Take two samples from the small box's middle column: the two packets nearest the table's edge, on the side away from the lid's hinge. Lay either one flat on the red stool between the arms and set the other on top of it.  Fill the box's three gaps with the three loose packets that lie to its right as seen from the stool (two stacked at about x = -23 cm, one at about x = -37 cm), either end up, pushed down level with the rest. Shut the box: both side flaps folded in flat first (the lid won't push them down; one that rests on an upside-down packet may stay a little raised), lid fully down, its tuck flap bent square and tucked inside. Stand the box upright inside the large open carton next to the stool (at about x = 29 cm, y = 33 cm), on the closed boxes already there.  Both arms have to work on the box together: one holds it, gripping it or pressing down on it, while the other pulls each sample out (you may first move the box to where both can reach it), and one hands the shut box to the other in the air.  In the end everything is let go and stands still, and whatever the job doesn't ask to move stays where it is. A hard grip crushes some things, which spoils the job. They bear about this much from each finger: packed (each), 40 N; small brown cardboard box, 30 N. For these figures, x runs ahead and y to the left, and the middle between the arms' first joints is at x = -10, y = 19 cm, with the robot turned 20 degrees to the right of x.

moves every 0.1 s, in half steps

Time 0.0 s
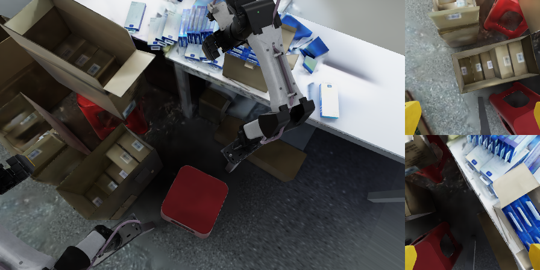C574 R512670372472589536581502558094 L366671268474590534579500561094

R512502496499508504500
R523504492498516510500
R552508482496536520500
R571502472498552533500
R583502464497564542500
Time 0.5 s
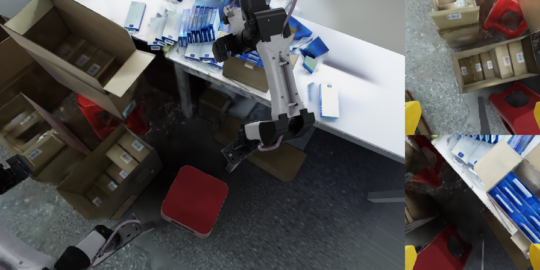C574 R523674369474588539591510539094 L366671268474590534579500561094

R584504462495566545500
R580510465494568549500
R578512466496566550500
R573514466495564552500
R571514468497562551500
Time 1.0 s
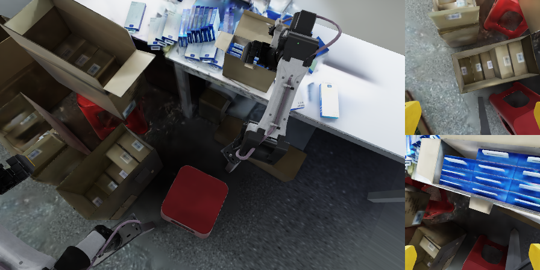C574 R546679362475584548592536485094 L366671268474590534579500561094

R570514476499560551500
R572514481502558550500
R575514489502556550500
R579518495502556550500
R583524502501554552500
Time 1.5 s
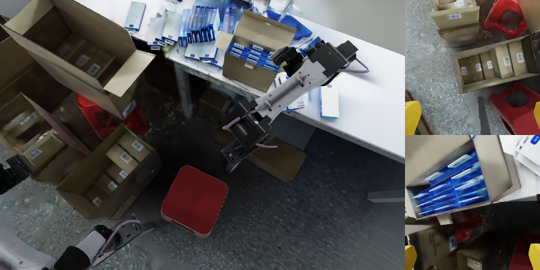C574 R565685357475579556559558444094 L366671268474590534579500561094

R584526505498554555500
R581524508496554559500
R579524512495554562500
R570526519490552563500
R566524524489552562500
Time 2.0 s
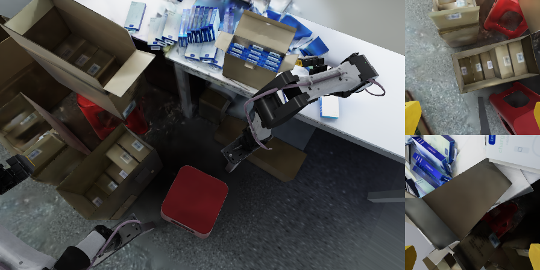C574 R580696357462572558508565424094 L366671268474590534579500561094

R550526532486548563500
R537530536483546564500
R516534543480540567500
R498538549479536569500
R480538552477532569500
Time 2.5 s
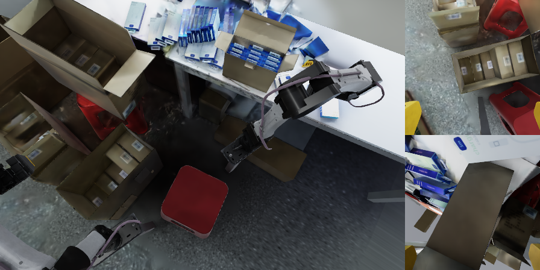C574 R584706362446562557463544418094 L366671268474590534579500561094

R463538552477528570500
R462528541480524561500
R472518534485520548500
R488504525494514528500
R495496519499510514500
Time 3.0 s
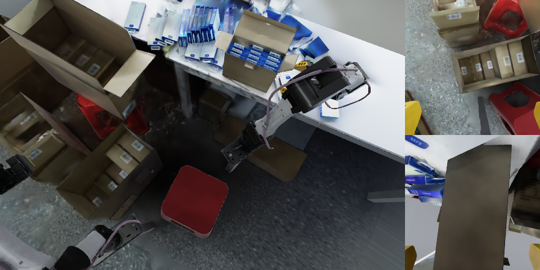C574 R578712368435551556445519419094 L366671268474590534579500561094

R499494514503506510500
R497496512503504508500
R498496510504504506500
R498496510502504505500
R499496508
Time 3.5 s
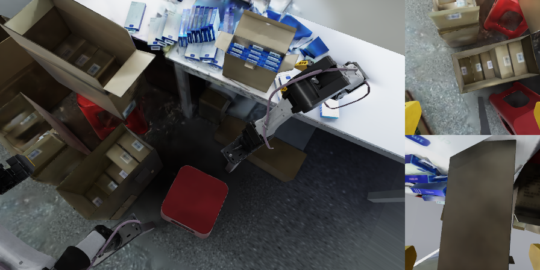C574 R578712369435549558443518420094 L366671268474590534579500561094

R499498504
R501500503
hold
hold
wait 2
R490498505501500503500
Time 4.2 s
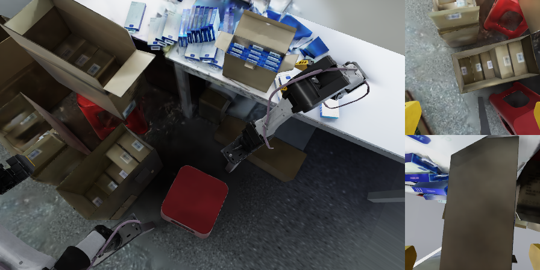C574 R578711369435548558442518420094 L366671268474590534579500561094

R479498509502502505500
R464498514503502508500
R457494516505502509500
R465486518506502507500
R477482521506502502500
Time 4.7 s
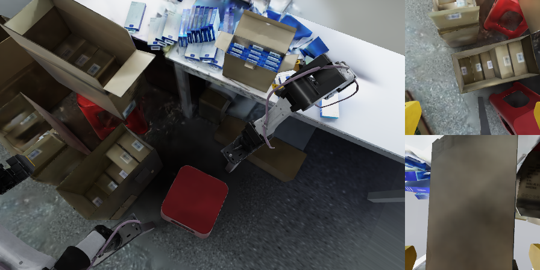C574 R571714372431543558441514420094 L366671268474590534579500561094

R491482524506502500500
R496484522506502500500
R495484519506502500500
R493486517506500500500
R485490516506496502500
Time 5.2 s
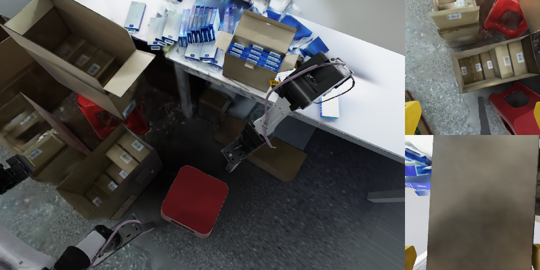C574 R569713376430541559442515420094 L366671268474590534579500561094

R481492516505494504500
R473496515502490505500
R468500515500486506500
R467502513498482506500
R472500511498484506500
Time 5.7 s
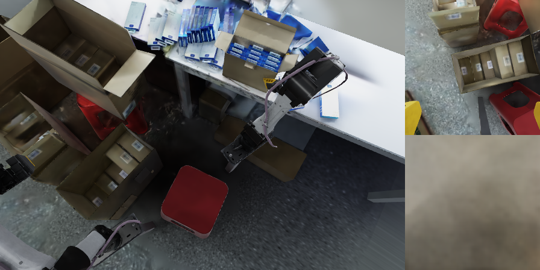C574 R562714378423538551448509415094 L366671268474590534579500561094

R480496512502486501500
R489494513505488498500
R496492511505490498500
R496492511503490497500
R496492511503490497500
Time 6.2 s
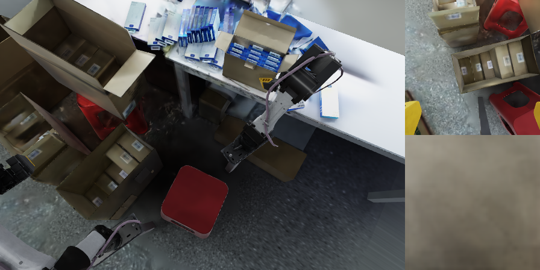C574 R558715379418536545454506412094 L366671268474590534579500561094

R493492512503490497500
R496494511503490497500
R501492509503494497500
R506492507504496495500
R506492507504496495500
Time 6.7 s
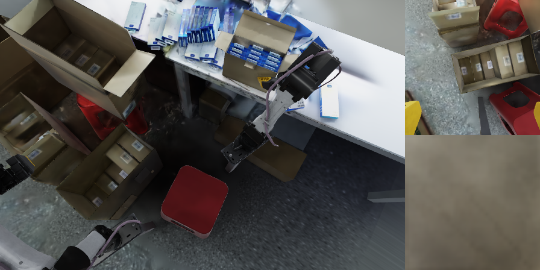C574 R556715380416535542456504410094 L366671268474590534579500561094

R506492507504496495500
R506492507504496495500
R505494504504498495500
R502496501
hold
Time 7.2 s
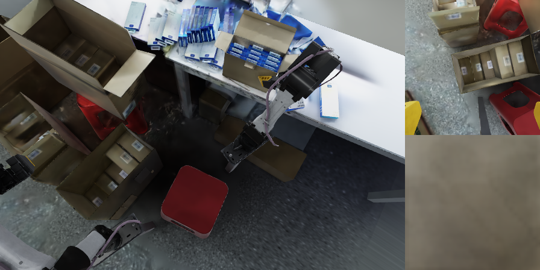C574 R557714381416536542457506410094 L366671268474590534579500561094

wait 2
R502498501501498498494
R502498501501498498494
R500500500501500498489
R498500499500500500489
R498500499500500500489
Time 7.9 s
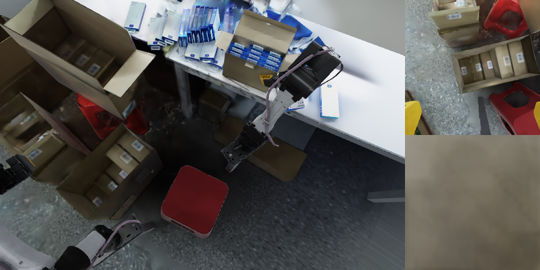C574 R557714381416536541458507409085 L366671268474590534579500561094

R498500499500500500494
R498500499500500500494
R498500499500500500494
R498500499500500500504
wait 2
R498496499
R497490497
R495476496497500497500
R493462495496500494500
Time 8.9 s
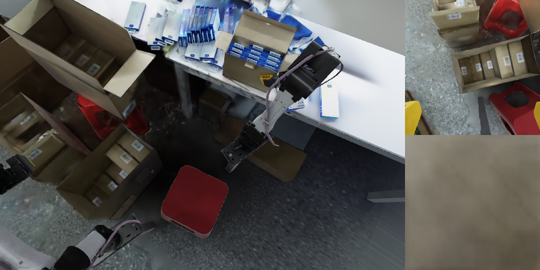C574 R557713380417538540459507409085 L366671268474590534579500561094

R487446490495500491500
R483432489495504491500
R466428482498502495500 L515504506499498497500
R451428477500500500500 L530510512498498495500
R435446468502496505500 L553518519495494491500
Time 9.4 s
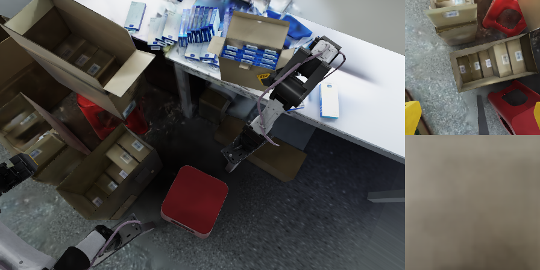C574 R551704375419548533466509406085 L369673270476591533580499560094

R425466460501494509500 L569520523495490490500
R425476460500492511500 L571518521495486491500
R428482463499490513500 L572516520497482492500
R430486464499488513500 L572516520497480492500
R428490463501488513500 L574518520497478490500
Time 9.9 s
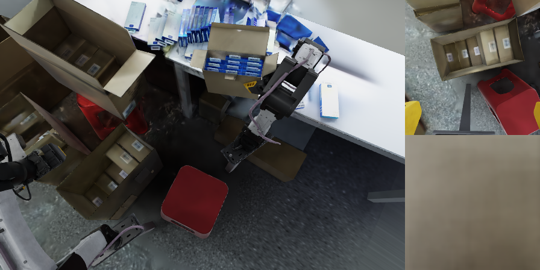C574 R536704365415549521480506402085 L386678276484595528579496562094

R446488474501492513500 L553512512498480493500
R447494475502490511500 L551514512498480493500
R446500474502486511500 L559518514496480494500
R438506467501482513500 L571522521495482491500
R451500477504488512500 L552518516494482493500
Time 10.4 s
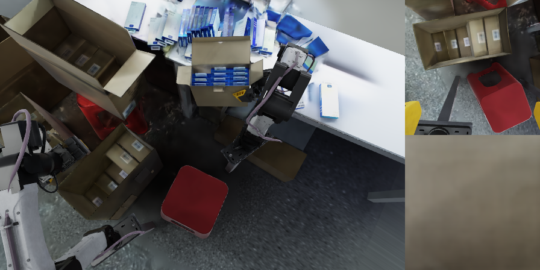C574 R525707357413549505495503400085 L400682281488596524575493566094

R452504479504488512500 L551524518492480493494
R451506477504484512500 L558526521492482493494
R443512469501480513500 L570530525493482491495
R455506478499488513500 L551524518495482491500
R457508479499488513500 L552524520497482492493
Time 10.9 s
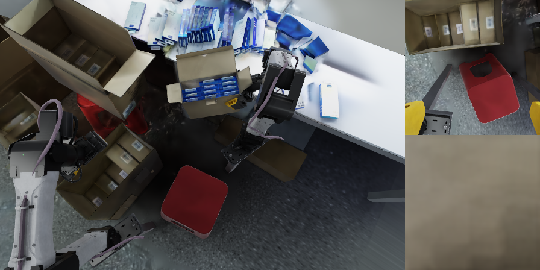C574 R516713351413549491513504401085 L412687285492598518569492572086

R456510476497486512500 L561524526497484492494
R450516470495482513500 L576528532495484490500
R459510478492488514500 L559522525497484492500
R459512478490488513500 L560520528497484490494
R457516477490486513500 L567518531500484489494
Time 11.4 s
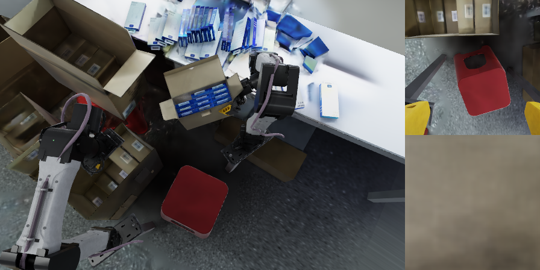C574 R509718345417550476531507405085 L424693289495599512565494576078

R451520470489482513500 L580522538499484487495
R460512476487490512500 L565512532501486487500
R461514478487490512500 L566510534503486486493
R459518478487490512500 L572508537503486486493
R455522472485484511500 L585514540501486486500
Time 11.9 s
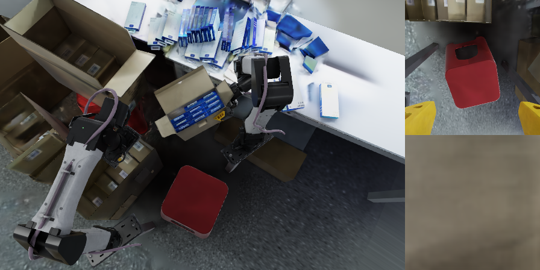C574 R502726339423550461549507413085 L437699294499600508559494580069

R463512475483492511500 L569510533501488487500
R464512477483492511500 L569512533501486486494
R461518478483488511500 L574512535501486486494
R456524474484484509500 L586520538500486485500
R463514484486490509500 L572516530499488487500
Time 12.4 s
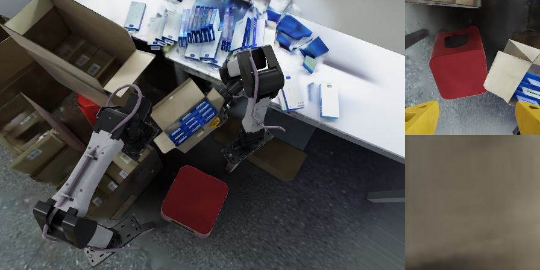C574 R497734333432549446564503423085 L451706299505600504554494584063

R463512490487490510500 L570516530500486485494
R462518494489488511500 L575518534502486484494
R455528493492484510500 L584524537500486483495
R462516498492490510500 L571520528497488486500
R467518498492488510500 L569524527497488486500
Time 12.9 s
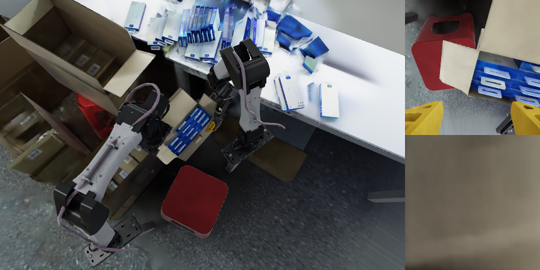C574 R492741329442548434575500434085 L463713303510599502547494588056

R466526500492484510500 L574526531498486484500
R463536496492480510500 L581536534496486483500
R468526498494486510500 L565528526495488485500
R470528499494484510500 L561534524495488485500
R470536501493482508500 L563538527496486483500
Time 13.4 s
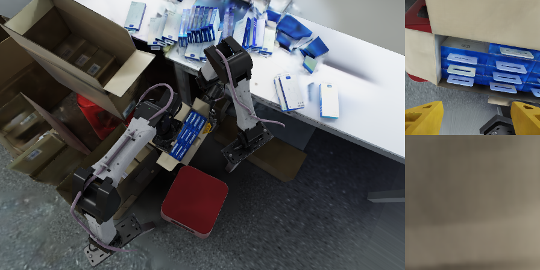C574 R488750328454547425585500448085 L473722308517599499540494591056

R468544498491478507500 L571550528497486481500
R479528494491486507500 L554538517495490485500
R483524495491488505500 L543538510494492489500
R482522497491488505500 L534540511495492490500
R479524498491488505500 L534548511495494490500
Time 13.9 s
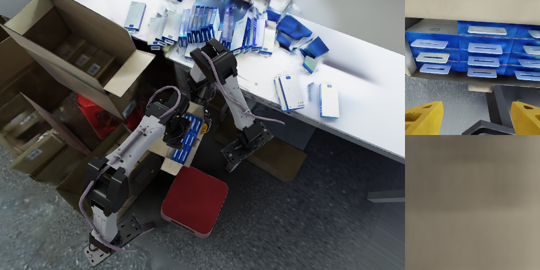C574 R484759328466547418592501462085 L481731313524597499534493594056

R484516496490492505500 L527540502494496493500
R489508496490498503500 L517540494493498495500
R491502496490500503500 L514538492
R491500496490502503500 L512538492
R491500496489502502500 L510534491
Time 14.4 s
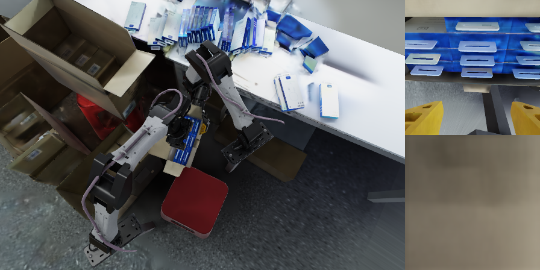C574 R483762328471547417595501468085 L482736313526597499532492594056

R491500494489502502500 L511532494
R492498493489504502500 L511526494
R494494493489504502500 L511526494
R493492495489506500500 L509528493
R493492495489506500500 L509528493
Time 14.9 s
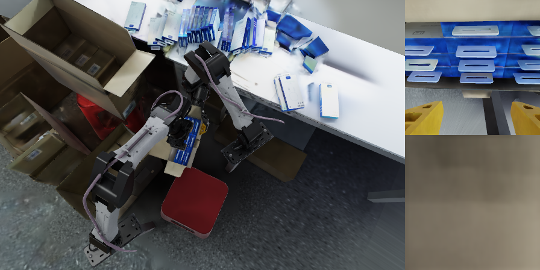C574 R483763328473546416595501470085 L482740314526597499532493595056

R493492495489508500500 L510524491
R493494495490508503500 L509518493
R493494497493506502500 L509514493
R494494500495504502500 L509512493
R495496502 L509512493
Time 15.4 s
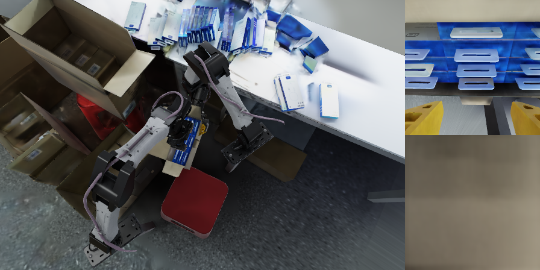C574 R482762327471542414595500467085 L482741314526597498532493595056

L509512493
L509512493
L507508494
L503502499
hold
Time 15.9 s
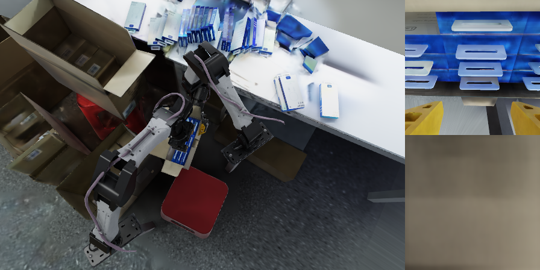C574 R482762327470542414594501467085 L483743312526596497532494595056

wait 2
L501504503
L503508503
L504514501
L504516501502500501500
L504518500
L503514497
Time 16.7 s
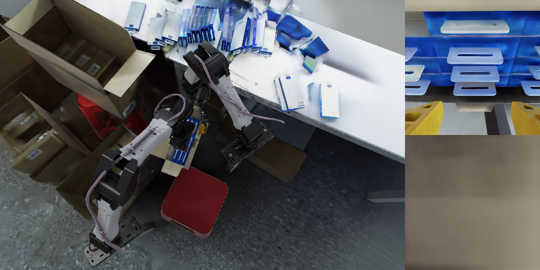C574 R482762327470542414594501467085 L484745313527596498532493594056

L501512496502500501500
L503512499
L501508498
hold
hold
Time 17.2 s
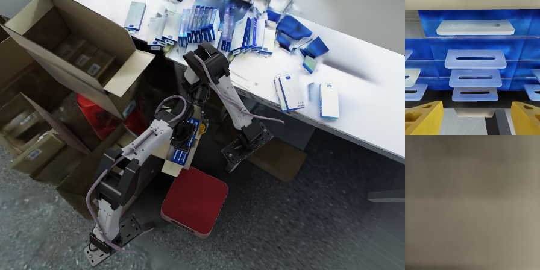C574 R482762327470542414594500467085 L485747313528596499532492594056

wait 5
L497504501
L500506500
L500512500501500503500
L499514502500500504500
L497518501
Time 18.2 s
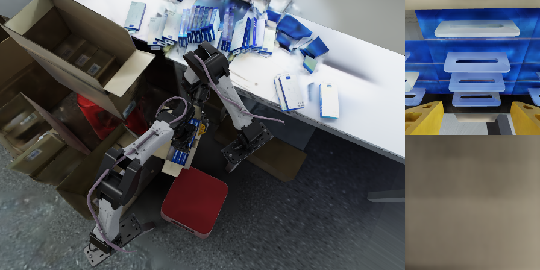C574 R482762327470542414594500467085 L485749313527596499532492594056

L497518503
L498514506
L499512504
L497510501
L497506501
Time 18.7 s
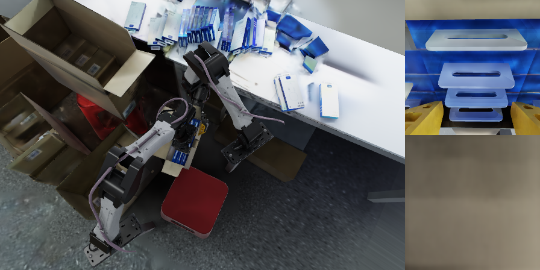C574 R482762327470542414594500467085 L485751313526596499532492594056

hold
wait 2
L497500501499500502495
L497500501500500500495
L499500502500500500492
L499498502500500500492
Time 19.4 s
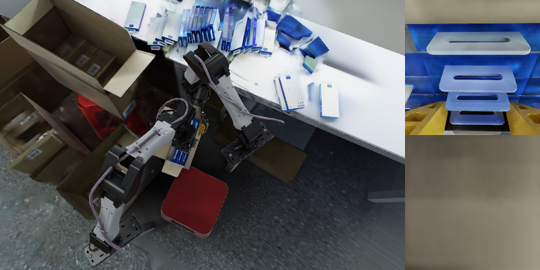C574 R482762327470542414594500467085 L485752313526597499532493594047

L499498502500500500492
L499498502500500500492
L499498502500500500492
L499498502500500500492
L499498502500500500495
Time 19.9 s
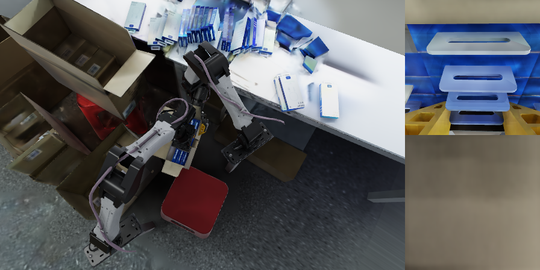C574 R482762327470542414594500467085 L485752313526597499532493594040

L499498502502500501495
L499494502502500501506
L500492500
L499488502
L501486503
L501486503
L503486503
L503486503
L503486503
L503486503
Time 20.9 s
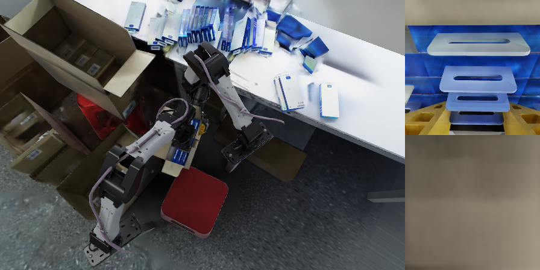C574 R482762327470542414594500467085 L485752313526597499532493594040

L503486503
L503486503
L502486505
L503488503
L503488503
L503488503
L503488503
L503490503
L503490503
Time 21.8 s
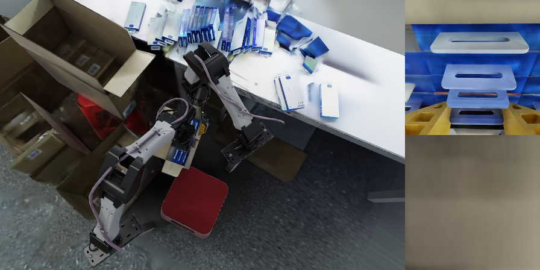C574 R482762327470542414594500467085 L485751313525597499532493594040

L503492503
L503496503
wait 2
L502494501
L502490501
L502470501
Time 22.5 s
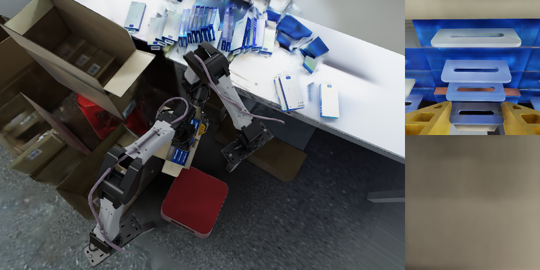C574 R482762327470542414594500467085 L485750313525597499532493594040

L503454499
L504428500504500495500
L504412500504500495500
L505406498
L505408498
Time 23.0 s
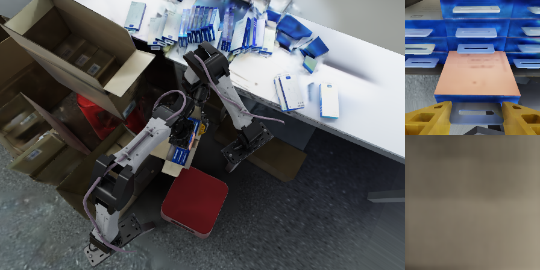C574 R482762327470542414594500467085 L485733312525597499532492594040

L503422497
L503434497
L503444499
L504450500
L504450500
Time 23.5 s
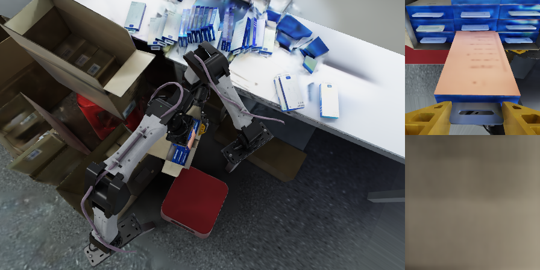C574 R482762327470542414594500467085 L484720311525597499532492594040

L504448500
L503444499
L504444500
L503444497
L504446495501504498500
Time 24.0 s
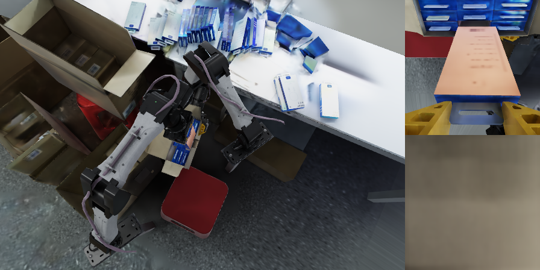C574 R482762327470542414594500467085 L484707310526597500532491594040

L503454493503508497500
L503466493509512495500
L501484486514522492500
L498486478520532488500
L495496468522540487500
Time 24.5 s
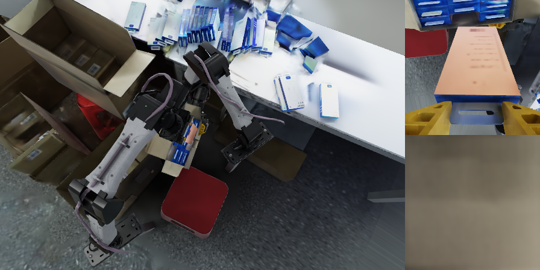C574 R482762327470542414594500467085 L484698308532594509539478589040

L496508462522546487500
L496522455520548486500
L497530454520550486500
L494536448522550487500
L495538447522550487500
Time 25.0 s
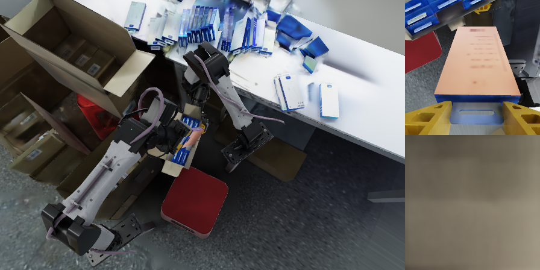C574 R482762327470542414594500467085 L483698301545588518557456570040

L492544443522548487500
L492548443522548487500
L491554441522550487500
L489558440524550488500
L490562438524550488500
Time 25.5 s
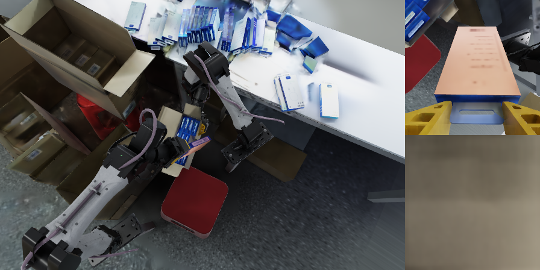C574 R482762327470542414594500467085 L482703291559578521567438541040

L486564437524548488500
L484568438525548486500
L482570437525548486500
L482572437527548487500
L482574437527548487500
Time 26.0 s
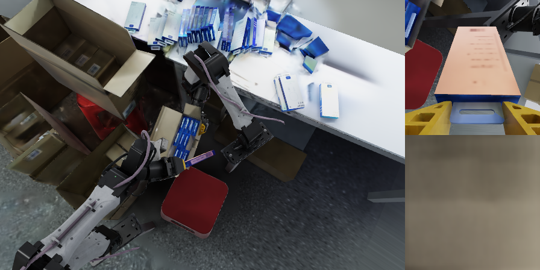C574 R482762327470542414594500467085 L479714280571568519567427508040

L482574437527548487500
L481576434527548487500
L481578434529550488500
L481578434529550488500
L480578436530550488500
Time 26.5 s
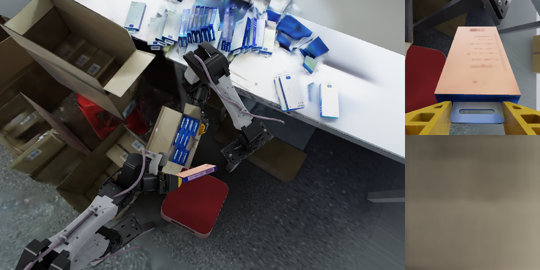C574 R482762327470542414594500467085 L476725271581557513559424474040

L478584436529548488500
L476590435529548488500
L474590434529548488500
L474590436529548488500
L473586438531548486500
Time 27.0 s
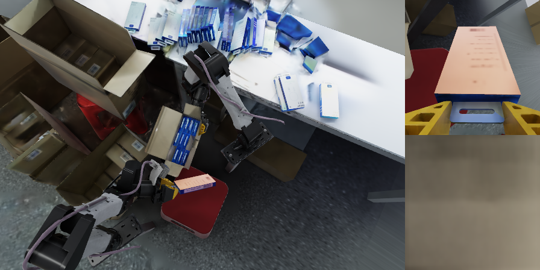C574 R482762327470542414594500467085 L472741264586551504544430444040

L475584443534548485500
L476582446536546484500
L478582451540546481500
L480578458542544480500
L487576473548542476500
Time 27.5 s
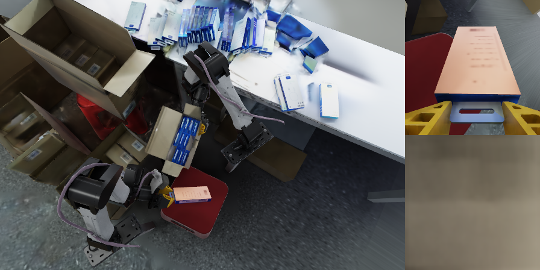C574 R482762327470542414594500467085 L468761258588548492524442422040

L489572483551542473500
L492544482537530478500
L494544483537530476500
L495554485535530475500
L495546481526524478500
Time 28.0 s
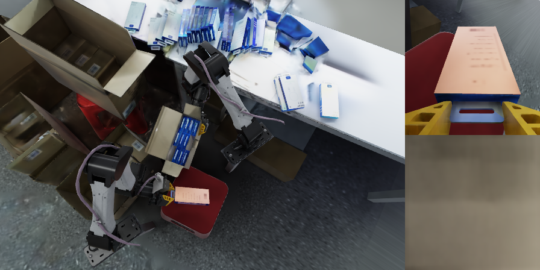C574 R482762327470542414594500467085 L467775260589544484503462408040

L498548484531524476500
L500554489532528474500
L497546486524520477500
L496544488528520477500
L499542487527520476500
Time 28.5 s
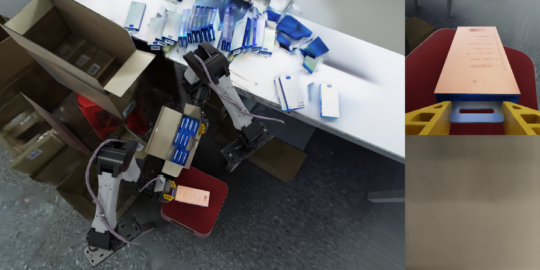C574 R482762327470542414594500467085 L467786263589541478485479403040

L500542485521518478500
L497536480519514479500
L496532477512508481500
L495530474507506483500
L495520470500502485500
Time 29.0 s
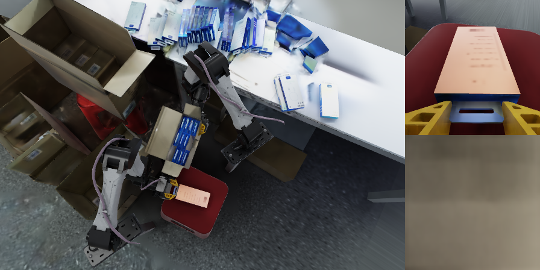C574 R482762327470542414594500467085 L468794265588540474474493404040

L495516470497500486500
L493514467494498487500
L493516467492496488500
L494516466489494489500
L493510467489494489500
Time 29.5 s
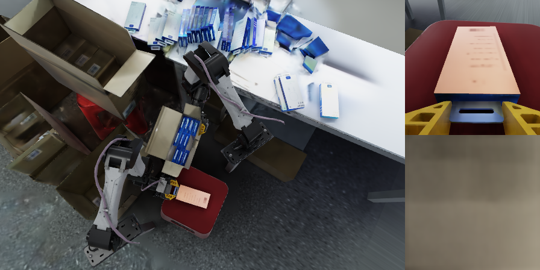C574 R482762327470542414594500467085 L468797265588539473473496404040

L493510467488494491500
L493514469488494491500
L491512468488496493500
L491510468488496493500
L492506471490496494500
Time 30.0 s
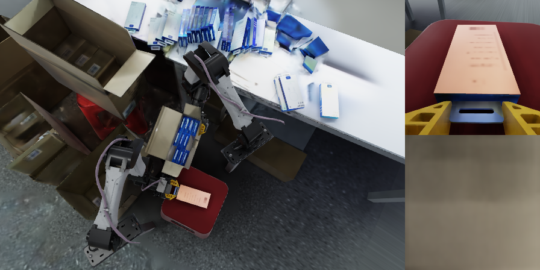C574 R482762327470542414594500467085 L468798265589538473473496404040

L491506468490494494500
L490506466490494494500
L490506464488494493500
L493504469490496494500
L497498480495498496500
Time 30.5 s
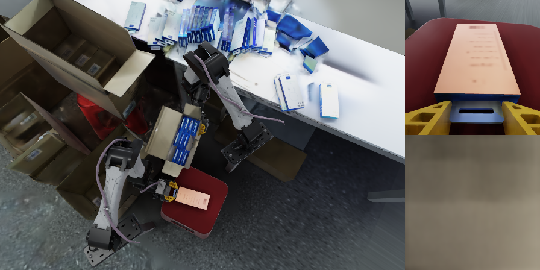C574 R482762327470542414594500467085 L467800262590535473474493404040

L500496489
L500496494
hold
hold
hold
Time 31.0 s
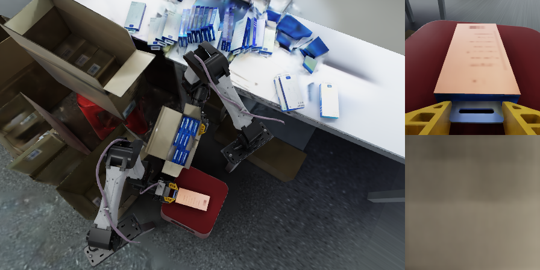C574 R482762327470542414594500467085 L467799261590534474475493404040

hold
hold
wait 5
L499500502500500500514
L500500500500500500510
L499500502500500500505
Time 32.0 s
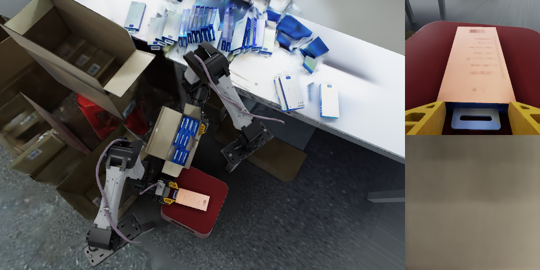C574 R482762327470542414594500467085 L467799261590534474475493403051

hold
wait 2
L499496502501502503507
L497490503502502505507
L488468504501498513500
L481444510501494520500
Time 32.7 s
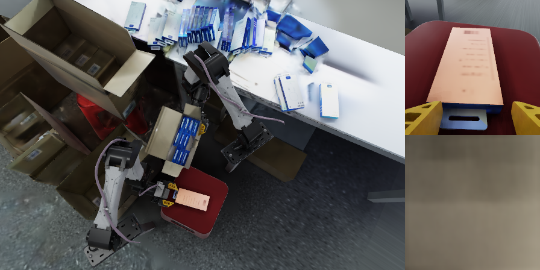C574 R482762327470542414594500467085 L466798259590534473475490404057

L472422521491478522500
L467414530480460522500
L459406523462444521500
L456402515445434519500
L458402524441432518500
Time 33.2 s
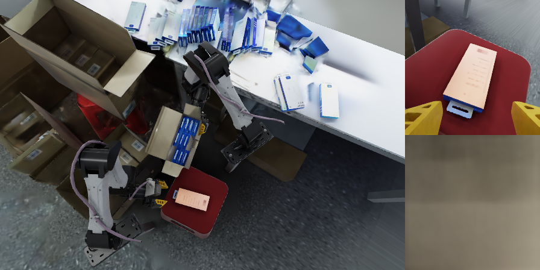C574 R482762327470542414594500467085 L458776260591542495507473404057

L461404534440432517500
L467412545440434517500
L471418551442434516500
L480424552442434516500
L483430554442434516500
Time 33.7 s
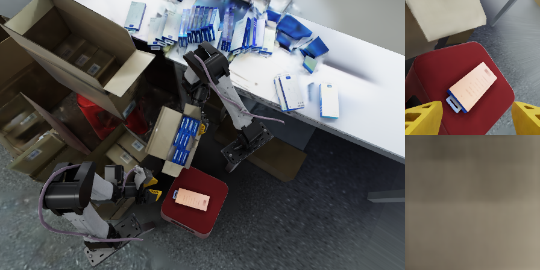C574 R482762327470542414594500467085 L453756268585551515545447428057

L491434557440434515500
L497436557442436516500
L508438568444434517500
L514432585451432520500
L523432595451428520500
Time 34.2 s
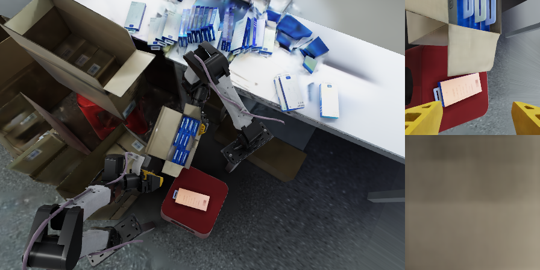C574 R482762327470542414594500467085 L456744277572566520569433473057

L529432597451424520500
L537434603451418520496
L543432605453416522500
L549440605451414522500
L552452602451412522500
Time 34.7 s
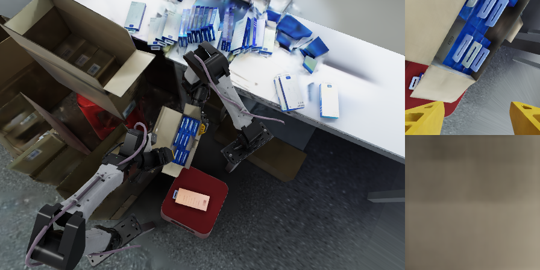C574 R482762327470542414594500467085 L466732293554583517577444529054

L553464596453412522500
L554468592454412523500
L551478584454412523500
L548486579457414522500
L540502567462420520500
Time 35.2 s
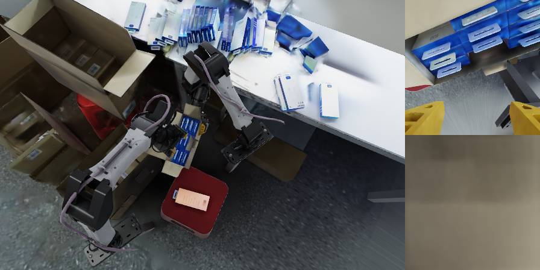C574 R482762327470542414594500467085 L477730307535594502556477580054

L536514557469428520500
L523532539481448516500
L517546528491466512500
L511554517498480510500
L512556520506490507500
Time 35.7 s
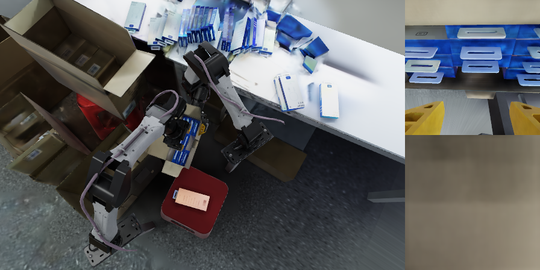C574 R482762327470542414594500467085 L480740313530595496534493594054

L508546514506494507500
L500542500503498510500
L498530495502498511500
L499518497503498510500
L499510497503500510500
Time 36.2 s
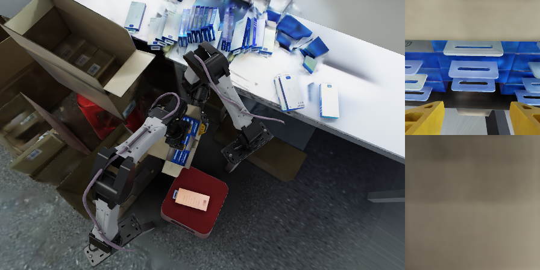C574 R482762327470542414594500467085 L481745315530595497532493594054

L501510498503500510500
L501510498503500510500
L501508498505500509500
L500504500503500508500
hold
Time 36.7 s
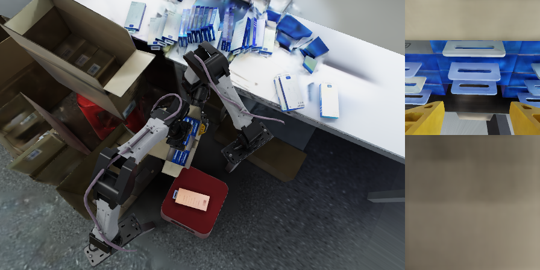C574 R482762327470542414594500467085 L481746314527596498533492594054

hold
hold
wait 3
L502500501
L503502499503500499500
L501504498505500498500
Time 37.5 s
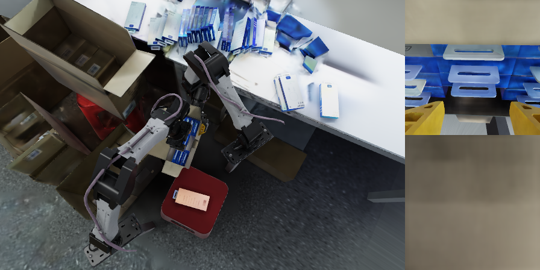C574 R482762327470542414594500467085 L481747315526597499532492594054

L498508493
L495504491505500498500
L497496497505500498500
L498488499505500498500
L500482504508500497500
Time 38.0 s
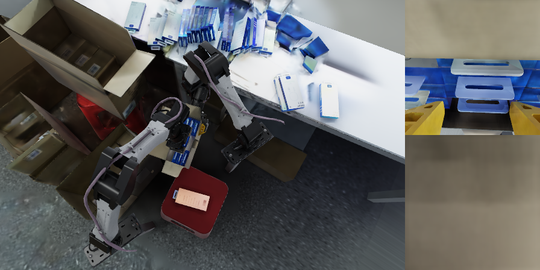C574 R482762327470542414594500467085 L480750313525597499533492594054

L500482504508500497500
L501480503505500498500
L502476505505500498500
L504476506506500496500
L503484503
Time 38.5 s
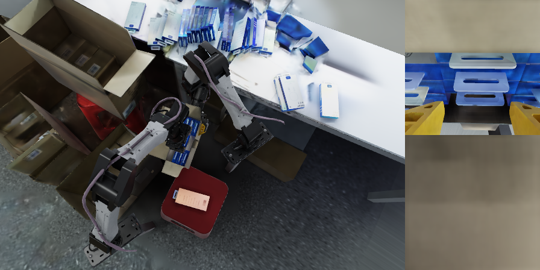C574 R482762327470542414594500467085 L480748313526596502532490594054

L500494500
hold
L498506499
hold
hold
hold
L498504499
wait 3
L499504502
L499506502
L500510504
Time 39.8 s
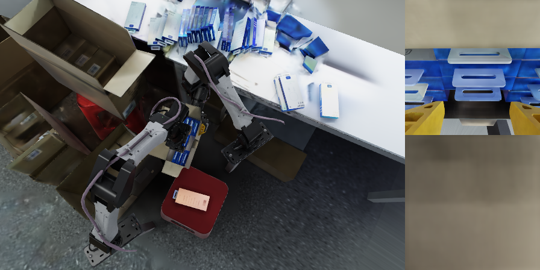C574 R482762327470542414594500467085 L480747314527596502532489594054

L502514505499502502500
L500520504
L500526504
L500530504
L499532502
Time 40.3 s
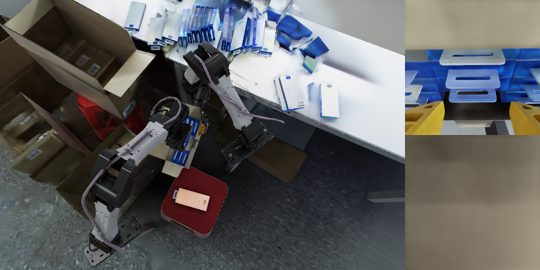C574 R482762327470542414594500467085 L481748315528596504532487594054

L498530499
L498526499
L498522499
L498522499
L498522499
L498522499
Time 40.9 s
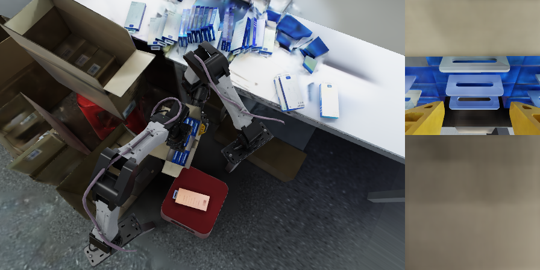C574 R482762327470542414594500467085 L481750314527596502533489594054

L498516499
L501506503
L502498505
L502498505
L502498505
L502496505
L502496505
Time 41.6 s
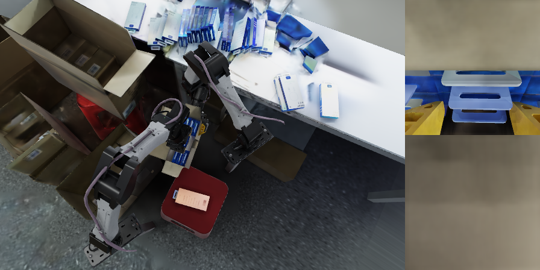C574 R482762327470542414594500467085 L481752314526596501533490594054

L503496503
hold
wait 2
L500500500500500500495
L500500500500500500495
L500500500500500500492
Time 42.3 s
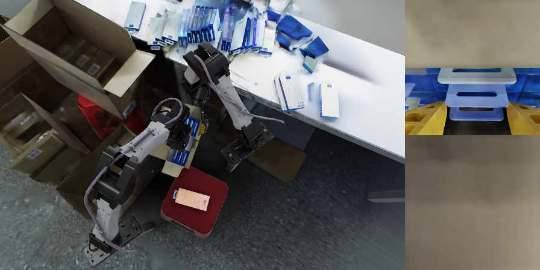C574 R482762327470542414594500467085 L481752314526596502533489594048

L500500500500500500492
L500500500500500500492
L500500500500500500492
L500500500500500500492
L500500500500500500495
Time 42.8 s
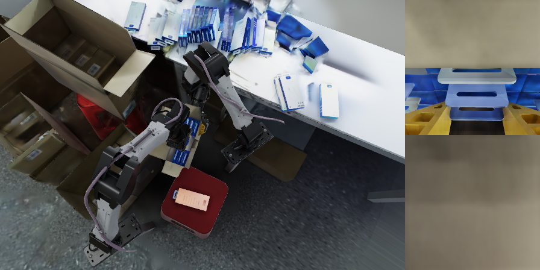C574 R482762327470542414594500467085 L481752314526596502533489594040

L500500500500500500495
L500496500500500500506
L500494500
L500492500
L499488497
L499490497
L499490497
L499490497
L499490497
L499490497
L500490500
L500490500
L501490503
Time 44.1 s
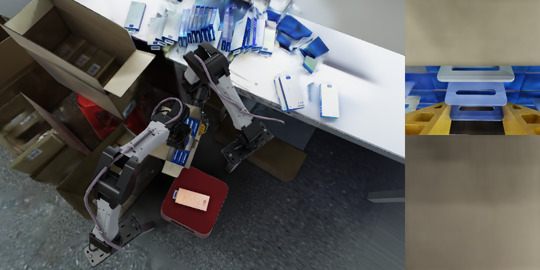C574 R482762327470542414594500467085 L481751314526596501533490594040

L502492501
L501492503
L501492503
L502492501
L501492503
L501492503
L502494501
L501494503
L500494500
hold
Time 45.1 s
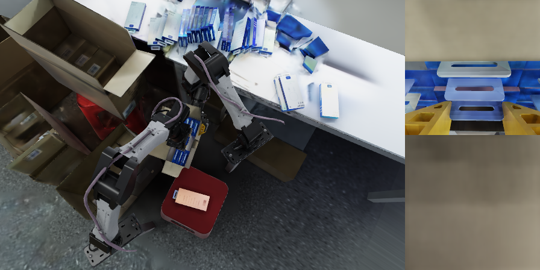C574 R482762327470542414594500467085 L481750314527596502533489594040

hold
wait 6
L499498497
L501494498
L501474498
L502454501
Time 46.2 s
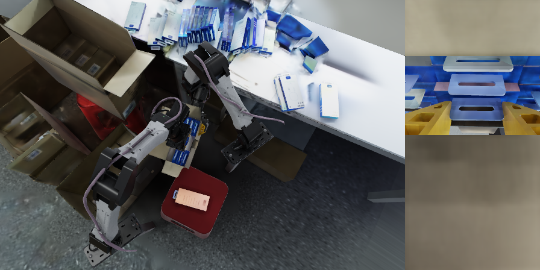C574 R482762327470542414594500467085 L480749314526597501533490594040

L504428501503500497500
L504412500
L503406497
L505406498
L506418500
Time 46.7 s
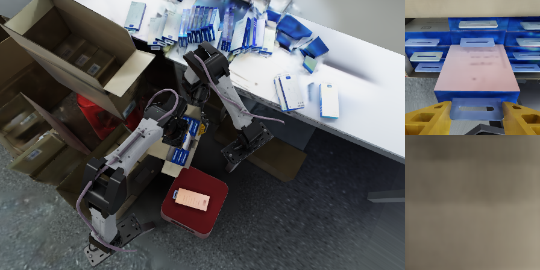C574 R482762327470542414594500467085 L479731312526597501533490594040

L507428498
L508440501
L509444499
L508446501
L509444499
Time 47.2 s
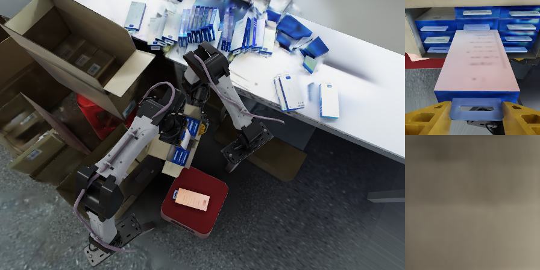C574 R482762327470542414595500467085 L479719311526597501533490594040

L509442499
L511440500
L510438497
L510438497
L509446493506506496500
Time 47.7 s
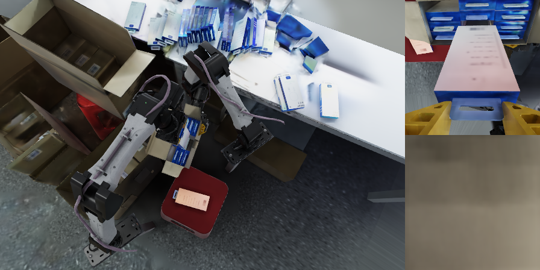C574 R482762327470542414595500467085 L479706310526597502533489594040

L507452492509510493500
L508466486517520489500
L508472480523530485500
L505488470526538484500
L505502461523544485500
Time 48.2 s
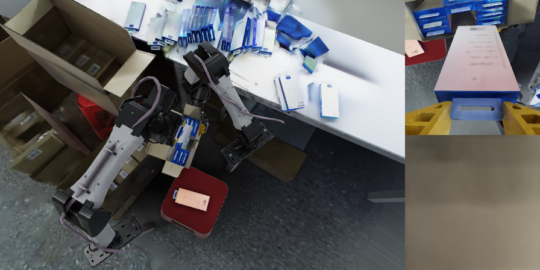C574 R482762327470542414595500467085 L478697307535593514543471586040

L504518457521546485500
L505524455523548485500
L502528451523548485500
L500528451523548485500
L499532448524548483500
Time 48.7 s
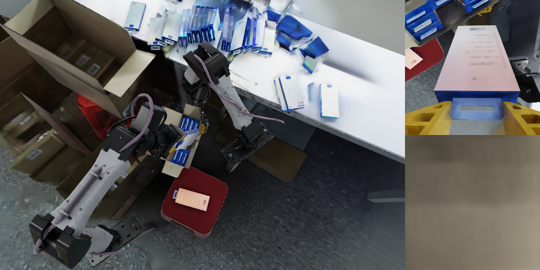C574 R482762327470542414595500467085 L478699298549585520560451563040

L500538446526548484500
L496544445526546484500
L493546446526546484500
L493550446525546486500
L494554444525546486500
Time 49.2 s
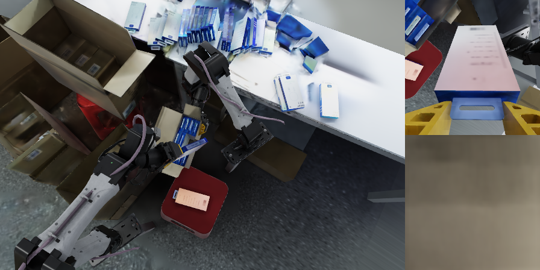C574 R482762327470542414595500467085 L477705288563574522567434534040

L494558444526546484500
L493560441526548484500
L492560439527548485500
L492560439528548483500
L492562439530548484500
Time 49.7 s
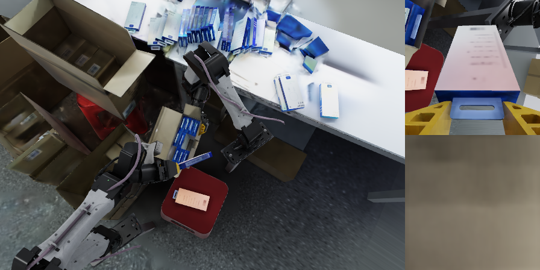C574 R482762327470542414595500467085 L475716278575563519564423501040

L492564439530548484500
L492566437530548484500
L490566438530548484500
L490570438530548484500
L488576437529548486500
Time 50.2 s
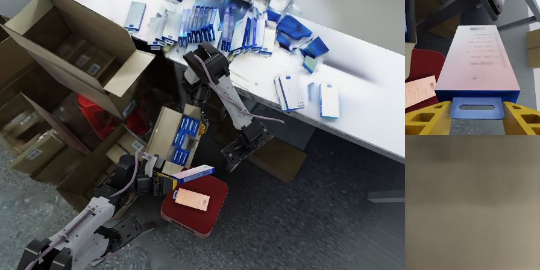C574 R482762327470542414595500467085 L472727269584553512553422467040

L488580437529548486500
L487578439532548485500
L487578441532546485500
L485576440533546483500
L484576447535544482500
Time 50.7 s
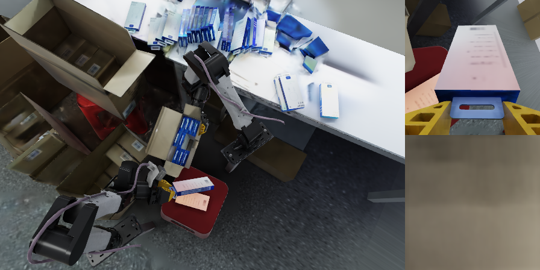C574 R482762327470542414595500467085 L469744262589547500537430439040

L485576451538544480500
L487576456540544479500
L491574468546542477500
L496570488553540474500
L497572492554538472500
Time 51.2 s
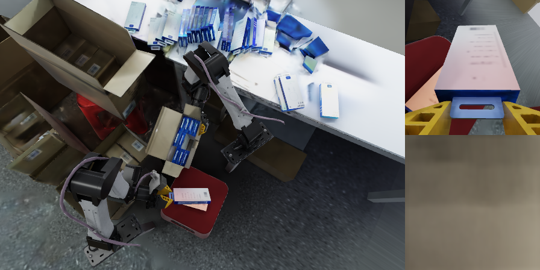C574 R482762327470542414595500467085 L467762258590542488516444419040

L498574495554536472500
L498574495552534471500
L499546491537524476500
L500546494538524474500
L503556497536526473500
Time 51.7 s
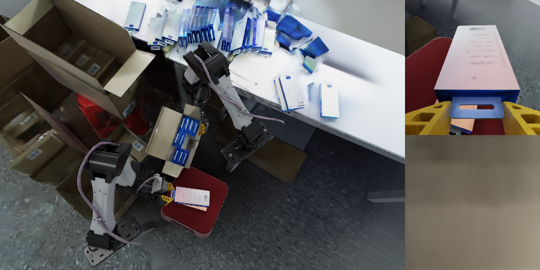C574 R482762327470542414595500467085 L466777260591538481494467406040

L502548494530520477500
L502546494533518476500
L503544493527518476500
L501544492521516478500
L500538489521512480500
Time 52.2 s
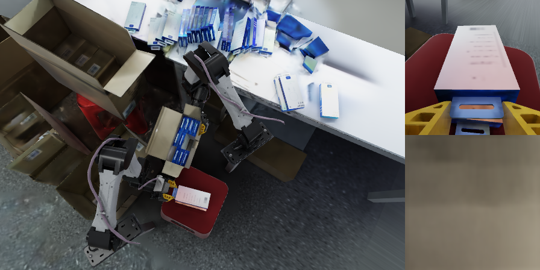C574 R482762327470542414595500467085 L467787263590535474478485404040

L501534487515506482500
L498532482508504484500
L499522476501502487500
L499518476498500489500
L499518476494496489500
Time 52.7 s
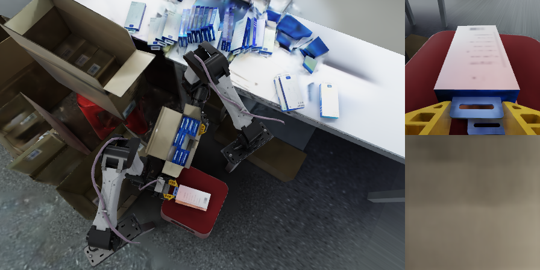C574 R482762327470542414595500467085 L467793264590535473473495404040

L497520475491496490500
L496520471489496489500
L498514478493496491500
L497514475491496490500
L497516475490496492500
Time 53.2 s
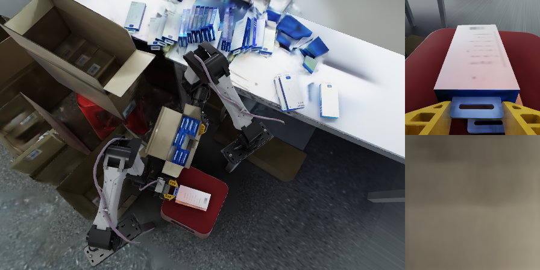C574 R482762327470542414595500467085 L467795264590534473473496404040

L495514474490496492500
L496510473490496494500
L495508474491496494500
L496508473490496494500
L496508473490496494500
L496508473490496494500
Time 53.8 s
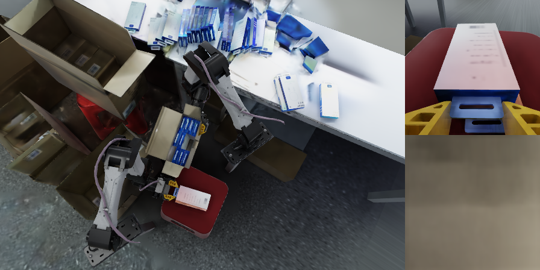C574 R482762327470542414595500467085 L467796264591533473473495404040

L496506477493496495500
L497500486497496497500
L498498493
L498496493
L500498496
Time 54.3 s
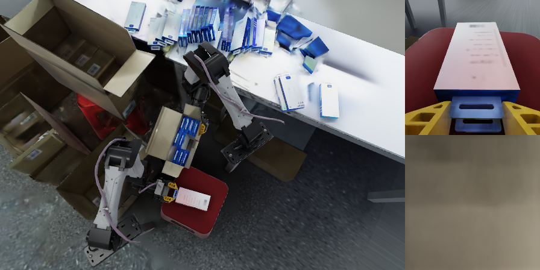C574 R482762327470542414595500467085 L467797262591531474474494404040

hold
hold
hold
hold
R503492499500504500500
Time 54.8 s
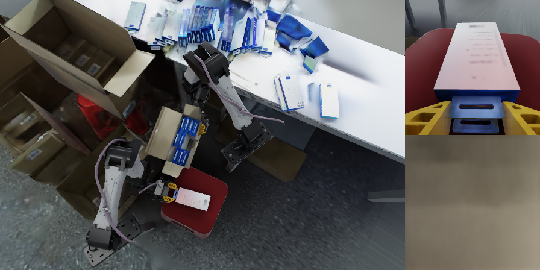C574 R482762327470542414594500467085 L467797261592530474475493403040

R504484500500508500500
R511462498500518500500 L500500500500502500514
R514442503500528500500 L500500500500500500511
R516418515502540501500 L499494502501502503512
R517406517502548501500 L497490503502502505506
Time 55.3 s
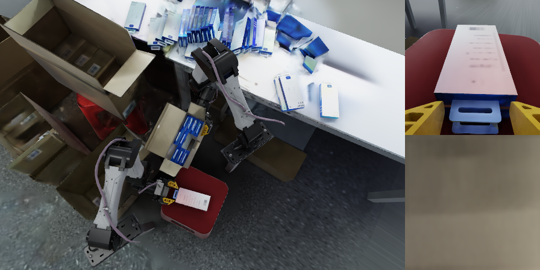C574 R486754326458542420589501454085 L467796261592530474475492404055

R522402520498552499500 L491462507504500512500
R526404521496554500500 L485434518508500518500
R530410527496554500500 L491400544513494516500
R533412530495554502500 L497382561515490510500
R537414536495554502500 L502372565509484504500
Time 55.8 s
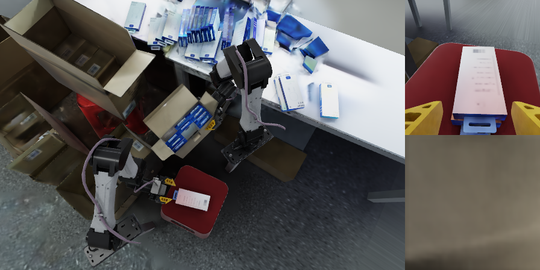C574 R493735331433543439567501426085 L465779264591535478479494402057

R540418539495554502500 L506370573504480500500
R543424545497552503500 L509368581501478496500
R546428548499552504500 L511364586500478494500
R551432550500552504500 L513362589498478493507
R554434553502550505500 L513362589497478492507
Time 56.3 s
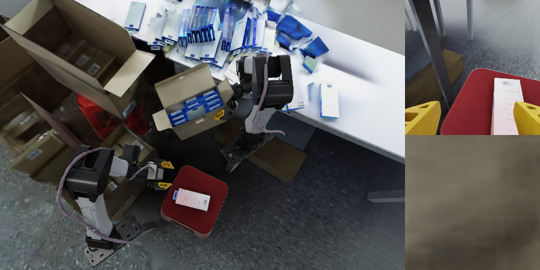C574 R504720340415541467535497406085 L467753279594532492492499400061

R557438557504550506500 L512364591495478491509
R562438567509548504500 L512366595495478491506
R570438579514548501500 L513362604497478490508
R577440584515548500500 L512358608499478491506
R586448583513546499500 L512356608497480490508
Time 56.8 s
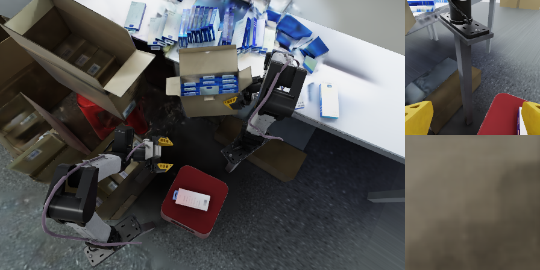C574 R518709353408539499499496400085 L470729297596526504505498400075

R590452583513544499500 L512354608499478491506
R600462584511542500500 L512352608502478490508
R606472586508540501500 L510350607501476492506
R608486587507536503500 L509352609501474492508
R606492585507532503500 L509350609503474493506
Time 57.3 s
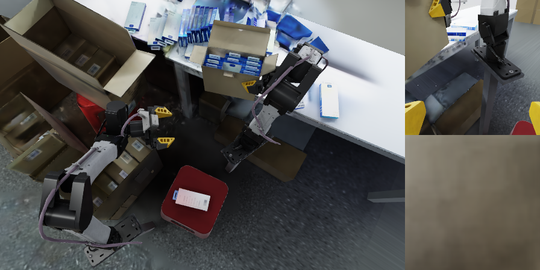C574 R538705369412539526471499404085 L472705317597519515516498401088

R595498576506526502500 L511346609504472491506
R583500569506522502500 L511346609504472491500
R561500554506516502500 L512354608502470490500
R548500542504512501500 L513364608500470489500
R530496529504508501500 L513378608496470488500
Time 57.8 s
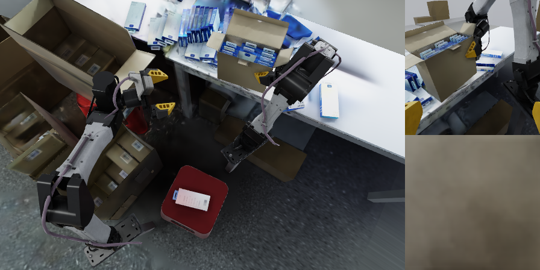C574 R550707378414537535462499408085 L473676338595511529529501404092

R522492521504506500500 L513380608497470486500
R516492515504506500500 L513400587496474488500
R516492515504506500500 L515418566497478490500
R514492514504506500500 L514448540498484495500
R514492514504506500500 L514468525500488496500
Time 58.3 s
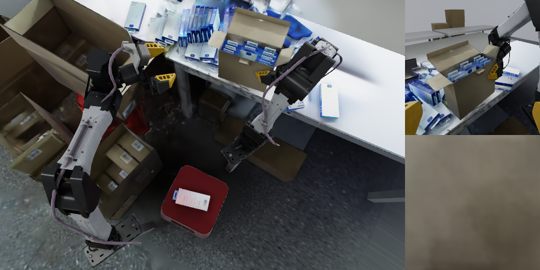C574 R551706379414537536461499408085 L474662351592506538538497408092

R513492511 L513478516501490498500
R508496507 L513480511503490499500
R505498504 L513478510504492500500
L513476510504492500500
L510478508504494500500
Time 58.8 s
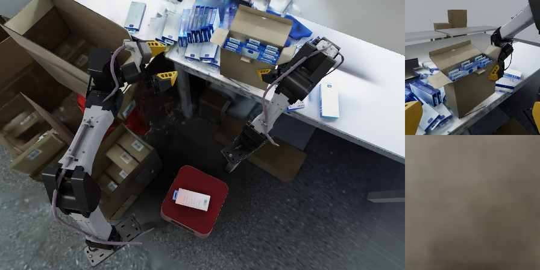C574 R553706381415536538459500409085 L475661352591505540540497408092

L504486506
L500496504
hold
hold
hold
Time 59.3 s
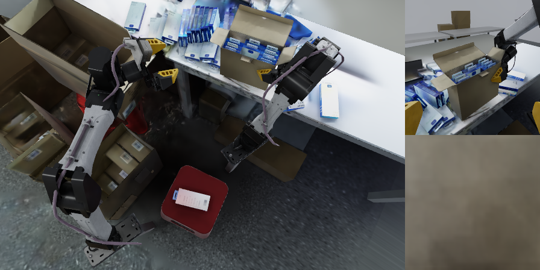C574 R553706381415536538459500409085 L475660353591505542542498409092

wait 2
R501504498
R503510499501500503500
R506520496502500505500
R509528495503498508500
R505522493504498506500
R501520492505496504500
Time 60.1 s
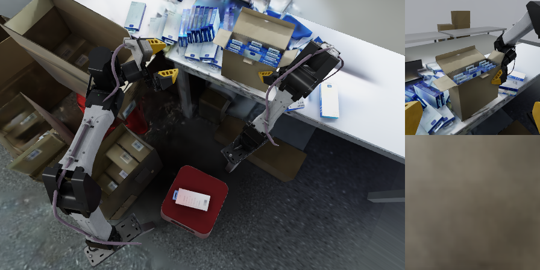C574 R555710381414533539458499409085 L475659353591505542542498409092

R498516493505498504500
R499518491504498506500
R497514490502498505500
R493514491
R491514490
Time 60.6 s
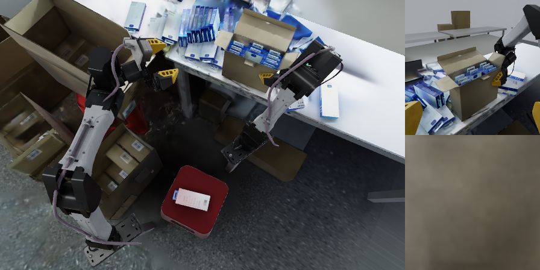C574 R556712381414531540458501409084 L475659353591505542542498409092

R491514490
R491516490
R489516489
R490514487
R488512487
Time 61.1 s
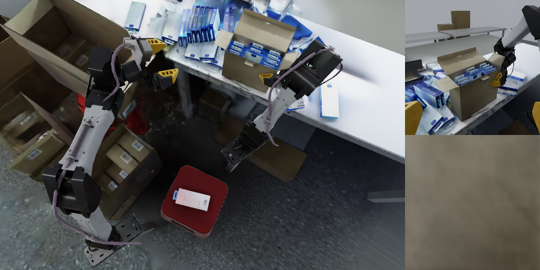C574 R557713381414531540458502409084 L475660353591505542542498409092

R488512487
R488512487
R488512487
R490510487
R492508488
R495506491
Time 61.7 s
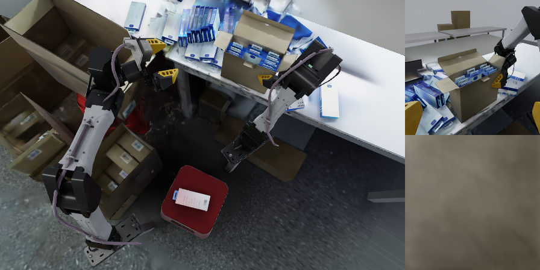C574 R556714380413529540458501409084 L475660353591505542542498409092

R496504494
R496504494
R498504495
R498504495
R498504495
R498504495
R498504495
R498504495
R498504495
R498502495
R498502495
R498504495
R497502497
R499502497
R499502497498498499506
hold
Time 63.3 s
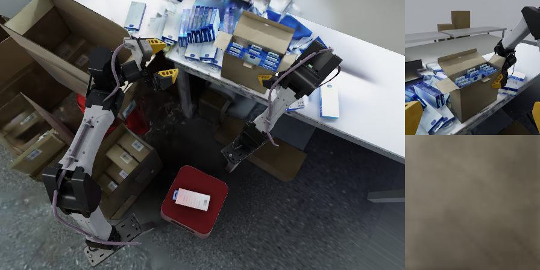C574 R555714380413529540458501409085 L475660353591505542542498409092

R500500500498498499514
hold
R519498495497502492506
R539496489499508487500
R566494481495512479500
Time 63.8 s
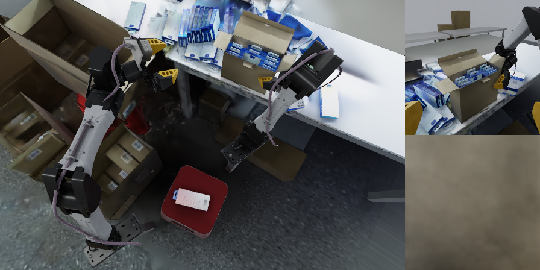C574 R557715378414531540457497410093 L475660353591505542542498409092

R584490471495516470500
R595484471497518469500
R598480474500522472500
R592480480502524477500
R584474488505524481500
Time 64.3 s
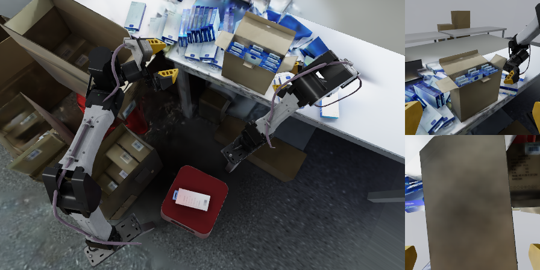C574 R573716370424544547445494417093 L475660353591505542542498409092

R566474500513510477500
R554476510520496471500
R542484512529476460500
R539494509536462452500
R538500506540452447500
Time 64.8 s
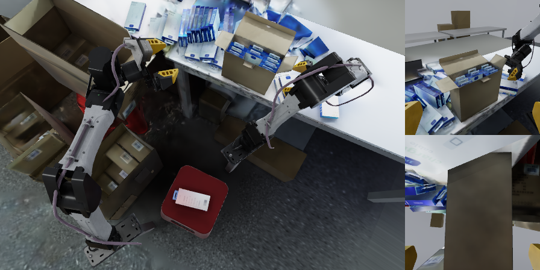C574 R580715368428553544453509412093 L475660353591505542542498409092

R536506506541446445500
R535504505541440445500
R534504507541438445500
R538502508543436446500
R538502506543434446500
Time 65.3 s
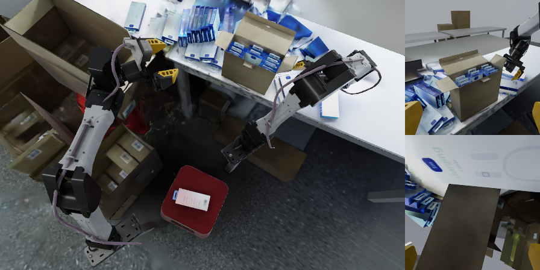C574 R584718366432567530492533406093 L475660353591505542542498409092

R542500508543434446500
R541500510543432446500
R543496510543432446500
R542490512543430446500
R542484512543430446500
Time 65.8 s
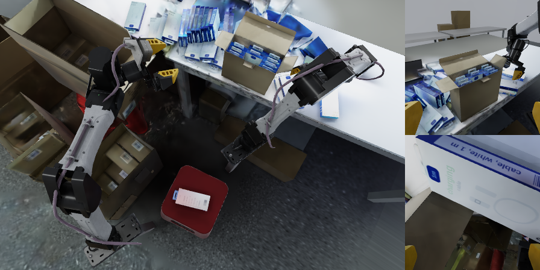C574 R589723363441579516538545419093 L475660353591505542542498409092

R544476515545430445500
R541470516546430443500
R537472516543428444500
R525476514539428449500
R517480511534428451500
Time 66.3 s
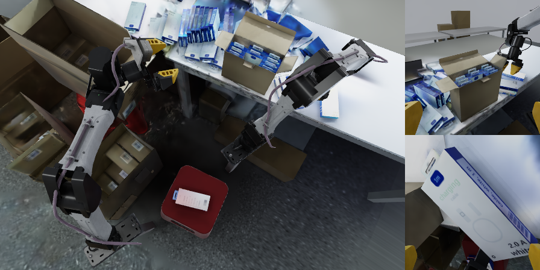C574 R595723362463592513578539452093 L475660353591505542542498409092

R510482513533428453500
R509478514532428450500
R504478517532428452500
R502480518530428451500
R499482519527436459500
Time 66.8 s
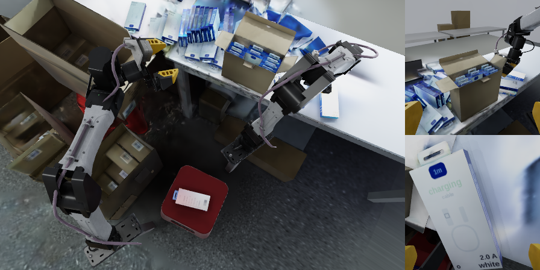C574 R596724362484597516598517493093 L475660353591505542542498409092

R497482518522446466500
R499480519517462479500
R500478517514476486500
R503476520513484490500
R503476520514488492500
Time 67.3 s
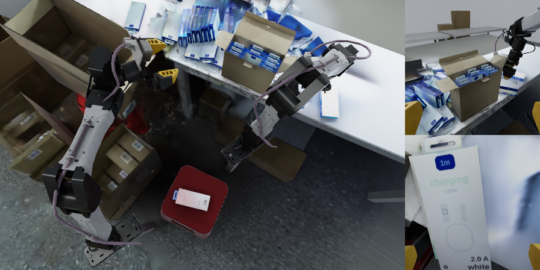C574 R596725362490598517599509509093 L475660353591505542542498409092

R502474522514490492500
R502474522514490492500
R500478522513492494500
R500484517510496497500
R499490513506498500500
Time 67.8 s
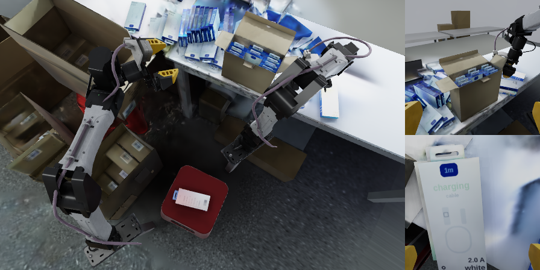C574 R596722363492598520599505513093 L475660353591505542542498409092

R501492509
R504494506
R505494504
R505494504
R505494504
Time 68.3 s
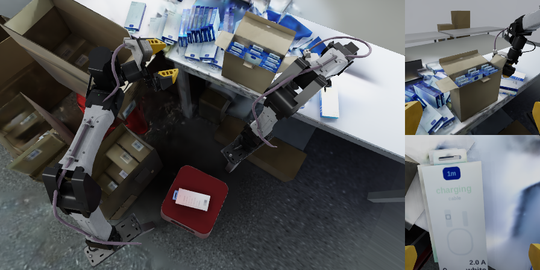C574 R596722364492597522599505513093 L475660353591505542542498409092

R506496502
R504498501
hold
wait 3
R492514499
R482524497499498502500
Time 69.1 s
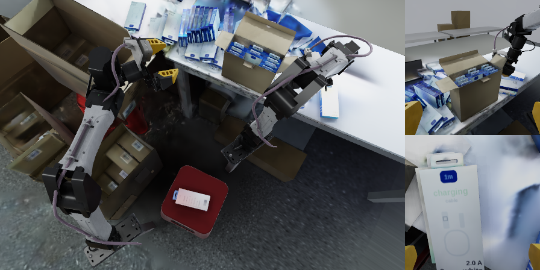C574 R597721365494597523599503514093 L475660353591505542542498409092

R467544496497494503500
R449564488495494507500
R448568486495494507500
R453564482493498506500
R464558482495500507500
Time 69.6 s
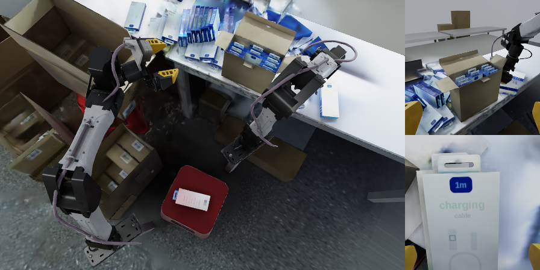C574 R592731366493597524598502519093 L475660353591505542542498409092

R469556481493502506500
R473554481493502506500
R475556482493502506500
R479554481493502508500
R480554479492502510500
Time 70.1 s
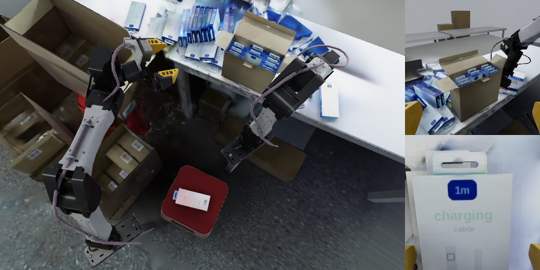C574 R591736367495596526598500519093 L475660353591505542542498409092

R492548482490502509500
R501540481490500509500
R513532484492500510500
R525522491493500506500
R539520494494502504500
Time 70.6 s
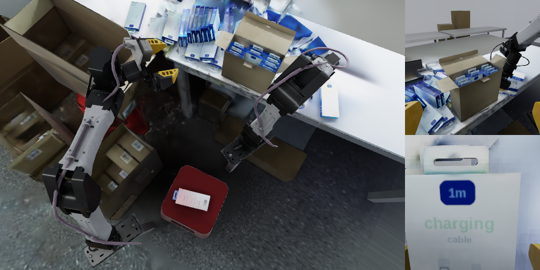C574 R592739367490596525598505520093 L475660353591505542542498409092

R549518496494502498500
R540512490494502498500
R529508488493502497500
R518490486493504497500
R510476485492504499500
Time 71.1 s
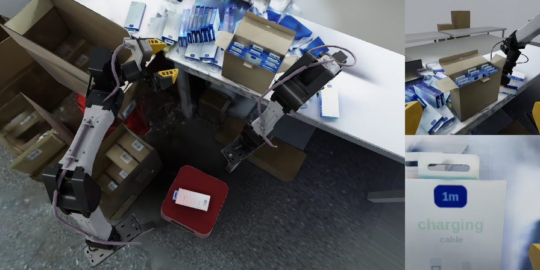C574 R597738369491597525598504520094 L475660353591505542542498409092

R512458485491506496500
R519440490488510493500
R519440523474510485495
R517450550458512481495
R505472575447508481492
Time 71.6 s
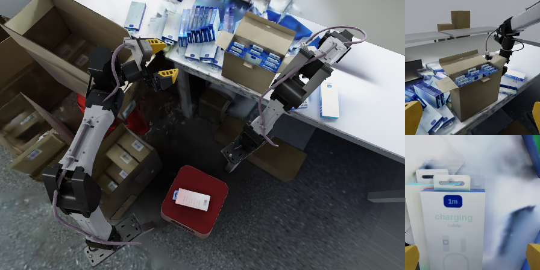C574 R598724375495599511598502519088 L475660353591505542542498409092

R498494577439508485492
R496502561444506489492
R496500550454502493492
R504504523469504492492
R512512507484504492492
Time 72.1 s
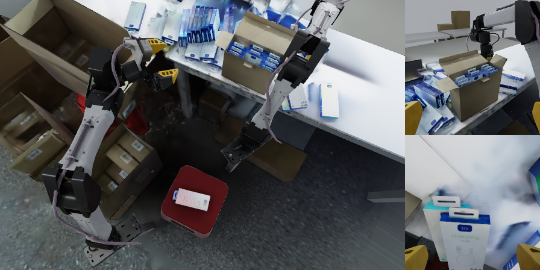C574 R594721389497599483598506521072 L475660353591505542542498409092

R512516492488506493492
R509516488489504496492
R509516488490504498492
R506518490489502500493
R506516491492502499500
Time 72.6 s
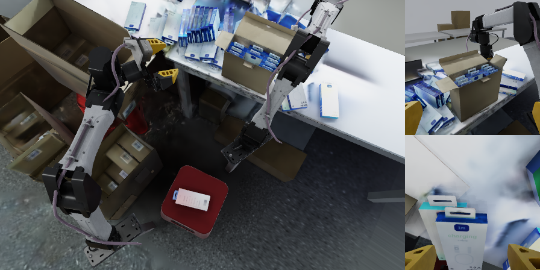C574 R595722388499598480598505519058 L475660353591505542542498409092

R505510493
R502502494
R501502496
hold
hold
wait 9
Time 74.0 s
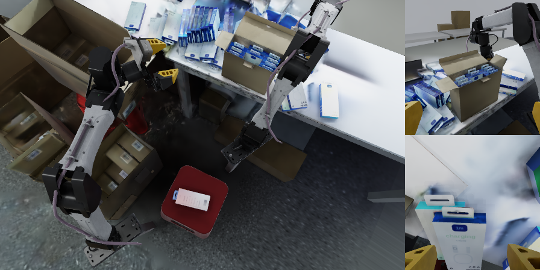C574 R596723388499598478598505519058 L475660353591505542542498409092

hold
hold
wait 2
R494502500507502503500
R490504498517502507500
R483500495532506511500
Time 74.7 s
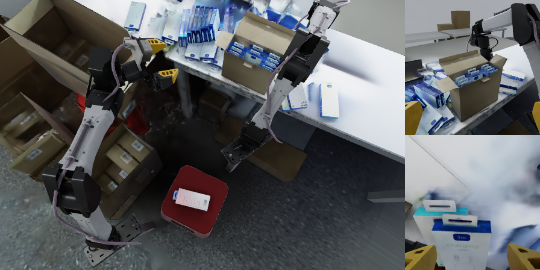C574 R594727387497598480598506518058 L475660353591505542542498409092

R478484496551508513500
R481474495551508513500
R477474498542504514500
R480480503526500510500
R486484503516500508500
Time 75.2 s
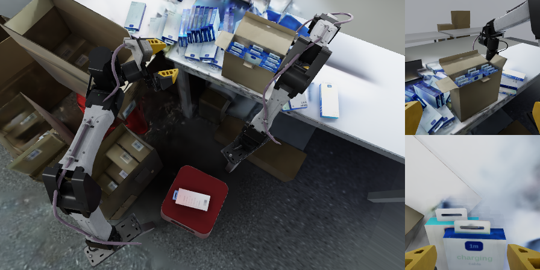C574 R591728385491600503599508514058 L475660353591505542542498409092

R493480506511500504500
R500478506510500502500
R502476505509500499500
R502476505509500499500
R502480505509500499500
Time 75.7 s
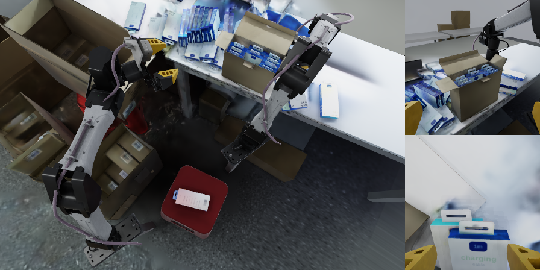C574 R590726386490599506599509514058 L475660353591505542542498409092

R503486503
R501494503
hold
hold
hold
R502508501
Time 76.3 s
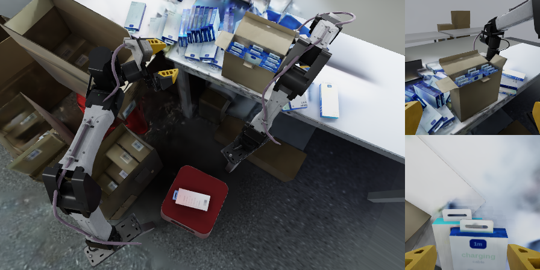C574 R591725386490599508598509515058 L475660353591505542542498409092

R501516503
R500530500
R497542497
R496548494494500504500
R495548491492500503500
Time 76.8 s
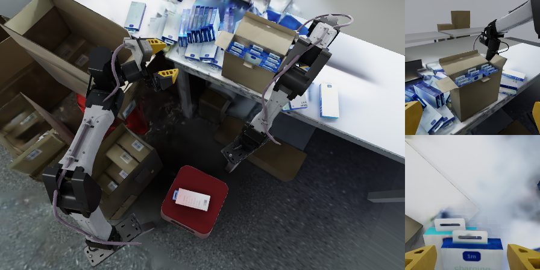C574 R592728388492599511599506515058 L475660353591505542542498409092

R493546491491500505500
R493546491490500505500
R493548491490500505500
R493550491490500505500
R492550488489500506500
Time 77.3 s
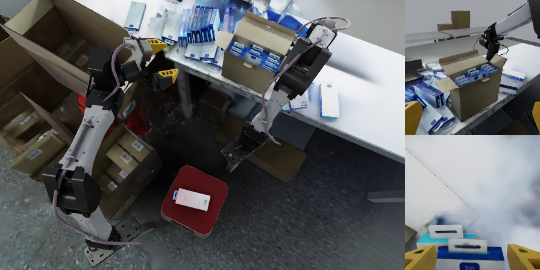C574 R592732388492599512599506515058 L475660353591505542542498409092

R492544488489500506500
R494542489490500505500
R495542491491500505500
R493540491491500505500
R492536488490500505500
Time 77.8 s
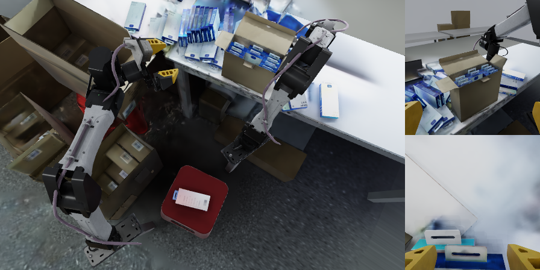C574 R592734388492599512599506515058 L475660353591505542542498409092

R492534488489500506500
R494532489490500505500
R494532489491500505500
R494530489491500505500
R493524491491500505500
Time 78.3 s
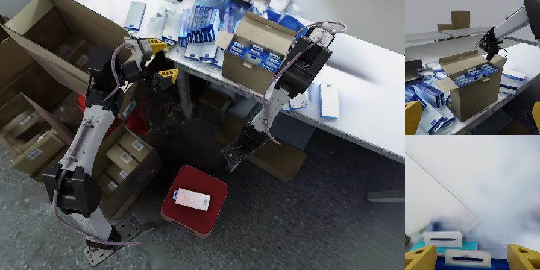C574 R591737387491599510599508515058 L475660353591505542542498409092

R496514494
R499506497
hold
hold
R500500500498500499495
R500500500500500500495
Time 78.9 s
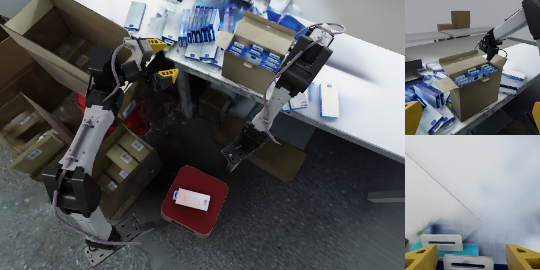C574 R591738387490599508598509515054 L475660353591505542542498409092

R502498501501500498492
R502498501501500498492
R500498500500500500492
R500498500500500500492
R502498501501500498492
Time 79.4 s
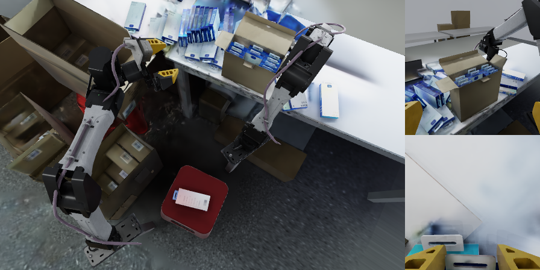C574 R591738387490599508598509515040 L475660353591505542542498409092

R502498501501500498492
R500498500500500500492
R500498500500500500495
R500498500501500498495
R500498500501500498506
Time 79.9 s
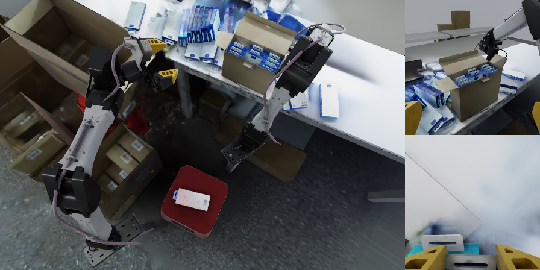C574 R591738387490599508598509515039 L475660353591505542542498409092

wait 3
R501492498
R501486498
R502468501
R506450502502502501500
R524422505512506503500
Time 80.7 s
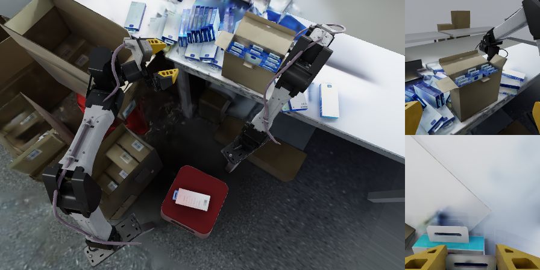C574 R590737384487599503598513514039 L475660353591505542542497409092

R548400515525512501500
R565374508539518505500
R568358501547520506500
R552346494550518504500
R535338492551516501500
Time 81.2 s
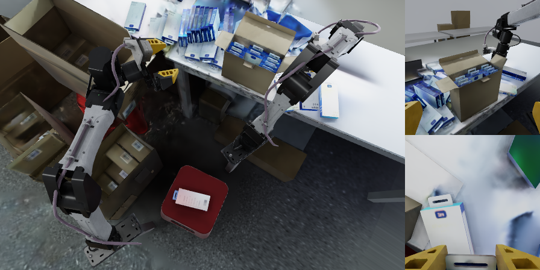C574 R601717379484597520599516501039 L475660353591505542542497409092

R512334492553514497500
R500332489552514493500
R479334488551516490500
R468336489551516490500
R450340491551518490500
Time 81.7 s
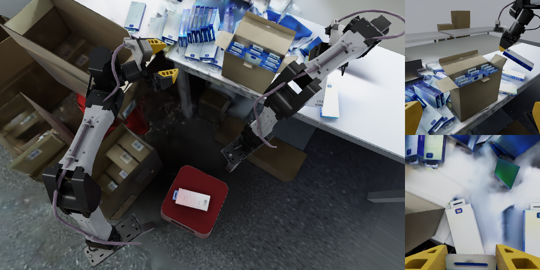C574 R598689373493588546599511494039 L475660353591505542542497409092

R439346491550520492500
R425358494552522493500
R415370497552524494500
R406394504552522499500
R401412511550520504500
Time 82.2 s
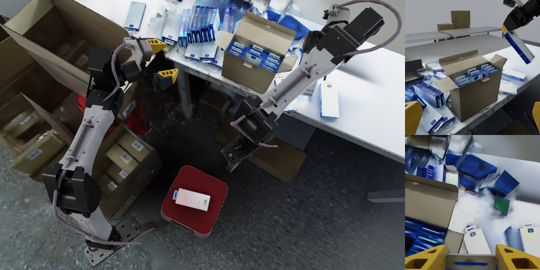C574 R584663371512568573598501483039 L475660353591505542542497409092

R406432510546520507500
R415446510542520508500
R447468505528520511500
R455476504529522509500
R453474510536524506500
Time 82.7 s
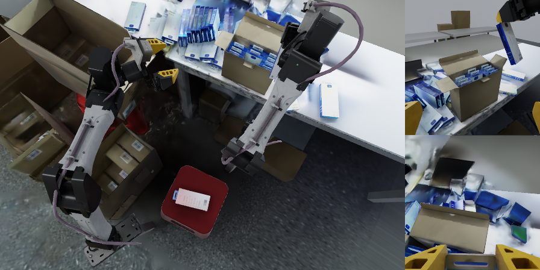C574 R566653374518544588598504479039 L475660353591505542542497409092

R446480511542524503500
R455480504543528504500
R471486502543534504500
R483492500542536503500
R503502499526534504500
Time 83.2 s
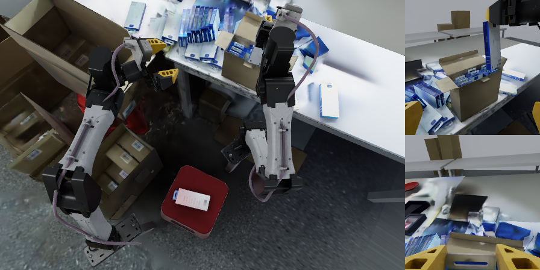C574 R551650378522514597597509477039 L475660353591505542542497409092

R511504494523534502500
R507498494528528500500
R498502495526522499500
R500508494518520498500
R502506494514518497500
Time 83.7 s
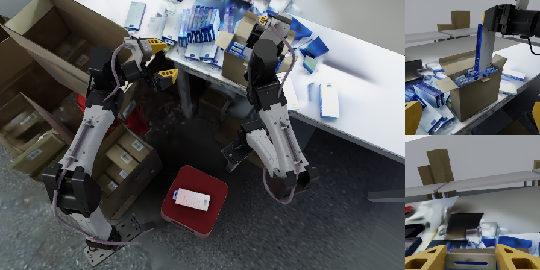C574 R548651379533498595594515468039 L475660353591505542542497409092

R502504494515516495500
R500504496513514494500
R497506497511510494500
R494506498509510495500
R496504499504506495500
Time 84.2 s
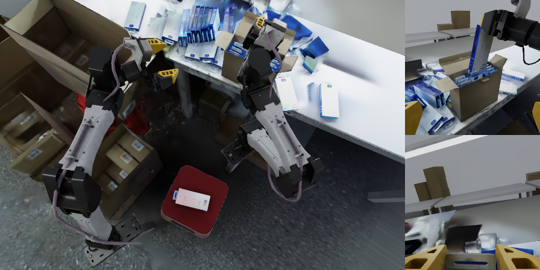C574 R547652379539487591592518464039 L475660353591505542542497409092

R498504499500504496500
hold
R497496501
R495496502
R495496502
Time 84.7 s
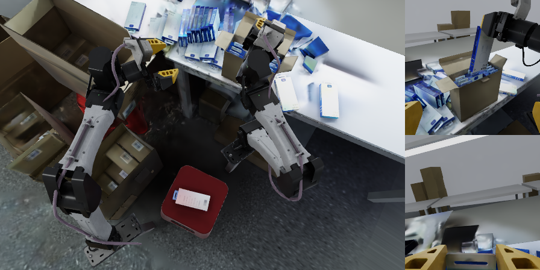C574 R548652379540487591591517462039 L475660353591505542542497409092

R495498502
R497498503
hold
hold
R500496500
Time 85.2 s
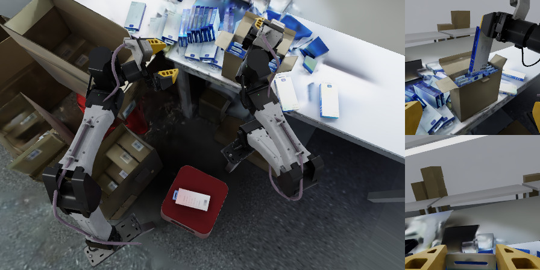C574 R547653379540487591591516462039 L475660353591505542542497409092

R500496500
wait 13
R502498494498506499509
R505498493497514497500
R500502494497514497500
R498506495497514497500
R497524497497508497500
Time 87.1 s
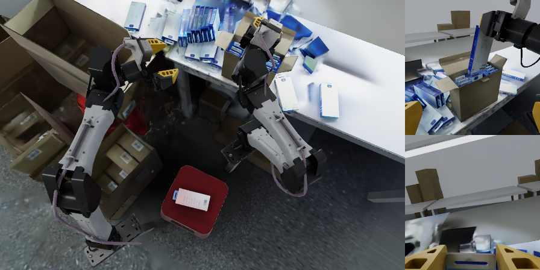C574 R546652379544486589589517458040 L475660353591505542542497409092

R498542499497504497500
R497562501493502495500
R495570502491500494500
R496558499495498496500
R498548499
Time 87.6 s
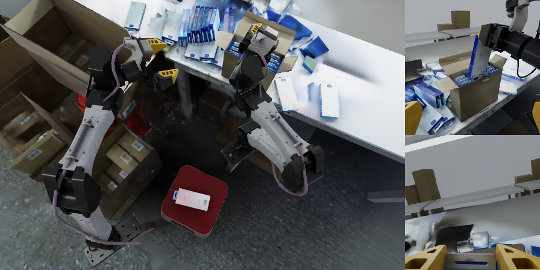C574 R546659379546486588588517457040 L475660353591505542542497409092

R507532494
R515522489497496497500
R518518488497496497500
R519520490
R509528499494496498500
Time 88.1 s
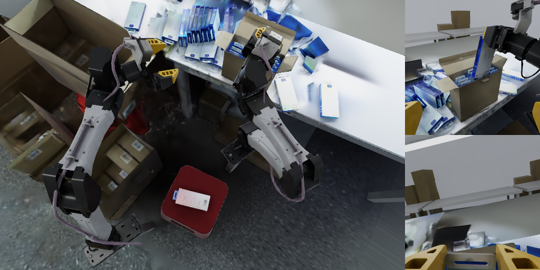C574 R550660376546485587588516456040 L475660353591505542542497409092

R501532503494496498500
R499538504494496498500
R499544504
R499546504495500496500
R495552507490500494500
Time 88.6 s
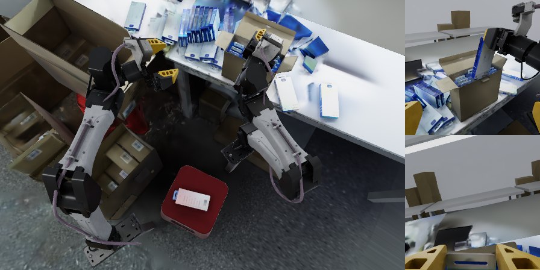C574 R550661376545483588589519458040 L475660353591505542542497409092

R491556512484500487500
R485558516481502484500
R484560519478502480500
R483562517478502480500
R485562516479502483500
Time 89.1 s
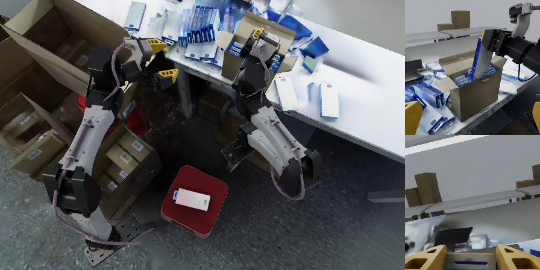C574 R548661377544481588589515458040 L475660353591505542542497409092

R483564515479500483500
R483564515478500485500
R489564513479502488500
R493564512481502488500
R496562509480504490500
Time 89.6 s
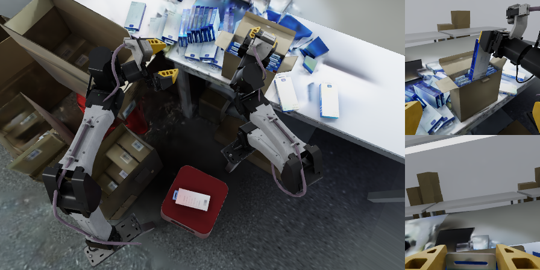C574 R546662378543481588590513459040 L475660353591505542542497409092

R497562507480504490500
R497562507480504490500
R499562508478504489500
R499562508478504489500
R500560506480504490500
R500552506483504493500
R500542504485504494500
R501526503488504497500
R503508503492504503500
R504496501493504506500
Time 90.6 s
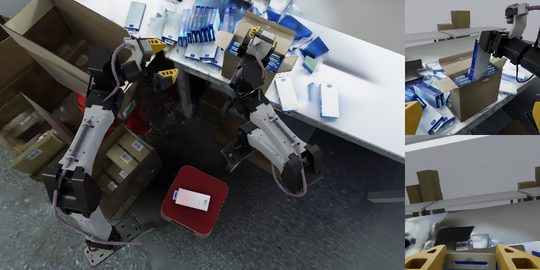C574 R546662379543483589590512459040 L475660353591505542542497409092

R504488500497504507500
R503482497499502508500
R501476496499500508500
R500474496501498509500
R500474496505498510500
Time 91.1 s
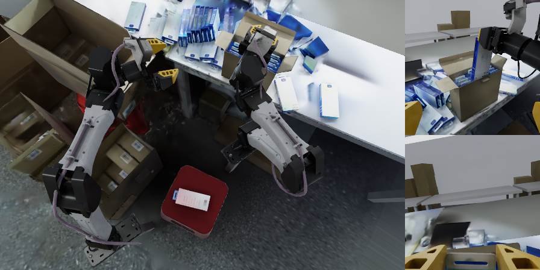C574 R546660379545487588589511456040 L475660353591505542542497409092

R500480494505498509500
R500486496504500506500
R500488496504500506500
R500488496
R500488496
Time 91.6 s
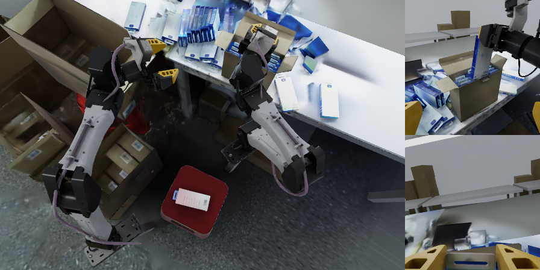C574 R546659379545487588589514456040 L475660353591505542542497409092

R499492497
R501496498
hold
hold
hold
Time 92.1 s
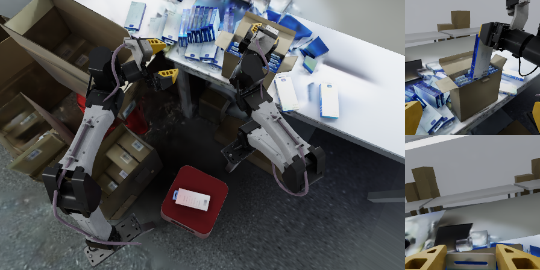C574 R546658378545487588589516457040 L475660353591505542542497409092

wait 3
R503504497502498501500
R506508496503498503500
R509516495505498504500
R508526497501498503500
R509534499500500500500
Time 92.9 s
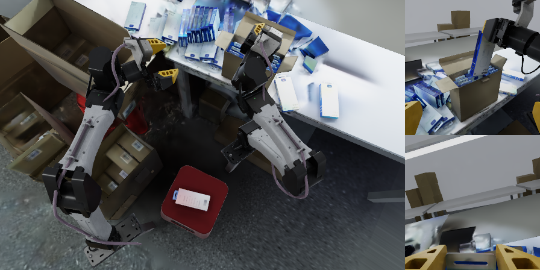C574 R548656376546484588588521458040 L475660353591505542542497409092

R507542503
R504548506
R502544505495500496500
R500542504
R500540504495500496500
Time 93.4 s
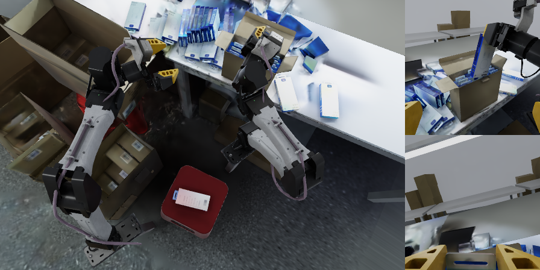C574 R549659376546484587588523458040 L475660353591505542542497409092

R500538506495500496500
R500534506493500495500
R500532506493500495500
R500532506493500495500
R500532506493500495500
R500532506493500495500
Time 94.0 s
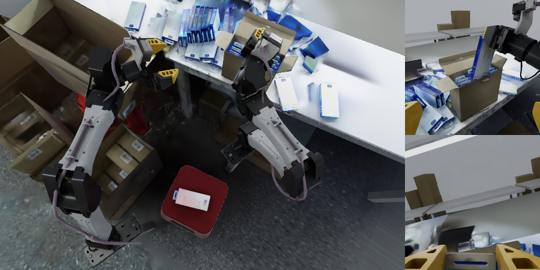C574 R549661376546484587588522457040 L475660353591505542542497409092

R500524504495500496500
R499514504
R499506502
R499504502
hold
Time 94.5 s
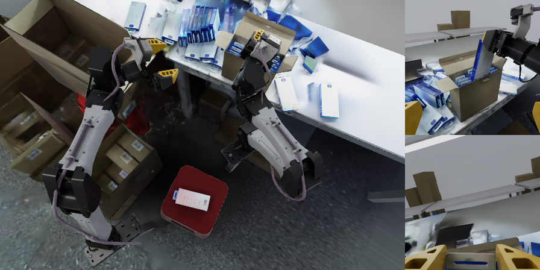C574 R549663376546485588588521457040 L475660353591505542542497409092

hold
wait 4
R502500501497498497500
R505500498
R508498497498498495500
R507494494500500496500
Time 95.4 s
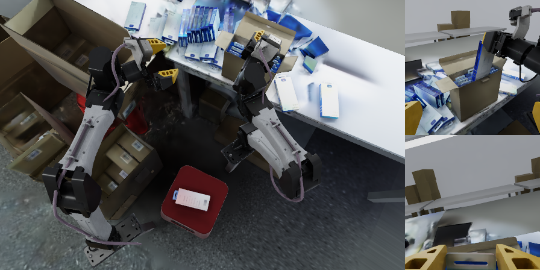C574 R549664377546485588588518457040 L475660353591505542542497409092

R504496495
R501504496
R499510497498500495500
R499518497
R499520497
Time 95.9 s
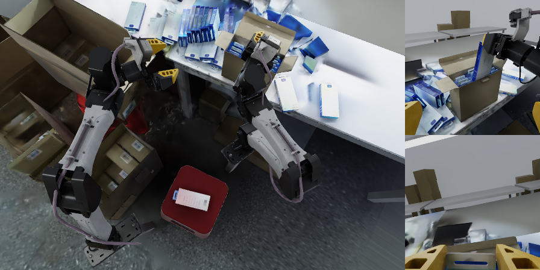C574 R549665377545485588589517458040 L475660353591505542542497409092

R498522499494502493500
R496522500493504491500
R491522505491504486500
R488524508488504482500
R486522508488504482500
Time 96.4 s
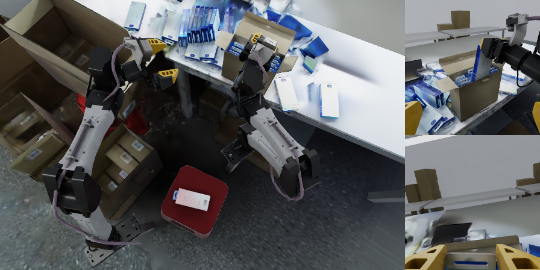C574 R548667378544483588590513458040 L475660353591505542542497409092

R490518505489504485500
R490516505490504487500
R490514505493504491500
R490514505494504493500
R495510502493504495500
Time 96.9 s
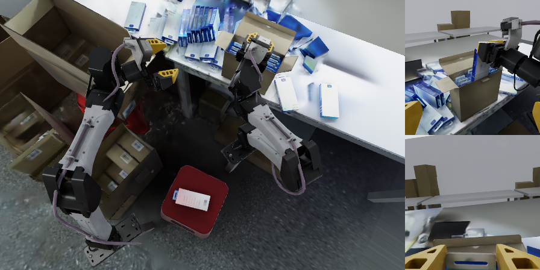C574 R546670380543484589590506457040 L475660353591505542542497409092

R498506499
R500502496
hold
hold
hold
hold
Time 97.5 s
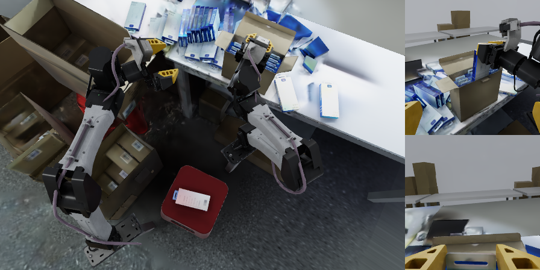C574 R545670380543485589590505457040 L475660353591505542542497409092

hold
hold
R503496499
R503496499
R503496499
R503496499
R503496499
R502496501
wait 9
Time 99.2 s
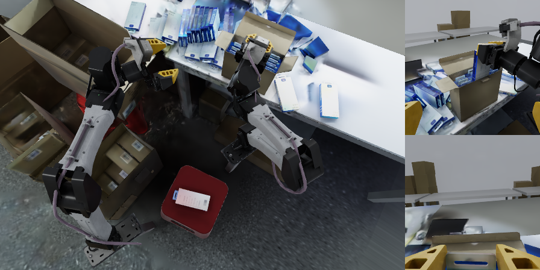C574 R545670379544485589590504457040 L475660353591505542542497409092

hold
R497500501499500502500
R496504500497500503500
R490510505491500505500
R484516507488500508500
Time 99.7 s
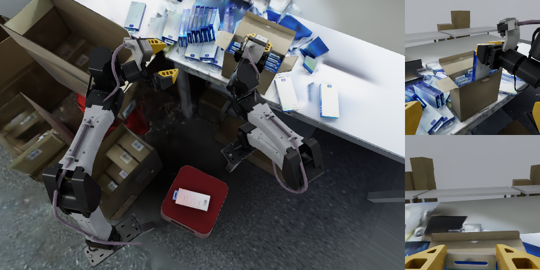C574 R544671380544489589590501456040 L475660353591505542542497409092

R486518508485498516500
R489516506484496524500
R492510503486496529500
R492510503485496533500
R492514503484496530500
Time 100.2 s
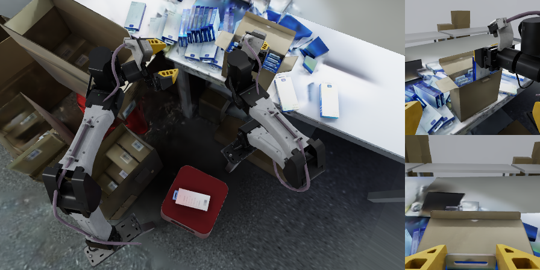C574 R543675381544510589590496456040 L475660353591505542542497409092

R490518505480496529500
R489524506480496522500
R494524504483498517500
R498526506492498510500
R502524507499498504500
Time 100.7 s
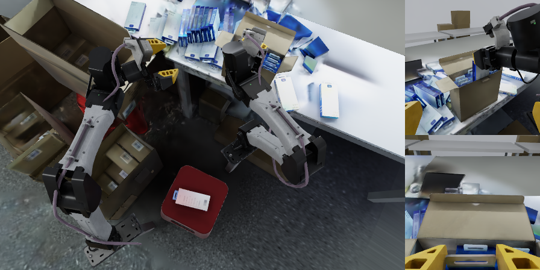C574 R542678381543524587590496457040 L475660353591505542542497409092

R502524505
R502536505499498497500
R502544505500498496500
R502546505500498496500
R503546503498496499500
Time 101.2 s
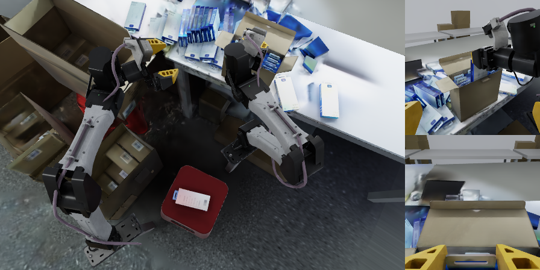C574 R543678383544519588590497456040 L475660353591505542542497409092

R503542503500496500500
R501536503
R497534501
R497534501495496502500
R497530501497496503500
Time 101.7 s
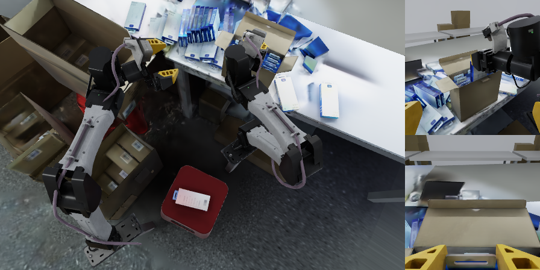C574 R543680383544517588590497456040 L475660353591505542542497409092

R498530499
R498524499
R497514501
hold
hold
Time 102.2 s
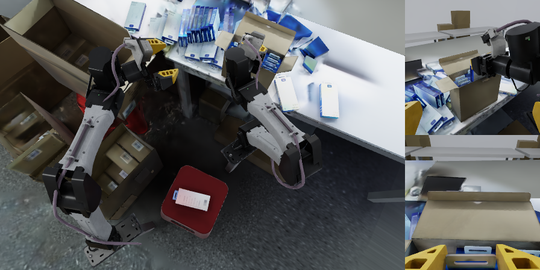C574 R543684383542519588590496457040 L475660353591505542542497409092

hold
hold
R500504500
R500506500503500499500
R499512502506500496500
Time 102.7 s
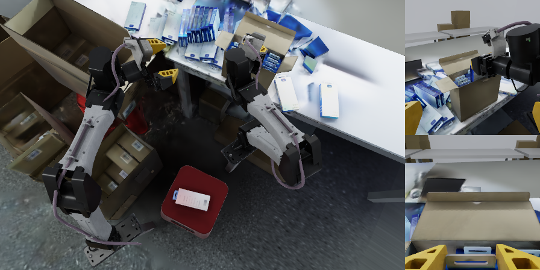C574 R543684383543517589590498456040 L475660353591505542542497409092

R499518502507500494500
R499526502503498493500
R499534502499498491500
R499536504497498492500
R499536504495498491500
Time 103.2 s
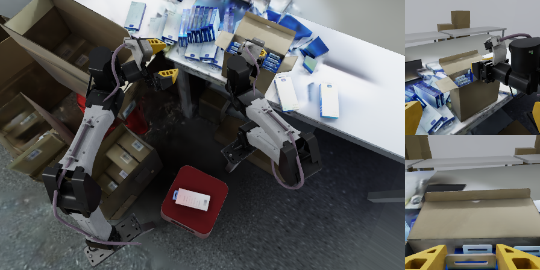C574 R544688383543511589590501456040 L475660353591505542542497409092

R500536504494498493500
R501536503494498493500
R499524502494500493500
R499514502494500493500
R499506502495500496514
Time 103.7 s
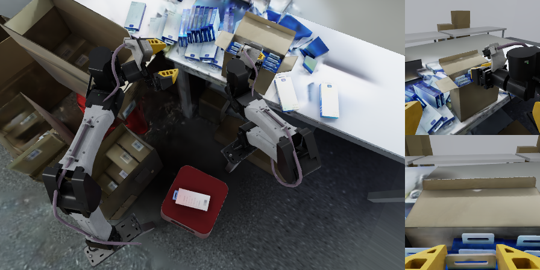C574 R544693384542512590590500457043 L475660353591505542542497409092

R500502500497500497509
hold
hold
hold
hold
hold
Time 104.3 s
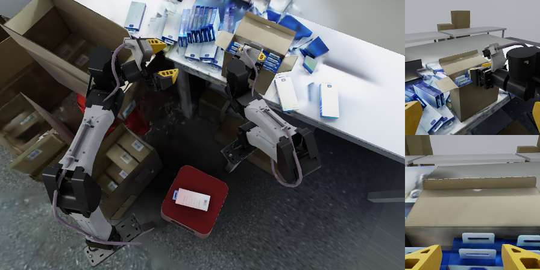C574 R543693384542513590590499457049 L475660353591505542542497409092

R500500500499500497506
R500498500499500497506
R495484490
R489470479
R502450473501500503500
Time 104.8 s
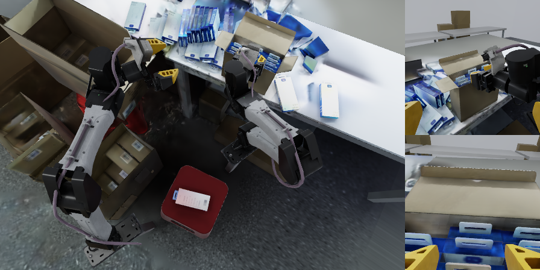C574 R543696381542518589591490459054 L475660353591505542542497409092

R517428472503500510500
R546420481500498515500
R564424491496492520500
R567436494491486522500
R550444498488474519500
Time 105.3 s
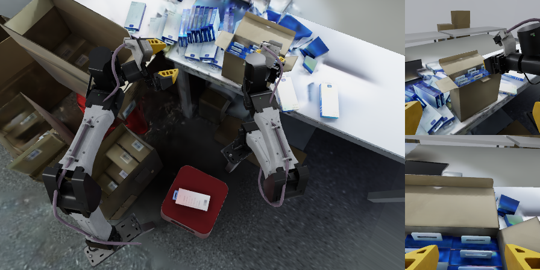C574 R560688375547531583588490454054 L475660353591505542542497409092

R537448499487468516500
R532448500488464515500
R534450500486460514500
R539456500484458513500
R546462499482454512511
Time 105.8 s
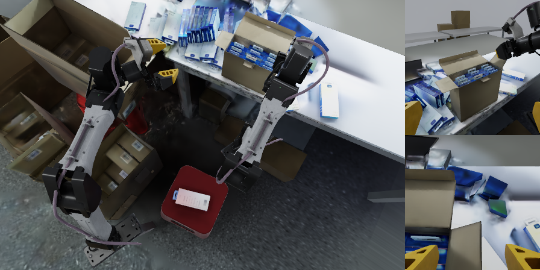C574 R577685369538553576591494459057 L475660353591505542542497409092

R553462495483450511511
R566476491479446509513
R575490491479444505509
R573522494476440501514
R571550494473440498510
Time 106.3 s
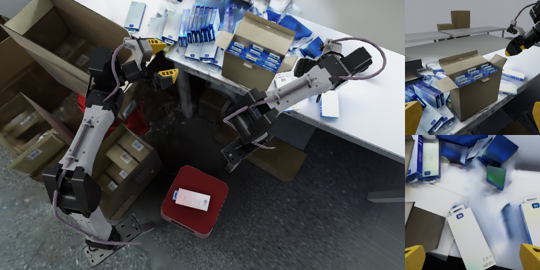C574 R594693362508578563598506480081 L475660353591505542542497409092

R549576500471442493513
R535596503465448491509
R505608510457454490506
R483618515449458488500
R473602515452468490500
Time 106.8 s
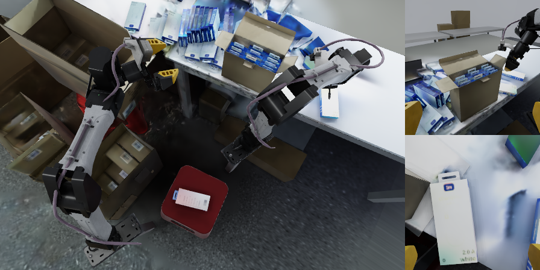C574 R596715364491592538599506510093 L475660353591505542542497409092

R471588504455478493500
R486552499471490493500
R496526499485496494500
R501510498495502496500
R500508500
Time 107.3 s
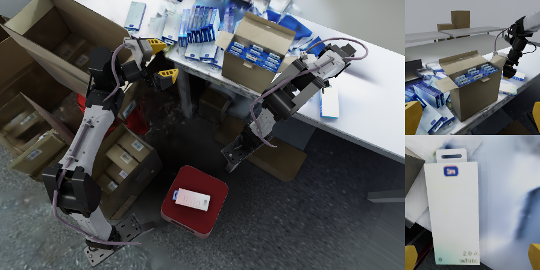C574 R594723363492597523598504518093 L475660353591505542542497409092

R497506503
R497506503
R496504505
R495502502
R497502503
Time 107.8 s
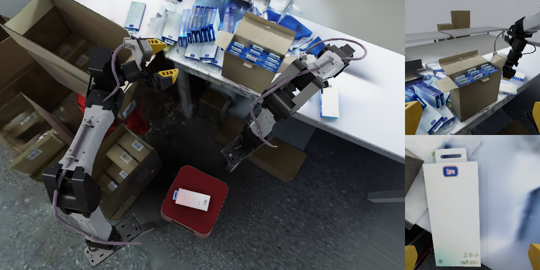C574 R594724363492597522598504517093 L475660353591505542542497409092

hold
hold
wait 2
R494512500499500502500
R488524497
R480542496
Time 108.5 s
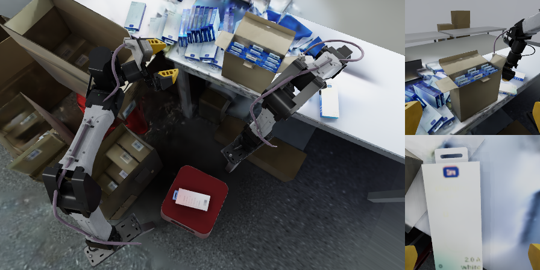C574 R593727364492597523598504517093 L475660353591505542542497409092

R475550497
R482534497
R484530496497500501500
R491530501
R490528498
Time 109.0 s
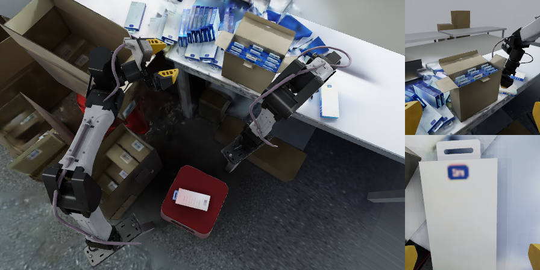C574 R589735364492597523598505517093 L475660353591505542542497409092

R493528495
R497526497498500499500
R497524497
R497516497
R500514496
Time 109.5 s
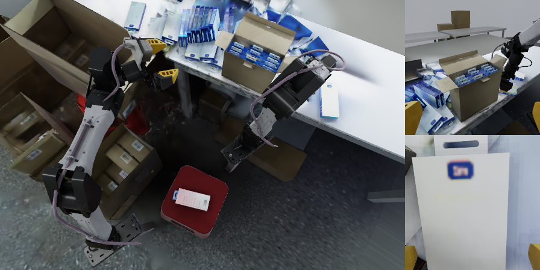C574 R588739364492597523598504518093 L475660353591505542542497409092

R501516498
R501520498
R500516496
R500512496
R501510498
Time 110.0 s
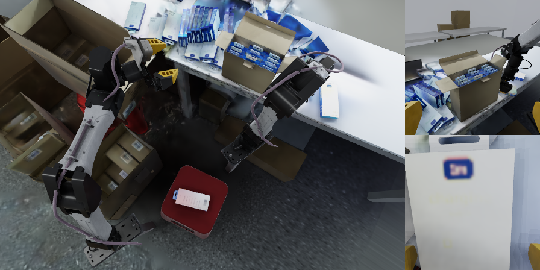C574 R588741363492597523598504518093 L475660353591505542542497409092

R503508499
R501506496
R501504496
R501504498
R501504498
R501504498
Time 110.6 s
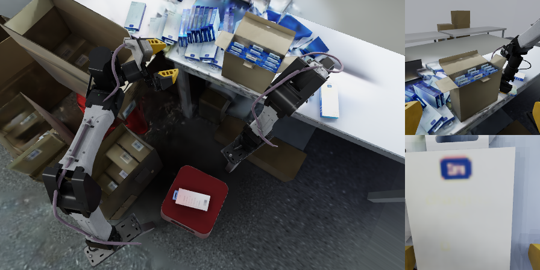C574 R588742363492597522598504518093 L475660353591505542542497409092

R501502498
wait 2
R500500500501500498495
R500500500501500498495
R500498500500500500494
R502496501503500499494
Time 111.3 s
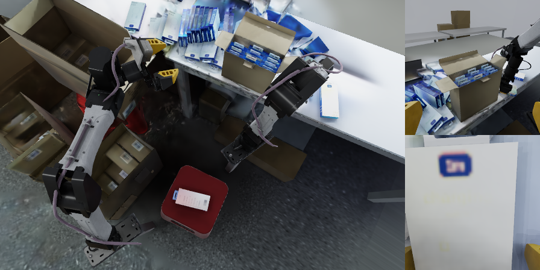C574 R588743363492597522598504517085 L475660353591505542542497409092

R501496503503500499494
R501496503503500499494
R502496501502500501494
R502496501502500501494
R501498503500500500494
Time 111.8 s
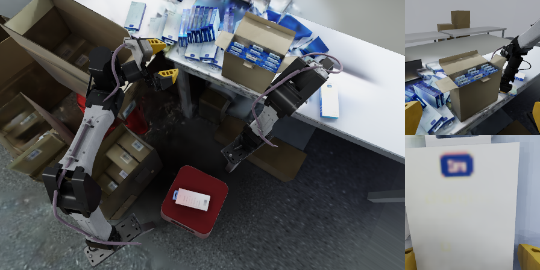C574 R588743363492597522598504517074 L475660353591505542542497409092

R501498503501500498494
R502496501503500499494
R502498501500500500494
R502498501500500500494
R502498501501500498494
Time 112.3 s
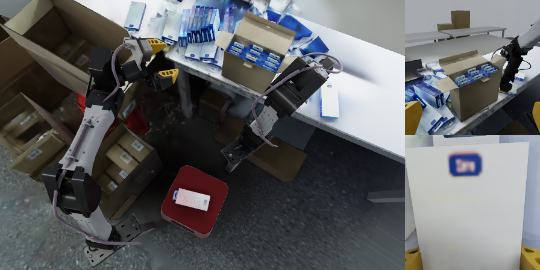C574 R588743363492597522598504517066 L475660353591505542542497409092

R502498501501500498495
R502498501500500500495
R502498501500500500507
hold
hold
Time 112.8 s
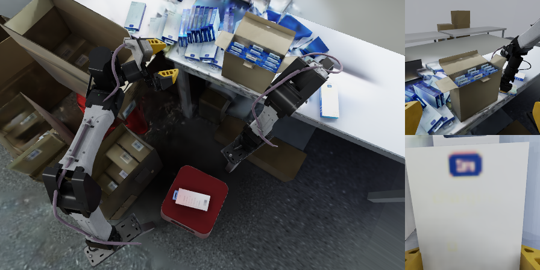C574 R588743363492597522598504517066 L475660353591505542542497409092

hold
R506496502
R509492504501502498500
R521490506501506498500
R529488509503508499500
R542490512503512499500
R548496510500516500500
R540504507499516502500
R533508504499514502500
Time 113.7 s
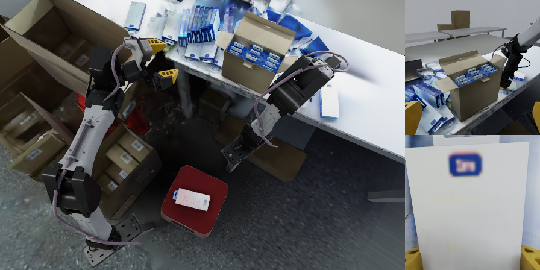C574 R594741365494597524599503512066 L475660353591505542542497409092

R525508503497510501500
R518508503497508501500
R516506504500506500509
R514504503
R514504503
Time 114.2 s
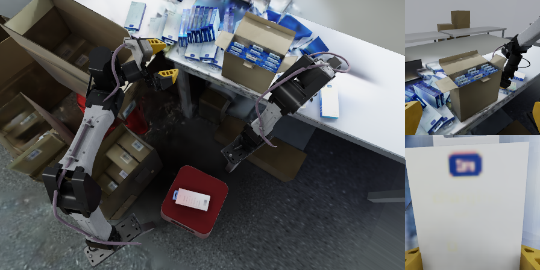C574 R595742365494597523599504510066 L475660353591505542542497409092

R514504501
R514504501
R512502503500502500514
R509500504500502500514
R506500502500500500507
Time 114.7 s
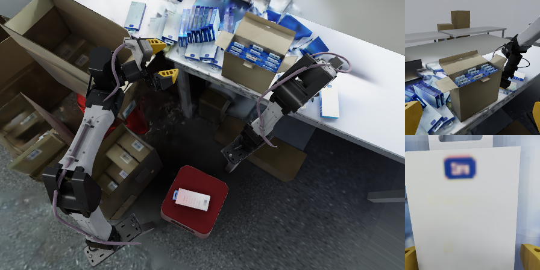C574 R596742365494597523600504508079 L475660353591505542542497409092

hold
hold
hold
R500492500
R500484500
R499462504496500499500
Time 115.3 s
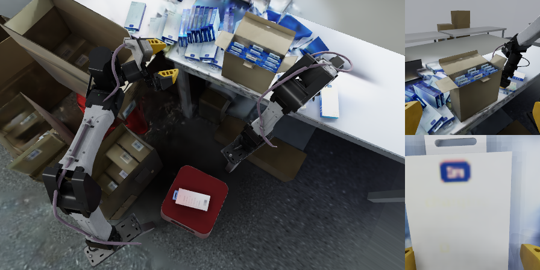C574 R597741365494597523600504508079 L475660353591505542542497409092

R498444506
R497440540481500495495
R498442570465498491495
R494454597451498487494
R496474593443504486494
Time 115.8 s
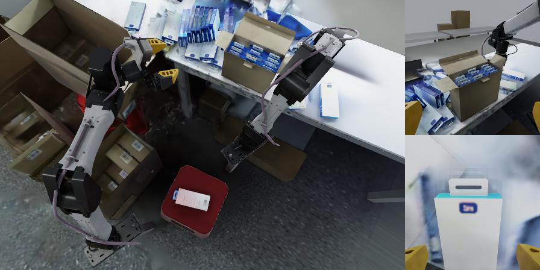C574 R596730377493600502599507511072 L475660353591505542542497409092

R501482575448506484494
R506484567457506483494
R505488536474506485494
R506496517488504487494
R501498498492502493494
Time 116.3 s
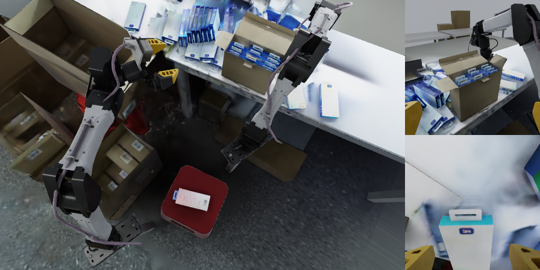C574 R596728388498598481600503507061 L475660353591505542542497409092

R498498495493500495500
R493500495494498498500
R493502495494498498500
R493502497
R493502497
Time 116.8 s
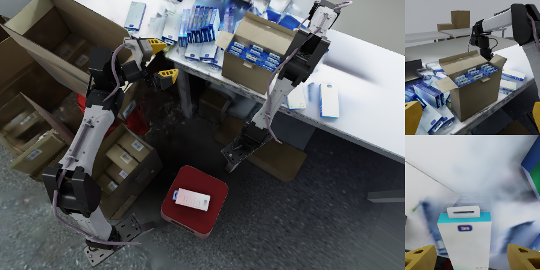C574 R596727388500598480600501507058 L475660353591505542542497409092

R494502498
R496502499
R497504497
R498504499
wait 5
R495512496
R492524493497498501500
R487542489
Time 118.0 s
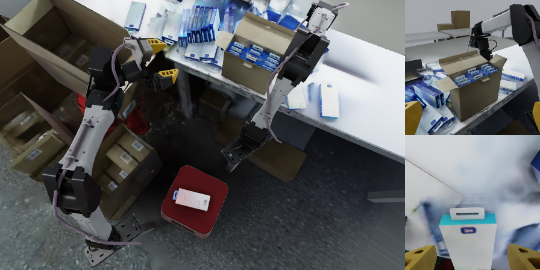C574 R595730387500598478600502507058 L475660353591505542542497409092

R488546493
R490534492
R494528493
R497528497
R499526497
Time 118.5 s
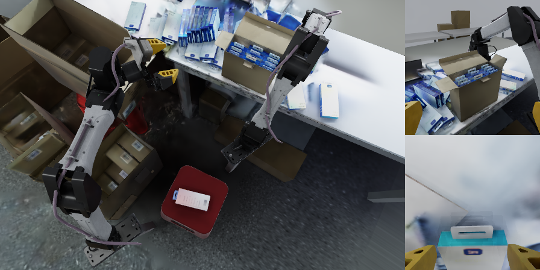C574 R594737387500598478600502508058 L475660353591505542542497409092

R497524497
R499524497
R499524497
R500524496
R498518495
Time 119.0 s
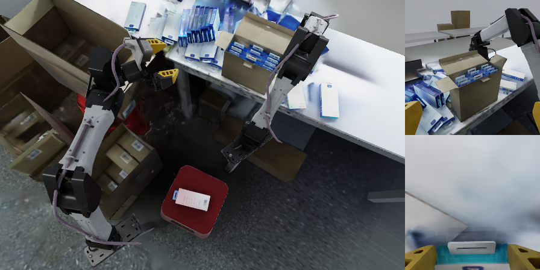C574 R594740387500597478600502508058 L475660353591505542542497409092

R500516496
R501516498502500501500
R501514498
R500510496
R500506496
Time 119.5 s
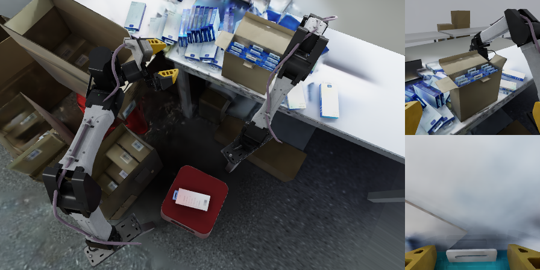C574 R594742387500598478600502508058 L475660353591505542542497409092

R500506496
R499504497
hold
hold
hold
R500500500500498500495
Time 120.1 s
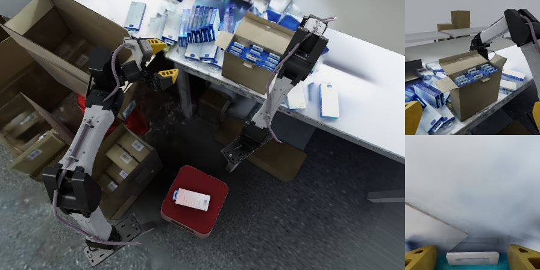C574 R594743386500598478600502508057 L475660353591505542542497409092

R500500500500498500495
R500500500500498500492
R500500500500500500492
R500500500500500500492
R500500500500500500492
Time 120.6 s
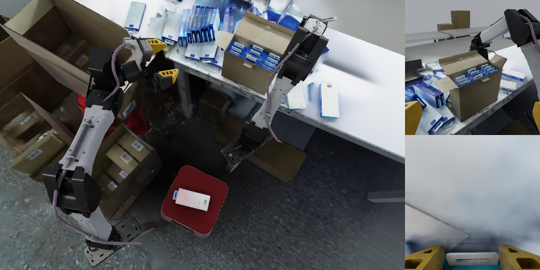C574 R594743386500598478600502508043 L475660353591505542542497409092

R500500500500500500492
R500500500500500500492
R500500500500500500492
R500500500500500500495
R500500500500500500495
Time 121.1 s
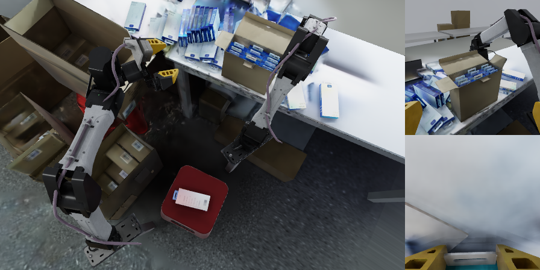C574 R594743386500598478600502508039 L475660353591505542542497409092

R500500500500500500506
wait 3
R500492500
R500486500
R504466501
R506448500504502500500
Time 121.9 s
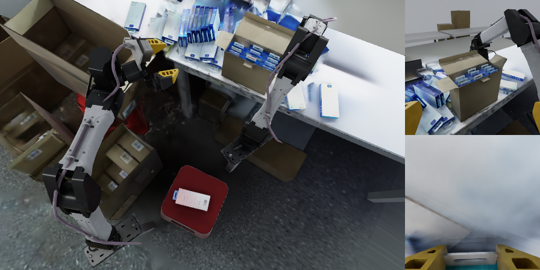C574 R593742385499597475600504508039 L475660353591505542542497409092

R520420499517506500500
R536396501530512501500
R552362488542518502500
R557344480551522503500
R546334475555522502500
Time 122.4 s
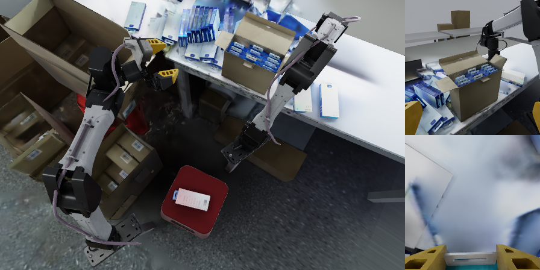C574 R599726378492599489600508498039 L475660353591505542542497409092

R532332472555520502500
R511330472554518500500
R498328473553518495500
R477328476552520493500
R466328478553522491500
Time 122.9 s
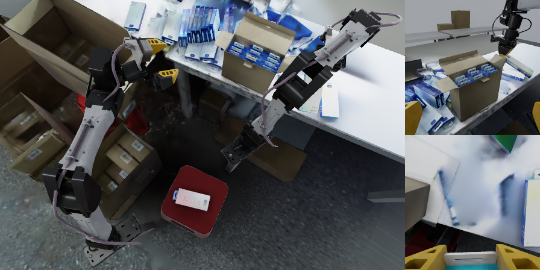C574 R600699369492598517598511486039 L475660353591505542542497409092

R450332485552526493500
R440334487552530493500
R427344499553532495500
R417350504553534497500
R407364517553534501500
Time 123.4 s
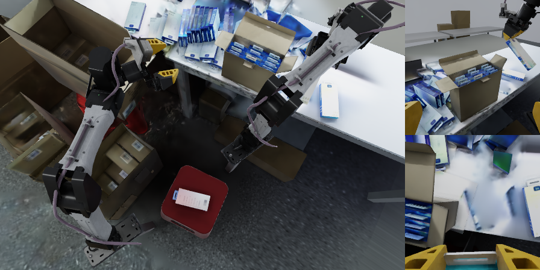C574 R588673367503589545595511472040 L475660353591505542542497409092

R398374529554534504500
R404396537553532508500
R411418534549532513500
R434450521535528516500
R442466522532530517500
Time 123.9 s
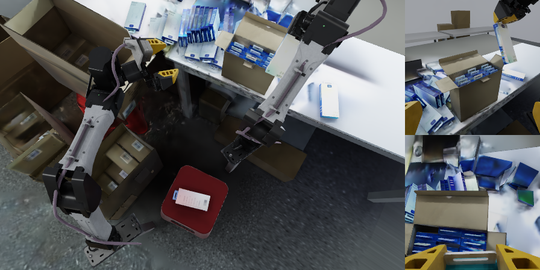C574 R571656377510570570592520466040 L475660353591505542542497409092

R443470531535532514500
R457476517527528513500
R463478513532532512500
R467480524537534510500
R473486513529528509500
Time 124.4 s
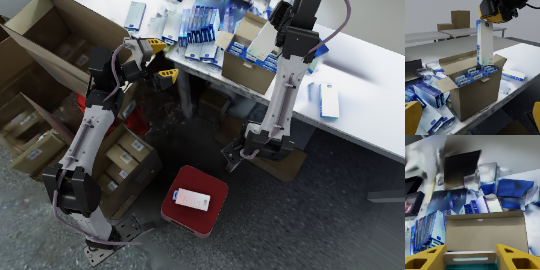C574 R558653386514553583588532465040 L475660353591505542542497409092

R484492507528532511500
R487490510531530508500
R486492509532528506500
R492494503528528506500
R498496499526526506500
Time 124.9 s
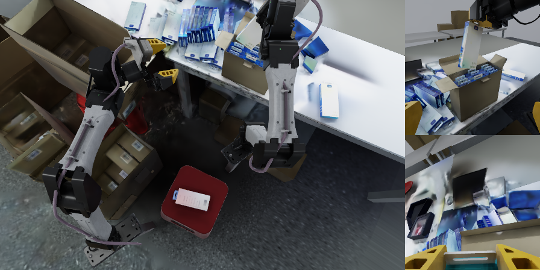C574 R552655392522538590583541462040 L475660353591505542542497409092

R503494497524522505500
R505490493522520504500
R503488493520518504500
R504486489516514504500
R504488489516514504500
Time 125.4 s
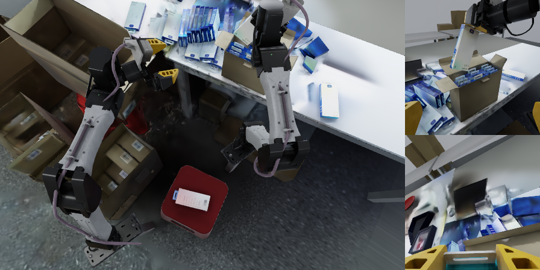C574 R551657394528531591580544460040 L475660353591505542542497409092

R501484492517512505500
R498486493517510505500
R504486489512510503500
R506484485509508504500
R506478485509506504500
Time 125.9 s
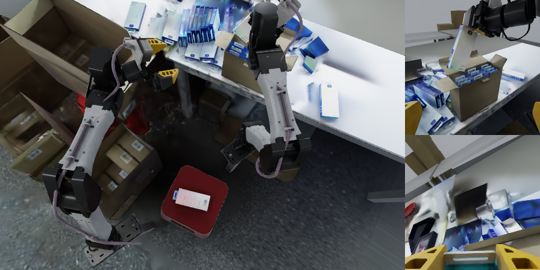C574 R550658395532526591579546459040 L475660353591505542542497409092

R505478487509504504500
R503480488509504504500
R503480488509504504500
R504484491507504503500
R503490493
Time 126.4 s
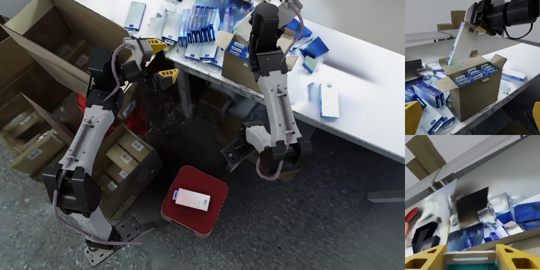C574 R551655394533523591578548459040 L475660353591505542542497409092

R501496498
hold
hold
hold
R501498498500500500509
R501496496500502500500
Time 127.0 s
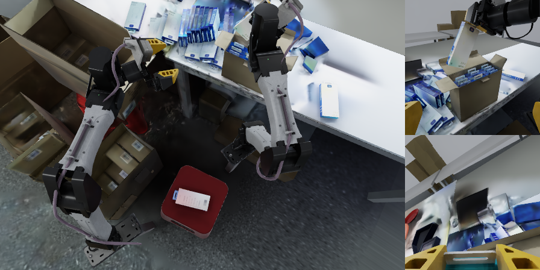C574 R551655394534523591577549459040 L475660353591505542542497409092

R500502494
R498508493
R500526494
R501542498
R503548499
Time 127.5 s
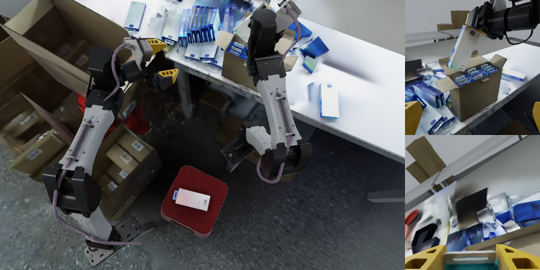C574 R550659393535522591577549459040 L475660353591505542542497409092

R503544497496502499500
R506526496501506496500
R506512496507510494500
R505506498507510492500
R506508496507510492500
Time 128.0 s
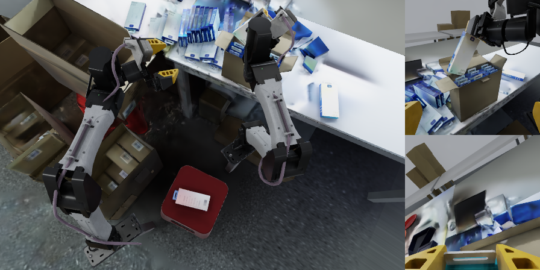C574 R551663393538517591576550459040 L475660353591505542542497409092

R503514497506508491500
R501520496504506491500
R501524498503504493500
R500524500501502492500
R504516500498498493500
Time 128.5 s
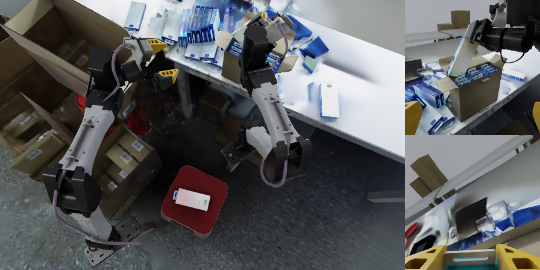C574 R550666393541511591576551460040 L475660353591505542542497409092

R508510497494496493500
R514502492491496494500
R521502491490498492500
R514496497490500487500
R504488501488500482500
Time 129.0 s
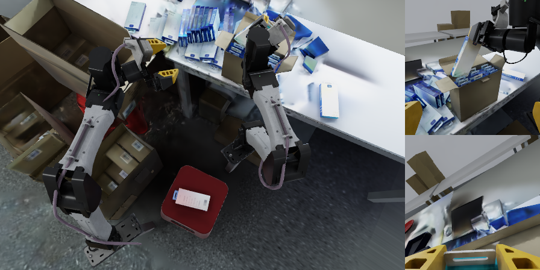C574 R552667391541513590577548458040 L475660353591505542542497409092

R493486508485500479500
R489484511484500474500
R487484512487502473500
R487486512488502476500
R487490510488504476500
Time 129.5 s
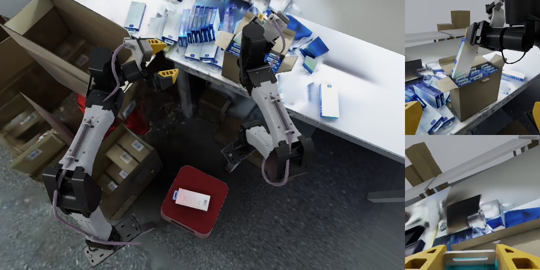C574 R549666392541514590582537457040 L475660353591505542542497409092

R489490511490504477500
R487492512488504476500
R486492514487506473500
R483492517488506471500
R481494516488506471500
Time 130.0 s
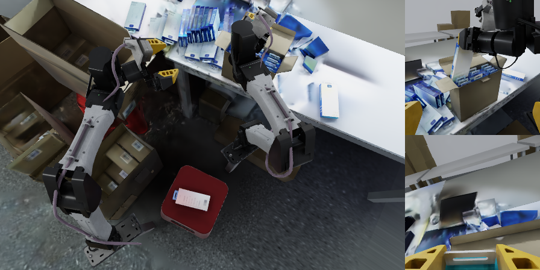C574 R544668395542516589586525455040 L475660353591505542542497409092

R482492514489504474500
R486488514492504477500
R489486513493504480500
R491486512494504483500
R492484510497504486500
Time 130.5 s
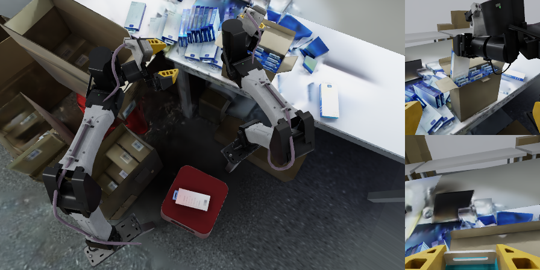C574 R539671397544517588588511454040 L475660353591505542542497409092

R492484510498502489500
R491484512497502490500
R489484513497500492500
R491482512500500494500
R494478509
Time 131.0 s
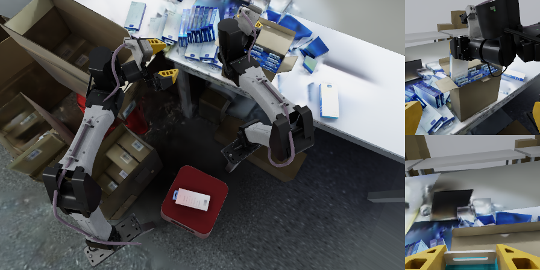C574 R538672398545517588588507454040 L475660353591505542542497409092

R498478506
R498480506
R498482506
R498482506
R498482506
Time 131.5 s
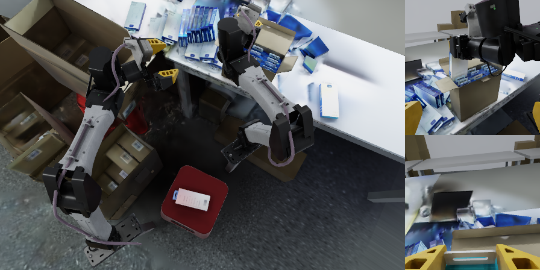C574 R537671399545516588588506453040 L475660353591505542542497409092

R499486504
R499492502
hold
hold
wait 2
R495508502496500499500
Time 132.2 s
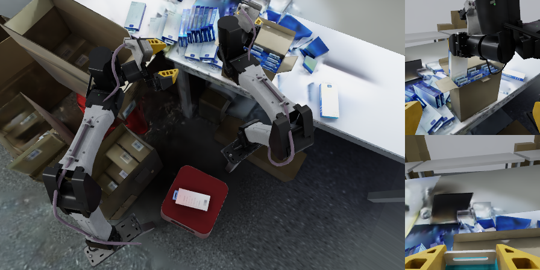C574 R537669399545515588588506453040 L475660353591505542542497409092

R490514505495500496500
R485532505492500493500
R481550505491498490500
R486572503487498495500
R489600500481496499500
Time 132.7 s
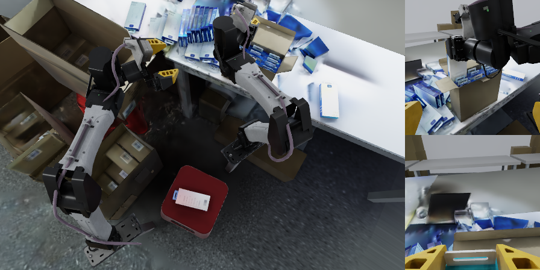C574 R535672400548515587588501452040 L475660353591505542542497409092

R492620499479496505500
R493622497477496508500
R496612494481496510500
R498604493483496511500
R499584491486498509514
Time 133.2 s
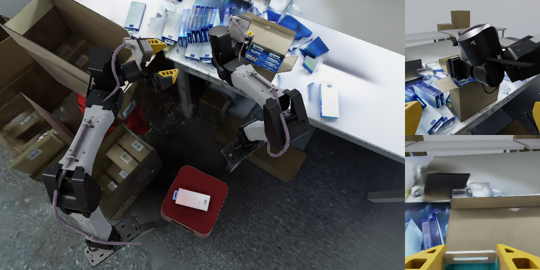C574 R534688401546525585588498453043 L475660353591505542542497409092

R500562494489498506500
R503548493491498505507
R506544491491498501500
R506542490491498501500
R506542490491500501500
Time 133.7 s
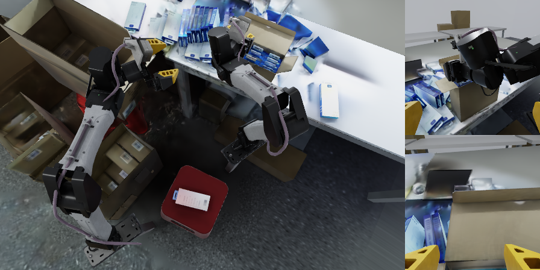C574 R533690401545527585588500453053 L475660353591505542542497409092

R506540490491500501500
R503526488494500500500
R499510487
R494486476496500500500
R490464464497500503500
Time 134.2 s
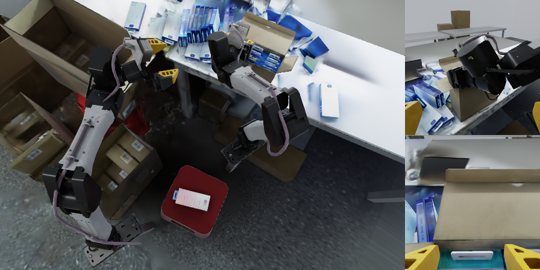C574 R534697397545533583589493455053 L475660353591505542542497409092

R496446460488502515500
R508434464481504527500
R513438473475506542500
R514450475470506549500
R516462476464506553500
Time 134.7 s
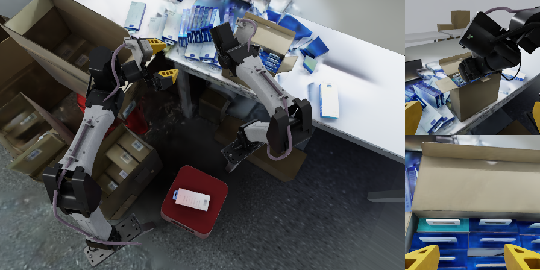C574 R538691386542561567588488455053 L475660353591505542542497409092

R511472477459504550500
R507490481455500549500
R504502484454498546500
R497510490466496538500
R492512499478492528500
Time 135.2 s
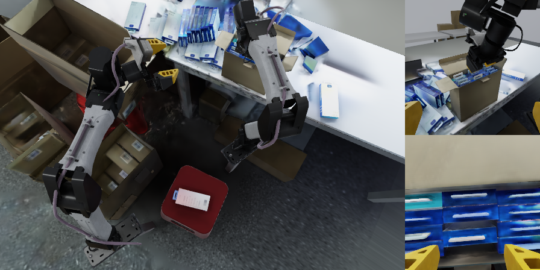C574 R543693380526588539587496451053 L475660353591505542542497409092

R489508502491492518500
R492504503498492510500
R497496503500494504500
R501494503
R504494501
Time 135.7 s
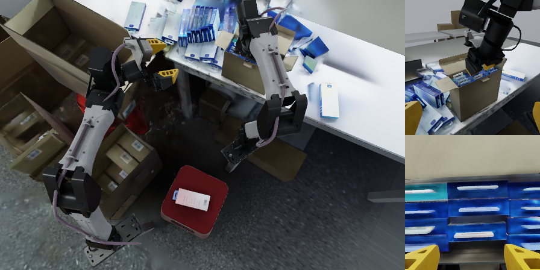C574 R541695380520591537589499454053 L475660353591505542542497409092

R506494502
R506494502
R506494502
R504494501
R501494503
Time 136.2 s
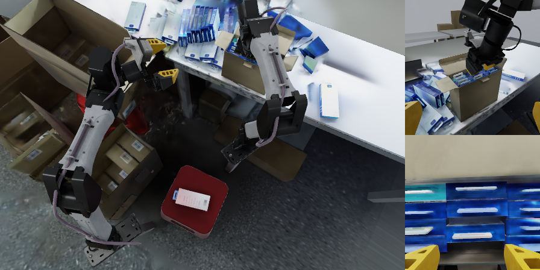C574 R542695380520591537589499455053 L475660353591505542542497409092

R501494503
R501494503
R501494503
R499494502
R499494502
R499494502
R499494502
R499496502
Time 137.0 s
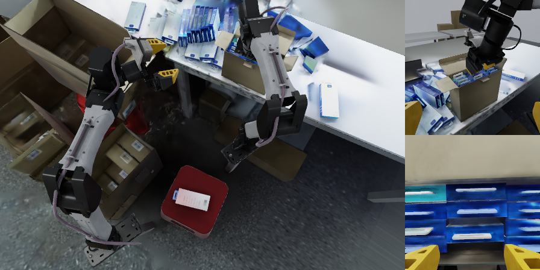C574 R542695381520591537589499455053 L475660353591505542542497409092

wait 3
R501504503
R501508503
R504516506502500501495
R506526507500500500495
R505536498496500499495
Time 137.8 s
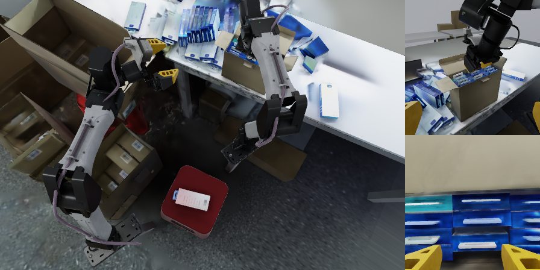C574 R542694383519589541589502454048 L475660353591505542542497409092

R504546489492500499500
R503542486490500498500
R503538488492500499500
R503540488492500499500
R503542486492500499500
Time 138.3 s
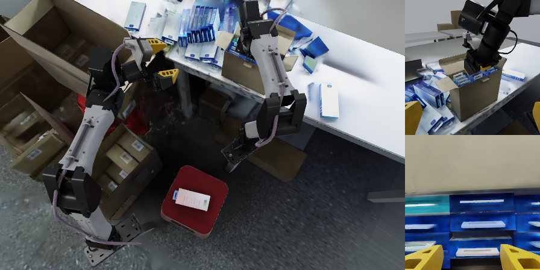C574 R542698384519589540589502454047 L475660353591505542542497409092

R503540486492498499500
R503536486493498497500
R503530486493498497500
R503526486494500498500
R503524486494500498500
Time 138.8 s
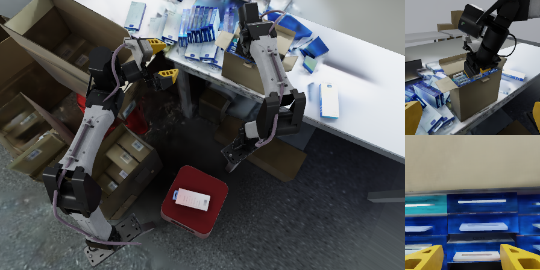C574 R542700384519590540589502454047 L475660353591505542542497409092

R503526486494500498500
R504524484493500497500
R501524486492500499500
R503524488492500499500
R500524489492500499500
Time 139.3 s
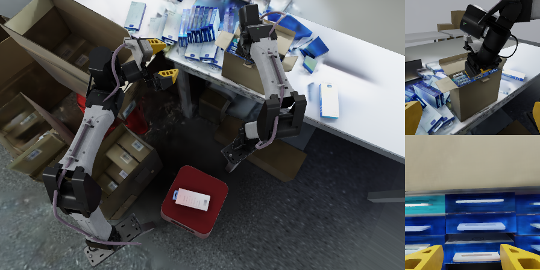C574 R543700383520589542589502454046 L475660353591505542542497409092

R500524489489500500500
R500524489489500500500
R500522489489500500500
R499514491489500500500
R501506492491500501500
R500498494491500501500
R500490496491500501500
R500490500496500500506
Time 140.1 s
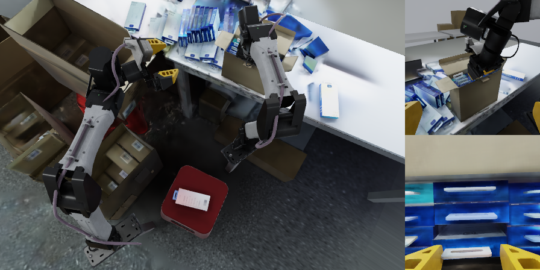C574 R543701380520591536589498454048 L475660353591505542542497409092

R498480510504500501506
R499480513506500502500
R499486513506500502500
R499492513506500502500
R497498512506500502500
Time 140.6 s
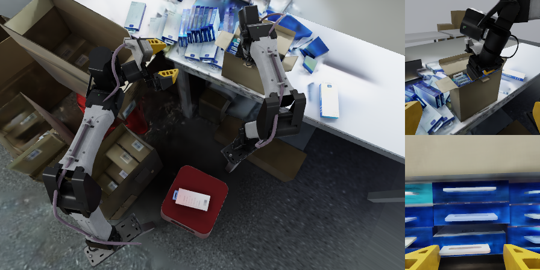C574 R543701381520591536589498454052 L475660353591505542542497409092

R498502510
R499508504
R499510502
R499504502
hold
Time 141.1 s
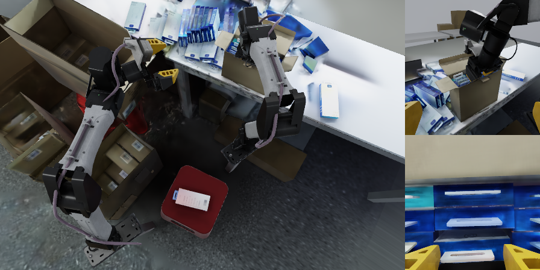C574 R543703381520591537589499454052 L475660353591505542542497409092

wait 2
R499500502502500501495
R499500502502500501495
R500500500502500501492
R500496500502500501492
R500496500502500501492
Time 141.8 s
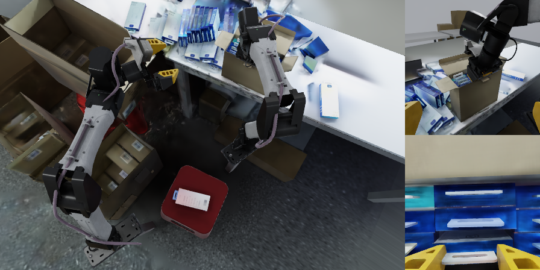C574 R543703382520591537589499454041 L475660353591505542542497409092

R502496501502500501492
R502498501500500500492
R500498500500500500495
R499498502500500500495
R499496502500500500506
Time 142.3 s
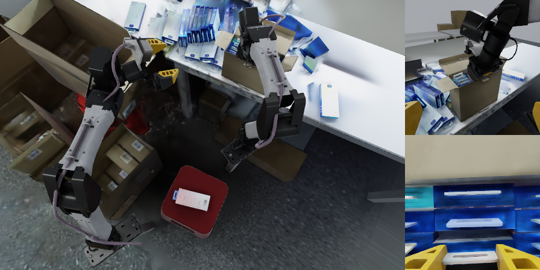C574 R543703381520591537589500454039 L475660353591505542542497409092

R499492502
R499490502
R499486502
R499486504
R498486506
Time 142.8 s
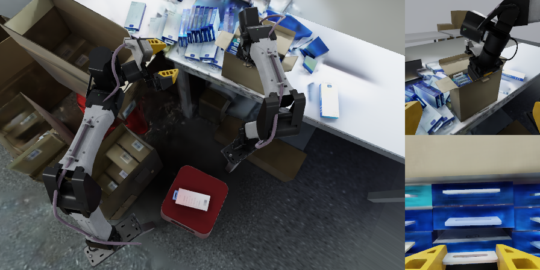C574 R543703381520591537589499454040 L475660353591505542542497409092

R499486504
R498486506
R500486506
R500486506
R500492506
R499496504
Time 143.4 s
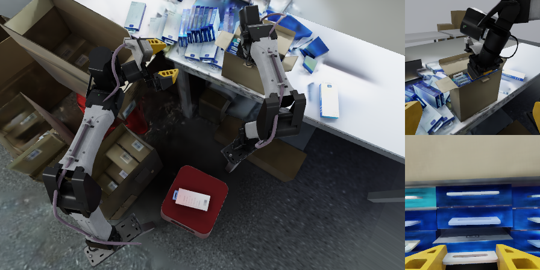C574 R543701381519591537589500454040 L475660353591505542542497409092

hold
hold
hold
hold
R500502504
R502502507501500498500
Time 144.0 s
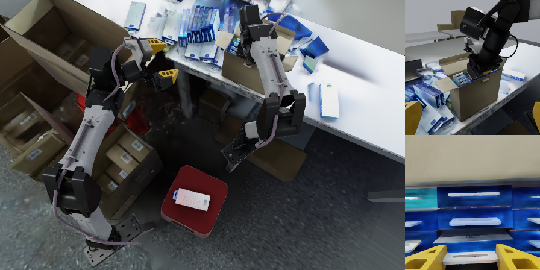C574 R543701382519591537589500454040 L475660353591505542542497409092

R505502510
R508500514503500497500
R508500514
R508498514
R506500511
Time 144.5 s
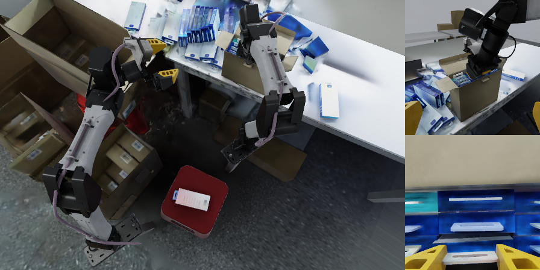C574 R543702383520591537589499455040 L475660353591505542542497409092

R507502509
R505504509
R506506507
R506506507
R504508506
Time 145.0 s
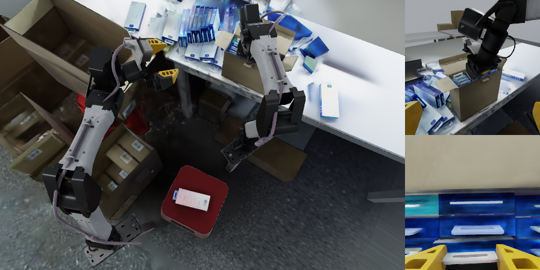C574 R543702383520590538589499455040 L475660353591505542542497409092

R505508504
R505508504
R505508504
R504508501
R503510499
R501510498
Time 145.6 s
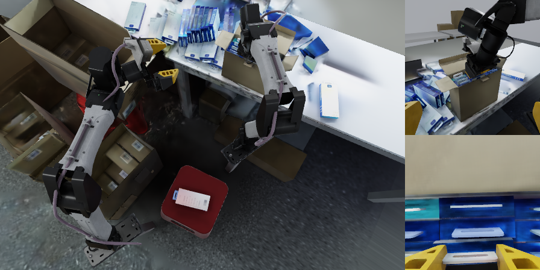C574 R544701384521590539589499455040 L475660353591505542542497409092

R500510496
R500508496
R500506494
R500504496
R500504496
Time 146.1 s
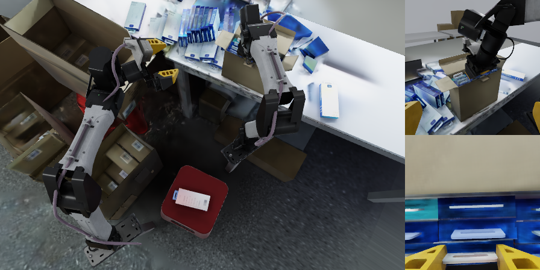C574 R544702384521590539589499455040 L475660353591505542542497409092

R500502496
hold
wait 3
R499500497500500500514
R499500497500500500508
R499496497500500500506
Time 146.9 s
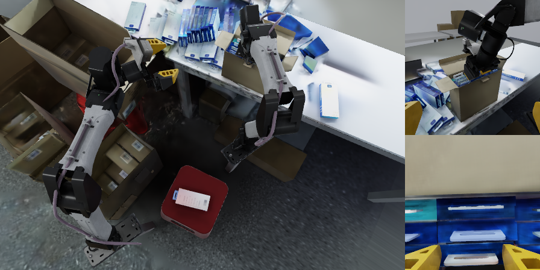C574 R544703384521590539589499455050 L475660353591505542542497409092

R499494497
R499480497
R498466499
R499442504
R499422508508498501500
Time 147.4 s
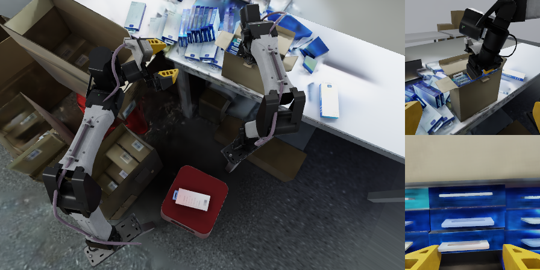C574 R544700381521592534589497454051 L475660353591505542542497409092

R533418526506494502500
R567426533499490502500
R606444537491484501500
R620456538484474502500
R630470536483468504500
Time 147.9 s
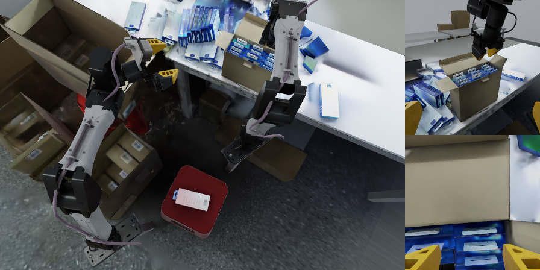C574 R562690384519594527587497451051 L475660353591505542542497409092

R631478534483462504500
R631496523485460505500
R632506519487460506500
R629526510485460505500
R628538507485460505500
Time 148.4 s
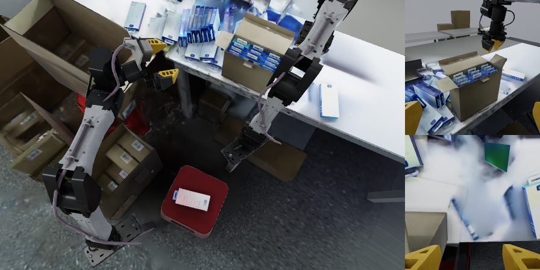C574 R595694385509599512593496463051 L475660353591505542542497409092

R623554499485462505505
R622562496485464505505
R616574489484464507500
R612580488485466505500
R602594486483466506500
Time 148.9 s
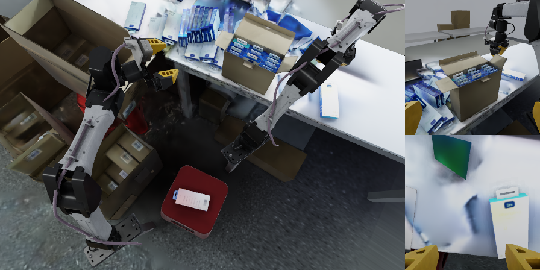C574 R619712381500600500597500477055 L475660353591505542542497409092

R596602484481466505500
R575590491483468504500
R557574492484472502500
R534536500493480497500
R524508505498486495500
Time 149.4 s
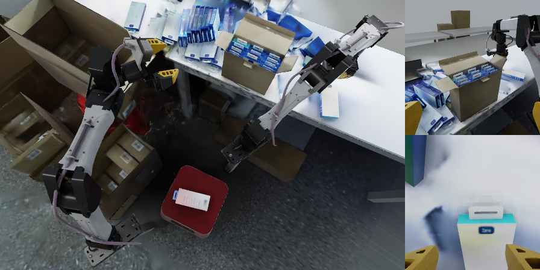C574 R630729377494599489599505489055 L475660353591505542542497409092

R517494507500490494500
R516494508502492494500
R514496508502494494500
R514496508502494494500
R510498506501496496500
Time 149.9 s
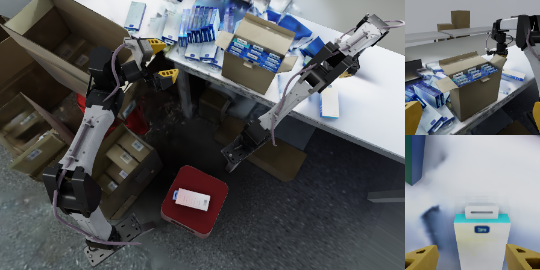C574 R631728378496599489600503491055 L475660353591505542542497409092

R507500503
R504502501
R502504501
hold
hold
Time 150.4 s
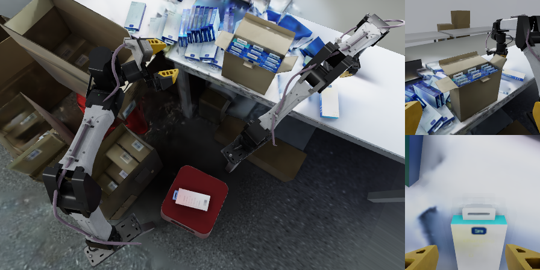C574 R632728378497599489600503493055 L475660353591505542542497409092

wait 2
R502510501
R504522500
R506540500497502501500
R502554494496504505500
R497550490493504506500
R492548488495502507500
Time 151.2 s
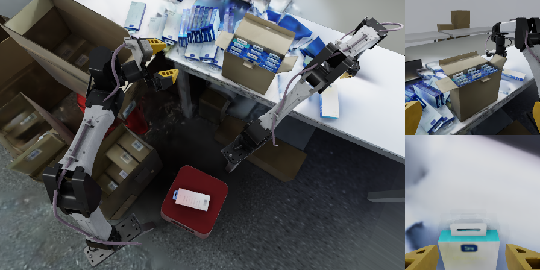C574 R635734380499600491600500492055 L475660353591505542542497409092

R489542489495502507500
R487538489495502507500
R487536489495502507500
R487536489495502507500
R485536490495502507500
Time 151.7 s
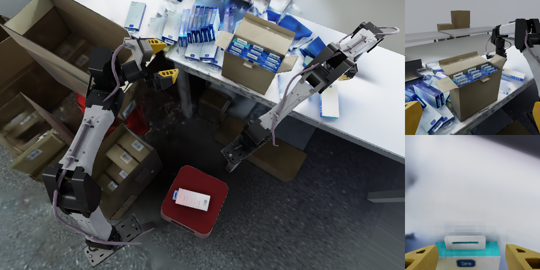C574 R635737380499600491600500492055 L475660353591505542542497409092

R485536490495502507500
R485530490495502507500
R485530490495502507500
R487530490496502505500
R485528490496502505500
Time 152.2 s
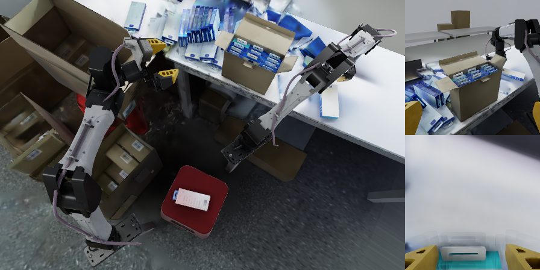C574 R635741380499600491600500492055 L475660353591505542542497409092

R483522489495502507500
R485518490495502507500
R487516490496502505500
R487516490496502505500
R487514490496502505500
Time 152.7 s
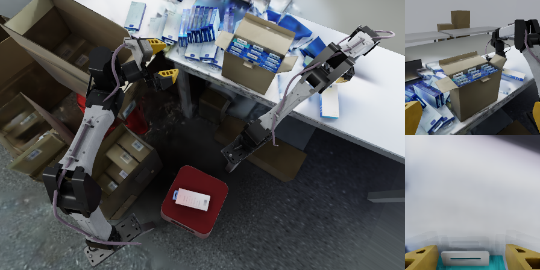C574 R635742379498599490600501492055 L475660353591505542542497409092

R488510491
R493506495
R496502499
hold
hold
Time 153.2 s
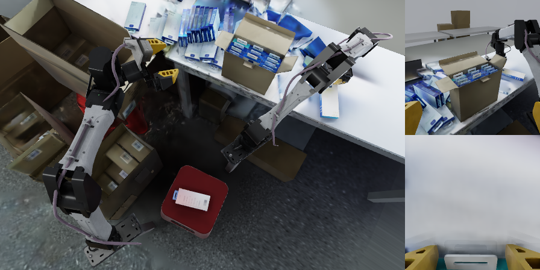C574 R633744378496599489600503491055 L475660353591505542542497409092

R500498500500500500495
R500498500500500500495
R499498502500498500492
R500498500500498500492
R500498500500500500492
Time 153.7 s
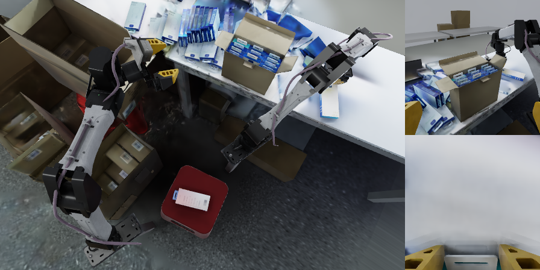C574 R633744378496599489600503491043 L475660353591505542542497409092

R500498500500498500492
R500498500500498500492
R500498500500500500492
R501498503500500500495
R501498503500500500495
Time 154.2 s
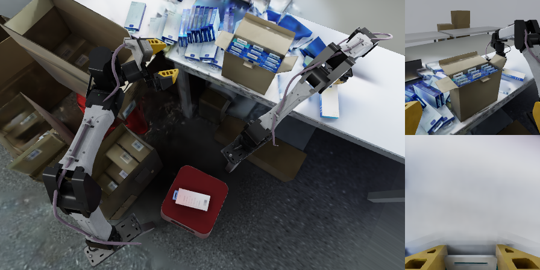C574 R633744378496599489600503491040 L475660353591505542542497409092

R503498503501500498506
R503498503
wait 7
R502492501
R502484501
R501466503
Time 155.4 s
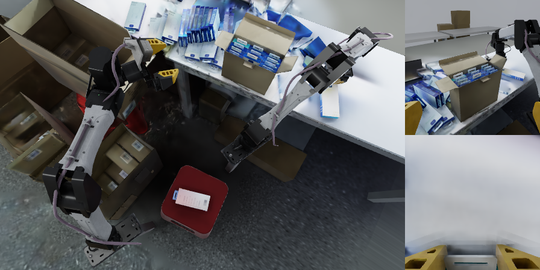C574 R634743378497599488600502491040 L475660353591505542542497409092

R499450502503500499500
R492424499512502496500
R484402498520504493500
R464366492530508490500
R451346487537510489500
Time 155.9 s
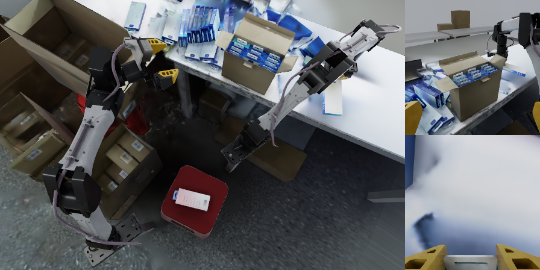C574 R630728377500600495599500490040 L475660353591505542542497409092

R436348482540512490500
R429362479539512494500
R419374477538512496500
R416382478537512497500
R409384480539512498500
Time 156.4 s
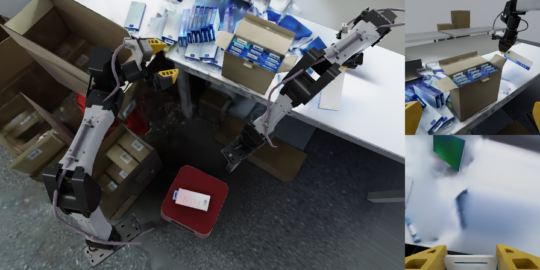C574 R619703373508598516598494484040 L475660353591505542542497409092

R407386481539512498500
R398390481539510498500
R393394482539510498500
R385400485539510500500
R381404490540508501500
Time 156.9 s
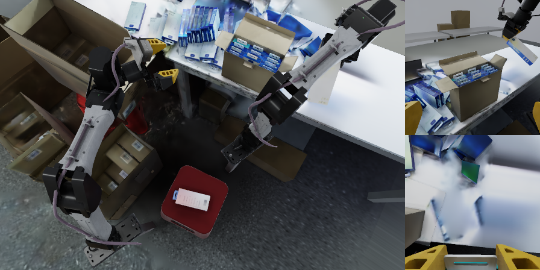C574 R601675369521589541596490473040 L475660353591505542542497409092

R379414496542510502500
R379420498544510502500
R383428503549512502500
R388434506549512502500
R402452504545514505500
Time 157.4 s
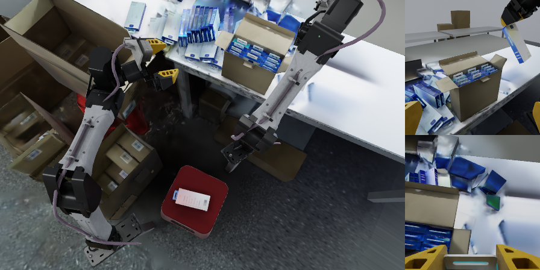C574 R577656370527568568595493469040 L475660353591505542542497409092

R417466504540518507500
R448486501527518508500
R454494501529520507500
R452492507535522503500
R444496506540522501500
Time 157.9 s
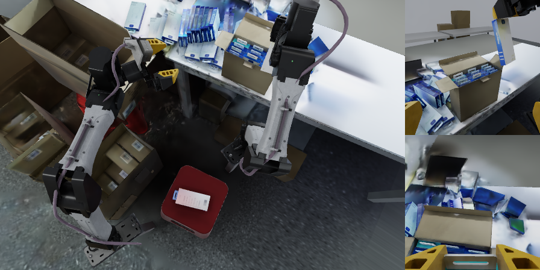C574 R559649375527547584595502469040 L475660353591505542542497409092

R456498502543526500500
R490508494528528500500
R501514492526530499500
R494518500527526498500
R488520497524520499500
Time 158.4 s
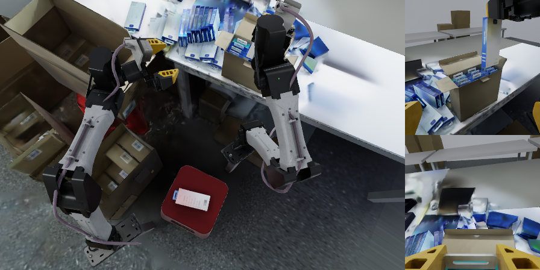C574 R549648377533524591593511464040 L475660353591505542542497409092

R496524494520520497500
R500522494519520497500
R500524494514516497500
R502524494510514495500
R500522494510512495500
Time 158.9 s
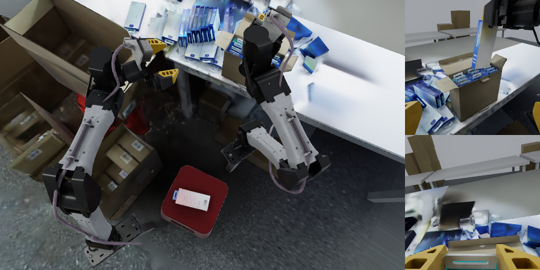C574 R547649378540511591590517459040 L475660353591505542542497409092

R498524495509510495500
R495526496507508494500
R498524495503506493500
R502520494498504493500
R505516493498504493500
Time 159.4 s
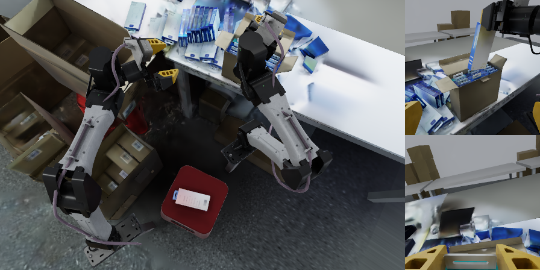C574 R546651378543505590588519457040 L475660353591505542542497409092

R502514494
R500514496
R500514496
R499510497
R501506498
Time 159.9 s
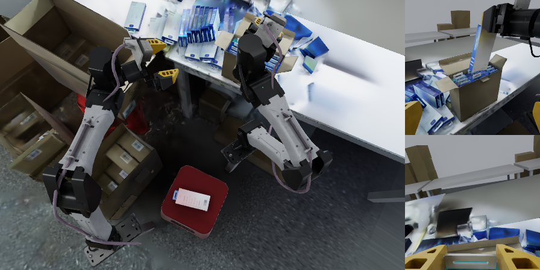C574 R546652377544505590588517456040 L475660353591505542542497409092

hold
hold
hold
hold
R500502500499498502509
R500502500
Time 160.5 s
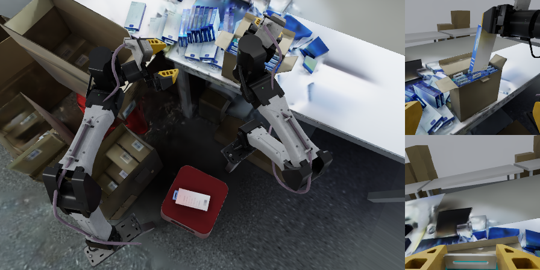C574 R546653377544505590588516456040 L475660353591505542542497409092

R502508501499498504500
R504514501
R504524500500498506500
R507530498500500506500
R510530497502500507500
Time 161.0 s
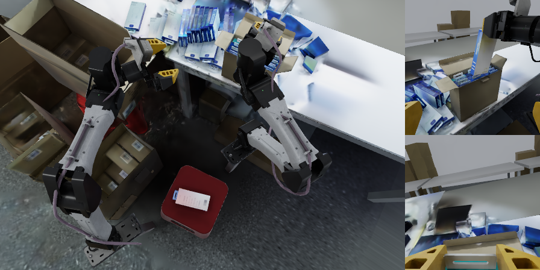C574 R547657376543506590588516456040 L475660353591505542542497409092

R510526497503500508500
R506518500503500510500
R503512503500498511500
R501512503498498510500
R500516504494496510500
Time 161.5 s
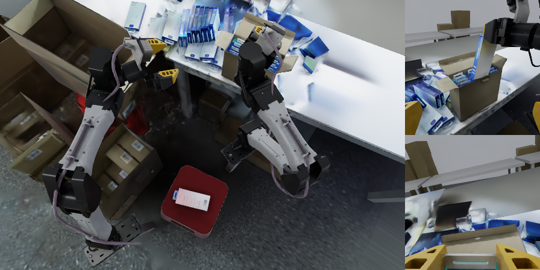C574 R547661376543509590588519456040 L475660353591505542542497409092

R500516504494496510500
R500512504493496512500
R500508504494496510500
R501504503494498510500
R504496501497498507500
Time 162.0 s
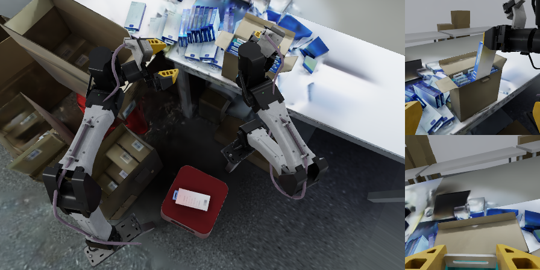C574 R548666376541516590588518457040 L475660353591505542542497409092

R506492502499500504500
R511490500501500498500
R515490495501500496500
R513492494
R510494495501500496500
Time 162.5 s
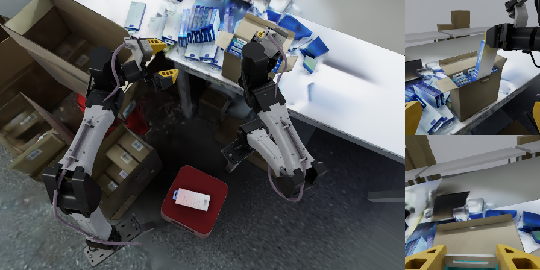C574 R549665375541515590588518457040 L475660353591505542542497409092

R504504500
R504512501
R504518501
R504522501
R504522501498504495500
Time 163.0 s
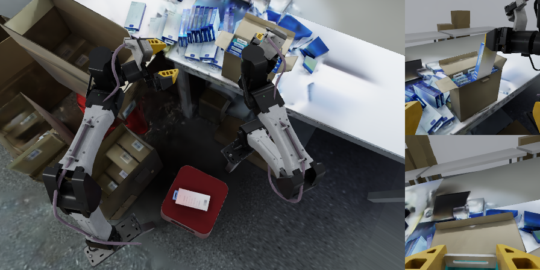C574 R549667376541515590589518457040 L475660353591505542542497409092

R504520501497506492500
R499518504494506489500
R494516504491506486500
R491516507489506483500
R496514505492506486500
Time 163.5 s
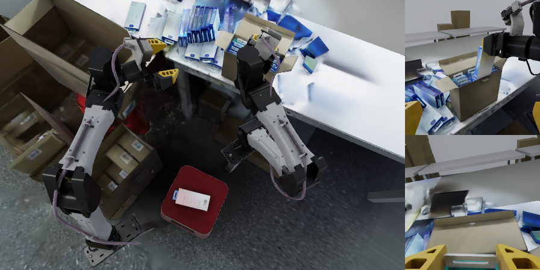C574 R547670377542515590589513456040 L475660353591505542542497409092

R498510506494506489500
R496508505495504491500
R493510508493502491500
R493510508495502491500
R496506505496502494500
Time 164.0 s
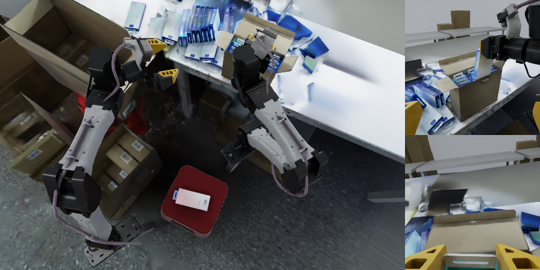C574 R546671378542515589590508456040 L475660353591505542542497409092

R499506502498502495500
hold
hold
hold
hold
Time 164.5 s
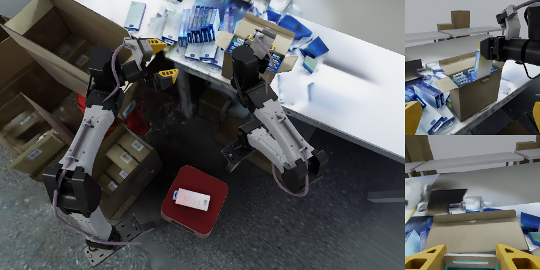C574 R546671378543515589590507456040 L475660353591505542542497409092

hold
R497508503495502496500
R493512506494502493500
R487526510493500491500
R485534511491500490500
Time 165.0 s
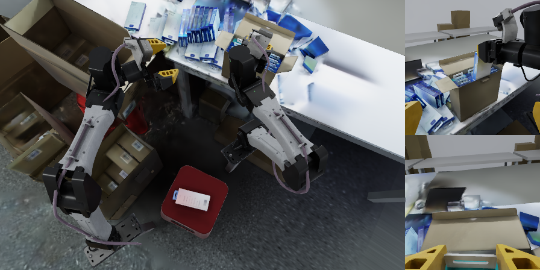C574 R544674379543516589590503456040 L475660353591505542542497409092

R488550508492500493500
R494556504495500496500
R500564500
R500564500
R501564498
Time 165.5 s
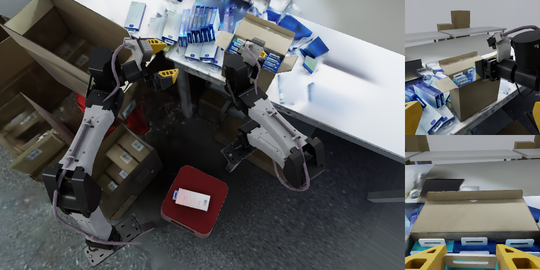C574 R543685380544517588590499456040 L475660353591505542542497409092

R501564498497500501500
R498550499
R498538499
R498522499499500502514
R500512500499500502505
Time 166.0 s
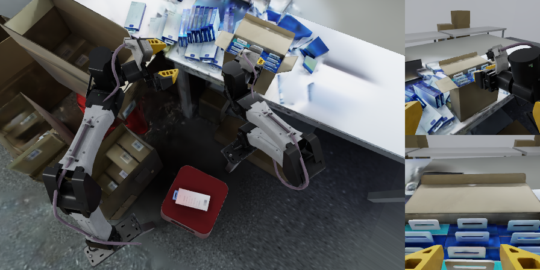C574 R543695379544518588590498456048 L475660353591505542542497409092

R500504500
hold
hold
hold
hold
R499500502500500504510
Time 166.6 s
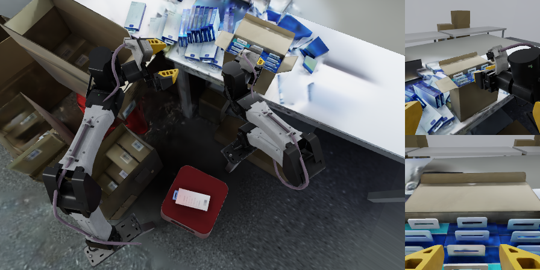C574 R543695379544518588590498455048 L475660353591505542542497409092

R499500502501500503510
R499500502499500502505
hold
hold
hold
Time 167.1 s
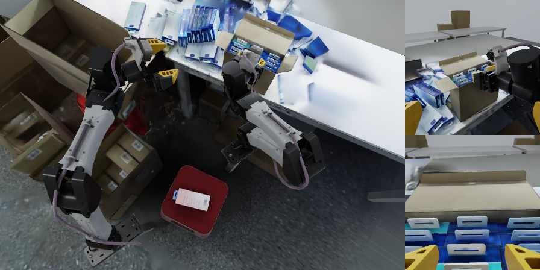C574 R543696379544518588589499455055 L475660353591505542542497409092

R494488493
R490480487
R482456480503500503500
R478440474503502508500
R481438482503504514500
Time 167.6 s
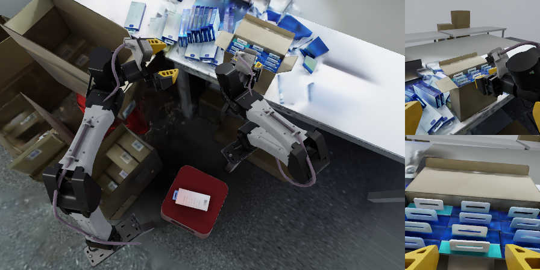C574 R540696375542526587591489459055 L475660353591505542542497409092

R486440492507508520500
R487450499506510522500
R487464501503508519500
R486468503501508520500
R483468504499506519500
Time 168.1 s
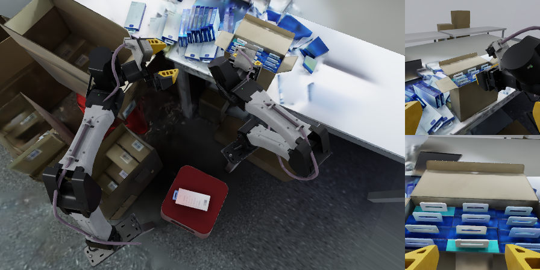C574 R538692374544533583589492456055 L475660353591505542542497409092

R484470507503504519500
R487474506509502516500
R492478503508500512500
R493478502506500507500
R495478502507500505500
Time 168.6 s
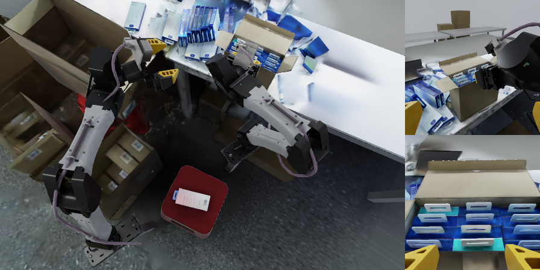C574 R537691374544536583589496455055 L475660353591505542542497409092

R494478504507500505500
R497482503506500502500
R497486501
R499492502
R502494501
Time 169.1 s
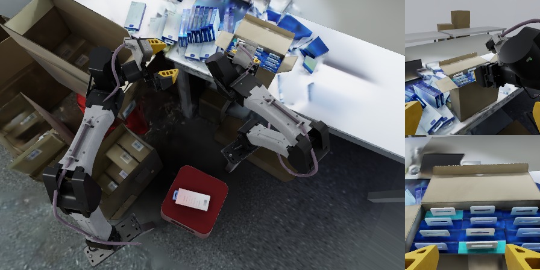C574 R536689375542535584589499455055 L475660353591505542542497409092

hold
hold
hold
R481504510503506508495
R462508521509514516495
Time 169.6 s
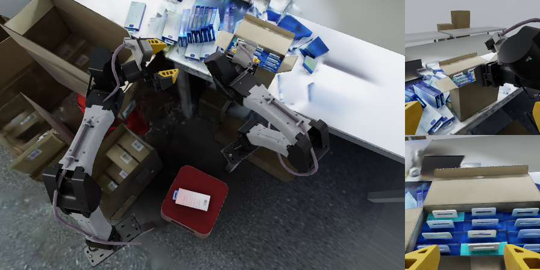C574 R534688376543534584589501454051 L475660353591505542542497409092

R423524537503518519492
R402540543499520519492
R398558546496520520492
R408574543494520521492
R432588538488520519492
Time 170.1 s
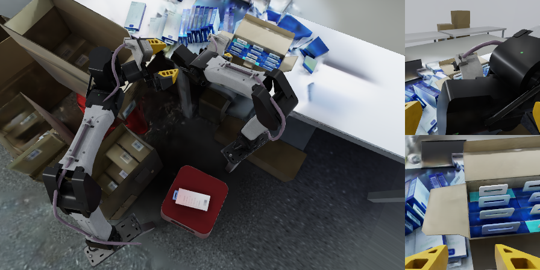C574 R514699386550542576584499446036 L475660353591505542542497409092

R446606535482518514492
R477584532483512506492
R501556530485506500492
R523520541491504501492
R532504551494502500492
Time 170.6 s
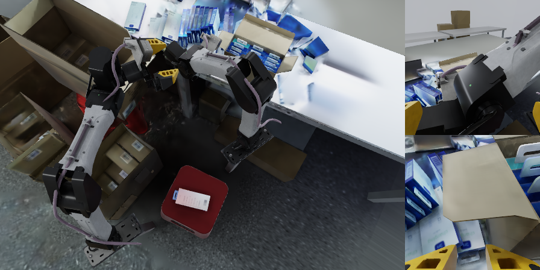C574 R510711394552548571581500441021 L475660353591505542542497409092

R524484544494502500492
R511468532494500498492
R502450518496500500492
R506442507494500498494
R524444494494500498500
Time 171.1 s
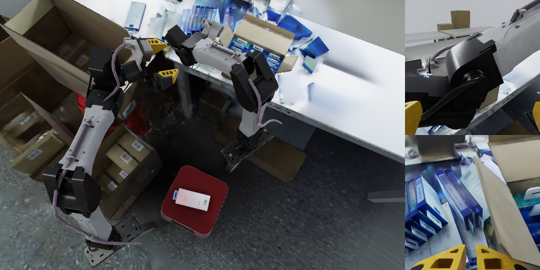C574 R510701399552549570581500441007 L475660353591505542542497409092

R536444486
R551452475496500500500
R559456469
R564482463494500500500
R569512456490500494500
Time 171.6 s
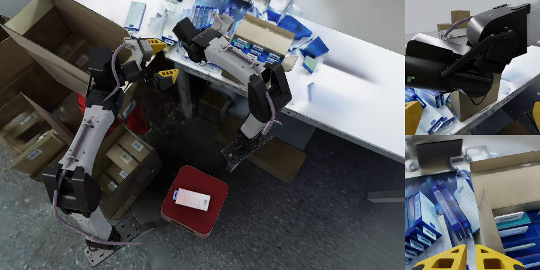C574 R518690395551548571580503441006 L475660353591505542542497409092

R563540460486500492500
R554550465487500495500
R545552473491500496500
R537552476491500496500
R527548480491500496500
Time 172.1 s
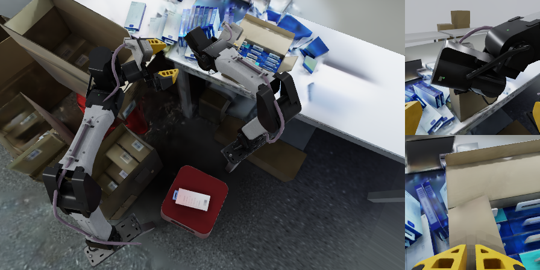C574 R525696391552548571580502440006 L475660353591505542542497409092

R521544485493500497500
R518524488494500500500
R517510485492500499500
R516494476486494499500
R514478471480488496500
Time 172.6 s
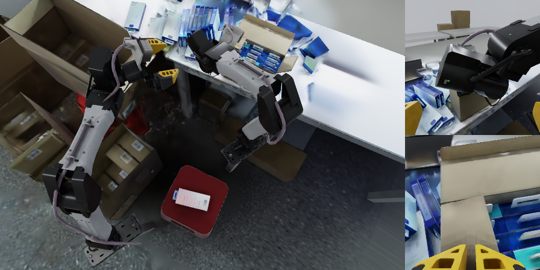C574 R527697389551550570581498442006 L475660353591505542542497409092

R523476468473472502500
R532480474468460509500
R550488472467450513500
R552506471463444511500
R550524460465440508500
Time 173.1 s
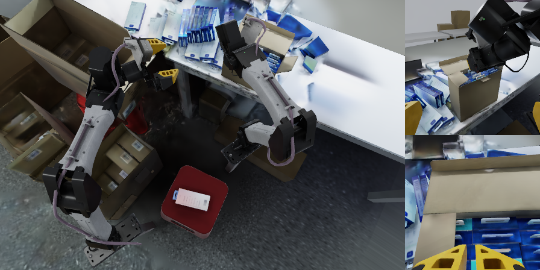C574 R537687385536559572589501454006 L475660353591505542542497409092

R540532451468436505500
R533532438475434503500
R528530429480434501500
R519534430487436499500
R511536440494440500500
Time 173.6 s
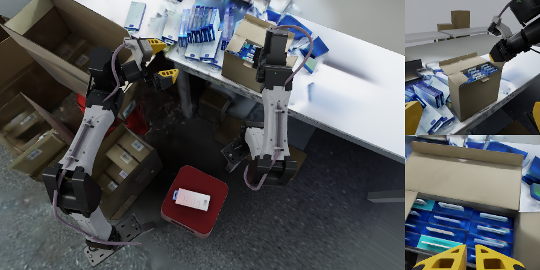C574 R555685372518565574597499478006 L475660353591505542542497409092

R505538448500442500500
R500534455506442500500
R501538460509446499500
R499536463515448500500
R511554466522458500500
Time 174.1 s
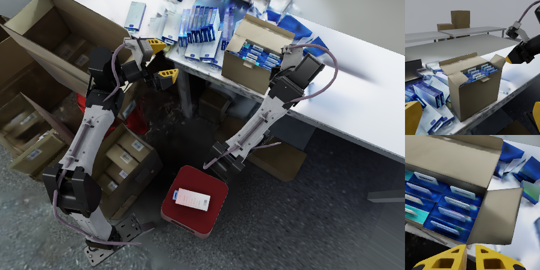C574 R566689360510563577600496491006 L475660353591505542542497409092

R524570471527470502500
R524580482523480511500
R524576492519490516500
R517550517515494517500
R510532536509500516500
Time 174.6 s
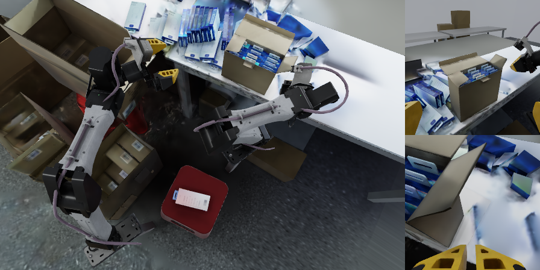C574 R578701358509557582600496493006 L475660353591505542542497409092

R499512547507500516500
R490508548503500520500
R476496534500502522500
R467476524499504519500
R460460519501506513500
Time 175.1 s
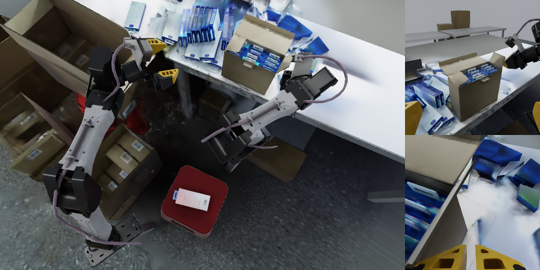C574 R576699366505557582600500494006 L475660353591505542542497409092

R456456519503508510500
R448472518503508510500
R446488517500508511500
R450506517501508509500
R455520517499506508500
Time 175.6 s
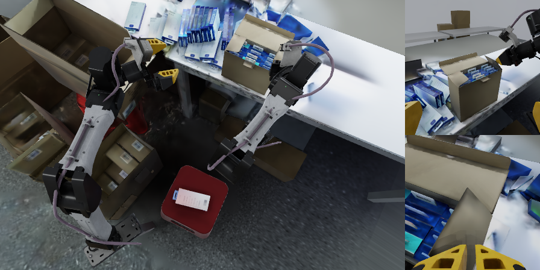C574 R565691371506554584600497495006 L475660353591505542542497409092

R460542510496504509500
R465560508494502510500
R473564502494502510500
R479560498494500510500
R487548495494500509500
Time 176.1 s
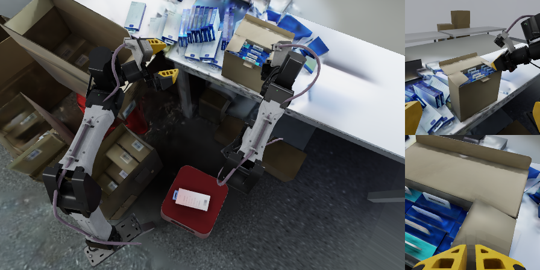C574 R560696374506553585600497495006 L475660353591505542542497409092

R489538496494498509500
R486512492497498507500
R480492490497496507500
R477480487497496507500
R478466489500496506500
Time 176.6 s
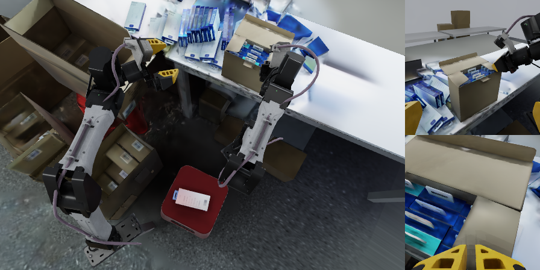C574 R559695372506555583600498495006 L475660353591505542542497409092

R483472493502496505500
R487486495502496505500
R488498497500498504500
R488500497500498506500
R490498498500498506500
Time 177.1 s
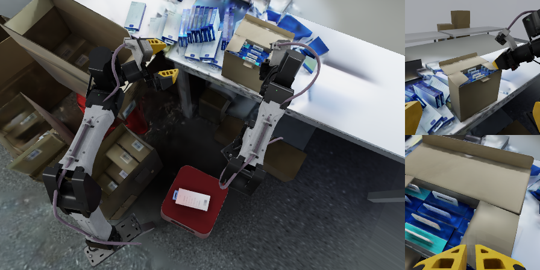C574 R558693372506555583600498495006 L475660353591505542542497409092

R491498496502496505500
R492498499502496505500
R492498499
R494502500
hold
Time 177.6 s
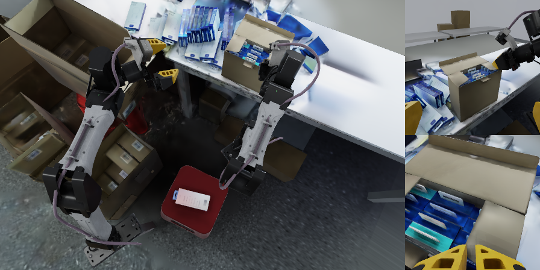C574 R556692372503554584600500496006 L475660353591505542542497409092

hold
hold
hold
hold
hold
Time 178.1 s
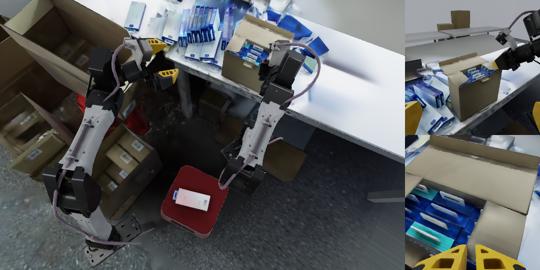C574 R556692372502554584600501497006 L475660353591505542542497409092

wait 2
R500498504500496515500
R498492510503490531500
R517488517504490551500
R532482521505492564500
R545482522504496572500
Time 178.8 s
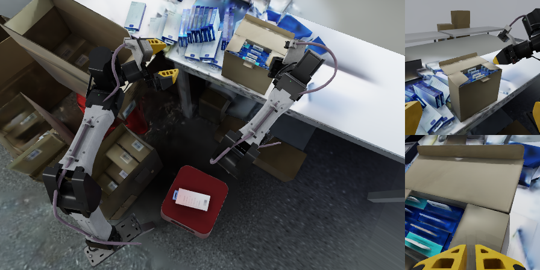C574 R564693373491556583596528491006 L475660353591505542542497409092

R550482522505498575500
R548490525503500574500
R547500529501504574500
R539524537499504575500
R535544542496506576500
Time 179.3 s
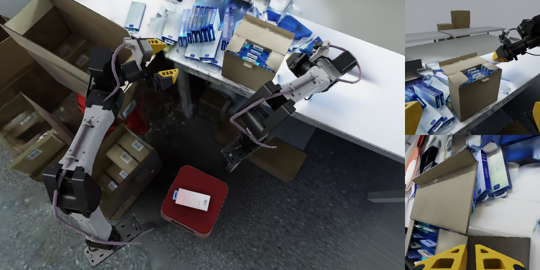C574 R577698378468550580568571482006 L475660353591505542542497409092

R533562547493508579500
R536562551492510576500
R534556556491510574500
R532552560488510570500
R514538563486510557500
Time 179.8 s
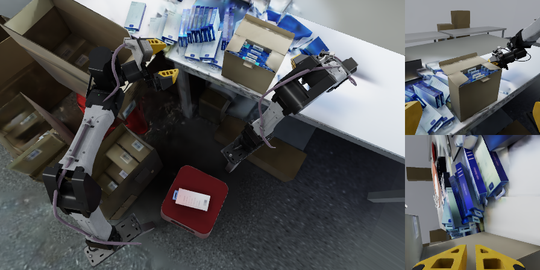C574 R585713388454540579525592469006 L475660353591505542542497409092

R494526564487508544500
R460508559494502528500
R439500551498498516500
R437486529498496510500
R443468508497496507500
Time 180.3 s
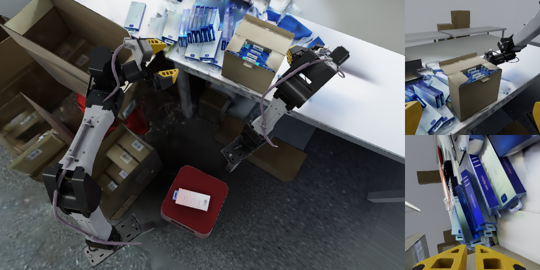C574 R581714400451535580517594469006 L475660353591505542542497409092

R469430497500498496500
R480408490500498489500
R488408493495496485500
R491410494495494479500
R488432491499494480500
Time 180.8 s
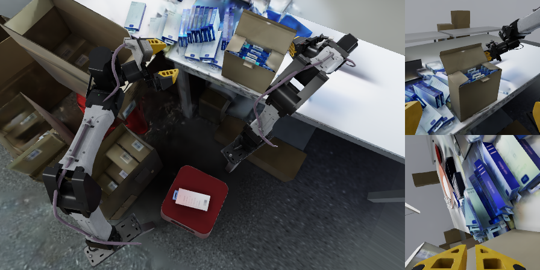C574 R579700397451541577514591461006 L475660353591505542542497409092

R485450488505494483500
R496460499505494487500
R511460511507494488500
R530450527502496484500
R541454533495498485500
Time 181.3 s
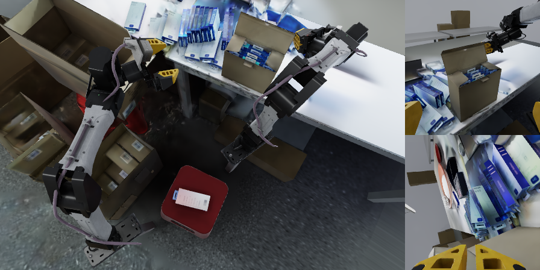C574 R581688397453544576520590460006 L475660353591505542542497409092

R534452528480502479500
R521448519469506475500
R501442509463510473500
R485444505459514478500
R452470485459522484500
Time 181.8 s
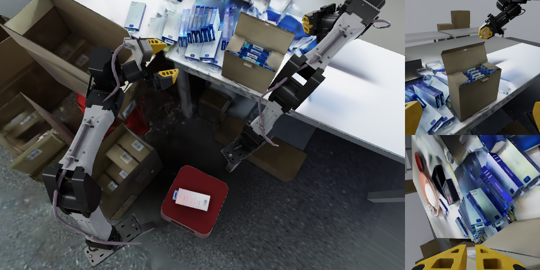C574 R581673399462563568527577443006 L475660353591505542542497409092

R427490472462528487500
R416496463471522491500
R419492460484514492500
R453504473489508496500
R479518488490506498500
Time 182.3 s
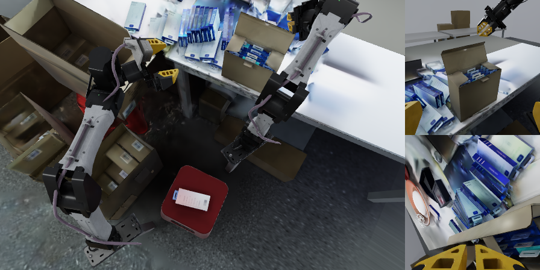C574 R567668394472572563526569433006 L475660353591505542542497409092

R494524498490504498500
R494524498492500499500
R494520500494498498500
R492520499
R494514500
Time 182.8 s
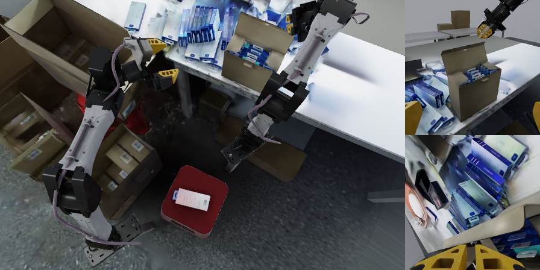C574 R567670394473574561525567430006 L475660353591505542542497409092

R496508499
hold
hold
R498496499
R498496499
R498496499
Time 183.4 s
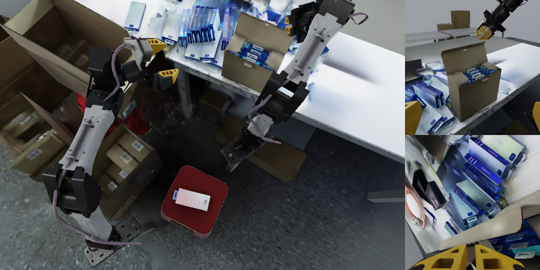C574 R566671393473575560525566429006 L475660353591505542542497409092

hold
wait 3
R503502508495500502500
R507506516492498503500
R513514527484498509500
R518520535477498510500
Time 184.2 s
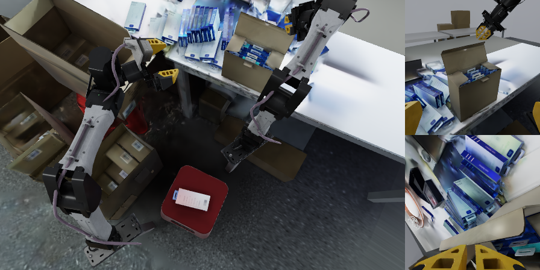C574 R567672395470577556524563426006 L475660353591505542542497409092

R516516530483498506500
R512516520490498503500
R505514509
R504510506
R503516503
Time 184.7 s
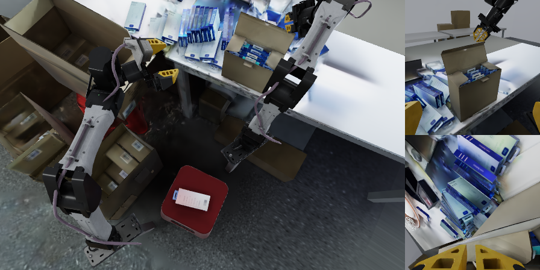C574 R568675397468580551523559423006 L475660353591505542542497409092

R502522501
R501524498
R500522496
R500518496
R500512496
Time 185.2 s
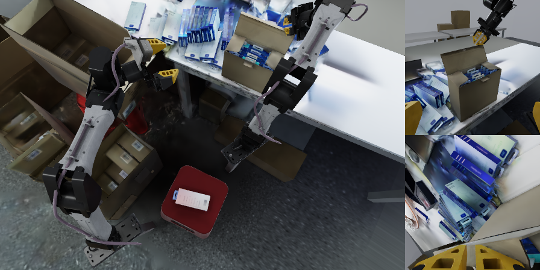C574 R568679398468579551523559423006 L475660353591505542542497409092

R498514493
R498516495
R500516496495500502500
R500516496494500504500
R500516496494500504500
R500516496494500504500
R500516496494500504500
R500514496494500504500
R500514496494500504500
R500514496495500502500
R500514496495500502500
R500514496494500504500
R500514496494500504500
R500514496494500504500
R502506501492498503500
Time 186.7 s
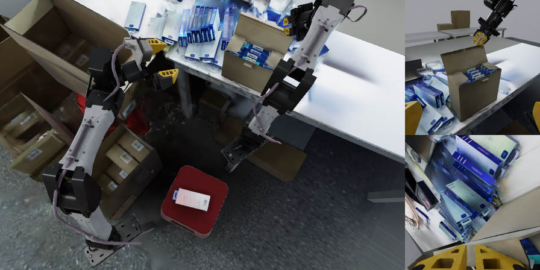C574 R568678397468579552523560424006 L475660353591505542542497409092

R504496506491496505500
R517484517499490504500
R531476531510484502500
R550478537539476500500
R567482537560474500500
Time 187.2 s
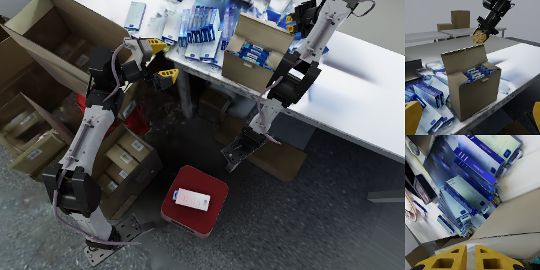C574 R572677400463576553528564428006 L475660353591505542542497409092

R565512532568478512500
R546544525565480526500
R517560507552484531500
R497558492542488529500
R475544475529492518500
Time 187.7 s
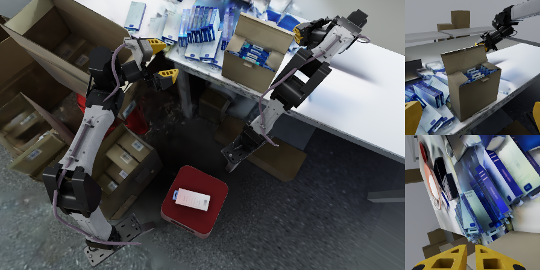C574 R580694403451551571524586454006 L475660353591505542542497409092

R467524463521498506500
R468484455514500497500
R478458453509502493500
R482456452503504493500
R484464453498506493500
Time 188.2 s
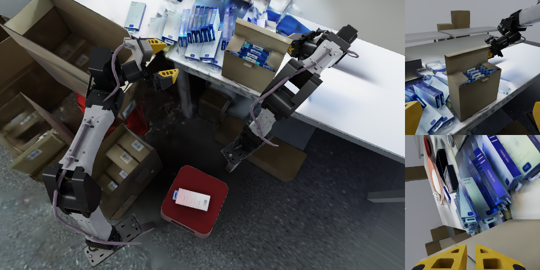C574 R573694394451549572524587457006 L475660353591505542542497409092

R488474454493510491500
R490482455489512489500
R491492458483514489500
R490498460480514490500
R492508471477514489500
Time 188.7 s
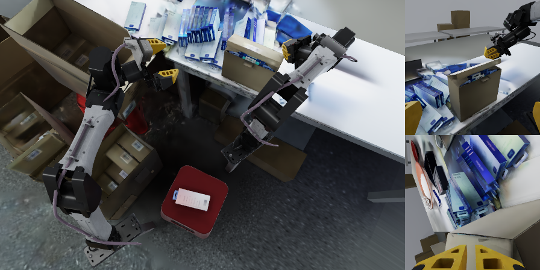C574 R569691385459559570528581448006 L475660353591505542542497409092

R492516477475514488500
R489520483476514491500
R487522484478514491500
R488520487480512492500
R489516489483512493500
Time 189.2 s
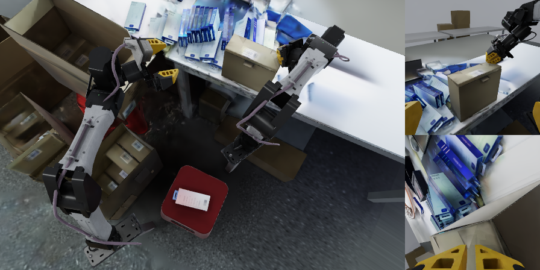C574 R565696382467571562531570436006 L475660353591505542542497409092

R492514493487510495500
R495512496493508497500
R500510500497506497500
R499514502
R499514502
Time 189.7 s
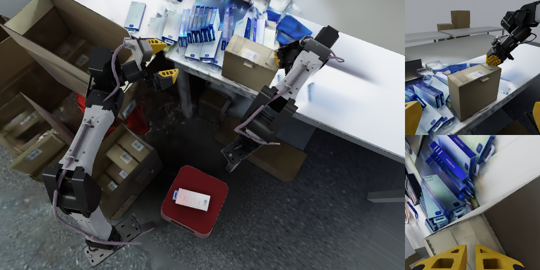C574 R564697381471573562532568434006 L475660353591505542542497409092

R500514500
R500514500
R499514502
R499514502
R500514500
R500514500
R500514500
R499514502
R499514502
R502506501496502505500
R503500499495502507500
R510484495494506515500
R518468492493512523500
R533466487489520534500
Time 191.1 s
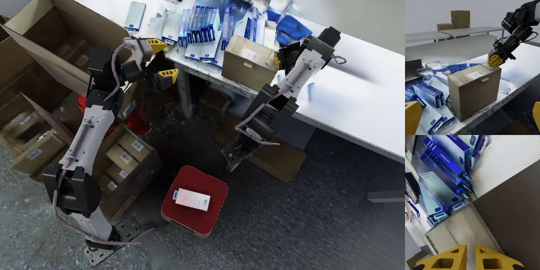C574 R564697378466575557523566428006 L475660353591505542542497409092

R549464485487528540500
R554470487486534542514
R551478490486534542514
R546486492487534540529
R542492493487532538522
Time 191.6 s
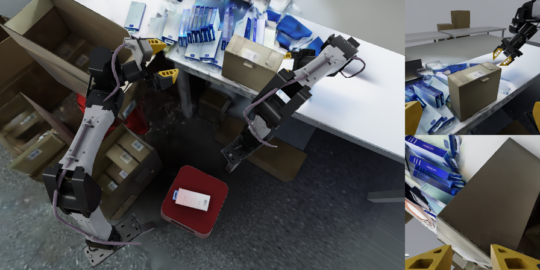C574 R571697372456573553490554416036 L475660353591505542542497409092

R539498494485532537532
R536500495485532537522
R534504496485534539531
R531508497482534540521
R526514499481536544519
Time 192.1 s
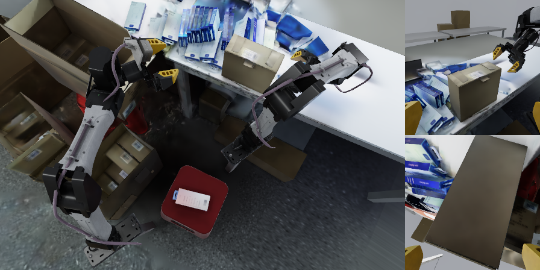C574 R574701368447568550462534414085 L475660353591505542542497409092

R521520502477538547510
R514516503480534541506
R505512504483530538500
R503506503489522528500
R505502504495516519500
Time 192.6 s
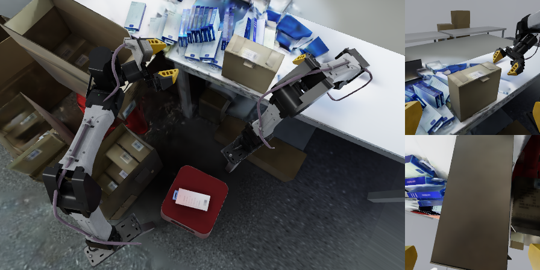C574 R575705368442564551445516418093 L475660353591505542542497409092

R507498503497512514500
R507498503498510510500
R509498504498510510500
R509500504498508510500
R507500503499506508500
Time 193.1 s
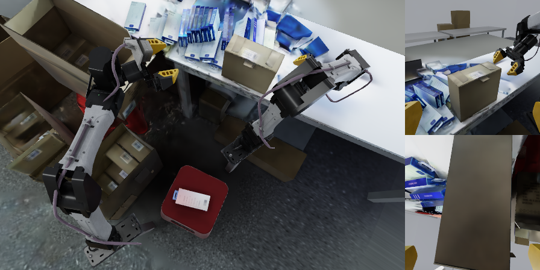C574 R576705369441562552442512420093 L475660353591505542542497409092

R506498502
R504494501
R504496501
R504496501
R504496501
R504496501
R504498501
R504498501
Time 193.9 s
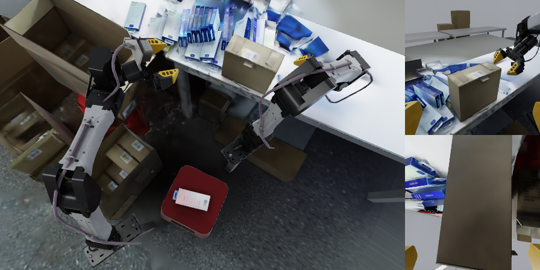C574 R576705369441561553441511420093 L475660353591505542542497409092

R504498501
hold
hold
hold
hold
R490500505499502502500
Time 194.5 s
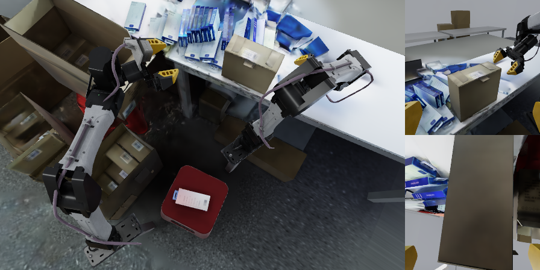C574 R576704369441561553441512420093 L475660353591505542542497409092

R479498509497504503500
R462498515498504506500
R447498516498502506500
R446498517
R457500517499500504500
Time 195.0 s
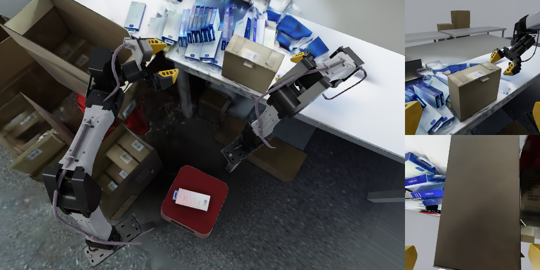C574 R572704372442561554439511421093 L475660353591505542542497409092

R469502518
R474502518
R473502515
R467502517500496504500
R457504522500492504500
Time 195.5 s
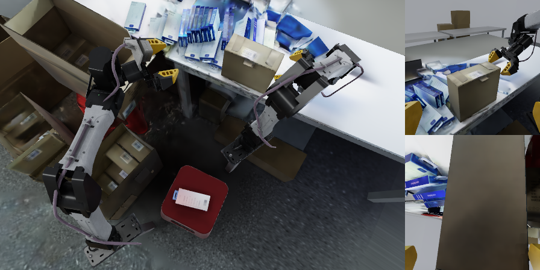C574 R572704374443563553438510422093 L475660353591505542542497409092

R450504523499490508500
R439506523496486511500
R433506523493482512500
R431508522492480514500
R436510522490482513500
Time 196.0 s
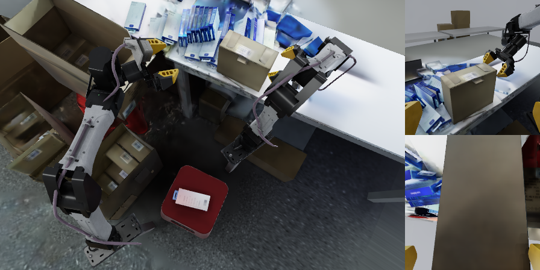C574 R565705377438564546445506417093 L475660353591505542542497409092

R444508521493484512500
R450506519493486512500
R459506518496490511500
R463504518497490512500
R462504520498490510500
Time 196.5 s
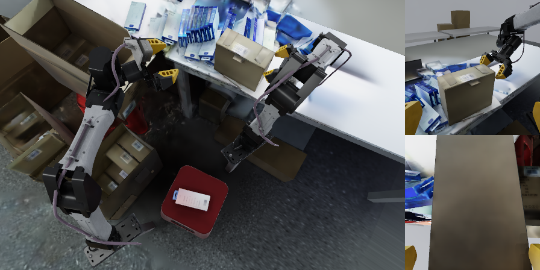C574 R560706378434564538450500414094 L475660353591505542542497409092

R460504521498490510500
R457502522500488511500
R462502521500490511500
R469502520502494511500
R474500518503496510500
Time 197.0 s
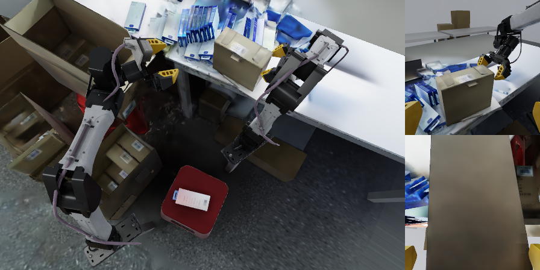C574 R557706379432565534453497412094 L475660353591505542542497409092

R476500518505496509500
R476500518505496509500
R476500518505496509500
R476500518505496509500
R476500518505496509500
R476500518505496509500
R482500514503496508500
R487500510504498506500
R498500506503498503500
R507500498502500501500
R516500493
R518500488
R516498481509510495500
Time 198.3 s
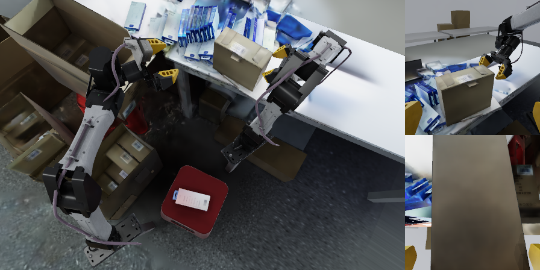C574 R560706378432564535452496413094 L475660353591505542542497409092

R516496476516522491500
R507492466521536491500
R499484459521546495500
R493486463519542501500
R491490468516538504500
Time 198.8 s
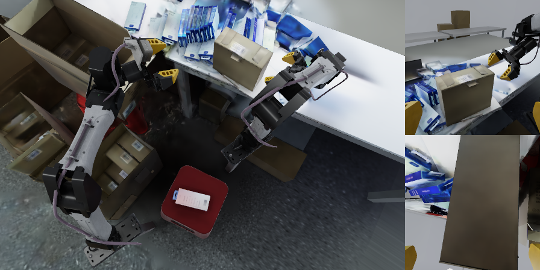C574 R564704372449563558434515426094 L475660353591505542542497409092

R488500480508524507500
R485502488501512509500
R485506494499504508500
R487510495500502506500
R487510495
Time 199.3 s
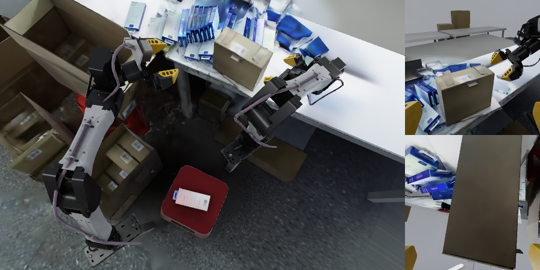C574 R564703371454560565427516433094 L475660353591505542542497409092

R488510493
R491506494
R494502498
hold
hold
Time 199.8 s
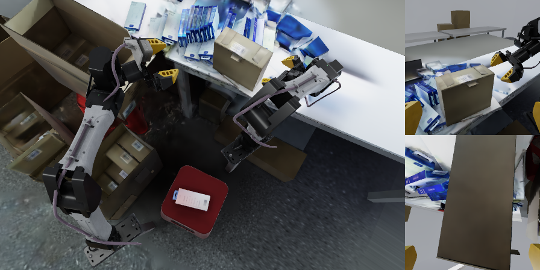C574 R563704370453559565427515434094 L475660353591505542542497409092

hold
hold
R492500503497502503500
R484500509495506507500
R475500514495506507500
R470500516495502507500
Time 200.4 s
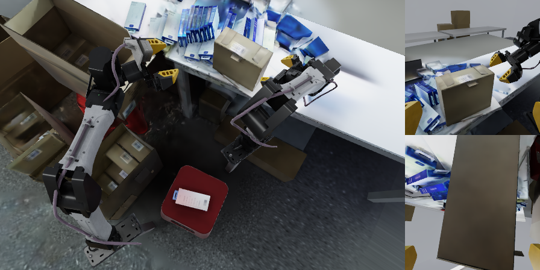C574 R562704371455559567425516436094 L475660353591505542542497409092

R471500514495502507500
R479502509493502506500
R482502508495500502500
R483502511
R481504510499498497500
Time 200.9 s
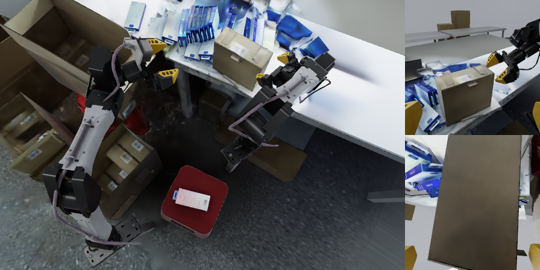C574 R558703374454558568425515436094 L475660353591505542542497409092

R483504511
R487506506499498497500
R491506505498496495500
R493506502497496497500
R496506500
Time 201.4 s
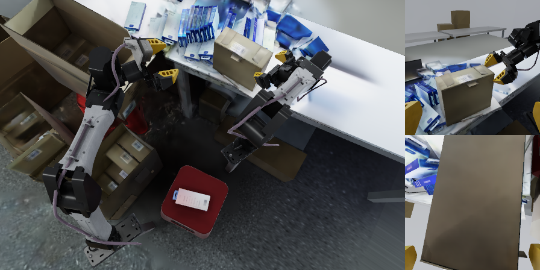C574 R556703376454557568425517436094 L475660353591505542542497409092

R497506501
R497506501
R497506501
R498504499
hold
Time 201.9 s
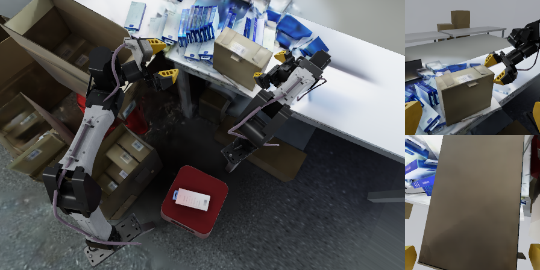C574 R556703376454558567426517435094 L475660353591505542542497409092

hold
hold
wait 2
R500500504
R502500507
R504500512
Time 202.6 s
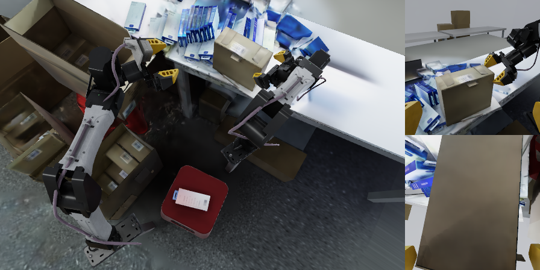C574 R555704376454559566427516434094 L475660353591505542542497409092

R508498518
R509496516
R508494514
R508490514
R504490517
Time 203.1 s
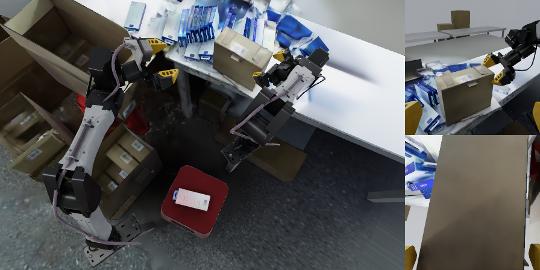C574 R555705377453559566427516434094 L475660353591505542542497409092

R500490517500500500500
R497492518497498501500
R497492518497498501500
R495490519497496501500
R492488520499496502500
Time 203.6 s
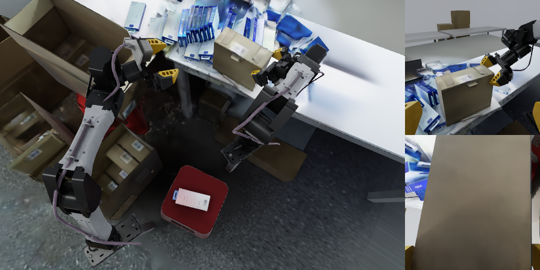C574 R553706379451561563429513431094 L475660353591505542542497409092

R492488520499494502500
R490488520499494504500
R490490520499492504500
R491488518499492504500
R493486519499494502500
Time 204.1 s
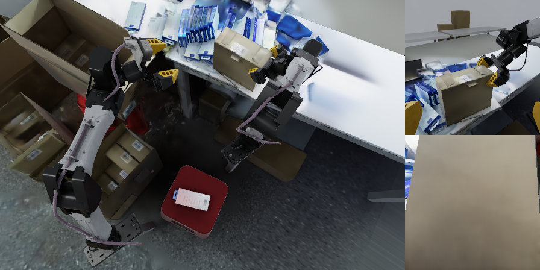C574 R550706382446561558433509427094 L475660353591505542542497409092

R495484517
R495484517502496501500
R493486517499494504500
R491488518499492504500
R491488518499492504500
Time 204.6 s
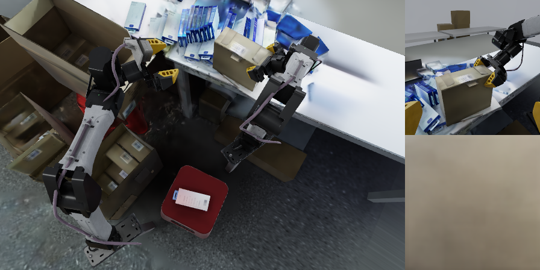C574 R547707383442562553436506423094 L475660353591505542542497409092

R491488518501492503500
R490486520501492503500
R493486517502494501500
R493486517501494503500
R492488516500492504500
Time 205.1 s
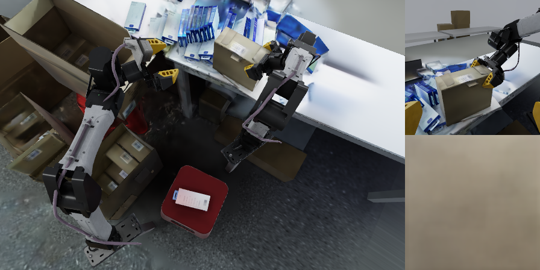C574 R545707384438563548440502420094 L475660353591505542542497409092

R489488517499492504500
R489488517501492503500
R496484516504494501500
R501486513
R504486512
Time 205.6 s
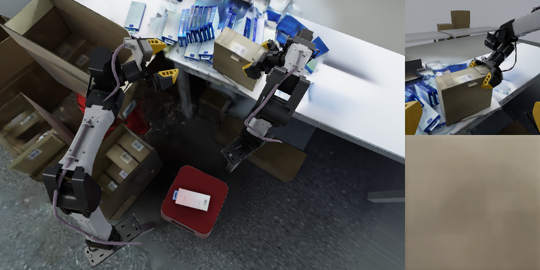C574 R543707385436563544443498418094 L475660353591505542542497409092

R504486512506498500500
R504486512506498500500
R504486512506498500500
R501488509
R500490506
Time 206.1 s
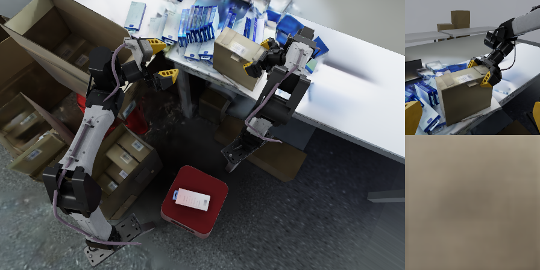C574 R543706386436562544443500418094 L475660353591505542542497409092

R499494504
hold
hold
hold
R500500500500502500494
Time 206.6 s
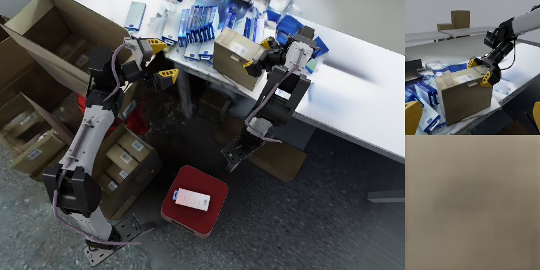C574 R543706387435562545443501418092 L475660353591505542542497409092

R500500500500502500494
R499502497497502501489
R499502497497502501489
R501502498498502499489
R501502498498502499494
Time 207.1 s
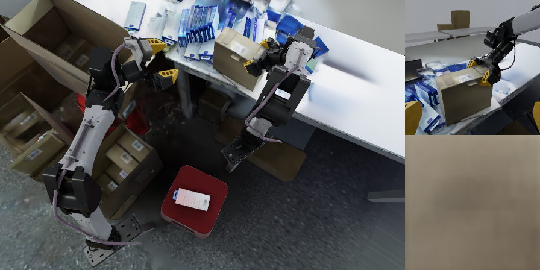C574 R543706387435561545443500418084 L475660353591505542542497409092

R501502498498500499494
R501502498498500499494
R501502498500500500504
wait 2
R503502499
R505502498
R512502496500496500500
R517502496500492500500
R522502494500488500500
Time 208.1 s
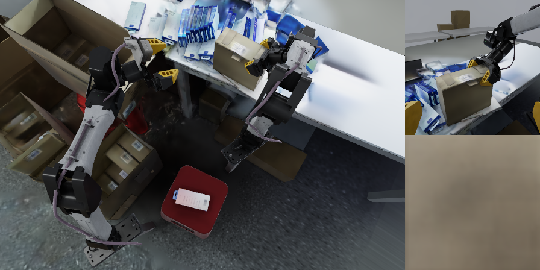C574 R544706386434561543446500416084 L475660353591505542542497409092

R524502492500488500500
R528502494503488499500
R534502496503490499500
R537502497503492497500
R538504496504494495500
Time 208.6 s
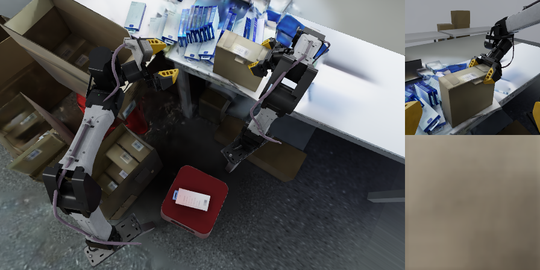C574 R545705385428559536454498411084 L475660353591505542542497409092

R537506497503496493500
R539508498504494491500
R543508500502494490500
R541508499504496491500
R539508500504496489500
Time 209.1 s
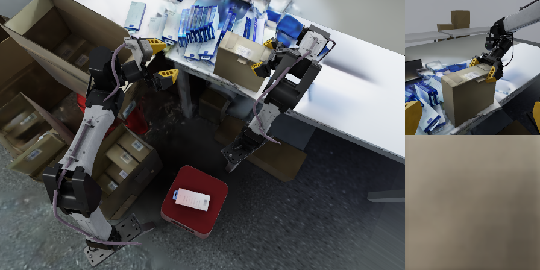C574 R547704384425558532458496409084 L475660353591505542542497409092

R539510500504496489500
R536508501504498489500
R533510502504500489500
R533510502505500487500
R533510502503500488500
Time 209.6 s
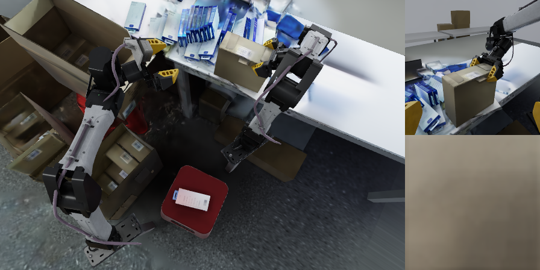C574 R548704383424557532459496409084 L475660353591505542542497409092

R533510502503500488500
R527508502503500488500
R523508501502500490500
R523508501502500490500
R519508501504500491500
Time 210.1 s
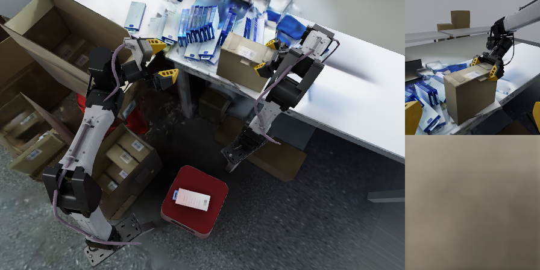C574 R550705383425559532459497409084 L475660353591505542542497409092

R516506502503500493500
R514506501502500494500
R514506503503500493500
R512506503502500494500
R512506503502500494500
R513502501502500494500
R513498501502500494500
R515488500502500494500
R513478499
R501460496
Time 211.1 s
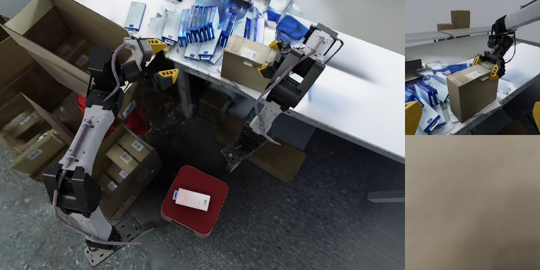C574 R553705383429563531459499409085 L475660353591505542542497409092

R490448492506498502500
R467440481507496505500
R444432472510494508500
R412430457513488510500
R387434447516484513500
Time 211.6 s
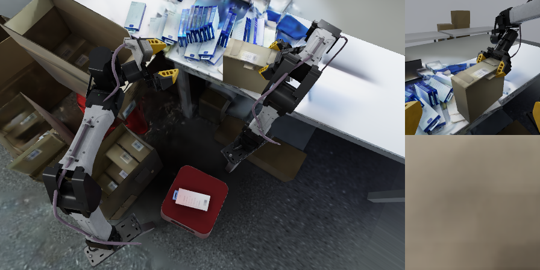C574 R552700377432569526462498407085 L475660353591505542542497409092

R361452437512474518500
R351466431508470523500
R355482432505464526500
R359492432503462525500
R368502436501460526500
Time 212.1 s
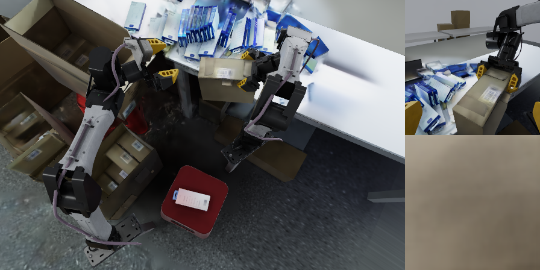C574 R527700362428569507491501400085 L475660353591505542542497409092

R375506436501458526500
R383510437497458525500 L499510491496498505500
R387514437496458526500 L497520481492496510500
R393518434494458526500 L491542458482488523500
R396520431491458524500 L486550437478482534500
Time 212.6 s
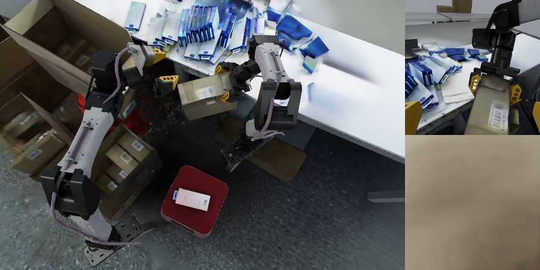C574 R510709352431570483527503404085 L474669349588519543546485412092

R398522430486458525500 L483552416478478545500
R404528428482458523500 L484556410479478554500
R407530425480458522500 L477576410474476561500
R408528421479458520500 L472590414470476566500
R409528419477458519500 L466604416464474570500
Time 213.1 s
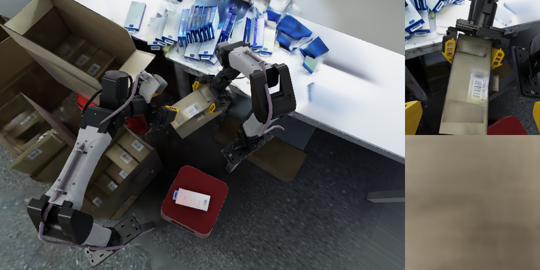C574 R494720343441570460559504419085 L471686327568562539563478425092

R412530416476458518500 L464606417462472571500
R418530414476458517500 L462606423462472571500
R420528415476458517500 L460606426460470570500
R426516426478462517500 L461604440459468568500
R430506438480468518500 L465614452457468565500
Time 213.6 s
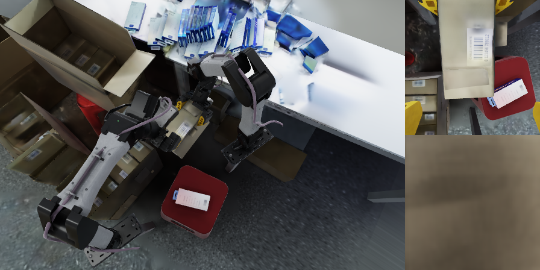C574 R483734331459568439581496442085 L466708308527595517579488440092

R438490454486478520500 L472594478469472552500
R447482460486484520500 L481560495482478540500
R462474466484492519500 L488520508496486522500
R469470469483498517500 L496502511502492511500
R472466472483500517500 L498498510503496508500
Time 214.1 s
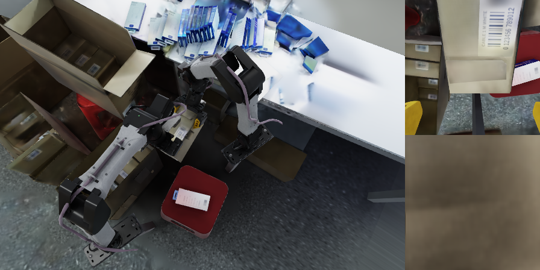C574 R479736329464568436586498450085 L463718305507600506586497449092

R472466472483502517500 L502500507502496505500
R472466472483502517500 L502502505
R472466472483502517500 L503502503
R475466475483502517500 L503502503
R478468480483504515500
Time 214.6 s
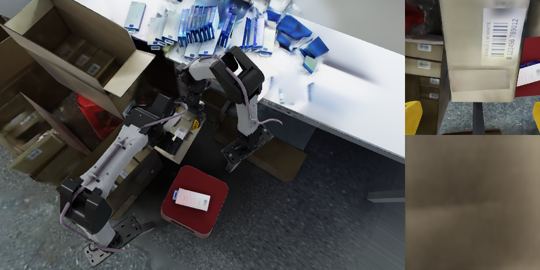C574 R477735327464566434587499451085 L463718305505600507587499450092

R482472486487504512500
R485478490489504511500
R490482494493504508500
R493486497496502505500
R496492499
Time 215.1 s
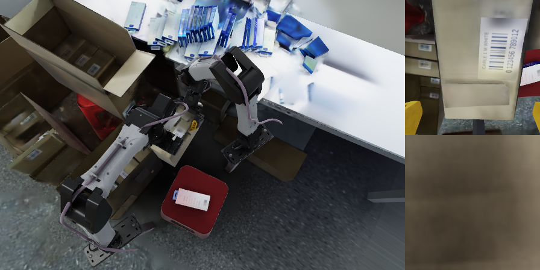C574 R475733326460561431586500450085 L463718306505600507587499451092

R497494501
hold
hold
hold
hold
hold
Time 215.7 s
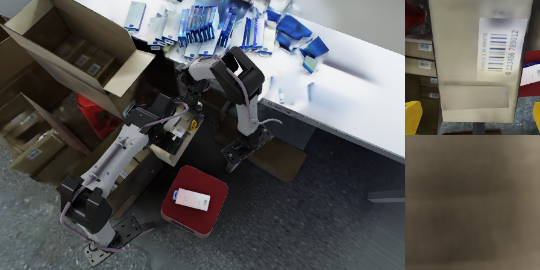C574 R475732326459561432586501449085 L463718306505600507587499451092

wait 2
L502504501
L503508503498502499500
L504514506
L506516507
L507516509499500497500
L507512509
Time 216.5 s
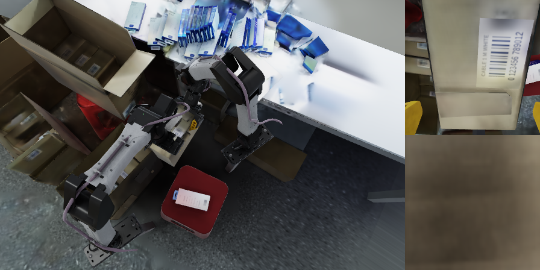C574 R475732326459561432586501450085 L463721306504600505587499451092

L508510512499500497500
L509510510
L508506507
L505504504
L505502504
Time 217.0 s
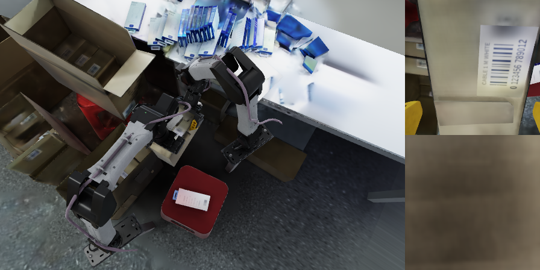C574 R475732326460561432586501450085 L464722307503600504587499451092

L505500504
L505500504
L505500504
L505500504
L504502501
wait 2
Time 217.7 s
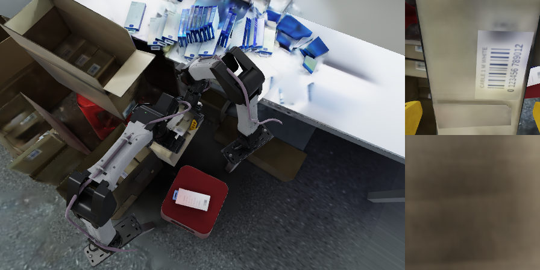C574 R475732326460561432586501450085 L465722307505600505587498451092

hold
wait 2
L498508499
L498512499
L499522497
L498532495
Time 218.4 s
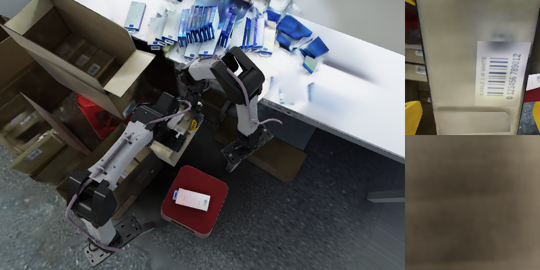C574 R475732326460561432586501450085 L466723309506600507587498450092

L495546490493500502500
L493552484492500503500
L491542484492500503500
L493534484492500503500
L494532487494500504500
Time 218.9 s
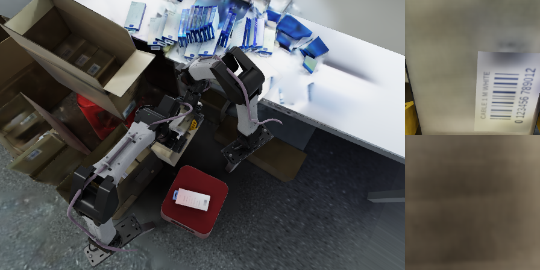C574 R475732326460561432586501450085 L466729310507600507587497450092

L494534487495500502500
L492534486494500504500
L493528484494500504500
L492526486494500504500
L494528487
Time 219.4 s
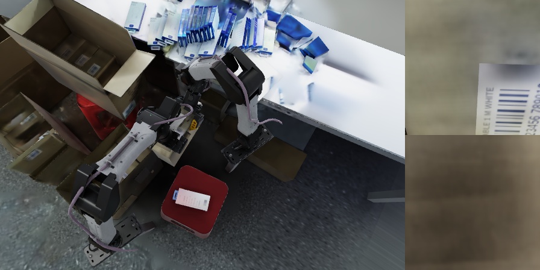C574 R475732326460561432586501450085 L466732310507600506587497450092

L494530487
L493526484495500502500
L491520484
L493514484
L492510486
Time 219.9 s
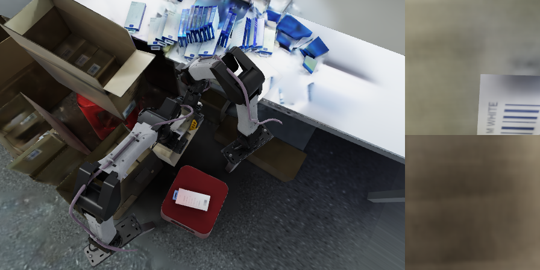C574 R475732326460561432586501450085 L466734310507600506587497450092

L492510486
L492510486
L494508489
L496502494
L499500497
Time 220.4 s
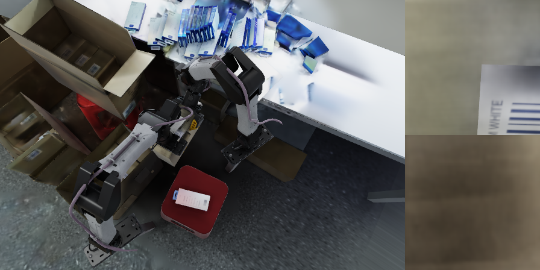C574 R475732326460561432586501450085 L465736308506600504587497450092

hold
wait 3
L500496500500500500494
L500496500500500500494
L500496500502500501489
L500496500502500501489
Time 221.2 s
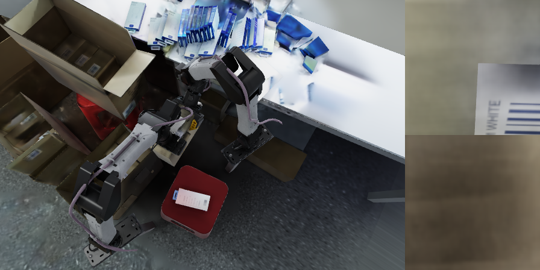C574 R475732326460561432586501450085 L466736308506600504587497450085

L499496502502500501489
L499496502502500501494
L499498502502500501494
L499498502502500501494
L499498502502500501504
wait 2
R500500500500500500507
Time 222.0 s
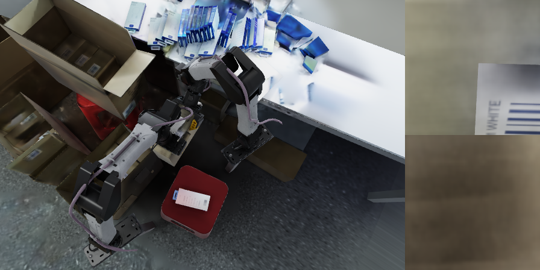C574 R475732326460561432586501450085 L466736308506600504587497450085

hold
hold
hold
hold
R501500498497500501514 L500496500
R501500498497500501509 L498496499
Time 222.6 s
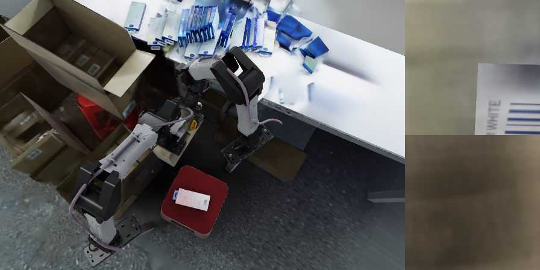C574 R474731325458559431586501449090 L465737307505600503587497451085

R503506503501500498506 L494494489
R510516508505498493500 L493488484
R523518524507498492500 L480484464
R531518540507498492500 L473474455506500496500
R536522551507496494500 L459468456509502495500
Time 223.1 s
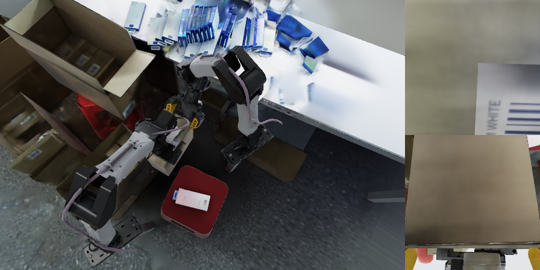C574 R475728328456557430585502448093 L460740298503600500587497451085

R539528554507496494500 L448472463509502493500
R537534542507494494500 L450478470509504495500
R534534535507492492500 L435486479506502496500
R531532529506492491500 L429490485506504496500
R532532528504494491500 L423492489506506496500
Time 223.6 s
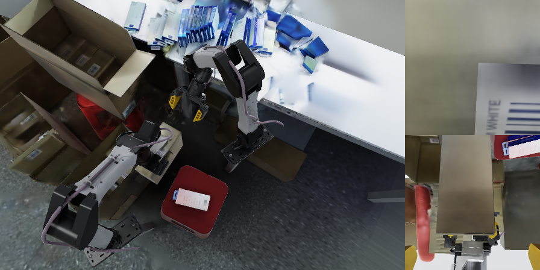C574 R479728335455557431585504447093 L447739289503600501587498450085

R529532520504494491500 L422492491506508496500
R523532511504494491500 L420494495506510496500
R521530506502494490500 L420494495506510496500
R520530504500496489500 L444494500506510496500
R520530504501496487500 L444494500506510496500
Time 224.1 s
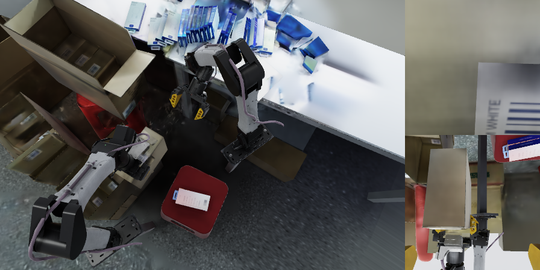C574 R479729337455558432586505448093 L431740285502600501586499449085

R520530504501496487500 L438496499506512496500
R516524502500496489500 L423498494504510495500
R512516503500498494500 L443496497504510495500
R506508502 L445498498504512495500
L439498497507512494500
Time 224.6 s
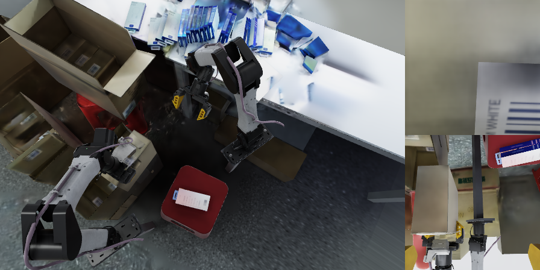C574 R482732337459560431586501450093 L417742283502600500585499447085

L425500494507510494500
L445496498507510494500
L446498496505512493500
L439498496507512494500
L426502492507512494500
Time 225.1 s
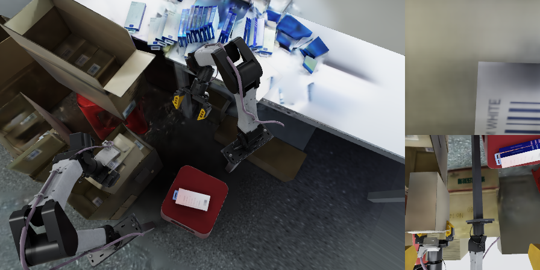C574 R482732337460560431587500450093 L402743280502600501584499446085

L446502496505512493500
L446504496502512494500
L439508496502512494500
L423512494503510493500
L439508502505510493500
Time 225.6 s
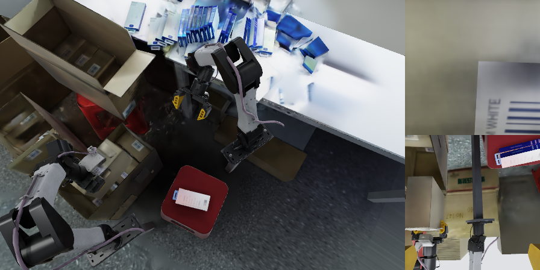C574 R482732337460560431587500450093 L388745274502600499583498444085

L437504508506512496500
L428504513508514497500
L412506511510510497500
L435502513509510495500
L439510508509510495500
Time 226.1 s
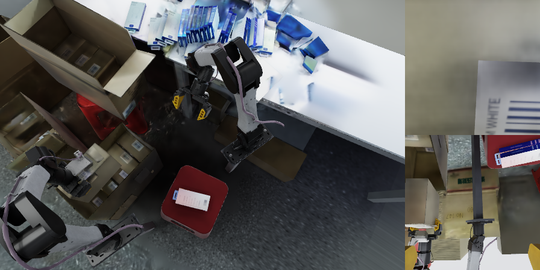C574 R482732337460560431587500450093 L375747272502600499581498441085

L439516508509510495500
L437520503509508495500
L450512508509506495500
L458512509508506497500
L461512513508506497500
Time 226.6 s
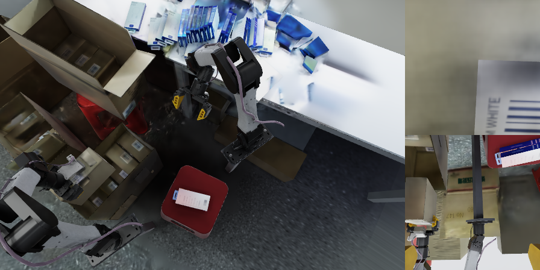C574 R482732337459560431586501450093 L367751269502600498579497439085

L464514510508504497500
L468512509508502497500
L470510510509502495500
L474508511509502495500
L476508512508500497500
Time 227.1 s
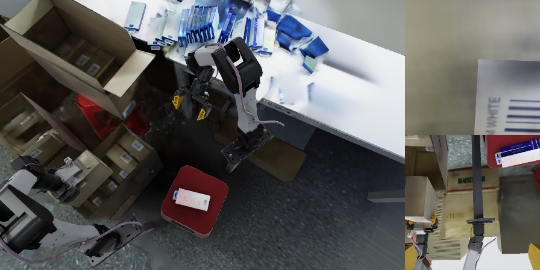C574 R482732337459560431586501450093 L363754267503600498578497438085

L475508514508500497500
L474510511508500497500
L479508511509500495500
L482502514508500497500
L485500518508500497500
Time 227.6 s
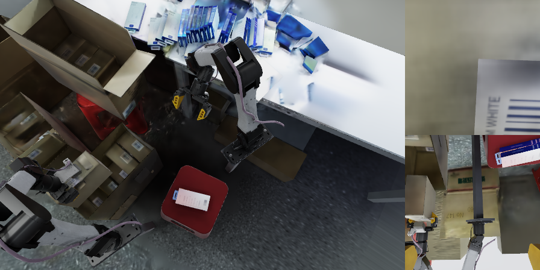C574 R482732337459560431586501450093 L362756266503600498578497438085

L485500518508500497500
L485500518508500497500
L485500518508500497500
L490498515508500497500
L498498510506500496500
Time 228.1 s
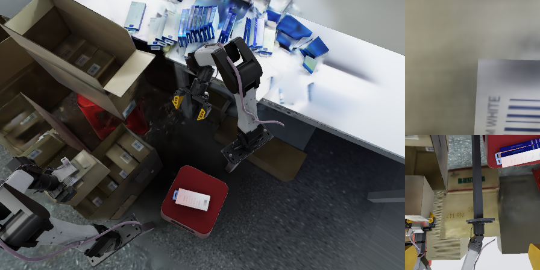C574 R482732337459560431586501450093 L360756268503600500578498437085

L502500507506500496500
L503502503
hold
hold
hold
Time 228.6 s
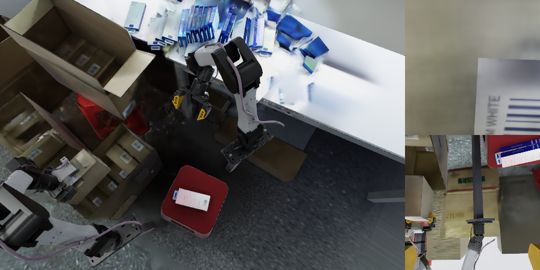C574 R482732337459560431586501450093 L360756269504600502578498437085

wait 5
L501512498
L501524498
L502552494
L509576488
L518570481494500493500
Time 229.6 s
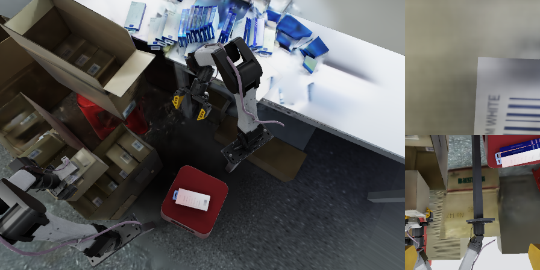C574 R482732337459560431586501450093 L356763271501600506578503438085

L528574472491500490500
L525580475492500493500
L517584479495500496500
L521588474494500493500
L526590472492500493500
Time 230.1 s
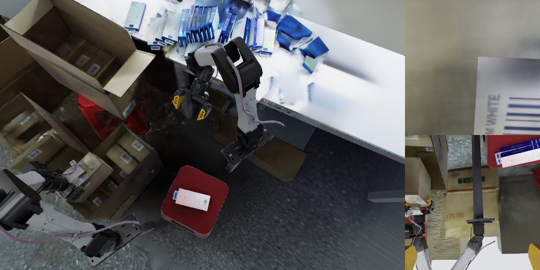C574 R482732337459560431586501450093 L356780270501600505578502438085

L525586473492500493500
L525586475494500493500
L517584479496500494500
L510580485
L509580488
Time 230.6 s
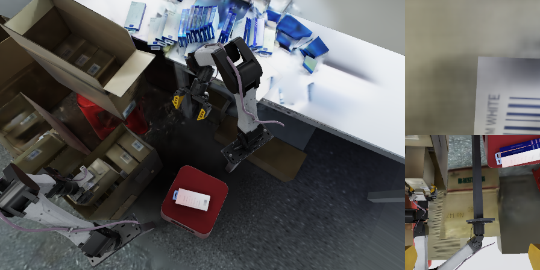C574 R482732337459560431586501450093 L358798267504600503578499438085

L506580491
L506578491
L509580488
L511582487
L511576487
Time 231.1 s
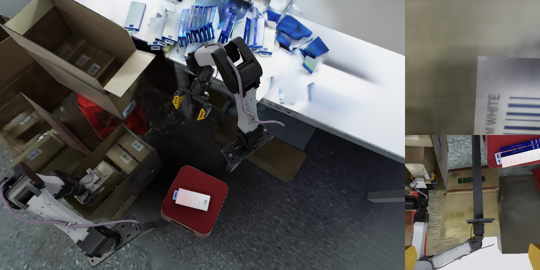C574 R482732337459560431586501450093 L357816267503600504578500438085

L514566486
L511554487
L511546489
L510530491
L513524490
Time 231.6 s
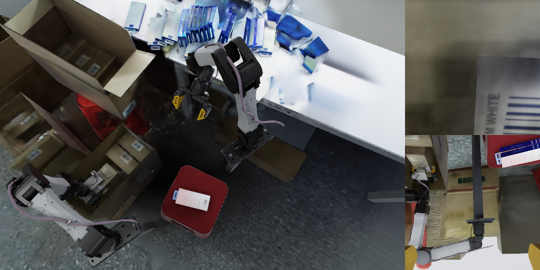C574 R482732337459560431586501450093 L357826266503600504578500438085

L513522490
L513524490
L513518488
L513516488
L513516488
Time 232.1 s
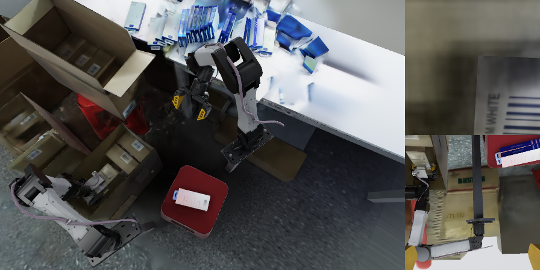C574 R482732337459560431586501450093 L357830266503600504578500438085

L513518490
L515516489
L515516489
L516516487
L516516487
L518516488495500496500
L518516488495500496500
L516516487495500496500
L516516487
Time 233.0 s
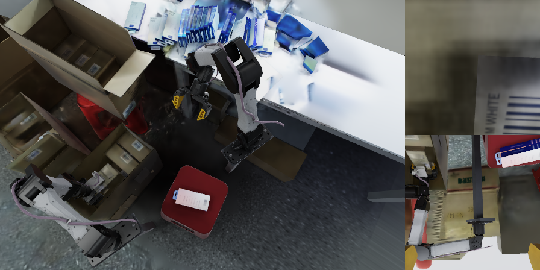C574 R482732337459560431586501450093 L356831267503600504578501437085

L516516487
L516514487
L516514487
L514512491495498496500
L511508494
L505504498497498497514
L502500501497498497508
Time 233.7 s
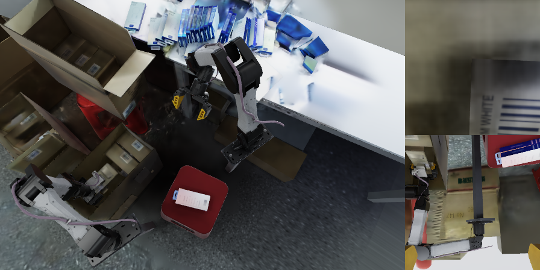C574 R482732337459560431586501450093 L356831267503600505578501437090

L505496498497498497506
L507492494
L507490492
L508488490
L508488490494498500500
L508488490494498500500
L508488490494498500500
L508488490494500500500
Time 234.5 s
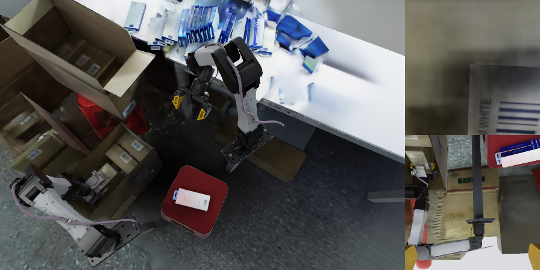C574 R482732337459560431586501450093 L357830268504600505578500437093

L508488490494500500500
L501488492
L498490493
L498492493
L498492493
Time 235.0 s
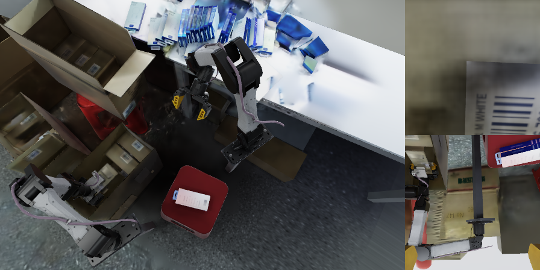C574 R482732337459560431586501450093 L357830267505600504578499437093

L498492495
L499486497
L498478499
L499460502
L498444506
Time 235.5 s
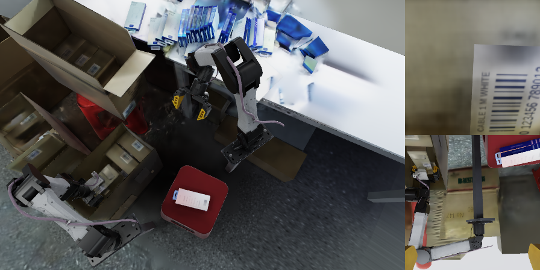C574 R482732337459560431586501450093 L358825265505600501578497438093

L496428511
L493420517
L495402519
L496386522
L496372526506502500500
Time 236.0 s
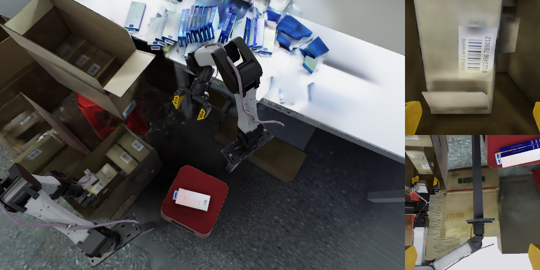C574 R482732337459560431586501450093 L359805264506600499579495439093

L489364532509502504500
L487380534509502506500
L490400531509502504500
L496446522507502503500
L500478517506502500500
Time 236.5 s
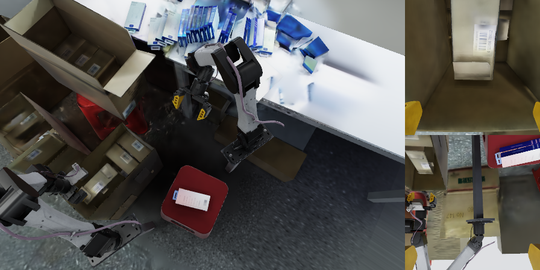C574 R482732337459560431586501450093 L356784267503600501579498439093

L504498512
L504500512
L504500512
L503500514
L504500512
L502500511
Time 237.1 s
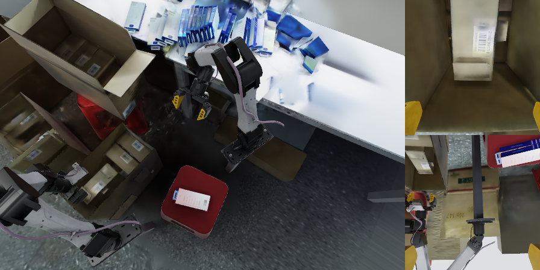C574 R482732337459560431586501450093 L357783268504600501579498438093

L502500507
L500500506
L500500504
hold
hold
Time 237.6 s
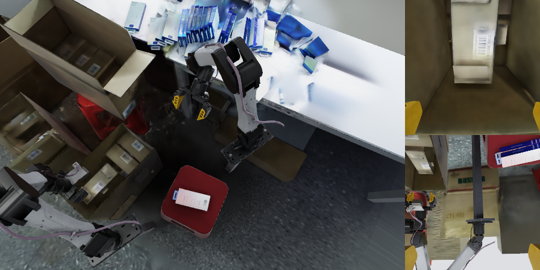C574 R482732337459560431586501450093 L357783269505600502579498438093

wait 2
L496510499499500502494
L495518496499500502494
L493538491500500500489
L494558483498500499489
L497572475497500497489
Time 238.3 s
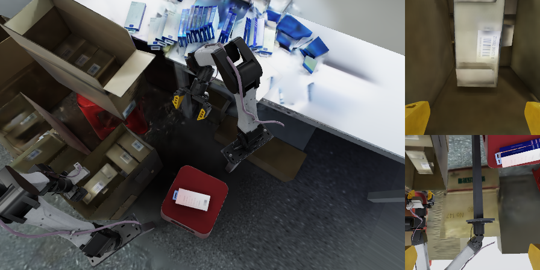C574 R482732337459560431586501450093 L357788269503600503578500438077

L493572474497500497489
L486568475498500499489
L483568476498500499489
L486568475498500499489
L489566474498500499489
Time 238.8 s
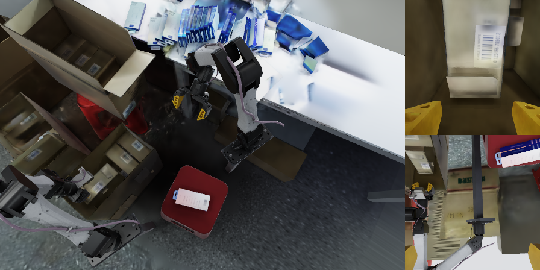C574 R482732337459560431586501450093 L355800266503600503578500437056

L492550477498500499489
L495544481498500499489
L492540486498500499489
L493538484498498499489
L496536483498498499489
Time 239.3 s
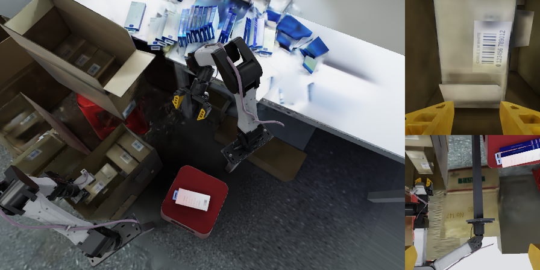C574 R482732337459560431586501450093 L355807265503600503578499437035

L496534483498498499489
L496534483498498499489
L496534483498498499489
L498532484498498499489
L498532484498498499489
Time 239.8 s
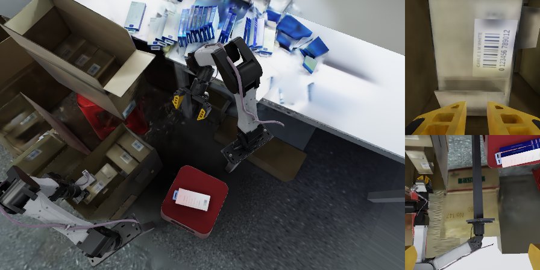C574 R482732337459560431586501450093 L354810265503600504578500437014

L497526486498498499491
L498522484497498497495
L497518486
L498516484
L503516482
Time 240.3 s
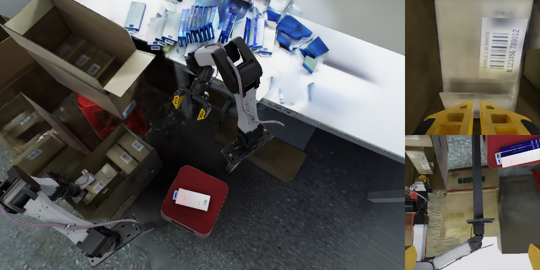C574 R482732337459560431586501450093 L353812266502600504578501437004

L505518481
L504514484
L501508492
hold
hold
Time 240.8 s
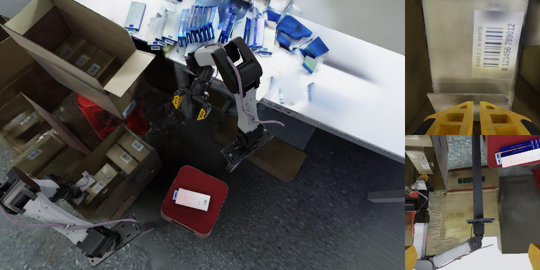C574 R482732337459560431586501450093 L354813264504600503578499438004

hold
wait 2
L501506498
L501512498
L501516498
L498516499
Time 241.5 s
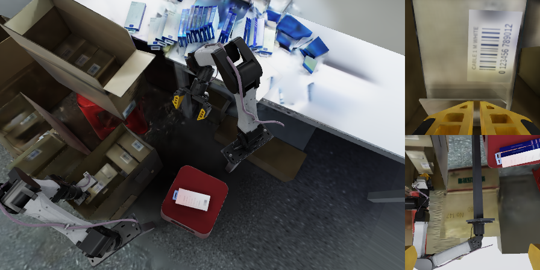C574 R482732337459560431586501450093 L354815263505600502578498438004

L498510499
L496510500
L495512502
L495510502
L495512502
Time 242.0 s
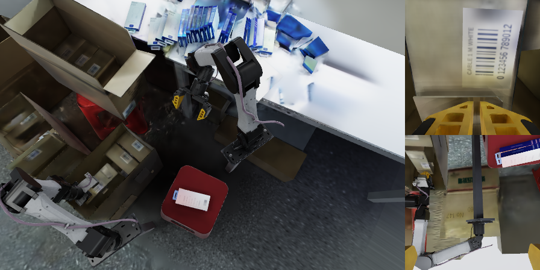C574 R482732337459560431586501450093 L355818262506600502578496438004

L492514503
L492510503
L492510503
L492516503
L500500500500500500500
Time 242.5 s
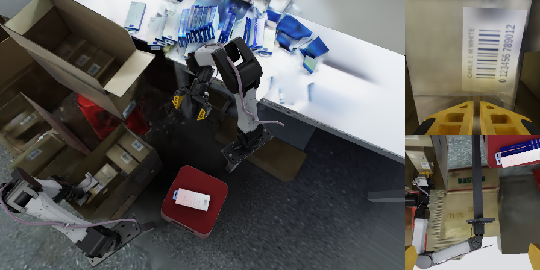C574 R482732337459560431586501450093 L355819262506600502578496438004

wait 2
L499496502
L499494502
L499492502
L499490502
L499490502
L499488502
L499486502
L499484502
L499484502
L499476502
L497470503
L495452507
L487436512
L482408525504500506516
L484392530505500509516
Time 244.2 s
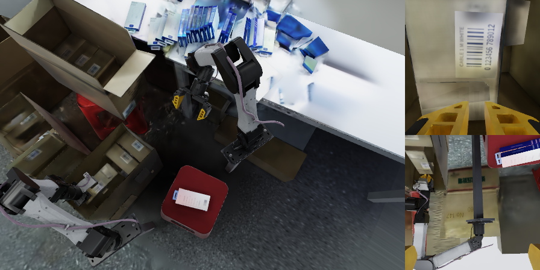C574 R482732337459560431586501450093 L356811262509600500578493438015

L492376536505500509528
L500370539506500507521
L507368542504500506530
L509370542506498507521
L509392538506498507519
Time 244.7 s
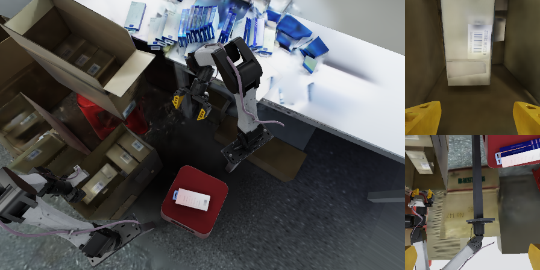C574 R482732337459560431586501450093 L356787266508600500578494437062

L507414531504498506510
L509448521503498503505
L507470516
L506480513505498504500
L504480512505500504500
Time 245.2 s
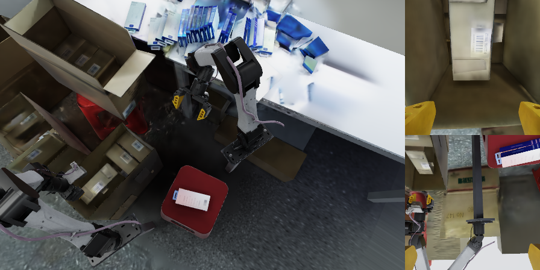C574 R482732337459560431586501450093 L357781268508600500578494438069

L506480513
L504480512
L502484511
L503490508
L503496503
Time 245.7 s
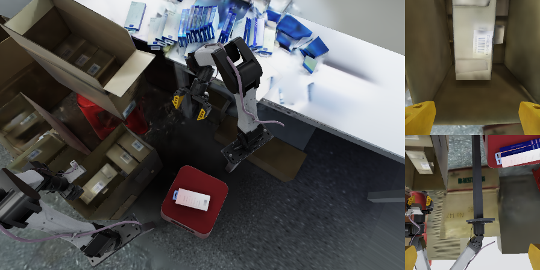C574 R482732337459560431586501450093 L357778269506600502578496438069

hold
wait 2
R512494509508500497500
R522490520514498492500
R549476545533498483500
R570462568552496477500
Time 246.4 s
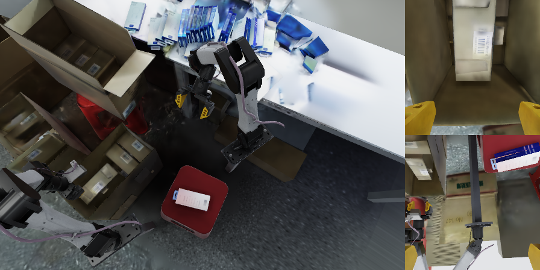C574 R486731340463566435586499450093 L358778270506600502578496438069

R589450591569494473500
R601450598574492465500
R611454601574492458495
R616454604575490456495
R621450603576490455492
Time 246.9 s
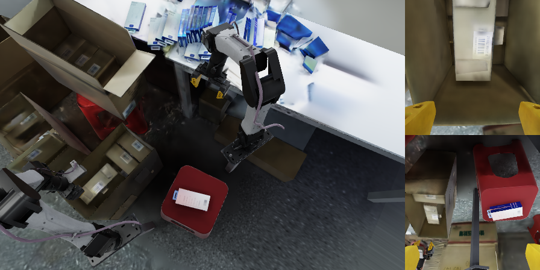C574 R503721358478593470587505452087 L358778270506600502578496438069

R623446604576490455492
R623440604577490453492
R621436608577492453492
R617434602572492453492
R614432594568494453493
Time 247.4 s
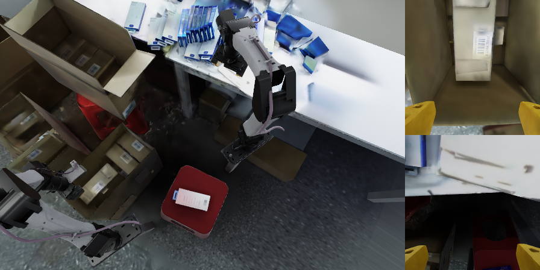C574 R523712378501599516590506457072 L358778270506600502578496438069

R593444569552494460500
R575460544537496465500
R549480517518496475500
R534494500507498481500
R524498494503500486500
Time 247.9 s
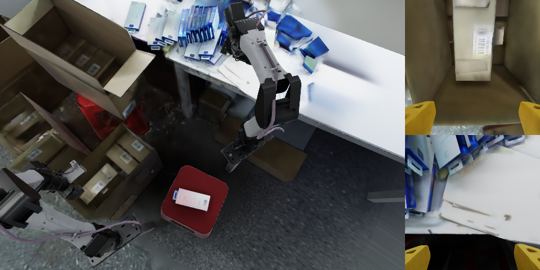C574 R532706387512593535592503460070 L358778270506600502578496438069

R521500495504500491500
R519500495503502493500
R517500494503502493500
R512496496504502495500
R510496497
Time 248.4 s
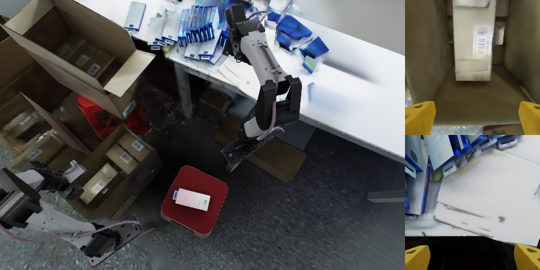C574 R534706386516592536592500460070 L358778270506600502578496438069

R504498500
hold
hold
hold
R503520499495500502500
R508538497492502503500
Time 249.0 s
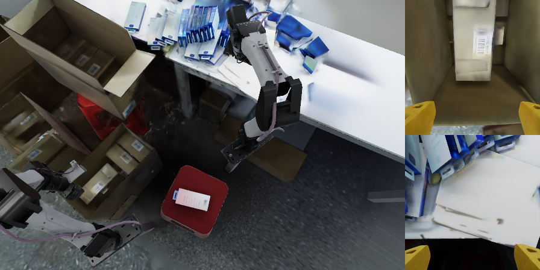C574 R535707386517592536591500459070 L358778270506600502578496438069

R513564494484504507500
R514582492479502511500
R510586491476502512500
R508590490473500513500
R506590491475500514500
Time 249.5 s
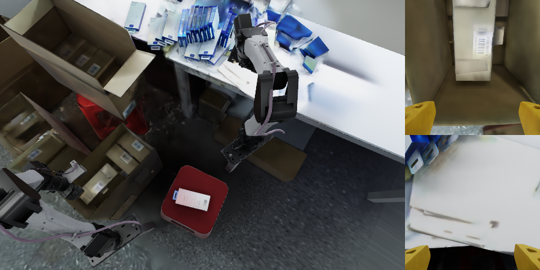C574 R540721385515595526589499455070 L358778270506600502578496438069

R506586491477500515500
R505586487477500515500
R502580490479500515500
R500572489482500514500
R495562491485498511500
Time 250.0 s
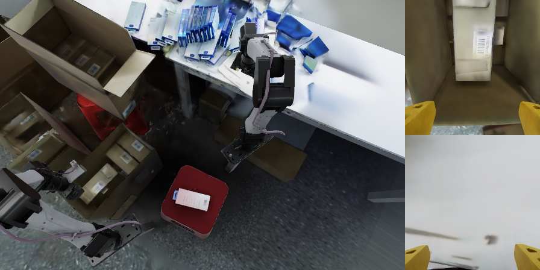C574 R544735384510598515588499453070 L358778270506600502578496438069

R490552492490498509500
R490538494493498508500
R490534492491498507500
R491532494493498506500
R490534494493500506500
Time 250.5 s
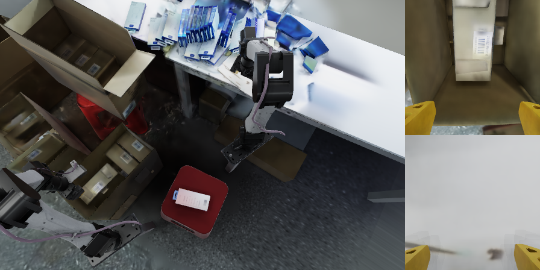C574 R543741384509599514588499453070 L358778270506600502578496438069

R491532490493500506500
R490532492493500506500
R490530492493500506500
R490528492493500506500
R490526492491500505500
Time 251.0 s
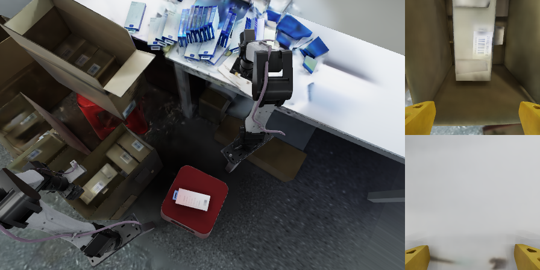C574 R543743384508598515588500453070 L358778270506600502578496438069

R491526490491500505500
R492526488491500505500
R492526488491500505500
R492526486490500505500
R492526486490500505500
R492526488490500505500
R492526488490500505500
R492526488490500505500
R492526488491500505500
R492528488491500507500
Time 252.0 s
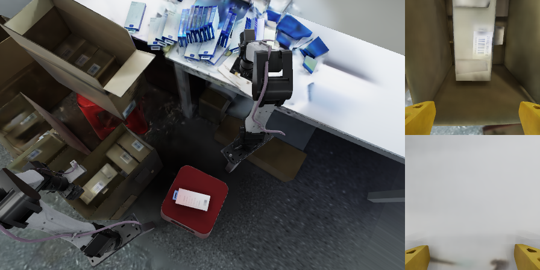C574 R543743385508598516588500453070 L358778270506600502578496438069

R495530485492498510500
R496532483492498510500
R504532478492494510500
R510532474490492509500
R518532471489488506500
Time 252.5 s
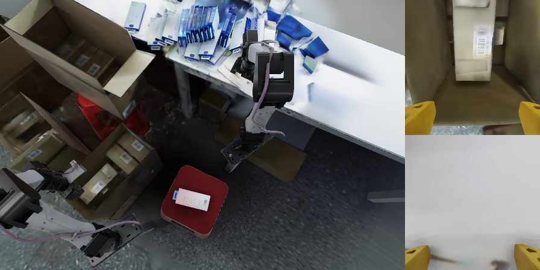C574 R543743385503598518589506455069 L358778270506600502578496438069

R526534467489488502500
R532536463487488499500
R528536457485488500500
R519536458483490500500
R515536456483490500500
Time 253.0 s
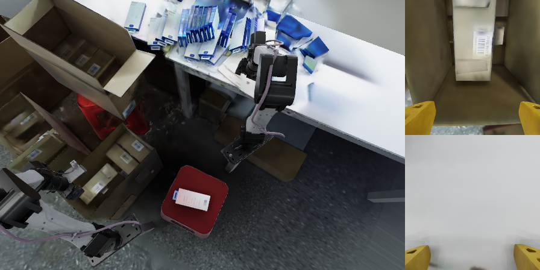C574 R548743385502598521592506462069 L358778270506600502578496438069

R515536456482492502500
R517536455482494502500
R512534458482496502500
R510536457482496502500
R510536457482496502500
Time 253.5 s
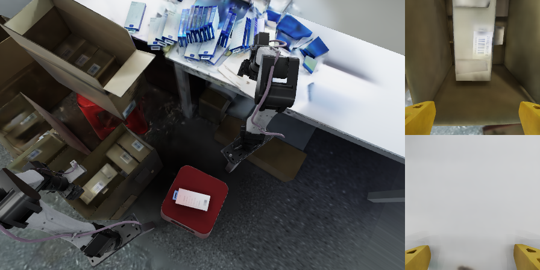C574 R550743383502598521594506466069 L358778270506600502578496438069

R508534458482498502500
R505534459482500502500
R503534460482500502500
R502534462484502502500
R502534462483502504500
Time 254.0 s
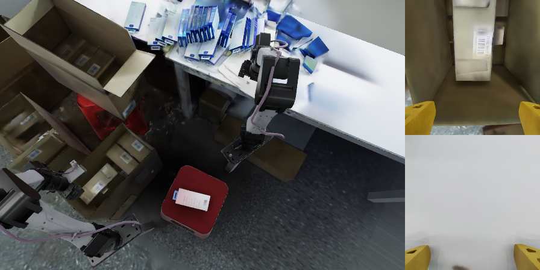C574 R551743383502598521595505468069 L358778270506600502578496438069

R502534462481504503500
R502534462481504503500
R502534462482504502500
R501534464484504502500
R501528464482504502500
R500522466482504502500
R498506473482506502495
R495490481483508500495
R490468498487510499492
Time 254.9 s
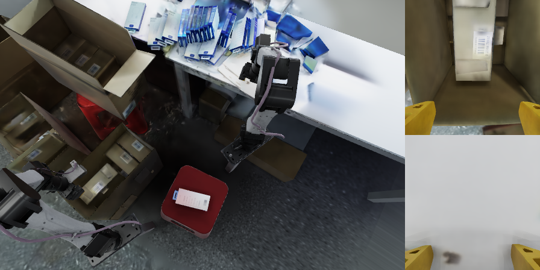C574 R551743378503599512594502466063 L358778270506600502578496438069

R485446526496512499494
R478436551505500498492
R468438554509490499493
R457454550506472500492
R447466548506456502492
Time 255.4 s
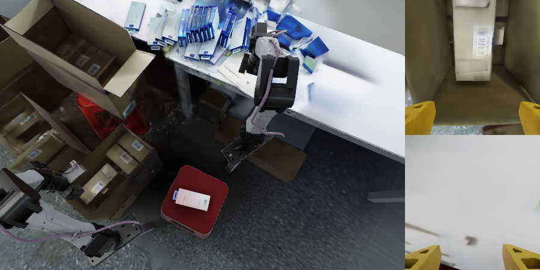C574 R548734383504599513596500470049 L358778270506600502578496438069

R439478551506440502492
R432488548505428504492
R427492544502422505492
R423490547504418506492
R420488550505416509492
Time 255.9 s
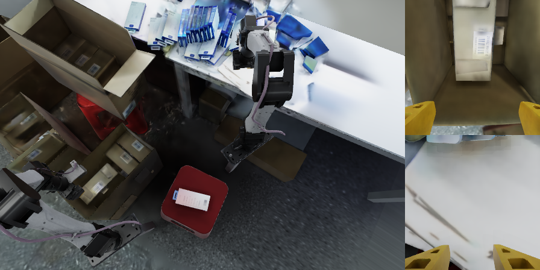C574 R539732389500599516600499508035 L358778270506600502578496438069

R418488550505414509492
R417490547505414509492
R416490544503414508492
R423492538503422508492
R428492536503428508492
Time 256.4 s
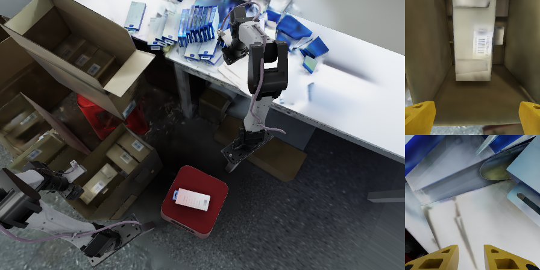C574 R528731398490598515581499558018 L358778270506600502578496438069

R440492526501444509492
R449494521501456509492
R460496514501472509494
R466496510499482508495
R469496507497488507495
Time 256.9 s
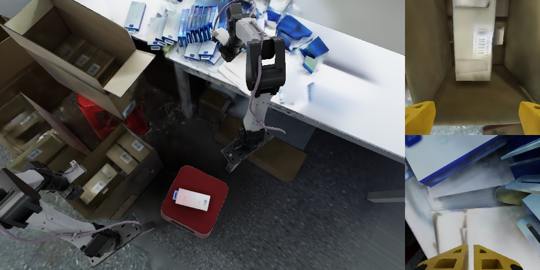C574 R524731400487598514568499573002 L358778270506600502578496438069

R471496508497492507500
R470496510499494508500
R471498508499494508500
R476498506499496508500
R485498505498498506500
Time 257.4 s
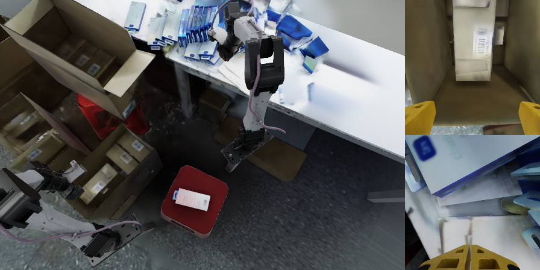C574 R521730401484598513566501575000 L358778270506600502578496438069

R494498504
hold
hold
hold
hold
R501502498504504500506
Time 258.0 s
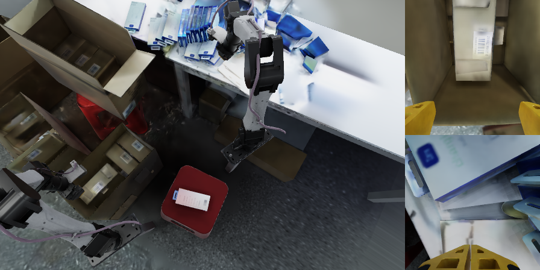C574 R520730402483598513566502575000 L358778270506600502578496438069

R501502496506510500506
R502502490513522501510
R507504477516534502509
R511496472525548503515
R515490472528560505511
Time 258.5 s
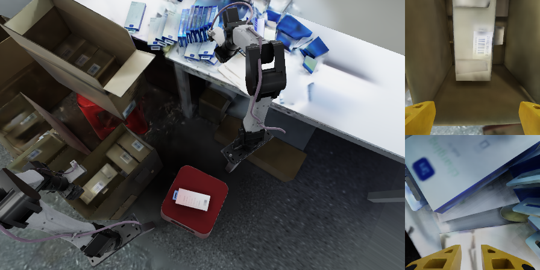C574 R519731402482594528576495565018 L358778270506600502578496438069

R517494468528568505516
R521500468528572505512
R525504469528574505517
R531504471530576505512
R532502472532578506516
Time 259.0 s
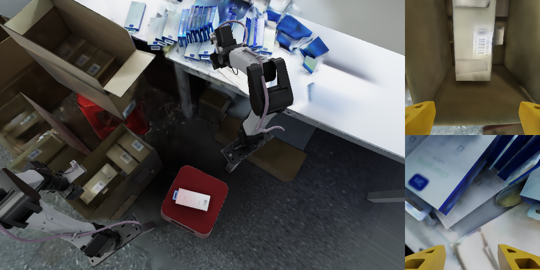C574 R517731398492584553594489532045 L358778270506600502578496438069

R535500471534578507511
R538500474534578507515
R542500476535576505511
R542504480531568503510
R543510484527560502505
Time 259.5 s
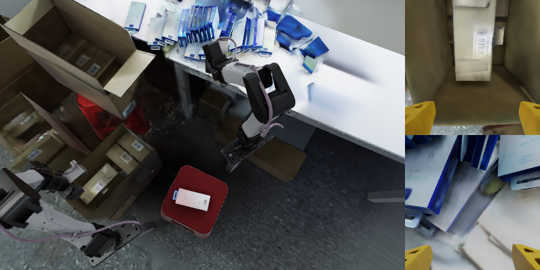C574 R517731395510573568599492494067 L358778270506600502578496438069

R542520493519544501500
R540536492511532498500
R536542490506522496500
R532542489502516494500
R530532488500512494500
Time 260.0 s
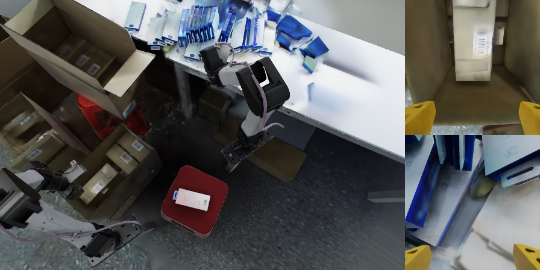C574 R518736397517568571598495481068 L358778270506600502578496438069

R529526488500512494500
R529518488500512494500
R529514486500510494500
R529510486502510494500
R529510486502510494500
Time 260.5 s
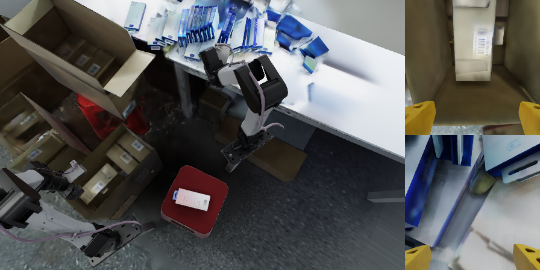C574 R518738397518568571598494481068 L358778270506600502578496438069

R529510486502510494500
R529510486502510494500
R521506489501508496500
R512500496501506498500
R506496500
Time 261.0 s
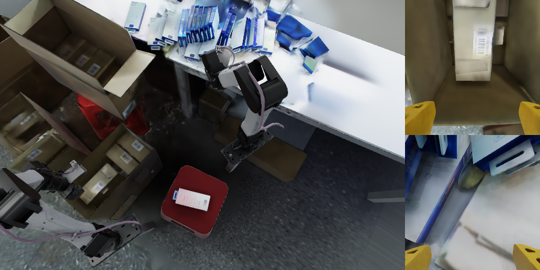C574 R521739395522568570597492478068 L358778270506600502578496438069

R504496500
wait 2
R502502501
R501504503
R500510504
R500516506
R501516503
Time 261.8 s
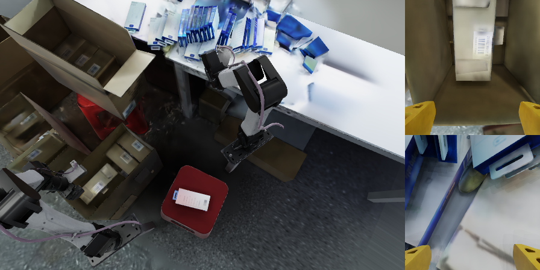C574 R521739396522567571597493477068 L358778270506600502578496438069

R503522499
R502520501
R502522501
R504524500
R503522497
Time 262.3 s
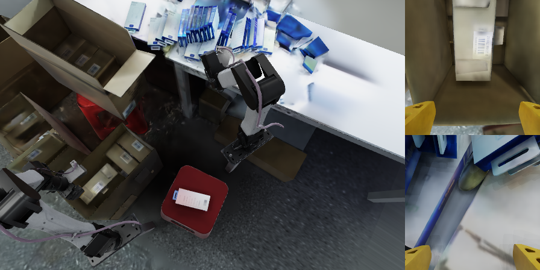C574 R521741396522567571597493477068 L358778270506600502578496438069

R503524497
R503522499
R503520499
R503516497
R503514497
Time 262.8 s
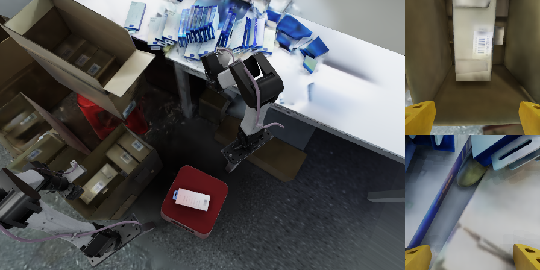C574 R521743396522567571597493477068 L358778270506600502578496438069

R503512499
R503512499
R501512498
R501510496
R501510496
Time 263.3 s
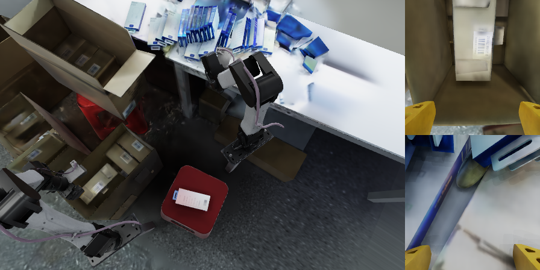C574 R521743397522567571597493476068 L358778270506600502578496438069

R500500500500500500500
hold
R501498498
hold
R499496497
R499494497
R500492496
R500492496
R500494496
R500496494
R505498493498498499500
R508500490
R516500487
R520500486
R517500489
R521500491
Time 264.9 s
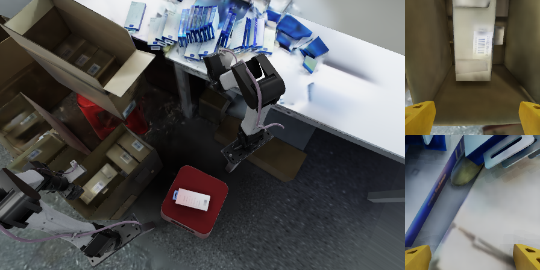C574 R522743396521567571597495477068 L358778270506600502578496438069

R523500490498498495500
R528500489498500495500
R528500489498500493500
R523502490498498495500
R516502491498498495500
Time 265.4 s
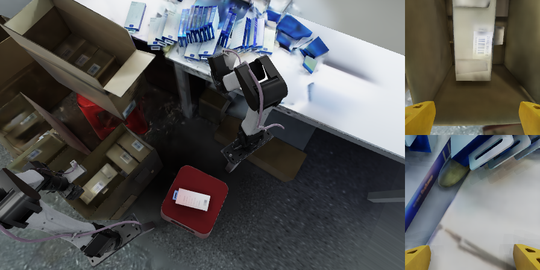C574 R526743395522567571597495476068 L358778270506600502578496438069

R510502491498498495500
R506502491
R505502493
R505502493
R507502492
R505502493
R504502495
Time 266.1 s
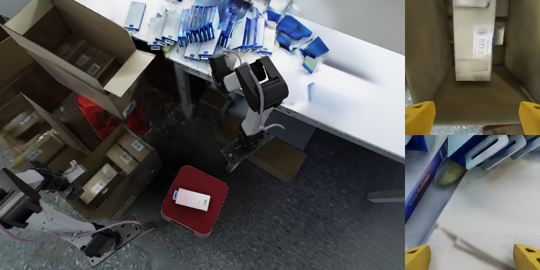C574 R527742394522567571597494476068 L358778270506600502578496438069

R503502497
R503502497
R503502497
R503502497
R501502496
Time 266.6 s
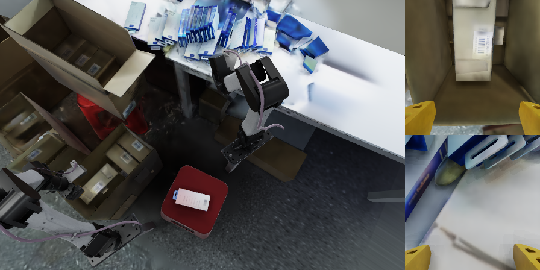C574 R527742394522567571597493477068 L358778270506600502578496438069

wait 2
R499498497
R498494495
R491482490504500500500
R484474487508498501500
R466466487516500502506
R446460490526498504506
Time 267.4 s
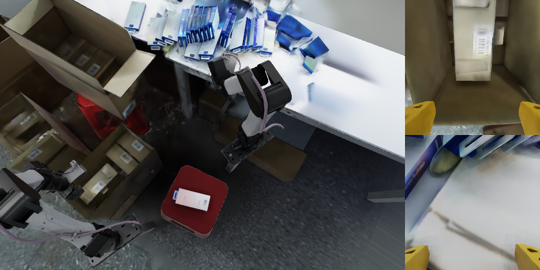C574 R528742390524567571597489477071 L358778270506600502578496438069

R425460501536500506506
R418460511545504507500
R443468514534506507500
R455482517526508506500
R451480526527508508500
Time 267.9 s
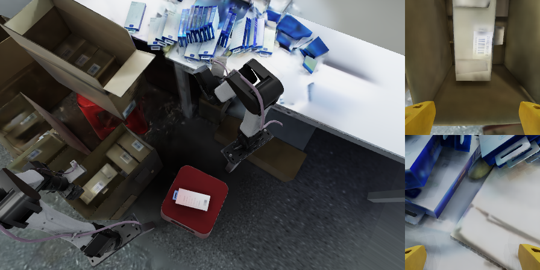C574 R516740389523553582597489479076 L358778270506600502578496438069

R442484527527504508500
R448476529523504511500
R448470533523504513500
R447468537522504515500
R445470536520502514500
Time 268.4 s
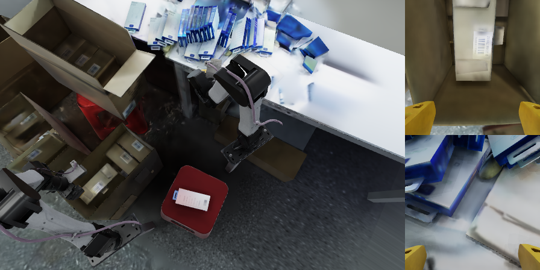C574 R512742390525547584597488478076 L358778270506600502578496438069

R446472535520502514500
R446472533520502514500
R450472528518500515500
R453474527516500515500
R450474528516500515500
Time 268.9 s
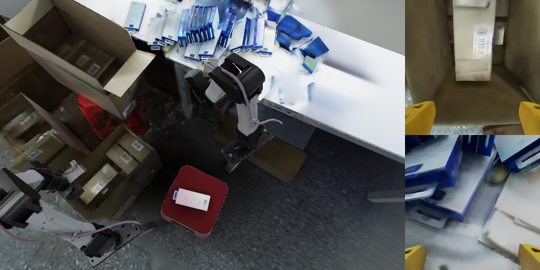C574 R510742392526544586597489477076 L358778270506600502578496438069

R450474528516500515500
R454474525516498515500
R457474522514498514500
R460474521512498513500
R460474519512500513500
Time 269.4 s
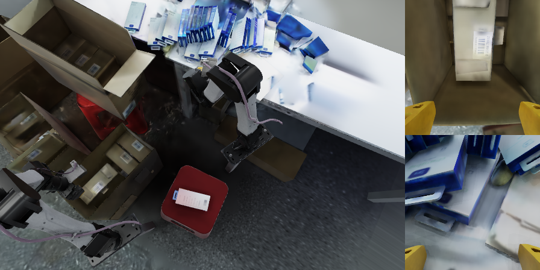C574 R508742393525542587597490477076 L358778270506600502578496438069

R462474521512500513500
R470480516510500513500
R486490509505500509500
R492496503
R495496502
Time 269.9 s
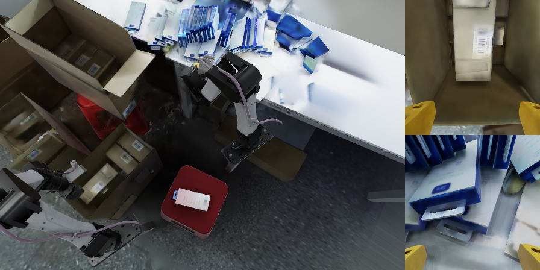C574 R504739395523540589597496477076 L358778270506600502578496438069

R495498502
hold
hold
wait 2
R501502503
R502506507500496500500
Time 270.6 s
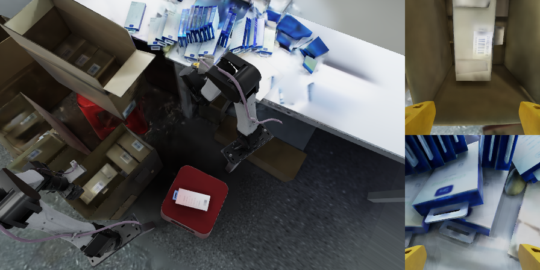C574 R504739396523539589597498476076 L358778270506600502578496438069

R505510510501494498500
R509516510498492495500
R514522508493490491500
R518522503491492490500
R520524504491492490500
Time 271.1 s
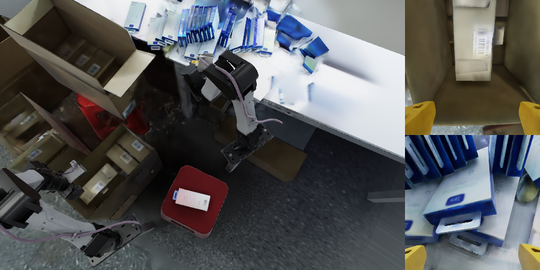C574 R502738399518536591598501480076 L358778270506600502578496438069

R520524504491492490500
R525528503491494490500
R522526504491494490500
R521524506490496492500
R520520504490496492500
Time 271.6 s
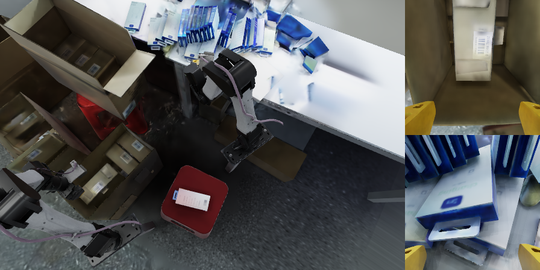C574 R503740401517537591598499482076 L358778270506600502578496438069

R518514509494498493500
R515512512494498493500
R515512512493498495500
R509506514
R509506514
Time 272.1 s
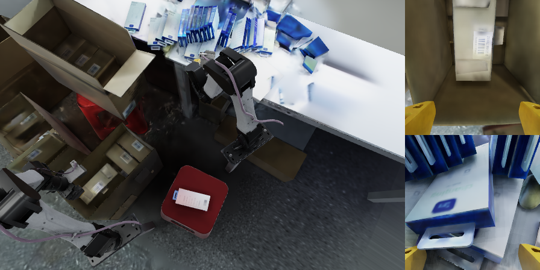C574 R504741403517538591598498482076 L358778270506600502578496438069

R509508510497498497500
R510508506495498496500
R509508504495498496500
R509504504
R509504504
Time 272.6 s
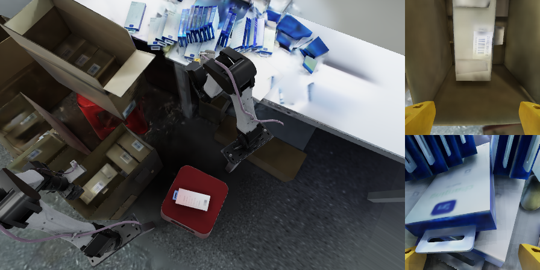C574 R504741404517539591598498483076 L358778270506600502578496438069

R509504504
R506504502
hold
hold
hold
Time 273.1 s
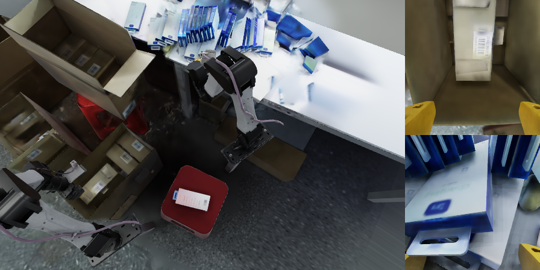C574 R505742404517540590599496483076 L358778270506600502578496438069

hold
R503498499
R505498498
R509498495
R514498492
R517498489
R521498485
R520498482
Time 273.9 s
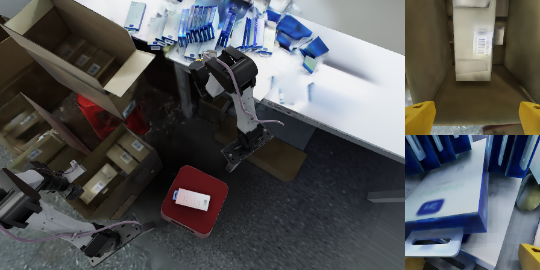C574 R506743404516540590599497484077 L358778270506600502578496438069

R523496481
R525496480
R524498482
R526498482
R530498479
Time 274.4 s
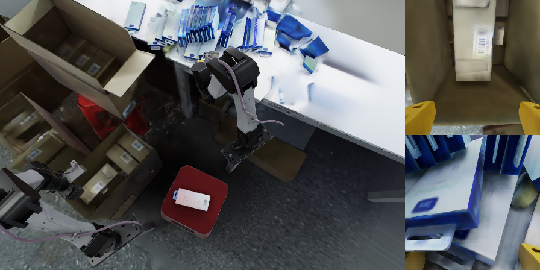C574 R508742402515540590599497485077 L358778270506600502578496438069

R529498481
R530498479
R530498479
R530498479
R526498482
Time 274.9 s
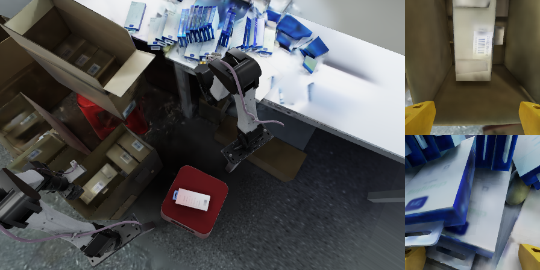C574 R511742401514540590599498485077 L358778270506600502578496438069

R524496482
R521496485
R520496486
R518498488
R518498488
R518498488
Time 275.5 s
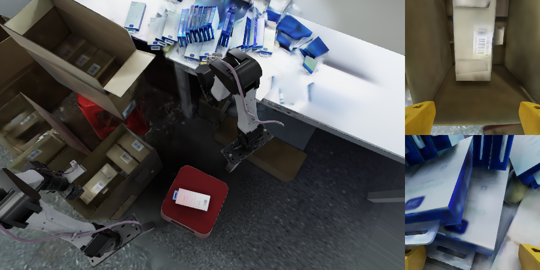C574 R511742400514540590599497485077 L358778270506600502578496438069

R518498488
R517498489
R513498494
R507498498
R504496501
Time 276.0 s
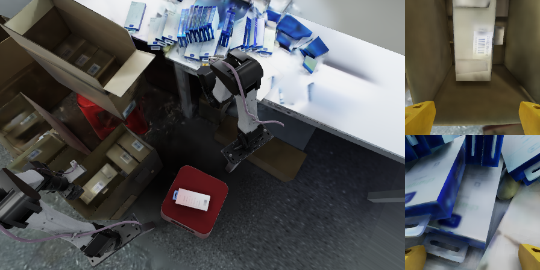C574 R513743398515541590599497485077 L358778270506600502578496438069

R504496501
R504496501
R504496501
R504496501
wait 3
R497500497
R494500493502502501500
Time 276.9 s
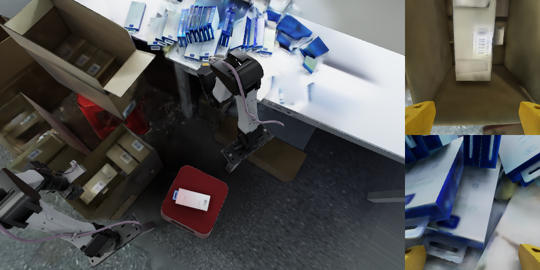C574 R514742398516540590599496484077 L358778270506600502578496438069

R491500490502504501500
R484502487501506503500
R482502486499506502500
R473502492500506504495
R463496501503508508495
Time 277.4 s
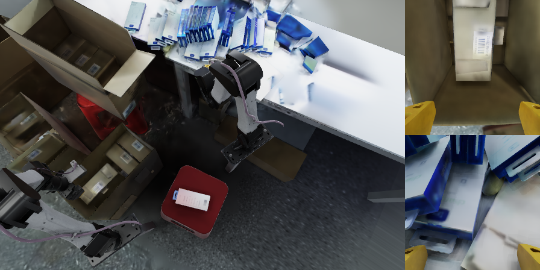C574 R515742396525539588597493476074 L358778270506600502578496438069

R457496505503510510493
R455498506504512512492
R454498508504512512492
R456498508506514513493
R460498508506510513500
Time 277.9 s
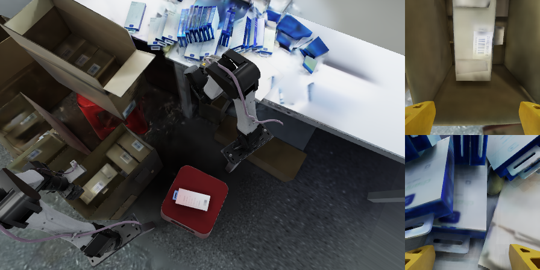C574 R512741397534539586594494466060 L358778270506600502578496438069

R463504507506510511494
R463510507503512510495
R465512512502508507500
R472510517505502510500
R476512512502498507500
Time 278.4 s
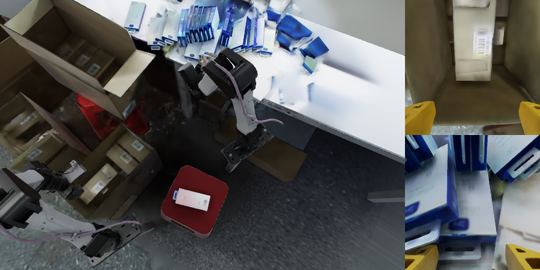C574 R510740399539538584591497459055 L358778270506600502578496438069

R480514512
R481514516
R483516517
R484516519497496503500
R482516519495494502500
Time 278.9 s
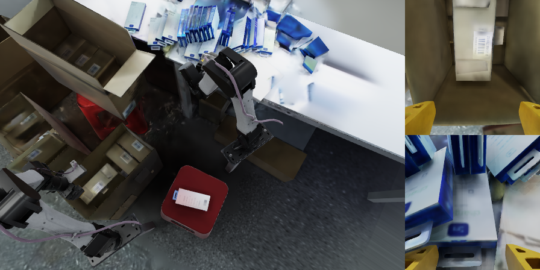C574 R511740400540537584591498458055 L358778270506600502578496438069

R479516515495494502500
R476516512495492502500
R475518509497492503500
R477518510496492505500
R477520508495494502500
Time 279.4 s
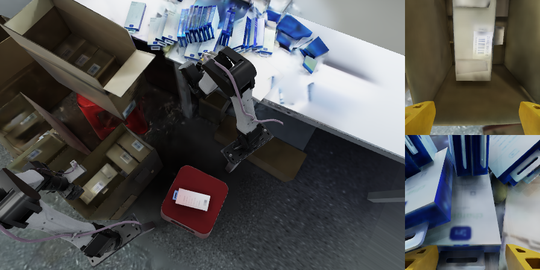C574 R510741401539537584591499458055 L358778270506600502578496438069

R480514507495494502500
R485508505497496503500
R492506499
R494504498
R496502499
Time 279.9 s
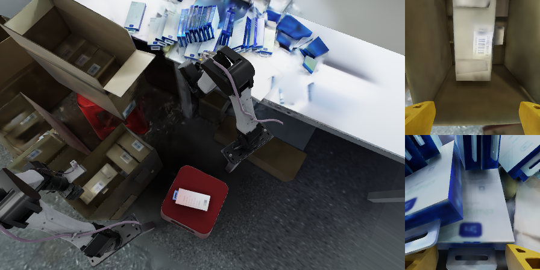C574 R508742402537539584592499460055 L358778270506600502578496438069

hold
hold
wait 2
R501500498500500500495
R501500498500500500495
R503500499500500500494
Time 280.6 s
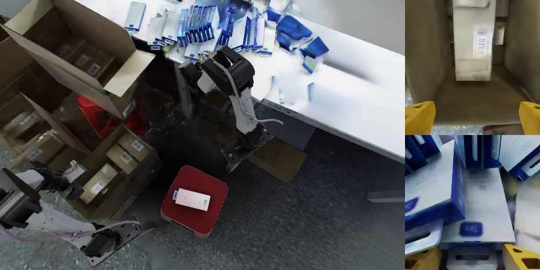C574 R508742402537539584592499460050 L358778270506600502578496438069

R503500499500500500494
R501500498500500500494
R501500498500500500494
R501500498500500500494
R503500499500500500494
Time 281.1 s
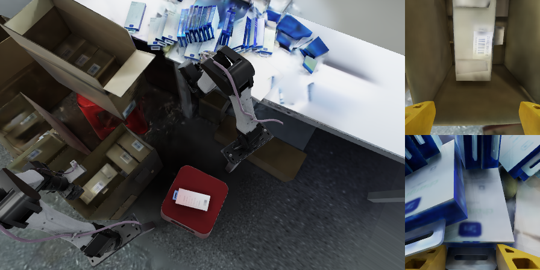C574 R508742402537539584592499460040 L358778270506600502578496438069

R500500500500500500495
R501500498500500500495
R501500498500500500495
R502500501500500500507
hold
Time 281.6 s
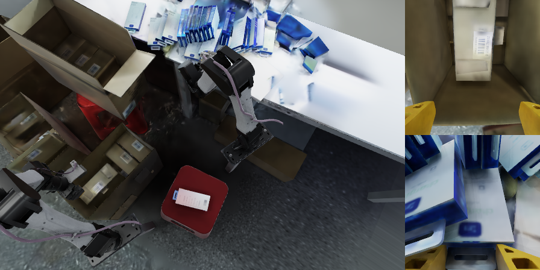C574 R508742402537539584592499460040 L358778270506600502578496438069

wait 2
R501500496
R502500494
R504500491500496500500
R508500486500494500500
R511502483499492497500
R512502479497492497500
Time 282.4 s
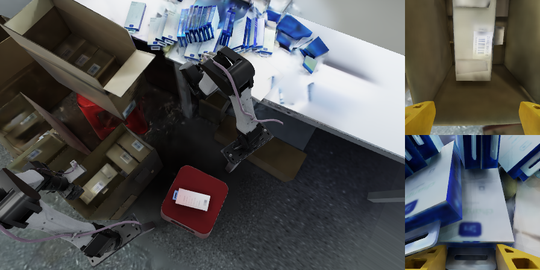C574 R509742401535538586592501462040 L358778270506600502578496438069

R513502477495492496500
R513504477495492496500
R513502477495492496500
R513502477496492494500
R515502478496492494500
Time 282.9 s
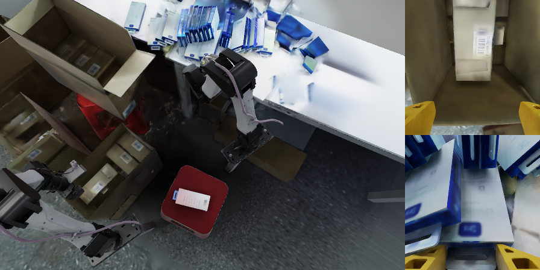C574 R510742399531539587594501466040 L358778270506600502578496438069

R514502482498494495500
R510502485497496497500
R510502487
R509502488
R509502488
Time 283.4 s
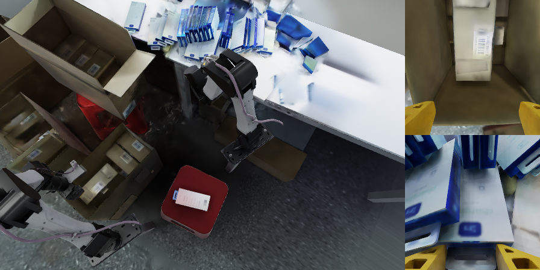C574 R510742398530538587595501468040 L358778270506600502578496438069

R509502488
R508502490
R507502494
R506500496
R505500498
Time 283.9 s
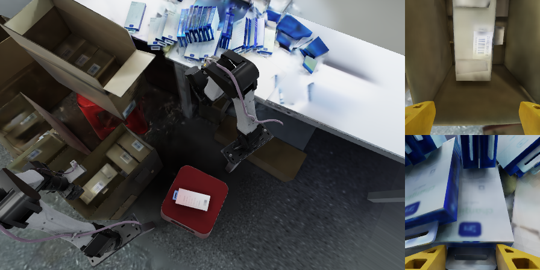C574 R511742397529539587595500469040 L358778270506600502578496438069

R505500498
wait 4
R503500497
R501500496
R502500494
R501500492
R499500491
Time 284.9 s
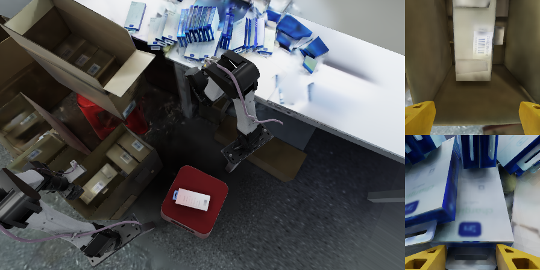C574 R511742396529540587595499469040 L358778270506600502578496438069

R498500493
R500500496
hold
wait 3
R498500499500500500509
hold
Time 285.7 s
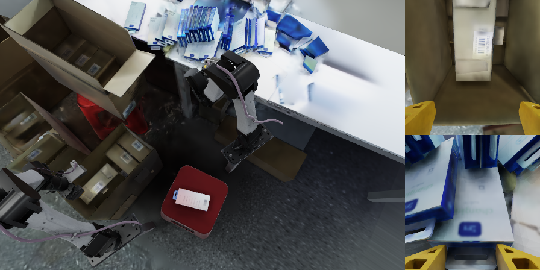C574 R511742395530539587595499468040 L358778270506600502578496438069

hold
hold
hold
R497500501500500500514
R497500501500500500507
R495498502
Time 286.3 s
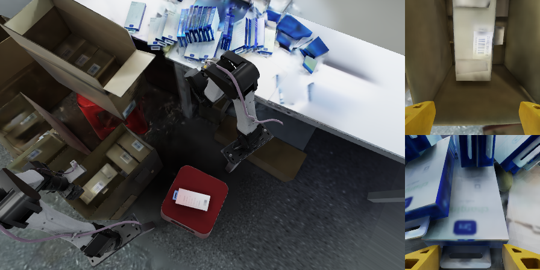C574 R512743394531539587594497467049 L358778270506600502578496438069

R491498505
R491498505
R491498505
R492498503
R491498501501498503506
R491496496501498503506
R488494487
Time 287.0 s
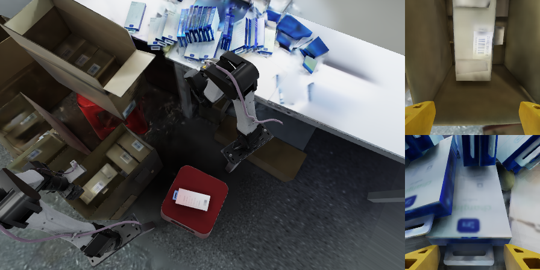C574 R511743394530539587595498468052 L358778270506600502578496438069

R488492476499500502500
R490482470496502505500
R493474469494504509500
R496452473486506514500
R495432479480510522500
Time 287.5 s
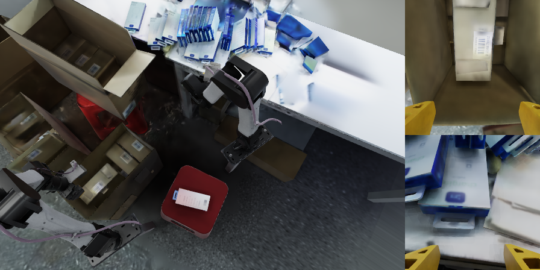C574 R513741385534549580594486469053 L358778270506600502578496438069

R487404499478512534500
R483394515477514543500
R492394525471514542500
R501396530465514540500
R495416528471510536500
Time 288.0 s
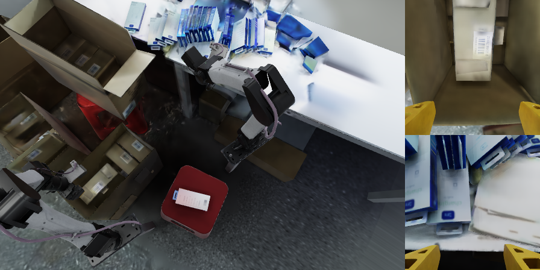C574 R515721385533571562592491461053 L358778270506600502578496438069

R491434524479506532500
R488464515487502523500
R489478511496500516500
R493486508498500510500
R497486507500500506500
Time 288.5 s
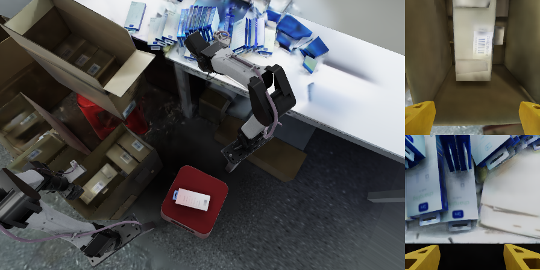C574 R513716386526579556592497461053 L358778270506600502578496438069

R499484508
R500482511
R501486509
R500490504
R501494503
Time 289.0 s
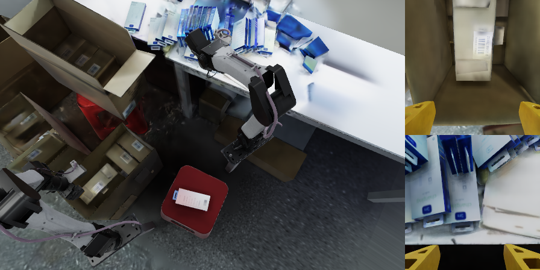C574 R513715387525579555592499460053 L358778270506600502578496438069

R501494503
R499496502
R500498500
hold
hold
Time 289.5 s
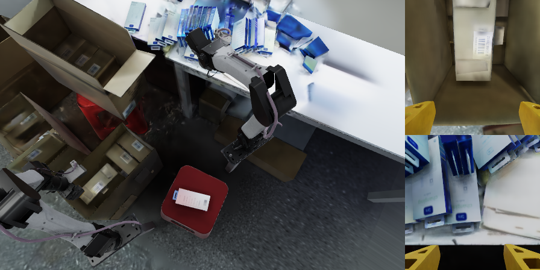C574 R513714388525579556592500460053 L358778270506600502578496438069

hold
hold
hold
hold
hold
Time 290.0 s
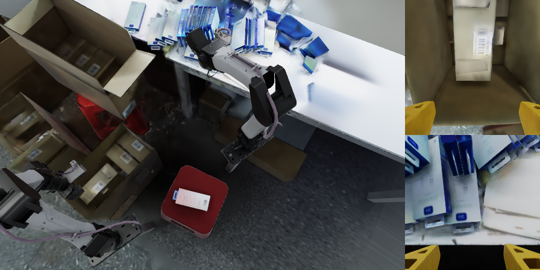C574 R513714388525579556592499460053 L358778270506600502578496438069

hold
hold
hold
hold
hold
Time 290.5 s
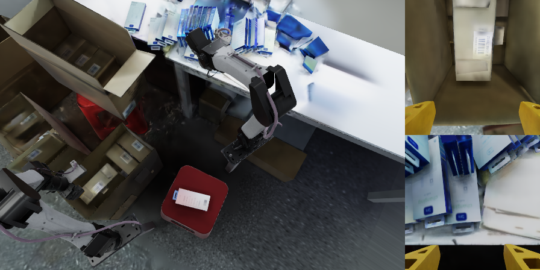C574 R513714388525579556592499460053 L358778270506600502578496438069

done
